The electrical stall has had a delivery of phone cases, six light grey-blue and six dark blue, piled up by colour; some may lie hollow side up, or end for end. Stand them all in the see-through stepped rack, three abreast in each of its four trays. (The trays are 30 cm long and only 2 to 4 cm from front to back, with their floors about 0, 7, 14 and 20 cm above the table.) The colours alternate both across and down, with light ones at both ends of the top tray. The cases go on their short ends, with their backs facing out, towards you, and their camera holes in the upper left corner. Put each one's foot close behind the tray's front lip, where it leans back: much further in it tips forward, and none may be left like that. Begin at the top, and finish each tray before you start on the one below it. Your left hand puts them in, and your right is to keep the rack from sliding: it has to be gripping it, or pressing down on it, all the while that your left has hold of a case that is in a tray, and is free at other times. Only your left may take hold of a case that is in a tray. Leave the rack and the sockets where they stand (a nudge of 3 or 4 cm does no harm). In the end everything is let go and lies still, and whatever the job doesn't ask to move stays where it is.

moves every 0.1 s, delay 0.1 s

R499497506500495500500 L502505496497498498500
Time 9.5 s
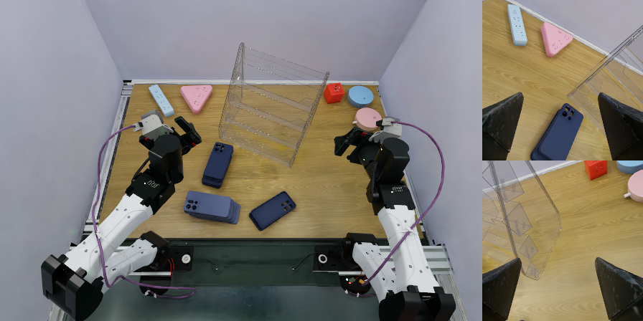C561 R584681371494527596595531497083 L454671372482516597588459523083

R497494513501490500500 L503510492494496495500
R495488522502483500500 L506517486488493491500
R491477530505477500500 L507521482484490487500
R487462535510471499500 L507520479482487485500
R484454537513468499500 L505520477482485484500
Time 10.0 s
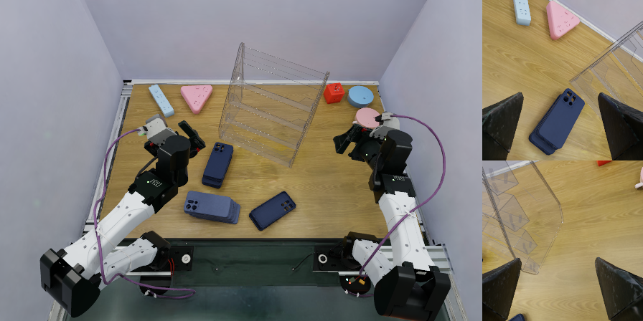C561 R585685376483534593593535504083 L458678368480529594585457531083

R483455536514466498500 L503523475482484484500
R482457534513466498500 L501525474481483484500
R483460532513466498500 L501525474481483484500
R484462530512467499500 L501524474481483485500
R485465529511467499500 L504524473481485484500
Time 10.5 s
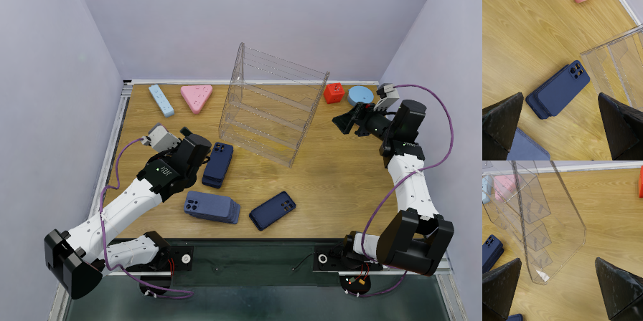C561 R582676391452527583585537537083 L461687361474554580570453554083

R486468528510467499500 L506524472481486484500
R487472525508468499500 L508523472481486483500
R488476522506468500500 L510522472481486483500
R488478520505468501500 L511522472480486483500
R488480520504468501500 L512522472480486483500
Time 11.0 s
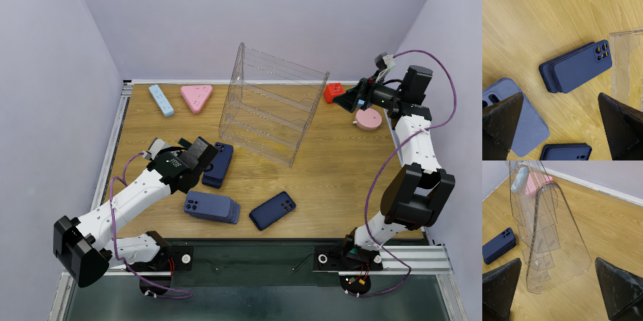C561 R579666406426520564567532567083 L463697353474575561552458575083

R489487508502476502500 L512522472480487483500
R489495495499484502500 L512521473480487483500
R490501483497490503500 L511521474480487484500
R492494486499493503500 L507521475481488487500
R493491491501494502500 L505521477482490490500
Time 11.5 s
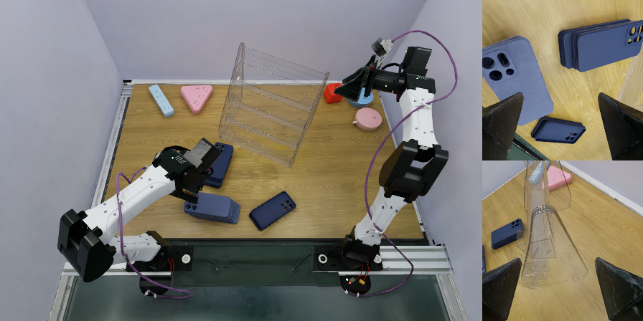C561 R578664411415520548552531579083 L468704345484590540533467588083

R494491494502495502500 L502516481487493494500
R495491495502496502500 L501513484489494495500
R495493496502496502500 L500512486490494496500
R495494496501496502500 L499511487490494496500
R495494496501496502500 L499511487490494497500
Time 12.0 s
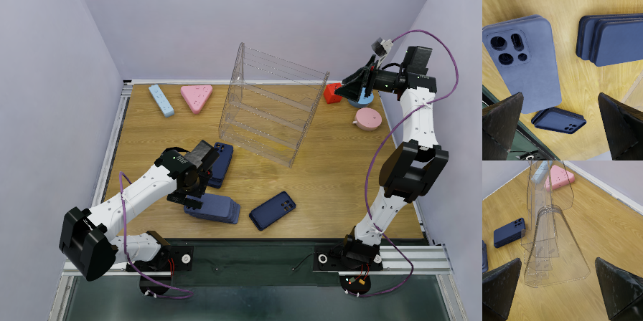C561 R578663410414520548552531580083 L471709341491596528524475594083

R495494496501496502500 L499511487490495497500
R495493496501496502500 L499511487491495497500
R495493496502496502500 L498510489492496498500
R496494497502497502500 L498507491494496499500
R496496497501497502500 L498504494495497500500
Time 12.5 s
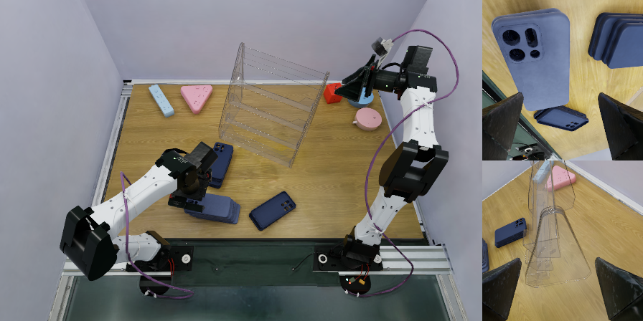C561 R578663410414520547551530581083 L471712338495598520519481596083

R496496498501497502500 L497503495496498500500
R496496498501497502500 L496503495496498501500
R497496498501498502500 L496503495497498501500
R497496498 L495503495497498501500
R497497498 L495503496497498501500
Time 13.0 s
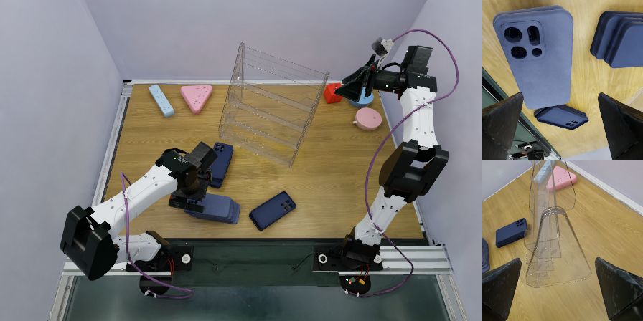C561 R577662410414519547550530581083 L472712338496598519518482597083

R497497497 L495503496497498501500
R496498497 L496502496497498501500
R496498497499498502500 L496502496497499502500
R496498496499498502500 L496502496497499502500
R496498496499498502500 L496502496497499502500
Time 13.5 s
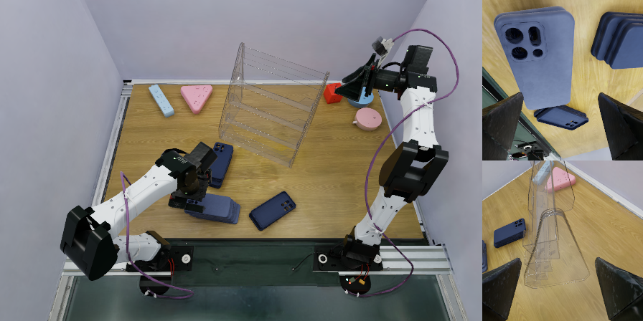C561 R578662410414519547550529581083 L471712338496598518518483597083

R496498496499498502500 L496502496497499501500
R496498496499498502500 L496502496498499501500
R496498496499498502500 L497501497
R496498496499498502500 L497501497
R497498496499498502500 L497501497
R497499497 L497501497
R498499498 L497501497
R498500498 L497501497
R498500498 L497501497
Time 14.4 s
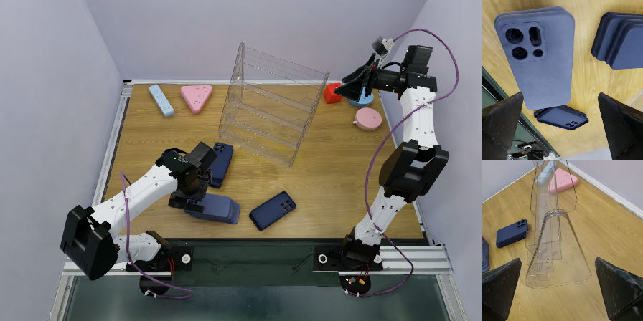C561 R577662410413518546549529582083 L471713338496598518518483597083

R498500499 L497501497
L498501497
R498500499 L499500498
R498500499
R498500499
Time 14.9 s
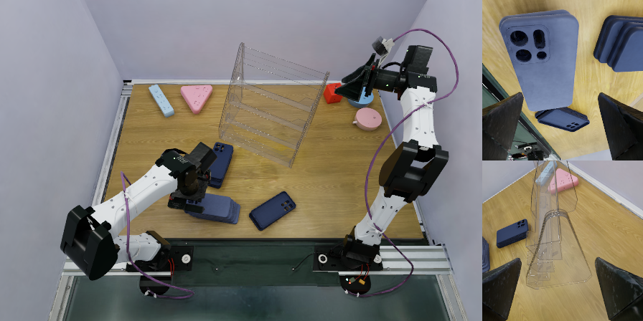C561 R577662410413518546549530582083 L471713337495598517517484597083

R498500499
R493501501 L497506497496499503500
R488502503 L494512493493498505500
R481503507500499499500 L494512493493498505500
R479503509 L495509495495499504500
R485500509502501498500 L497504498
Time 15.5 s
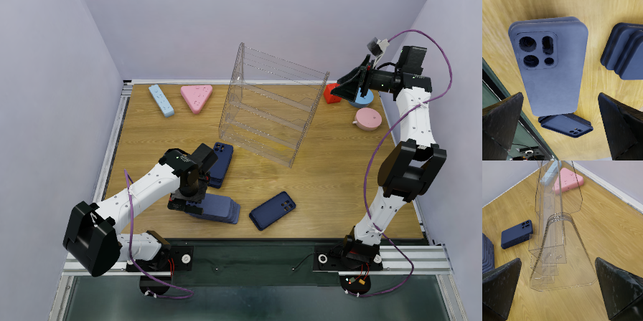C561 R573663410411517543546532583083 L470715336491599512516489598083

R490502511502502498500 L498502499
R494502511502503497500 L499502499
R494502511502504497500 L499502499
R494503510502504497500 L499502500
R494504510501504498500 L499502500
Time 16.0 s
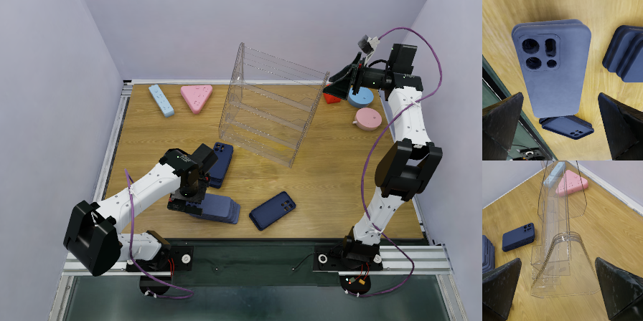C561 R567663412410517541544532584083 L469715335491599512516490598083

R496503510501504498500 L499502500
R495502510502504498500 L499502500
R495501510502503497500 L499502500
R497502509502503497500
R500502508502503497500
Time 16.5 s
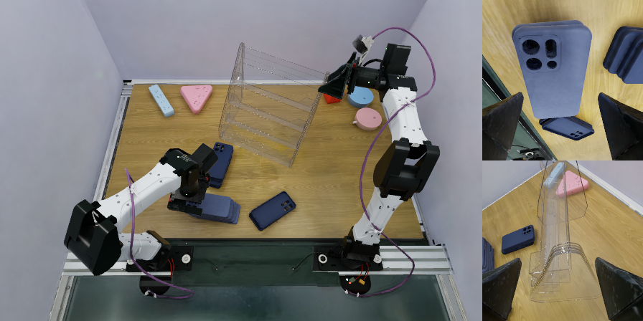C561 R564664413410517541544532584083 L469716335490599511516491598083

R502501508502504498500
R503501508502504498500
R503501508502504498500
R503502507502504498500
R503503506502503498500
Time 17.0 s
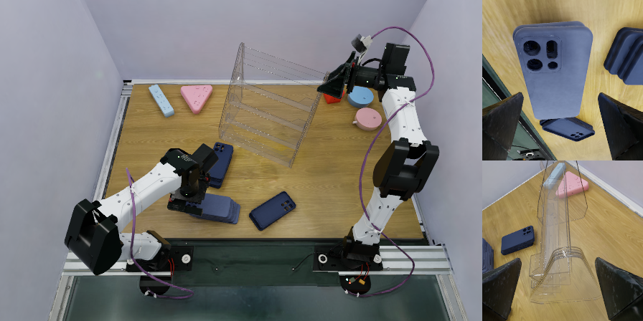C561 R564663413410517541545532584083 L469716335490599510516491598083

R503503506501503498500
R503502506501503497500
R503502506501503497500
R503502506501503498500
R503501507502503497500
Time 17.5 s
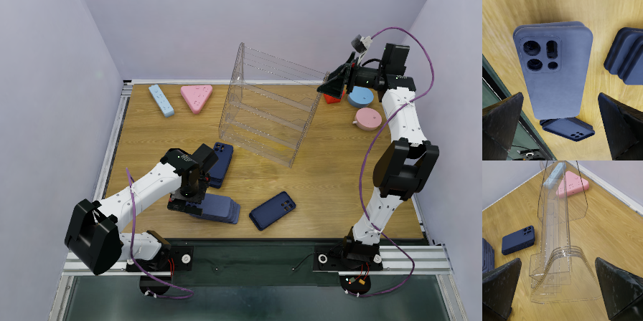C561 R564664413410517541544533583083 L469716335490599510516491598083

R503501507503503497500
R503501507503503497500
R503501507503503497500
R503501507503503497500
R503501507503503497500
R503500506503503498500
R502500505502502498500
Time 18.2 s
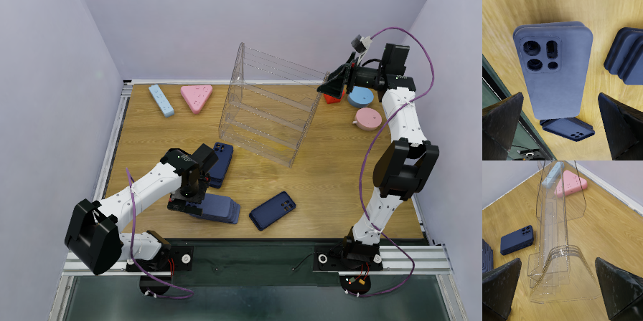C561 R564664414411518542546533583083 L469716335490599510516491598083

R501499504
R500500502
hold
hold
hold
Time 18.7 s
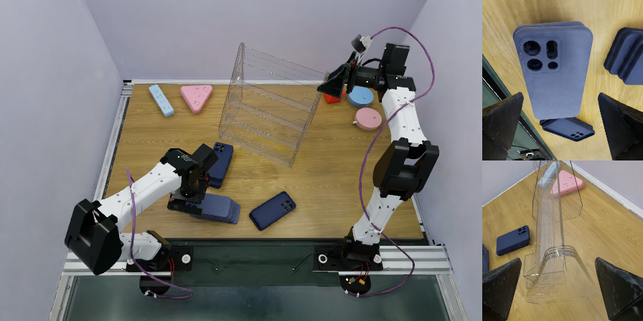C561 R565664415412519544548531582083 L469716335490599510516491598083

hold
L500505499498500501500
L500508498496501503500
L500511497495501504500
L501509498496501503500
L500507498497501502500
L500507498497500502500
L500508498496500503500
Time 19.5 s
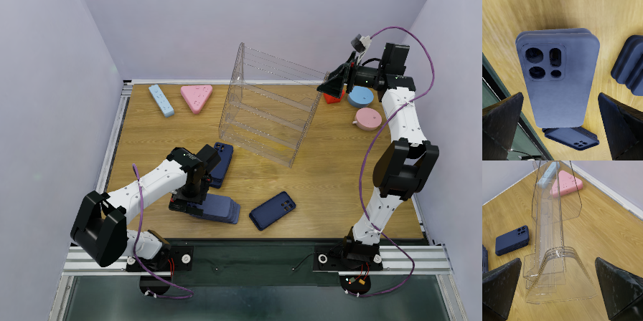C561 R565664415412519544548530583083 L469719335485599505516497599083

L499510498495500503500
L500507498497500502500
L500503499
hold
hold
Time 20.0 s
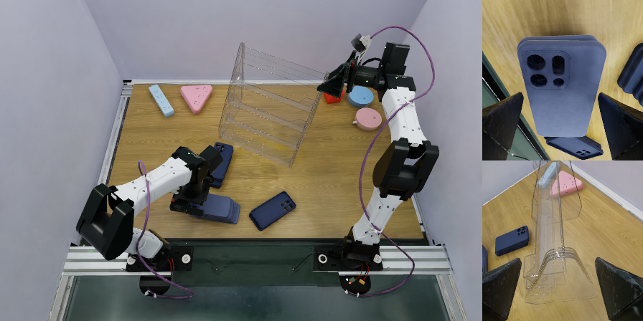C561 R565664415412519544548530583083 L468722334482598501516502599083

hold
R500500500500500500460 L501500500500501500460
R500500500500500500460 L501500500500501500460
R500500500500500500460 L501500499500500500470
R500499499500500501483 L501500499500500500472
R500499499500500501483 L501500499500500500472
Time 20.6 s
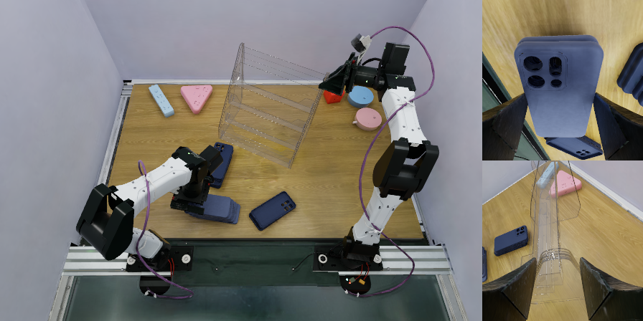C561 R565664415412519544548530582048 L469722334482598501516502599071

R500499499500500501483 L501500499500501500472
R500500499 L501496499
R500501499 L500493500
R500502499 L500483500
R500503499 L501474501
R500503499 L505466506503503501490
R500502499 L506463509505506502490
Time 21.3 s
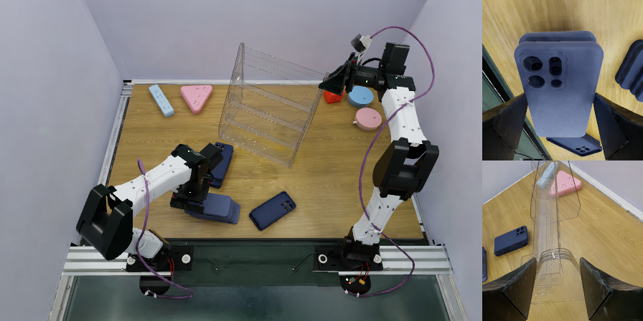C561 R565664415412519544548530582048 L469719335482598501516502599071

R500503499 L509465514509510505490
R500503499 L512467519511514508490
R500503499 L514470524513518510490
R500503499 L515471529515520511490
R500502499 L515471532517520512490
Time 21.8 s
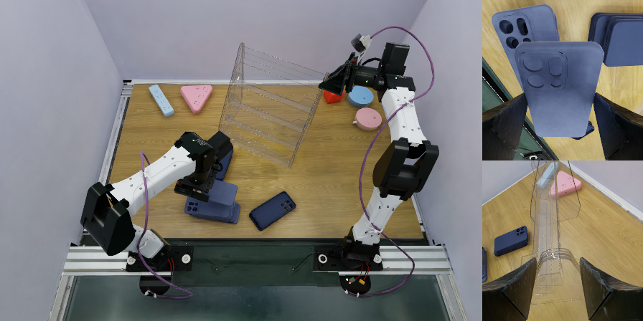C561 R565664415412519544548530582048 L474706342479597515528491596071

R500502498 L516469533518521512490
R500503498 L517469534518521512490
R500503498 L517469535519521512490
R500503497 L517468537520521511490
R500503497 L520467539520521511490
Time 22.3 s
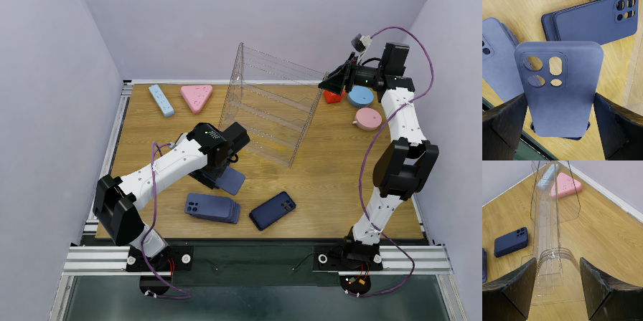C561 R565664416412518544548530583048 L481697352474589538551479584071

R501503497 L523465541521521510490
R500503497 L525463543522522510490
R500503497 L526463542523522510490
R500503497 L526462542523522509490
R500503497 L528460543524521509490
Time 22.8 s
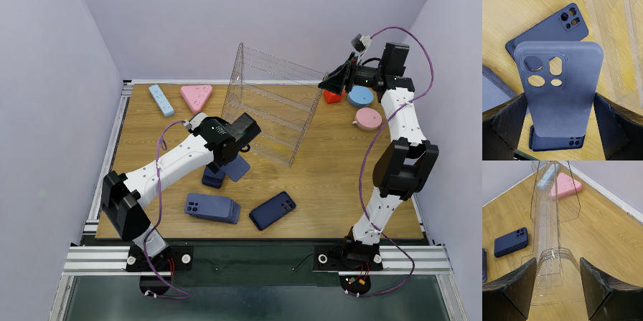C561 R565664416412517544548530583048 L487688363476577560572473564072

R500503497 L529459544524521508490
R500503497 L531457544524521508490
R500503497 L532455544524521507490
R501503497 L532452544525521507490
R501503497 L532450545526521507490
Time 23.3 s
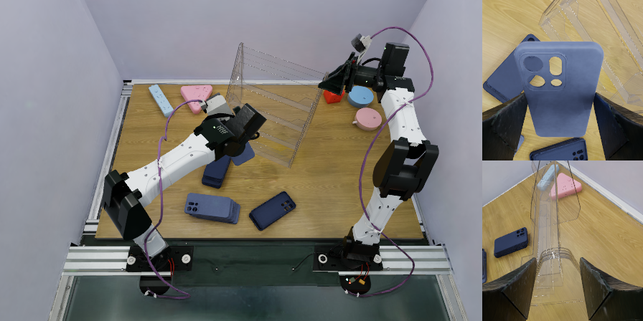C561 R565664416412517544548530583048 L495680375486561578588472537072

R501503497 L532449545526521506490
R500503497 L531450545526521506490
R501503497 L530453545525521506490
R500503497 L531454543524522506490
R500503497 L533454541524523505490
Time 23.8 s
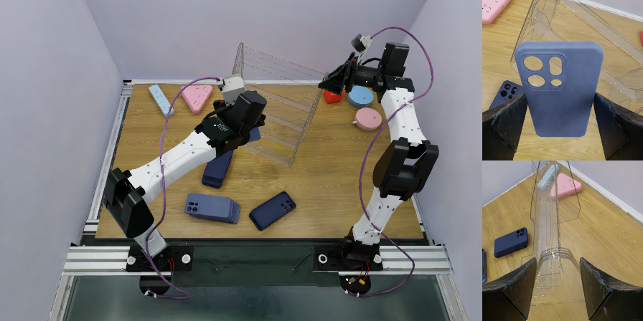C561 R565664416412517544548530583048 L503669387501542591597477509072

R500503497 L534452539524523505490
R501503497 L534448537524523504490
R500503497 L533444535525523502490
R501503497 L527446526522518499490
R501503497 L524448522521516498490
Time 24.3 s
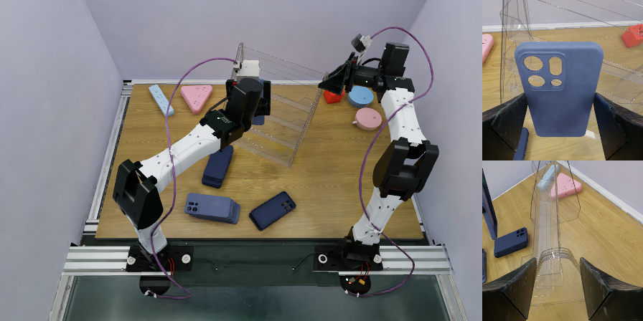C561 R565664416412517544548530583048 L511664400519529594598489483071

R501503497 L522450519519515498490
R500503497 L520453516517513497490
R500503497 L517455516517512496490
R501503497 L516458514516511496490
R501503497 L516458513516510496490
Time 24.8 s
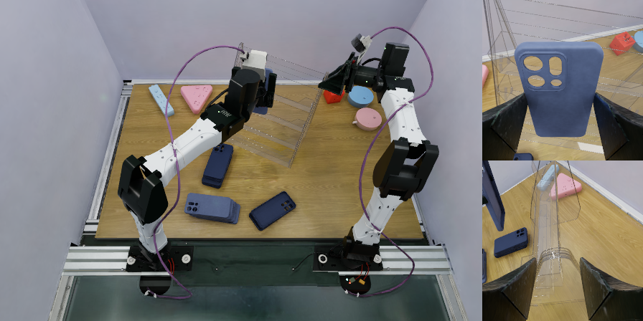C561 R565664416412517544548530583048 L515659405530521593595495470071

R500503497 L515458512515509496490
R500503497 L514458510515508495490
R500503497 L512460508514508495490
R501503497 L511460508514507494490
R500503497 L510461508513507495490
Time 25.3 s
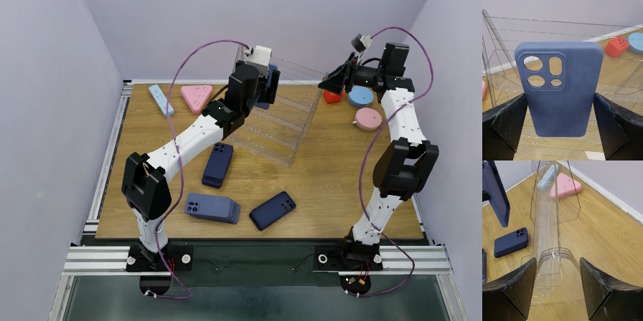C561 R565664416412517544548530583048 L517657408536517592593499464071

R500503497 L510461508513506494490
R501503497 L510462507513506494490
R501503497 L508463506512505494490
R500503497 L508464504511505494490
R500503497 L507464504511504493490
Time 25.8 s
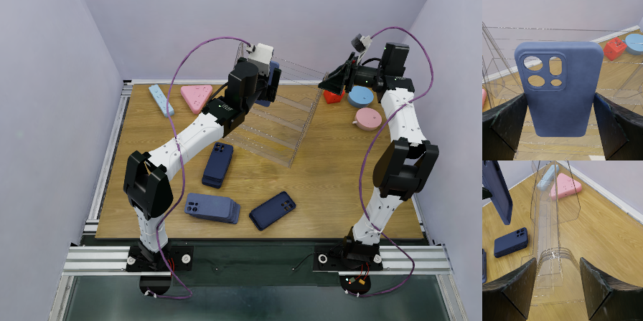C561 R565664416412517544548530583048 L518656410539515591592501461071

R500503497 L506466503511504493490
R500503497 L506467503510503494490
R501503497 L505467503510503494490
R501503497 L505467503510503494490
R500503497 L505468503510503494490
R500503497 L506468503510503494490
R500503497 L505468503510503494490
R501503497 L505468503510503494490
R501503497 L506468503510503494490
R500503497 L505468503510503493490
R500503497 L505468503510503493490
R500503497 L505468503510503493490
R500503497 L506468503510503493490
R500503497 L506468503510503493490
R501503497 L505469503510503494490
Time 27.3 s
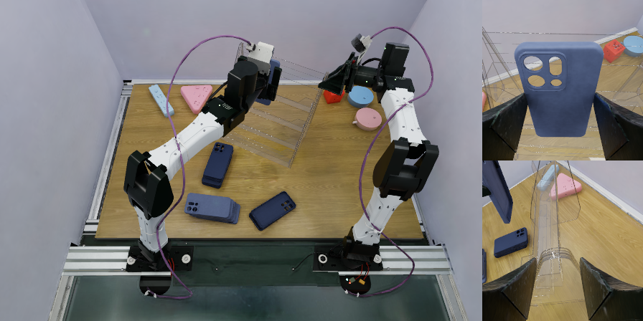C561 R565664416412517544548530583048 L519655410540514591592501460071

R501503497 L504471502509502494490
R501503497 L504472502509502495490
R500503497 L504473502508502495490
R500503497 L504473502508502495490
R500503497 L504472502508502494490
R501503497 L504474502508502495490
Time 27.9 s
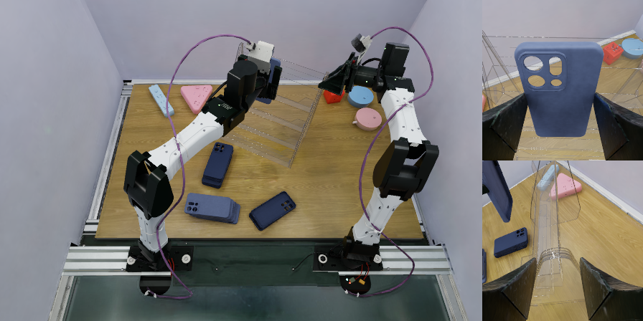C561 R565664416412517544548530583048 L519653410540513591591501459071

R501503498 L504475502508502495490
R500503498 L504475502508502495490
R501502498 L504475502508502495490
R501503498 L506473508508502495490
R501503498 L509472515507502495490
R500503498 L513472524507503496490
R500503498 L514478530505503497490
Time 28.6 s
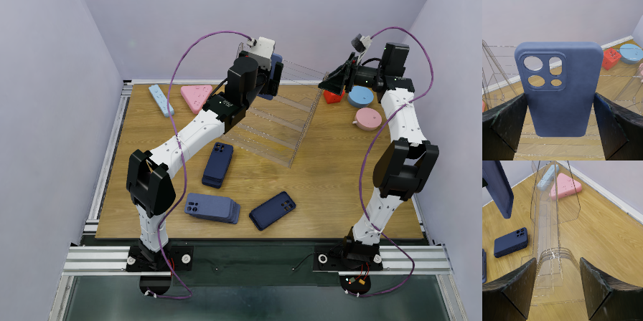C561 R565664415412517544548530583048 L521650413541509591591500459071

R500503498 L515490531503503499490
R500503498 L515499529
R500503498 L514505523
R501503498 L513506518
R500503498 L509505510
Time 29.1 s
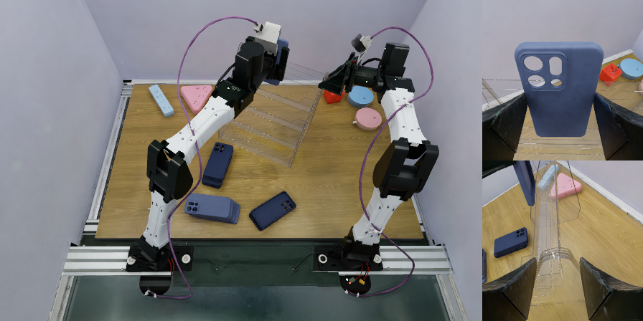C561 R565664415412517544548530583048 L526649425542507590591499458071

R501503498 L506502504502502499490
R500503498 L506506499
R500503498 L507512497502501499490
R501502498 L511516494
R500503498 L514510491502501499490
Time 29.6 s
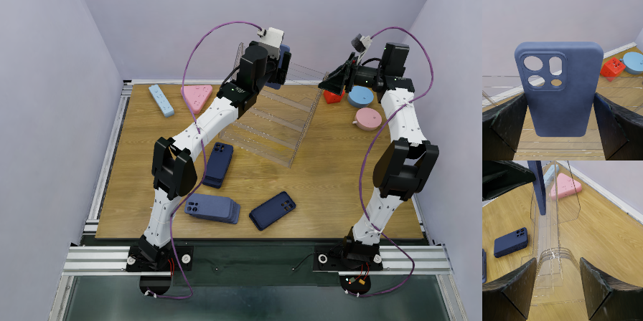C561 R565664415412517544548530583048 L528657427542511590590500457071

R500503498 L519495488505501497490
R500503498 L526487484506501496490
R500503498 L531488482505501496490
R500503498 L531492482504500497490
R500503498 L530494484504500497490
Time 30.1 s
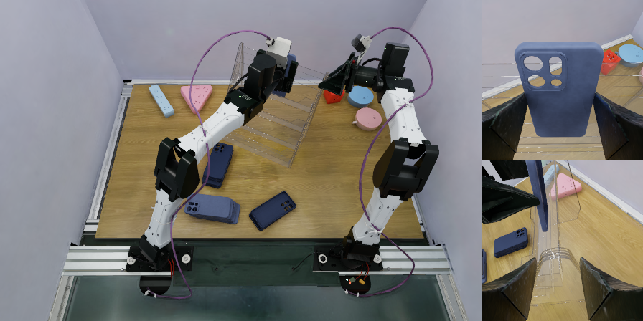C561 R565664415412517544548530583048 L534660423544512589590501456072

R500503498 L528494487503499497490
R501503498 L520490492504499496490
R500503498 L518487493504499496490
R500503498 L516489492503499496490
R500503498 L516489493503499496490
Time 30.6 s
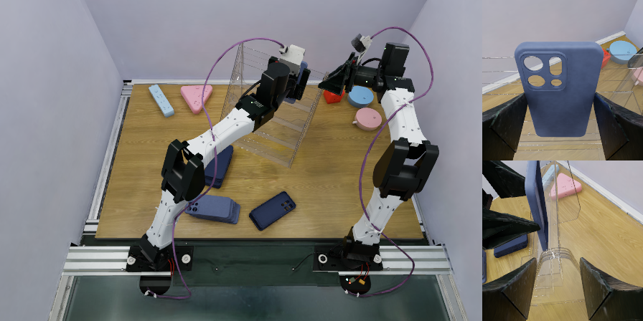C561 R565664415412517544548530583048 L542663419544512589589502455072

R500503498 L516490492503499496490
R500503498 L514493492502499496490
R501503498 L511495493502499497490
R501503498 L509496494501499497490
R500503498 L510498493501500497490
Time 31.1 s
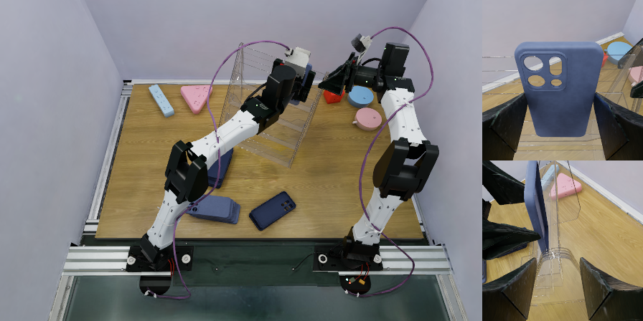C561 R565664415412517544548530583048 L545663417543512589590502456072

R500503498 L511500493501500497490
R500503498 L511499493501501497490
R500503498 L510500493501501497490
R501503498 L510500494501501497490
R500503498 L509500495501501497490
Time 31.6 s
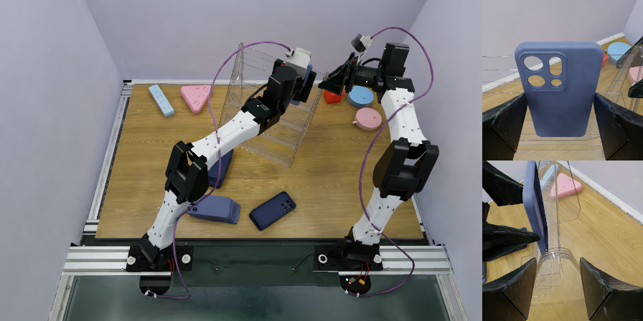C561 R565664415412517544548530583048 L545663416542511590590502457072

R500503498 L509500495501501497490
R500503498 L509500495501501497490
R500503498 L509500495501501497490
R500503498 L509500495501501497490
R501503498 L508500495500501497490
R500502498 L505501497
R500503498
R500503498 L499501502
R501503498 L499501502
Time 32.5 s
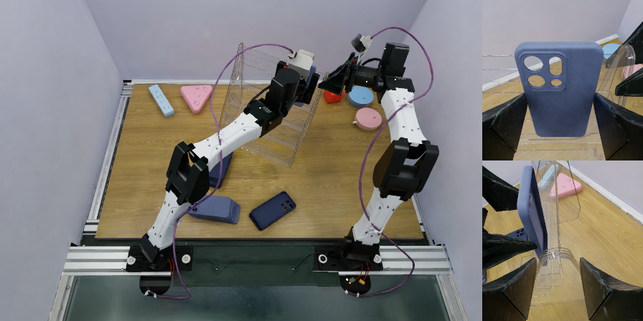C561 R565664415412517544548530583048 L548662415544510589590501456072

R500503498 L499501502
R500503498 L499501502
R500503498 L499501502
R501503498 L499501502
R501503498 L499501502
R500503498 L499501502
R500503498 L499500502
R500503498 L499500502
R500503498 L498500501
R501503498 L498500501
R501503498 L498500501
R500503498 L498500501
R500503498 L498500501500499500514
R500503498 L498500501500499500512
R500503498 L498500501500499500512
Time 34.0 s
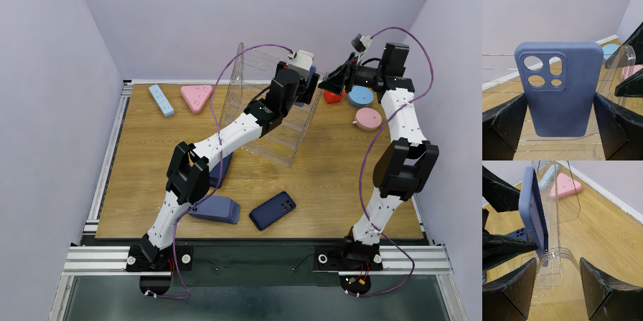C561 R565664415412517544548530583048 L548663415544510589590500456077

R500503498
R500503498
R500503498
R500503498
R501503498 L500501498
R500503498 L501501495
R500503498 L499500490500501500500
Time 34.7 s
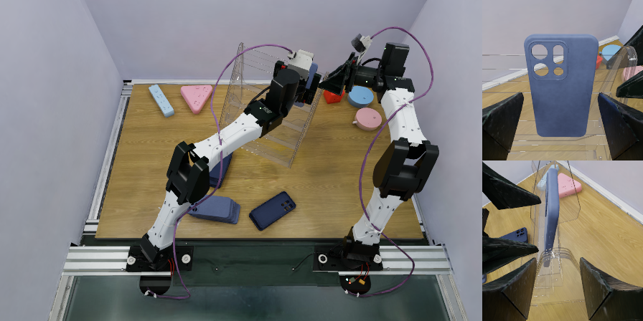C561 R565664415412517544548530583048 L547663415543510590590500457082

R501503498 L497496486
R501502498 L495489481
R500503498 L492472477503501497500
R500503498 L484458471504499493500
R500503498 L478452466504497491500
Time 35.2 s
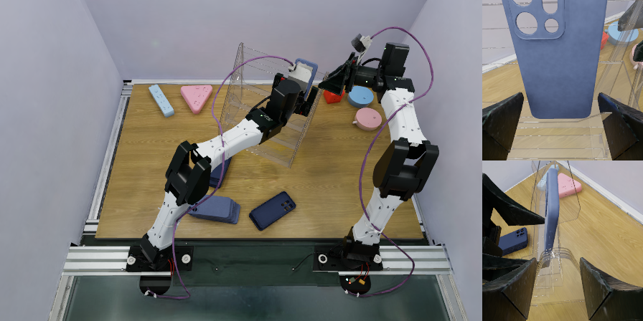C561 R565664415412517544548530583048 L547675412542519589590504456082

R501503498 L472460464501493489500
R501503498 L471470465497490487500
R500503498 L470484467493486486500
R500502498 L469495468489484485500
R500503498 L467503469487482486500
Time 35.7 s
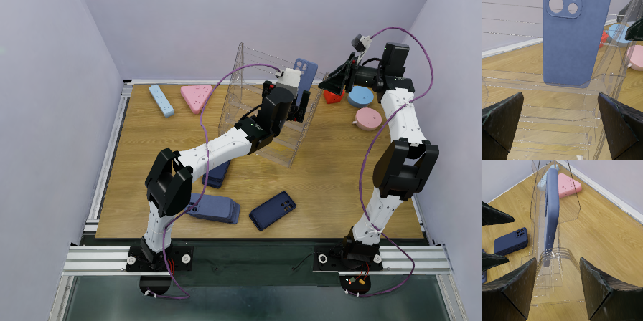C561 R565664415412517544548530583048 L538670400535519592593493465082

R501503498 L465507468485482486500
R500503498 L463508467484481486500
R500503498 L461510466483480487500
R500503498 L461512465482480487500
R501503498 L461515464482480488500
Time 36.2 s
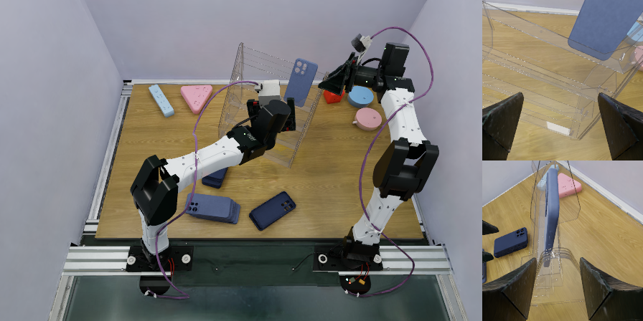C561 R565664415412517544548530583048 L528676390520532593596474489082

R501503498 L461518464481480489500
R501503498 L460520463481481489500
R500503498 L460521463481481490500
R500503498 L458522462481481490500
R500503498 L459520462482480490500
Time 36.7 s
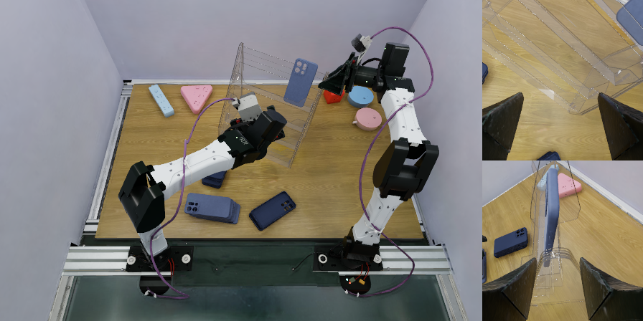C561 R565664415412517544548530583048 L517684380506549587590460516082

R500503498 L459520462482480490500
R501503498 L459521461481480491500
R500503498 L458522460480481490500
R500503498 L459523459479481490500
R500503498 L458524459479482490500
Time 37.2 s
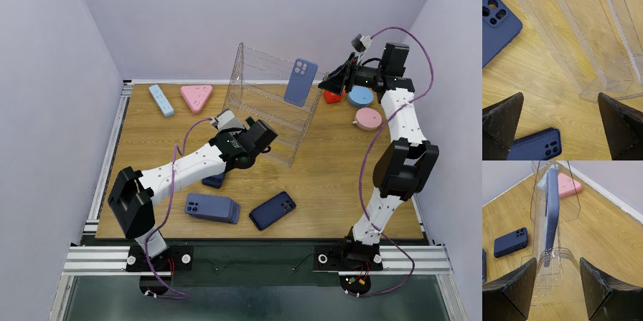C561 R565664415412517544548530583048 L506691369496566575578455544082

R501503498 L459522461479481490500
R500503498 L458523461479481490500
R500503498 L460522461479481490500
R500503498 L461523460479482490500
R501503498 L462522460479482490500
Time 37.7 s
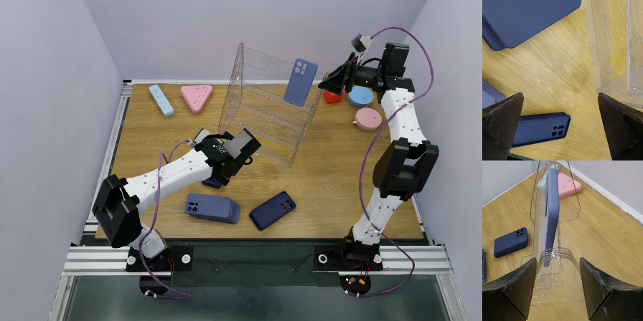C561 R565664415412517544548530583048 L494700359492581558559457569082

R501503498 L462522460478482490500
R501503498 L463522459478482490500
R500503498 L464523458478483490500
R500503498 L473516465482488493500
R501503498 L476514467483489494500
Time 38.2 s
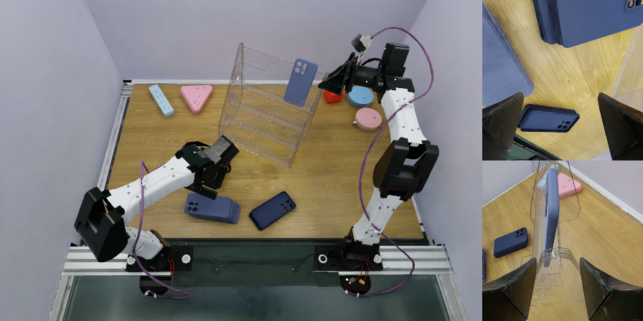C561 R565664415412517544548530583048 L482709349493592538536467587082

R501503498 L479512470484490494500
R500503498 L477514469484490495500
R500503498 L481510473487493497500
R501503498 L484507475489495497500
R501503498 L485507477489496498500
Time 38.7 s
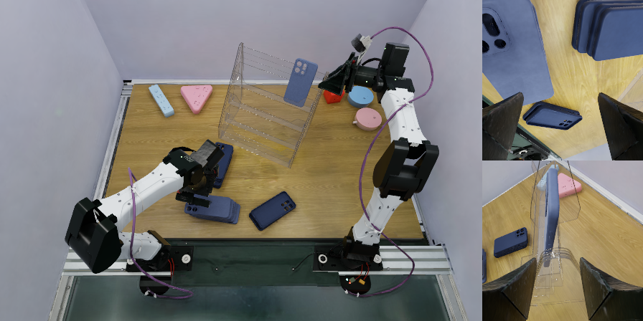C561 R565664415412517544548530583048 L476713343498597526522475594082

R500503498 L484508477489495498500
R500503498 L485506479490495499500
R500503498 L487505479490496499500
R501503498 L487505479490497499500
R501503498 L486505479490497499500
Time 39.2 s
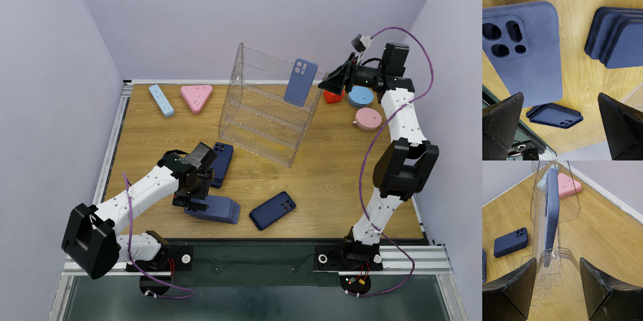C561 R565664415412517544548530583048 L474715340501598520516480597082

R500503498 L487505479491497499500
R500503498 L489503481492498500500
R501503498 L491501483493499501500
R501503498 L492501485493500502500
R500503498 L492501485493500502500
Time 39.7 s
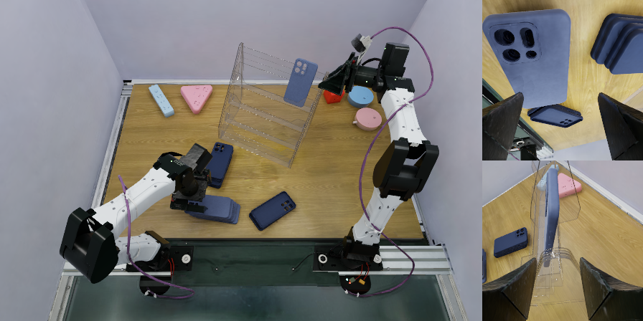C561 R565664415412517544548530583048 L472716339503598518512482598082

R500502498 L492501485493500502500
R500503498 L492501485494500502500
R500503498 L492501485494500502500
R501503498 L491501485494500503500
R500503498 L492501485494500503500
R500503498 L492501485494500502500
R501503498 L492501485494500503500
R500503498 L491501485494500503500
R500503498 L491501485494500503500
R500503498 L491501485494500503500
R501503498 L492501485494500503500
R501503498 L491501485494500503500
R501503498 L492501485494500503500
R500503498 L491501485494500503500
R500503498 L491501485494501503500
R500503498 L491501485494501503500
R500503498 L491501485494501503500
R501503498 L491501485494501503500
R500503498 L492501485494501503500
R500503498 L492501485494501503500
R501503498 L491501485494501503500
R501503498 L491504485493501503500
R500503498 L490507485492500504500
R501503498 L489509485491500505500
R501503498 L489509486491500504500
R500503498 L490507486491500504500
R500503498 L491505486492501504500
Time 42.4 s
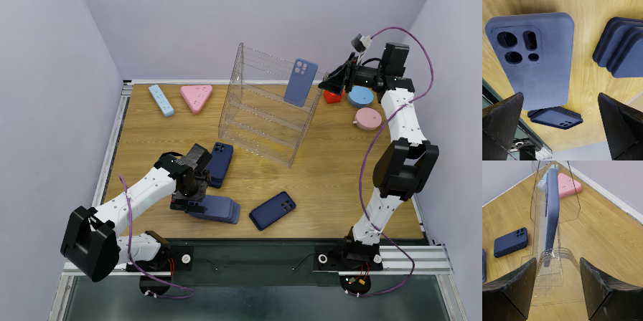C561 R565664415412517544548530583048 L472718339502599516511484598082

R500503498 L492504486493501503500
R501502498 L492503486493501503500
R501503498 L493503486493501503500
R500503498 L492503486493501503500
R500503498 L492503486493501503500
R500503498 L493503486493501503500
R500503498 L492503486493501503500
R501503498 L492503486493501503500
R501503498 L493503486493501503500
R501503498 L493503486493501503500
R500503498 L492503486493501503500
R500503498 L492503486493501503500
R501503498 L493503486493501503500
R501503498 L493503486493501503500
R500503498 L492503486493501503500
R500503498 L493503486493501503500
R500503498 L492503486493501503500
R500503498 L492503486493501503500
R501503498 L493503486493501503500
R501503498 L492503486493501503500
R500503498 L493503486493501503500
R500502498 L493503486493501503500
R500502498 L492503486493502503500
R500503498 L492503486493502503500
R500503498 L492503486493502503500
R501503498 L492503486493501503500
R501503498 L492503486493501503500
R500503498 L493503486493501503500
R501503498 L492503486493501503500
R501503498 L493503486493501503500
R501503498 L492503486493502503500
R500503498 L492503486493502503500
R500503498 L492503486493501503500
R500503498 L493503486493502503500
R500503498 L493503486493502503500
R501503498 L493503486493502503500
R501503498 L493503486493501503500
R500503498 L493503486493501503500
R500503498 L493503486494501503500
R501503498 L493502487494501503500
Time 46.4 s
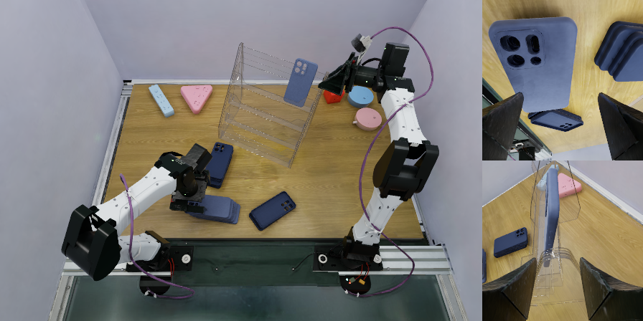C561 R565664415412517544548530583048 L471718338501599514511486598083

R500503498 L493502487494501503500
R500503498 L493502488494501503500
R500503498 L493502488494501503500
R500503498 L493502488495501503500
R501503498 L493502488495501503500
R501503498 L494502488495501502500
R500503498 L494502488495501502500
R500503498 L494502488495501502500
R501503498 L494502488495501503500
R501503498 L496502488495503502500
R501503498 L499503488496504502500
R500503498 L503504488497507502500
R500503498 L507506487498509502500
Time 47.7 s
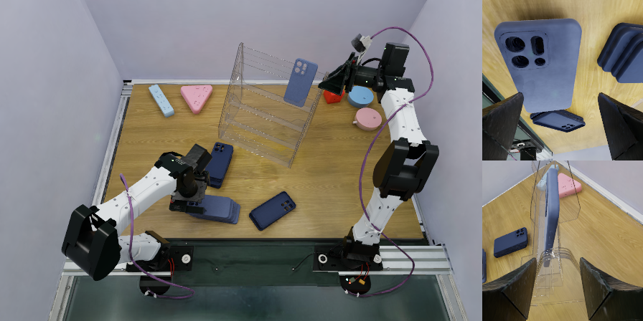C561 R565664415412517544548530583048 L471719337501599513511487599083

R501502498 L506509488497509503500
R500502498 L504512491496507504500
R500502498 L500510494496504504500
R500503498 L498509496496502504500
R501503498 L496507497496501503500
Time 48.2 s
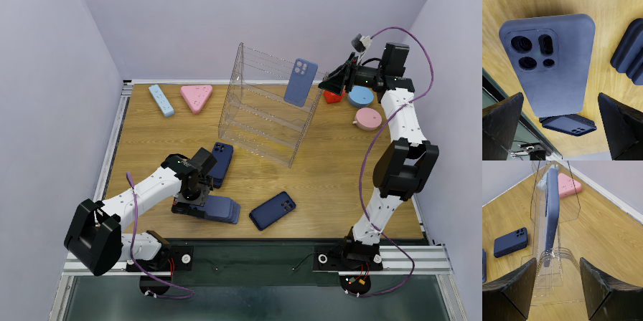C561 R565664415412517544548530583048 L472722335499600509517491598083

R500503498 L494508498496500504500
R501503498 L492509498495499504500
R501503498 L492509499495499504500
R501503498 L492506499496499503500
R500502498 L494504498497500503500
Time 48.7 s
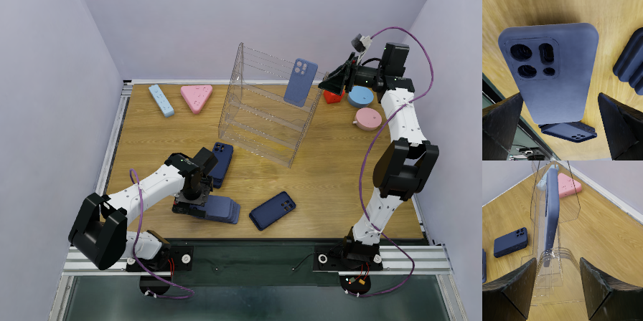C561 R565664415412517544548530583048 L472724336496600506515495599083

R500503498 L496502497498501502500
R501503498 L497501497
R500503498 L497501497
R500503498 L497501497
R500503498 L497501497
R501503498 L497501497
R500503498 L497501497
R501503498 L497500497
R501503498 L497500497
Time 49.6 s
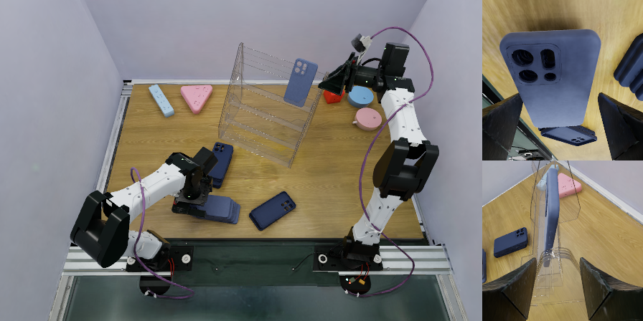C561 R565664415412517544548530583048 L471725336496600505515496599083

R500503498 L497500497
R500503498 L497500497
R501503498 L497500497
R501503498 L497500497
R501503498 L497500497
R500503498 L497500498
R501503498 L498500499
R501503498
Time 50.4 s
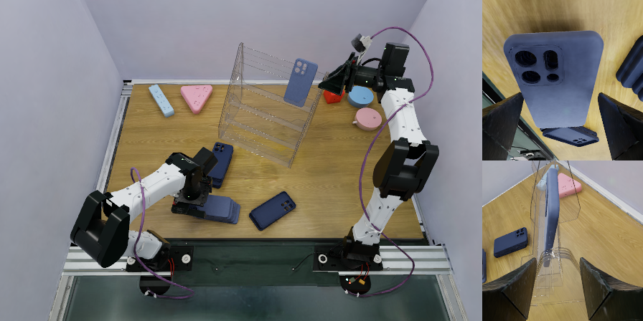C561 R565664415412517544548530583048 L471725335495600504516497599083

R501503498
R500503498
R500503498 L497500502
R501502498 L495500503500498500500
R501503498 L495500503
R500503498 L497500501
R500503498
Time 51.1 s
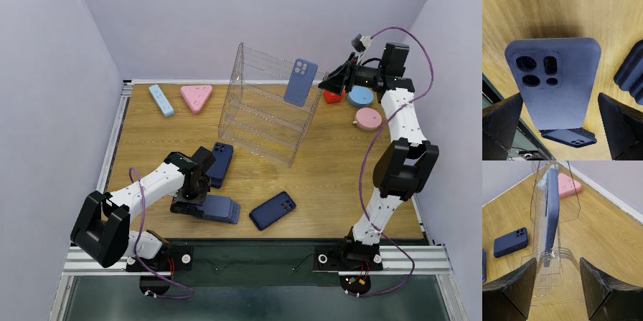C561 R565664415412517544548530583048 L470725336495600503514497599083

R501503498
R501503498
R500503498
R500503498
R500503498
R500503498 L500499500501500500460
R500502498 L500499500501500500460
R500503498 L500499501501500499470
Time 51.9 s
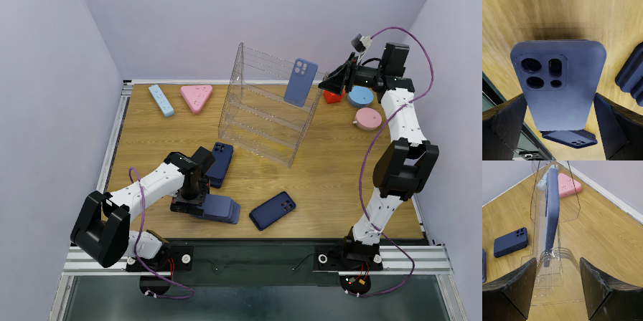C561 R565664415412517544548530583048 L469725335494600503514498599072

R501503498 L501499502501500499471
R501503498 L501499502501500499471
R500503498 L501498502502500499471
R501503498 L501495502
R501503498 L501492502
R500503498 L501482502
R501503498 L502474503
R501503498 L505464510505503501490
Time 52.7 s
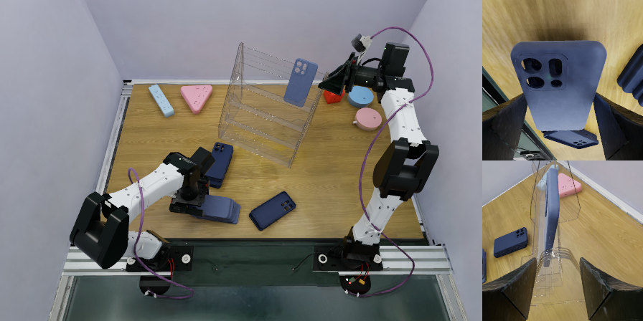C561 R565664415412517544548530583048 L469724334494600502514499599072

R500503498 L509457517508506501490
R500503498 L513456525512511504490
R501503498 L515459528514515506490
R501503498 L516463532515518509490
R500503498 L516466535516519510490
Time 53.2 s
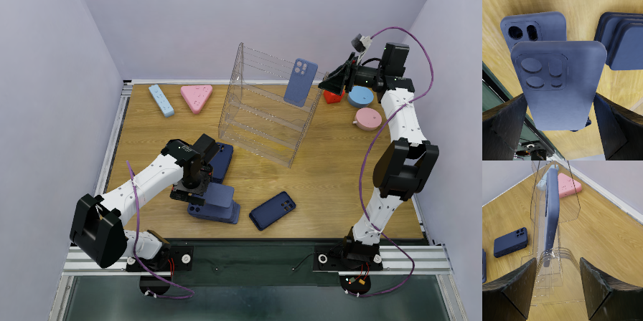C561 R565664415412517544548529583048 L473710341492599513523489597072

R500503498 L516466538517519511490
R500503498 L518465540519520511490
R501503498 L519463541520521511490
R501503498 L519462542521521511490
R501503498 L520461544521521510490
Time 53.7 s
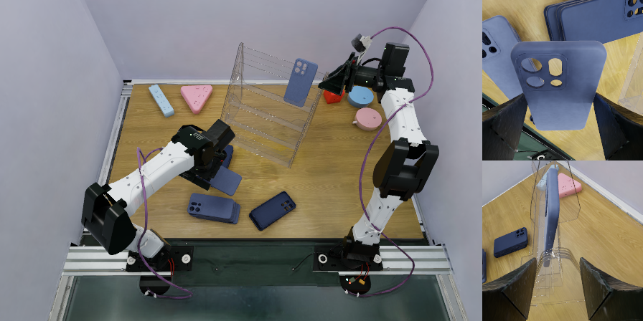C561 R565664415412517544548529583048 L479700352486593533547477585071

R501503498 L520461544521521510490
R501503498 L523460547522521509490
R501503498 L525458548523521508490
R501503498 L527456549524522508490
R500503498 L528454549525522508490
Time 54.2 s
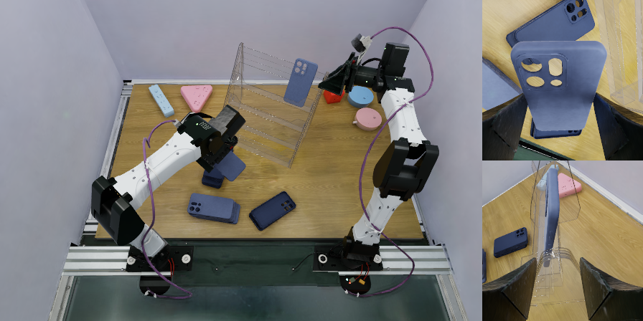C561 R565664415412517544548529583048 L484690364486584552570471566071

R500503498 L529454549525522508490
R501503498 L529453549525521507490
R501503498 L530451549525521506490
R500503498 L531448550526522506490
R500503498 L531446551526522506490
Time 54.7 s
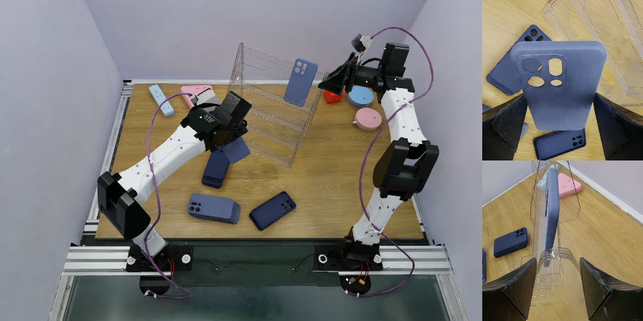C561 R565664415412517544548529583048 L491680376494571570587470539071

R500503498 L530444552527521505490
R501503498 L530444551527521504490
R501503498 L529443550526521503490
R500502498 L531441550526522503490
R500503498 L533439549526523503490
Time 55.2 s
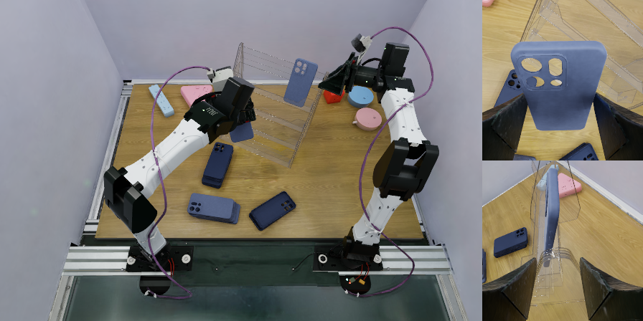C561 R565664415412517544548529583048 L498670389506556583597476509071

R501503498 L534438548527524503490
R501503498 L533438547527525503490
R500503498 L533437545527525502490
R501503498 L532435544527524502490
R501503498 L533435542528524501490
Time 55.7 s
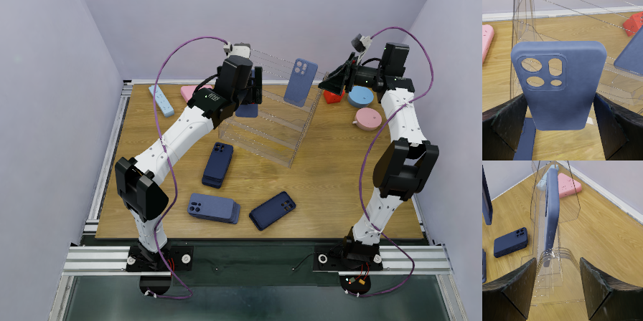C561 R565664415412517544548529583048 L505659404523542588597487480072

R500503498 L533436542528524501490
R500503498 L533443542529521499490
R501503498 L531449540528517497490
R500503498 L525456530524513495490
R501503498 L522463525522509493490
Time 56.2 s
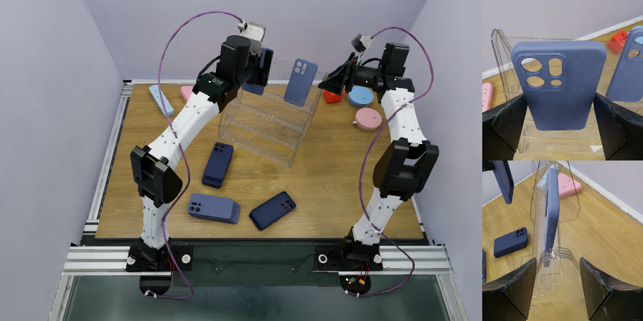C561 R565664415412517544548529583048 L513651418540527588591499459072

R500503498 L518464521521507491490
R501503498 L516464519521505489490
R501503498 L513473516518504490490
R501503498 L511482513514503492490
R500503498 L509485510512503493490
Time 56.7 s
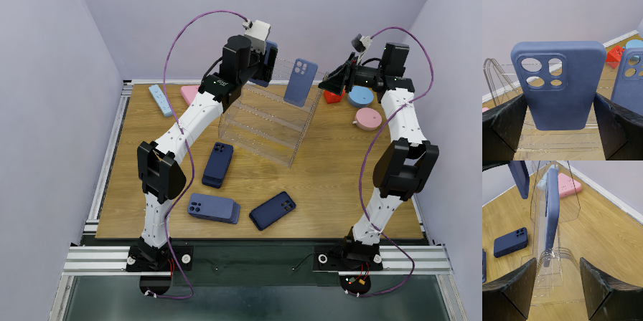C561 R565664415412517544548529583048 L517651423545516588589501454072

R500503498 L508483509512503493490
R500503498 L507482508512503492490
R500503498 L507482507511503492490
R501503498 L506479506512503492490
R501503498 L506473505512502492490
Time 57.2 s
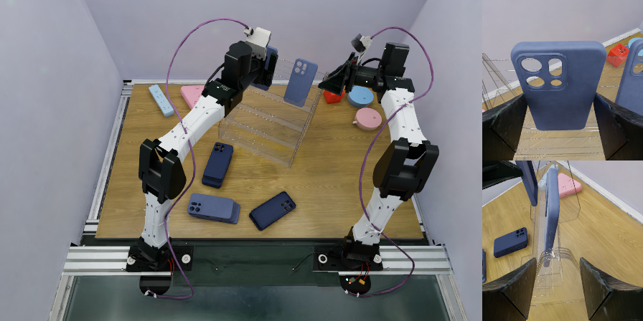C561 R565664415412517544548529583048 L518656425545516588589502454072

R501503498 L505471504511502493490
R500503498 L504471502510502493490
R500503498 L504471502510502493490
R500503498 L504471502510502493490
R501503498 L504471502510502493490
R501503498 L504471502510502493490
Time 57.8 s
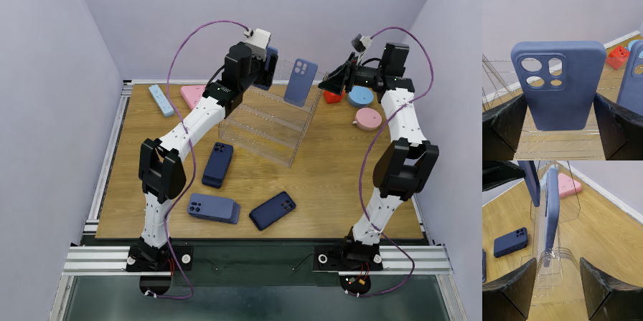C561 R565664415412517544548529583048 L519657426545514588589502454072

R501503498 L504471502510502494490
R500503498 L504471502510503494490
R500503498 L504471502510502494490
R501503498 L504471502510502494490
R501503498 L504471502510502494490
R500503498 L504471502510502494490
R500503498 L504471502510502493490
R501502498 L504472502509502494490
R501503498 L503475501508502494490
R500503498 L502478501507502495490
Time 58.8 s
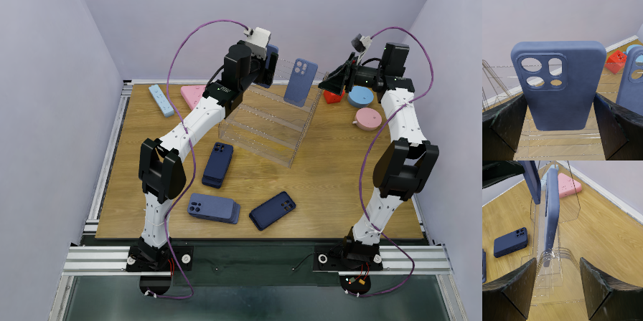C561 R565664415412517544548529583048 L519655426546511588589501454072

R501503498 L502479501507502495490
R501503498 L502479501506502495490
R501503498 L501480501506501496490
R500503498 L501481501506501496490
R500503498 L501480501506501496490
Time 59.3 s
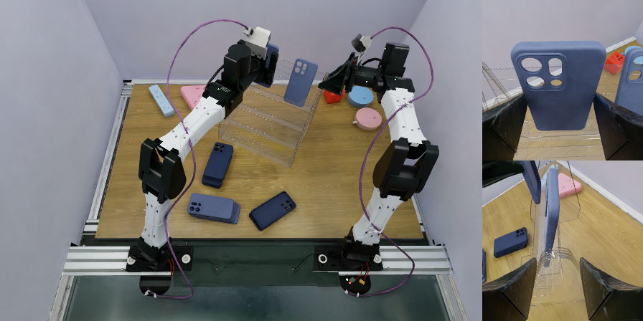C561 R565664415412517544548529583048 L519654426547510588588501453072

R501503498 L501480501506501496490
R501503498 L501481501506501496490
R501503498 L501480501506501496490
R500503498 L500480502506500495490
R500503498 L499478503506500495490
R500503498 L498482504505499495490
R501503498 L498485505504499496490
R501503498 L498493507501500497490
R500503498 L499502508498500498490
R500502498 L497508510496500500490
R501503498 L496512512494500500490
R501503498 L491509513494501500490
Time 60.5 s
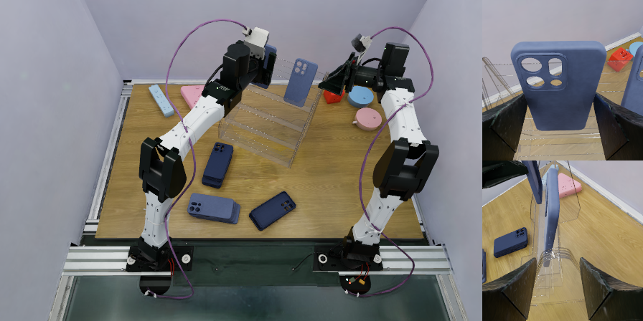C561 R565664415412517544548529583048 L517657428545514588589502454072

R500503498 L487505514495501500490
R500503498 L490497511497501498490
R501503498 L491494509498501498490
R501503498 L495493507499502498490
R501503498 L496494507499502498490
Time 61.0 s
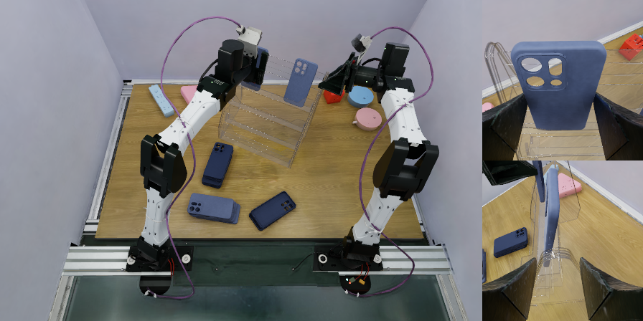C561 R565664415412517544548529583048 L512662431543523587589501455072

R500503498 L497494508
R500503498 L496497507499501498490
R501503498 L497498506
R501503498 L498500505500501498490
R500503498 L497502505499501499490
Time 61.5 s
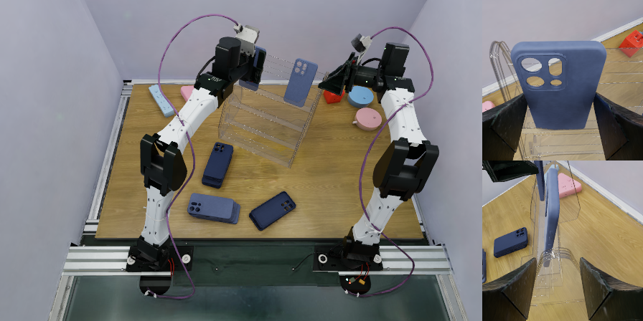C561 R565664415412517544548529583048 L510663433545525586589500454072

R501503498 L496504505
R501502498 L496504505
R501503498 L496504505
R501503498 L497504505
R501503498 L497504505
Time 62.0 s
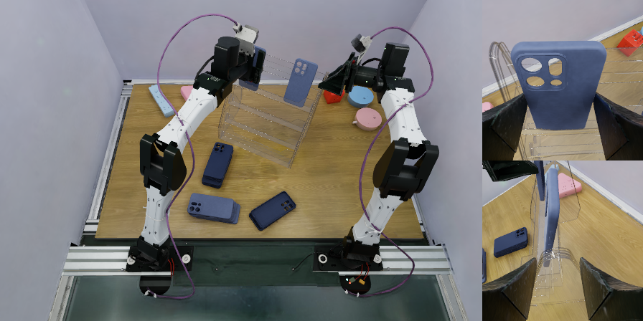C561 R565664415412517544548529583048 L510663433546525585588500452072

R501503498 L497503505
R501503498 L497504505
R501503498 L497503505
R501503498 L497503505
R501503498 L497503505
R501503498 L497503505
R501503498 L497503505
R501503498 L497503504
R501503498 L498503503
R501503498 L500502502
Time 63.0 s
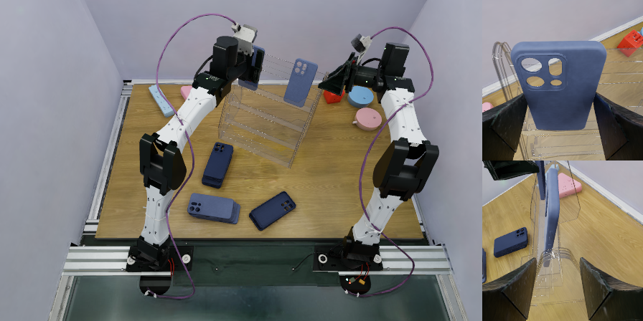C561 R565664415412517544548529583048 L509663433546525585588499452072

R501503498 L501502501
R501503498 L501502501
R501503498 L501502501
R501503498 L501502501
R501503498 L501502501
R501503498 L501502501
R501503498 L501502500
R501503498 L501502499
R501503498
R501503498
R501503498
R501503498 L501501499499500500514
R501503498 L501501499500500500513
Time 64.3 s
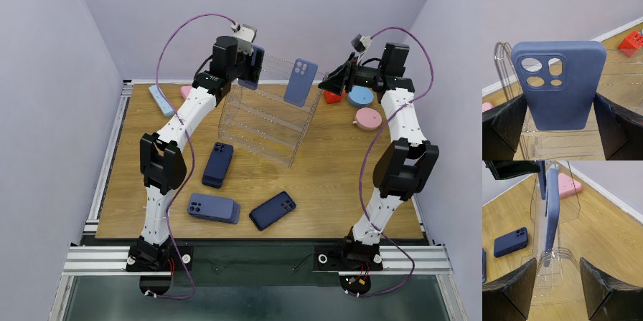C561 R565664415412517544548529583048 L509663434546525585588499453072

R501503498 L501501499500500500512
R501503498 L501498499
R501503498 L501495499
R501503498 L502494499
R501503498 L502494499
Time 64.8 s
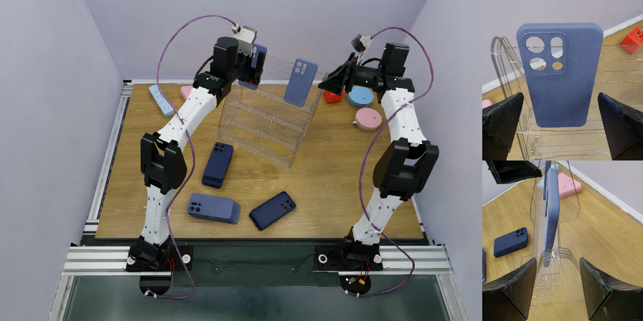C561 R565664415412517544548529583048 L509665434545527585588499453083

R501503498 L501494497
R501503498 L501494496
R501503498 L498494491
R501503498 L496492487
R501503498 L494486483503500499500
R501503498 L492468479506500497500
R501503498 L487456470508500496500
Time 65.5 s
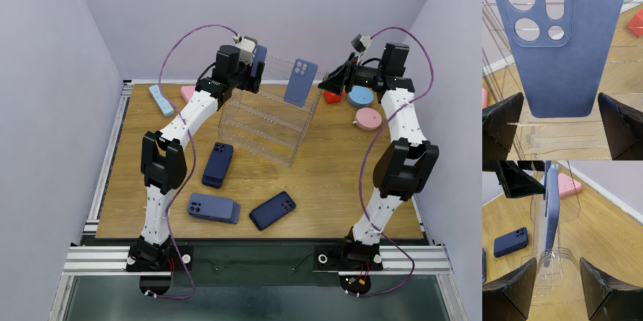C561 R565664415412517544548529583048 L508676432544536582589499453083

R501503498 L484455463508499496500
R501503498 L483468460504499497500
R501503498 L483483462500498498500
R501503498 L488493469499498499500
R501503498 L489506470495497500500
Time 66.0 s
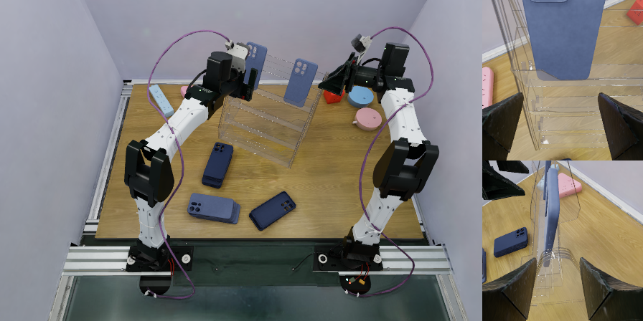C561 R565664415412517544548529583048 L501674421542539582589500455083

R501503498 L489512469493497501500
R501503498 L488515466491496501500
R501503498 L490504472494497500500
R501503498 L491503472494496499500
R501503498 L491505471494496499500
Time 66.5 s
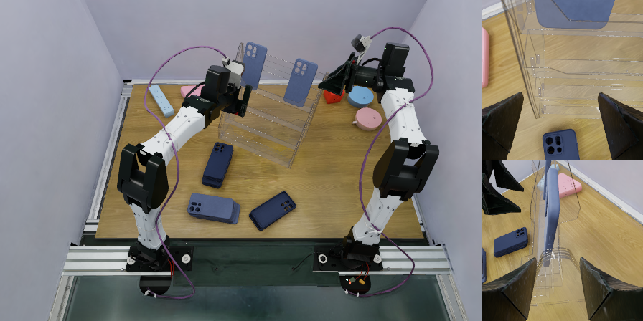C561 R565664415412517544548529583048 L496686413535552578591500459083

R501503498 L489513466491496500500
R501503498 L494506472494497499500
R501503498 L495507472494497499500
R501503498 L494509471493496500500
R501503498 L492515467491496501500
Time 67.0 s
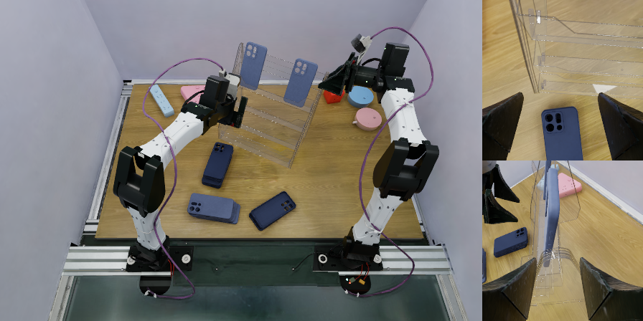C561 R565664415412517544548529583048 L491696405528564572593500463083

R501503499 L496506473494497500500
R501503498 L496509472494497500500
R501503498 L495511471493497500500
R501503498 L494515468492496500500
R501503498 L496511472493497500500
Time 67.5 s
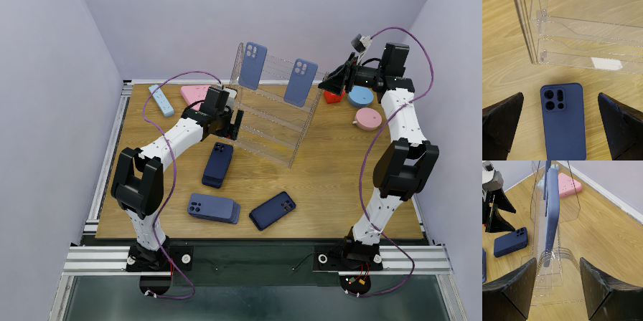C561 R565664415412517544548529583048 L486707397522574563594501467083

R501503498 L497508475494497500500
R501503498 L498504479496497499500
R501503499 L499503480497497499500
R501503499 L500503481497498499500
R501503499 L501499484
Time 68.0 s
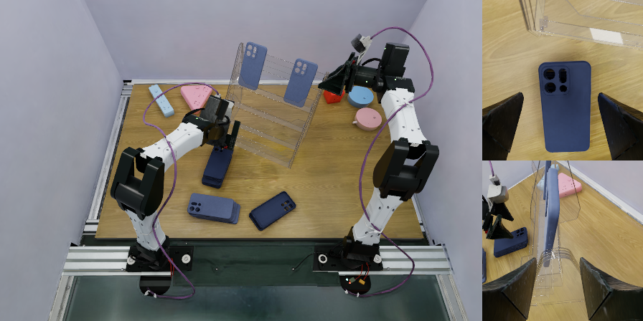C561 R565664415412517544548529583048 L483715390516581556595501470083

R501503498 L502496486499499498500
R501503498 L503495487
R501503498 L503494488500498498500
R501503498 L503495488
R501503498 L502495488500498498500
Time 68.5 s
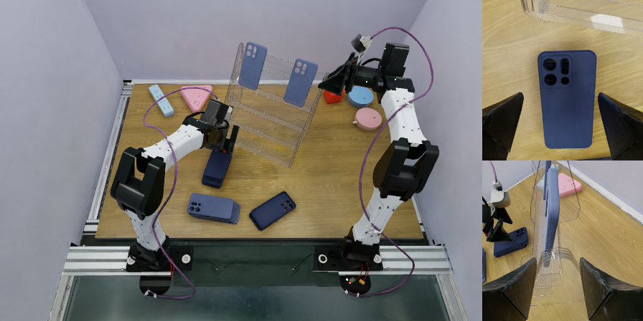C561 R565664415412517544548529583048 L481719387514584552596502471083

R501503498 L503493489
R501503499 L505490492
R501503499 L505489493502500497500
R501503499 L505489493502500497500
R501503499 L505489493502500497500
R501503498 L505489493502500497500
R501503498 L505489493502500497500
R501503498 L505489493502500497500
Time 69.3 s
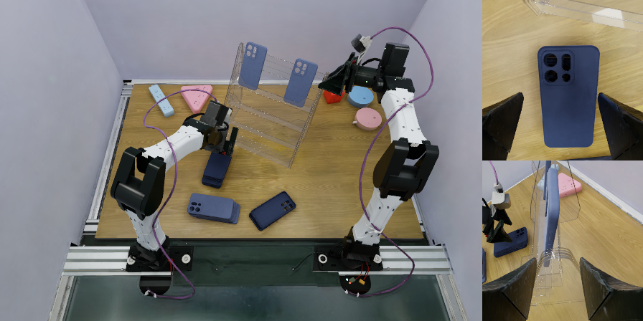C561 R565664415412517544548529583048 L481720386513585551596502472083

R501503499 L505489494502500498500
R501503499 L505491496
R501503498 L503496498
R501503498
R501503498
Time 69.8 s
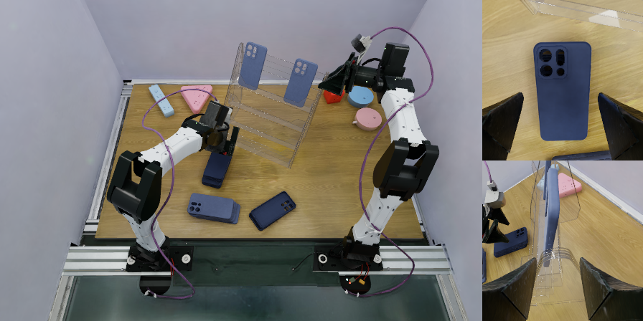C561 R565664415412517544548529583048 L482717385515584553596500472083

R501503498
R501503498 L501507499498499500500
R501503498 L502513498496499501500
R501503499 L503519497495499501500
R501503499 L503522497494500502500
R501503499 L502525497494500503500
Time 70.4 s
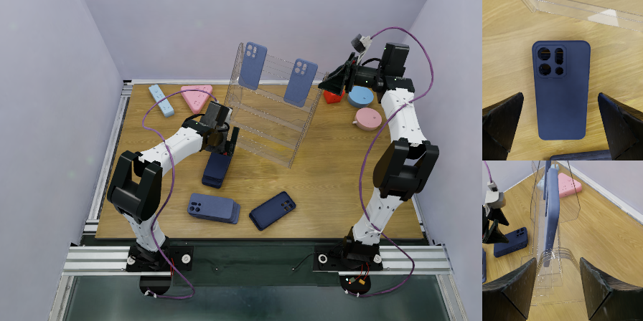C561 R565664415412517544548529583048 L482717384515584552596499473083

R501503498 L501523497494500503500
R501503498 L500520498495500502500
R501503499 L499519498495500502500
R501503499 L499521498495500503500
R501503498 L499523498494500503500
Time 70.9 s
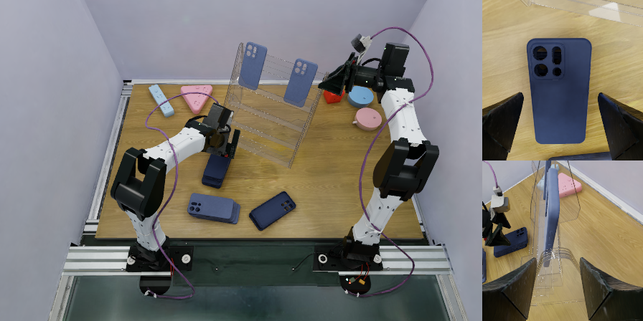C561 R565664415412517544548529583048 L483721384514586549596500473083

R501503498 L499521498495499503500
R501503499 L499517499496500502500
R501503498 L499513499497500502500
R501503499 L499512499497500502500
R501503498 L499512499497500502500
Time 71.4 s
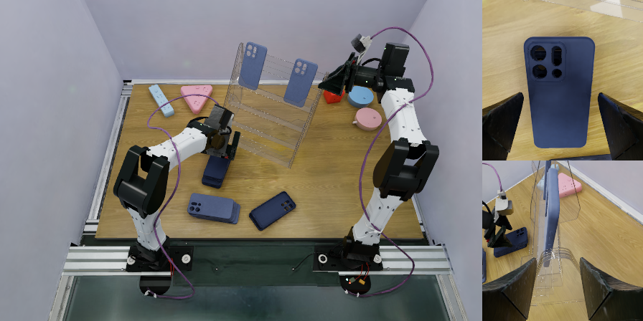C561 R565664415412517544548529583048 L483724383513587547596500474083

R501503499 L499512500497500502500
R501503499 L499512499497500501500
R501503499 L499512499497500501500
R501503498 L499512499497500502500
R501502499 L499512499497500502500
R501503499 L499512499497500502500
R501502498 L499512500497500502500
R501503498 L499512499497500501500
R501503499 L499510500
R501503498 L499507500
R501503499 L499506500
R501503498 L499506500
R501503498 L499506500
R501503498 L499506500
R501503499 L499506500
R501503498 L500505500
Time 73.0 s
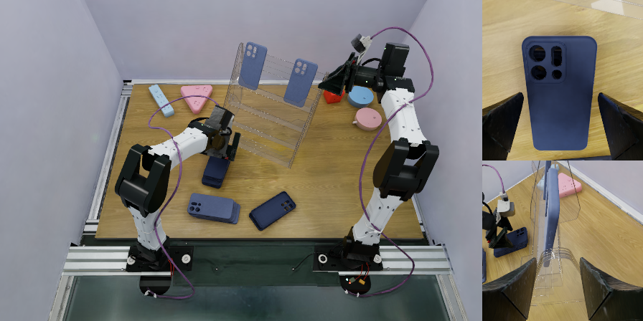C561 R565664415412517544548529583048 L482725383512588546596501474083

R501503498 L500503500
R501503499
R501503499
R501503498
R501503499 L500499501500500500460
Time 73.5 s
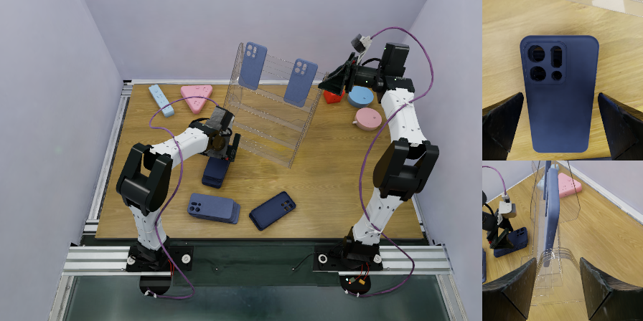C561 R565664415412517544548529583048 L482727383511589545596501473083

R501502499 L500499501500500500460
R501503499 L500499501500500500470
R501503499 L500499501500500500472
R501503498 L501499501500500500472
R501503498 L501499501500500500472
R501503499 L501496500
R501503499 L500492501
R501503499 L501483501
R501503499 L501473501501500500490
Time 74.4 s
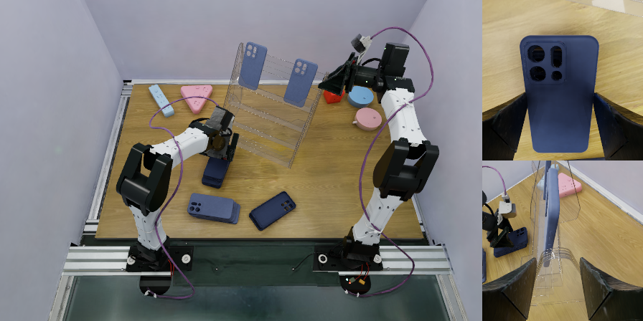C561 R565664415412517544548529583048 L482727383511589545596501473071

R501503499 L506459505505501498490
R501503498 L511446511510501496490
R501503499 L519434518517502493490
R501503499 L526423522524503491490
R501503499 L521434519521502492490
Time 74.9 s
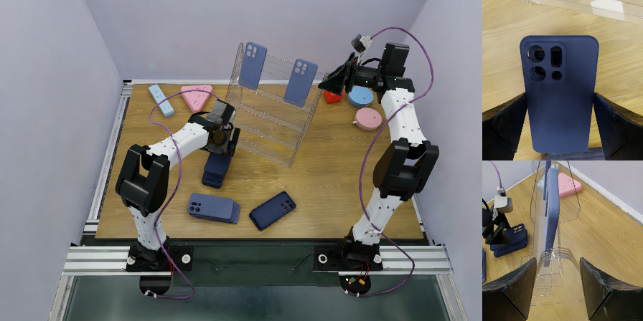C561 R565664415412517544548529583048 L484718384513588547596501472071

R501503498 L523432523524502491490
R501503499 L525430528526501490490
R501503499 L530422533531502489490
R501503499 L526429528527502490490
R501503498 L527420530530502488490
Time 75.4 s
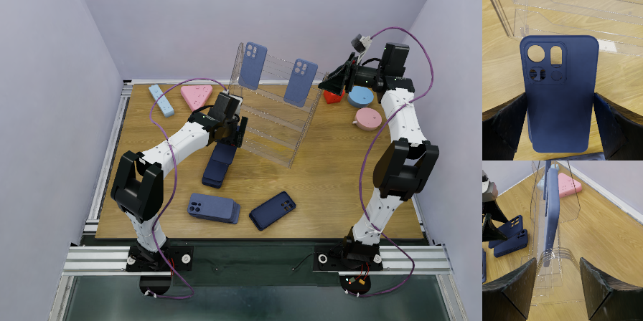C561 R565664415412517544548529583048 L492705389520576561595499469071

R501503498 L518433524524501491490
R501503499 L522425527528502490490
R501503499 L527416528531503489490
R501502498 L523423524528503490490
R501503499 L525415526530503489490
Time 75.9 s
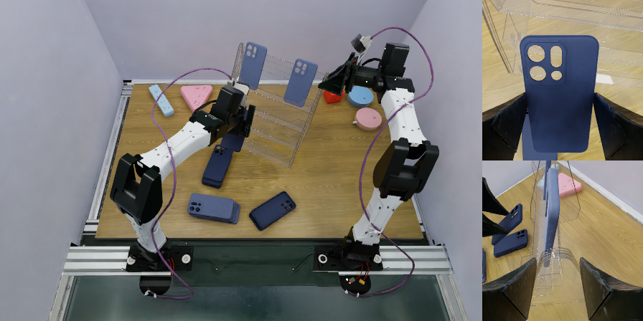C561 R565664415412517544548529583048 L500693396528562574594498467071

R501503499 L517429520525501491490
R501502498 L520422522528501490490
R501503499 L525415524531502488490
R501503499 L521424520527502490490
R501503498 L524416524530502488490
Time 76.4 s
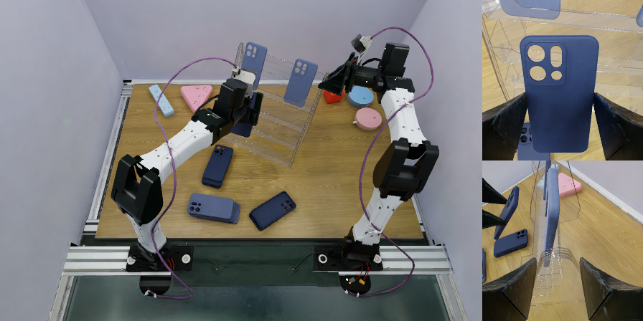C561 R565664415412517544548529583048 L506679402534543584593497464071

R501503499 L526417525530502488490
R501503499 L521432521525502491490
R501503499 L524429521527502490490
R501503499 L525426521529502490490
R501503499 L521433517525502491490
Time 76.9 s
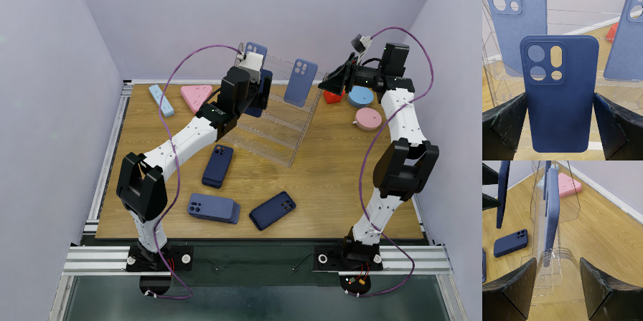C561 R565664415412517544548529583048 L514664409539521590592497460071

R501503499 L523427519528502489490
R501503499 L522431521528502489490
R501503499 L523432525529502488490
R501503499 L519442520525501489490
R501502498 L515457515522501491490
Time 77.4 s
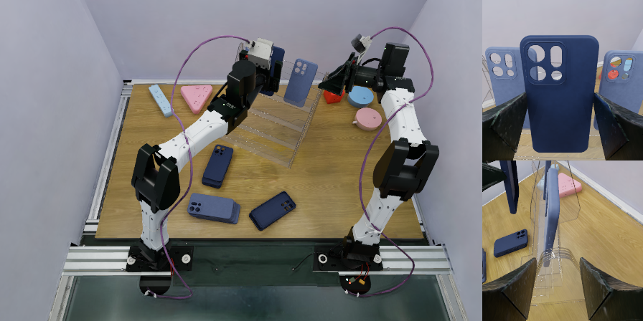C561 R565664415412517544548529583048 L523652419541497591591498459071

R501503499 L511464512520501491490
R501503499 L509465509519501492490
R501503499 L506469505517501493490
R501503499 L503470501515501494490
R501503499 L500469499514501494490
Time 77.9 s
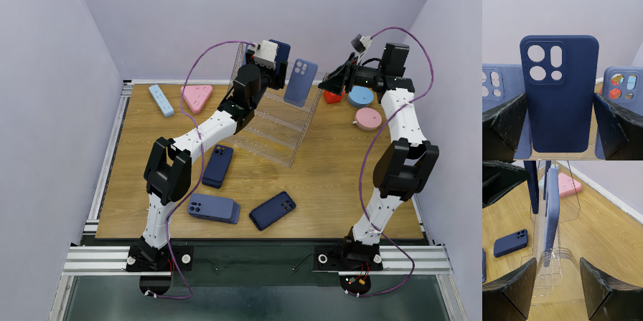C561 R565664415412517544548529583048 L527653425541486590591498458071

R501503498 L499474498512501495490
R500503499 L500483498510501496490
R501503499 L500491499508501497490
R501503499 L501496499507501498490
R501503499 L501494499507501499490
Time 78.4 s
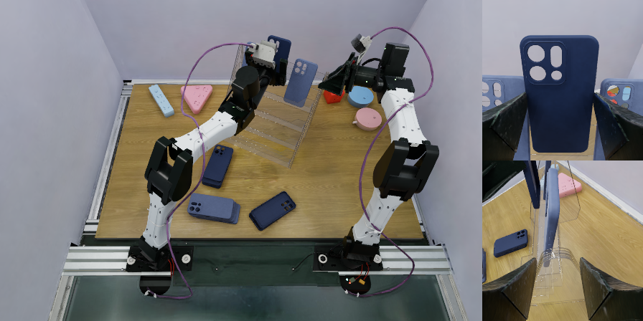C561 R565664415412517544548529583048 L527650425541479589591497458071

R501502499 L501490498507501499490
R501503498 L500486498507501499490
R501503499 L499485497507501499490
R501503499 L499486498506501499490
R501503499 L500486497506501499490
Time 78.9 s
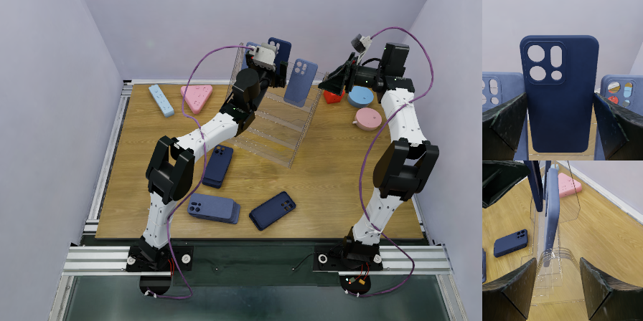C561 R565664415412517544548529583048 L528652425541478589590497457071

R501503499 L500487497506501499490
R501503499 L500486497506500499490
R501503499 L499486498506500499490
R501502499 L499487498506500499490
R501503499 L498487498506500499490
R501503499 L499487498506500499490
R501503499 L499487498506500499490
R500503498 L499487498506500499490
R501503499 L499487498505500499490
R501503499 L499487498505500499490
R501503499 L499488498505500499490
R501503499 L498488499505500499490
R501503499 L498488499505500499490
R501503499 L498488499505500499490
R501503499 L499487498505500499490
R501503499 L499488498505500499490
R501503499 L499488498505500499490
R501503499 L499489498505500499490
R501503499 L499489498505500499490
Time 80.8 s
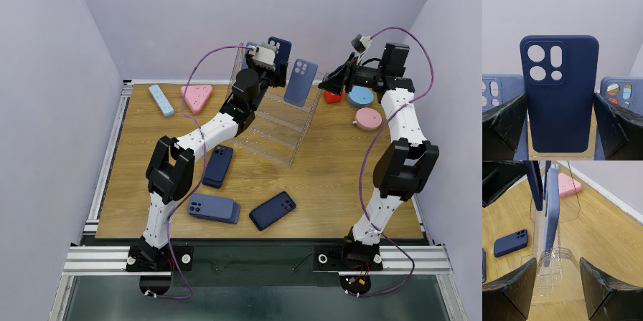C561 R565664415412517544548529583048 L528651425541477588590498457071

R501503499 L499490498504500499490
R501502499 L499491499504500499490
R501502499 L499491499504500500490
R501503499 L499491499504500500490
R501502499 L500497499503500500490
R501503499 L501502499501500501490
R501503499 L502511499500500501490
R501503499 L503518500498500502490
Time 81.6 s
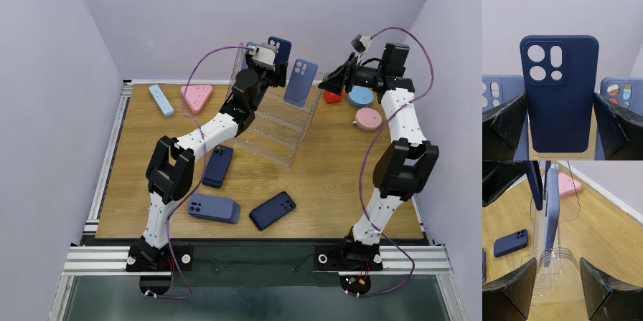C561 R565664415412517544548529583048 L528651425541477588590498457071

R501503499 L502515500
R500503499 L502513500498500502490
R501502499 L502511500497500502490
R501503499 L501510499497500502490
R501503499 L501510499497500502490
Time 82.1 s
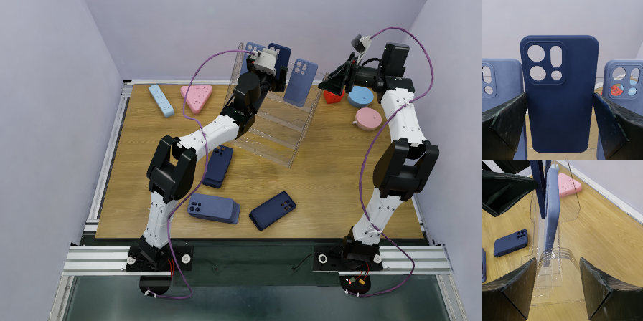C561 R565664415412517544548529583048 L528658425542482589590499457071

R501503499 L501511499497500502490
R501503499 L501511499497500502490
R501503499 L501512498497500501490
R501503499 L501512498497500501490
R501503499 L501512498496500501490
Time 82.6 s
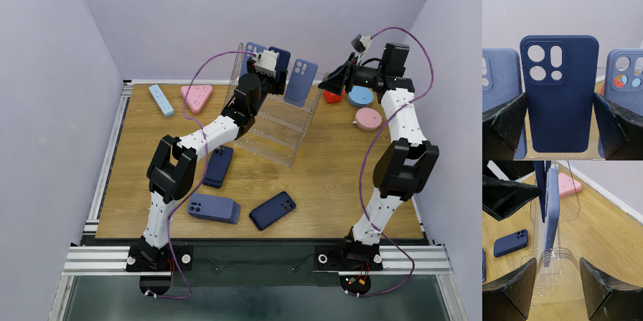C561 R565664415412517544548529583048 L528661425542485589590500457071

R501502499 L501508498
R501503499 L501505498
R501503499 L500502498
R501503499
R501503499
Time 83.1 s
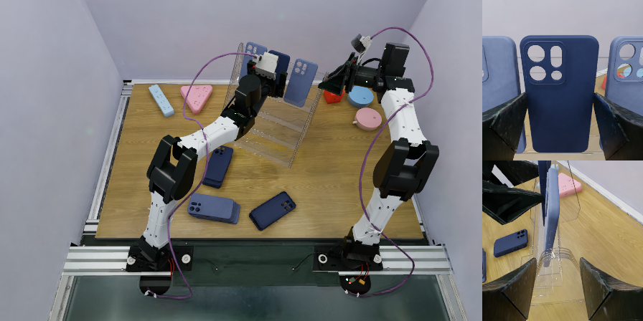C561 R565664415412517544548529583048 L528664425542488590590500457071

R501503499
R501503499
R501503499
R501503499
R500503499
R501503499
R501503499 L501500498
R501503499 L501500498
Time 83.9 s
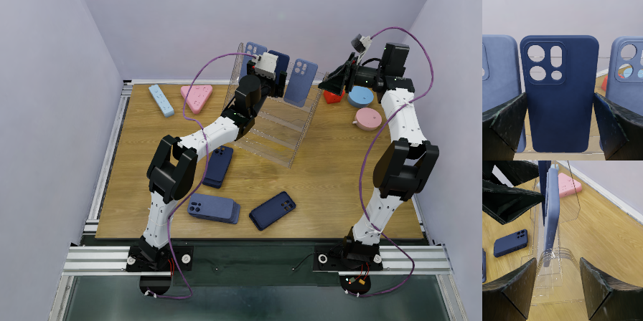C561 R565664415412517544548529583048 L528664425542488590591499458071

R501503499 L501500498
R501503499 L502500498
R501503499 L502500498
R501503499 L502500498
R501503499 L502500498
R501503499 L502500498
R501502499 L502500498
R501503499 L502500498
R501503499 L501500499
R501503499 L501500499
R501503499
R501503499 L501500499
R501503499
R501503499 L501500499500500501514
R500503499 L501500499500500501513
R501503499 L501500499500500501512
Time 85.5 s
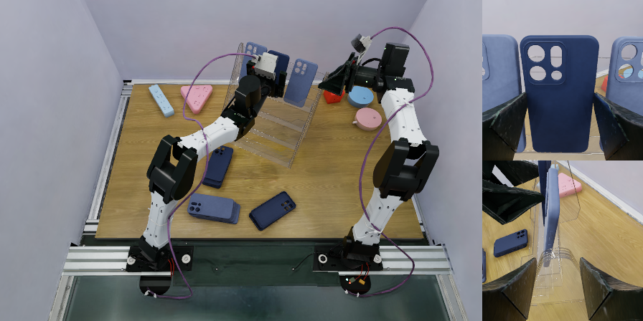C561 R565664415412517544548529583048 L528664425542489590591499458076

R501503499 L500496500
R501503499 L497493502
R501503499 L496492502
R501503499 L496492502
R500503499 L496492500
R501503499 L497492499
R501502499 L494492494
R501503499 L493488490503500499500
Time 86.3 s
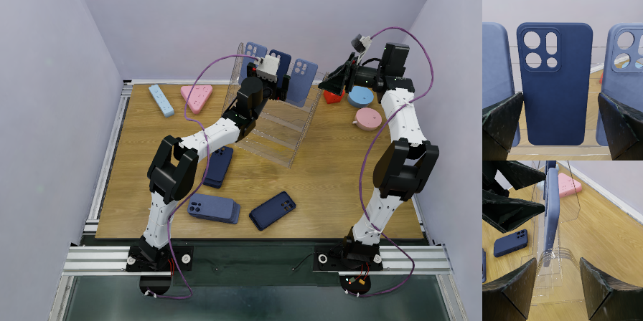C561 R565664415412517544548529583048 L529667424543492590590500457083

R501503499 L490484486504499498500
R501503499 L488473483506499497500
R501503499 L481469477505499496500
R501503499 L476470472504498496500
R501503499 L470480470499497498500
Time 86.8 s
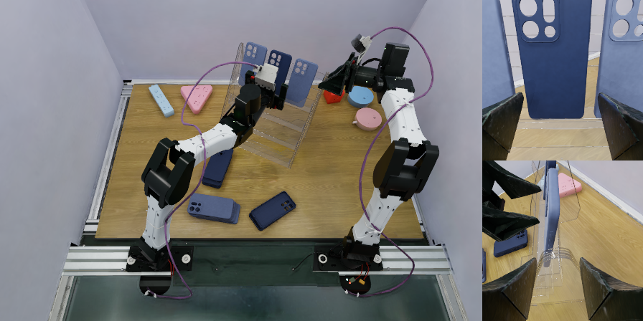C561 R565664415412517544548529583048 L527672418544498590590501456083

R501503499 L469488471496496499500
R501503499 L473494478495496500500
R501503499 L473507481491496502500
R501503499 L473517482487496504500
R501503499 L474520484487496505500
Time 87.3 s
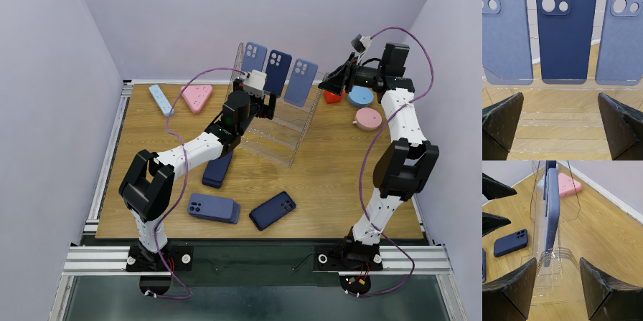C561 R565664415412517544548529583048 L518672407543506590590498457083

R501503499 L472522484485495506500
R501503499 L469523485485494506500
R501503499 L472520488487494505500
R501503499 L470524488485494506500
R501503499 L468526489484494506500
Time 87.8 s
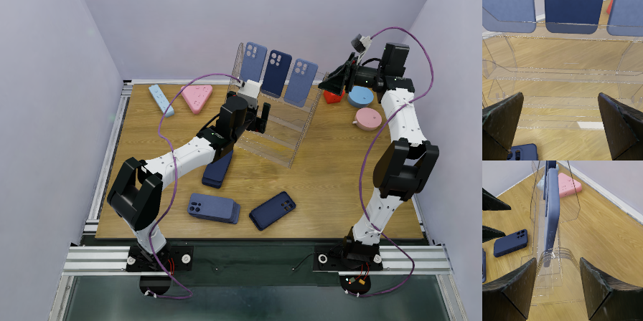C561 R565664415412517544548529583048 L511683398540528587591498459083

R500503499 L469523492486494505500
R501503499 L468525490485495506500
R501503499 L469526488484495506500
R501503499 L474521491487496505500
R501503499 L473523489485496505500
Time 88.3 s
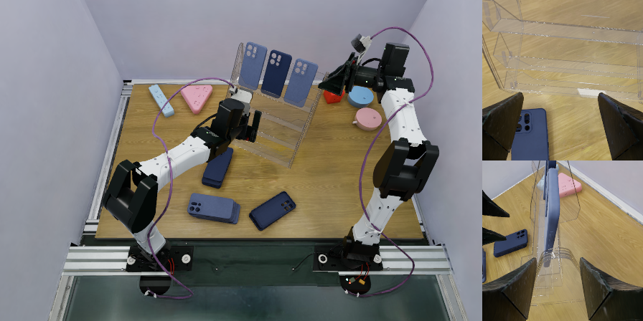C561 R565664415412517544548529583048 L502694393532549581593498464083

R501503499 L472525488484497506500
R501503499 L475522490486497505500
R501503499 L474525490484497506500
R501503499 L474528490483497506500
R501503499 L479523494486497505500
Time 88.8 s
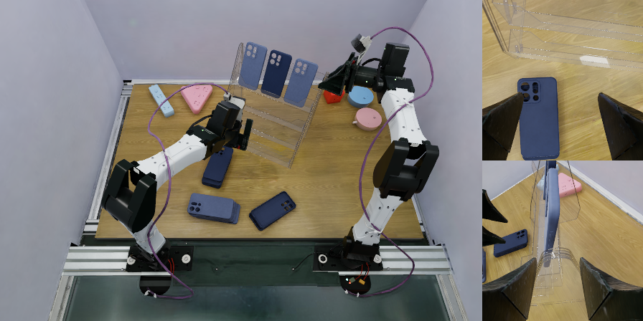C561 R565664415412517544548529583048 L494704387525567570595499468083

R501503499 L480526497485497505500
R501503499 L483526500486497505500
R501503499 L485525502486497505500
R501503499 L488515505490498503500
R501503499 L490510507492498503500
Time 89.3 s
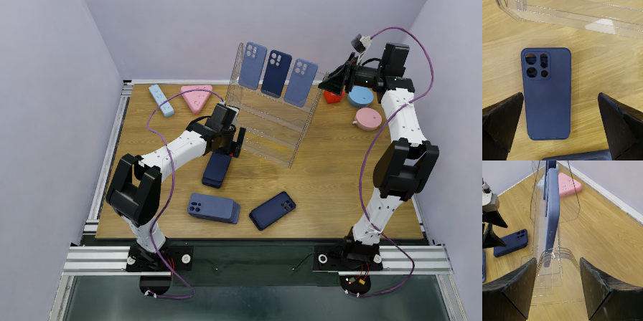C561 R565664415412517544548529583048 L487715383517581556596500471083

R501503499 L492507508494498502500
R501503499 L492507509495498502500
R501503499 L492508508495498502500
R501503499 L492507508495498502500
R501503499 L493505510496498501500
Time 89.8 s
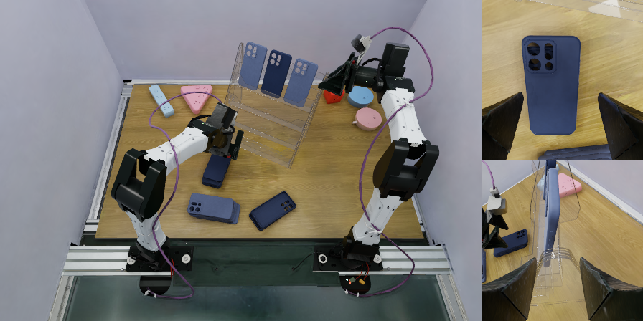C561 R565664415412517544548529583048 L485719381513587547596501472083

R501503499 L493505511497498501500
R500503499 L493506510497498501500
R501502499 L494503510
R501503499 L496500511
R501503499 L498498512
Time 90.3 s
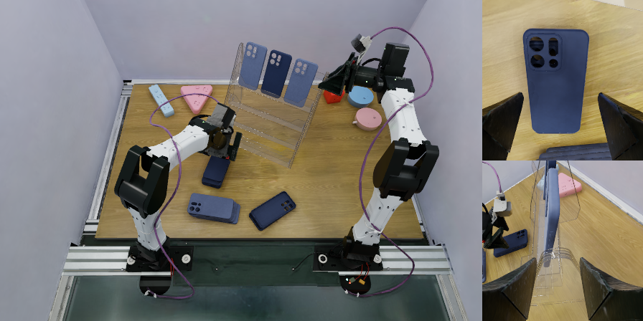C561 R565664415412517544548529583048 L483722381511590543596501473083

R501503499 L498497513
R501503499 L498497513
R501503499 L498497513
R501503499 L498497513
R501503499 L498497513
R501503499 L498498512
R501502499 L499499507
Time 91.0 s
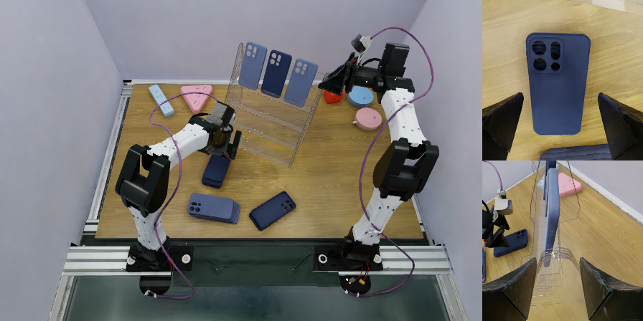C561 R565664415412517544548529583048 L483722383511590543596501474083

R501503499 L500500503
R501503499
R501502499
R501503499
R501502499
R501503499
R501503499
R501503499
R501503499 L500506499499502502500
R501503499 L500511498497503503500
R501503499 L500515497497504504500
R501503499 L499512497497503503500
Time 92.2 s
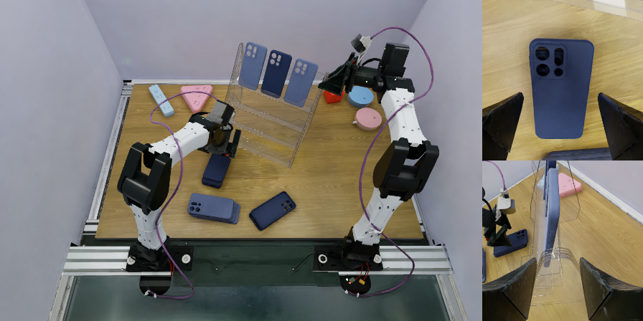C561 R565664415412517544548529583048 L483723384510590542596502474083

R501503499 L499509496498503502500
R501503499 L498508497498502502500
R501503499 L499510496498502502500
R501503499 L498512495497501502500
R501503499 L498513495497501502500
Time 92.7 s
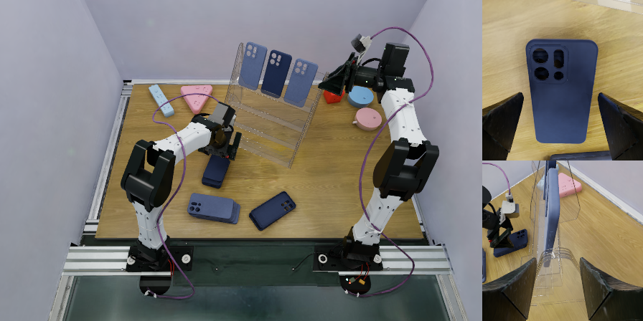C561 R565664415412517544548529583048 L482726383509592539596503472083

R501503499 L498510496497501502500
R501503499 L499508496498501502500
R501502499 L499506496
R500503499 L499503497
R501503499 L499502497
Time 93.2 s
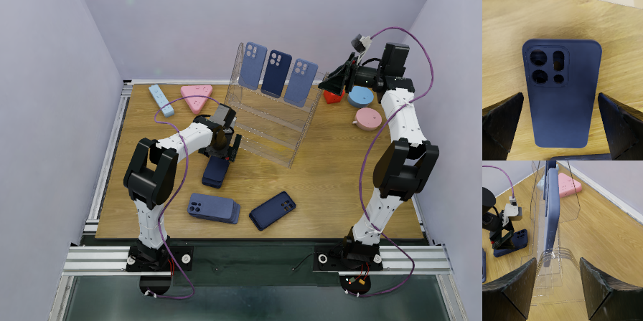C561 R565664415412517544548529583048 L482729383508592537596503471083

R501503499 L499502497
R501503499 L499502497
R501503499 L498502498
R501503499 L498502498
R501503499 L498502498
R501503499 L499502497
R501502499 L499502497
R501502499 L499502497
R501502499 L498502498
R501503499 L498502498
R500503499 L498502498
R501503499 L499502497
R501503499 L499502497
R501503499 L499502497
R501503499 L499502497
R501503499 L499502497
R501503499 L499502498
R501503499 L499502497
R501503499 L499502497
R501503499 L499502497
R501503499 L499502498
R501503499 L499502498499500500460
R501503499 L499502498499500500460
R501503499 L499501498500500500470
R501503499 L499501498500500500472
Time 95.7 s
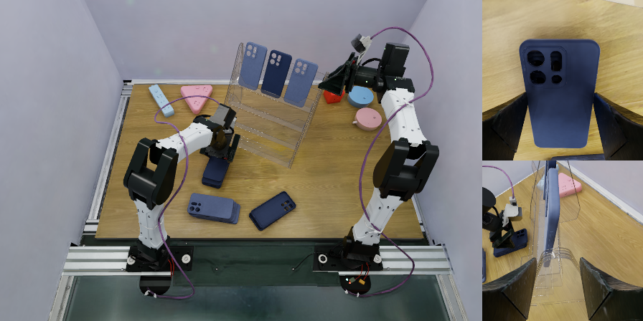C561 R565664415412517544548529583048 L482729383508593537596503471071

R501503499 L499501498500500500472
R501503499 L499501498500500500472
R501503499 L499498498
R501503499 L499494498
R501503499 L499485498
R501503499 L500475498
R501503499 L505462499504501499490
R501503499 L512449502508501497490
R501503499 L524437508517501493490
R501503499 L533429511523501490490
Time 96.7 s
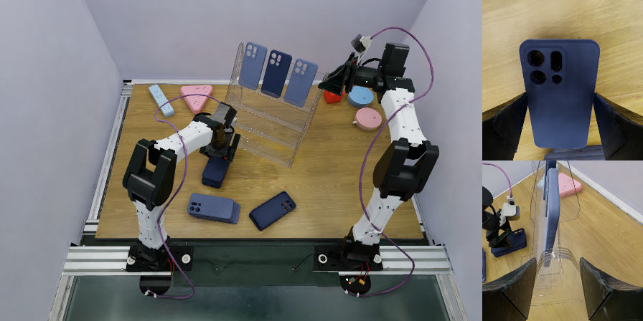C561 R565664415412517544548529583048 L483725381508593536595504470071

R501502499 L537428513527501489490
R501503499 L540429517530499487490
R501503499 L541430519531498486490
R501503499 L541431520531497485490
R501503499 L540431519531497485490
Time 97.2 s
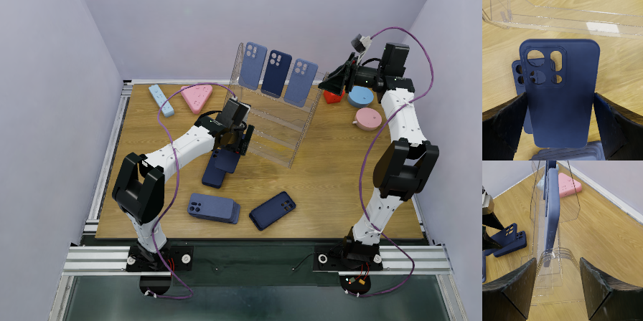C561 R565664415412517544548529583048 L496706382520579558593503464071

R501503499 L539431519532497484490
R501503499 L538430518532497484490
R501503499 L537429517532497483490
R501503499 L537425517532498483490
R501503499 L537423516533498483490
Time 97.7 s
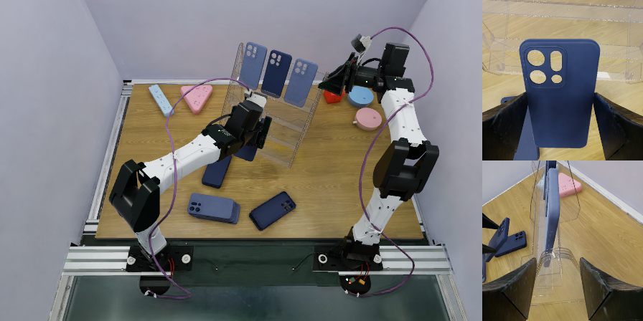C561 R565664415412517544548529583048 L511690385530555578593502462071

R501503499 L536420516533499483490
R501503499 L537419515534499482490
R501503499 L536420515533499482490
R501503499 L537422515533499483490
R501503499 L538426515532499483490
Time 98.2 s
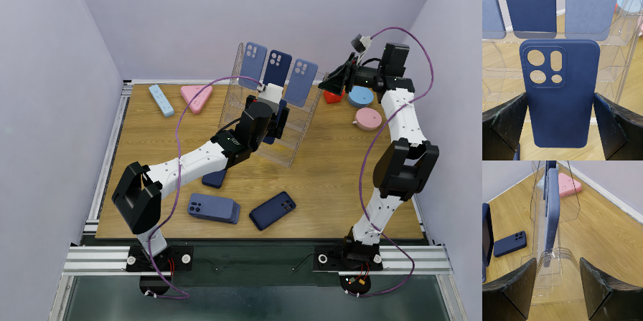C561 R565664415412517544548529583048 L525672388539523589592501460071

R501503499 L539425516532499483490
R501503499 L527433512526499485490
R501503499 L522436516525499484490
R501503499 L518442518524499484490
R501503499 L516449517521499485490
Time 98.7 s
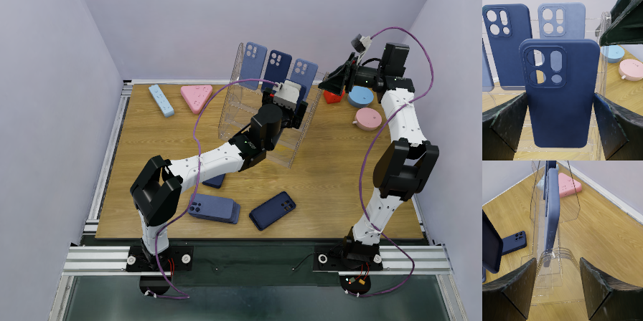C561 R565664415412517544548529583048 L538660393542495591591503459071

R501503499 L512465517518499487490
R501503499 L508474515516499488490
R501503499 L506474513515500488490
R501503499 L504477510512501489490
R501503499 L500477507510501491490
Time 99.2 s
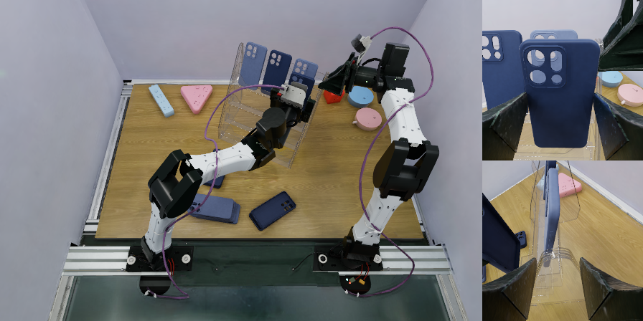C561 R565664415412517544548529583048 L544660399540480590591502460071

R501503499 L498476505509501491490
R501503499 L498479503509501492490
R501503499 L499486503507501493490
R501503499 L500493504506501495490
R501503499 L500497504505501496490
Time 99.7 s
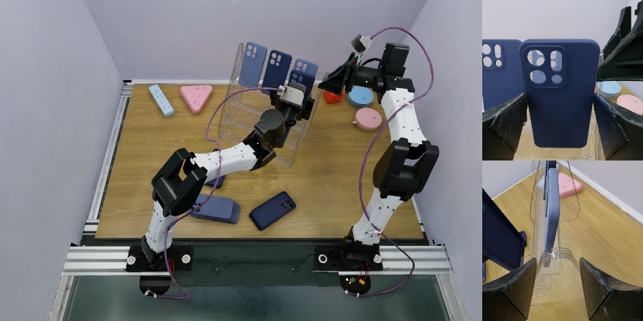C561 R565664415412517544548529583048 L544658400539473588591500460071

R501503499 L499497504504501497490
R501503499 L499497503504501497490
R501503499 L499494502503501497490
R501503499 L499493502503501497490
R501503499 L499494502503501497490
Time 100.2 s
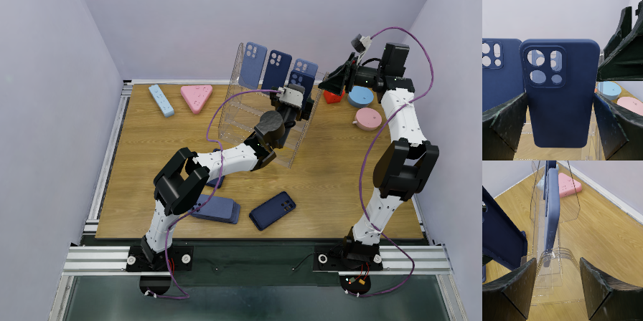C561 R565664415412517544548529583048 L544659400538472588592499460071

R501503499 L499494502503501497490
R501503499 L499494502503501497490
R501503499 L499495502503501498490
R501503499 L500495502503501498490
R501503499 L500496502
R501503499 L500497501
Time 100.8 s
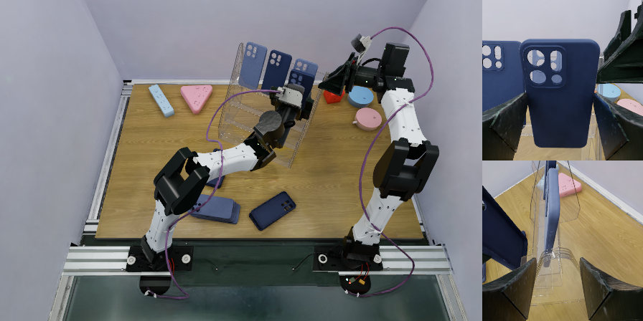C561 R565664415412517544548529583048 L544658400538470587591499460071

R501503499 L500497501
R501503499 L500496501
R501503499 L500496501
R501503499 L500497501
R501503499 L500497501
R501503499 L500497501
R501503499 L500497501
R501503499 L500497501
R501503499 L500497501
R501503499 L499498501
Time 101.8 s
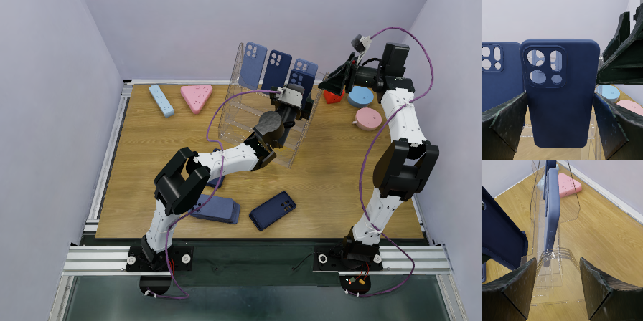C561 R565664415412517544548529583048 L544658400539469587591498459071

R501503499 L499498501
R501503499
R501503499
R501503499
R501503499
R501503499 L500506500
R501503499 L500512500
R501503499 L500521501499500501490
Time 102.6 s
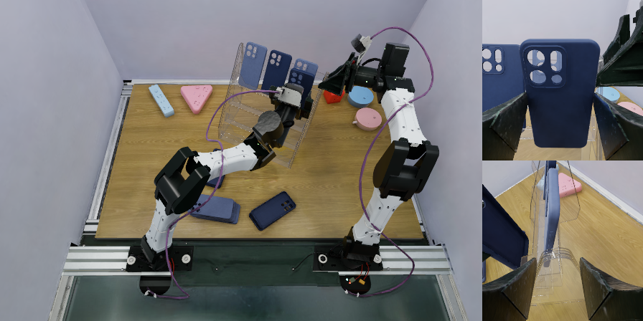C561 R565664415412517544548529583048 L544658401539468587591498459071

R501503499 L501529501
R501503499 L501531502498500502490
R501503499 L501529501
R501503499 L500517500
R501503499 L499513500498500500490
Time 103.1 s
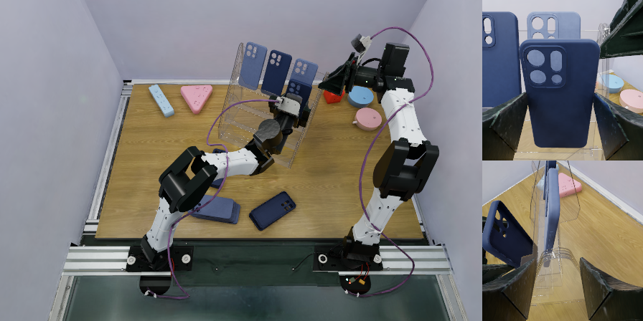C561 R565664415412517544548529583048 L544670401540472587591500459071

R501503499 L499510500497500500490
R501503499 L499511501496500500490
R501503499 L500510501496500500490
R501503499 L500512501495500501490
R501503499 L500514501495500501490
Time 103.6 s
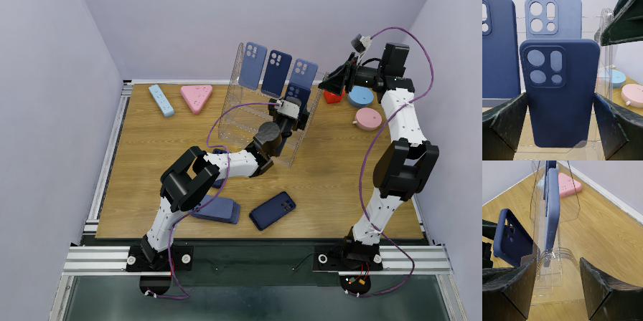C561 R565664415412517544548529583048 L544673401540473588591501459071

R501502499 L501517501494500501490
R501503499 L501519501493500502490
R501503499 L501519502492500502490
R501503499 L500519501492500502490
R501503499 L500516501493500501490
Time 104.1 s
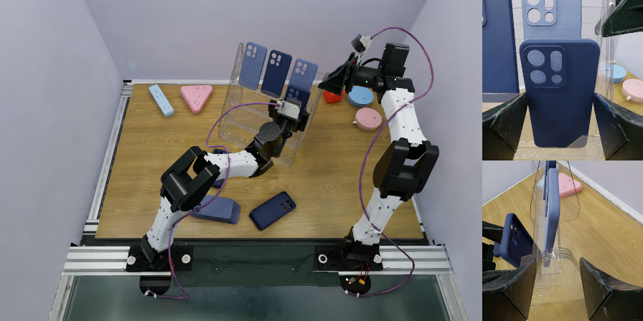C561 R565664415412517544548529583048 L544675401541477588591502459071

R501503499 L500512501495500500490
R501503499 L500509501496500500490
R500503499 L500508501496499500490
R501503499 L500508500496500500490
R501503499 L500508500496500500490
R501503499 L500507501496500499490
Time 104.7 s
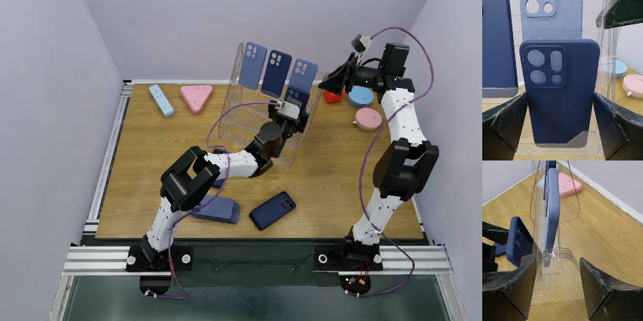C561 R565664415412517544548529583048 L544677402541479589591502458071

R501503499 L500507500496500499490
R501503499 L500507500497500500490
R501503499 L500507500497499500490
R501503499 L500507500497499500490
R501503499 L500507500497499500490
R501503499 L499506500497499500490
R501503499 L499506500497499500490
R501503499 L499506500497499500490
R501503499 L499505500497499500490
R501503499 L499505500497499500490
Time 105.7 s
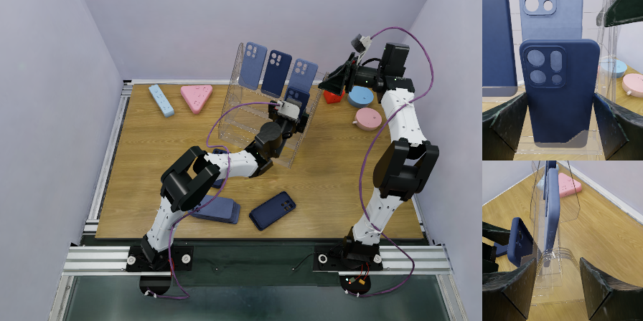C561 R565664415412517544548529583048 L544678402541480589591502458071

R501503499 L499504500
R500503499 L499503500
R501503499 L499502500
R501503499 L499502500
R501503499
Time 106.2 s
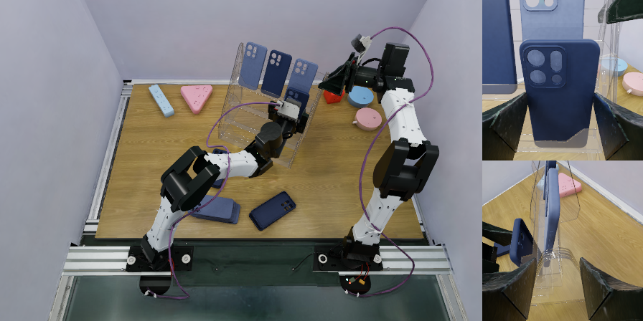C561 R565664415412517544548529583048 L544678402541481589591501459071

R501503499
R501503499
R501503499
R501503499 L500502500499500500514
R501503499 L501502499499501500513
R501503499 L501502500499501500512
R501503499 L500500499
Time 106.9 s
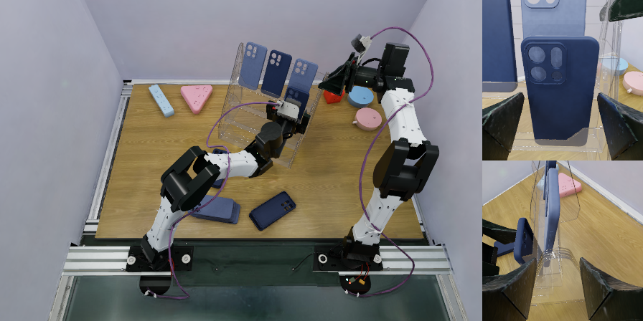C561 R565664415412517544548529583048 L544679402540482590591500459082

R501503499 L500498499
R501503499 L500497499
R501503499 L500495499
R501503499 L501495497
R501503499 L502495494
R501503499 L500494489
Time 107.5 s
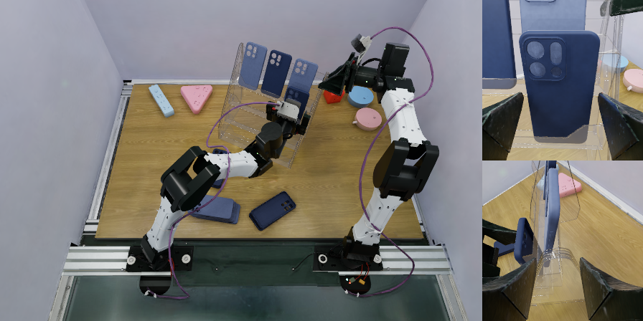C561 R565664415412517544548529583048 L544680402540483590591500459083

R501503499 L497492486
R501502499 L494488483
R501503499 L493478480504501497500
R501503499 L487470476504501496500
R501503499 L480465474503500495500
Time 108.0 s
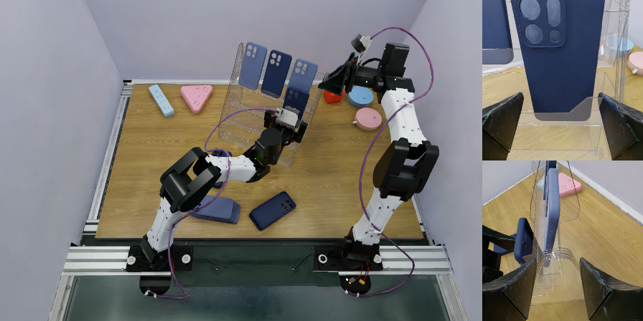C561 R565664415412517544548529583048 L542688398541490591591504459083

R500503499 L474471476499499496500
R501503499 L471479479494498497500
R501503499 L469495484488498500500
R501503499 L467509488483498503500
R501503499 L465519492479498506500
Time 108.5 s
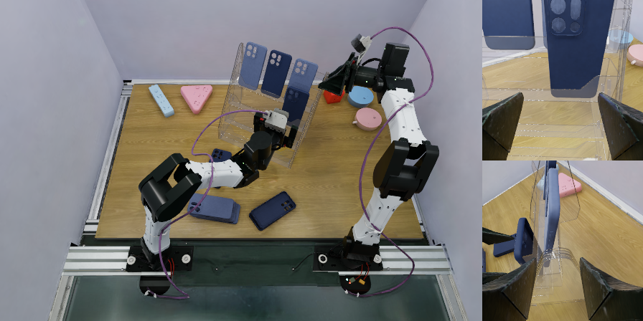C561 R565664415412517544548529583048 L533685391541497591591501459083

R501503499 L462526494477498508500
R501503499 L471519496483498506500
R501503499 L473520493482499506500
R501503499 L474522491481500505500
R501503499 L468524490478501506500
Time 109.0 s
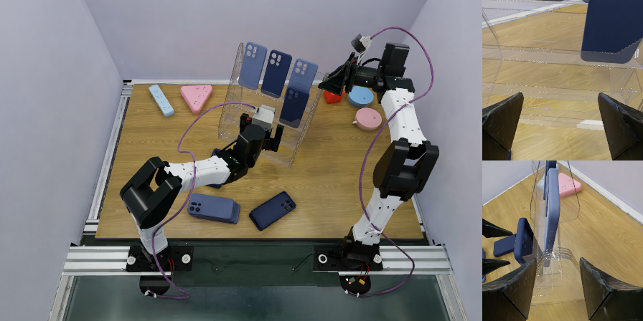C561 R565664415412517544548529583048 L521694390535523591593501464083

R501503499 L463523492477499506500
R501503499 L474512492484500504500
R501503499 L477512491484501504500
R501503499 L479510491483501503500
R501503499 L472510493481500504500
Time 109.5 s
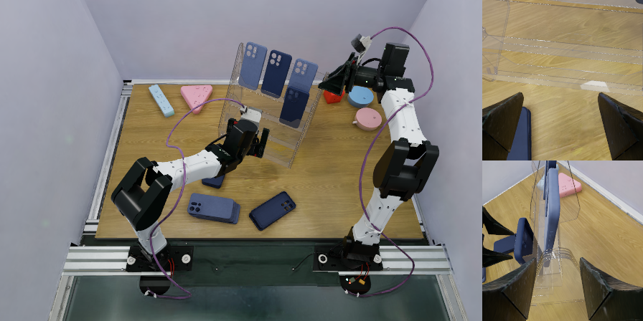C561 R565664415412517544548529583048 L508707387529550582594502466083

R501503499 L467509496480499504500
R501503499 L479500498487500502500
R501503499 L482504495486501502500
R501503499 L481508494484501503500
R501503499 L478512496482501504500
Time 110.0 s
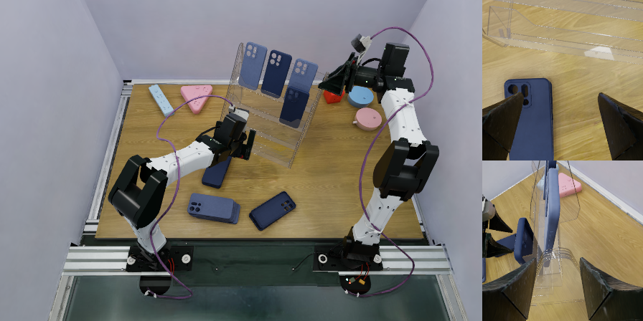C561 R565664415412517544548529583048 L496715385522569569595501469083

R501503499 L476514499482500504500
R501503499 L479517497484500505500
R501503499 L488512495488502503500
R501503499 L493507496491503503500
R501503499 L495502500493503502500
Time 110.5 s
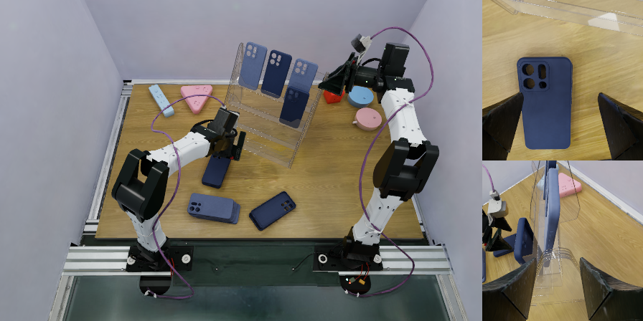C561 R565664415412517544548529583048 L487721383515583553596501472083

R501503499 L494501504494503501500
R501503499 L494501504495503501500
R501503499 L494501504496503502500
R501503499 L496500503496503502500
R501503499 L497499505497503501500
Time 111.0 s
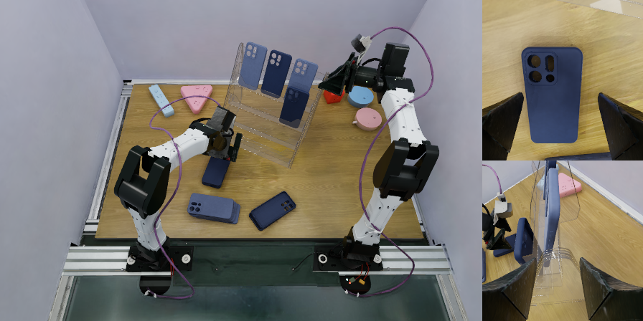C561 R565664415412517544548529583048 L484724382512588546596501473083

R501503499 L496499505497503501500
R501503499 L497498505498503501500
R501503499 L500496506499504500500
R501503499 L503494506501504500500
R501503499 L504493507501504499500
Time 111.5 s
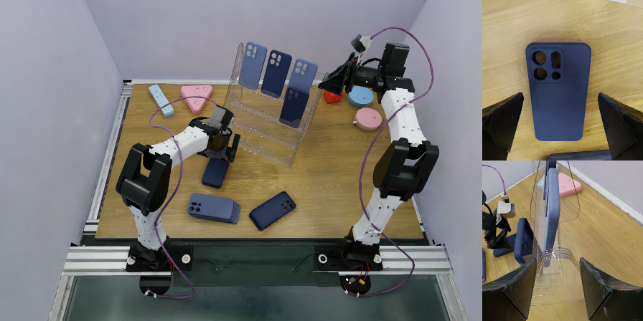C561 R565664415412517544548529583048 L482726381511590542596501473083

R501503499 L503493507502503500500
R501503499 L503493507502503500500
R501503499 L503493507502503500500
R501503499 L503493507502503500500
R501503499 L503493507502503500500
R501503499 L503493507502503499500
R501503499 L503493507502503499500
R501503499 L503494507502503500500
R501503499 L503495506
R501503499 L503495506
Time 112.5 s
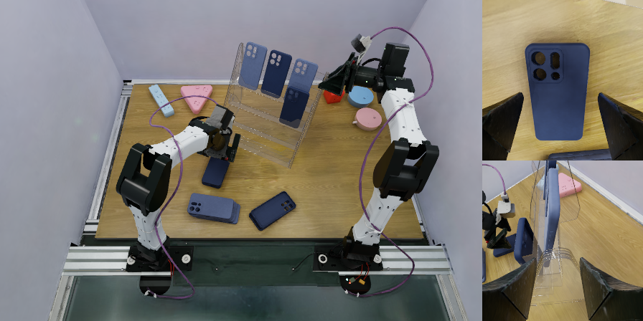C561 R565664415412517544548529583048 L482725382511590542596501472083

R501503499 L502496506
R501503499 L502496505
R501503499 L502496505
R501503499 L502496505
R501503499 L502496505
R501503499 L502496505
R501503499 L502497505
R501503499 L501498503
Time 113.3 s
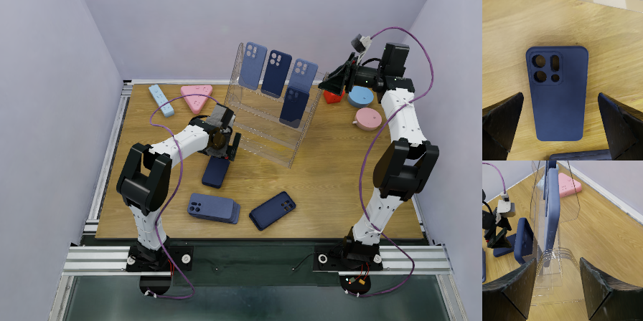C561 R565664415412517544548529583048 L483724383511590543596501471083

R501503499
R501503499
R501503499
R501503499 L498504500499499500500
R501503499 L495507500498497500500
R501503499 L495512500497497501500
R501503499 L495515499496497501500
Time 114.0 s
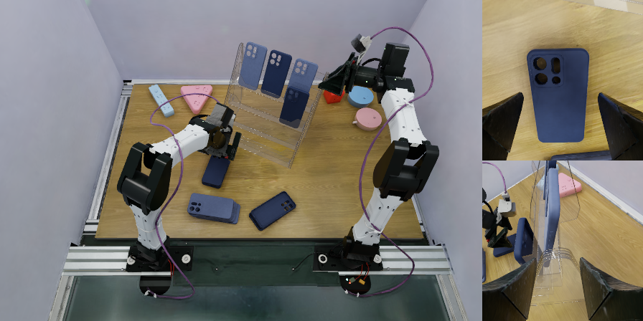C561 R565664415412517544548529583048 L482725383511590542596502471083

R501503499 L497514498496498501500
R501503499 L499512497497498501500
R501503499 L500509497498498501500
R501503499 L501509497498499501500
R501503499 L501510496497499501500
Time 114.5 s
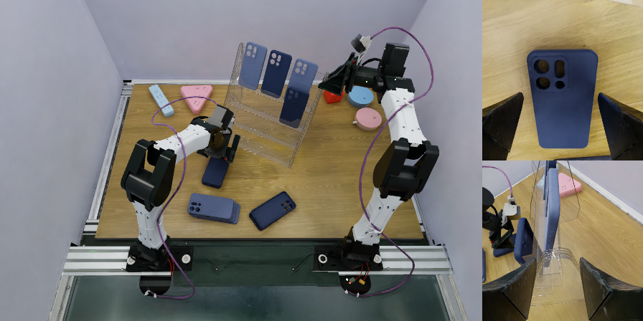C561 R565664415412517544548529583048 L481729383509592539596503471083

R501503499 L501510496497499501500
R501503499 L501507497
R501503499 L501503498
R501503499 L501501498
R501503499 L502500498
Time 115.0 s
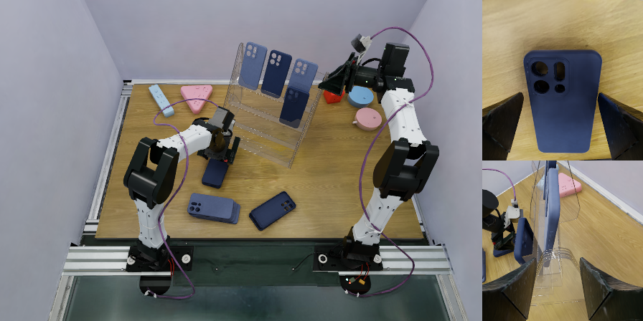C561 R565664415412517544548529583048 L481732382508593536596503471083

R501503499 L502500498
R501503499 L502500498
R501503499
R501503499
R501503499
R501503499
R501503499 L501500499500498500460
R501503499 L500500499500498499460
R501503499 L500500499500499500470
R501503499 L500500499500499500471
R501503499 L500500499500499500471
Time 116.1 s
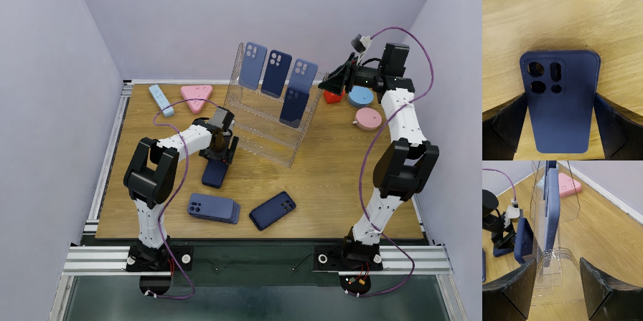C561 R565664415412517544548529583048 L481732382508593536596503472071

R501503499 L500500499500499499471
R501503499 L500497499
R501503499 L500493499
R501503499 L500484499
R501503499 L500474499
R501503499 L502462503505500498490
R501503499 L504452506509500496490
R501503499 L506443510516501494490
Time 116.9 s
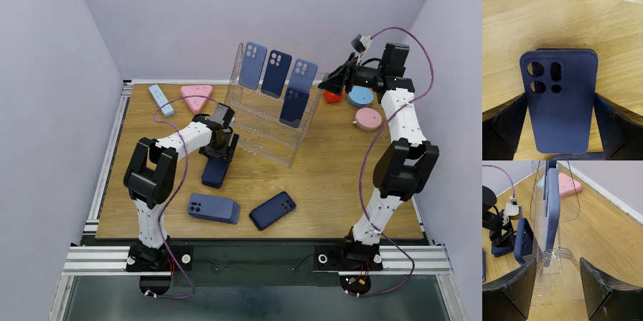C561 R565664415412517544548529583048 L481728383508593536596503472071

R501503499 L509435516521502492490
R501503499 L513432521526503490490
R501503499 L515432525529503490490
R501503499 L517433528531504490490
R501503499 L517434528532504490490
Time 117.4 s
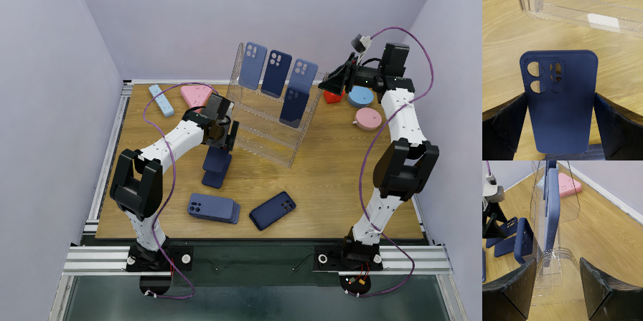C561 R565664415412517544548529583048 L484710387516583553596499472071

R501503499 L516435528533504490490
R501503499 L515436527533504490490
R501503499 L515436526533504491490
R501503499 L515435526533504490490
R501503499 L515432525533504490490
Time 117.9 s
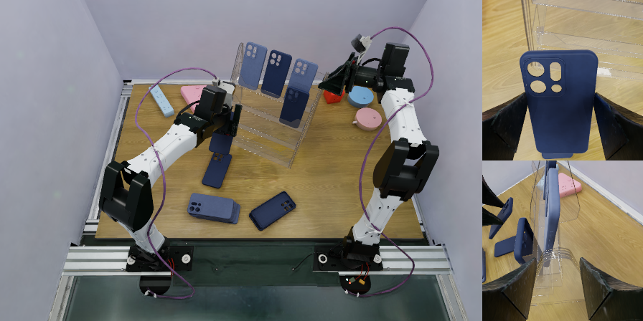C561 R565664415412517544548529583048 L489692396527560575595497468071

R501503499 L515430524534504490490
R501503499 L515427523535504489490
R501503499 L515425522535504489490
R501503499 L515424520535504488490
R501503499 L515422519535504488490
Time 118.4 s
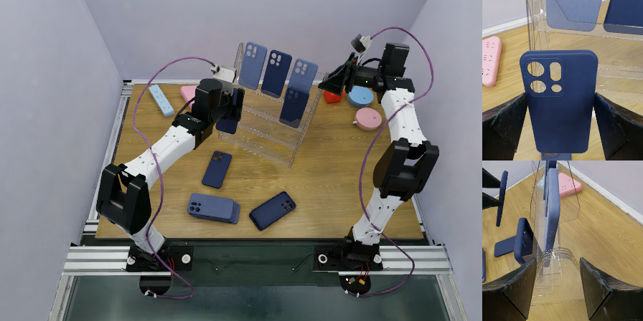C561 R565664415412517544548529583048 L493675405534532588593498464071

R501503499 L516423520536505488490
R501503499 L517425521536505488490
R501503499 L519436526534504489490
R501503499 L518445528532503489490
R501503499 L514453520527503491490
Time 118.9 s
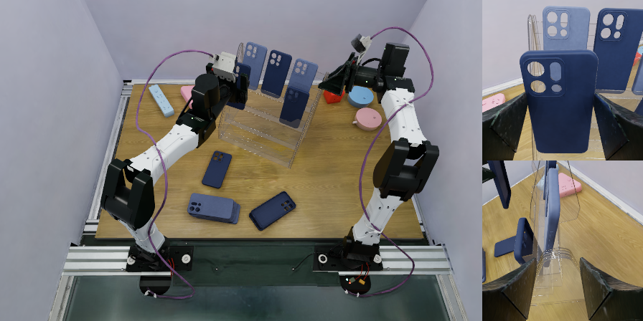C561 R565664415412517544548529583048 L499659414540499592592499460071

R501503499 L510463515524502492490
R501503499 L508468510521502493490
R501503499 L506471509520501493490
R501503499 L504479506516501494490
R501503499 L501481502514501495490
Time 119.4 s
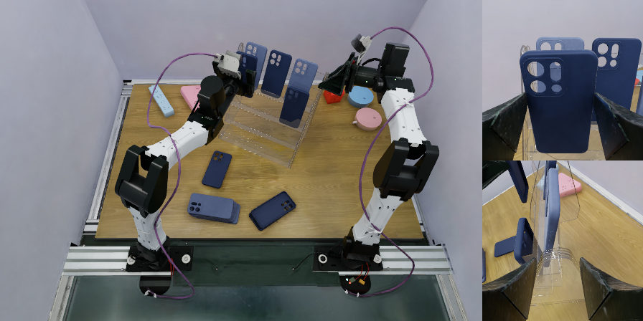C561 R565664415412517544548529583048 L504657421541483590591499458071

R501503499 L500482499512500496490
R501503499 L499485498511500497490
R501503499 L499492498509500498490
R501503499 L499499499508500499490
R501503499 L499503498506500499490
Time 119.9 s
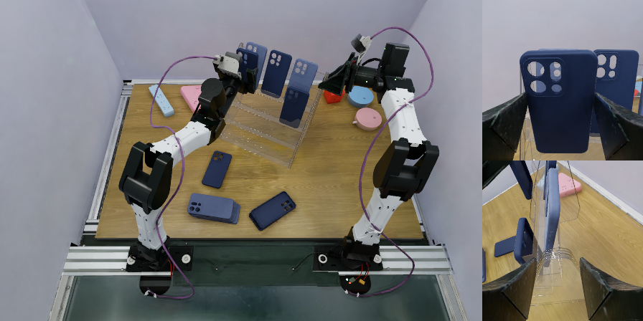C561 R565664415412517544548529583048 L505655422540475588591499458071

R501503499 L498503498505500500490
R501503499 L498501497505500500490
R501503499 L498498497505500500490
R501503499 L498498497505500500490
R501503499 L498499497504500500490
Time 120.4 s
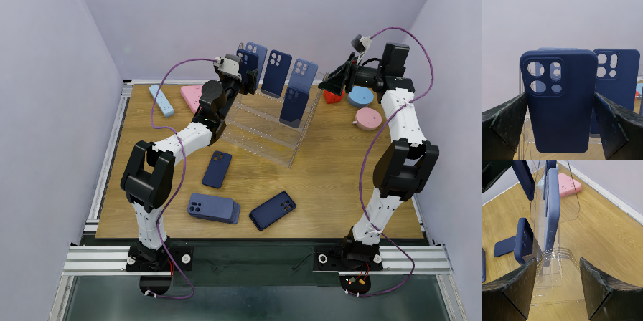C561 R565664415412517544548529583048 L505656423540473588591499458071

R501503499 L498500497504500500490
R501503499 L498500497504500500490
R501503499 L498500497504500500490
R501503499 L498501497504500501490
R501503499 L498501497503500501490
R501503499 L498501497503500501490
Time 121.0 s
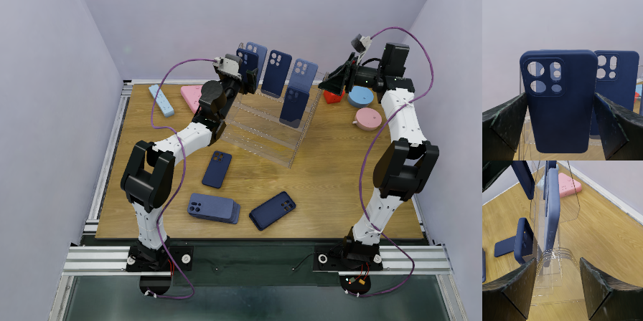C561 R565664415412517544548529583048 L505656423540472587591499458071

R501503499 L498501497503500501490
R501502499 L498501497503500501490
R501503499 L498501497503500501490
R501503499 L498501497503500501490
R501503499 L499500497503500500490
R501503499 L499497498503500500490
R501503499 L499495499503500499490
R501503499 L499495499
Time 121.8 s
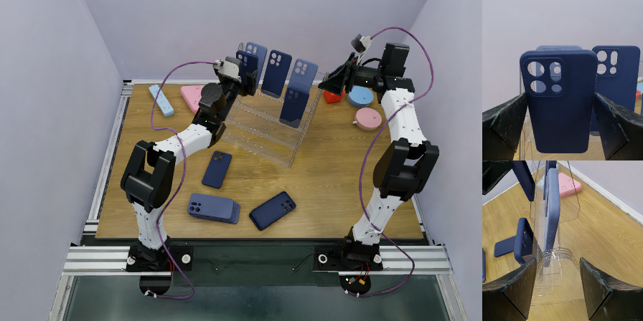C561 R565664415412517544548529583048 L505657422540472587591500458071

R501503499 L499496499
R501503499 L499498500
R501503499
R501503499
R501503499 L499504499
R501503499 L499510499
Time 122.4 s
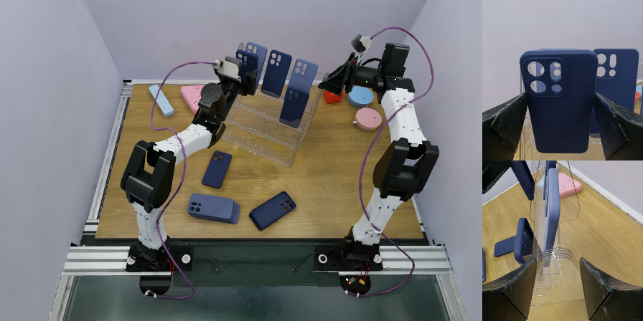C561 R565664415412517544548529583048 L505656422540470587591500458071

R501503499 L499519499
R501503499 L500526499501500501490
R501503499 L500529500
R501503499 L500528500500500501490
R501503499 L499515500
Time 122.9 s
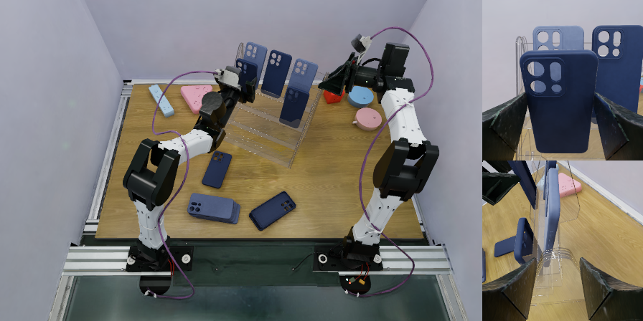C561 R565664415412517544548529583048 L504666421540472587591501458071

R501503499 L499510500500500501490
R501503499 L499507500499500501490
R501503499 L499511501498500501490
R501503499 L499512501497500502490
R501503499 L500513502497500502490
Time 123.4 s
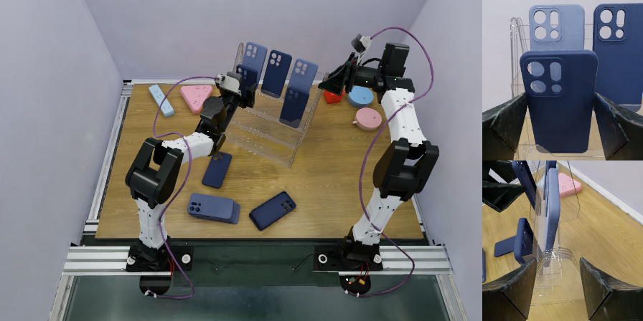C561 R565664415412517544548529583048 L505670421541474587591501458071

R501503499 L500514502496500502490
R501503499 L500516503495499502490
R501503499 L500517503495499503490
R501503499 L500519503494499503490
R501503499 L500519503494499503490
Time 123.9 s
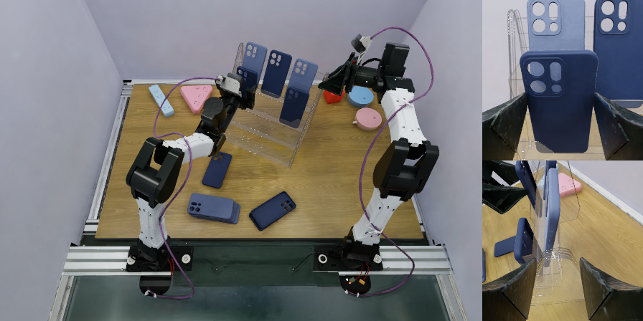C561 R565664415412517544548529583048 L505672422541476588591502458071

R501503499 L499516502494499503490
R501503499 L499514502495499502490
R501503499 L499511501496499502490
R501503499 L499509501497499501490
R501503499 L499509501497499501490
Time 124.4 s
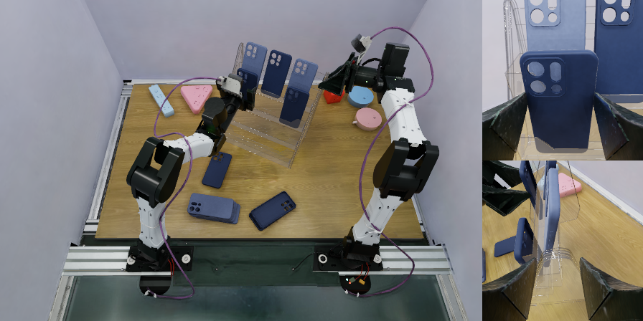C561 R565664415412517544548529583048 L505675422542479588591502458071

R501503499 L499509501497499501490
R501503499 L499509501497499501490
R501503499 L499509501497499501490
R501503499 L499508501497499501490
R501503499 L499506501
R501503499 L499504501
R501503499 L500504501
R501503499 L500504501
R501503499 L500504501
R501503499 L500504501
R501503499 L500504501
R501503499 L500504501
R501503499 L500504501
R501503499 L500504501
R501503499 L500504501
R501503499 L500503501
R501503499 L500503501
R501503499 L500504501
R501503499 L499504501
R501503499 L500503501
R501503499 L500503501498500501514
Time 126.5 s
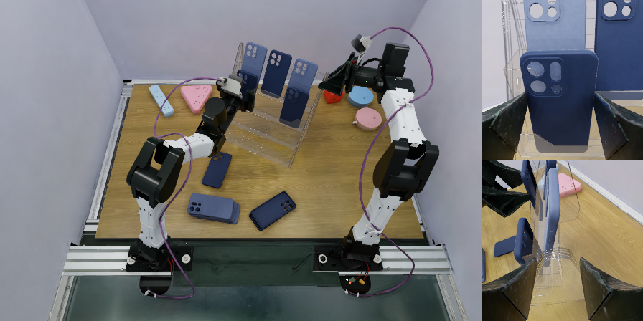C561 R565664415412517544548529583048 L505676422542480589591502458071

R501503499 L500503501498500501513
R501503499 L500503501498500501512
R501503499 L500498500
R501503499 L500491500503500498500
R501503499 L499489500504500498500
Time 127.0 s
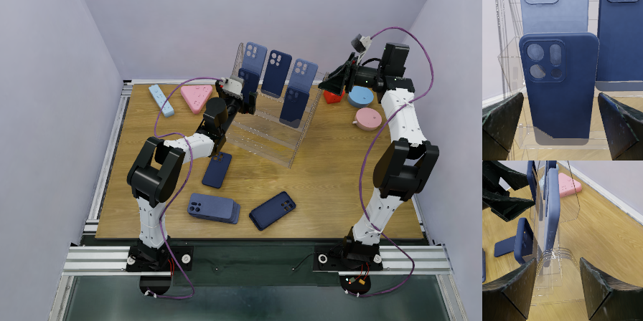C561 R565664415412517544548529583048 L505680422542485590591502458083

R501503499 L499489500504500498500
R501503499 L499488498504500498500
R501503499 L499489497504501498500
R501503499 L497488492504501498500
R501503499 L495487488504501498500
R501503499 L492485484504500497500
R501503499 L491476481506500497500
R501503499 L487466473507499494500
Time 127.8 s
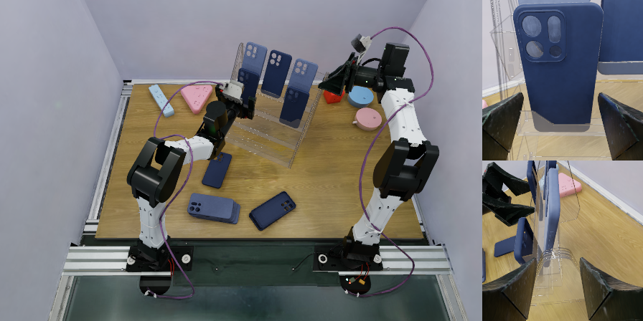C561 R565664415412517544548529583048 L504686420542491590591503458083

R501503499 L484460466507498493500
R501503499 L483463463503495490500
R501503499 L484468464500492487500
R501503499 L489478465494490485500
R501503499 L491490465489488484500
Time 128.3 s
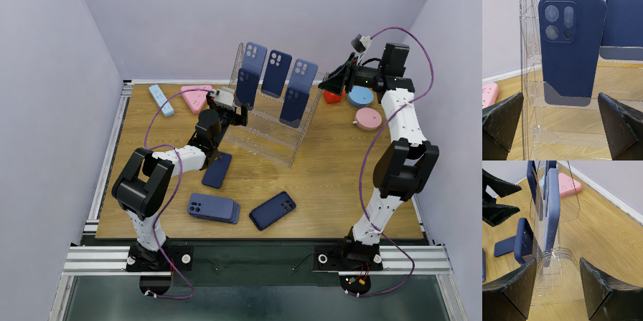C561 R565664415412517544548529583048 L497683410536492593593498464083

R501503499 L489498467486487483500
R501503499 L486502468485485483500
R501503499 L485504469484485483500
R501503499 L485506468483484483500
R501503499 L486507468483484483500
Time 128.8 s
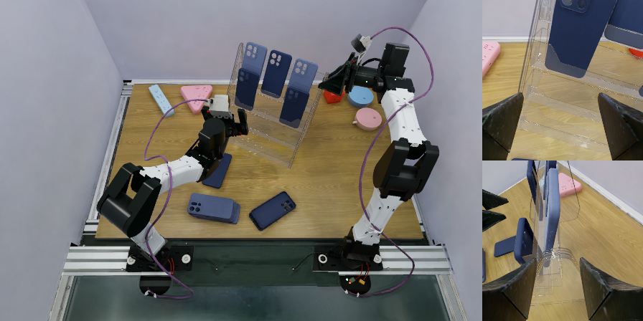C561 R565664415412517544548529583048 L494686399521507598596480481083

R501503499 L486509467483484483500
R501502499 L485512467482484483500
R501503499 L485514466482484483500
R501503499 L485513466482483484500
R501503499 L486511467482483483500
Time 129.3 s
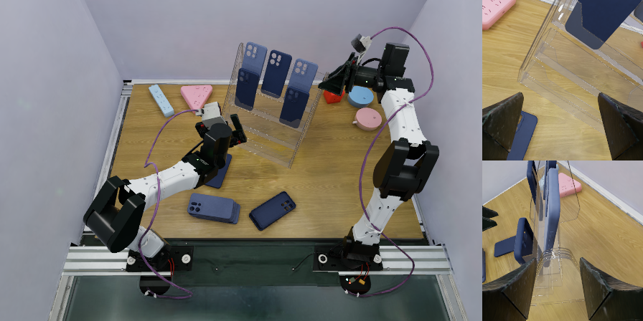C561 R565664415412517544548529583048 L490692388505528596594465505083

R501503499 L487509468483483483500
R501503499 L488504469484482482500
R501503499 L489501469485482482500
R501503499 L490501469485482482500
R501503499 L489502469484482483500
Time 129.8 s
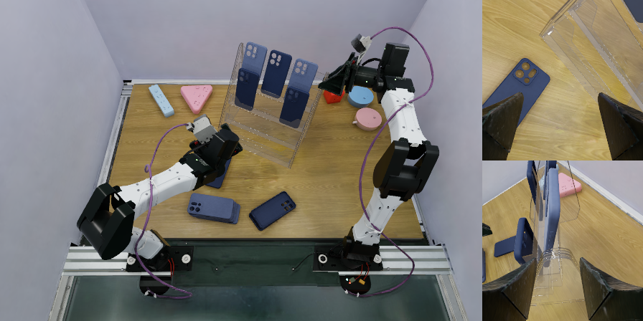C561 R565664415412517544548529583048 L485700376493552585585458532083

R501503499 L489503468484482483500
R501503499 L490504466483483483500
R501503499 L491506464483484483500
R501503499 L491507462482484484500
R501503499 L490507461481484485500
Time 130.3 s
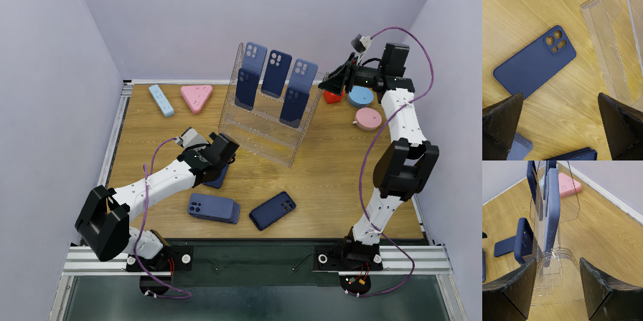C561 R565664415412517544548529583048 L480706365485571569570458558083

R501503499 L489507461480484486500
R501503499 L488508460480483486500
R501503499 L487507460480483487500
R501503499 L486508460480482487500
R501503499 L490504469485487490500
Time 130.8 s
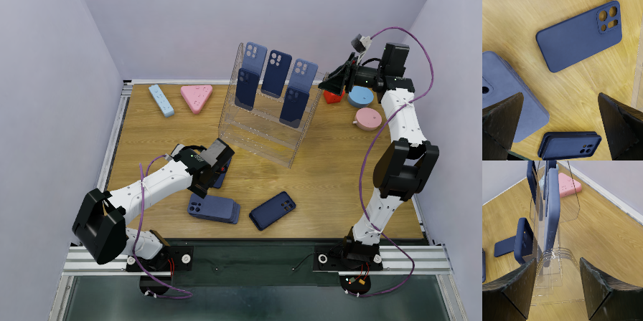C561 R565664415412517544548529583048 L475712352484587546553469579083

R501503499 L492507470485487489500
R501503499 L493509471486487490500
R501503499 L493509473487488491500
R501503499 L495508475488488490500
R501503499 L497507478489489490500
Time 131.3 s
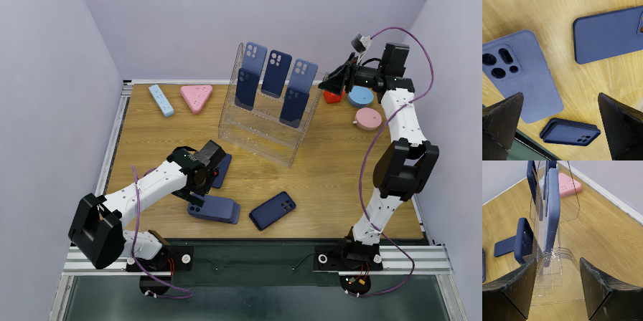C561 R565664415412517544548529583048 L473715344487595529538478590083

R501503499 L497506480490489490500
R501503499 L498505482491491491500
R501503499 L499503486494493493500
R501503499 L501503487494493492500
R501503499 L501504488494492490500
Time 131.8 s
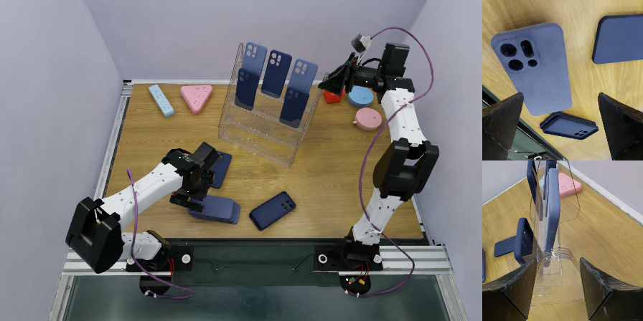C561 R565664415412517544548529583048 L472718340493598518528484595083

R501503499 L501505488494491489500
R501503499 L503504489494491488500
R501503499 L505501492497493490500
R501503499 L505499496498496493500
R501503499 L505498498500497495500
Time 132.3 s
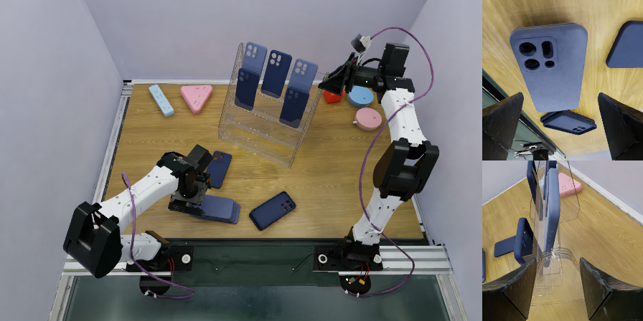C561 R565664415412517544548529583048 L471720336500599510519490598083

R501503499 L503498499500498496500
R501503499 L503498499500498497500
R501503499 L502498499501498497500
R501503499 L502498499501498497500
R501503499 L502498499501498497500
R501503499 L502498499501498497500
R501503499 L502498499500498497500
R501503499 L501498499500498497500
R501503499 L501498499
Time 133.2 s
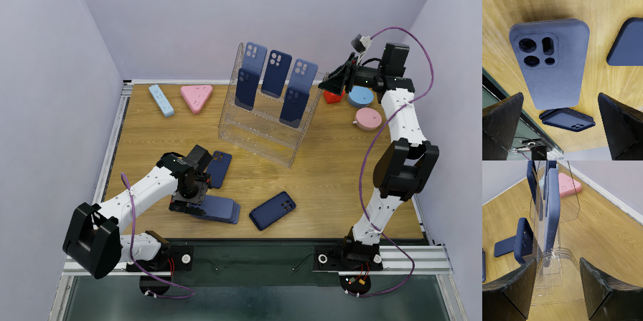C561 R565664415412517544548529583048 L471720336502599510518490598083

R501503499
R501503499
R501503499
R501503499
R501503499
R501503499
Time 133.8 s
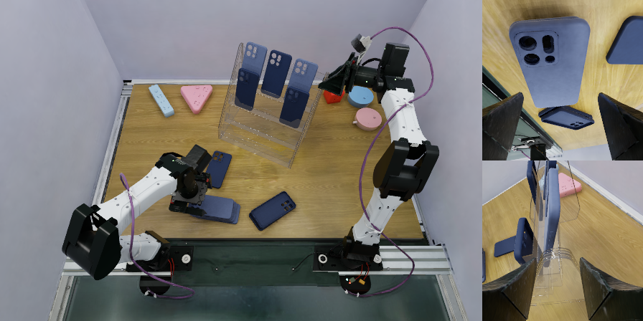C561 R565664415412517544548529583048 L472719336503599510517489598083

R501503499
R501503499
R501503499
R501503499 L498506500498500502500
R501503499 L496511500495500504500
R501503499 L496511500495500504500
R501503499 L496514499493500505500
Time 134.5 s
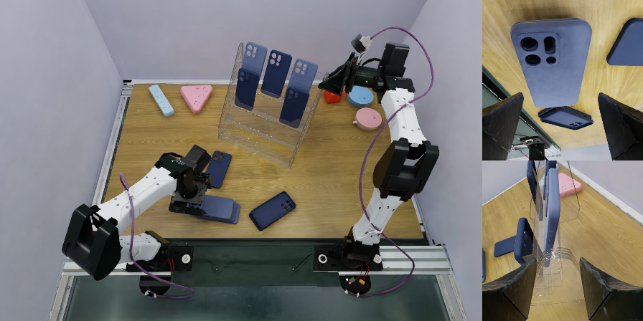C561 R565664415412517544548529583048 L471720336503600508515491598083

R501503499 L496512498494501505500
R501503499 L497512498494501505500
R501503499 L497511498494501505500
R501503499 L497511498495501505500
R501503499 L497510498495501504500
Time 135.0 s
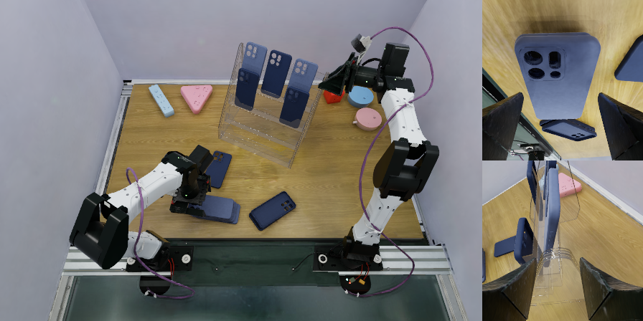C561 R565664415412517544548529583048 L471725335498600502515499599083

R501503499 L497510498495501504500
R501503499 L498508499496501503500
R501503499 L498505499497501503500
R501503499 L498503500499502502500
R501503499 L498502500
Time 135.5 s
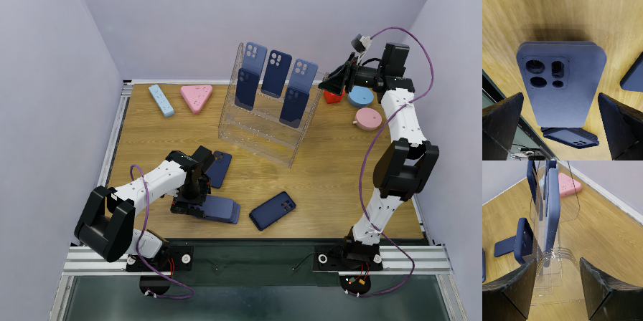C561 R565664415412517544548529583048 L470727335496600498515503599083

R501503499 L499502500
R501503499 L498502499
R501503499 L498502499
R501503499 L498502499498501502500
R501503499 L498502499498501502500
R501503499 L498502499499502502500
R501503499 L498502499499502502500
R501503499 L498502499499502502500
R501503499 L498502499498502502500
R501503499 L498502498498502502500
R501503499 L498502499
R501503499 L498501499
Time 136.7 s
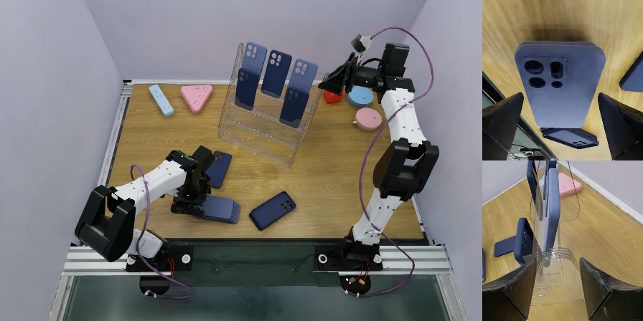C561 R565664415412517544548529583048 L470727335496600498515503599083

R501503499 L498501499
R501503499 L498501499
R501503499 L498501499
R501503499
R501503499
R501503499
R501503499 L499498500
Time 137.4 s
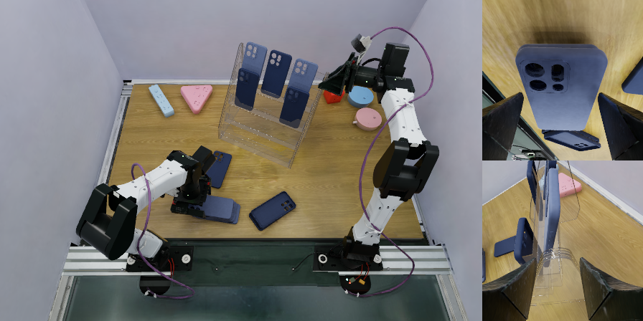C561 R565664415412517544548529583048 L470728335495600497516504599083

R501503499 L499498500
R501503499 L500498501
R501503499 L500498501
R501503499 L500498502
R501503499 L500498502501499500460
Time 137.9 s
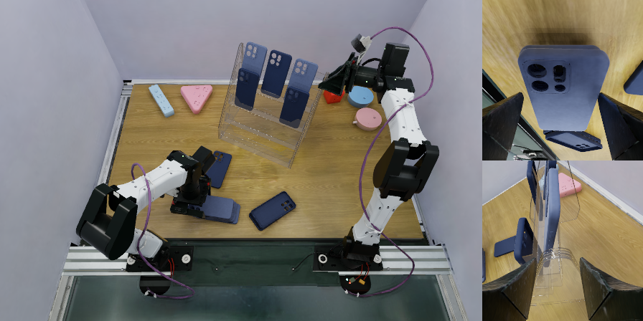C561 R565664415412517544548529583048 L470728334495600496516505599083

R501503499 L500498502501499500460
R501503499 L500498502501499500470
R501503499 L500498502501499500471
R501503499 L500498502501499500471
R501503499 L500498502501499500471
R501503499 L501495502
R501503499 L501491501
R501503499 L501482502501500500490
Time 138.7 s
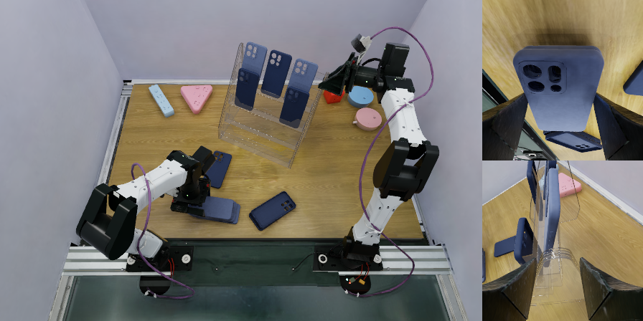C561 R565664415412517544548529583048 L470728335494600496516505599072

R501503499 L502475501
R501503499 L504468505504503501490
R501503499 L506465507506506503490
R501503499 L510466512509510505490
R501503499 L513468515512514507490
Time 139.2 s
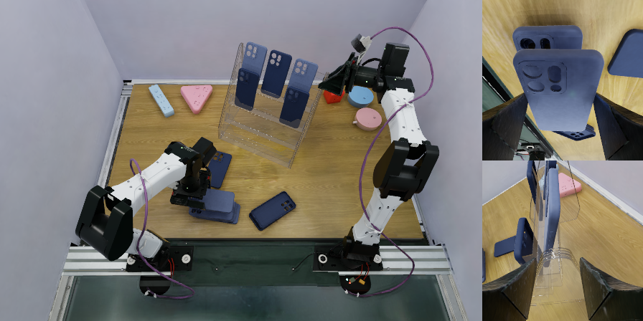C561 R565664415412517544548529583048 L471718338493600501518500598072

R501503499 L515472520514517509490
R501503499 L515475523515519511490
R501503499 L516477526515520512490
R501503499 L516476528516520512490
R501503499 L516475529517520512490
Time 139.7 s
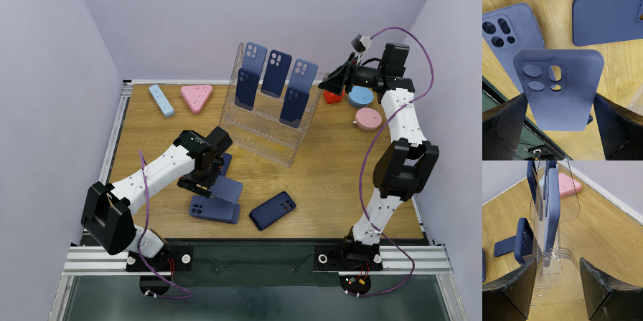C561 R565664415412517544548529583048 L478706346487597520537486592072

R501503499 L516475529518520512490
R501503499 L517474530518521512490
R501503499 L519473532519522512490
R501503499 L520472534520522512490
R501503499 L522471535521522511490
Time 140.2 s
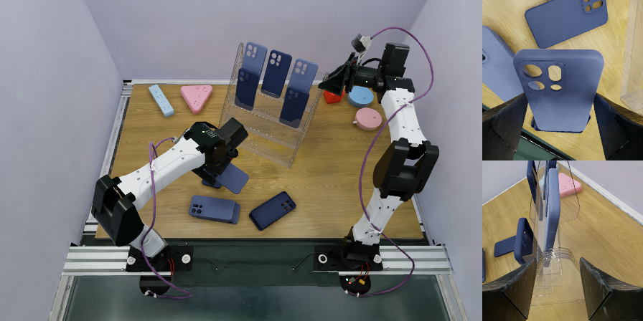C561 R565664415412517544548529583048 L484697355482590541559476577072

R501503499 L524470537521522511490
R501503499 L526468538522522510490
R501503499 L527467539522522510490
R501503499 L528467538523522509490
R501503499 L530464539523522509490
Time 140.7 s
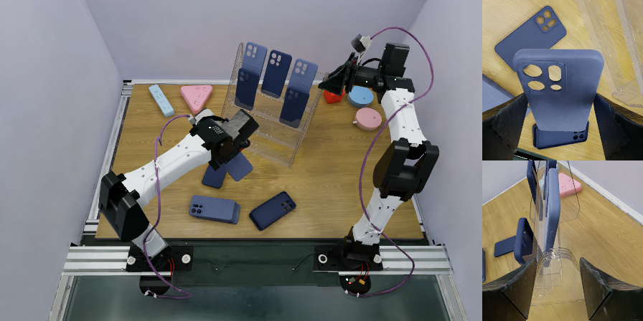C561 R565664415412517544548529583048 L490689365485578561579473555072

R501503499 L531463540524522508490
R501503499 L533460540524522508490
R501503499 L533460539524522507490
R501503499 L534458540525522507490
R501503499 L535456540525522507490
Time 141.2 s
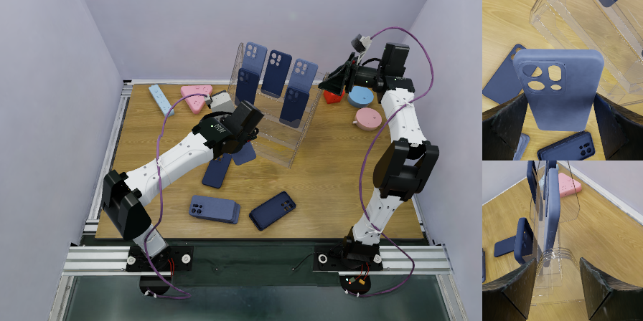C561 R565664415412517544548529583048 L497681376495563578593475527072

R501503499 L534454540525522506490
R501503499 L534454540525522506490
R501503499 L535452539525522504490
R501503499 L535450540525523504490
R501503499 L536449539525524503490
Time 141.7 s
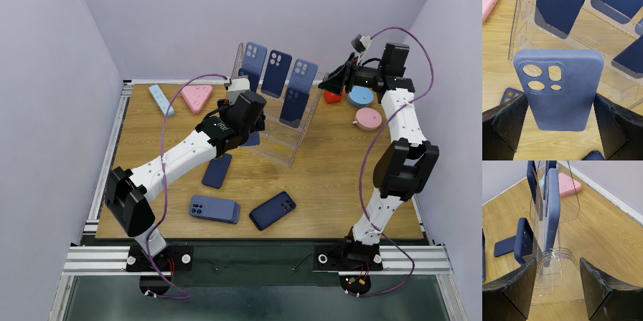C561 R565664415412517544548529583048 L505673387508546588599485499072

R501503499 L537448537525524503490
R501503499 L537448536526524502490
R501503499 L538447536527524502490
R501503499 L537452537527521500490
R501503499 L536456537527518497490
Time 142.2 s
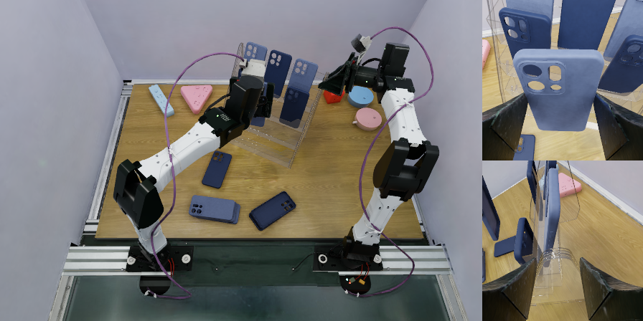C561 R565664415412517544548529583048 L513664399526531591596497473072

R501503499 L530462528523513495490
R501503499 L526469523521510493490
R501503499 L523472518519508491490
R501503499 L520473518519506490490
R501503499 L516481514516505491490
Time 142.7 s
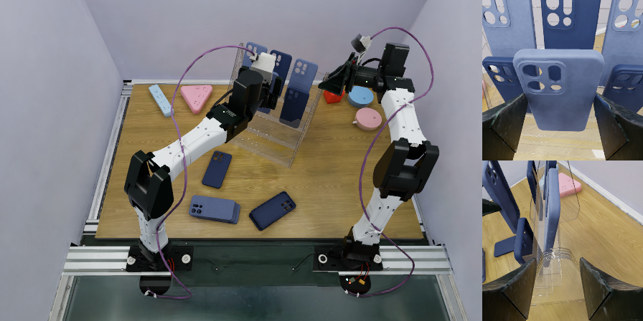C561 R565664415412517544548529583048 L519662408536518592593503463072

R501503499 L513490509513504493490
R501503499 L511495504510504494490
R501503499 L510495503509504494490
R501503499 L510494503509504494490
R501503499 L510495502508504494490
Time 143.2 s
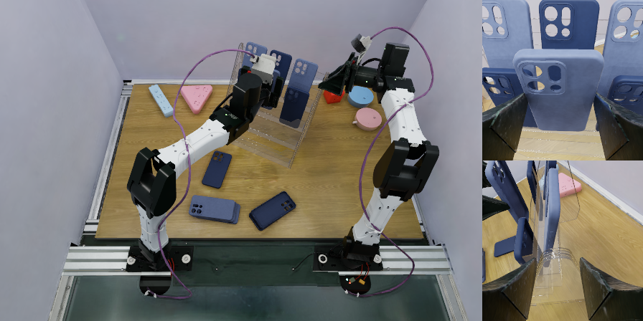C561 R565664415412517544548529583048 L521663411537511592593503463072

R501503499 L510496502508504495490
R501503499 L509494502507504495490
R501503499 L509491501507504495490
R501503499 L508489501507504495490
R501503499 L508489501507504495490
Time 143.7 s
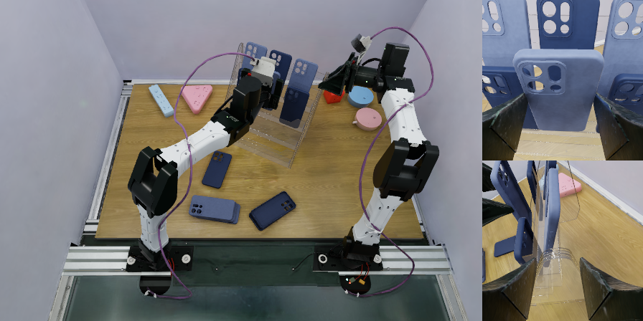C561 R565664415412517544548529583048 L521665412537510592593502463072

R501503499 L508490501507504495490
R501503499 L508490500507504496490
R501503499 L508491500506504496490
R501503499 L508490500506504496490
R501503499 L508491500506503496490
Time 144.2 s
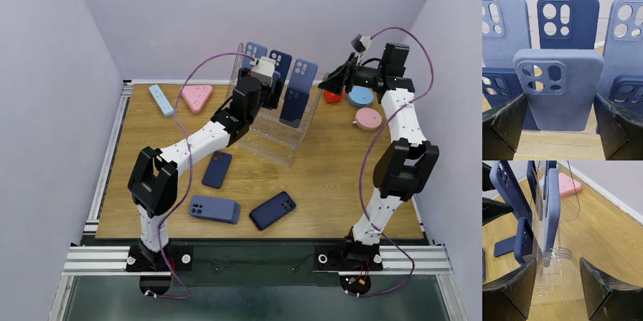C561 R565664415412517544548529583048 L521665412537509592593502462072

R501503499 L508490500506503496490
R501503499 L508491500506503496490
R501503499 L508490500506503496490
R501503499 L508490500506503496490
R501503499 L508490500506503496490
R501503499 L508490500506503496490
R501503499 L508490500506503496490
R501503499 L508491500506503496490
R501503499 L507491500505503496490
R501503499 L505492500504502497490
R501503499 L504492500504502497490
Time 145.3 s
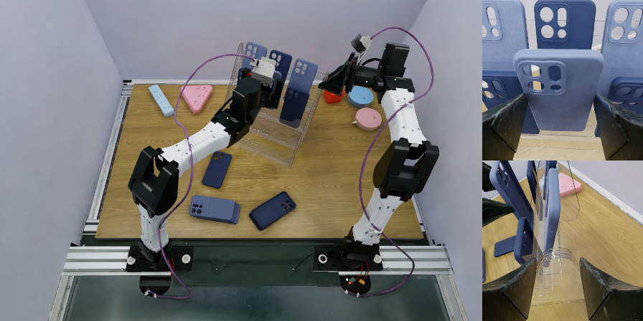C561 R565664415412517544548529583048 L522665412539507592592502461072

R501503499 L503492499503502497490
R501503499 L503492499503502497490
R501503499 L503492499503501497490
R501503499 L502492499503501497490
R501503499 L502492500503501497490
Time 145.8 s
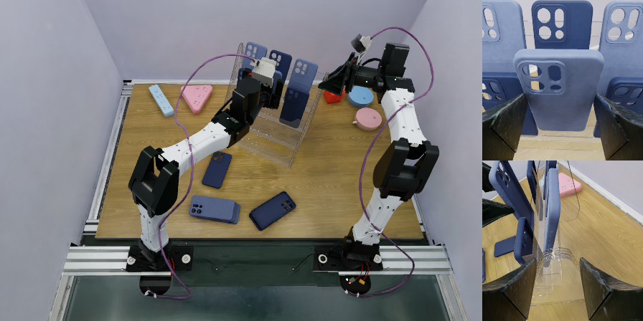C561 R565664415412517544548529583048 L523665412540506592592502460072

R501503499 L505491501503501498490
R501503499 L509490502504502499490
R501503499 L509493502504502499490
R501503499 L509493503504502498490
R501503499 L506496501504501497490
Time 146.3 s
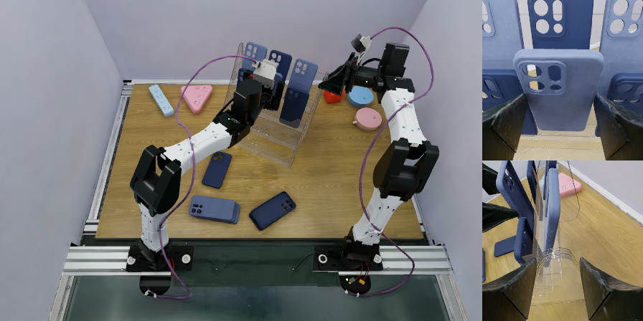C561 R565664415412517544548529583048 L523668413540508591592503460072

R501503499 L504501500505501496490
R501503499 L504507499503501497490
R501503499 L503514498
R501503499 L504511499501501498490
R501503499 L504503499502501497490
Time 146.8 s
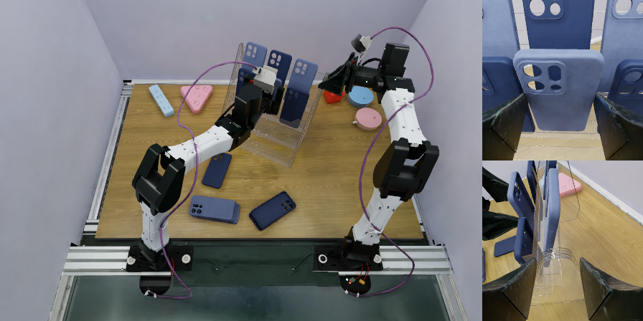C561 R565664415412517544548529583048 L523674413540509591592504460072

R501503499 L504500500500501498490
R501503499 L504499500499501498490
R501503499 L504501500498501499490
R501503499 L504504501497501499490
R501503499 L504505501496501500490
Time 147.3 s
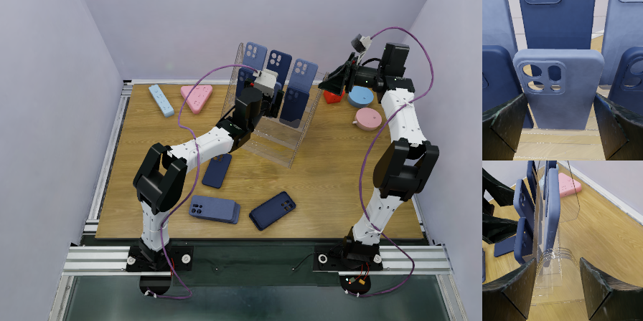C561 R565664415412517544548529583048 L524677413540511591591504460072

R501503499 L505505501495501500490
R501503499 L505505500495501500490
R501503499 L505505499496501499490
R501503499 L505505499496501499490
R501503499 L505504499496501499490
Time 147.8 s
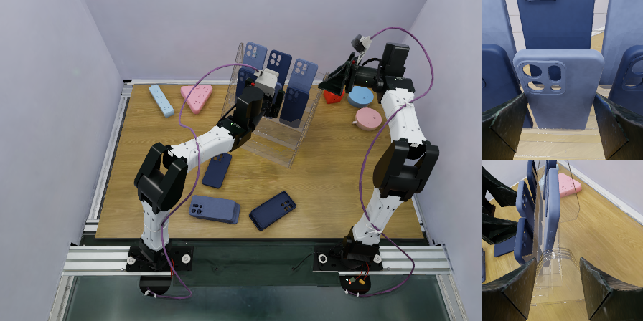C561 R565664415412517544548529583048 L524677413540513591591505460072

R501503499 L504504499496501499490
R501503499 L504504499497501499490
R501503499 L504504499497501499490
R501503499 L505504499497501499490
R501503499 L504504499497501499490
R501503499 L504504499497501499490
R501503499 L504504499497501499490
R501503499 L504504499497501499490
R501503499 L504504499497501499490
R501503499 L504504499497501499490
R501503499 L504504499497501499490
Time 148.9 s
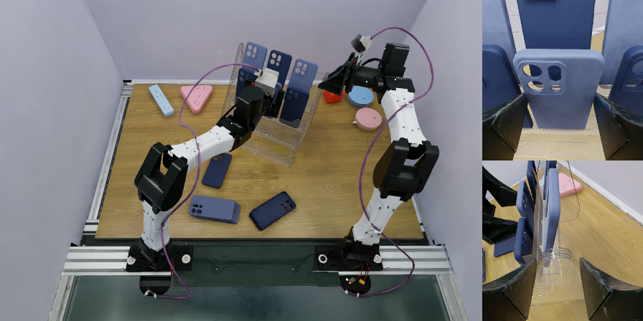C561 R565664415412517544548529583048 L524677413539513591591505460072

R501503499 L503504499
R501503499 L502503499
R501503499 L502503498
R501503499 L502503498
R501503499 L502503498
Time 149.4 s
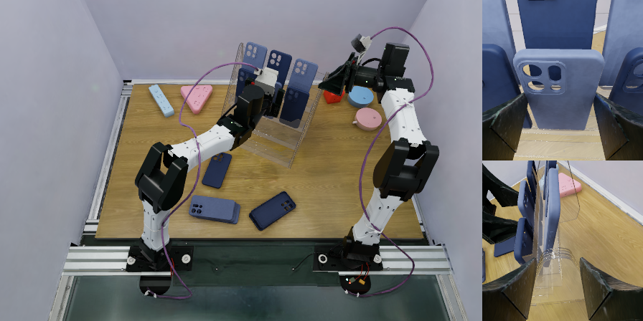C561 R565664415412517544548529583048 L524678413539514591592503460072

R501503499 L502503498
R501503499 L502503498
R501503499 L502503498
R501503499 L502503498
R501503499 L502503498
R501503499 L502503498
R501503499 L502503499499501500514
R501503499 L502503499499501500513
R501503499 L502503499499501500512
R501503499 L500497500
R501503499 L498488501504498498500
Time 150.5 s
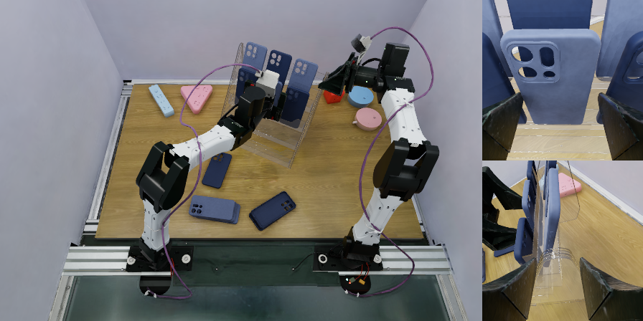C561 R565664415412517544548529583048 L525682412541520589591503458083

R501503499 L498485502505498498500
R501503499 L498485502505498498500
R501503499 L498485500505498498500
R501503499 L498485498505499498500
R501503499 L496484493505499498500
R501503499 L494484489505499498500
R501503499 L492483484505498498500
R501503499 L490473482507498497500
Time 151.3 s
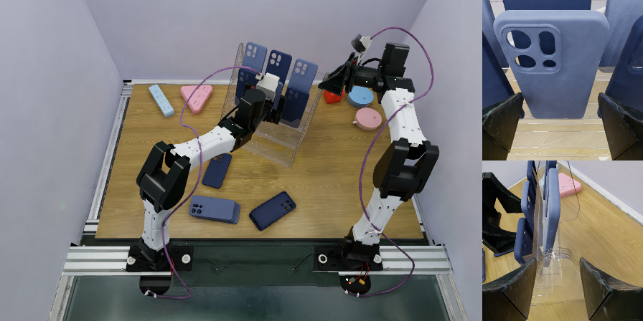C561 R565664415412517544548529583048 L525686411541523588590503457083

R501503499 L484463477507496494500
R501503499 L478458474507494492500
R501503499 L473463472504490490500
R501503499 L471470472500486489500
R501503499 L471481474496482488500
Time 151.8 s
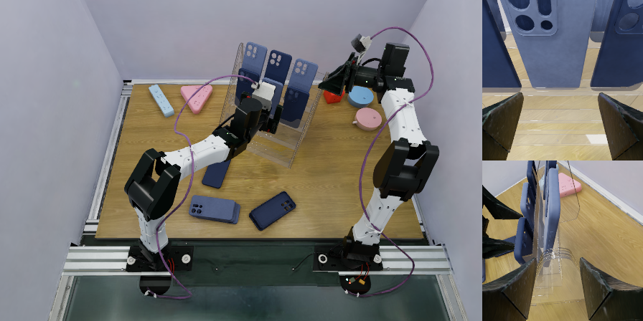C561 R565664415412517544548529583048 L521686401541525588591500457083

R501503499 L470492475492479487500
R501503499 L468498475490477487500
R501503499 L467502475488476487500
R501503499 L466501475488475487500
R501503499 L466501474488475486500
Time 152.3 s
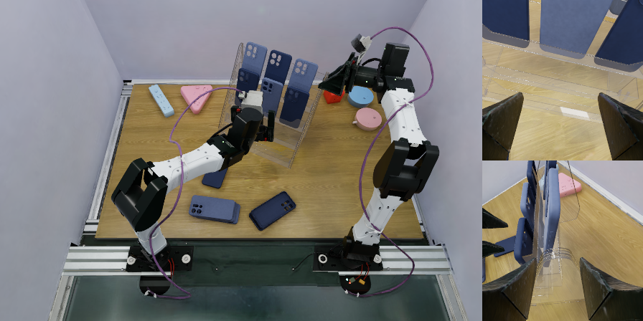C561 R565664415412517544548529583048 L515689391528536589596484476083

R501503499 L465503473488475486500
R500503499 L465505473487475487500
R501503499 L465506473487475488500
R501503499 L466507473487475489500
R501503499 L466507473488476489500
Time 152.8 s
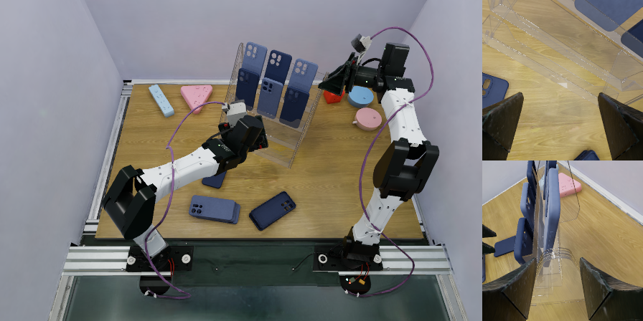C561 R565664415412517544548529583048 L507695381513553584595469505083

R501503499 L467506473488476489500
R501503499 L467506473489476489500
R501503499 L467507473488476490500
R501503499 L468509472488477490500
R501503499 L468511471487478490500
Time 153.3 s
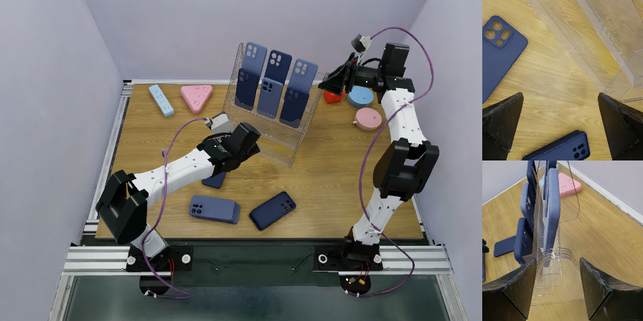C561 R565664415412517544548529583048 L500700371501568573585461535083

R501503499 L469513470486478490500
R501503499 L468513469486479490500
R501503499 L468514469485479490500
R501503499 L466515469485479491500
R501503499 L466515469484479492500
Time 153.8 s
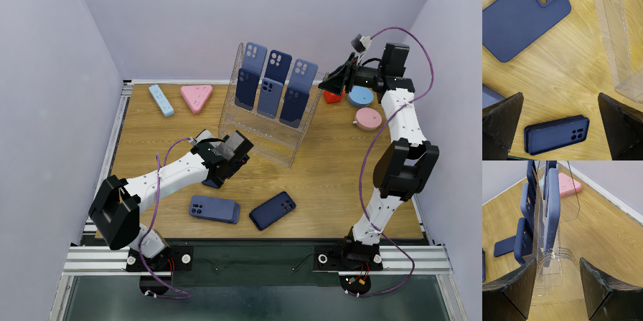C561 R565664415412517544548529583048 L492707359496583556569462561083

R500503499 L467516468484480493500
R501503499 L467516467484480493500
R501503499 L467516466484480493500
R501503499 L470515467485480492500
R501503499 L474513471486482492500
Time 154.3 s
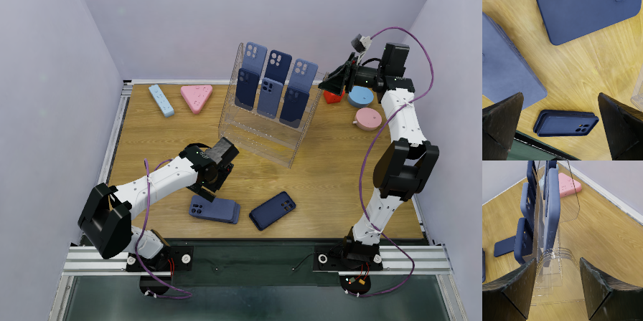C561 R565664415412517544548529583048 L482714348494594534548473583083

R501503499 L480510479490486494500
R501503499 L483508483492488495500
R501503499 L486507485494490495500
R501503499 L485507486494490495500
R501503499 L485506488495491496500
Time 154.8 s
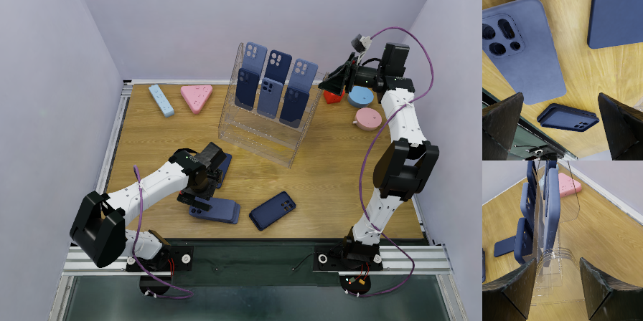C561 R565664415412517544548529583048 L478718340499598519531483594083

R500503499 L488504492497494498500
R501503499 L489505493498494498500
R501503499 L489505494498494497500
R501503499 L488506494498492496500
R501503499 L489506495498492495500
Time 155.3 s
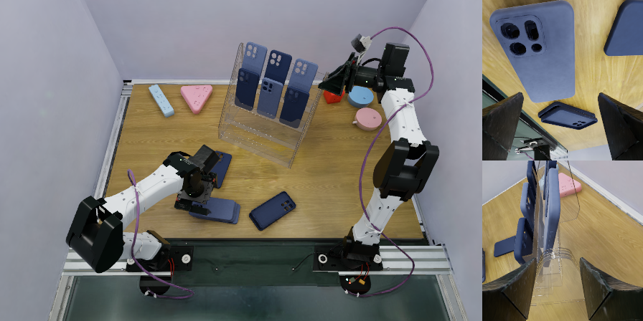C561 R565664415412517544548529583048 L475720337503599511521488597083

R501503499 L491505497500493495500
R500503499 L493503499501496497500
R501503499 L495501502503498499500
R501503499 L496499504504499500500
R501503499 L495500504504500501500
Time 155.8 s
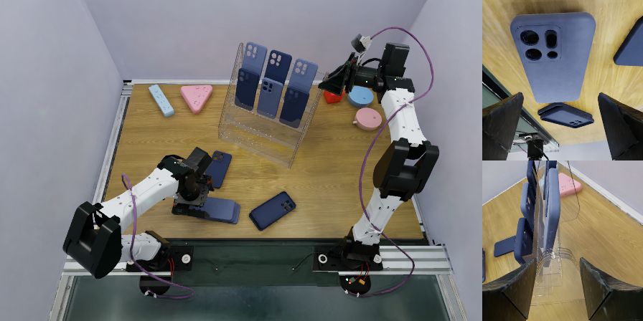C561 R565664415412517544548529583048 L474722335507599507514492599083

R501503499 L494500503504500501500
R501503499 L494500503504500501500
R501503499 L494500503504500501500
R501503499 L494500504504500501500
R501503499 L494500504504500502500
R500503499 L493501504504500502500
R501503499 L493501504504500502500
R501503499 L493501503504500502500
R501503499 L493500503504500502500
R501503499 L493501503504500502500
R501503499 L493501503504500502500
R501503499 L493501503504500502500
R501503499 L493500503504500502500
R501503499 L493501503504500502500
R501503499 L494500503503500502500
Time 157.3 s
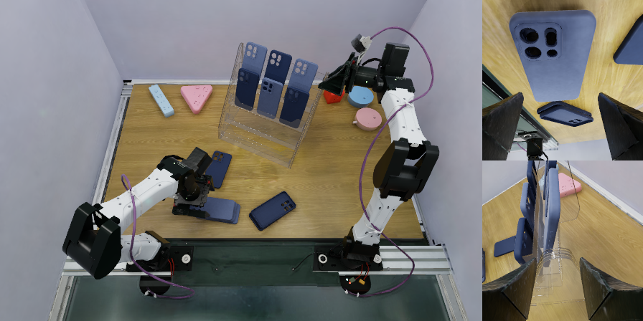C561 R565664415412517544548529583048 L474722335508599507513492599083

R501503499 L494501504503500502500
R501503499 L494501504503500502500
R501503499 L494501503503500502500
R501503499 L495501503503500502500
R501503499 L495501503503500502500
R501503499 L495501503503500502500
R501503499 L493502504501500502500
R500503499 L491504504500500503500
R501503499 L489507503498500503500
R501503499 L489510502495502504500
R501503499 L490514499493503505500
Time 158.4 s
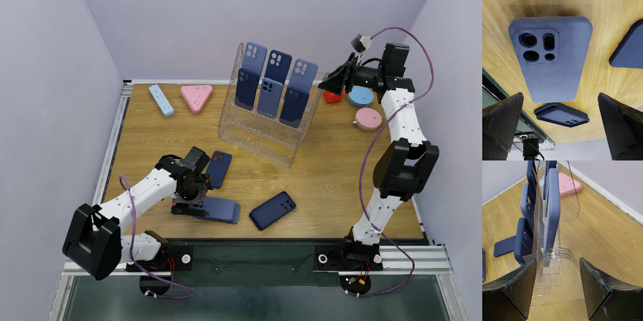C561 R565664415412517544548529583048 L472722336508599507510492599083

R501503499 L493516496492504505500
R501503499 L495513496494504504500
R501503499 L497508498497504503500
R501503499 L497507498497503503500
R501503499 L497508498497503503500
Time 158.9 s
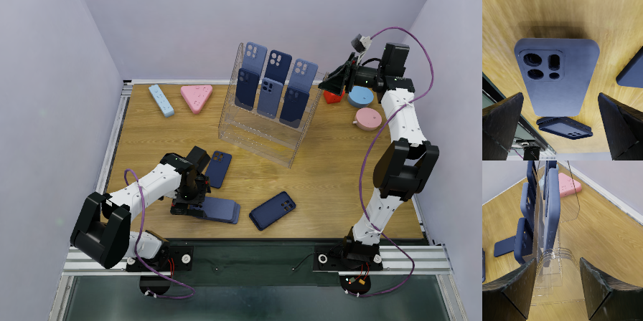C561 R565664415412517544548529583048 L471727335503600500511500599083

R500503499 L496510497495503503500
R501503499 L496510497495503504500
R501503499 L497508497496503503500
R501503499 L497505498498503502500
R501503499 L498502499499503501500
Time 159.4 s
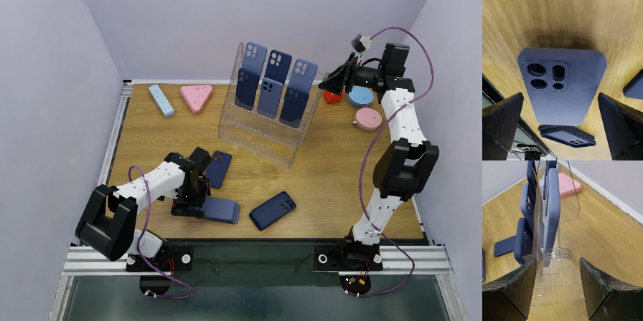C561 R565664415412517544548529583048 L470730334500600495511505599083

R501503499 L498501499500503501500
R501503499 L498501499500503501500
R501503499 L498501499500503501500
R501503499 L498501499500503501500
R501503499 L498501499499503501500
R501503499 L498501499499503501500
R501503499 L498501499
R501503499 L498501499
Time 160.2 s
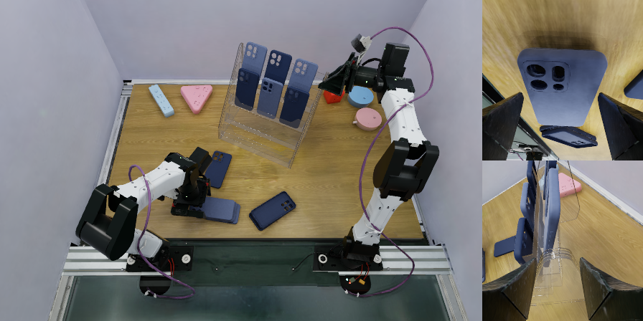C561 R565664415412517544548529583048 L470730334500600494512505599083

R501503499
R501503499
R501503499
R501503499
R501503499
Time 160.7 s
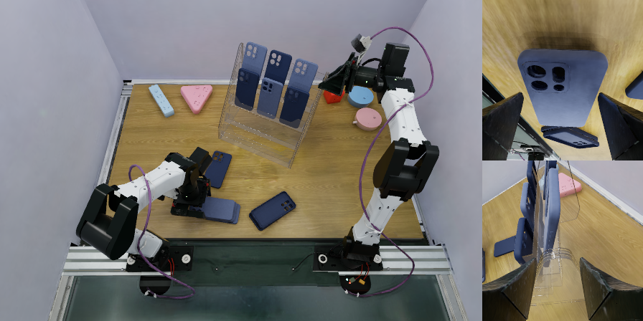C561 R565664415412517544548529583048 L470730334500600494513506599083

R501503499
R501503499
R501503499
R501503499 L500500500500500500460
R501503499 L500500500500500500460
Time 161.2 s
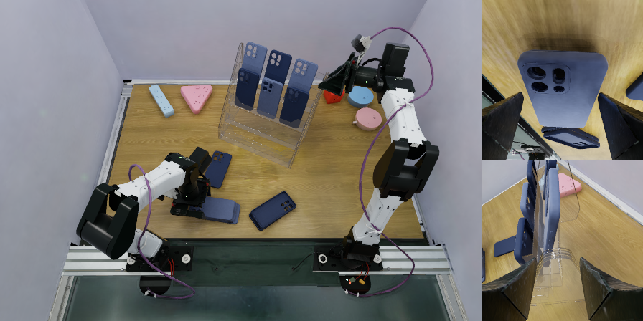C561 R565664415412517544548529583048 L470730334500600494514506599078

R501503499 L500500500500500500470
R501503499 L500500500500500500471
R500503499 L500500500500500500471
R501503499 L500499500500500500471
R501503499 L500496500
R501503499 L500493500
R501503499 L500483500
R501503499 L501475501
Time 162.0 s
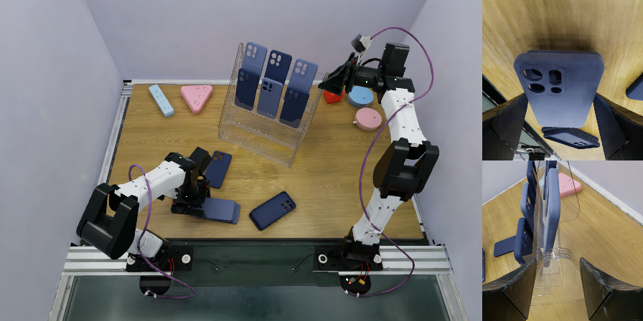C561 R565664415412517544548529583048 L470730334500600493514507599072

R501503499 L505466505504503502490
R501503499 L509462508507506503490
R501503499 L514464512511510505490
R501503499 L518466515514514507490
R501503499 L520470518516516509490
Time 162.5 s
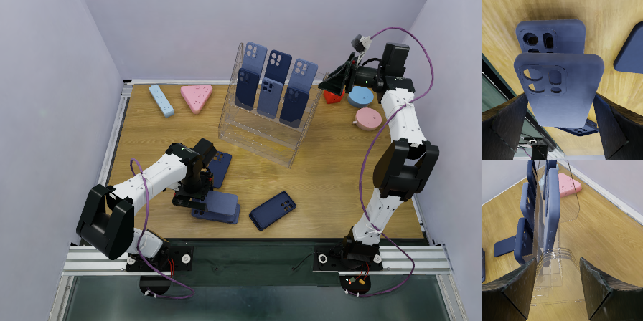C561 R565664415412517544548529583048 L474719337498600499520502598072

R501503499 L521474521517517511490
R500503499 L521476523518517512490
R501503499 L521476525519518512490
R501503499 L521474527520518511490
R501503499 L521473528521519511490
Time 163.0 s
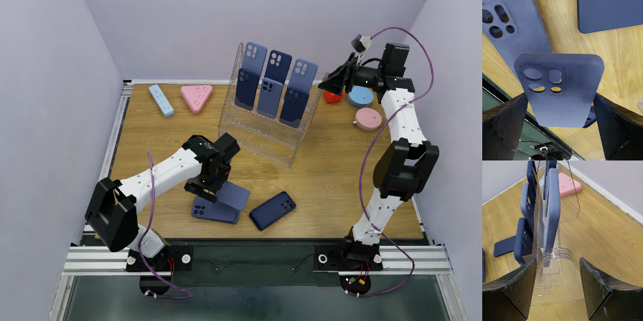C561 R565664415412517544548529583048 L484711343490598518542487590071

R500503499 L522473528521519511490
R501503499 L523472529522519512490
R501503499 L525471530522520511490
R501503499 L526470531523520511490
R501503499 L527469531523520510490
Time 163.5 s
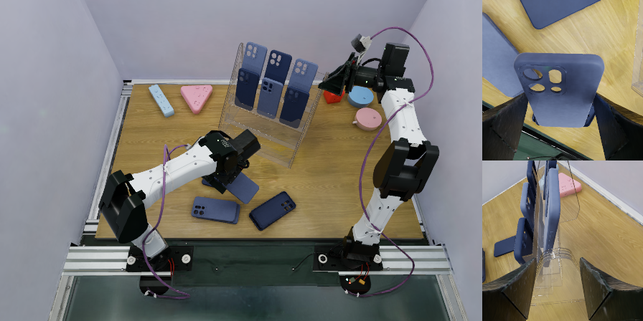C561 R565664415412517544548529583048 L493703350486591539564478574071

R501503499 L529467532524520509490
R501503499 L531466533525520509490
R501503499 L532465534525520509490
R501503499 L533464534525520508490
R500503499 L534462534525520507490
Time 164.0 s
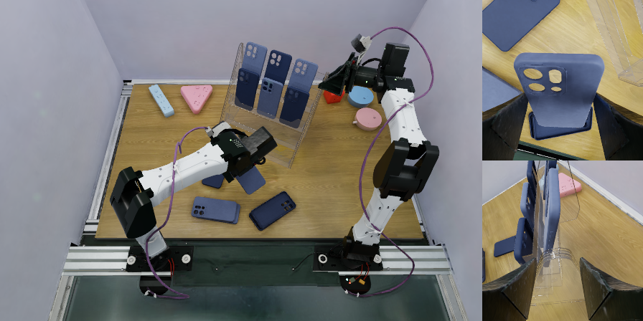C561 R565664415412517544548529583048 L501696358488579560583475550071

R501503499 L535461534526520507490
R501503499 L537458534526520506490
R501503499 L539457534527520506490
R501503499 L539455534527520506490
R500503499 L539454533527520505490
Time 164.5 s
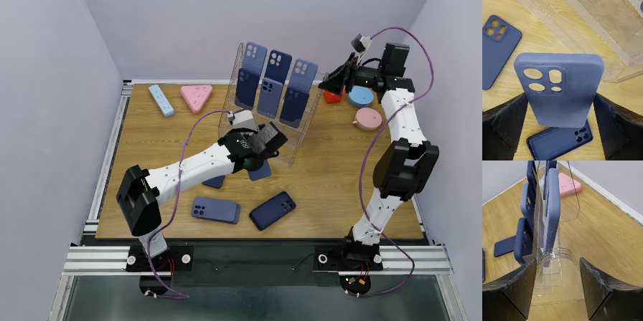C561 R565664415412517544548529583048 L511690366498565576595478521071

R501503499 L540453532526520504490
R501503499 L540452531526520504490
R501503499 L541452530526520504490
R501503499 L542451530526521503490
R501503499 L543449529526521502490
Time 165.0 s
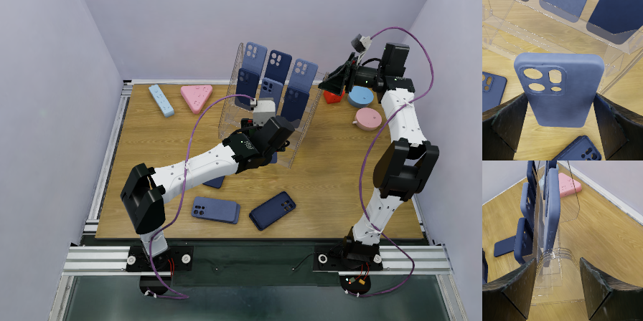C561 R565664415412517544548529583048 L521683375512548587599489492071

R500503499 L543448529525521501490
R501503499 L543447529525521499490
R501503499 L540449533526518496490
R501503499 L536453535526514493490
R500503499 L529457528522510492490
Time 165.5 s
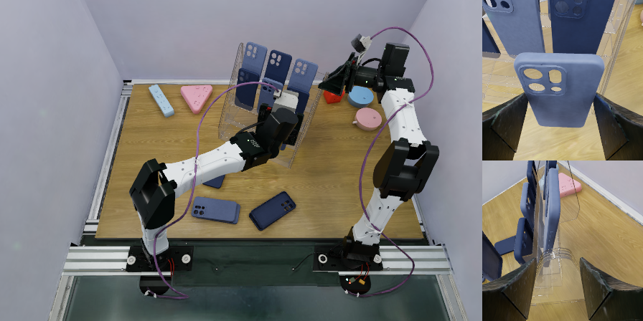C561 R565664415412517544548529583048 L532677384530533589594503467071

R501503499 L525465524519507490490
R501503499 L521468520517505488490
R500503499 L519470518516503486490
R501503499 L514476514514502487490
R501503499 L511483509511501489490
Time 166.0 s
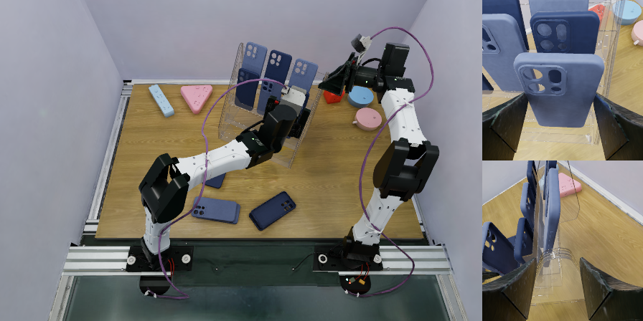C561 R565664415412517544548529583048 L538676392537521591592506461071

R501503499 L508487505509501490490
R501503499 L507489504508501491490
R501503499 L506490504507501491490
R500503499 L506491504507501492490
R501503499 L506491504506501492490
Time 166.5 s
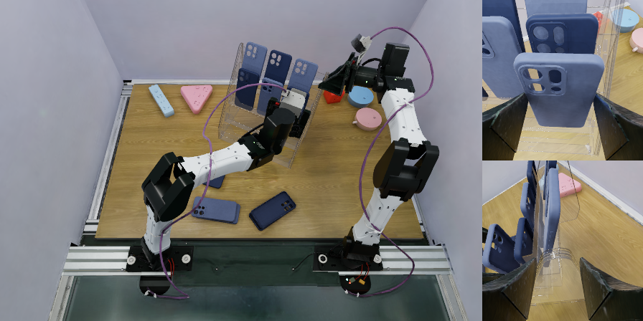C561 R565664415412517544548529583048 L540678393537516591592506461071

R501503499 L506488503506501492490
R501503499 L505486502506501492490
R501503499 L505484502506501492490
R501503499 L504483502506501492490
R501503499 L504483501505501492490
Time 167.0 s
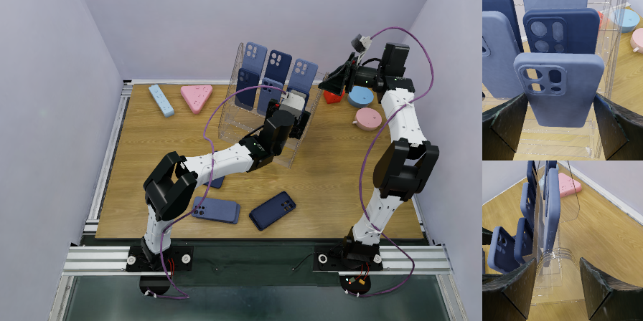C561 R565664415412517544548529583048 L540679394537515591592506461071

R501503499 L504484501505501492490
R501503499 L504484501505501493490
R501503499 L504485501505501493490
R501503499 L504484501505501493490
R501503499 L504484501505501493490
R501503499 L504484501505501493490
R501503499 L504484501505501493490
R501503499 L504484501505501493490
R501503499 L504485501505501493490
R501503499 L503487501504501494490
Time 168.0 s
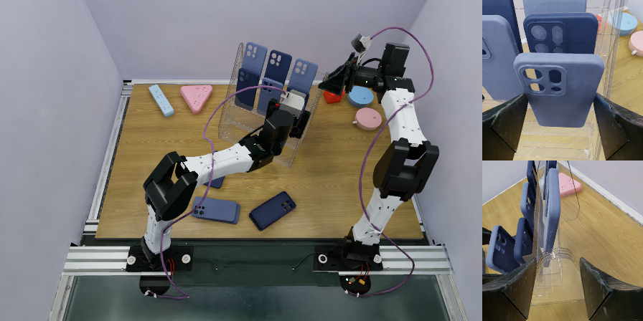C561 R565664415412517544548528583048 L540678394538513592592504461071

R501503499 L502488501503501495490
R501503499 L501490501502500496490
R501503499 L501491500502500497490
R501503499 L501491500502500497490
R501503499 L501491500502500497490
R501503499 L501491500502500497490
R500503499 L501491500502500497490
R501503499 L501491500502500497490
R501503499 L501492500502500497490
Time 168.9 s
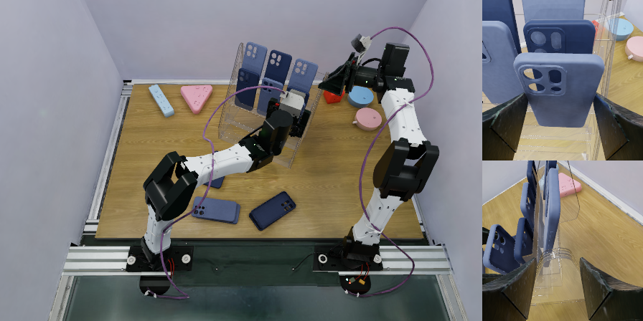C561 R565664415412517544548528583048 L541677394539511591592503461071

R501503499 L501493500
R501503499 L500495500
R501503499 L500497499
R501503499 L500498499
R501503499 L500498499
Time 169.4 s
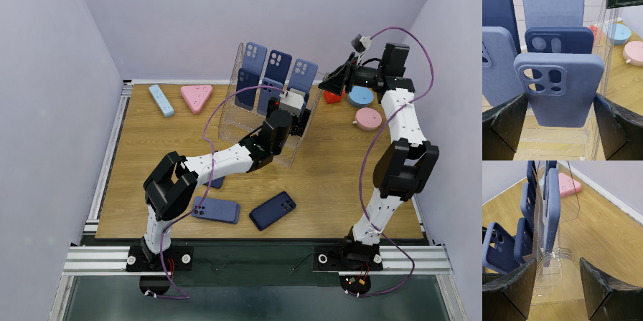C561 R565664415412517544548528583048 L541676394539509592592502461071

R501503499
R501503499
R501503499 L499504499
R501503499 L499510500
R501503499 L499518500499500500490
R500503499 L499523501
R501503499 L500526502499501500490
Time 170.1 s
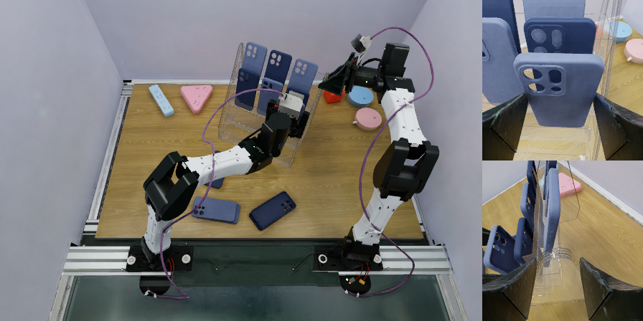C561 R565664415412517544548528583048 L541679394539509592592502461071

R501503499 L500530503498501500490
R501503499 L501524503
R501503499 L501520502497501500490
R501503499 L502516501497500500490
R501503499 L502516501497500500490
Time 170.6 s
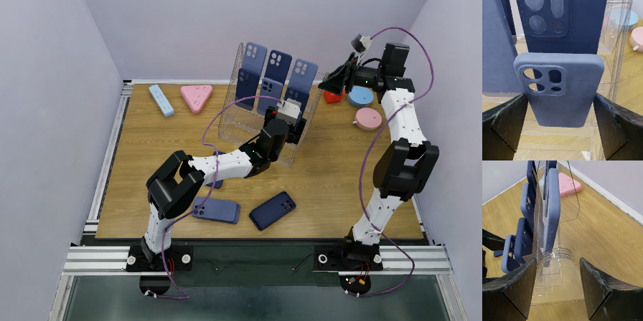C561 R565664415412517544548528583048 L540687394540511591592503460071

R501503499 L501517501497500500490
R500503499 L501518500496500500490
R501503499 L500517500496500500490
R501503499 L501516500496500500490
R501503499 L501517500495500500490
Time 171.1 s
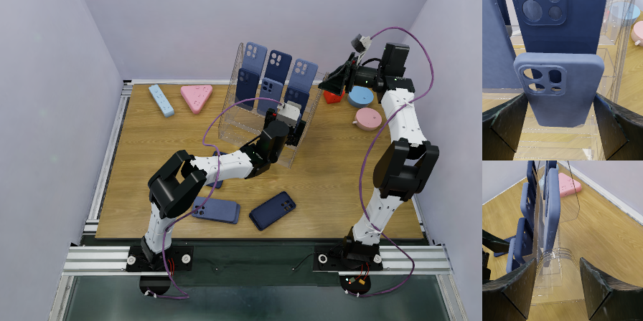C561 R565664415412517544548528583048 L540690394540513591591504459071

R500503499 L500519500495500501490
R501503499 L500518500495500501490
R501503499 L499516500495499501490
R501503499 L500515500496499500490
R501503499 L500514500496499501490
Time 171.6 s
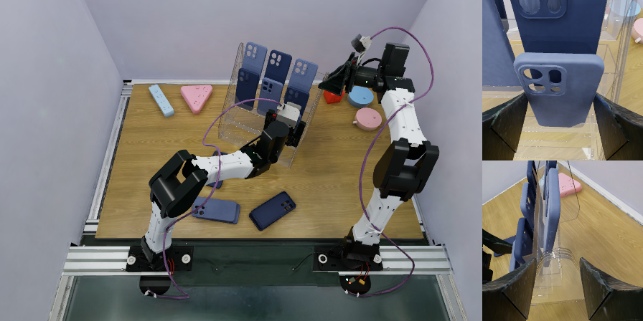C561 R565664415412517544548528583048 L540692394540514591591503459071

R500503499 L499513500496499501490
R500503499 L499512500496499501490
R501503499 L499511500496499501490
R501503499 L499511499496499501490
R501503499 L499511500496499501490
R501503499 L499510500497499500490
R501503499 L499510500497499500490
R501503499 L499510500497500500490
R500503499 L499510500497499500490
R501503499 L499510500497499500490
R501503499 L499509500497499500490
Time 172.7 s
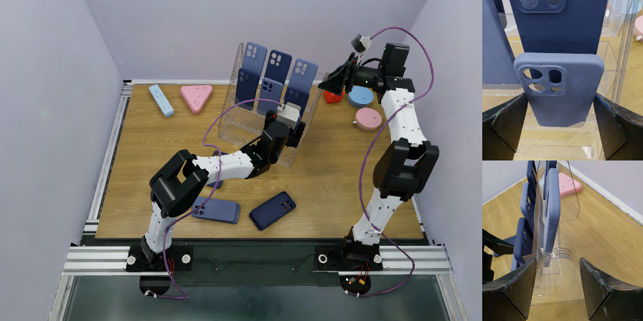C561 R565664415412517544548528583048 L540693394540515590591503459071

R501503499 L499509500497499500490
R501503499 L500509500497499500490
R500503499 L499509500497499500490
R501503499 L499509500497499500490
R501503499 L500509500497499500490
R501503499 L499509500497499500490
R501503499 L500509500497499500490
R501503499 L499509500497499500490
R501503499 L499509500497499500490
R501503499 L499509500497499500490
R501503499 L500509500497499500490
R501503499 L500510501497500500490
R501503499 L500510502497500501490
R501503499 L500510502497500501490
R501503499 L500508501497500501490
R501503499 L500507500
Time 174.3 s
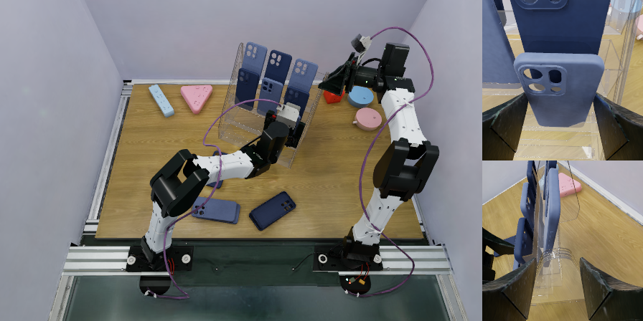C561 R565664415412517544548528583048 L540694395540516590591503459071

R501503499 L500506500
R501503499 L501505500
R501503499 L500505500
R501503499 L500505500
R501503499 L500505500
R501503499 L500505500
R501503499 L500505500
R501503499 L500505500
R501503499 L501505500
R501503499 L501504500
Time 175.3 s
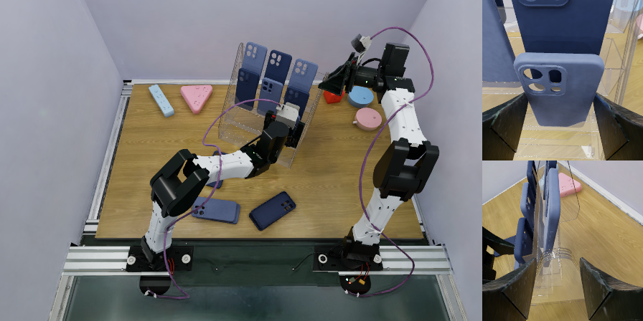C561 R565664415412517544548528583048 L540694395540517590591502459071

R500503499 L501504500
R501503499 L501504499
R501503499 L501504499
R501503499 L501504499
R501503499 L501504499
R500503499 L501504499
R501503499 L501504499
R501503499 L501504500
R501503499 L501503499
R501503499 L501504499
R501503499 L501504499
R501503499 L501504499
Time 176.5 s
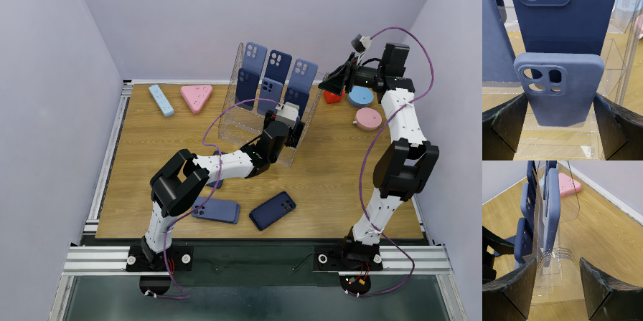C561 R565664415412517544548528583048 L540694395540517590591501460071

R501503499 L501503499499500501514
R501503499 L501503499499500501513
R501503499 L501503499499500501512
R501503499 L502498500
R501503499 L502491501502500497500
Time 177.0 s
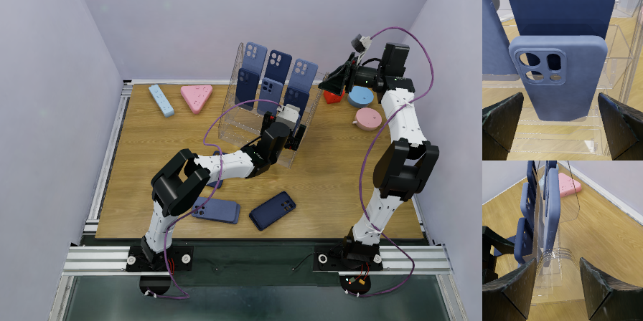C561 R565664415412517544548528583048 L540698395539522589591504459083

R501503499 L502487502503500496500
R501503499 L502487502503500496500
R501503499 L503487499503500496500
R501503499 L504487496503500496500
R501503499 L502486491503500496500
R501503499 L498486488503500496500
R501503499 L495485484503500496500
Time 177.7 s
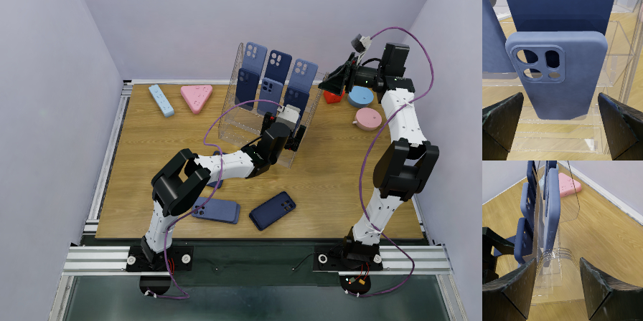C561 R565664415412517544548528583048 L540699394539522589591504459083

R501503499 L492483480503500496500
R501503499 L487474476503498493500
R501503499 L482466473503495491500
R501503499 L477468473500491488500
R501503499 L474475474497487487500
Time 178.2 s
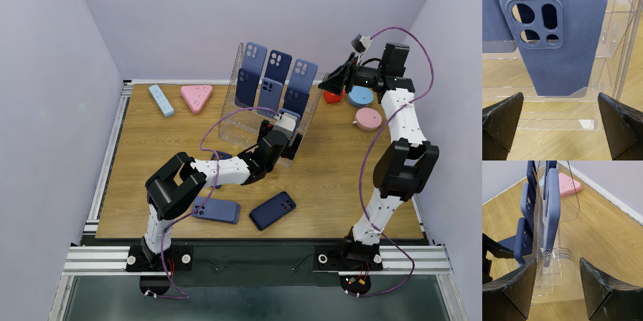C561 R565664415412517544548528583048 L536702387539526588591504458083

R501503499 L472486476492484486500
R501503499 L469495477489481486500
R501503499 L468499477486480486500
R501503499 L467501477486479485500
R501503499 L466502476485479485500
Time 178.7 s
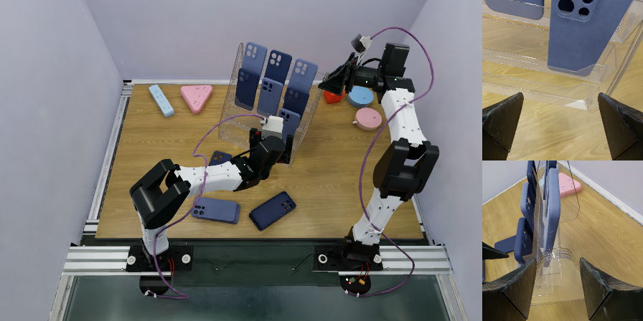C561 R565664415412517544548528583048 L529701379528534590596488474083

R501503499 L465504475485478485500
R501503499 L465506475484478486500
R501503499 L466507474484478486500
R501503499 L466507474485479487500
R501503499 L466506475485479487500
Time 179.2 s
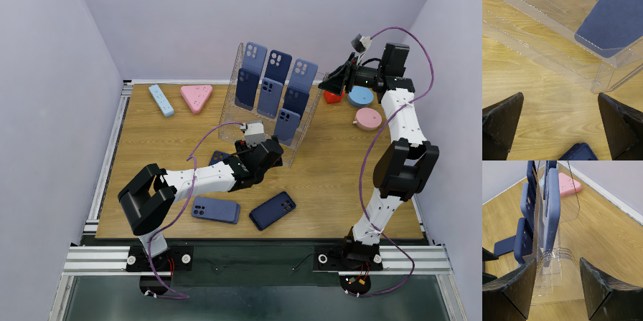C561 R565664415412517544548528583048 L519705372514550585596471501083

R501503499 L466505476486479487500
R501503499 L467505476485479487500
R501503499 L467507476485480487500
R501503499 L468509475484480487500
R500503499 L466510475484480487500
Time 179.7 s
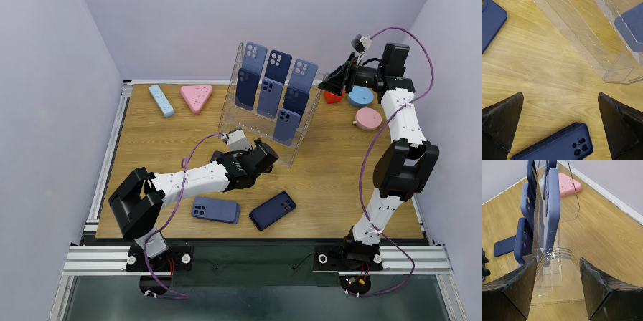C561 R565664415412517544548528583048 L510708363504566575588461529083

R501503499 L465511475483479487500
R501503499 L464513474482480487500
R501503499 L465513474482480488500
R501503499 L465513472482480489500
R501503499 L466514471482481490500
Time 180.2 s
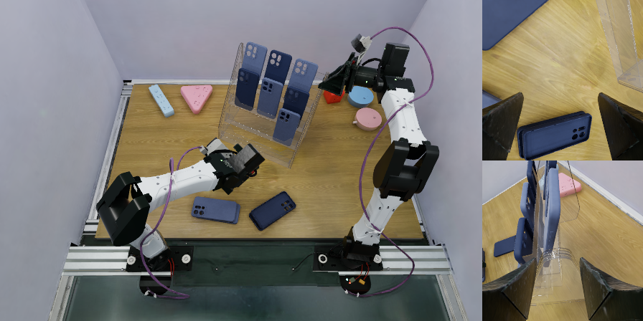C561 R565664415412517544548528583048 L500713356499580559572459557083

R501503499 L465515469481481491500
R501503499 L464516468480481491500
R501503499 L464515467480482492500
R501503499 L466515466481483492500
R501503499 L475511473486488495500
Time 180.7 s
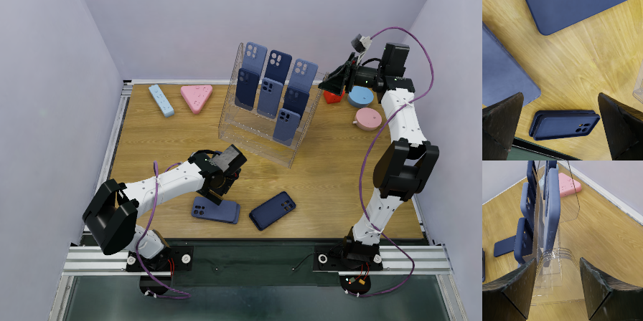C561 R565664415412517544548528583048 L488718347497592538551469580083

R501503499 L478510475487488494500
R501503499 L481509478488488494500
R501503499 L481509480489488494500
R501503499 L482508481490489494500
R501503499 L485507483491490494500
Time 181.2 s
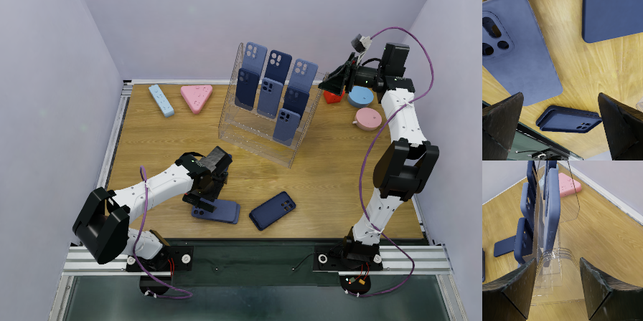C561 R565664415412517544548528583048 L482721341500597523535478591083

R500503499 L486507484492491494500
R501503499 L487506485492492495500
R501503499 L490505487494494496500
R501503499 L490506489494493494500
R501503499 L489507490494492492500
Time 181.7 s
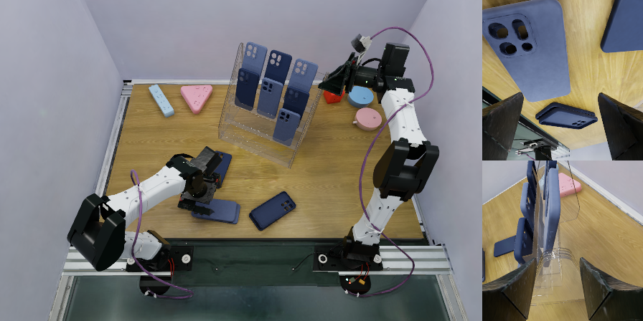C561 R565664415412517544548528583048 L478722338506599514524485596083

R501503499 L488507491494490490500
R501503499 L493505493496493492500
R501503499 L498503495499496495500
R501503499 L501501497500499497500
R501503499 L500501498
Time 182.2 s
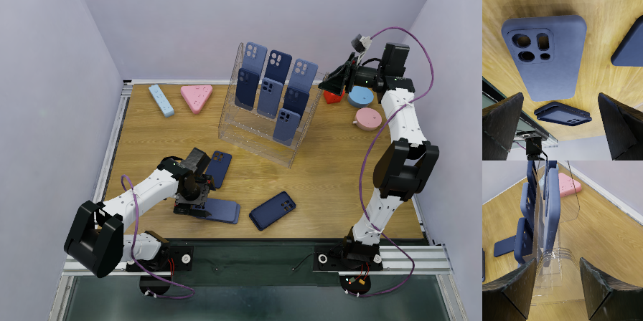C561 R565664415412517544548528583048 L475724336512599508513490599083

R500503499 L498502497
R500503499 L498502498
R501503499 L497502498
R501503499 L497502498
R501503499 L497502498
R501503499 L497502498
R501503499 L497502498
R501503499 L497502498
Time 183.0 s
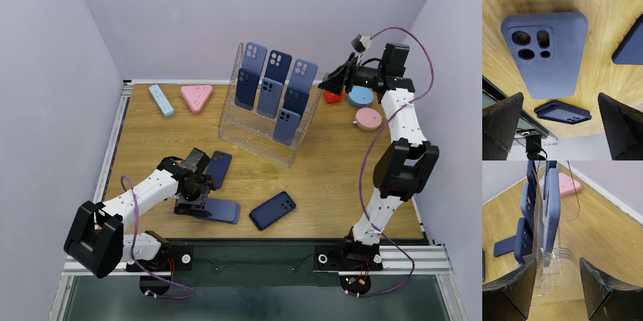C561 R565664415412517544548528583048 L475724336513599508513490599083

R501503499 L498501499
R501503499
R500503499
R500503499
R501503499
R501503499 L497503501
R501503499 L495504501499500502500
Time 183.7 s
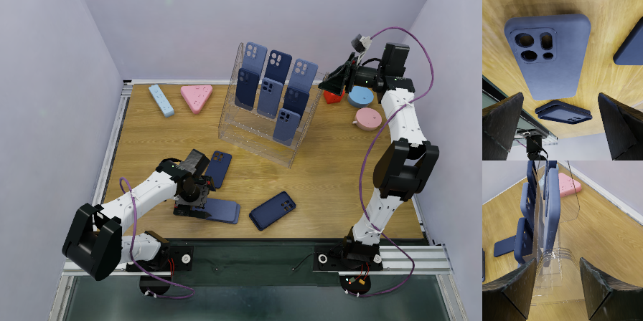C561 R565664415412517544548528583048 L475724335514599508513490599083

R501503499 L493506501497501502500
R501503499 L493508500495502503500
R501503499 L494513497493503504500
R501503499 L495515495492504505500
R501503499 L497513494493504505500
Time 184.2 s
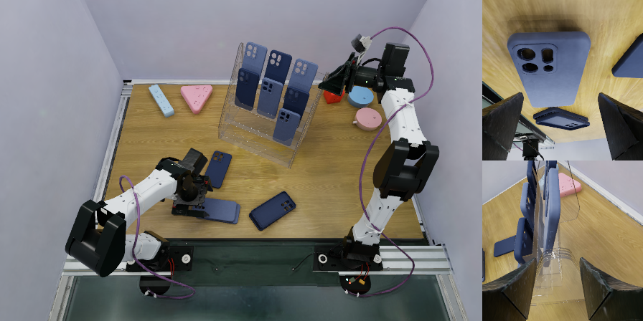C561 R565664415412517544548528583048 L472727336511599505511494599083

R501503499 L497511494494503504500
R501503499 L498510495494503503500
R501503499 L498510495494503503500
R501503499 L498511495494503503500
R501503499 L498509496495503503500
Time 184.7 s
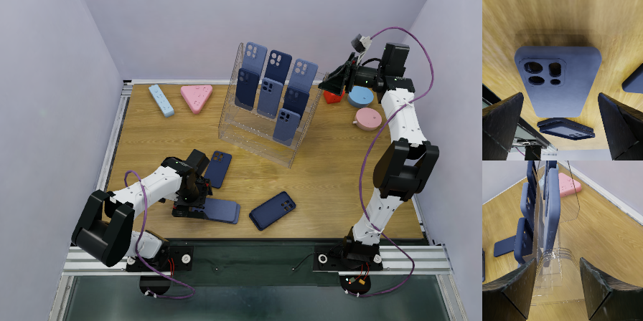C561 R565664415412517544548528583048 L472731335507600498512501599083

R501503499 L499506497496503502500
R501503499 L499504498497503502500
R501503499 L499502498498503501500
R501503499 L500501499499503501500
R501503499
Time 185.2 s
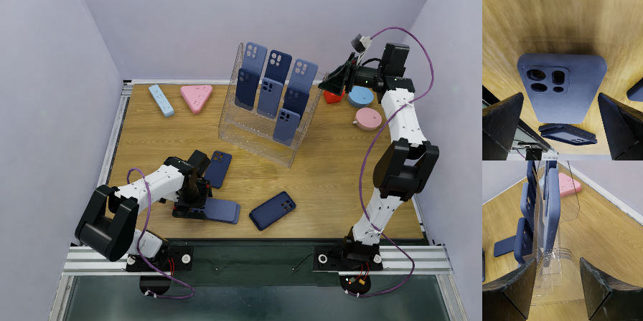C561 R565664415412517544548528583048 L472732334506600496512503599083

R501503499
R500503499
R501503499
R501503499
R501503499
R501503499
R501503499
R501503499
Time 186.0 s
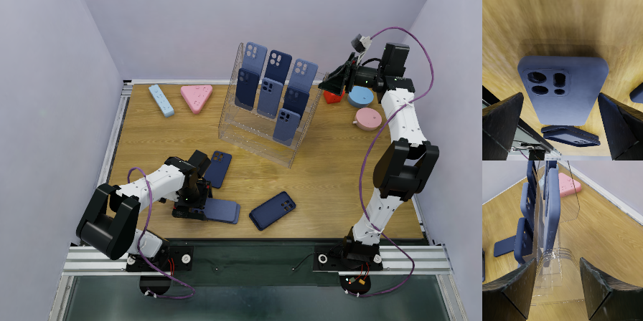C561 R565664415412517544548528583048 L471733334505600495514504599083

R501503499
R501503499 L500498501500499500460
R501503499 L500499500499499500460
R501503499 L499499499499499500470
R501503499 L499500499499499500472
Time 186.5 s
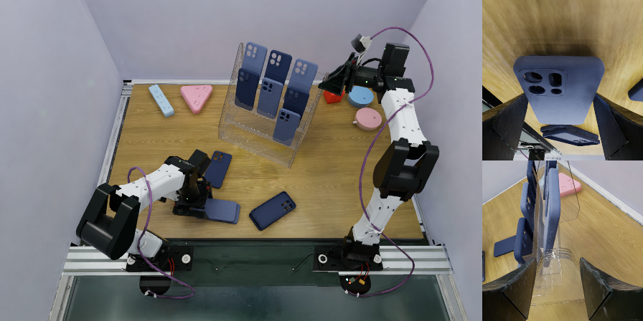C561 R565664415412517544548528583048 L472733334505600495514504599071

R500503499 L499499499500500500472
R501503499 L499500499500500500472
R501503499 L499496499
R501503499 L499493499
R501503499 L499484500
R501503499 L500476501
R501503499 L501468505503503502490
R501503499 L502465508506505503490
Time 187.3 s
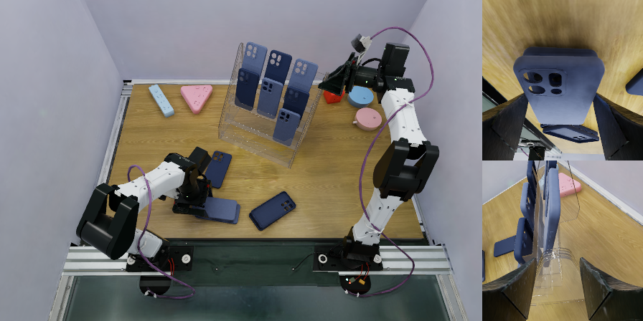C561 R565664415412517544548528583048 L472729335505600495515505599071

R501503499 L502466513509510505490
R500503499 L502470517512514508490
R501503499 L502473521515517510490
R501503499 L502476524516518512490
R501503499 L502479527517519513490
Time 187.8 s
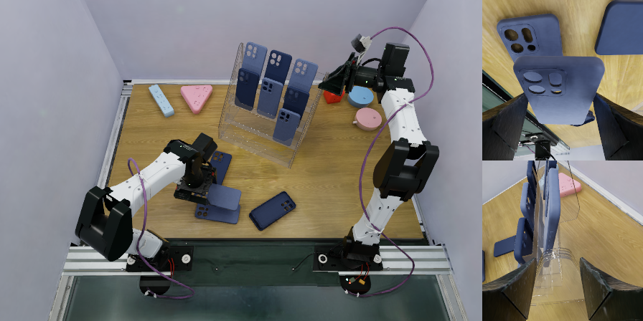C561 R565664415412517544548528583048 L476716342502600507527492596071

R501503499 L502480530517519513490
R501503499 L502479532518519513490
R501503499 L503478533519519513490
R500503499 L504476535520520512490
R501503499 L505475536521520512490
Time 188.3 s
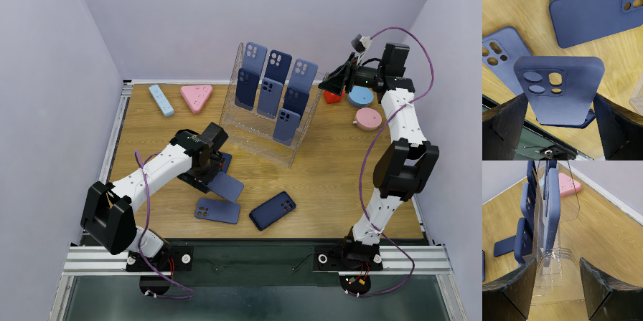C561 R565664415412517544548528583048 L478708351494596526550481584071

R501503499 L507474539522520512490
R501503499 L509472541523520511490
R500503499 L510472542523520511490
R501503499 L510471543524520510490
R501503499 L511469544524520510490
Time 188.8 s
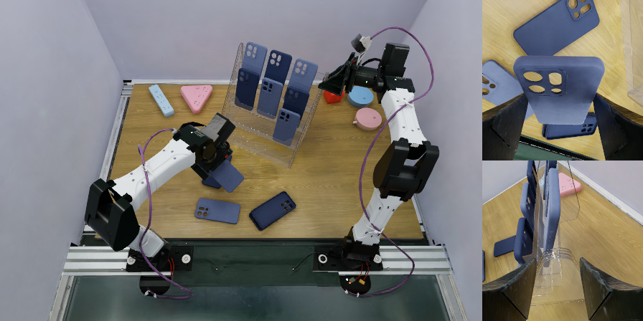C561 R565664415412517544548528583048 L481701361492589545572474564071

R501503499 L513467544525520510490
R500503499 L514465545525520509490
R501503499 L515464545525520509490
R501503499 L515463545526520509490
R501503499 L515462546526520508490
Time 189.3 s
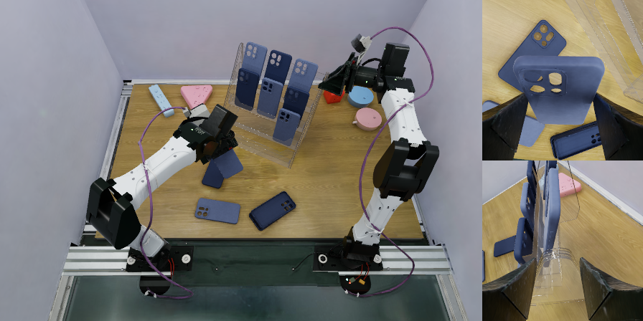C561 R565664415412517544548528583048 L484694372497577563588472538071

R501503499 L514460547527520508490
R501503499 L515458547527520507490
R501503499 L515457547527519506490
R501503499 L515456547526519505490
R501503499 L517454546527520505490
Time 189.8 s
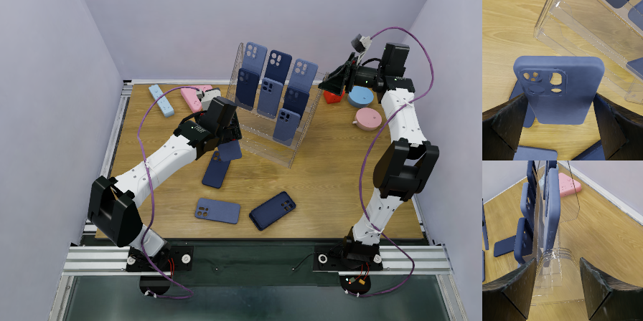C561 R565664415412517544548528583048 L488687383507563577597479508071

R501503499 L518452546527521505490
R501503499 L519451545527522504490
R500503499 L519449544528522504490
R501503499 L519449544528522503490
R501503499 L520449542528521503490
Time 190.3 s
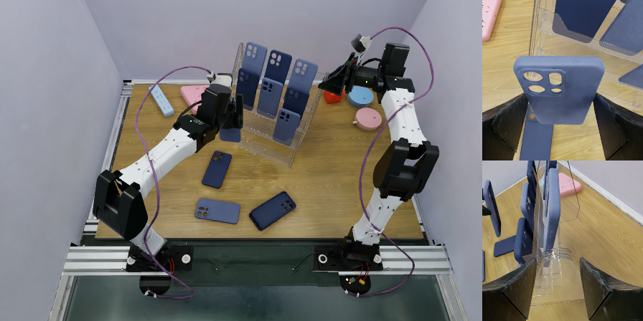C561 R565664415412517544548528583048 L492680395522549585598490480071

R501503499 L522452544529518500490
R501503499 L523456543528515498490
R501503499 L519461534524511496490
R501503499 L516468530522507494490
R501503499 L514470525521504492490
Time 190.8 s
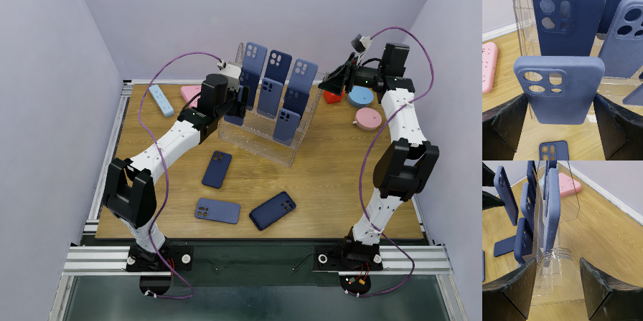C561 R565664415412517544548528583048 L497676407536535586592500462071

R501503499 L512472524520502491490
R501503499 L508481519517501492490
R501503499 L505489513513501493490
R501503499 L502494509511501494490
R501503499 L501494507510501495490
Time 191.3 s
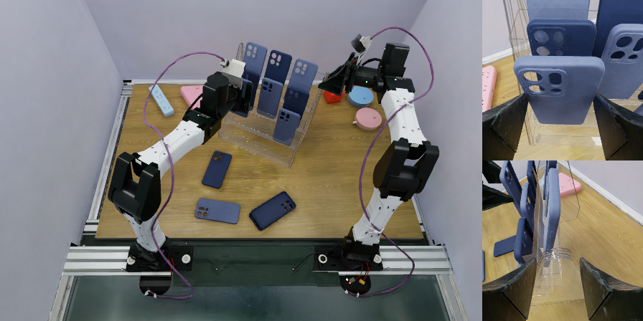C561 R565664415412517544548528583048 L500675413539524589591501459071

R501503499 L501493507509500495490
R501503499 L501494507509500495490
R501503499 L501494507508500495490
R501503499 L501494506508500495490
R501503499 L500491505508500495490
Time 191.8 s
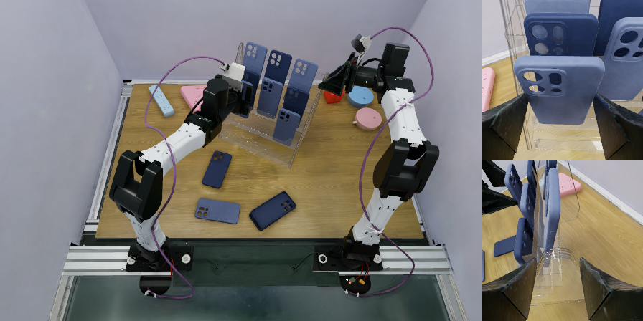C561 R565664415412517544548528583048 L501678414540521589591501459071

R501503499 L500488504508500495490
R500503499 L500487504507500495490
R501503499 L499487504507500496490
R501503499 L499487504507500496490
R501503499 L499487504507500496490
R501503499 L500487504507500496490
R501503499 L499487504507500496490
R501503499 L499487504507500496490
R501503499 L499487504507500496490
R500503499 L499487504507500496490
R501503499 L500487503507500496490
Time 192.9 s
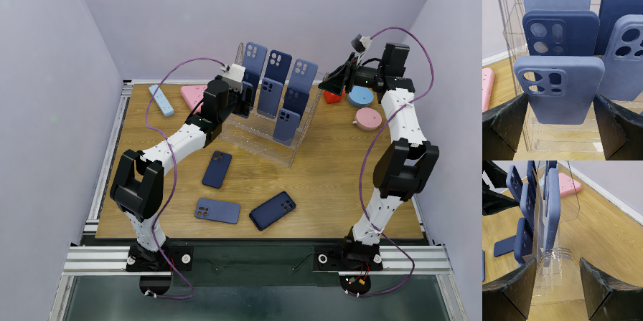C561 R565664415412517544548528583048 L501678414540520589591501459071

R501503499 L500488503506500496490
R501503499 L500488502505500496490
R501503499 L501488502505501496490
R501503499 L500488502505500497490
R501503499 L501489502505500497490
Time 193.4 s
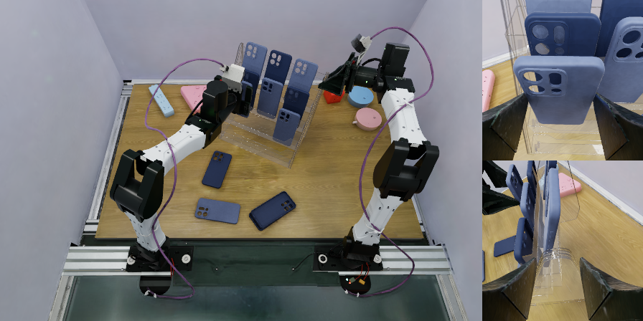C561 R565664415412517544548528583048 L501678414540519590591501459071

R501503499 L501489502505500497490
R501503499 L501489502505500497490
R501503499 L500490502504500497490
R501503499 L500490501504500497490
R501503499 L501490501504500497490
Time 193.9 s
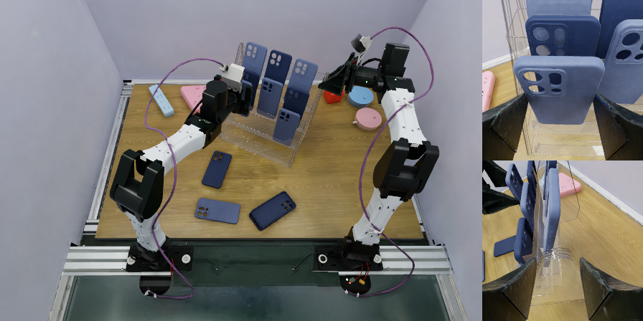C561 R565664415412517544548528583048 L501678414540518590591501459071

R501503499 L500490501504500497490
R501503499 L500491501504500497490
R501503499 L501490503504501498490
R500503499 L502489505504501499490
R501503499 L502492505504501499490
R501503499 L502496505504501499490
R501503499 L502502504504501498490
R501503499 L501507503504501498490
R501503499 L501515502504501498490
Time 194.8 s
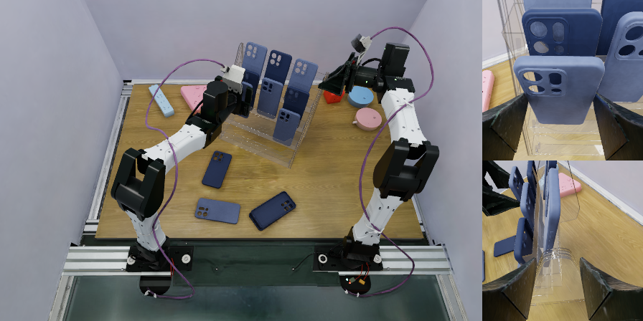C561 R565664415412517544548528583048 L501680415541519589591502458071

R500503499 L500521501503500498490
R501503499 L501512502504500498490
R501503499 L501508502504500498490
R501503499 L501502503504500497490
R501503499 L501507502502500498490
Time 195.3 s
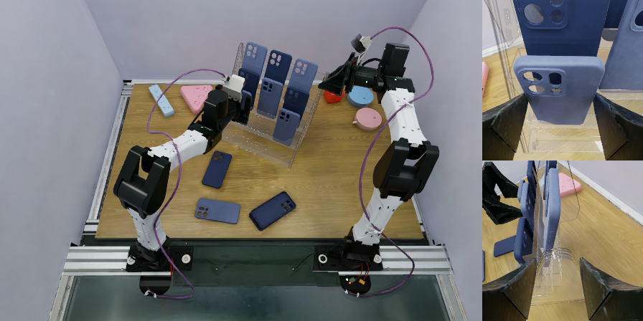C561 R565664415412517544548528583048 L501689414541521589591502458071

R501503499 L501507502
R501503499 L501509502500500499490
R501503499 L500506501
R501503499 L500504501501500499490
R501503499 L500505501500500499490
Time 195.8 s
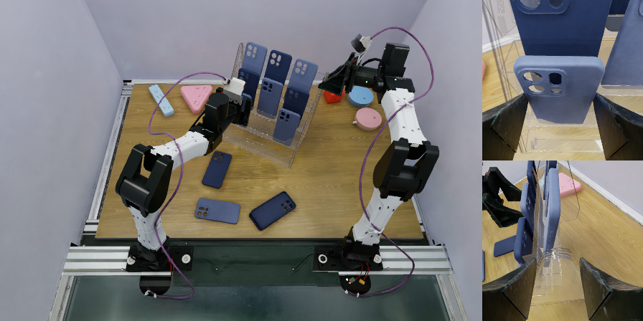C561 R565664415412517544548528583048 L501692414541522589591502458071

R501503499 L500508501499500500490
R501503499 L500509501
R501503499 L500506500
R501503499 L500505500
R501503499 L500505500
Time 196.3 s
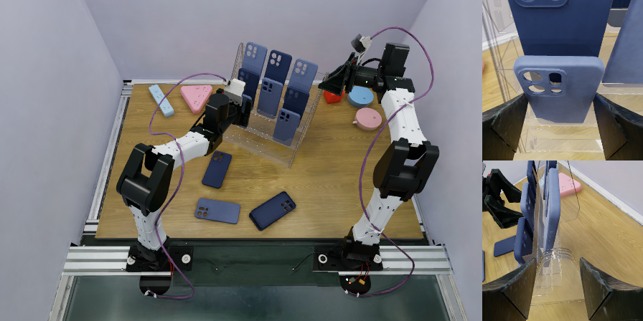C561 R565664415412517544548528583048 L501694415541523588591502458071

R501503499 L500505500
R501503499 L500504500
R500503499 L500504500
R501503499 L500505500
R501503499 L500505500
R501503499 L500504500
R501503499 L500504500
R501503499 L500504500
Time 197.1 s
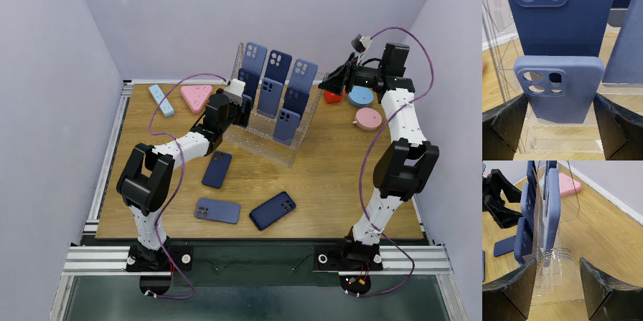C561 R565664415412517544548528583048 L501694415541523589591502458071

R501503499 L500504500
R501503499 L499504500
R501503499 L500504500
R501503499 L499504500
R501503499 L499504500
R501503499 L499504499
R501503499 L499504499
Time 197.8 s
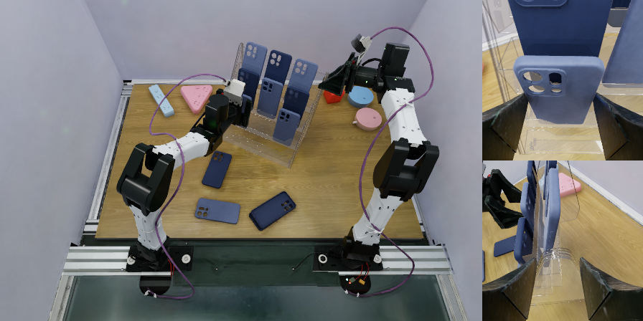C561 R565664415412517544548528583048 L501694415541522589591502458071

R501503499 L499504499
R501503499 L499504500
R501503499 L499504500
R500503499 L500503500
R500503499 L500504499
R501503499 L499504500
R501503499 L499504500
R501503499 L500503500498500500514
R501503499 L500503499498500500513
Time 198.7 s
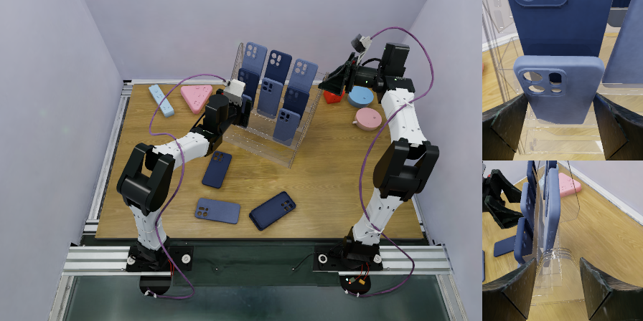C561 R565664415412517544548528583048 L501694415541522589591502458071

R501503499 L499504499498500500512
R501503499 L499501500
R501503499 L500498500
R501503499 L500497500
R500503499 L501497500
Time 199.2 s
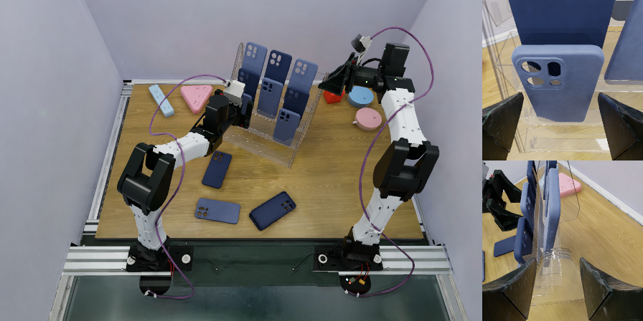C561 R565664415412517544548528583048 L500696415541524588591502458083

R501503499 L500497498
R501503499 L500497497
R501503499 L498497492
R501503499 L496494489
R501503499 L494490485
R501503499 L493480483503500498500
R501503499 L490473478503500497500
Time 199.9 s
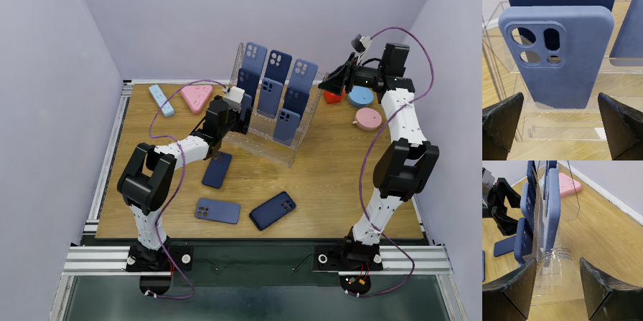C561 R565664415412517544548528583048 L499702411540529587590503458083

R501503499 L488469474502499497500
R501503499 L487478472497498499500
R501503499 L486490472491497501500
R501503499 L487505473485496504500
R501503499 L486517473480495505500
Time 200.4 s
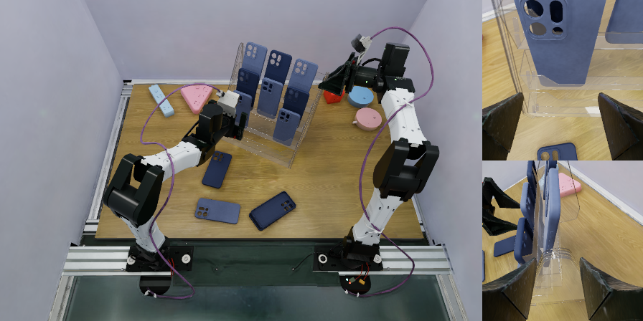C561 R565664415412517544548528583048 L494700403539534586591502458083

R501503499 L485523472476494507500
R501503499 L484521473475493507500
R501503499 L486515476477492506500
R501503499 L487512478478492506500
R501503499 L487517478477492507500
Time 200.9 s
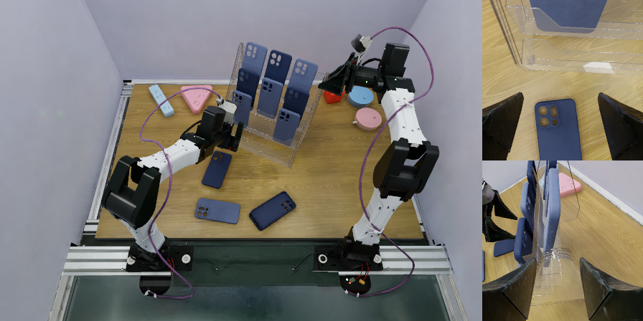C561 R565664415412517544548528583048 L489712393531561573592500461083

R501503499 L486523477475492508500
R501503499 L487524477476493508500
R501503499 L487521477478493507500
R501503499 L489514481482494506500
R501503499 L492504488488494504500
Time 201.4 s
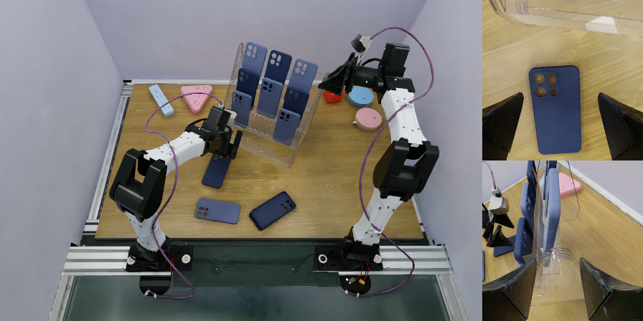C561 R565664415412517544548528583048 L485722385520582554594500466083

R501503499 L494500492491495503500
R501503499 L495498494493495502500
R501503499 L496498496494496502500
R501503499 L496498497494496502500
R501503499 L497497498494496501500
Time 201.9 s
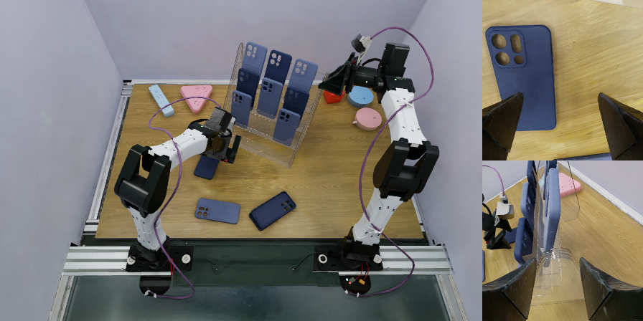C561 R565664415412517544548528583048 L483727381514589543595501468083

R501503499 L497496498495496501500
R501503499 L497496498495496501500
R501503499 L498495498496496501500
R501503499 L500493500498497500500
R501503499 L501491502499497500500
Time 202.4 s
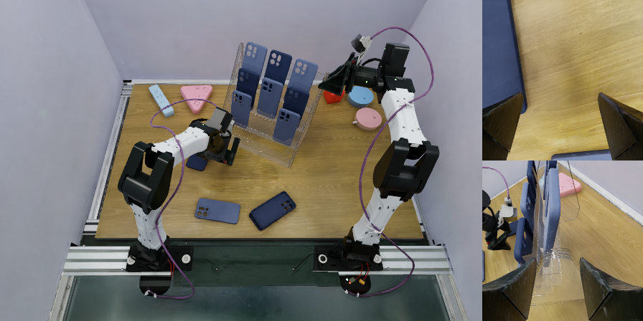C561 R565664415412517544548528583048 L481729380510592537595501470083

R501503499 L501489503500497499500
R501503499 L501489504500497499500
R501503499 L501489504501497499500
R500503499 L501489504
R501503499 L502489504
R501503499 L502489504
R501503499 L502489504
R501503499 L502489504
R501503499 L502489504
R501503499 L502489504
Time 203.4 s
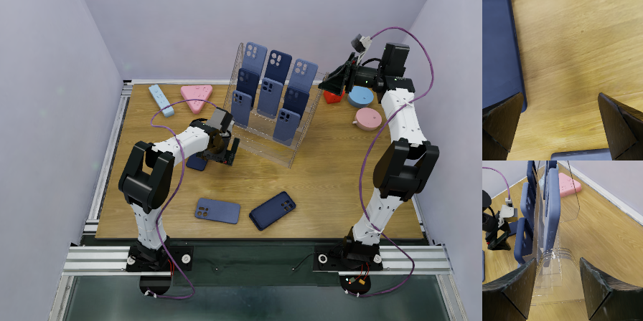C561 R565664415412517544548528583048 L481729379510593536596501471083

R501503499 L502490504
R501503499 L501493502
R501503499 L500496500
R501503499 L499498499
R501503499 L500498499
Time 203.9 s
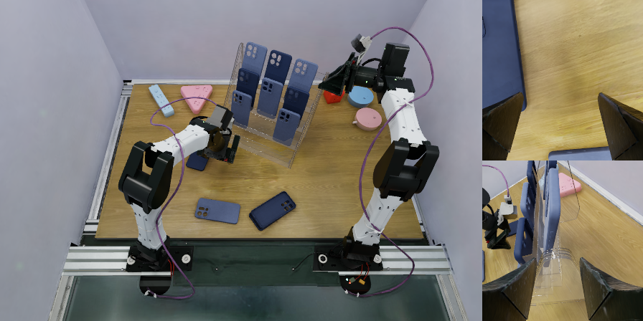C561 R565664415412517544548528583048 L481727380510592537596500472083

R501503499 L500498500
R501503499 L500497500
R501503499 L500497500
R501503499 L500498500
R501503499 L500497500
R501503499 L500497500
R501503499 L500497500
R501503499 L500497500
R501503499 L490498511
R501503499 L479498522502501500500
R501503499 L471499531503501500500
R501503499 L474502527503503501500
R501503499 L481504522503505501500
R501503499 L489503520503507501500
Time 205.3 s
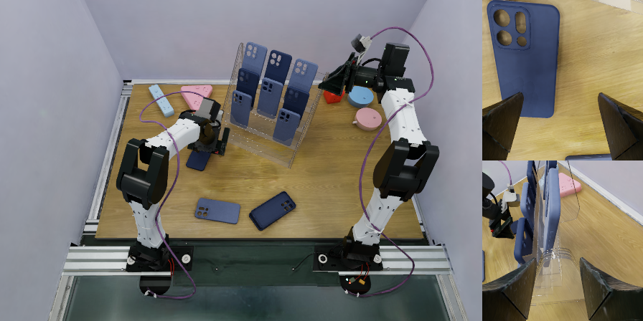C561 R565664415412517544548528583048 L472727388508592539597501478083

R501503499 L492501521504507500500
R501503499 L492500522504506500500
R501503499 L490501519504505500500
R501503499 L493501516503505500500
R501503499 L496502514503505499500
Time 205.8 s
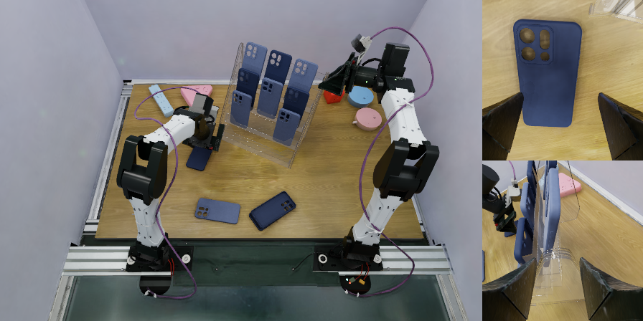C561 R565664415412517544548528583048 L467727393508591540597502475083

R501503499 L497501513503504499500
R501503499 L497501513503504499500
R501503499 L496501513503504500500
R501503499 L498501513503504500500
R501503499 L500501510503504500500
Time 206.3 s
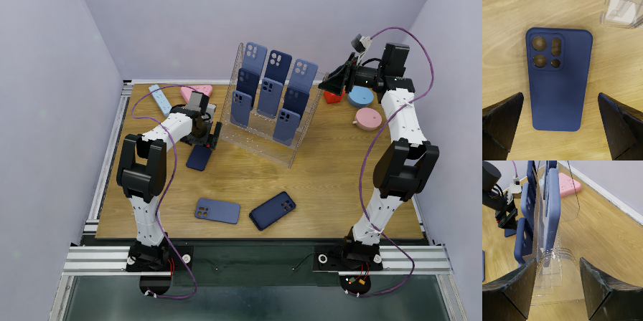C561 R565664415412517544548528583048 L465727395509591540597502474083

R501503499 L502501508503504499500
R501503499 L502501507503504499500
R501503499 L502501507502503499500
R501503499 L502501506502503500500
R501503499 L502501506502503500500
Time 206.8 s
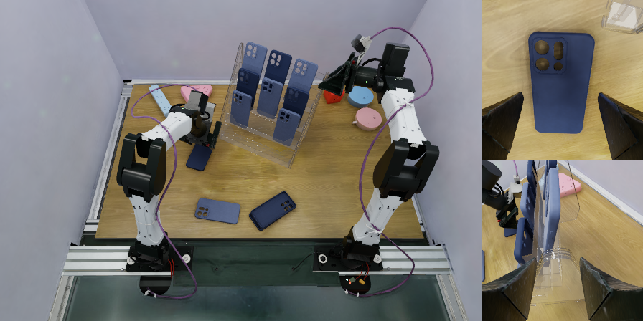C561 R565664415412517544548528583048 L465727396509591541596502473083

R501503499 L502501505502503500500
R501503499 L502501505502503500500
R501503499 L502501505502503500500
R501503499 L502501505502503500500
R501503499 L502501505502503500500
R501503499 L502501505502503500500
R501503499 L502501504
R501503499 L501501503
R501503499 L501501502
R501503499
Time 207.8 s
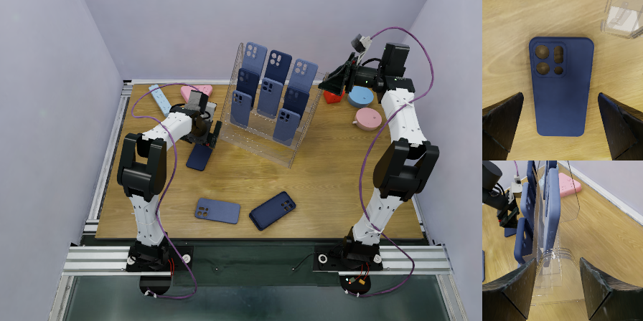C561 R565664415412517544548528583048 L465727397510590542596503471083

R501503499
R501503499 L500506499499500500500
R501503499 L499510498497500501500
R501503499 L498513497496501501500
R501503499 L498512496496501501500
R501503499 L498509497497500501500
R501503499 L498507497497500501500
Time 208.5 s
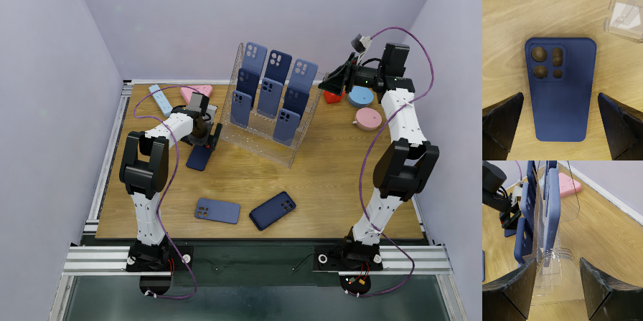C561 R565664415412517544548528583048 L465731397509592539595503470083

R501503499 L498509497497500501500
R501503499 L498510496497500501500
R501503499 L498509496497500501500
R501503499 L498506497
R501503499 L498504497
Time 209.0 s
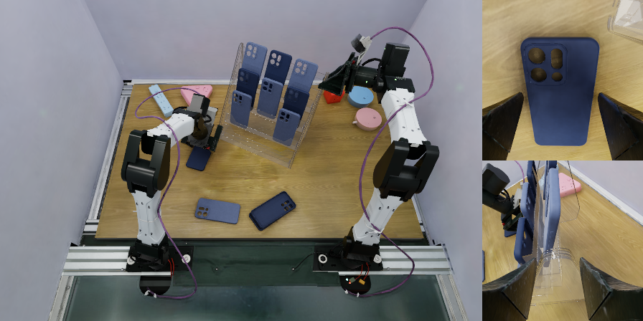C561 R565664415412517544548528583048 L465734396509592537595503470083

R501503499 L498503497
R501503499 L498502497
R501503499 L498502498
R501503499 L498502497
R501503499 L498502497
R501503499 L498502498
R501503499 L498502497
R501503499 L498502498
R501503499 L498502497
R501503499 L498502497
R501503499 L498502497
R501503499 L498502497
R501503499 L498502498
R501503499 L498502497
R501503499 L499502497
R501503499 L499502497
R501503499 L499502497
R501503499 L499502497
R501503499 L499502497
R501503499 L499502497
R500503499 L499502497
R501503499 L499502497
R501503499 L499502497
R501503499 L499503497
R501503499 L499504497
R501503499 L499504498499500501460
R501503499 L500503498499500501460
R501503499 L500502499499500501470
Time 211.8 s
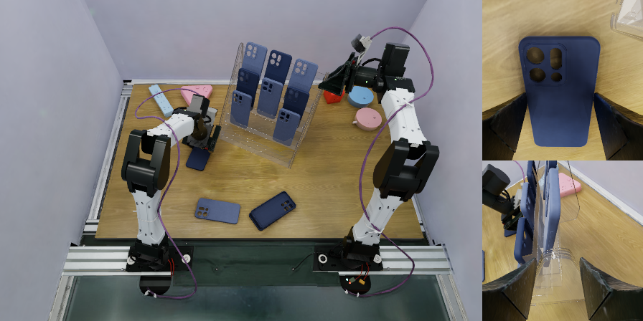C561 R565664415412517544548528583048 L465734396509593536595503470072

R501503499 L500502499499500501472
R501503499 L500502499499500501472
R501503499 L500502499499500501472
R501503499 L499498498
R500503499 L499494498
R501503499 L496486494
R501503499 L494478490
R501503499 L494469487502500500490
R501503499 L495459484504500499490
R501503499 L503451487511500496490
R501503499 L511448492516501494490
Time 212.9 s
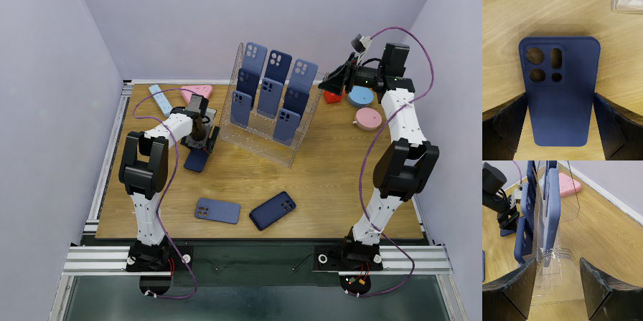C561 R565664415412517544548528583048 L463730393508593535595503470071

R501503499 L523450497521502492490
R500503499 L533452505525502490490
R501503499 L542452509528502488490
R501503499 L544450513530501487490
R501503499 L542447516531500486490
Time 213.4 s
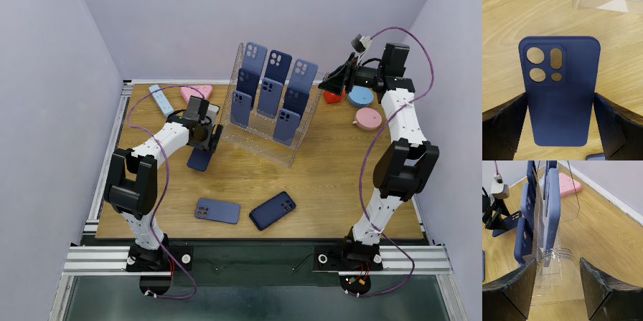C561 R565664415412517544548528583048 L470718389516584551594502466071

R501503499 L540445518532499485490
R501503499 L540443518533499485490
R501503499 L540441517533499484490
R501503499 L541438517534499484490
R501503499 L541436516534499483490
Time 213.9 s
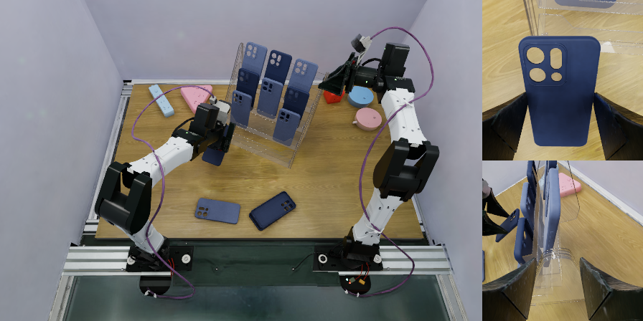C561 R565664415412517544548528583048 L483709390528565571592502462071

R501503499 L540433516535499482490
R501503499 L539432514535499482490
R501503499 L538429513535499481490
R501503499 L538427512535499481490
R501503499 L538426511535500481490
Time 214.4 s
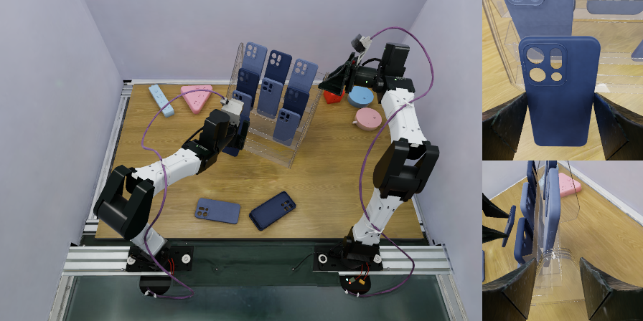C561 R565664415412517544548528583048 L498698393537537585591502459071

R501503499 L537429510535500481490
R501503499 L535438510533500483490
R501503499 L533445510532500484490
R501503499 L529451514530500485490
R501503499 L526453518529500484490
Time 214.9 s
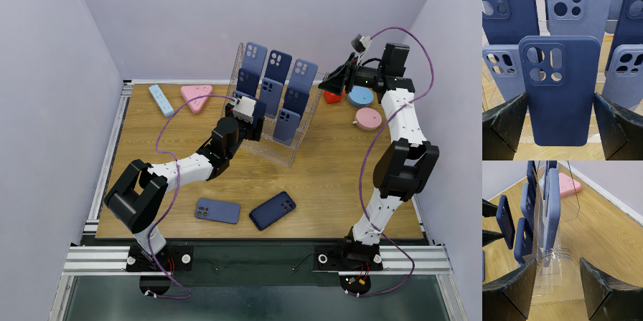C561 R565664415412517544548528583048 L512685397543504590590502457071

R501503499 L517454514524499486490
R501503499 L514455513522499485490
R501503499 L510456510521500486490
R501503499 L510460510519500486490
R501503499 L507470507515500489490
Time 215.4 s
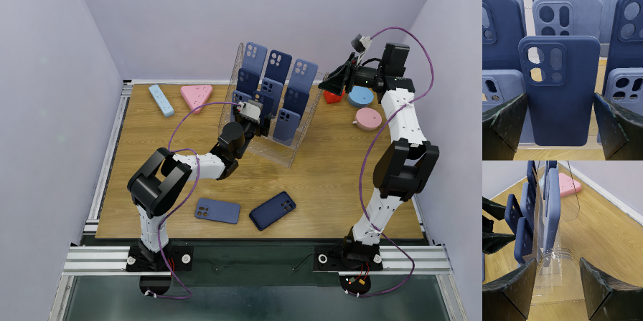C561 R565664415412517544548528583048 L518684403542486590591503458071

R501503499 L504473503513500490490
R501503499 L502472501512500491490
R501503499 L502472500511500491490
R501503499 L502476499510500492490
R501503499 L502479499509501493490
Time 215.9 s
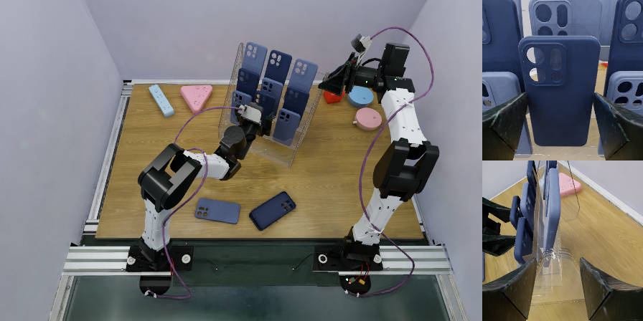C561 R565664415412517544548528583048 L519686405541480589591502458071

R501503499 L502480499509501493490
R501503499 L501479499508501493490
R501503499 L502478498507501494490
R501503499 L501477497507501494490
R501503499 L501476497507501494490
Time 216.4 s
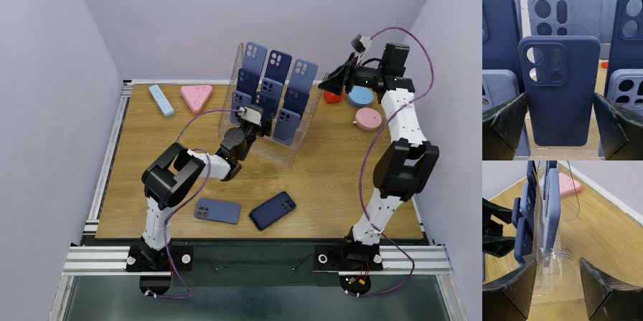C561 R565664415412517544548528583048 L519687405541478588591502458071

R501503499 L501476497507501494490
R501503499 L501477497507501495490
R501503499 L501478497506501495490
R501503499 L502480498506501495490
R501503499 L502482498505501496490
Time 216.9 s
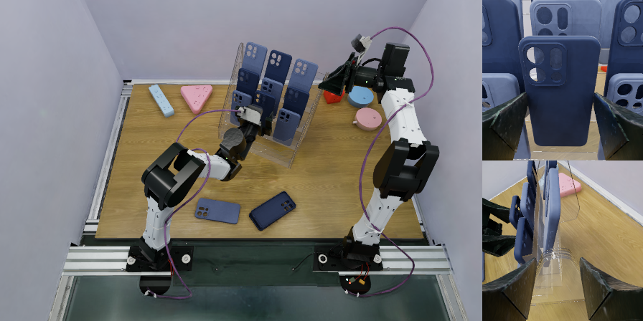C561 R565664415412517544548528583048 L519686405541476588591501458071

R501503499 L502482498505501496490
R501503499 L502483498504501496490
R501503499 L502483498504501496490
R501503499 L502483498504501496490
R501503499 L502483498504501496490
R501503499 L502483498504501496490
R501503499 L501484498504501496490
R501503499 L501485499504501497490
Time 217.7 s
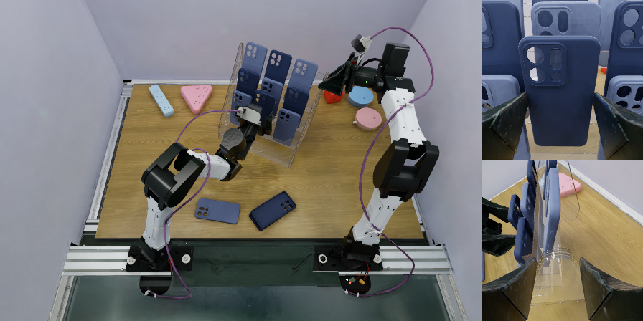C561 R565664415412517544548528583048 L519685405540474588591501458071

R501503499 L501487499503500497490
R501503499 L501490499502500498490
R501503499 L501491499
R501503499 L500492500
R501503499 L500492500
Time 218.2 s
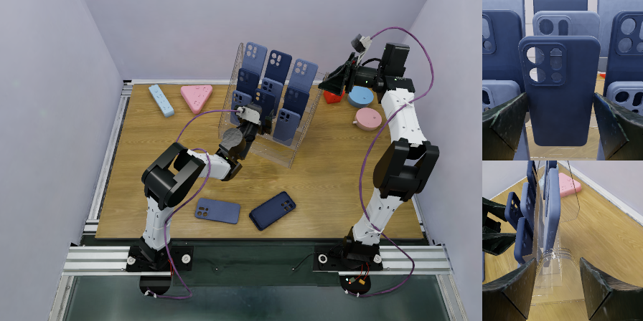C561 R565664415412517544548528583048 L519683405540472587591500458071

R501503499 L500492500
R501503499 L500493500
R501503499 L500493500
R501503499 L500493500
R501503499 L500494500
R501503499 L500494500
R501503499 L500495500
R501503499 L499495499
R501503499 L499495499
R501503499 L500501499
R501503499 L500506499
R501503499 L501514498
R501503499 L502525497499501500490
R501503499 L502526498
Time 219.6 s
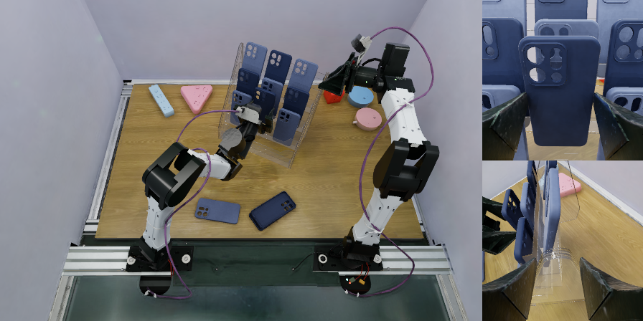C561 R565664415412517544548528583048 L519682405539469587591499458071

R500503499 L501529496497501502490
R501503499 L500528495496501503490
R501503499 L500529494496501503490
R501503499 L501529495495501503490
R501503499 L501528495495501503490
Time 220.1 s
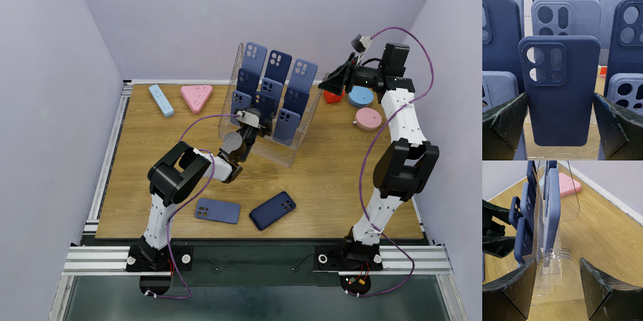C561 R565664415412517544548528583048 L520687405540470587591499458071

R501503499 L501526495494501503490
R501503499 L500526494493501504490
R501503499 L500528494493501504490
R501503499 L500530494492501504490
R501503499 L501528494492501504490
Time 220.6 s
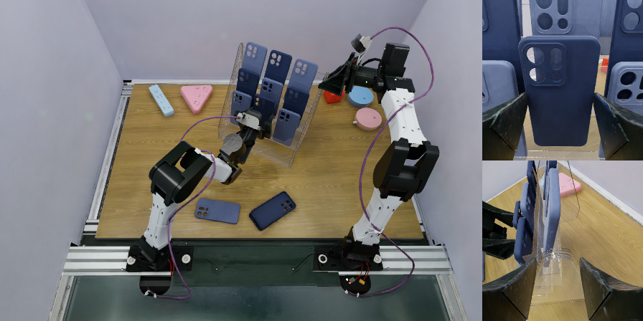C561 R565664415412517544548528583048 L519690405540472587591500458071

R501503499 L501526495492501504490
R501503499 L501525495493501503490
R501503499 L501524495493501503490
R501503499 L501523495493501503490
R501503499 L501523495494501503490
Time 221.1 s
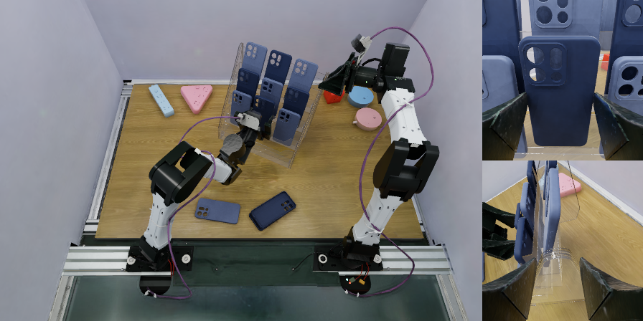C561 R565664415412517544548528583048 L519691405540473588591500458071

R501503499 L501523495494501503490
R501503499 L501522495494501503490
R501503499 L501522495494501503490
R501503499 L501522495494501503490
R501503499 L501522495494501503490
R501503499 L501522495494501503490
R501503499 L501520496494501502490
R501503499 L502514497496501501490
R501503499 L502508498
R501503499 L501505499
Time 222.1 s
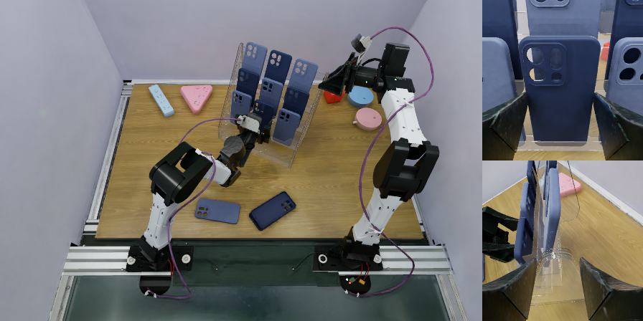C561 R565664415412517544548528583048 L519696404542478588591501457071

R501503499 L501504499
R501503499 L501504499
R501503499 L501504499
R501503499 L501504499
R501503499 L500503500
R501503499 L500503500
R501503499 L500503500
R501503499 L500503500
R501503499 L500503500
R501503499 L500503500
R501503499 L500503500499500500514
R501503499 L500503500499499500513
R501503499 L500503500499500501512
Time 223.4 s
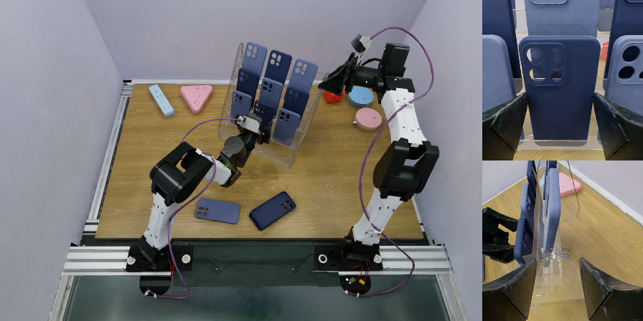C561 R565664415412517544548528583048 L520696403542478588590500457076

R501503499
R501503499
R501503499 L498498501
R501503499 L499498501
R501503499 L499498499
R501503499 L499497497
R501503499 L497496492
R501503499 L496494488
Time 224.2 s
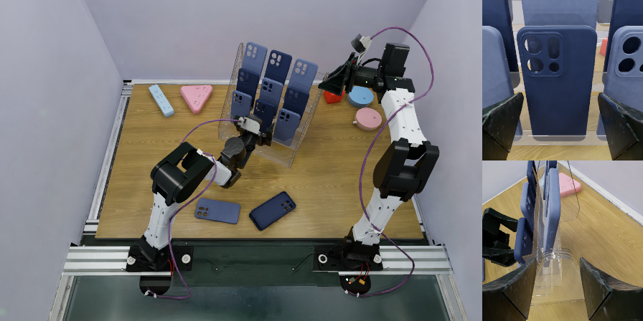C561 R565664415412517544548528583048 L520698403542480588590500457083

R501503499 L493490485
R501503499 L490481485503499497500
R501503499 L488472480504499497500
R501503499 L486466476504499497500
R501503499 L491467470500501500500
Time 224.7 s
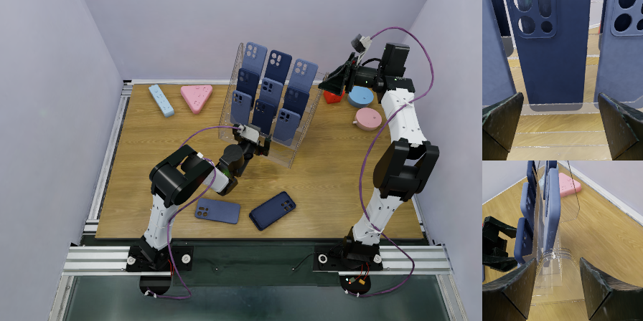C561 R565664415412517544548528583048 L518705396545488589589503455083

R501503499 L496474468496503504500
R501503499 L503487469490504509500
R501503499 L506500469485505513500
R501503499 L508512469481505517500
R500503499 L507519468479506519500
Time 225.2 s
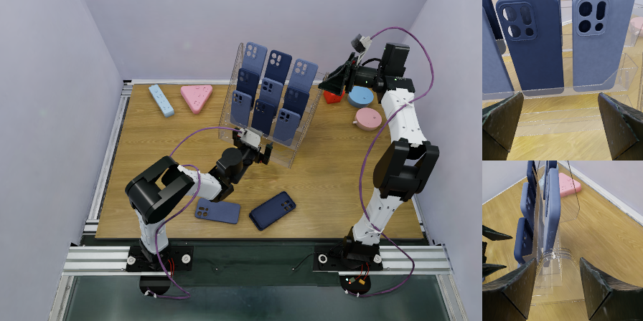C561 R565664415412517544548528583048 L519699384551499586586505449083

R501503499 L507519468479506519500
R501503499 L507513470480505518500
R501503499 L509506471481505516500
R501503499 L509504470481506516500
R501503499 L508504469481506516500
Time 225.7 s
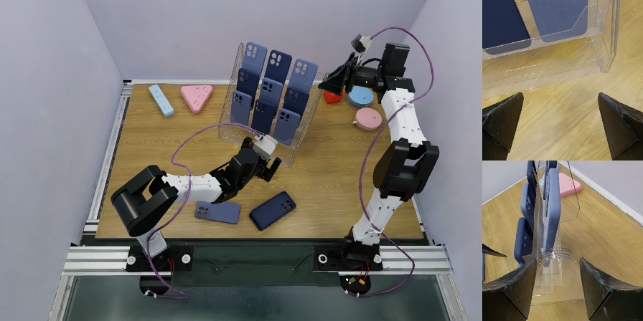C561 R565664415412517544548528583048 L523709371554533577579511440083

R501503499 L508505467480506516500
R501503499 L507505466480506516500
R501503499 L508506465480507516500
R501503499 L507512465479507517500
R501503499 L506518464478507519500
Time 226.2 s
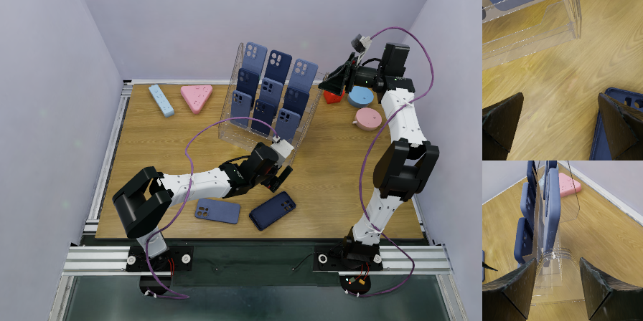C561 R565664415412517544548528583048 L527712359551559562572511431083

R501503499 L505520462477507520500
R501503499 L505517461478507519500
R501503499 L501509471484505514500
R501503499 L500506474485505512500
R501503499 L499504477486504511500
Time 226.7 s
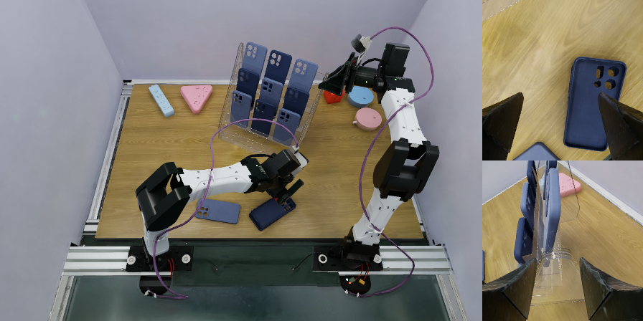C561 R565664415412517544548528583048 L531719347540582541563508423083

R501503499 L503502479487504510500
R501503499 L504501479488504509500
R501503499 L502500481490504508500
R501503499 L501498485491503506500
R501503499 L501496488493502505500
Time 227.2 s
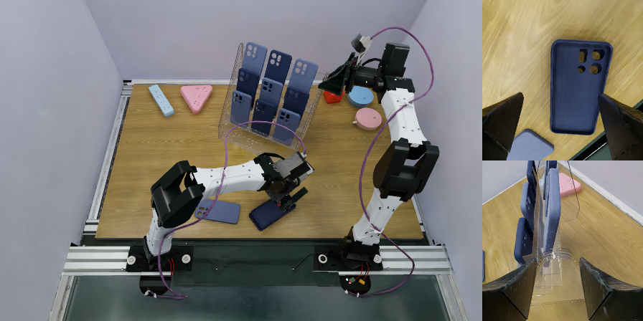C561 R565664415412517544548528583048 L532723341531591528559505419083

R501503499 L502496489493502504500
R501503499 L503496489494502504500
R501503499 L503496489494503504500
R501503499 L502494492495502503500
R501503499 L502493495497501502500
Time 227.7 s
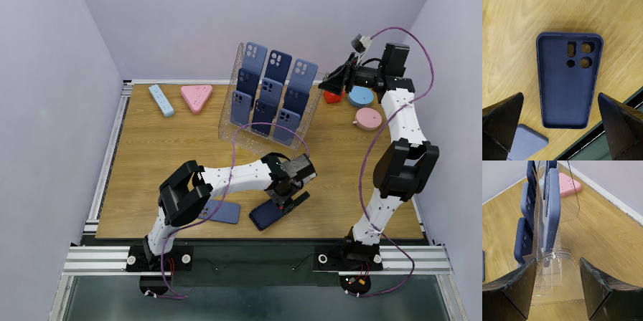C561 R565664415412517544548528583048 L533725337526594521557502418083

R501503499 L501491497
R501503499 L501491498
R501503499 L502491499
R501503499 L502491500
R501503499 L502491500
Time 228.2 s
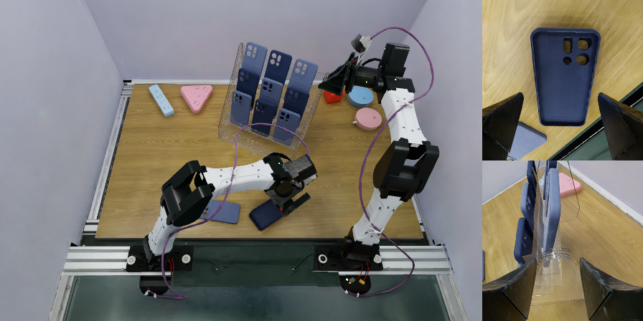C561 R565664415412517544548528583048 L533725336524595519556502417083

R501503499 L503491500
R501503499 L503491500
R501503499 L503491500
R501503499 L502491501
R501503499 L503491500
R501503499 L502492500
R501503499 L501493500
R501503499 L501494500
R501503499 L501494500
R501503499 L501494500
R501503499 L502494500
R501503499 L502494500
R501503499 L502494500
R501503499 L502494500
R501503499 L502494500
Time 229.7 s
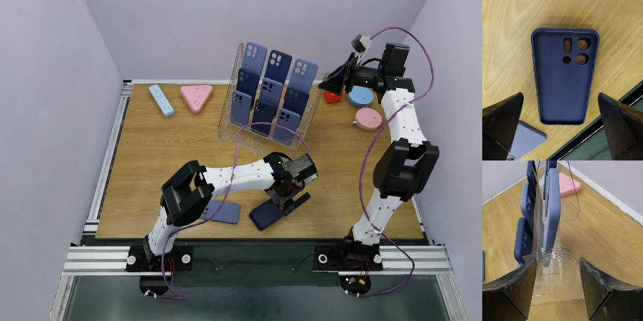C561 R565664415412517544548528583048 L533724336524595519556502417083

R501503499 L502494500
R501503499 L500497500
R501503499
R501503499
R501503499
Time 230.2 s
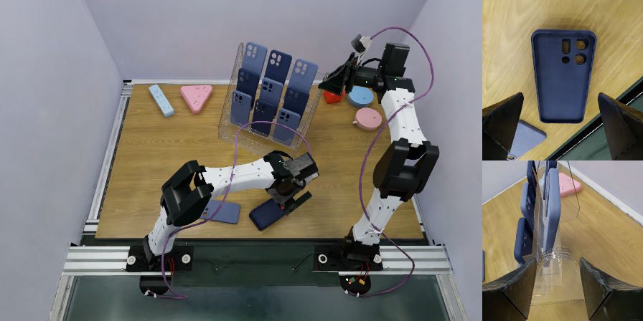C561 R565664415412517544548528583048 L534723336525595519556501417083

R501503499 L500502499
R501503499 L501504498499501501500
R501503499 L501508496499501502500
R501503499 L502513495499502503500
R501503499 L501516495498502504500
R501503499 L500517496498501504500
R501503499 L499515499499500504500
R501503499 L499509500
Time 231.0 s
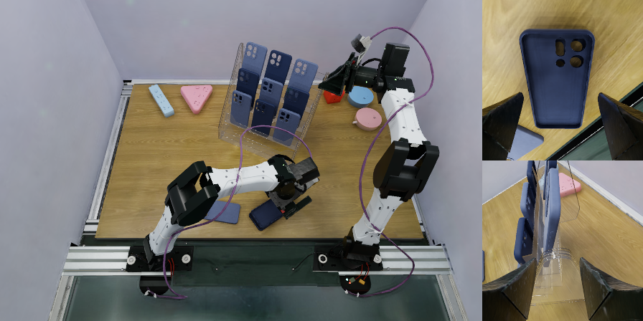C561 R565664415412517544548528583048 L534728335521596516555502416083

R501503499 L499507501500500502500
R501503499 L499507501500500502500
R501503499 L499509501
R501503499 L498510501499500503500
R501503499 L498510502
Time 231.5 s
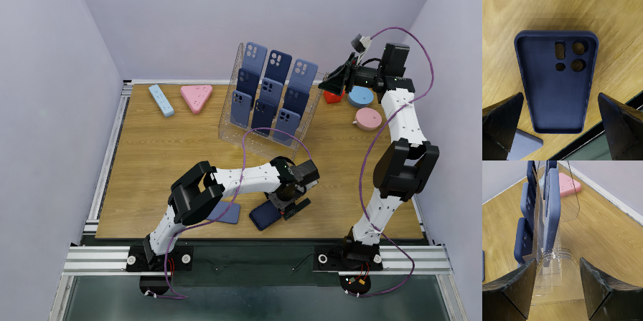C561 R565664415412517544548528583048 L533731334518597515555502416083

R501503499 L499507502
R501503499 L499504502
R501503499 L499501502
R501503499 L500501502
R501503499 L499501502
R501503499 L500501502
R501503499 L500501502
R501503499 L500501502
R501503499 L499501502
R501503499 L499501502
R501503499 L500501502
R501503499 L500501502
R501503499 L499501502
R501503499 L499501502
R501503499 L500501502
R501503499 L499501502
R501503499 L500501502
R501503499 L499501502
R501503499 L499501502
R501503499 L500501502
R501503499 L500501502
R501503499 L499501502
R500503499 L499501502
R501503499 L499501502
R501503499 L499501502
R501503499497500500536 L499501502500500500460
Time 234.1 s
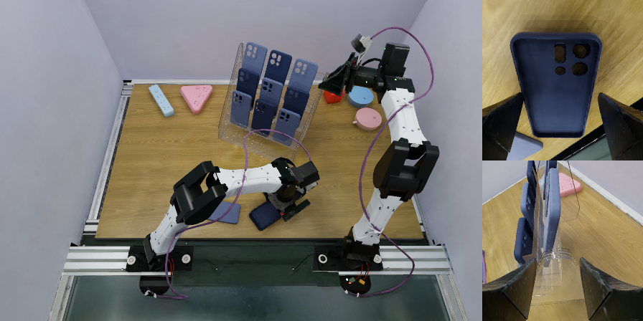C561 R565664415412517544548528583048 L533733334517598514555503416083

R501503499497500500536 L500501502500500500460
R501502500498500500532 L500501502500500500470
R501498503 L500501502500500500472
R501496504 L500501502500500500472
R501496504 L500501502500500500472
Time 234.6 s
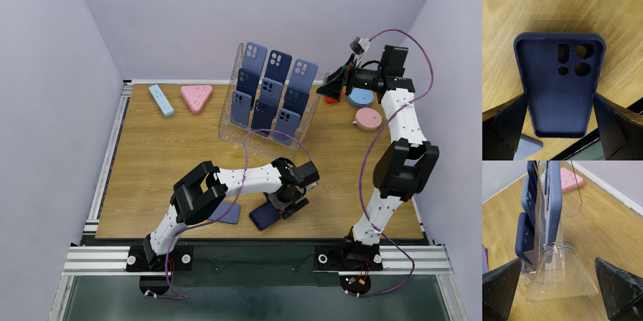C561 R564666414412519543547530583083 L533733334517598514555503416071

R501495504
R501495504 L500497501
R501495505 L500494501
R501495505 L500485500
R501495505 L499477500500499500490
R501495505 L495471501499496500490
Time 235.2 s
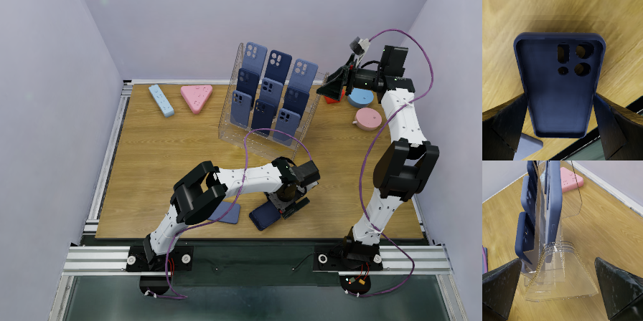C561 R564666414412520543547530583083 L534731335517597514555503416071

R501495505 L491469502498492500490
R502495504 L484471503496486499490
R502495504 L480472506495480498490
R508494501 L477472508495476496490
R514493498 L477470509495473495490
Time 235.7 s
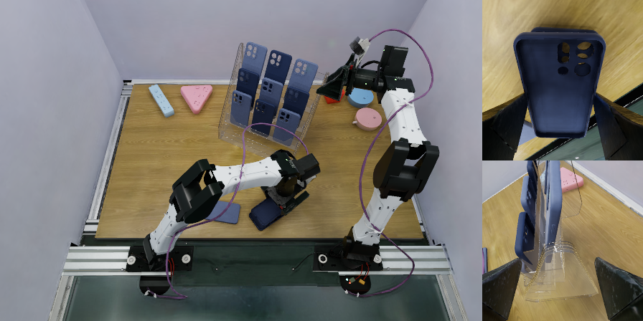C561 R564666414412520543547530583083 L531726336514598512563500423071

R520492491 L477470507495472494490
R525490485501501501500 L475474505493471495490
R520489471503503500500 L473479503492471496490
R511489458505505500500 L473481503492472496490
R501486461506503500500 L479484499494479497490
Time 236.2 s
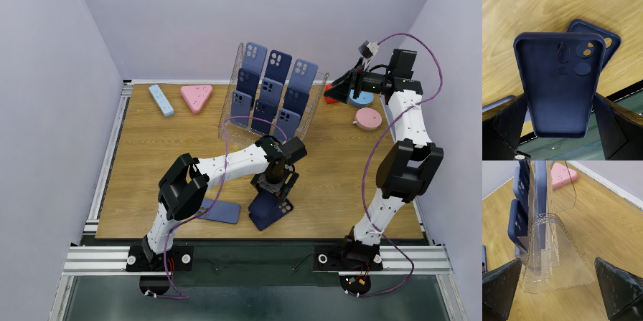C561 R571669410414521546551534579083 L525720342516598512584492447071

R495479462510505498500 L482484498495482497490
R493480468512508497500 L484484498496483497490
R491494462508510497500 L482484499495482497490
R490494461508512497500 L479484501495481497490
R489490463510512497500 L479483502496481497490
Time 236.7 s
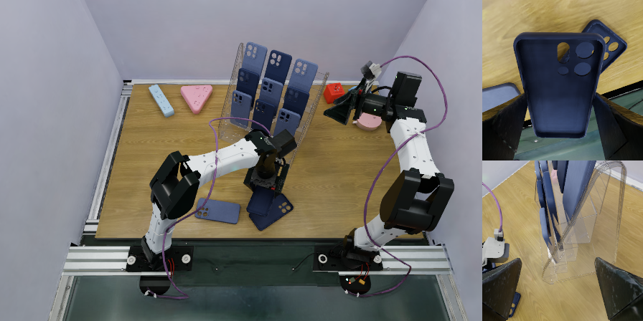C561 R569669393418521554558530576083 L521717344517598510593487467071

R486492463510513497500 L480484500496481497490
R490492474508510498500 L484486497496485498490
R489494476507511498500 L484486497496485497490
R489497476506512498500 L483486498496484497490
R485504469504513498500 L481486499495482497490
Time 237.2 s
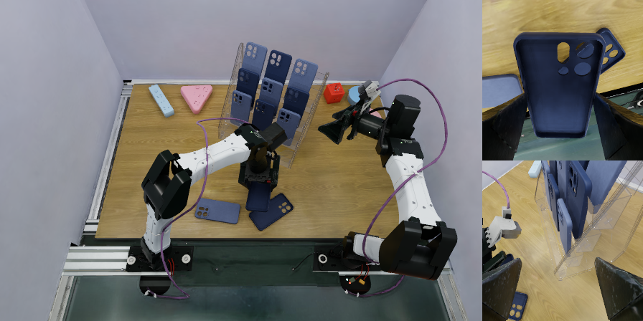C561 R564669378426521564567521571083 L517715346517598509598484485071

R480502468506513498467 L480484501495481497490
R478500472507514499467 L480484501495480497490
R476504476505515499476 L479485499495480497490
R487503489503514500500 L483488496496485498490
R488502494503515500500 L484487496496486498490
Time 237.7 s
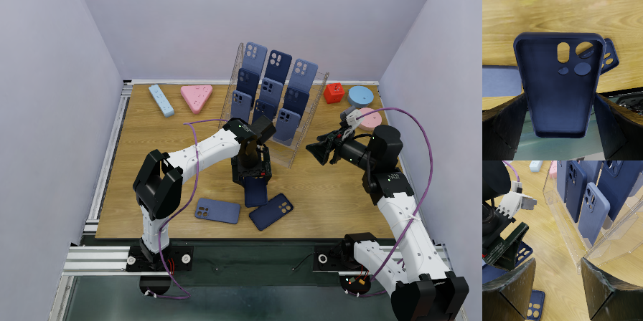C561 R551673363431520570573514567050 L512712349519598508598481507071

R486505495503516500500 L484487497496485498490
R476510489503516500500 L482487498495483498490
R483502493504513502500 L483489497496486498490
R488497499506517503500 L483488497496486498490
R488496501507520503500 L484489496496485498490
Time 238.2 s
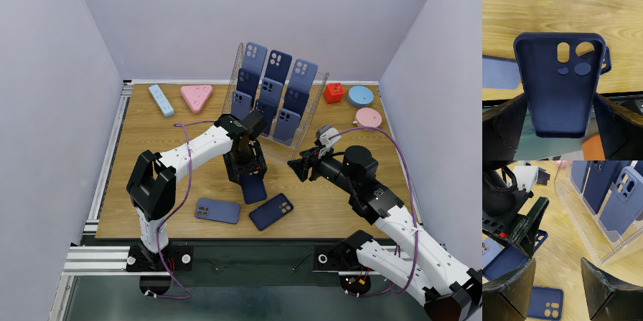C561 R540679355436524573577510563050 L509710351519598508595479523071

R476499493508518503500 L483488497495484498490
R481496495507515504500 L484489496496486498490
R486496501506519505500 L483489497496485498490
R485496501506521506500 L483489496495484498490
R475498493506519506500 L481488497494483497490
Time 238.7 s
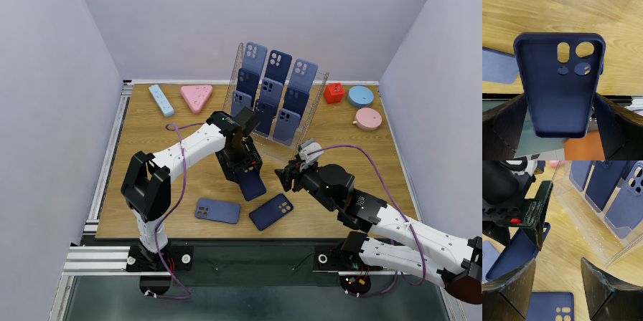C561 R530683349445523580583503556050 L506708353520598507590478538071

R482497495505515506500 L484490496496486498490
R486496497505518507500 L484490495496486498490
R484494496505518508500 L485490494495486498490
R473498489505517508500 L483489495495484498490
R476496490504514507500 L484490496495486498490
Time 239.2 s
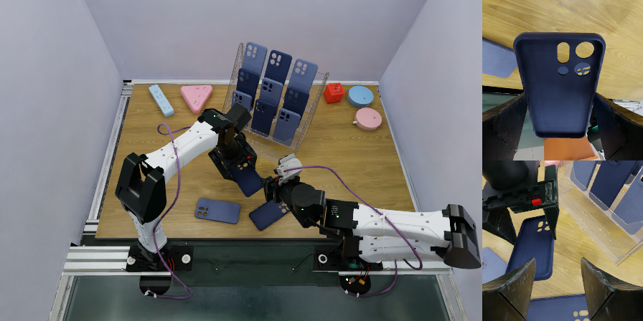C561 R519688343454520586588496548050 L502705355522597507582478553071

R477489493505515510500 L483489496495484498490
R475481492505516513500 L482489496494482497490
R472481490505514513500 L482489496494482498490
R472487491504513511500 L480488497494481497490
R477489496503513511500 L482489496494481498490
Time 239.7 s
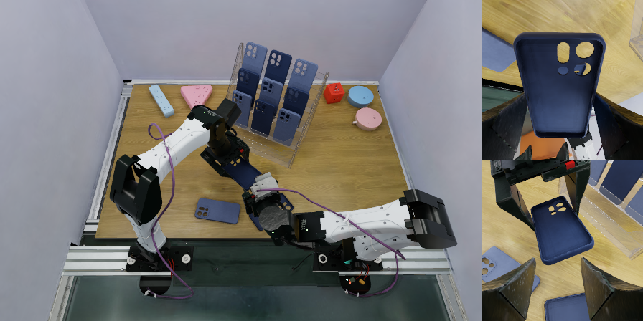C561 R508693337462517591591491540050 L498703358523597507570479568071

R482487499502512511500 L484490495495484498490
R483488499502510510500 L485491494495485498490
R485489499502509509500 L486492493495486498490
R486490499502507509500 L486493493495487498490
R489490503501506508500 L486493493495487498490
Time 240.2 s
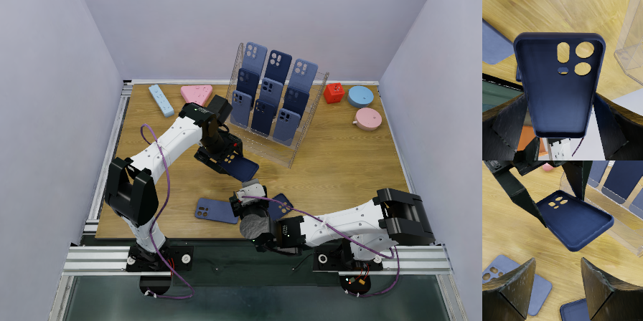C561 R501694335469514594594491532050 L494701360524597507556480580071

R492489506501505508500 L487492493495488498490
R494487507501505508500 L488493492496490499490
R494487509501505508500 L489494492496491499490
R495489509500504507500 L490493492497491499490
R495489510500504506500 L490493492497492499490
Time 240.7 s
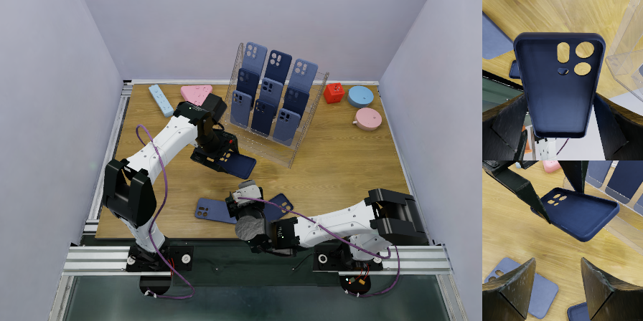C561 R499694335470513595595493531050 L492700361525597507547482587071

R496489510500504506500 L490493492497492499490
R495490508500503505500 L491494491497494499490
R495491506500502505500 L491494491497494499490
R495491505500502505500 L493495491498496499490
R495491505500502505500 L493495491499497499490
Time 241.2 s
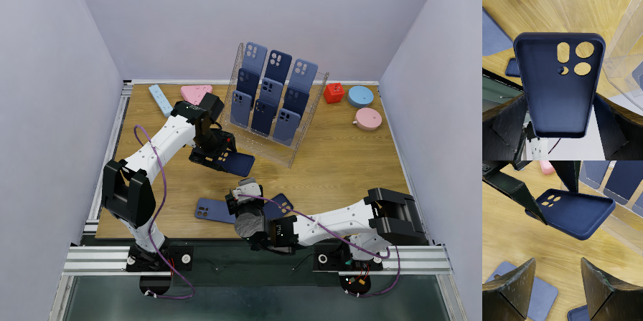C561 R499694337472513595595494529050 L491699361525597506541484590071

R495491504501502505500 L494495491
R495491504501502505500 L494495491
R495491504500502505500 L494496491
R496492504500502504500 L494496491
R497492504500502504500 L494496491
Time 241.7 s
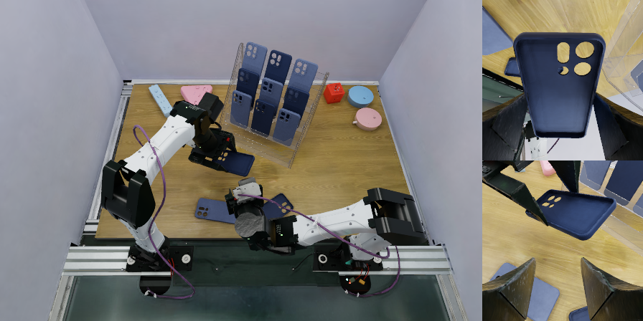C561 R499693337471512595595495529050 L490699361525597507541483590071

R497492504500502504500 L494496491
R496492504500502504500 L494496491
R496493504500502504500 L494496491
R496492504500502504500 L495496492
R497492504500502504500 L496498494
R496492504500502504500 L498501497
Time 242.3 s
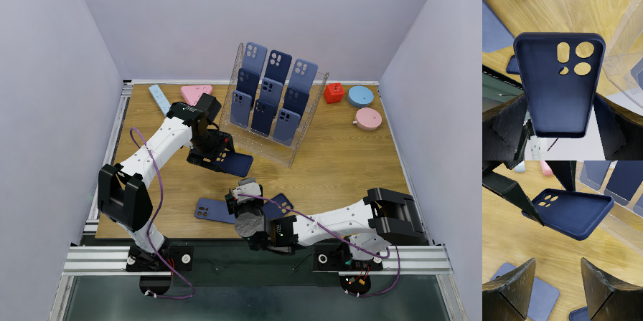C561 R499693337471512595595495529050 L489697360526596507539483590071

R496492504500502504500 L499503498
R496492504500502504500 L500503499
R496492504500502504500 L500503500
R497492504500502504500 L500503500
R497493504500502503500 L500503500
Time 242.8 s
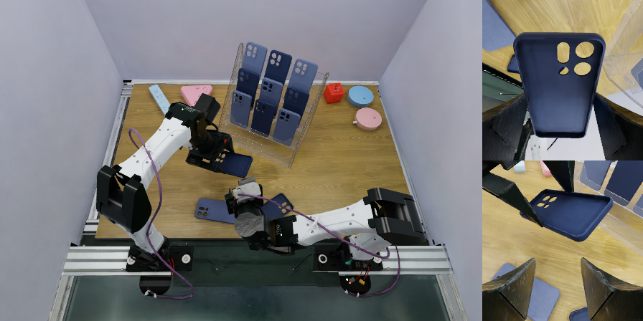C561 R499693337471512595596495529050 L489697359526596507539483591071

R499496503 L500502500
R499498502 L500503500
R500498502 L500502500
R499498502 L500502500
R499498502 L500502500
R500498502 L500502500
R500498502 L500502500
R500498502 L500502500
R500498502 L500502500
R500498502494503522500 L500502500
R500498502488506542500 L500502500
R500498502483507559500 L500502500
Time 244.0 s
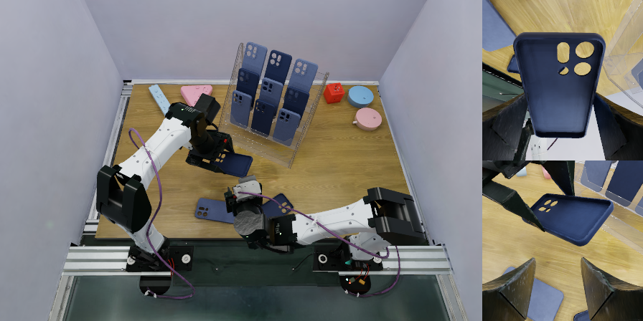C561 R498692338472511595596503528050 L489697359526596507539483591071

R502499501480508569500 L500502500
R503496500478508575500
R502492499477508578500
R503491503483507560500
R504491507490506540500
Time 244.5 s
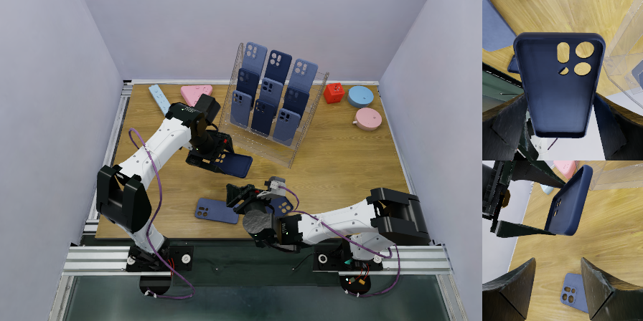C561 R498694338473512596570571510050 L489697359526596507539483591071

R506492514495505523500
R509495517498504514500
R509499513499503508500
R509501511499502505500
R507501509499502503500
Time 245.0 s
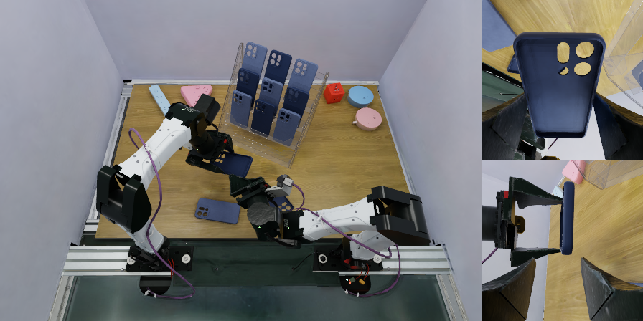C561 R499691343477511597549587502050 L489697359526596507539483591071

R508502511499502502500
R508502511
R507502509500501502500
R506502508500501502500
R506502508
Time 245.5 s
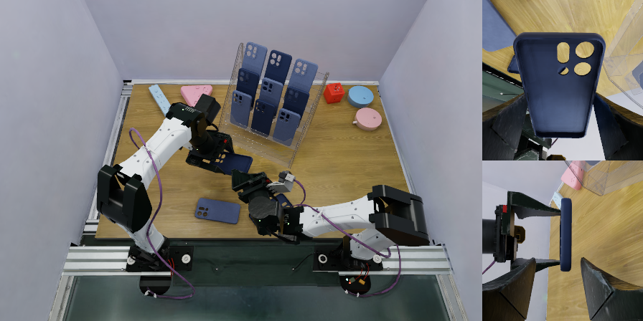C561 R500691347479511597547588500050 L489697359525597506539484591071

R506504507500501500500
R506505504
R505506501
R504506500
R504506500
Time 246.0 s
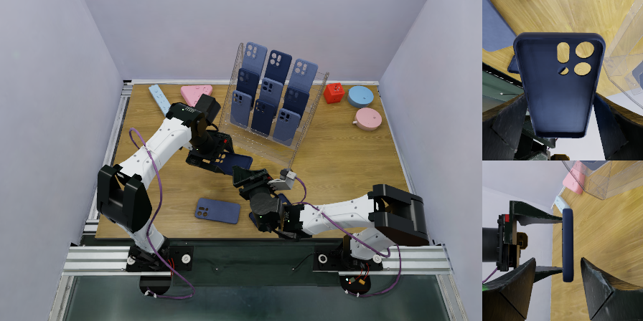C561 R501690349480510597545589500050 L489697359525597506539484591071

R504506499
R504506500
R504506500
R504506500
R504506500
R504506500
R504506500
R503504500
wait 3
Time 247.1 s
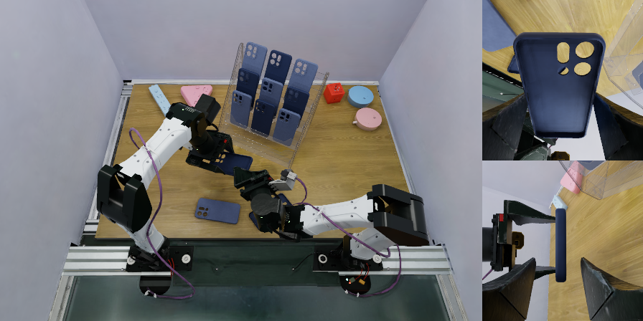C561 R502692349480511597546589499050 L489697359525597506539484591071

R501500500500500500460
R501500500500500500460
R501499500500500500461
R500497499500500501489
R499497499500500501491
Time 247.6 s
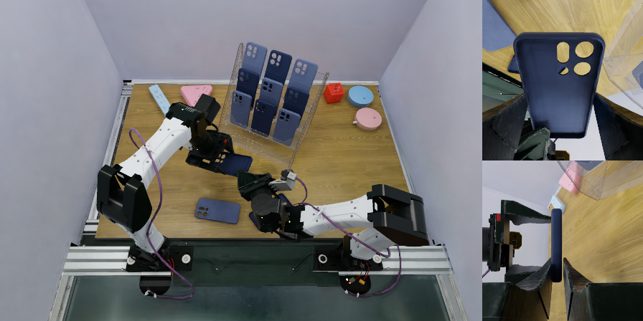C561 R502692350480511597547588499010 L489697359526596506539484591071

R499497499500500501491
R499497499500500501491
R499497499
R499497499
R499497499
R499497500
R500497500
R500497501
R500497500
R500497500
R500497500
R500497500
R500497500
R500497500
R500497501
R500497501
R500497500
R500497500
R500497500
R500497500
R500497500
R500497500
R500497500
R500497500
R500497500
R500497501
R500497501
R500497501 L500500500500500500514
R500497500 L500500500500500500513
R499497500 L500500500500500500512
R499497500
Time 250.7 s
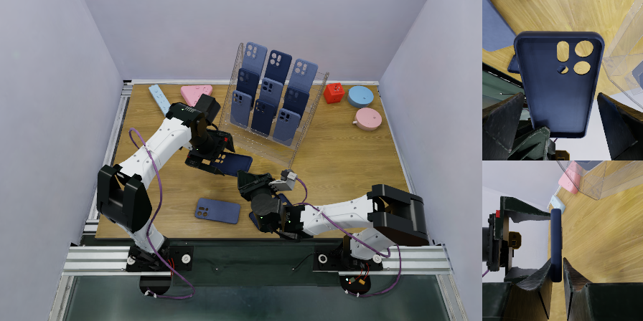C561 R502693350481512597547588499010 L489697359526596506539484591082

R499496500
R499495500
R499495500
R500495501 L498496500
R500495501 L496492500
R499495501 L493486500499500498500
R499495500 L490480500499500497500
R499495500505498480491 L489474500498501492500
R499495500510496459491 L490473497496503488500
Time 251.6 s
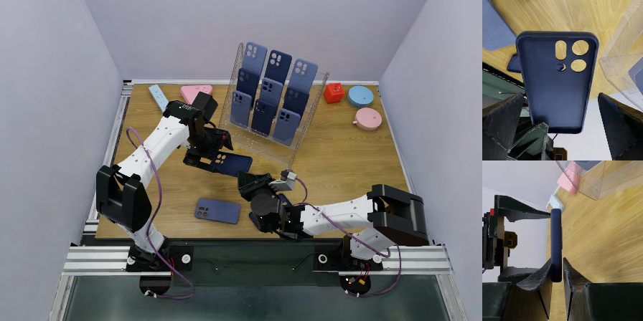C561 R502693350481512597549587499010 L487695360526596507537484591083

R499494501514494439491 L492472494494505484500
R500494501517493429491 L494471493494506481500
R501499500517493422491 L499476492504525485500
R502504499518493418491 L503483492514544490500
R501508498518493415491 L506488492524559495500
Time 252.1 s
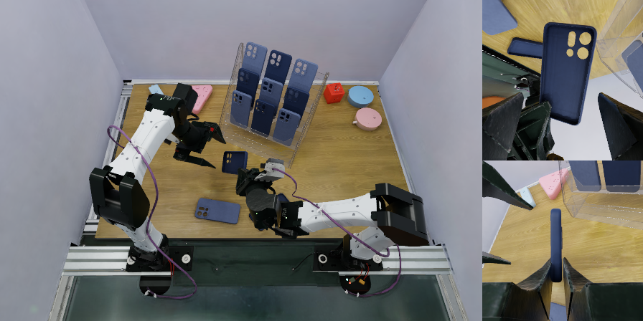C561 R502689351481510598591539514010 L482689361540592502541481589083

R502509498518493414491 L505492494529566497500
R502505498518493414491 L503493492532569498500
R502502499518493415491 L503493491534571499500
R501500499518492416491 L502493492534572499500
R501499499519492416491 L502494494535572499500
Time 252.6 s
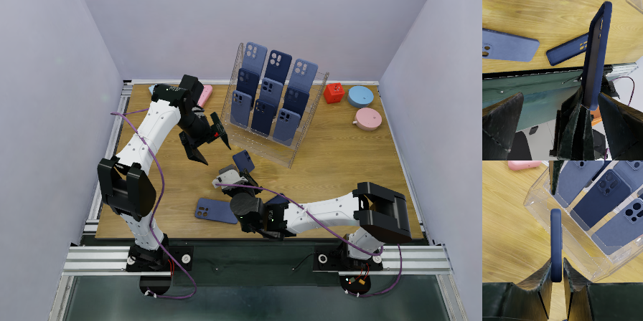C561 R502692350480510597579443522010 L483688361541591501587460530083

R499498498519492417491 L501495496535572499500
R497496498519492419491 L500496497535572500500
R497496497519492420491 L507491500529552498500
R497497497519492421491 L514486505522533496500
R498499496514495442491 L524480509518515493500
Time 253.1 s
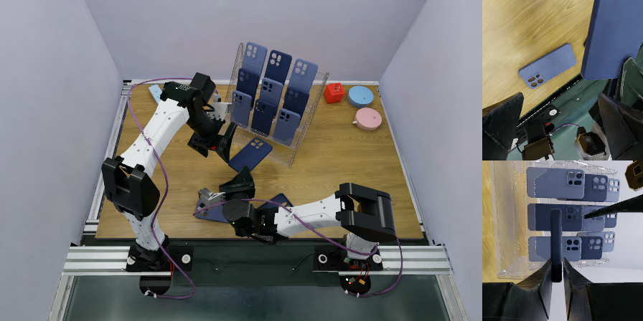C561 R502691351479511597494401510010 L484687359543591501579464450083

R499503496509497463491 L533472514518506490500
R499504496505499481491 L539468517518502488500
R500505496503499491491 L539466517518499487500
R500507496502500495491 L532468515515497489500
R501508496501500497491 L527470514514496490500
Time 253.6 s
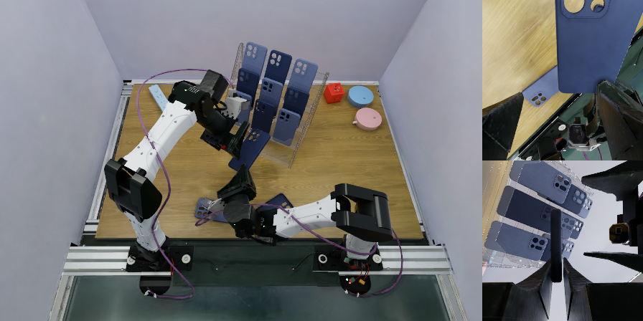C561 R502690351479511597456410501010 L494684361549587510571467438083

R500508496 L524470512513496490500
R501509496 L522470511512497490500
R501509496 L520470510512497490500
R501509496 L517471508511498491500
R501509496 L516474507510498492500
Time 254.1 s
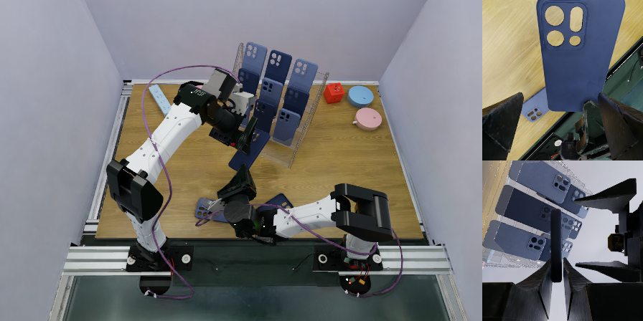C561 R502689351479511597455411500010 L500681364553583517571467438083

R501509496 L515476506510499492500
R500508496 L515479505509499492500
R500506497 L514481505509499493500
R500503498 L512483503508499494500
L509484502507499494500
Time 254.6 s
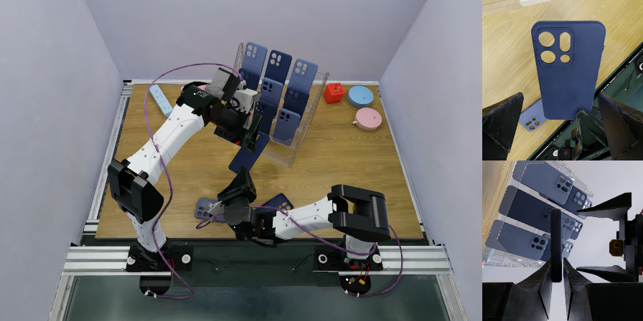C561 R502692350479511597453412500010 L504680366555581521571468438083

L506485500506499495500
L504485500505500495500
L504484499505500495500
L504484499505500495500
L504484499505500495500
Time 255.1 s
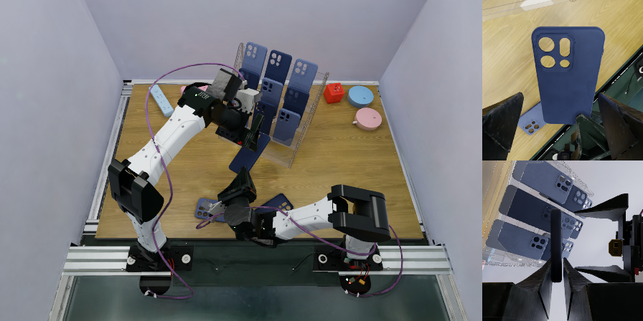C561 R502691350480510597454411500010 L505680366555580523571468438083

L504484499505500495500
L503484499505500495500
L503484498505500496500
L503485498504500496500
L503488499504500497500
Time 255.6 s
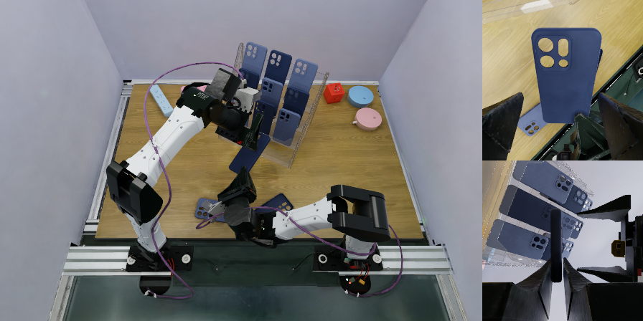C561 R502692350480510597454411500010 L505679366556579524571468437083

L503490499503501497500
L503491500503501497500
L503491499503501497500
L503491499503501497500
L503491500503501497500
L503491499503501497500
L503491499503501497500
L503491499503501497500
L503491499503501497500
L503491499503501497500
L503491499503501497500
L503493499
L503497499
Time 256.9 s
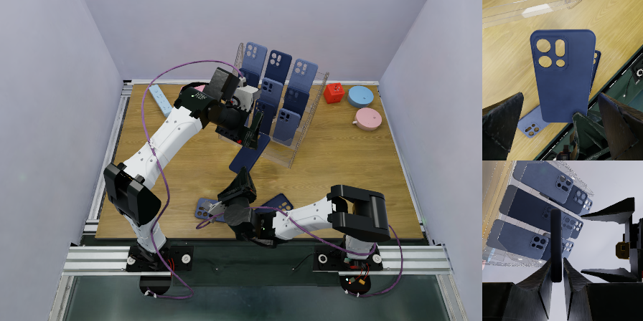C561 R502692350480510597454411500010 L505677366558577526571469437083

L502500499
L502501499
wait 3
L503502498498501500500
L505504497
L508507497497501501500
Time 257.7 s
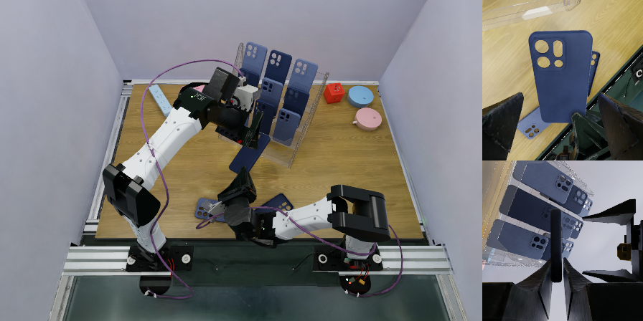C561 R502692350480510597454411500010 L505676366558577527570469436083

L509510496495501501500
L509516499494500502500
L507520502493500503500
L506523504493500504500
L506524505493500504500
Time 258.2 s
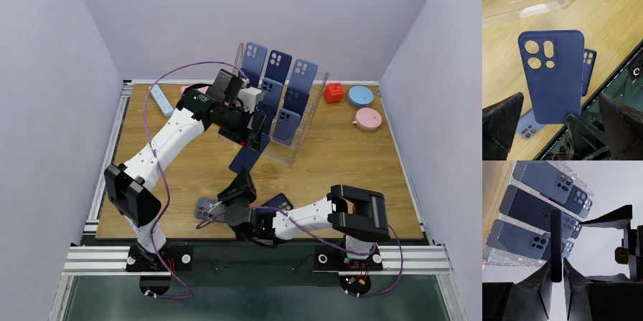C561 R502692350480510597454411500010 L508677365559577525569468436083

L506522504494500504500
L505520503494500503500
L505519503494500503500
L505520503494500504500
L504519503495500503500
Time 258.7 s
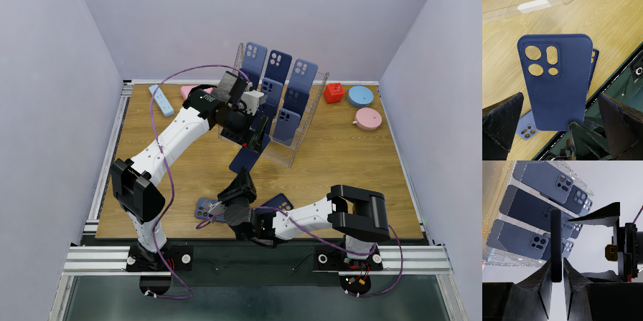C561 R502692350480510597454411500010 L509681365557580522570467437083

L504515502495500503500
L502511502496500502500
L502511502497500502500
L502511502497500502500
L502511502497500502500
L502511502497500502500
L502511502497500502500
L502510502497500502500
L501507501
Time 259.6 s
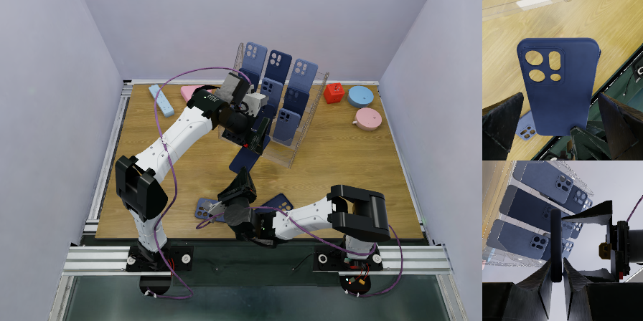C561 R502692350480510597454411500010 L509684366555581519571467437083

L501502500
hold
L500498499
L499498500
L499498500
L499498500
L499498500
L499498500
L499498500
L499498500
L499498500
L499498500
L499498500
L499498500
L500498500
L500498500
L500498500500500500460
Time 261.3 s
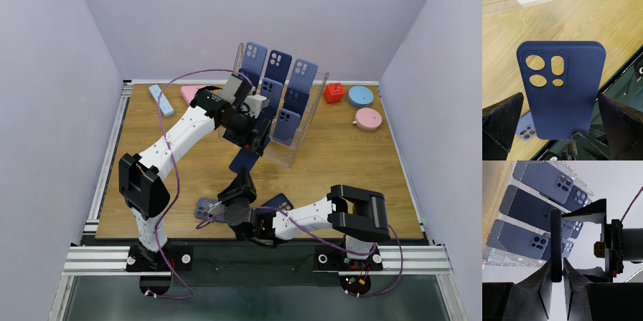C561 R502692350480510597454411500010 L510686366554582518571467438083

L500499500500500500460
L500499500500500500470
L499499501500499500472
L499499501500499500472
L499499501500500500472
R500500501501500500532
R500500501501500500532
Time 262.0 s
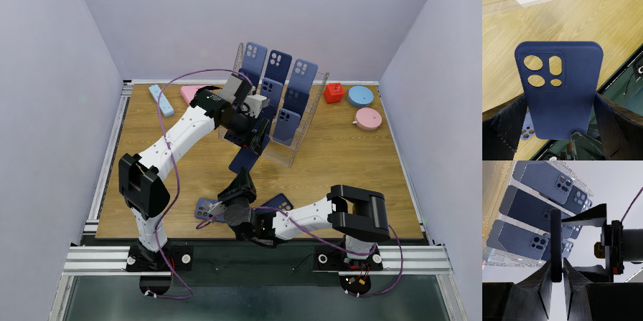C561 R502692350480510597454411500011 L510686366555582518571466438071

R500500501500500500529
hold
hold
hold
hold
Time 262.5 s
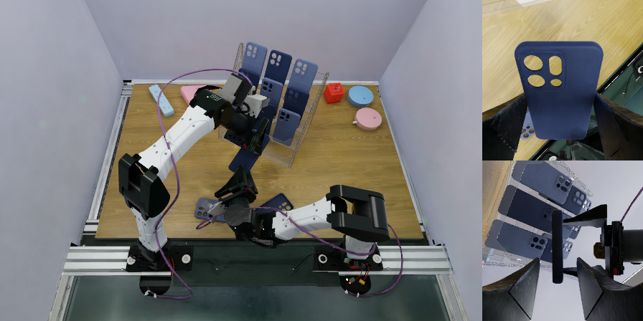C561 R502692350479510597453412499041 L510686366555582518571466438071

R502499493500501501540
R504498486500501501540
R508496478499500503531
R512494474498500504500
R522490482495501508500
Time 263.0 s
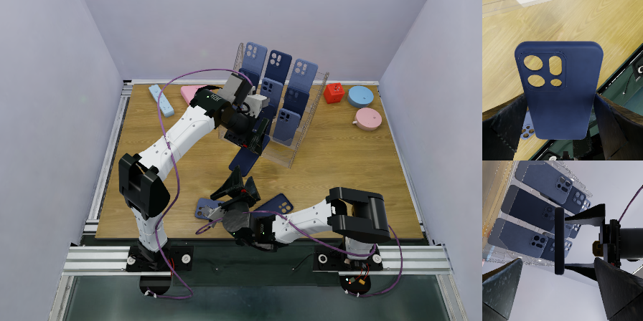C561 R501693346478511597452412499082 L510686366555582517571466438071

R529484491492502513500
R536482503488502518500 L501500500501499500490
R539485509485501520500 L502500501
R539490514483499520500 L504500502505498499490
R539494517482498520500 L506499505509496498490
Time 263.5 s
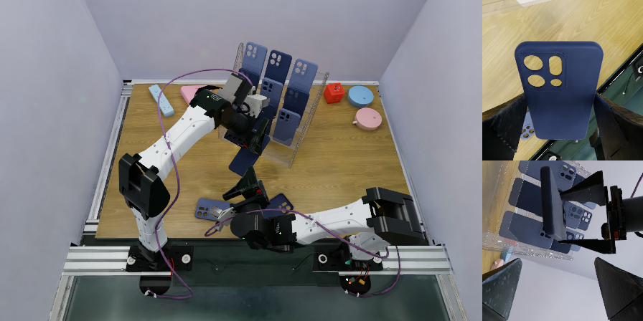C561 R511686342476516596468406508082 L510686366555582518571466438071

R538497518481497520500 L510499508515493496490
R536497516480496520500 L512496508520491494490
R534497515480495520500 L515488511525489492490
R532497513479495520500 L517481517529488490490
R530498512479494520500 L519479521531487489490
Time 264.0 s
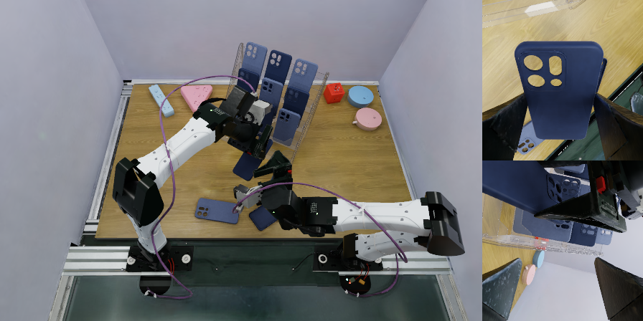C561 R527680350470528591494404527082 L513690365555578530573473437071

R528498511479494520500 L518481523531486489490
R526495510480493521500 L518482524531485488490
R524491510480492523500 L517480524532485488490
R522485509481492525500 L517476524532484487490
R520479509481491527500 L516473524532484486490
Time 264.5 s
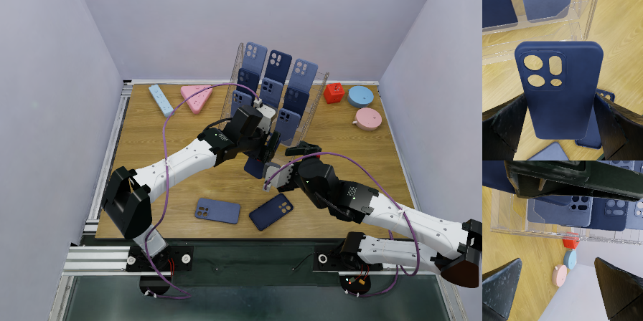C561 R543680357464541584515414548082 L520691368556562555577486438071

R517477507482490528500 L515470523533484485490
R515477505483488527500 L513469523533484485490
R511478505483487527500 L512468522534484485490
R508477505484486528500 L512467522534484485490
R503476512485485528500 L512471524533484486490
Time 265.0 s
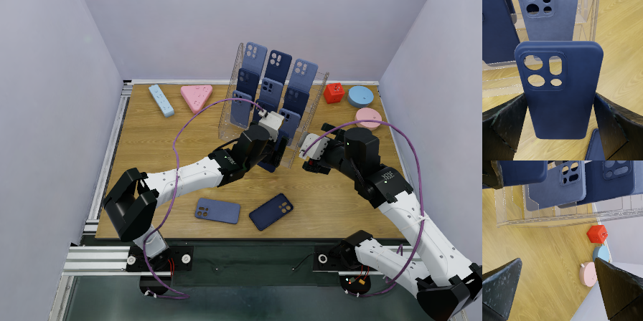C561 R559675364455546577539433563082 L528689372554535576583495444071

R499479517485485528500 L512479525531485487490
R495479523485485528500 L510484528528487488490
R494477527486486528500 L508484530527489487490
R495475530487487528500 L505488528523491488490
R497474532488489527500 L502492525520493488490
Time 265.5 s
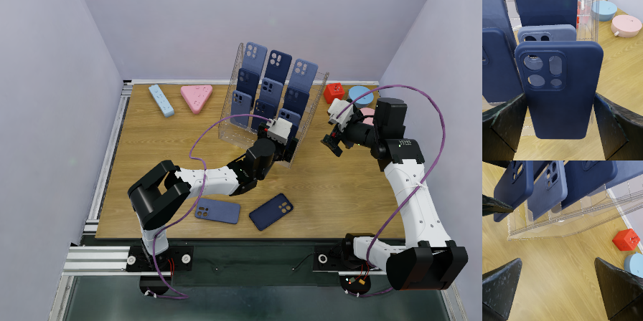C561 R566673376439546565553463576082 L536690381549506587587502451071

R495477520492490521500 L497489516515494490490
R497477520492491521500 L492482511511495491490
R499476521491492522500 L490477507509495492490
R504473531489493524500 L490477504507496493490
R508477535486494526500 L490483504505496495490
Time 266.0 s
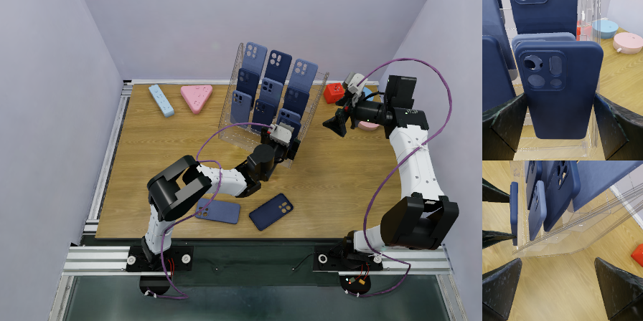C561 R569669389427539556556487582082 L539692385547494588588502453071

R507479533485493526500 L490486503504496496490
R507477531485493527500 L489488504504495496490
R502476528486493525500 L489488504504496496490
R497478525488494523500 L489488503504496496490
R494480512491494518500 L490489503503496497490
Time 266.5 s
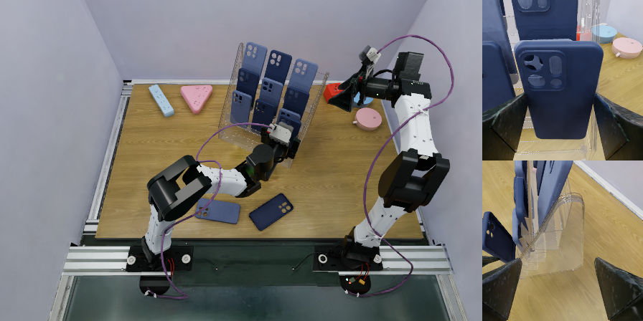C561 R574667407418528549555516582082 L539691385547492588588501453071

R488482508495495514500 L490490503503496497490
R484481507499495510500 L490491503503496497490
R483481508502495508500 L490491503503496497490
R482485508503495506500 L490491503503496497490
R482488506504494505500 L490491503503496497490
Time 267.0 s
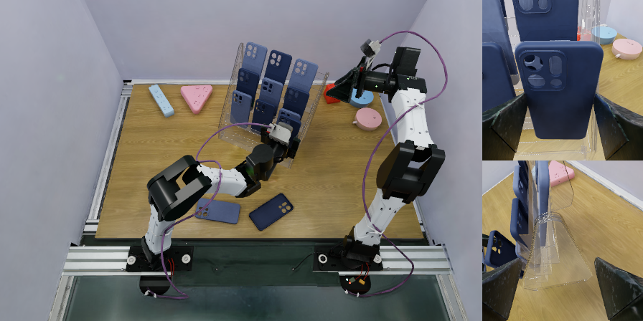C561 R572666412415523547553531579082 L539690385547491588588501453071

R485489505504495504500 L490491503503496497490
R487491504504496503500 L490492503502496498490
R488494504503496502500 L492495502501497499490
R488497504502496502500 L494498500
R488499504502497502500 L496499499
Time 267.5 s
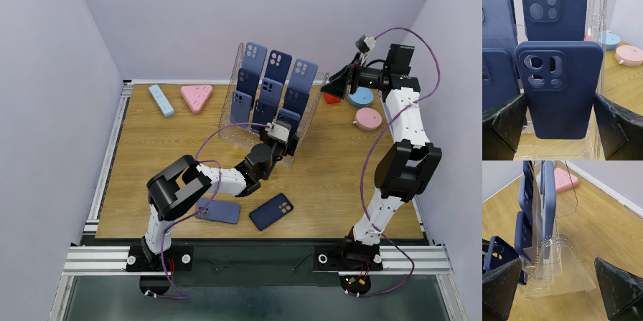C561 R567664414414520546550531581082 L538688386544488589590500456071

R492498504502498501500 L497499498
R495496502503498501500 L497499498
R497497501502498501500 L497499498
R497497500502498501500 L497499498
R497497500502498501500 L497499498
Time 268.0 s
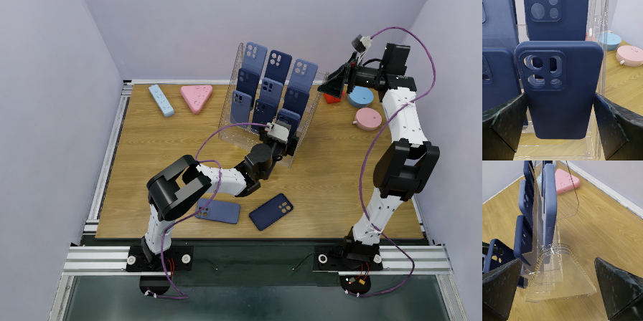C561 R565664415413520545550531581082 L537688386544488589590500456071

R497497500502498501500 L497499498
R497497500502497501500 L498497498
R497498500502497501500 L498495499
R497497499502497501500 L499494499
R497497499502497501500 L499494499
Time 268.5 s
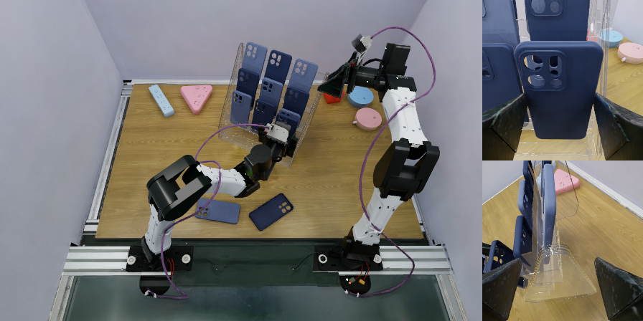C561 R565664415413520546550531581082 L537690386544489589590501456071

R497497499502497501500 L499494499
R497497499502497501500 L499494499
R497497499502497501500 L499494499
R497497499502497501500 L499494499
R497497499502497501500 L499494499
R497497499502497501500 L499496499
R497496499502498501500
R498495499502498501500
R499495500 L501503500
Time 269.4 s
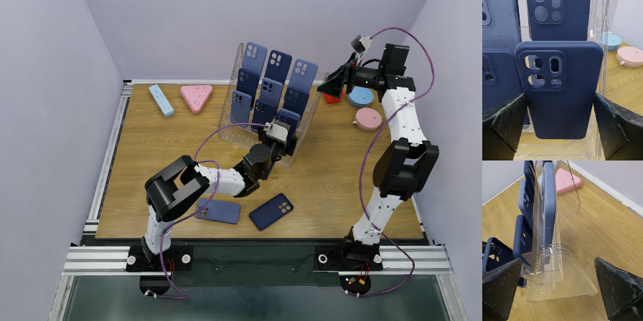C561 R565665415413520545549532581082 L536688386543488589590500456071

R500496499 L501502500
R500497500 L501503500
R500497500 L501502500
R500497500 L501502500
R500497500 L501502500
R500497500 L501503500
R500497500501500500460 L501502500
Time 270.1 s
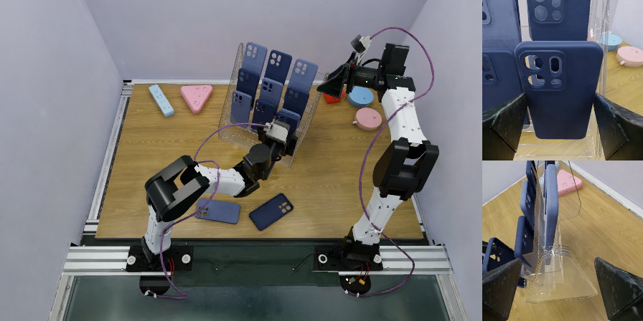C561 R565665415412519544548531582082 L536688386543488589590500456071

R500497500501500500460 L501502500
R500497500501500500460 L501502500
R500497500501500500481 L501502500
R500497500501500500482 L501502500
R500497500501500500482 L501502500
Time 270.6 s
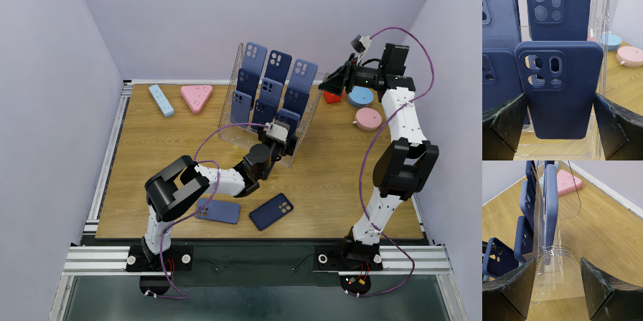C561 R565665415412519544548531582050 L536688386543488589590500456071

R500498500 L500508500
L500514500
R500499500 L499524500
R500500500 L499532500
L500539501
L501545502498500502490
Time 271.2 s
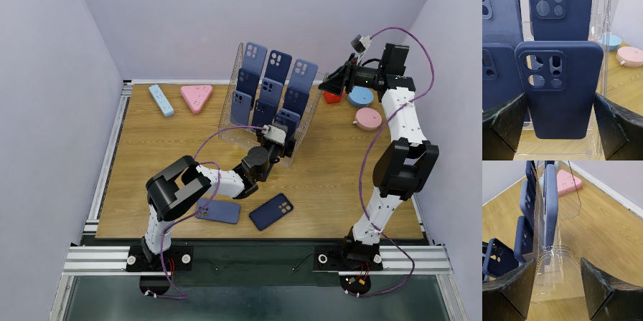C561 R565665415412519544548531582050 L536690385543487589590499456071

L502544504496500503490
L502540505494500503490
L501530505495500502490
L502530505493500502490
L503532505492500503490
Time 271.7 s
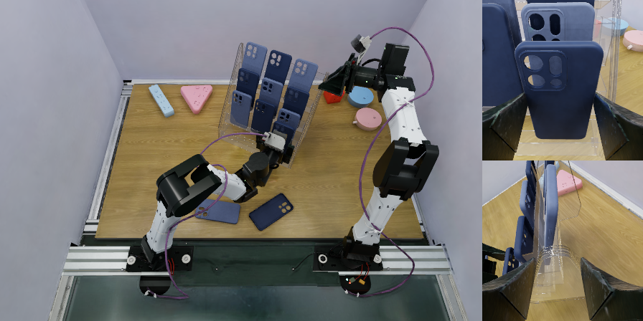C561 R565665415412519544548531582050 L535700386543491590590501457071

L504535505491500503490
L504533505491500503490
L504531505492500503490
L505526505493500502490
L505525506493500502490
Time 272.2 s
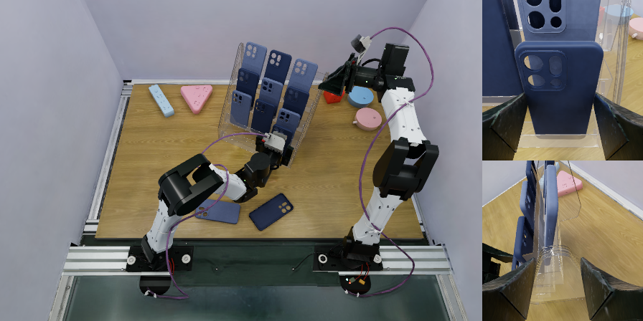C561 R565665415412518544548531582050 L535706386543497590590502457071

L506527506492500503490
L506528506492501503490
L506527505492501503490
L506524504493501502490
L506522503494501502490
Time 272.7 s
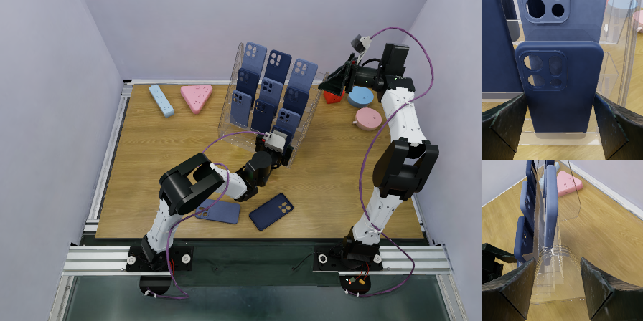C561 R565665415412518544548531582050 L535708387542501591591501458071

L507521503495501502490
L506520502495501502490
L506520502495501501490
L506519502496501501490
L506519502496501501490
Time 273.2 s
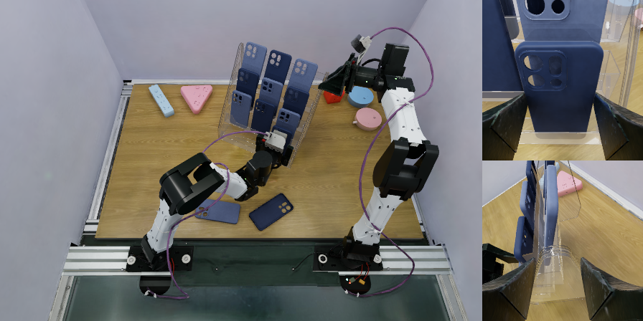C561 R565665415412518544548531582050 L535709388542502591591502458071

L506519502496501501490
L506518502496501501490
L506518502496501501490
L505515502496501501490
L505510501497501500490
L504509501
L504508501
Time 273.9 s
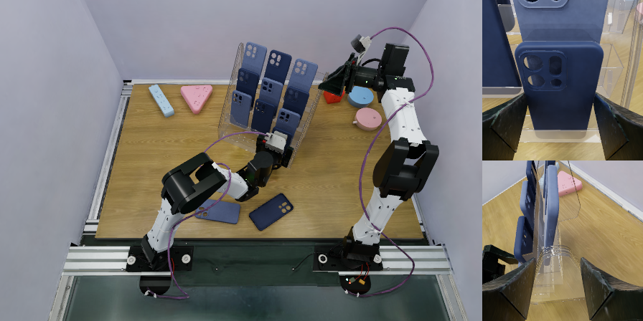C561 R565664415412518544548530583049 L536712388542504591591502458071

L504508501
L504508501
L504508501
L504508501
L504508501
L503506501
L502503501
L501501501
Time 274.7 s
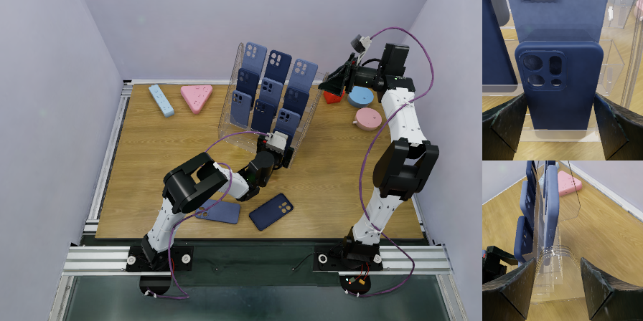C561 R565664415412518544548530583049 L536713388543505590590501457071

L501501500
L501501500
hold
L501501500500500500514
L501501500500500500513
L501501501500500500512
hold
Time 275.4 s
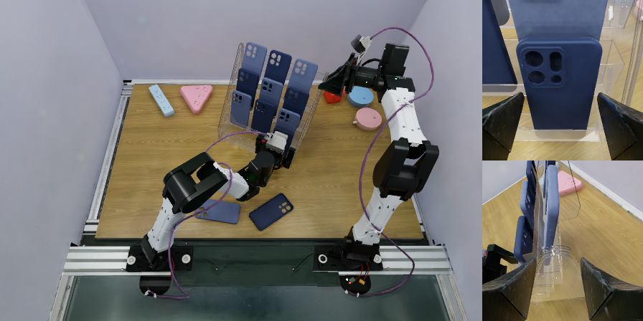C561 R565664415412518544548530583049 L536714388543506590590501457082

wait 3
L502500497500501500500
L502500494
L500499489
L498499485
L493498483
L491497479
L488492473500501500500
L486483470500501500500
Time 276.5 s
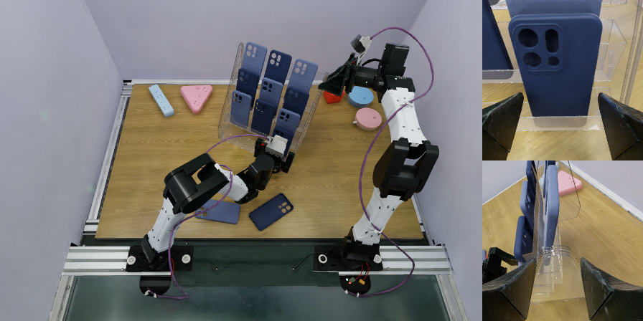C561 R565664415412518544548530583049 L535718385544509589590502456083

L486483466496502503500
L489487465493503506500
L493495466488505509500
L494506467485506513500
L495516465481507517500
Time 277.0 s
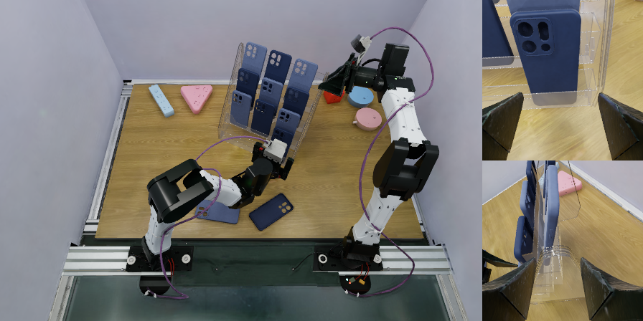C561 R565664415412518544548530583049 L533712375547516587588503452083

L497519464480509519500
L500515463480510518500
L501509463480510517500
L500508463480510517500
L499508463480510517500
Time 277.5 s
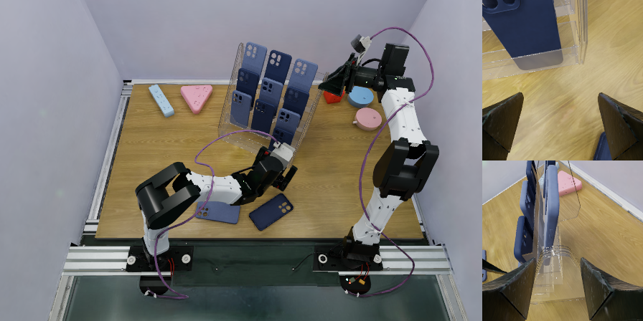C561 R565664415412518544548530583049 L533719366549546575581509442083

L498509462480510517500
L496510460480510517500
L496511460480511518500
L495515459479511519500
L494520459479511521500
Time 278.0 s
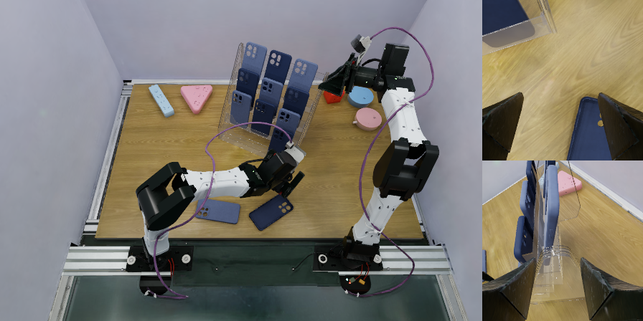C561 R565664415412518544548530583049 L536719356547568557572508431083

L492524458478511522500
L490521465483508518500
L490517467485508516500
L490514470487507514500
L493510473487507513500
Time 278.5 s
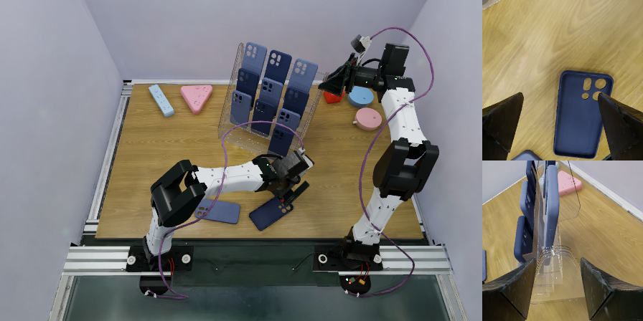C561 R565664415412518544548530583049 L536724347537585537564506423083

L495509474489506512500
L493509476490506511500
L492508477491506510500
L493507479491506510500
L494506480492506509500
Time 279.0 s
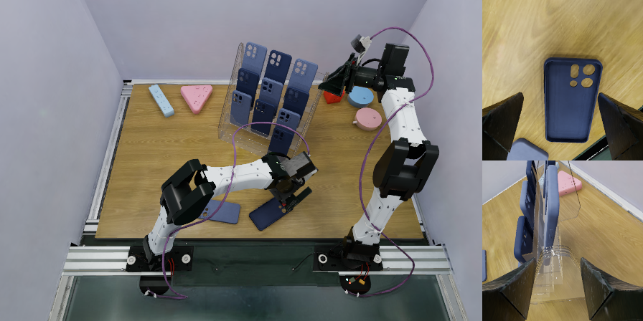C561 R565664415412518544548530583049 L536726342530592525560502420083

L495506482493506509500
L493505483495505507500
L493504486497504506500
L493502489498504505500
L494502491499503504500
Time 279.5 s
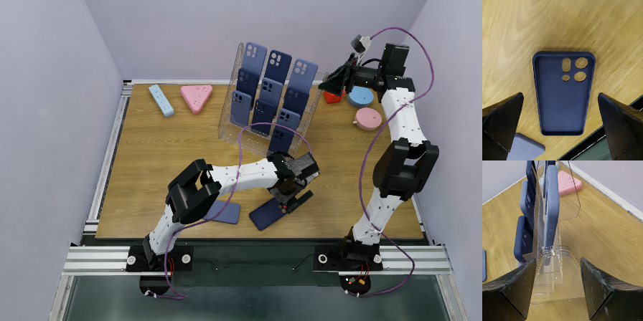C561 R565664415412518544548530583049 L536727339525595518558500418083

L495501492499503503500
L496501492499503503500
L496501493499503503500
L496501493499503503500
L497501493500503503500
L496502493500503503500
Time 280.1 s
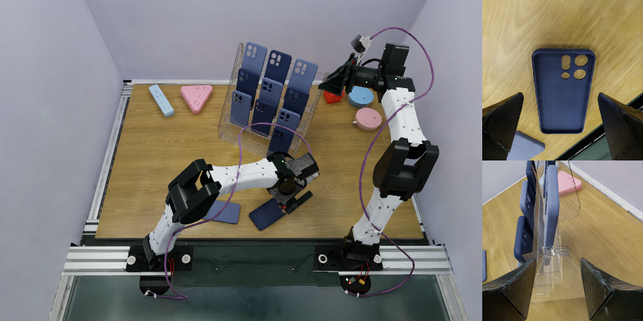C561 R565664415412518544548530583049 L536727338525595518558500418083

L496502493500503503500
L496502493500503503500
L496502493500503503500
L496502493500503503500
L496502494500503503500
L496502496500502503500
L496501499
L497501500
L498501501
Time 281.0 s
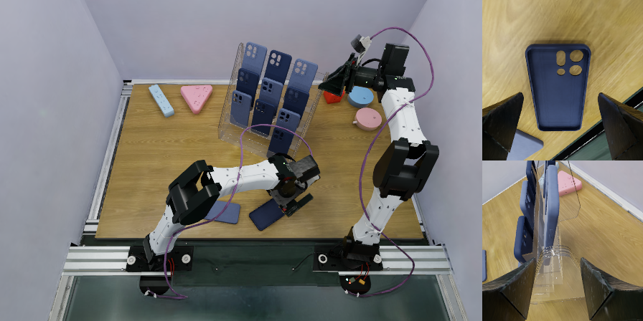C561 R565664415412518544548530583049 L535727336523596517556501417083

L499501501
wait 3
L498506501499500502500
L497511501498499503500
L496514501498498503500
L496511502498498502500
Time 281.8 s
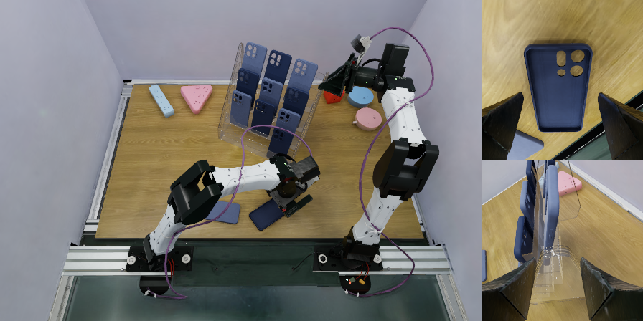C561 R565664415412518544548530583049 L535729336521596516556501417083

L496508502499498502500
L496507501
L496510501499498502500
L495512501498498503500
L495513500498498503500
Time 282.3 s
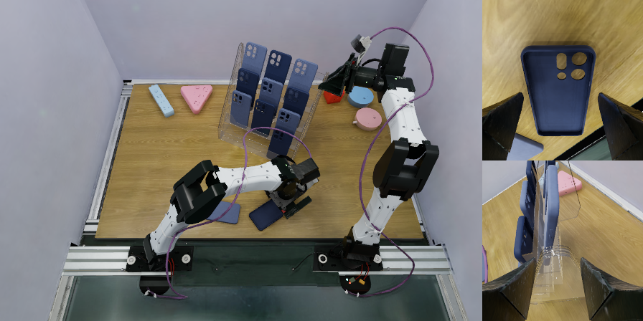C561 R565664415412518544548530583049 L534732336519597515556502417083

L496511500498498503500
L497506501
L497502501
L498500502
L498499502
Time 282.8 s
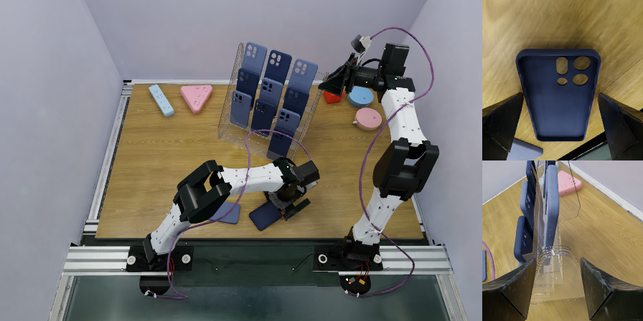C561 R565664415412518544548530583049 L534735336516598513556502417083

L498499502
L499499502
L498499502
L498499502
L498499502
L498499502
L498499502
L498500502
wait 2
R500500500500500500535 L500499500500499499460
R500500500500500500534 L500499500500499499460
R500500500501500500530 L500499500500499500470
R499495502505499500500 L500499500500499499472
R499494503506498500500 L500499500500499499472
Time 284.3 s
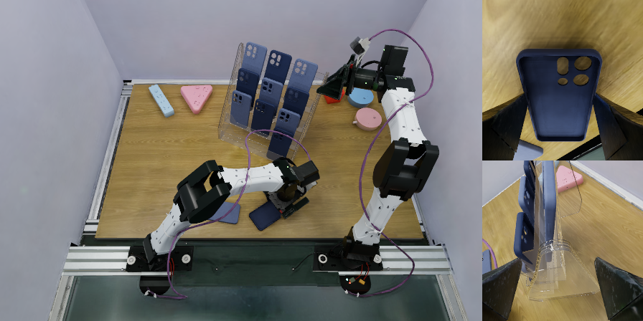C561 R565666414413521544549534580082 L534735336516598513556502417071

R499492503507498500500 L500499500500499499472
R499491503507498500500
R499491504507498500500 L500496500
R499491504507498500500 L500493500
R499491504507498500500 L499484500
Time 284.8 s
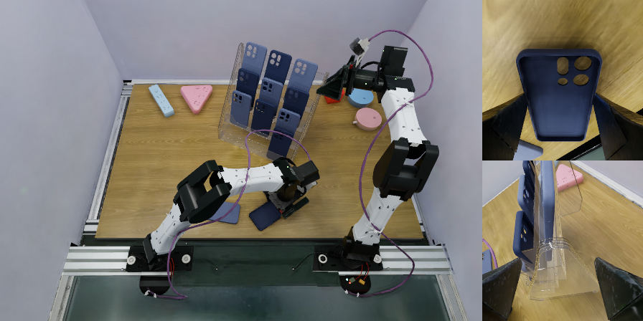C561 R565667414413521544549535580082 L534735336516598513556502417071

R499490504508498500500 L499476500
R500490504508498500500 L497468502499495499490
R501490503508498500500 L496462504499492497490
R507489501508498500500 L489464506497486496490
R512488498508498500500 L483466508496481496490
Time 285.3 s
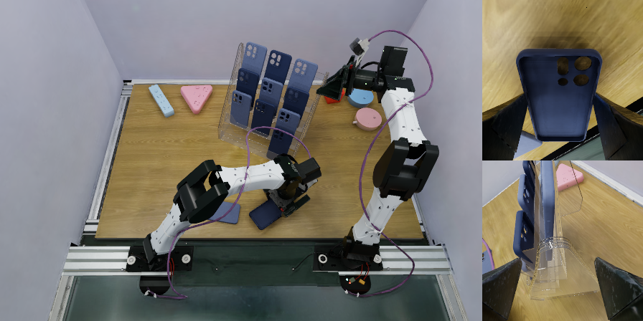C561 R565667414413522544549536579082 L533731336514598512559502419071

R517486491508498500500 L481467509495477494490
R523483486510498500500 L480471509495475494490
R518482474512500499500 L479475506494474494490
R509482462514502499500 L476480504492474495490
R496483453515503498500 L478484502492476496490
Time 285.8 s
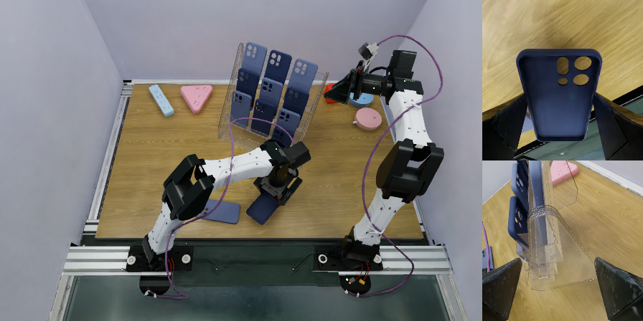C561 R572670409415524547553539575082 L527723341516598512578495438071

R490478457519505496500 L480486502493479496490
R489479464520507495500 L483486501494481496490
R494483482518506496500 L488488498495487497490
R493488483516507496500 L488487499496487497490
R490490482515508496500 L487487499496486497490
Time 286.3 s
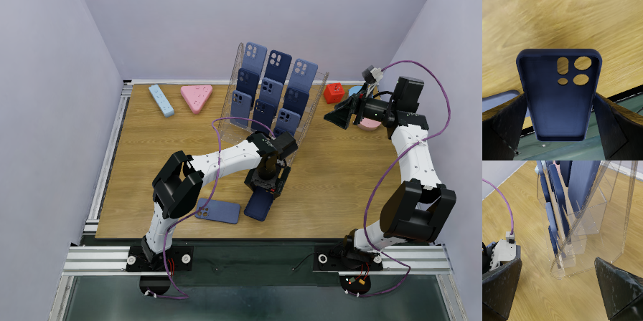C561 R569669389420523556560533573082 L522720344516598510591489459071

R486496472513509496500 L484486500495484497490
R488487480514506496500 L486487500496487497490
R488483482516507496500 L486487501496487497490
R488488483514508496500 L486488500496486497490
R484499474512510497500 L484488499495484497490
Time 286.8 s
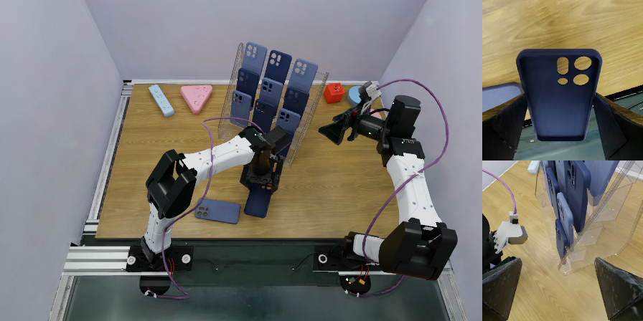C561 R564671377427524564568526568082 L518718346517598509596486474071

R488492482512508497500 L486489499496487497490
R485489486513509498468 L486488499496487497490
R481491489512510498468 L486488499495486496490
R475499485510510498476 L484488500495484497490
R471497485511511498500 L482487501495483497490
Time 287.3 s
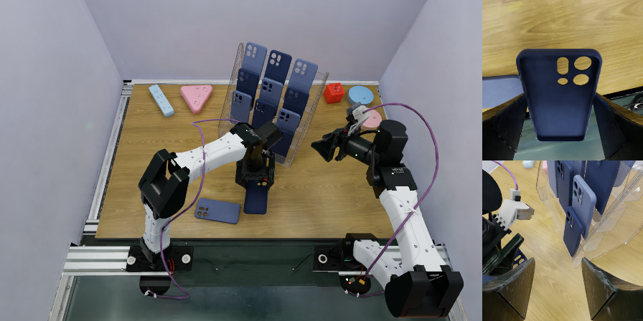C561 R556675365434525570575520563051 L515716348518598508598483491071

R472494490512513499500 L483486501495483497490
R471498493511515500500 L484487499494483496490
R482495502510515501500 L487490497495487497490
R483490504511517503500 L486490498495487497490
R481485504513518504500 L486490498495486497490
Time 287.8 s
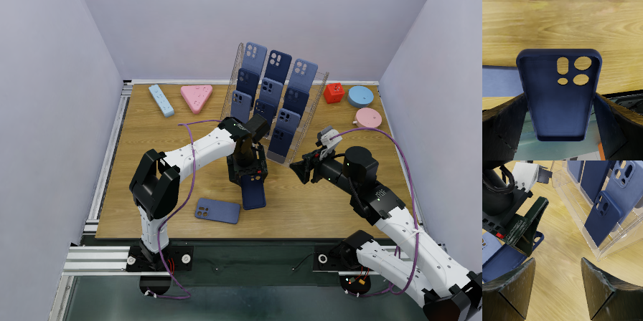C561 R542682353438529573578512561051 L510713350519598507597480511071

R471486498514517505500 L484489499495484497490
R477483501512513507500 L487490498496488497490
R480483505511517508500 L488490498496488497490
R478483504511518509500 L488490497495488497490
R466486495511516509500 L486491498494486497490
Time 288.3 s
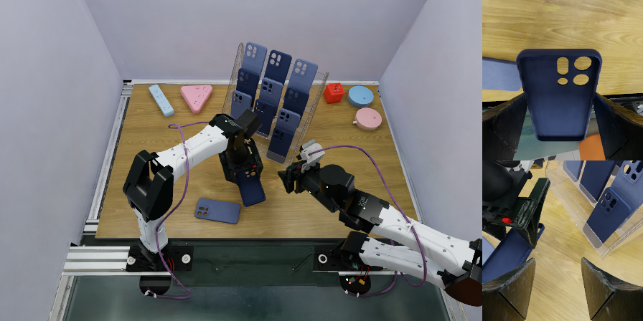C561 R533685348448527581584502554051 L506710352521598507594478527072

R470487495509513509500 L487491497495488498490
R474487498508515511500 L486491497495487497490
R473486496508516512500 L486490497495486497490
R463488489508515512500 L484490498495484497490
R469485492507511513500 L487491498496488497490
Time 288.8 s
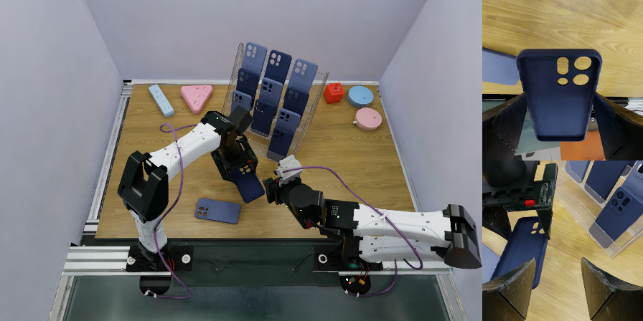C561 R521690343457524587589493546051 L503708354522597506588478542071

R469480493506513515500 L487491498495487497490
R466474492506514518500 L487491497494485497490
R461476488506512517500 L485491498494484497490
R460484488505510514500 L482489499494481497490
R467487493504511514500 L481487500493479496490
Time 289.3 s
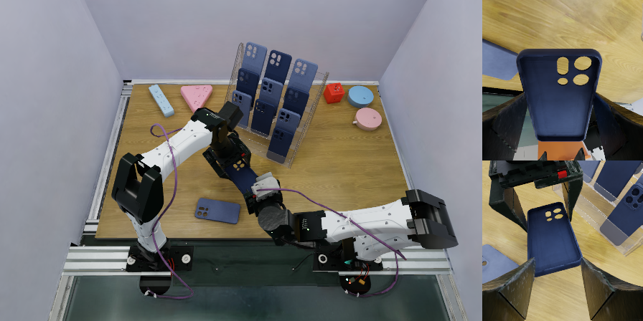C561 R510694337465519592592488538051 L498706357523597506578478558071

R474482497503509515500 L485489498494483496490
R475483498502508515500 L485490498493483496490
R476485498502507514500 L485491497493483497490
R478485499502506513500 L488493495494487497490
R481487501501504512500 L487492496494486497490
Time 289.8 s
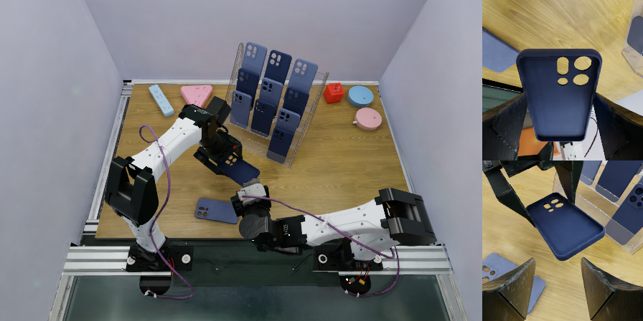C561 R503694336472515595595488530051 L493703360525597507563479575071

R485487504501503512500 L488492495495487497490
R486484505501502513500 L490493495495488497490
R486485507501502512500 L490494495495489497490
R487486507501502511500 L491494495495490497490
R487487506501501510500 L492496494496492498490
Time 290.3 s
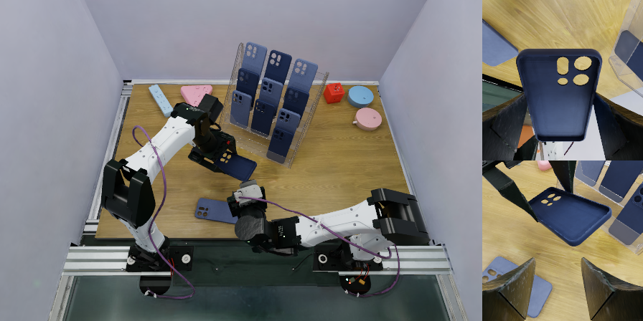C561 R501694336472514595595490529051 L490701361526596507551480584072

R488488507501501509500 L493496493496493498490
R487488507500501508500 L493495493497494498490
R488489506500501508500 L493495493497494498490
R487489505500500508500 L493496494497494498490
R488490503500500507500 L494496493497495498490
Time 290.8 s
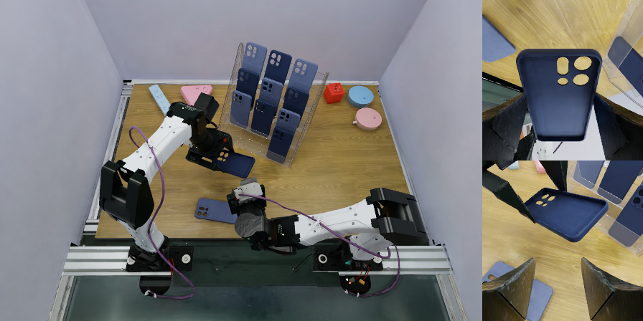C561 R501694337474513596596492527051 L488700362526596508544481588072

R488491503500500507500 L495497492497496499490
R488491503500500507500 L496498492497497499490
R488490503500499507500 L496498492497498499490
R488490503500499508500 L497498492
R488490503500500508500 L497498492
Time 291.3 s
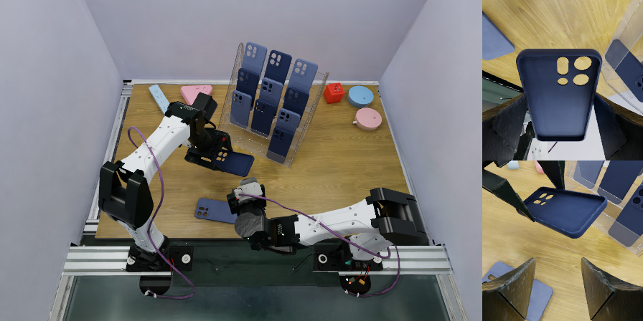C561 R501694337474513596596492527051 L487700362526596507540482590072

R488490502500500508500 L497497493
R488490502500500507500 L497498493
R488490502500500507500 L497497493
R488490502500500507500 L497497493
R488490502500500507500 L498497493
R488490502500500507500 L498497493
R490491502500500507500 L498497493
R491492502500500507500 L498497493
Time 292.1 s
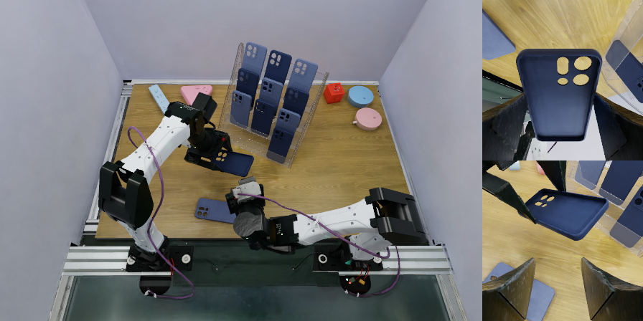C561 R500693337474513596596492528051 L487700362526596507540483590072

R492493502500500507500 L498497493
R492493502500500507500 L498498494
R492493502500500507500 L498499495
R492493502500500507500 L498501497
R492493502500500507500 L499502498
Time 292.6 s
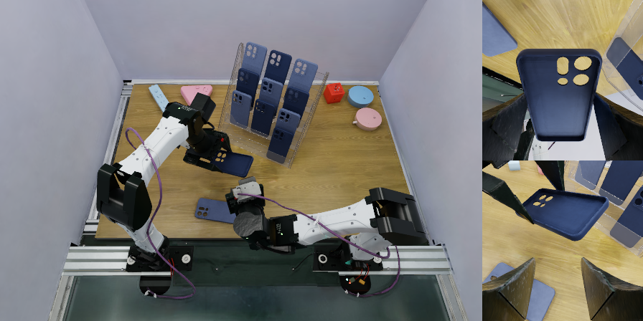C561 R500693337474513596596493528051 L487699361527596506540483590072

R492493502500500506500 L499502499
R493494501500499505500
R495494501500499503500
R497496500
R498497500
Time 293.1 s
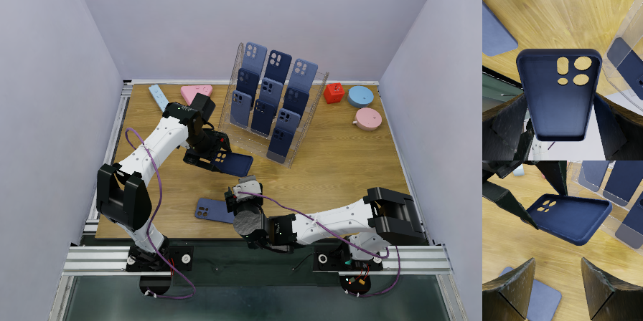C561 R498692338473512596596497527051 L487699361527596506539483590072

R498497500
R498497500
R498497500
R499497500
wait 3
R500499500495502520500
R500499500488505540500
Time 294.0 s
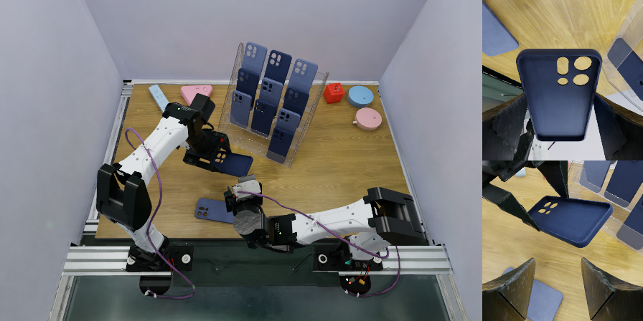C561 R498692338472511595596498528051 L486699361527596506539483590072

R501500500483507558500
R504502499480508568500
R505501499478508573500
R504499499477508576500
R505497503483506558500
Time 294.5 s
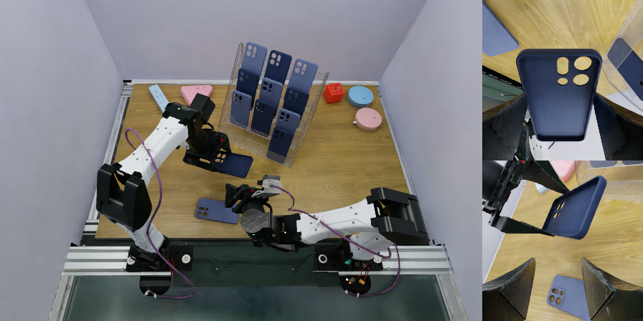C561 R497692338473512596579559515051 L486699361527596506539483590072

R507498506489505538500
R509498511494505522500
R511499515496505512500
R512502516497504507500
R512503515498503504500
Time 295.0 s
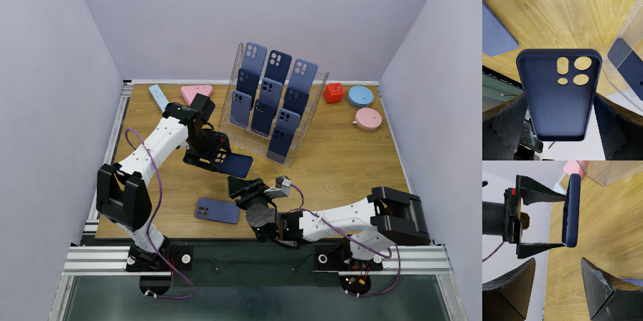C561 R498691343476512596549587502051 L486699361527596506539483590072

R510503511499502503500
R508503505
R507504504499501502500
R508506504
R509506506499502500500
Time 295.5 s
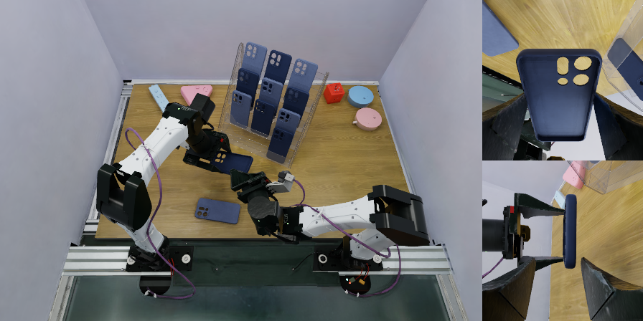C561 R500690347479511597546589500051 L486699361527596506539484590072

R509506507
R508506506
R507507503
R506507500
R505507498
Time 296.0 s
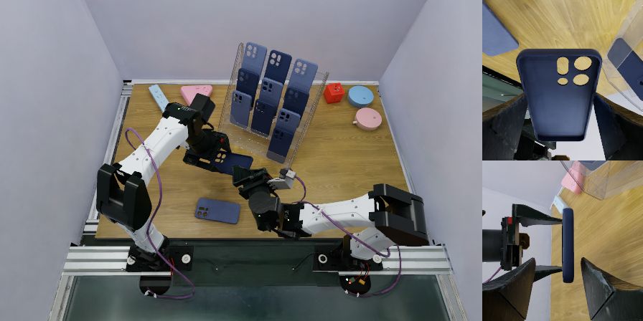C561 R501690350481511597545589499051 L486699361527596506539484590072

R505507498
R505507498
R505508498
R506508498
R506508498
R506508498
R506508498
R506508498
R505507498
R504503498
R502500499
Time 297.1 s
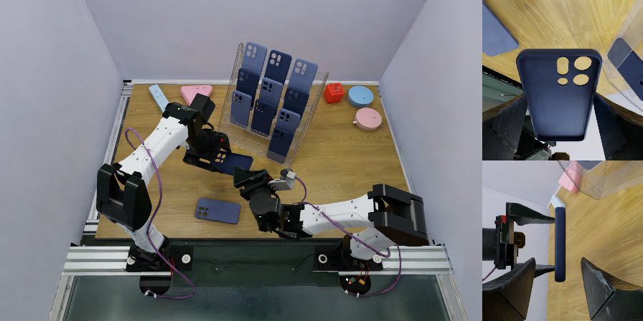C561 R502692350481512597547588498051 L486699361527596506539484590072

R501499499
R502499499
R502499499
R502499499
R501499499
R501498499
R501498499
R501498499
R501498499
R501498499
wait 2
R501502500499501500460
R501503500499501500460
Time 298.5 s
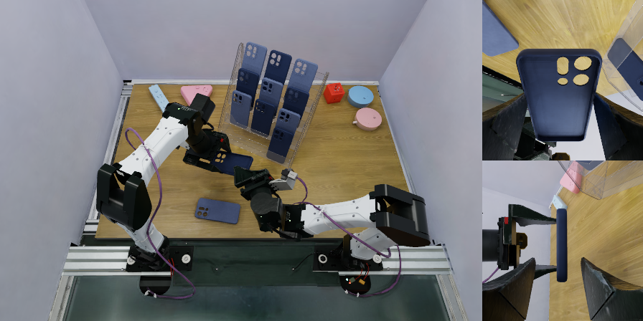C561 R502691350480512597545589498045 L486699361527596506539484590072

R501502500499501499461
R500500500500500500488
R500498501500500500491
R500498501501500500491
R499499500500500500491
R499498500
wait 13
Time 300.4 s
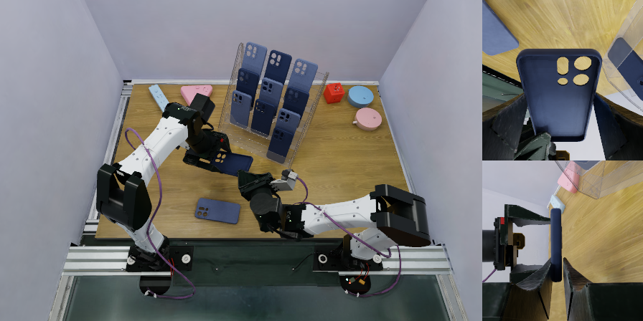C561 R503692350481513597546589497010 L486699361528596505539484591071

hold
L500500500500500500514
L500500500500500500513
L500500500500500500512
hold
hold
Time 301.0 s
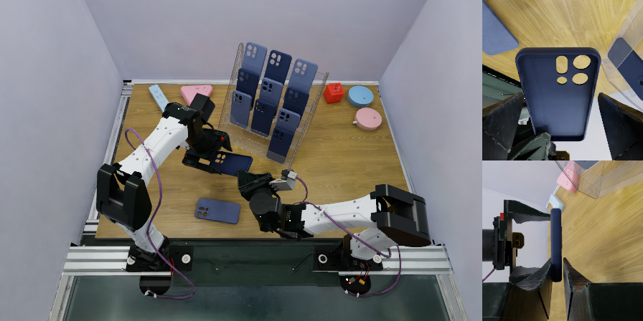C561 R502692350481513597546588497010 L486699361528596505539484591083

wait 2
L498495500
L495490500
L492481500499501497500
L488473500498501493500
R500499500505498479491 L486465501495502487500
R500500500510495457491 L488463497492504481500
R500500500514493437491 L495471494500525484500
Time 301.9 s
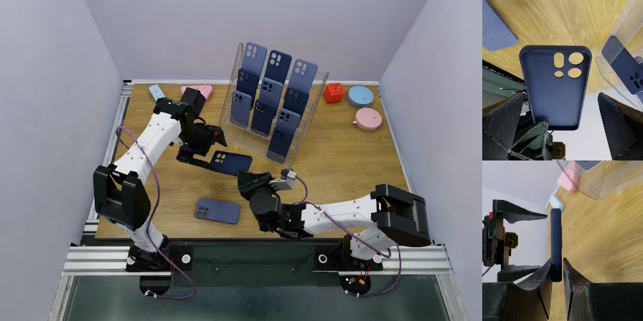C561 R502691350480513597551586499010 L482693363532595505536483592083

R503505501516493424491 L502483492510544490500
R505511500517493417491 L507493492520560495500
R506517498517492412491 L507497492526567497500
R507520497517492410491 L506496493530570498500
R507517497517492410491 L505495493532572498500
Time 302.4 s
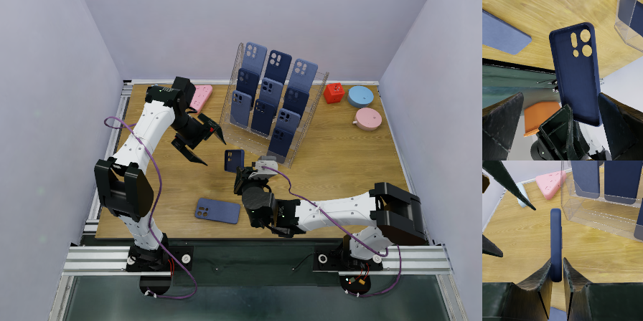C561 R501688351480510598596524517010 L480689363540592500572468561083

R507513498517492411491 L503496495532572498500
R506510498518492411491 L502498497533572498500
R506509498518492412491 L502499498533572499500
R506507497518492412491 L502499499533572499500
R504505497518492414491 L510494503527553498500
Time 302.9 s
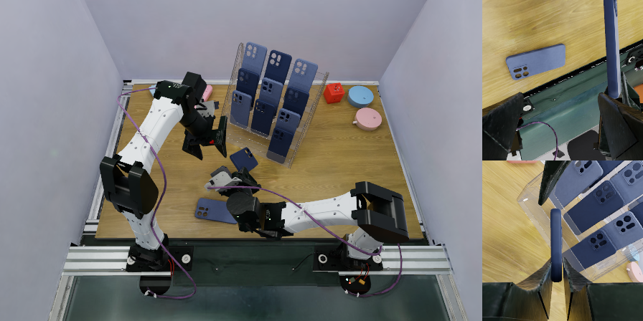C561 R501691351479511597568430523010 L480688360541591501589461476083

R502501497519492416491 L517489506520533496500
R501500498519492417491 L528482510516516493500
R501501497519492418491 L537476514515506490500
R503504496514494438491 L544472516516502488500
R504508495509497459491 L545469517516499487500
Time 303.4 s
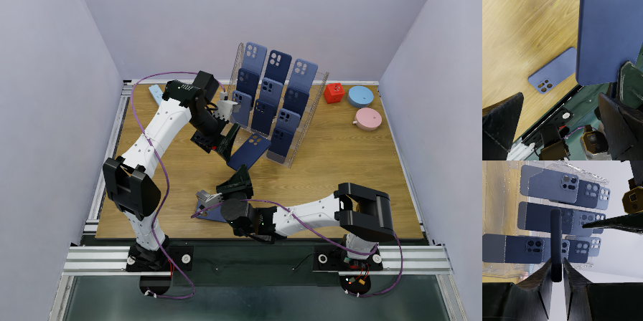C561 R501690351479511597481402507010 L486686361544590504573467440083

R503510495505499477491 L538471516514497488500
R503511495502500487491 L533472515513496489500
R504514495501500491491 L528472514512496490500
R504515495500501492491 L526472513511496490500
R504515495500501493491 L523472511511497491500
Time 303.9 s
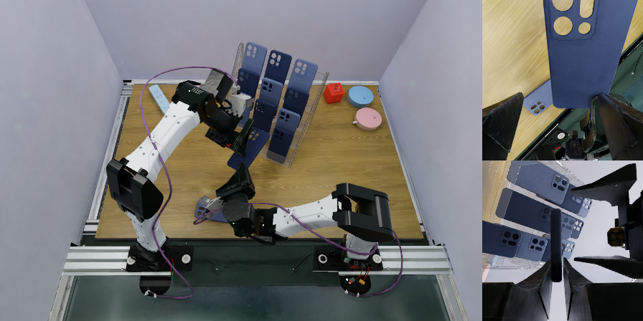C561 R501688351479510597459409501010 L497682363551585514571468438083

R504515495500501494491 L520473511510497491500
R504515495500500494491 L518477509509498492500
R504516495500500494491 L517479508509499492500
R504516495500500494491 L517482507509499493500
R504516495500500495491 L517484506508499493500
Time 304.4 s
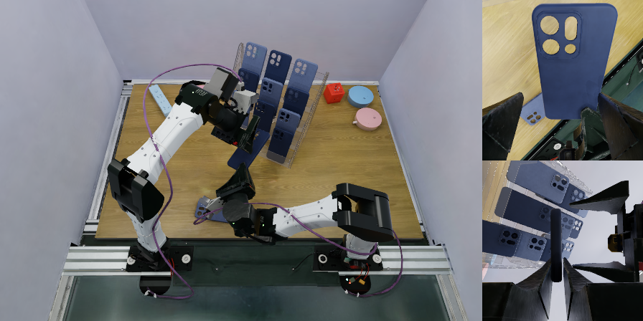C561 R501688351479510597458409501010 L502680365553582519571468438083

R504516495500501495491 L515486505507499494500
R504516495499501495491 L512488504506499495500
R504517495499501495491 L509490503505499495500
R504517495499500494491 L507490503504500496500
R504516495500500495491 L506490502504500496500
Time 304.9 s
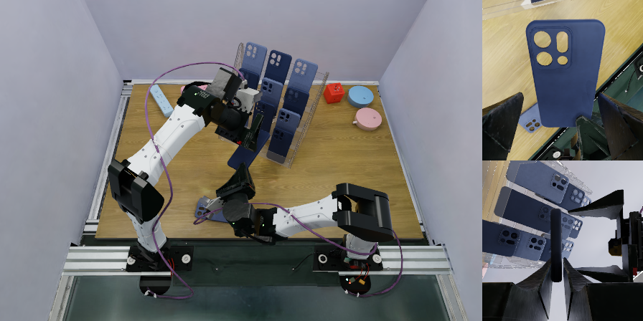C561 R501688351479510597458409501010 L504680366555581522571469437083

R504516495500500495491 L506488502504500496500
R504516495499500495491 L506489502504500496500
R504517495499500495491 L507488502504500496500
R504517495499500494491 L507489502504500496500
R504517495499500494491 L507488502504500496500
R504517495499500494491 L507488502504501496500
R504517495499500494491 L507488502504501496500
R504517495499500494491 L507488502504501496500
R503516496499501495491 L507488502504501496500
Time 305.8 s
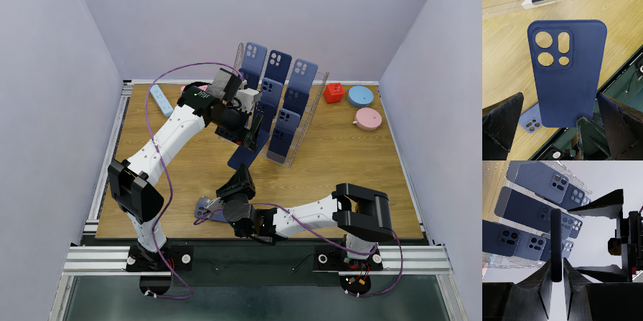C561 R501688351479510597458409501010 L504680366555581522572469438083

R503512498500501496491 L507488502504501496500
R502507499 L506489502503501496500
R503503500 L505489501503500496500
L504490501502500496500
L503490500502500497500
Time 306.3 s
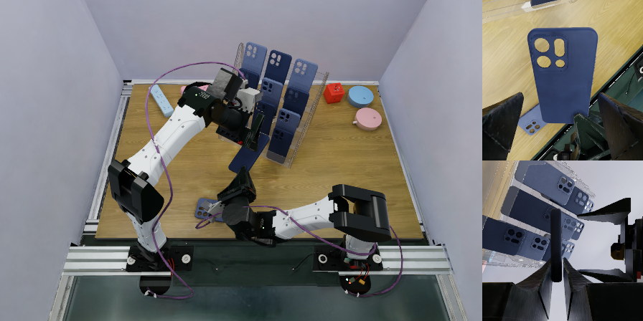C561 R502692350480512597454411501010 L505679366556580523571469437083

L503492500502500497500
L503493500
L503493500
L502494499
L502495499
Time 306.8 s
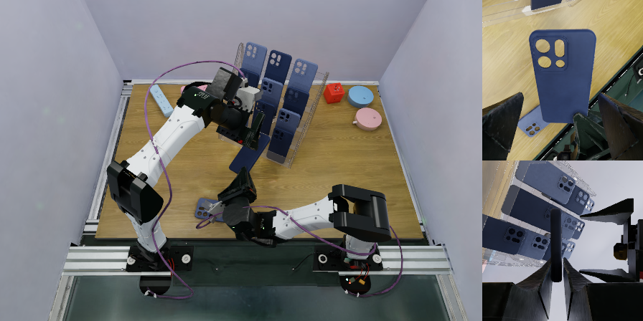C561 R502692350480512597454411501010 L506678367556579525571469437083

L502495499
L502496499
L501496499
L503498498499501499500
L505500497
L507503496498501500500
L509507495496501501500
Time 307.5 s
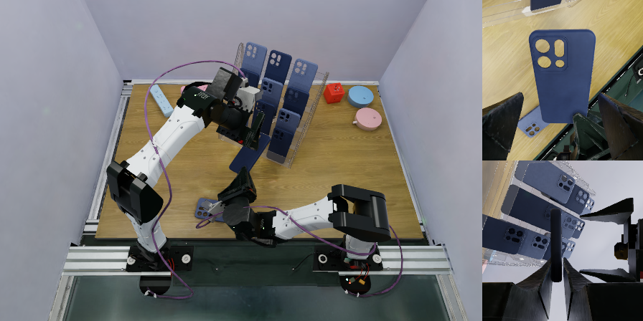C561 R502692350480511597454411501010 L506678366557579525571469436083

L508512497495500502500
L507516500495500502500
L506518502494499503500
L505520503494499503500
L505522504494500504500
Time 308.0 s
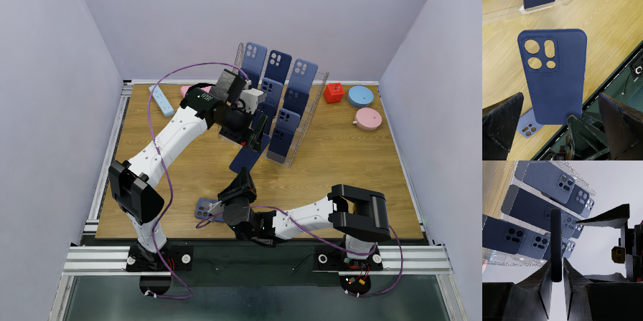C561 R502692350480511597454411501010 L508679365557579523570468436083

L505521503494500504500
L505521503494500504500
L505520503495500504500
L504516502496500503500
L502513502496500502500
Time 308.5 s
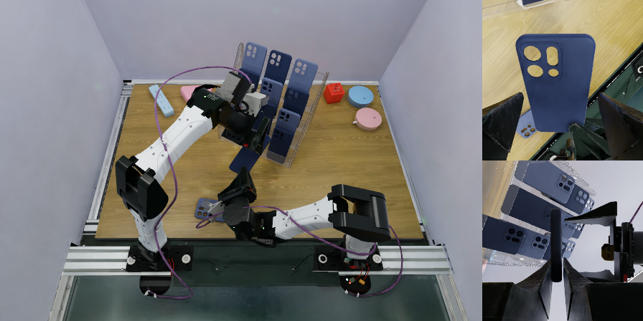C561 R502692350480511597454411501010 L509683365555581519571467437083

L502511502497500502500
L501511503497499502500
L501511503497499502500
L501511502497499502500
L501511502497500502500
L502511503497500502500
L501511502497500502500
L501511502497500502500
L501511502497500502500
L501511502497500502500
L502511503497500502500
L501510502497500502500
L501506502
hold
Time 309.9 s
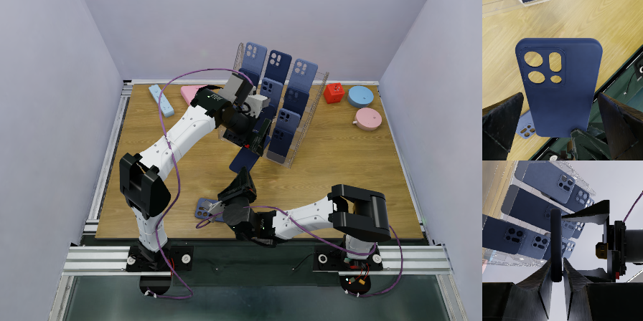C561 R502692350480511597454411501010 L510686366553583517571467438083

hold
hold
L500500500499500500460
L499500500499500500460
L499501499499500500470
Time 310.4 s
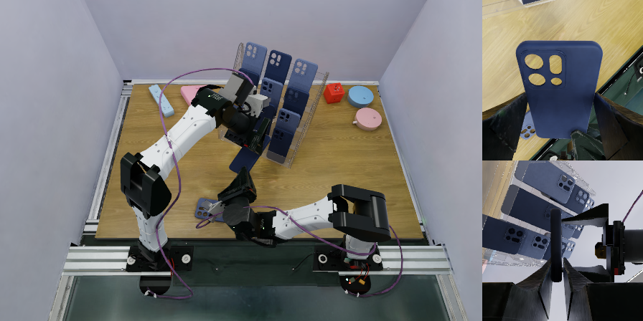C561 R502692350480511597454411501010 L510686366554583518571467438072

L499501499499500500472
L499501499499500500472
L499501499499500500472
R500500500500500500532 L499501499
R500500500500500500532
R500500500500500500529 L499501499
L499501499
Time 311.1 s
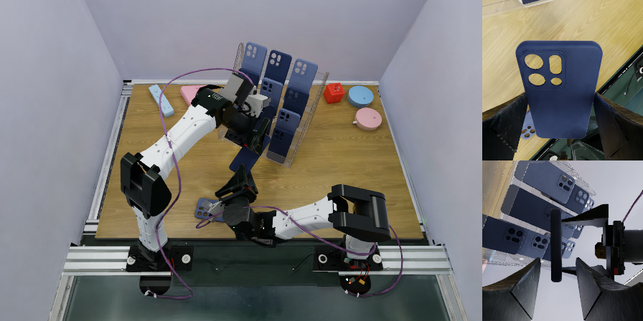C561 R502692350480511597454411501040 L510686366554583518571467438071

hold
hold
hold
R501499493500500500540
R502499486500500500540
R507496478499500502531 L500501500
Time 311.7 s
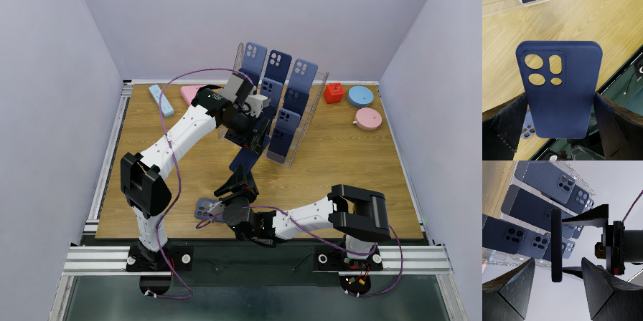C561 R502692350480511597453412501066 L510686366554583517571467438071

R513494474497501504500 L499501500501499500490
R522488481494501510500 L497500505505498499490
R530481490492502515500 L495500509508496498490
R537478503488503521500 L490497516515493496490
R540481510486502522500 L488489523522491493490
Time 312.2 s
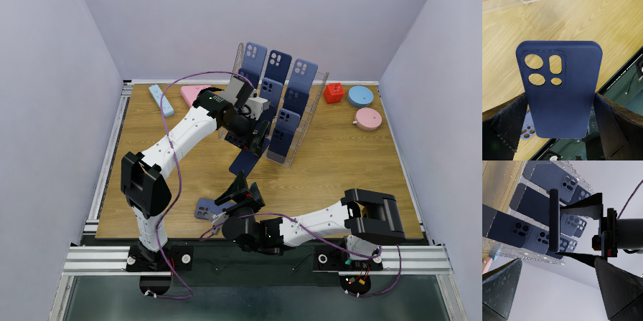C561 R506691342477516596456410504082 L510690366553583516571467438071

R540486515483500523500 L485480531529489491490
R540490517482500522500 L486474538533488490490
R538492517481499523500 L487475542534487490490
R535493516480498523500 L487477543534486490490
R534494515480497523500 L486478543534486490490
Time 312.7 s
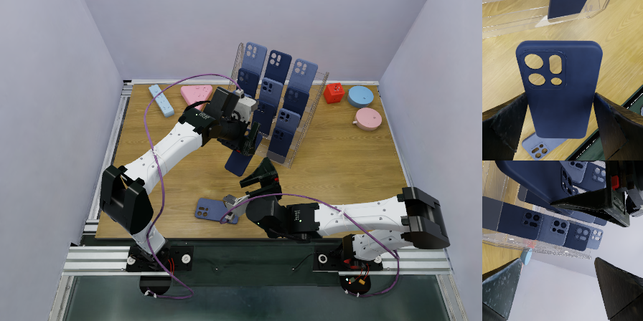C561 R520683347473525593481404521082 L504690371555573539575476438071

R533493514480496523500 L485476544535486490490
R531493512480495523500 L485471544536486489490
R530494511480495523500 L485468545538486489490
R528494510480494523500 L484466544538486489490
R526491509480494524500 L483464543538486490490
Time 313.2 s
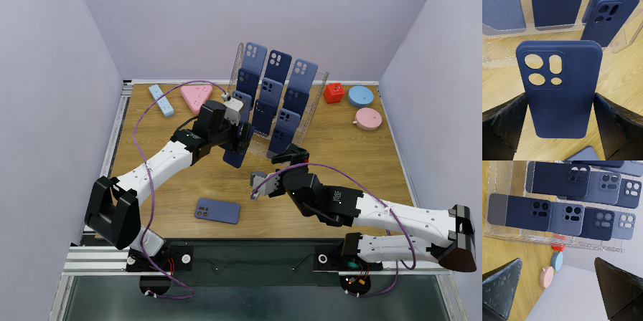C561 R536679354466536587505409540082 L499693380554554564581486443071

R524486509480493526500 L482461542539486489490
R522480508481492528500 L481459541539486489490
R519474507482491529500 L482457540539486489490
R516472505483490530500 L484456541539487489490
R512472505484489530500 L491462543536488489490
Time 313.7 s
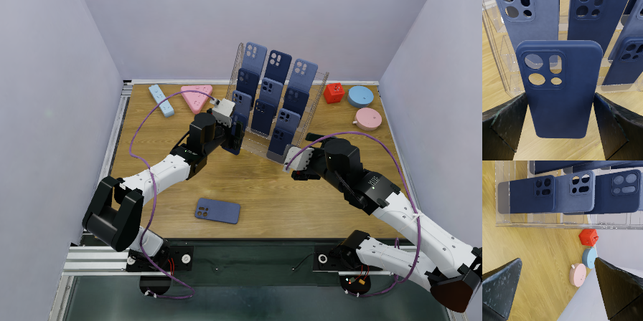C561 R552678362459547579528425559082 L495692390550526583586495450071

R509472506484488530500 L495472544533490489490
R504474512485487529500 L498481538528491490490
R500475517485486529500 L499485531525493490490
R496476522486486529500 L496479519521494492490
R495473526487487529500 L493473511517495493490
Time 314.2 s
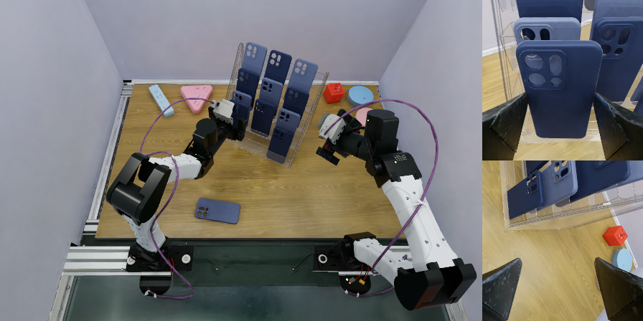C561 R564675371445548569548451573082 L498695403546502589589499454071

R496471530488489528500 L490470505514495495490
R497470532488490528500 L489472504512495496490
R500470532488492528500 L489479503509495497490
R502471532487492528500 L489482503508495498490
R504471532487493527500 L489484502507495498490
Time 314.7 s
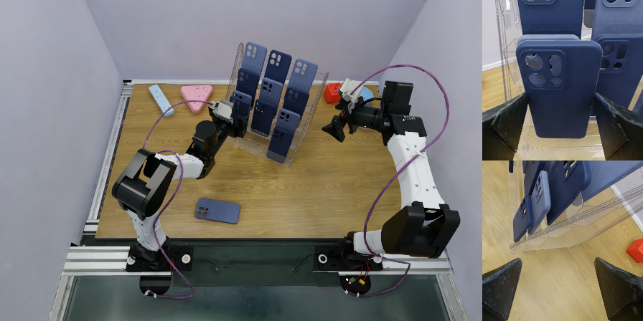C561 R568672387429542557555481581082 L499692405546493589589499454071

R504470532486493527500 L490485502506495498490
R505471532486494527500 L490486502506495499490
R506472531485494527500 L490486502506495499490
R503475517489495522500 L490486502506495499490
R499476514490495520500 L490486502506495498490
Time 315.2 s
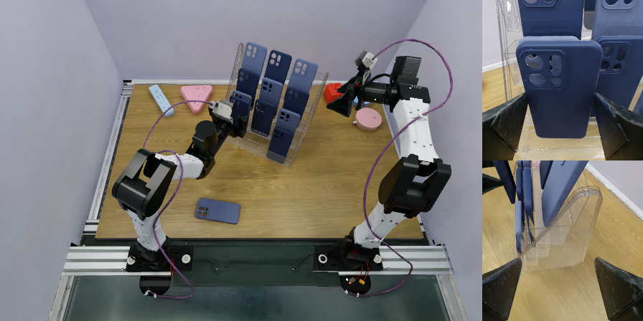C561 R573668404419531550555510583082 L499691405546493589589499454071

R495476512491495518500 L490486502506495498490
R495473511495495515500 L491487502506495498490
R490479511497496512500 L491489501505496499490
R485483508499496509500 L492491501504496499490
R484481508501496508500 L492492501504497499490
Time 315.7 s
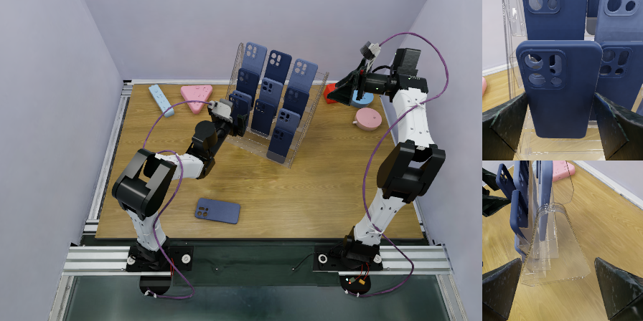C561 R573667411415524546552528581082 L498690405544491589589499455071

R482484507502496506500 L493492501503497499490
R483488505502496505500 L493492500503497499490
R485489504503496504500 L493492500503497499490
R487491503502497503500 L493492500503497499490
R488494503502497503500 L493492500503497499490
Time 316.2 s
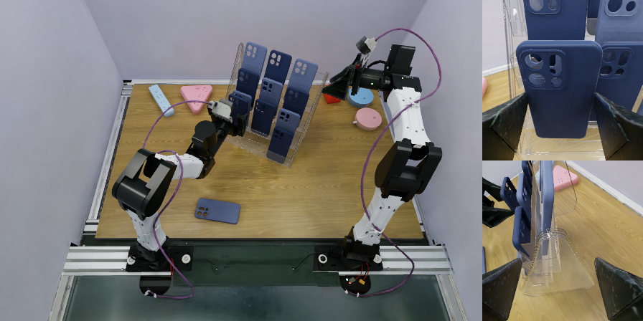C561 R569665413414521546550530581082 L498690406544491589590500456071

R488496503501498502500 L493492500503497499490
R489498503 L494492500503497499490
R492498503 L495492500503498499490
R495498502 L496491500503499499490
R498497501 L497492500503499499490
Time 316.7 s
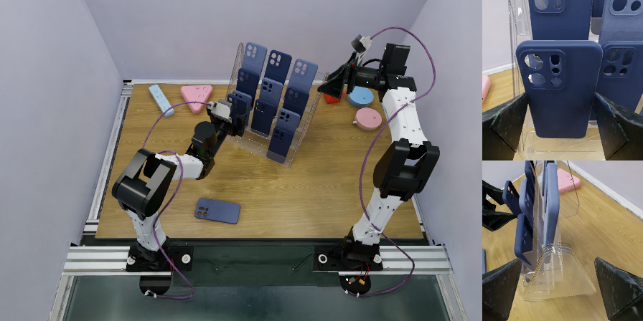C561 R565664414413520545549530582082 L497690406542490590590500457071

R498497500 L498493500
R498498500 L499493499
R498497500 L499494499
R498497500 L499495499
R498497500 L500495499
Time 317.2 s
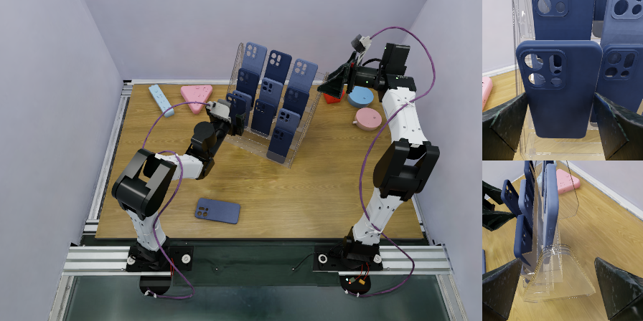C561 R565664415413520545549530582082 L496689406542489590591500458071

R498498500 L500495499
R498497500 L500495499
R498497500 L500495499
R498498499 L500495499
R498498499 L500496499
R498497499 L500496499
R498498499 L500496499
R498498499 L500496499
R498498499 L500496499
R498498499 L500497500
R498498499
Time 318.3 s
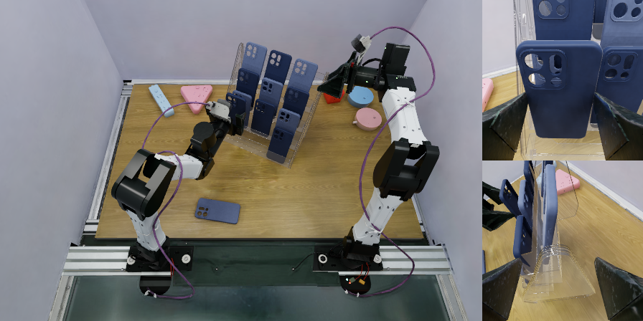C561 R565664415413520545549530582082 L496688406541488590591500458071

R498498499
R498498499
R498499498
R498499498
R498499498
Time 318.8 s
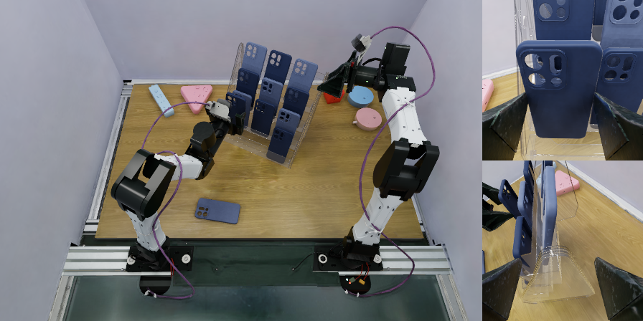C561 R565664415413519545549529582082 L496688406541487590591500458071

R498498498
R498498498
R498498498500498501460
R498499498500498501460
R498498498500498501460
R499499499500499501482
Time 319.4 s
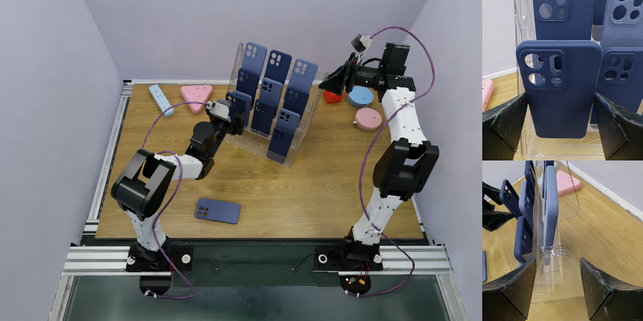C561 R565664415413519545549530582049 L496688406541487590591500458071

R499498499501499501483
R499498499501499501483
R499499498 L500506500
R499500498 L500512500
R499501498 L500522500
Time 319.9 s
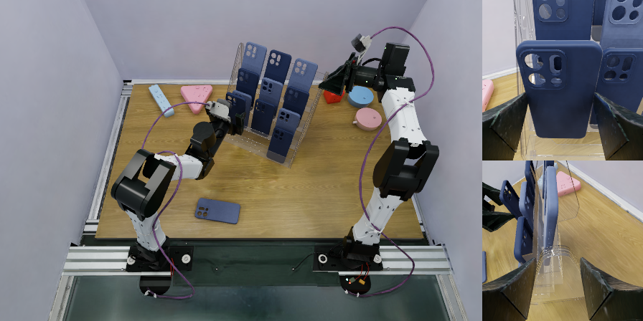C561 R565664415413518545548530582049 L496687406541486590591500458071

R499502497 L500534501
R499502497 L500543502496500502490
R500502497 L500544502495499503490
R500502497 L500539503494499503490
R500502497 L500535504494499503490
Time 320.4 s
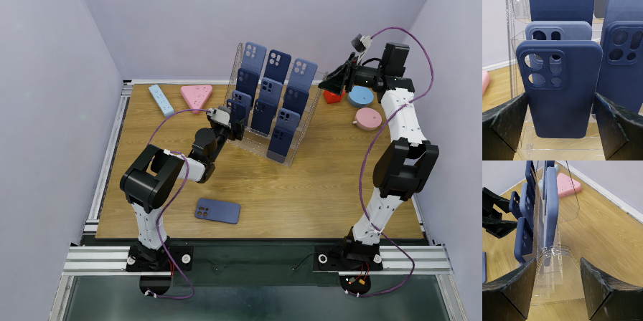C561 R565664416412517545548530582049 L496697406541488590591500458071

R500502497 L500528503494500503490
R500502497 L500528504493500503490
R500502497 L501527504493500503490
R500502497 L501530505491499504490
R500502497 L501531505491499504490
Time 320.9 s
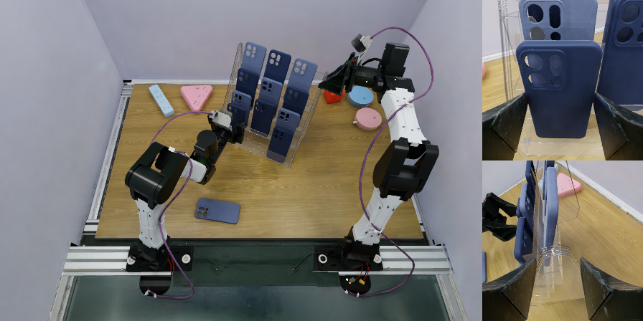C561 R565664416412517545548530582048 L496703406542493591591501458071

R500502497 L501528505491499504490
R500502497 L502524506492500503490
R500502497 L502523506492500503490
R500502497 L503522507493500503490
R500502497 L502521507493500503490
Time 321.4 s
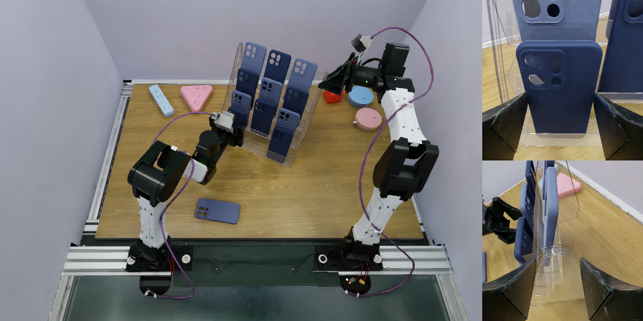C561 R565664416412517545548530582048 L496708407542499591591501458071

R500502497 L502518506494499503490
R500501497 L501515505495499502490
R500502497 L501512505496499501490
R500502497 L501511505496500501490
R500502497 L501511505496500501490
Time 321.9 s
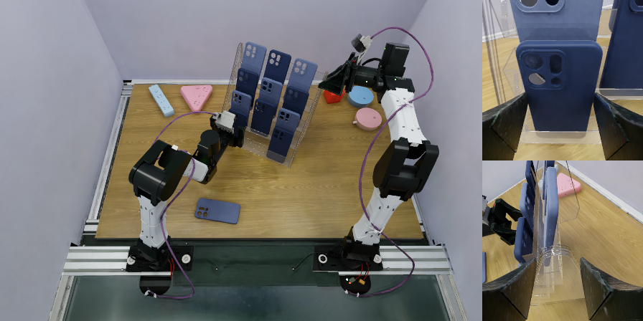C561 R565664416412517545548530582048 L497711407542502591591501458071

R500502497 L502511505496500501490
R500502497 L501511505496499501490
R500502497 L501510505497499501490
R500502497 L501510505497500501490
R500502497 L502510505497500501490
R500502497 L502510505497500501490
R500502497 L501510505497500501490
R500502497 L501510505497500501490
R500502497 L501510505497499501490
R500502497 L501510505497499501490
R500502497 L501510505497499501490
R500502497 L502510504497500501490
R500502497 L502510504497500501490
R500502497 L502510504497500501490
R500502497 L502509504497500501490
R500502497 L502510504497500501490
R500502497 L501509504497500501490
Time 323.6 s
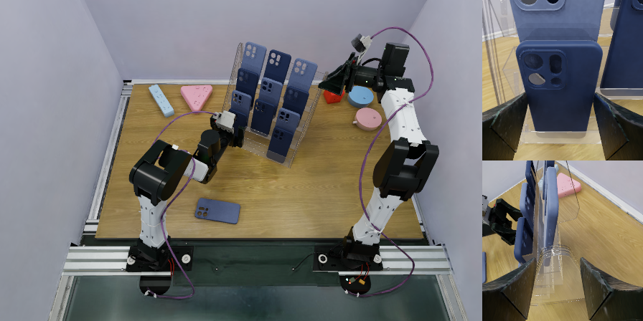C561 R565664416412517545548530582048 L497711407542503591591501458071

R500502497 L501508503
R500502497 L501507503
R500502497 L501507503
R500502497 L501506503
R500502497 L500508503
R500502497 L500508503498501500490
R500502497 L500508502
R500502497 L500508502
R500502497 L501506502
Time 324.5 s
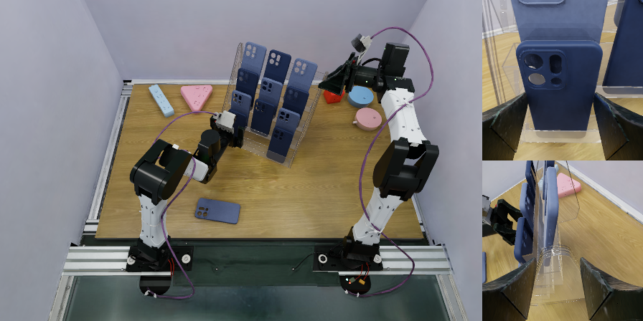C561 R565664416412517545548530582048 L496712408541504591591501459071

R500502497 L502506501
R500502497 L502506501
R500502497 L502505501
R500502497 L502505501
R500502497 L502505501
R500502497 L502505501
R500502497 L502505501
R500502497 L502505501
R500502497 L502503501
R500502497 L501503501
R500502497 L501503501
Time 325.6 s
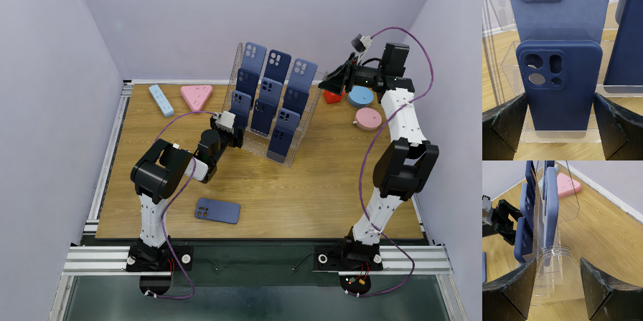C561 R565664416412517545548530582048 L496713408542504591591501458071

R500502497 L501502500
R500502497 L501502500
R500502497 L500503500
R500502497 L500503500
R500502497 L501503500
R500502497 L501502500
R500502497 L500503500
R500502497 L500503500
R500502497 L500503500
R500502497 L500503500
R500502497 L501502500
R500502497 L500502500499500500514
R500502497 L500503500499500500513
R500502497 L501502500499500500512
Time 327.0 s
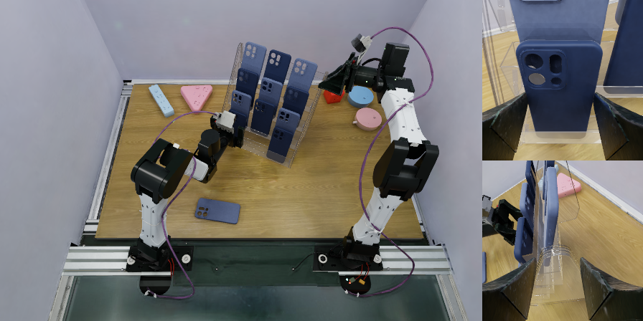C561 R565664416412517545548530583048 L497713408542504591591501458076

R500502497
R500502497
R500502497 L500498500
R500502497 L500498499
R500502497 L499498498
R500502497 L499498497
R500502497 L497498492
R500502497 L495497488
R500502497 L492497483
R500502497 L490495478
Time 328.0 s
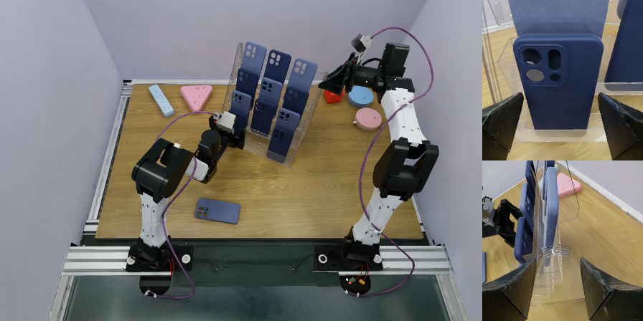C561 R565664416412517545548530583048 L496715407542506590591501458083

R500502497 L488487473500499498500
R500502497 L486479469500497496500
R500502497 L486479467496494493500
R500502497 L486484466492490491500
R500502497 L489493467486486490500
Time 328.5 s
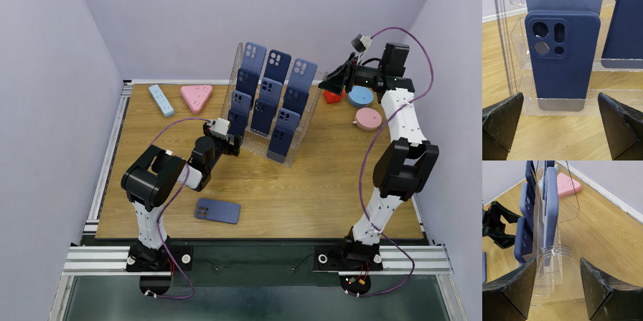C561 R565664416412517545548530583048 L491713399540508591591498460083

R500502497 L491503466482484489500
R500502497 L489509467479483489500
R500502497 L485514467477481489500
R500502497 L483516467476480490500
R500502497 L483517465475480490500
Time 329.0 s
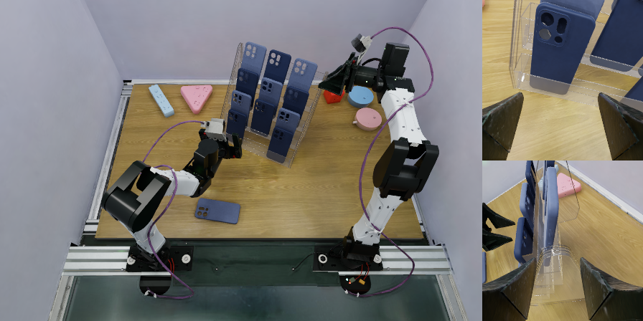C561 R565664416412517545548530583048 L491709390529519594595479476083

R500502497 L483516465475480490500
R500502497 L483514466476480489500
R500502497 L485509468477479489500
R500502497 L486506469478480489500
R500502497 L486506468478480490500
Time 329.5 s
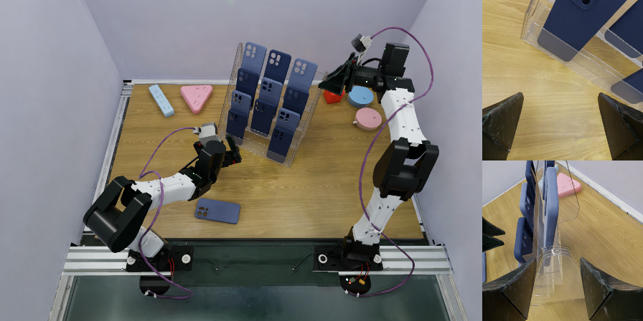C561 R565664416412517545548530583048 L488712380515541590593462502083

R500502497 L484507466478480490500
R500502497 L484509465478480491500
R500502497 L484509464478480491500
R500502497 L484509464479480491500
R500502497 L483508464479480491500
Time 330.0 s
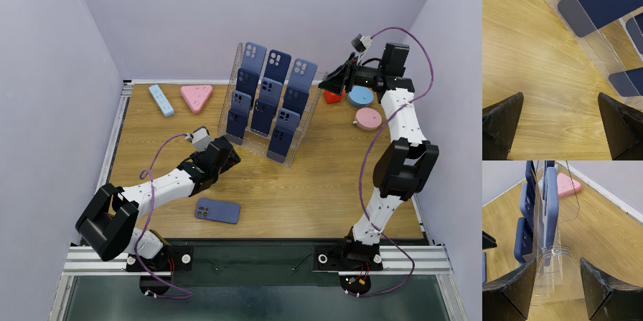C561 R565664416412517545548530583048 L487713371505562579583453531083

R500502497 L483509462479480492500
R500502497 L485509461478481491500
R500502497 L485511459477482492500
R500502497 L484512457477483492500
R500502497 L483513456477483493500
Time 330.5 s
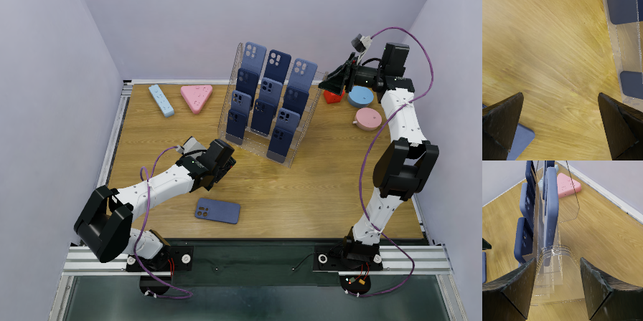C561 R565664416412517545548530583048 L483716361498579561567455559083

R500502497 L481513455476483493500
R500502497 L482513456476482493500
R500502497 L482512457476482493500
R500502497 L484512459478481492500
R500502497 L487512461479482491500
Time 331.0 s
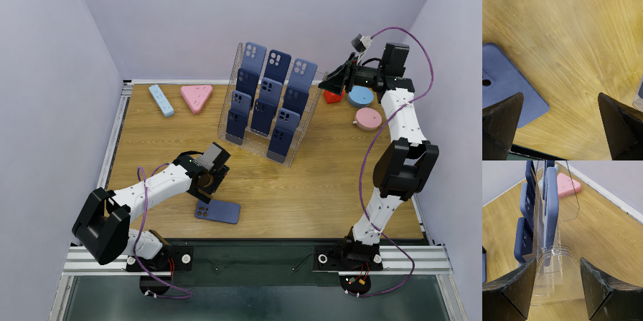C561 R565664416412517545548530583048 L480720350499592538549467581083

R500502497 L488510468484486494500
R500502497 L487514468484488495500
R500502497 L486516469485489497500
R500502497 L486517469485490497500
R500502497 L487515472487491498500
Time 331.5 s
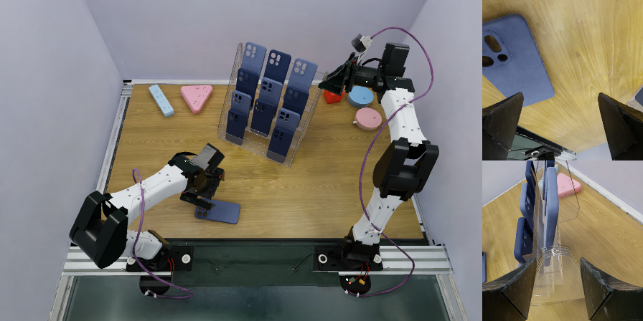C561 R565664416412517545548530583048 L480722344506597524531475592083

R500502497 L488514474487492497500
R500502497 L489513475488492497500
R500502497 L490514476488491496500
R500502497 L492514476488491495500
R500502497 L492512479491494497500
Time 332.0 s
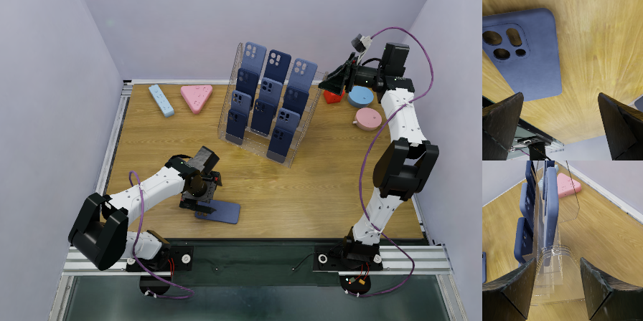C561 R565664416412517545548530583048 L479725340511598514520483597083

R500502497 L492509483493496499500
R500502497 L493506486496498501500
R500502497 L492506487496499502500
R500502497 L491506487497499503500
R500502497 L490506487497500503500
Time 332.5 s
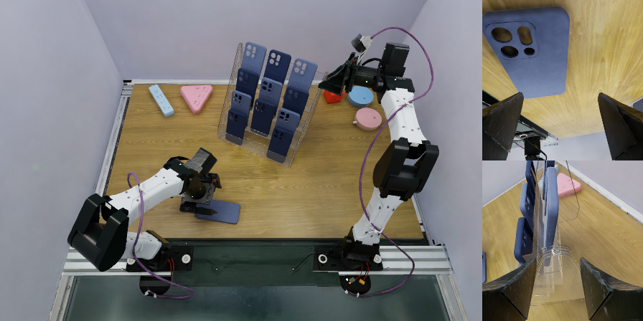C561 R565664416412517545548530583048 L479726339515598511515487598083

R500502497 L490506487497500503500
R500502497 L490507487497500503500
R500502497 L490507487497500503500
R500502497 L490507487497500503500
R500502497 L490507487496500503500
R500502497 L490507487496500503500
R500502497 L490507486496500504500
R500502497 L490507486497500504500
R500502497 L490507486497500504500
R500502497 L490507487497500504500
R500502497 L490507487496500504500
R500502497 L490507486496500504500
R500502497 L490507486497500504500
R500502497 L490507486497500504500
R500502497 L490507486497500504500
R500502497 L490507487496500504500
R500502497 L490507486496500504500
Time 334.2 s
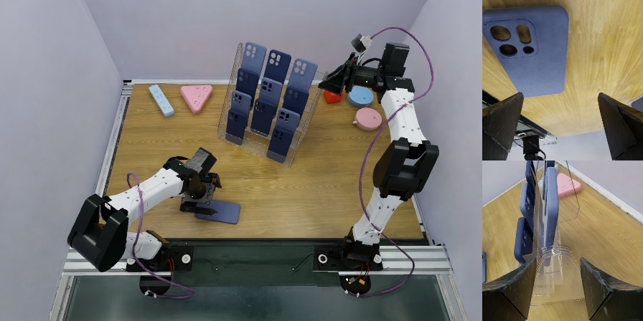C561 R565664416412517545548530583048 L480725339515598511515486598083

R500502497 L490507487496500503500
R500502497 L491507487497500503500
R500502497 L491510487496501504500
R500502497 L492512488495501505500
R500502497 L494514489494501506500
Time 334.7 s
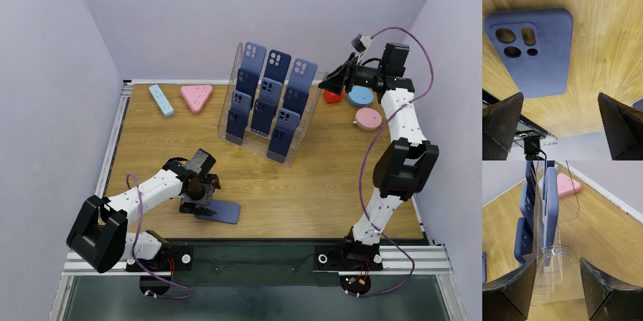C561 R565664416412517545548530583048 L479726338515598511515487598083

R500502497 L494514489494501506500
R500502497 L493512490494501505500
R500502497 L494508491496501504500
R500502497 L494506491497501503500
R500502497 L494506491497501503500
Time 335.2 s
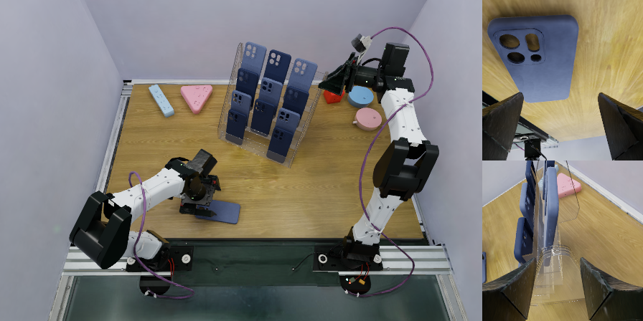C561 R565664416412517545548530583048 L479728337513599508515490598083

R500502497 L494506491497501503500
R500502497 L494506491497501503500
R500502497 L494506491497501504500
R500502497 L494506491497501504500
R500502497 L494506491497501503500
R500502497 L494506491497501503500
R500502497 L494506491497501503500
R500502497 L494506491497501503500
R500502497 L494506492497501504500
R500502497 L494506492497501503500
R500502497 L495506492497501503500
R500502497 L495506493498501503500
R500502497 L495505493498501503500
R500502497 L495505493498501503500
R500502497 L496505494498501503500
R500502497 L496505494498501503500
R500502497 L496505494498501503500
R500502497 L496505494498501503500
R500502497 L496505494498501503500
R500502497 L496505494498501503500
R500502497 L496504495498500502500
R500502497 L496502496
R500502497 L497501498
R500502497 L497501498
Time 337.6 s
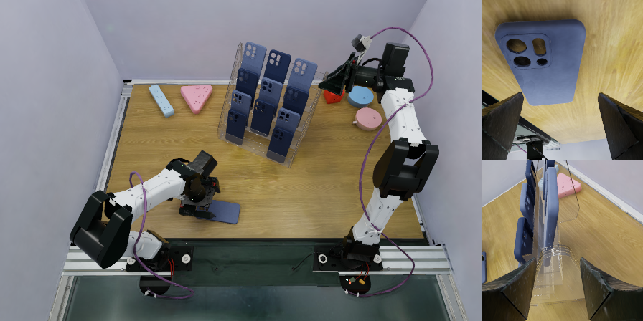C561 R565664416412517545548530583048 L478729336512599507516492598083

R500502497 L497501498
R500502497 L497501497
R500502497 L497501497499500502500
R500502497 L498501497
R500502497 L498500498
R500502497 L498500498
R500502497 L498500499
R500502497 L498500499
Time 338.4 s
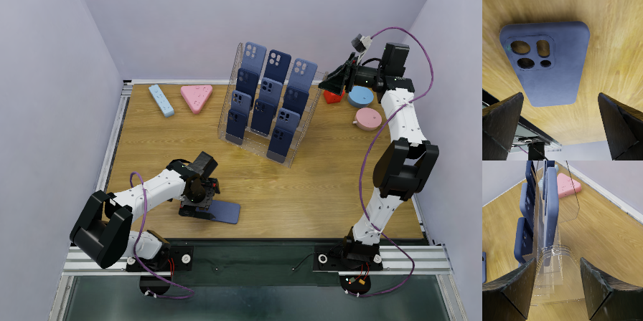C561 R565664416412517545548530583048 L478729336511599506516492598083

R500502497 L498500499
R500502497 L498500499
R500502497 L498500499
R500502497
R500502497
R500502497
R500502497
R500502497
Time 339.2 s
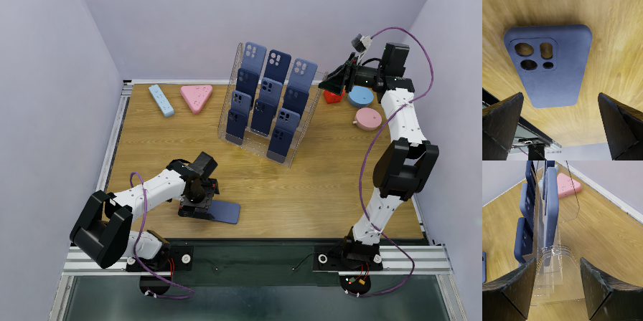C561 R565664416412517545548530583048 L477730335510599506516493598083

R500502497
R500502497 L503501498500501500500
R500502497 L505503496499502500500
R500502497 L504507495497502502500
R500502497 L501510495495501503500
R500502497 L500510497495500502500
R500502497 L499508499496500502500
R500502497 L499506500497499501500
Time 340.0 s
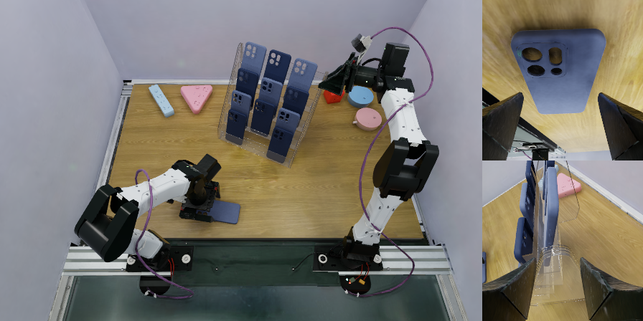C561 R565664416412517545548530583048 L478733333507600501518498598083

R500502497 L498507500497499502500
R500502497 L497507500497499502500
R500502497 L498506501497498501500
R500502497 L498503502
R500502497 L499501502
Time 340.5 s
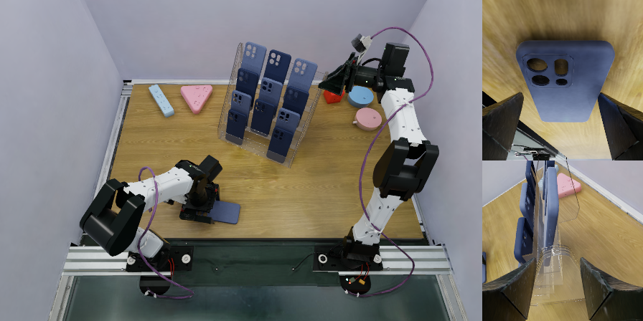C561 R565664416412517545548530583048 L477735332504600497518503598083

R500502497 L500500503
R500502497 L500500502
R500502497 L500500503
R500502497 L500500502
R500502497 L500500502
R500502497 L500500502
R500502497 L500500502
R500502497 L500500502
R500502497 L500500502
R500502497 L500500502
R500502497
R500502497
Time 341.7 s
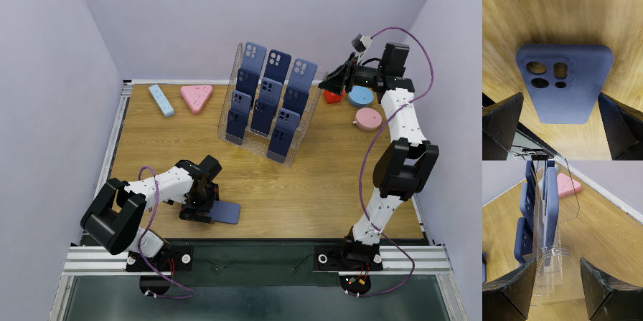C561 R565664416412517545548530583048 L477736332503600496517503599083

R500502497
R500502497 L502499501
R500502497
R500502497
R500502497
R500502497 L501499501
R500502497 L501499501
R500502497
R500502497
R500502497
R500502497
R500502497 L501499501501501500460
R500502497 L501499501501501500460
R500502497 L501499501500501500470
R500502497 L501499501500501500471
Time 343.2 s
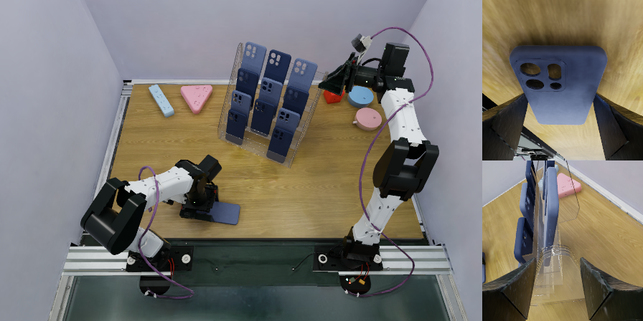C561 R565664416412517545548530583048 L477736333503600496516503599071

R500502497 L501499501500501500471
R500502497 L501499501500501500471
R500502497 L501496501
R500502497 L501492501
R500502497 L501483501
R500502497 L500476500501501500490
R500502497 L501470502503504502490
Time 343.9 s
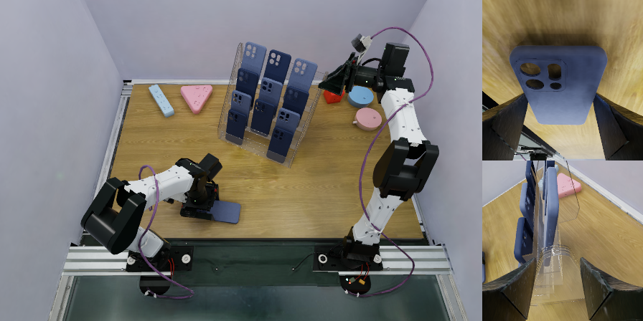C561 R565664416412517545548530583048 L477734333503600496516503599071

R500502497 L502466504506506503490
R500502497 L505468509509511505490
R500502497 L505472512512515508490
R500502497 L506476515515519511490
R500502497 L506479518517521512490
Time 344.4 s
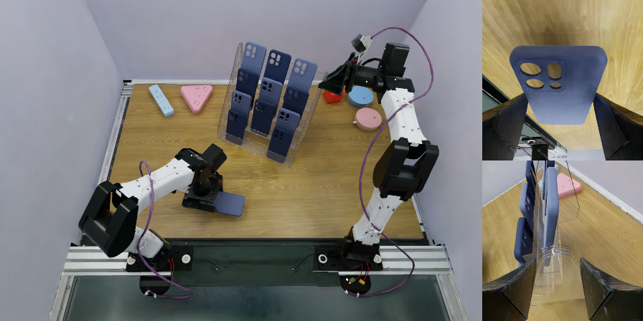C561 R565664416412517545548530583048 L481723338503600505523495597071

R500502497 L506482521518521513490
R500502497 L505483523518521514490
R500502497 L505483525519521514490
R500502497 L507481526520521514490
R500502497 L508480527521522513490
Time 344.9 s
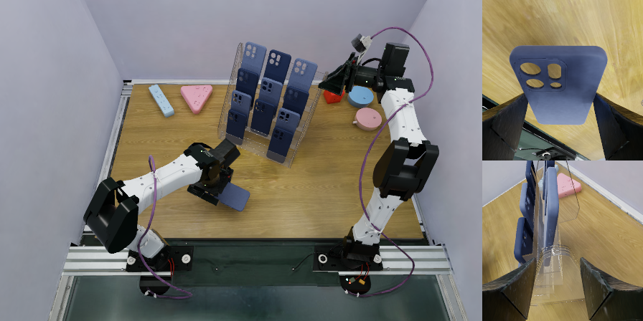C561 R565664416412517545548530583048 L485717344495597523546482587071

R500502497 L510479529522522513490
R500502497 L512477532523522512490
R500502497 L513476533523522512490
R500502497 L515475534524522511490
R500502497 L515474534524522511490
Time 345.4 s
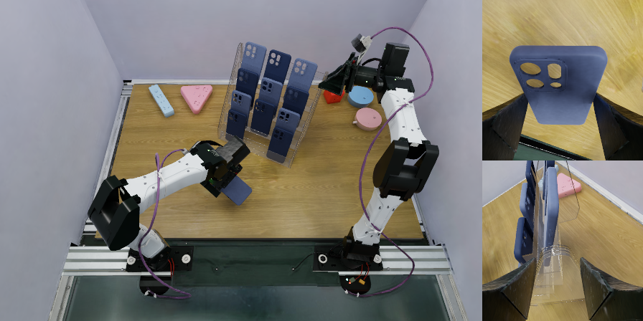C561 R565664416412517545548530583048 L489712351492590543568473568071

R500502497 L516473535525522511490
R500502497 L518471535525521511490
R500502497 L519469536526521511490
R500502497 L520468536526521510490
R500502497 L520467536526521510490
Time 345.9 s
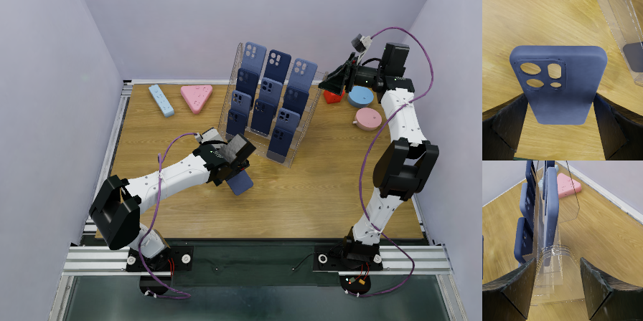C561 R565664416412517545548530583048 L493707360496578562585471543071

R500502497 L520466535526521509490
R500502497 L520467534526521510490
R500502497 L519468533526521510490
R500502497 L517470532526520510490
R500502497 L516471531525519510490
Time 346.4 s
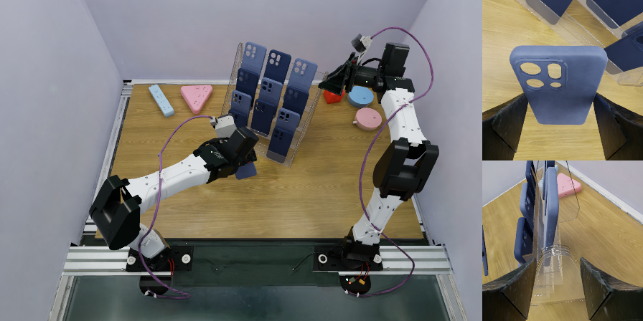C561 R565664416412517545548530583048 L500699369508562578595473512071

R500502497 L517470531525520509490
R500502497 L518468532525520508490
R500502497 L519470531524521508490
R500502497 L520472529524521508490
R500502497 L522472529524521508490
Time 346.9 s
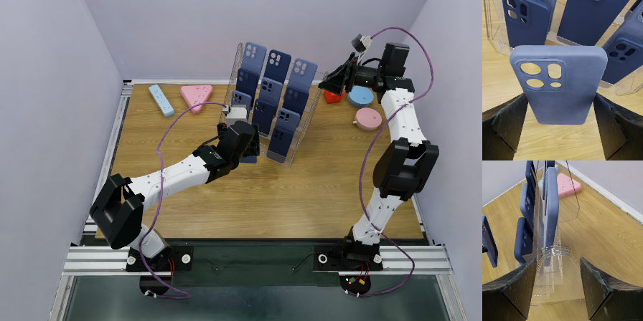C561 R565664416412517545548530583048 L504692379521546586598484484071

R500502497 L522471529525520507490
R500502497 L523473532525517504490
R500502497 L524475533525514501490
R500502497 L519477525520510498490
R500502497 L517483522518507496490
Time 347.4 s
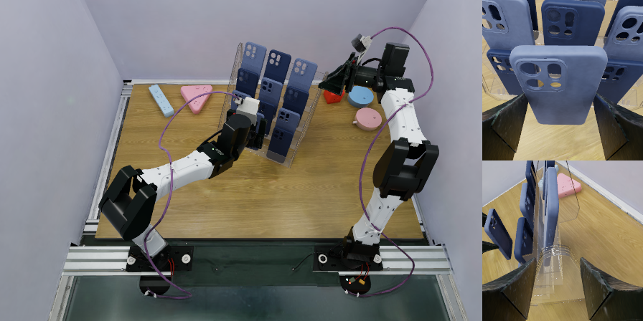C561 R565664416412517545548530583048 L510690389535531588593498464071

R500502497 L514484518517505494490
R500502497 L513487518516503493490
R500502497 L509494513513502494490
R500502497 L506494509511501495490
R500502497 L504491505510501494490
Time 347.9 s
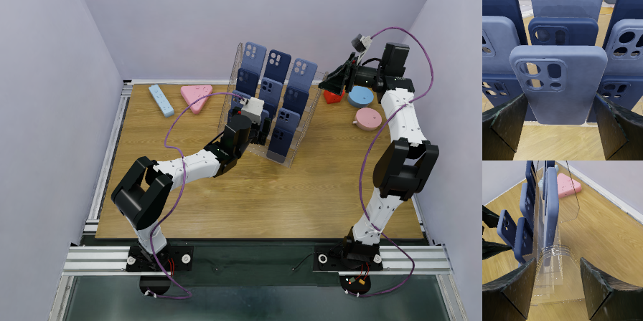C561 R565664416412517545548530583048 L514693395539522589591501460071

R500502497 L503490504510501495490
R500502497 L502491504509501495490
R500502497 L502494503508501496490
R500502497 L502494503507501496490
R500502497 L502492502507500496490
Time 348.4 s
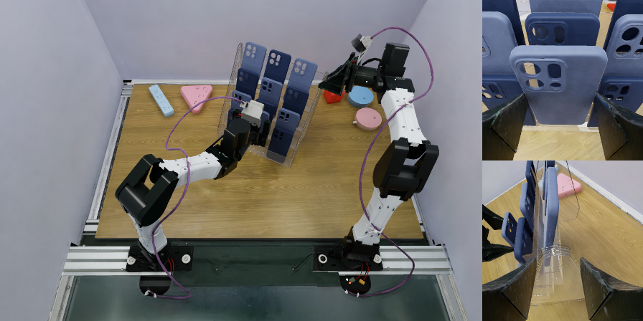C561 R565664416412517545548530583048 L515695396540519590591500459071

R500502497 L502489502507500496490
R500502497 L501487501507500496490
R500502497 L501487501507500497490
R500502497 L501488501506500497490
R500502497 L500489501506500497490
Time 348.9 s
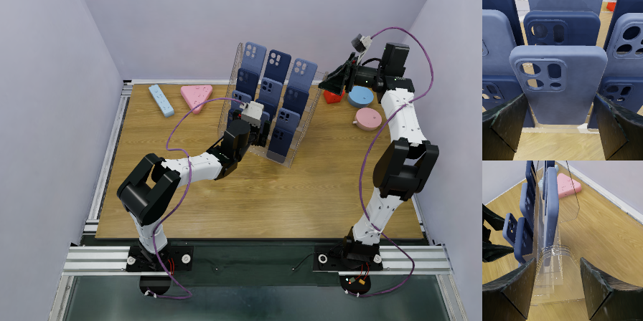C561 R565664416412517545548530583048 L515696396540518590591500459071

R500502497 L500489500506500497490
R500502497 L501489500506500497490
R500502497 L500489501506500497490
R500502497 L500489501506500497490
R500502497 L501489501506500497490
R500502497 L501489500506500497490
R500502497 L500489500506500497490
R500502497 L500489500506500497490
R500502497 L500489500506500497490
R500502497 L501489501506500497490
R500502497 L501488501506500497490
R500502497 L501489501505500497490
R500502497 L501489501505500498490
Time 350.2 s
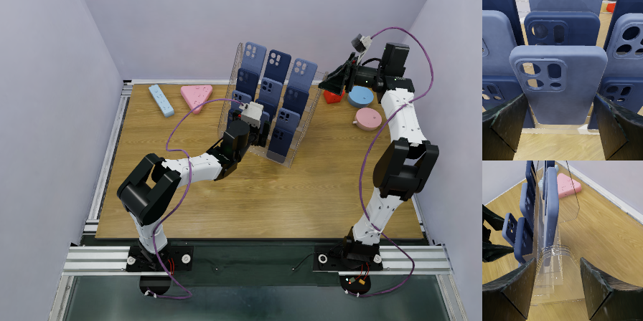C561 R565664416412517545548530583048 L515695396540517590591500459071

R500502497 L501490501504500498490
R500502497 L501490501504500498490
R500502497 L501489501504500497490
R500502497 L501490501504500498490
R500502497 L501490501504500498490
R500502497 L501490501504500497490
R500502497 L502490503505501498490
R500502497 L503490506505501499490
R500502497 L503494506505501499490
R500502497 L503496505505501499490
R500502497 L503501503505501498490
R500502497 L503507502505501497490
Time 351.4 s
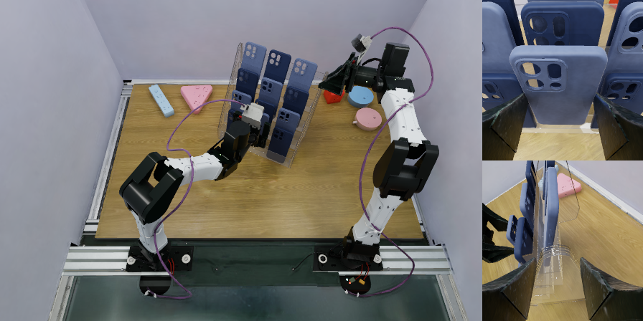C561 R565664416412517545548530583048 L515698397540518590591502459071

R500502497 L502514502503501498490
R500502497 L502521502500501499490
R500502497 L503518504498501500490
R500502497 L504513505498500499490
R500502497 L504508505498500499490
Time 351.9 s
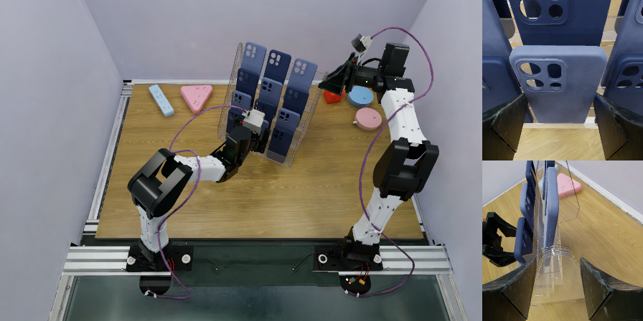C561 R565664416412517545548530583048 L515708397540523589591503458071

R500502497 L504502504
R500502497 L505501505498500498490
R500502497 L505501505498500498490
R500502497 L506503505497501499490
R500502497 L505502505497501499490
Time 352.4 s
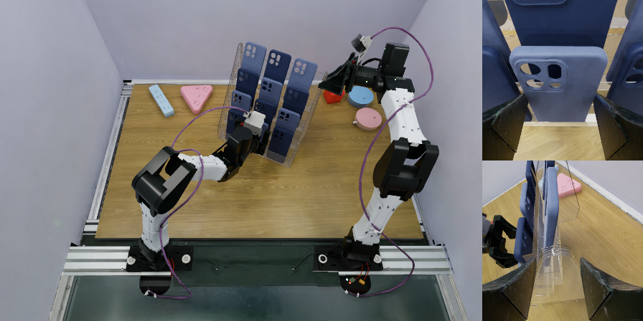C561 R565664416412517545548530583048 L515713398539527588591504458071

R500502497 L505501505
R500502497 L505502504497500499490
R500502497 L505503504
R500502497 L505503503
R500502497 L504502502
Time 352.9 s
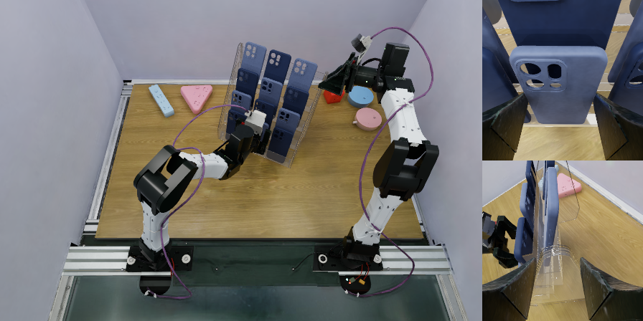C561 R565664416412517545548530583048 L516714399539529587591504458071

R500502497 L504502502
R500502497 L503502502
R500502497 L504502502
R500502497 L503502502
R500502497 L504502502
R500502497 L504502501
R500502497 L504502501
R500502497 L504502501
R500502497 L504502502
R500502497 L503502501
R500502497 L503502501
R500502497 L503502500
R500502497 L503502500
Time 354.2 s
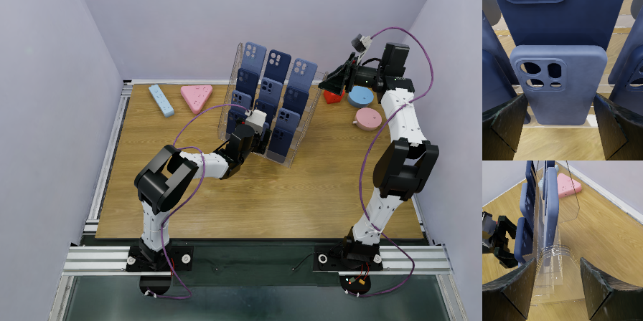C561 R565664416412517545548530583048 L516714399539529587591504458071

R500502497 L503502500
R500502497 L503502500
R500502497 L503502500
R500502497 L503502500
R500502497 L502502500
R500502497 L502502500499501499514
R500502497 L502502500499501499513
R500502497 L503502500499501499512
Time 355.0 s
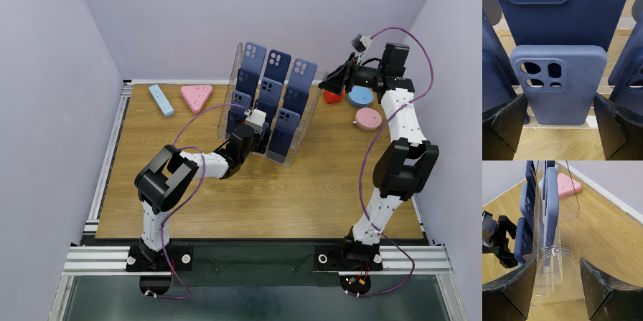C561 R565664416412517545548530583048 L516715399539530587591502458076

R500502497 L502497501
R500502497 L502487502503500498500
R500502497 L502484503504500498500
R500502497 L502484503504500498500
R500502497 L502483501505501498500
R500502497 L503483499505501498500
R500502497 L501482495505501498500
R500502497 L498482491505501498500
R500502497499500499535 L494481487505500498500
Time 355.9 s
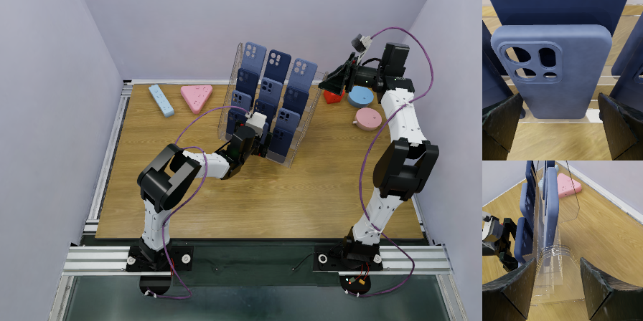C561 R565664416412517545548530583048 L516719398539534585591502458083

R500502497499500499535 L491479483505500498500
R500501497499500499531 L487473474505500498500
R500496499 L485470467505500498500
R500494500 L482465462505500498500
R501493500 L481461461505500498500
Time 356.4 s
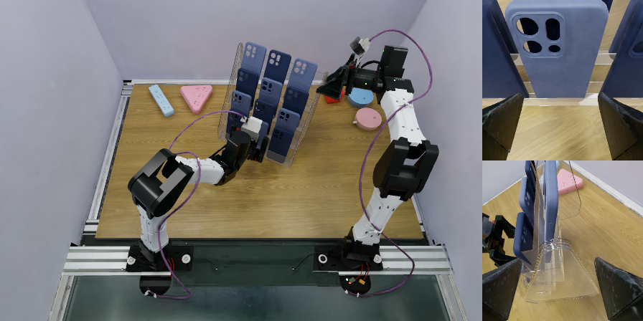C561 R565666415412519544547532582082 L512717391540534585590502457083

R501493500 L484464472505499498500
R504491499 L484462473505498498500
R507490498 L483464471504498499500
R507489498 L484473472
R512486496 L483470470
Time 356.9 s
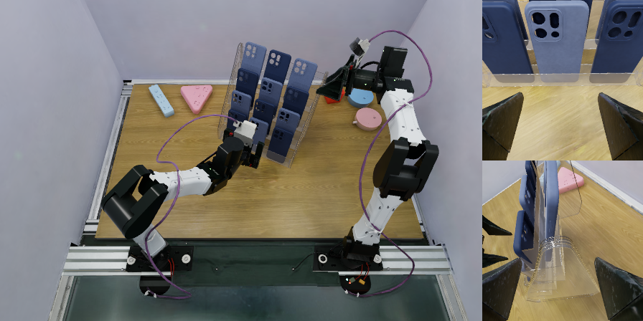C561 R565667414412519543547532582082 L507706380541532586590501457083

R515483494503500500500 L481469470
R517481494504500500500 L481476471
R521475491505500500500 L485482479
R522472488505499500500 L489491489
R519470483505499500500 L492501494
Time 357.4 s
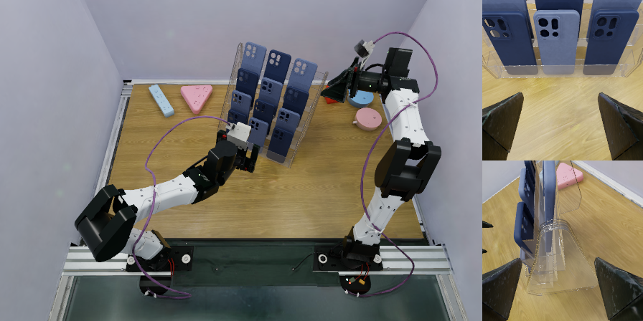C561 R569667412412521543548534581082 L504696372541530586590501457083

R516472481505499501500 L493501495
R511478481503499501500 L494499496
R506476481504499501500 L495498496
R503473481505498500500 L495497496
R502470481506499500500 L495497496
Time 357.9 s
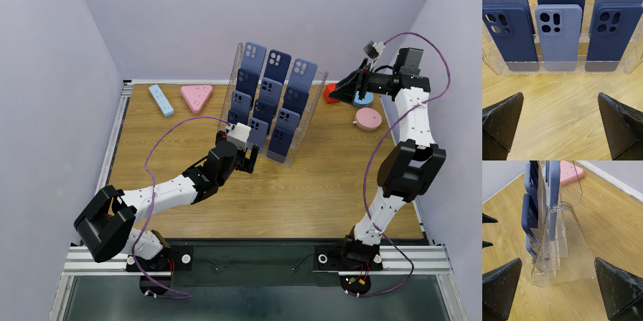C561 R573665408412521543548535581082 L503697372540531586590501457083

R502469481506499500500 L495497496
R503467482507499500500 L495497496
R503468482507499501500 L495497496
R503470484507499501500 L495497496
R502471487507500501500 L495496496
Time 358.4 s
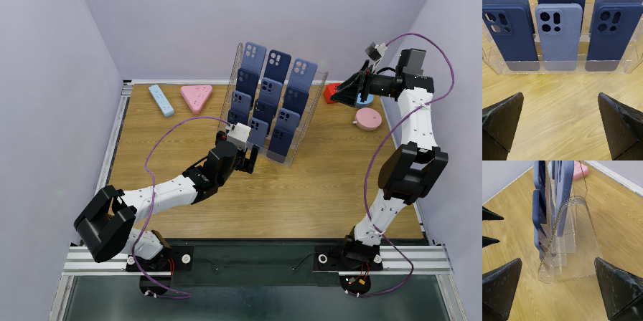C561 R573664405412521542547535581082 L503697372540532586590502457083

R502473489507500500500 L496496497
R501476490506500500500 L497494497
R502478492506500501500 L498492498503500498500
R502479493505500501500 L498492498503500498500
R502479493505500501500 L498492498503500498500
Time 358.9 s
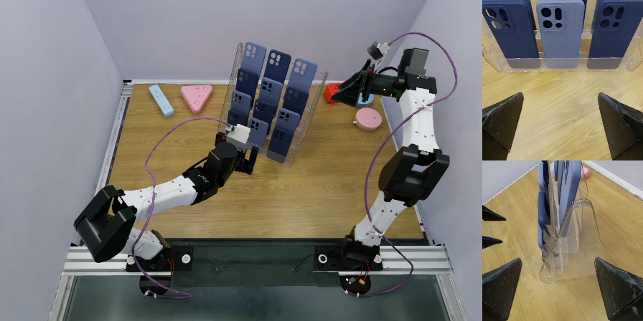C561 R573662403412521543547534581082 L502698371539533586591502458083

R502478493506500501500 L498491498503500498500
R502478493506500501500 L498491498503500498500
R502478493506500501500 L498491498503500498500
R502477494506500501500 L498491498503500498500
R502477494506500501500 L498492498503500498500
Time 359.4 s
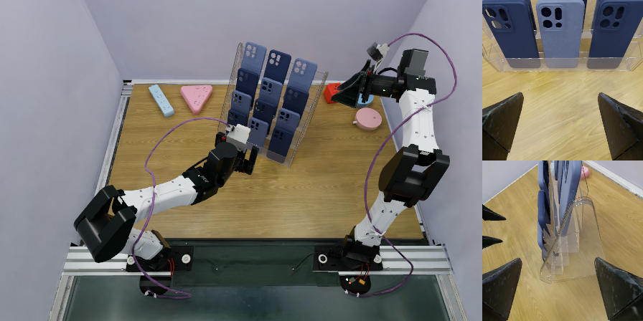C561 R573662403412521543547534581082 L502699371539533586591502458083

R502479494505500500500 L498492498503500498500
R502483495504500501500 L500492499503500499500
R502485496503500501500 L500493500
R502485497503500501500 L501494500
R502485497503500500500 L500494500
R502485497503500500500 L501494500
R502485497503500500500 L500494500
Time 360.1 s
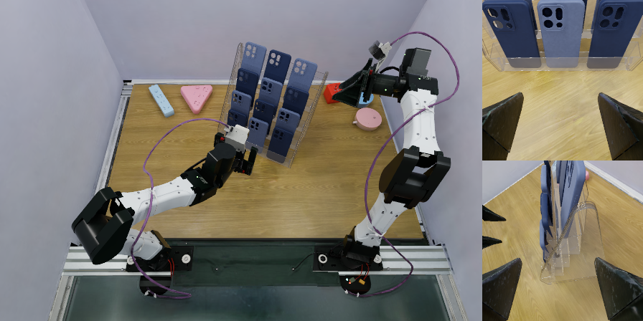C561 R573660402412520543547533582082 L502698371540532586591502458083

R502485497504500500500 L500494500
R502485498504500500500 L500494501
R502485498504500500500 L500494501
R502485498504500500500 L500494500
R502485498504500500500 L500494500
R502485498504500500500 L500494501
R502485498504500500500 L500494500
R501487498503500500500 L500494500
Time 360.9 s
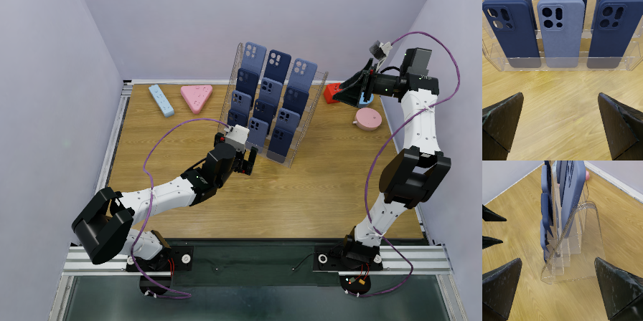C561 R574660402412520543547532582082 L502698371540532586590502457083

R500491497 L500494501
R499496497 L500494501
R499498498 L500494500
L500494500
L500494501
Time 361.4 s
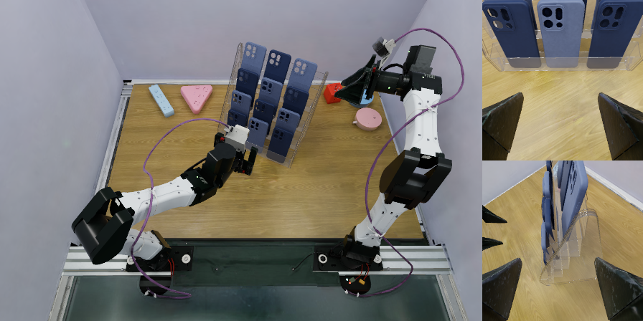C561 R574657402412518544547530583082 L502698371540532586590502457083

L500494501
L500494500
L500494500
L500494500
L500494501
L500494500
L500494501
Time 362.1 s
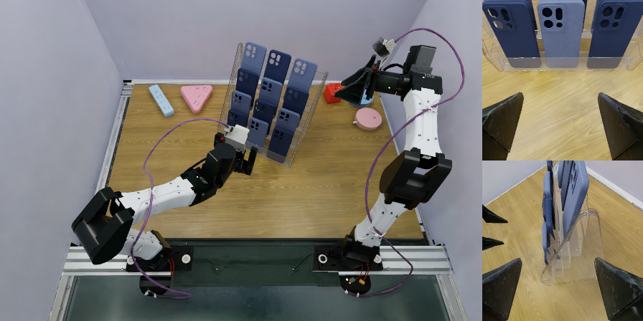C561 R574657402412518543547530583082 L502698371540532586591502458083

L500494501
L501495501
L501495501
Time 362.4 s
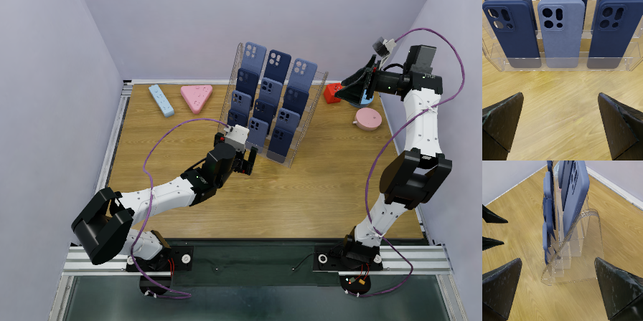C561 R574657402412518543547530583082 L502698371540532586591502458083

done
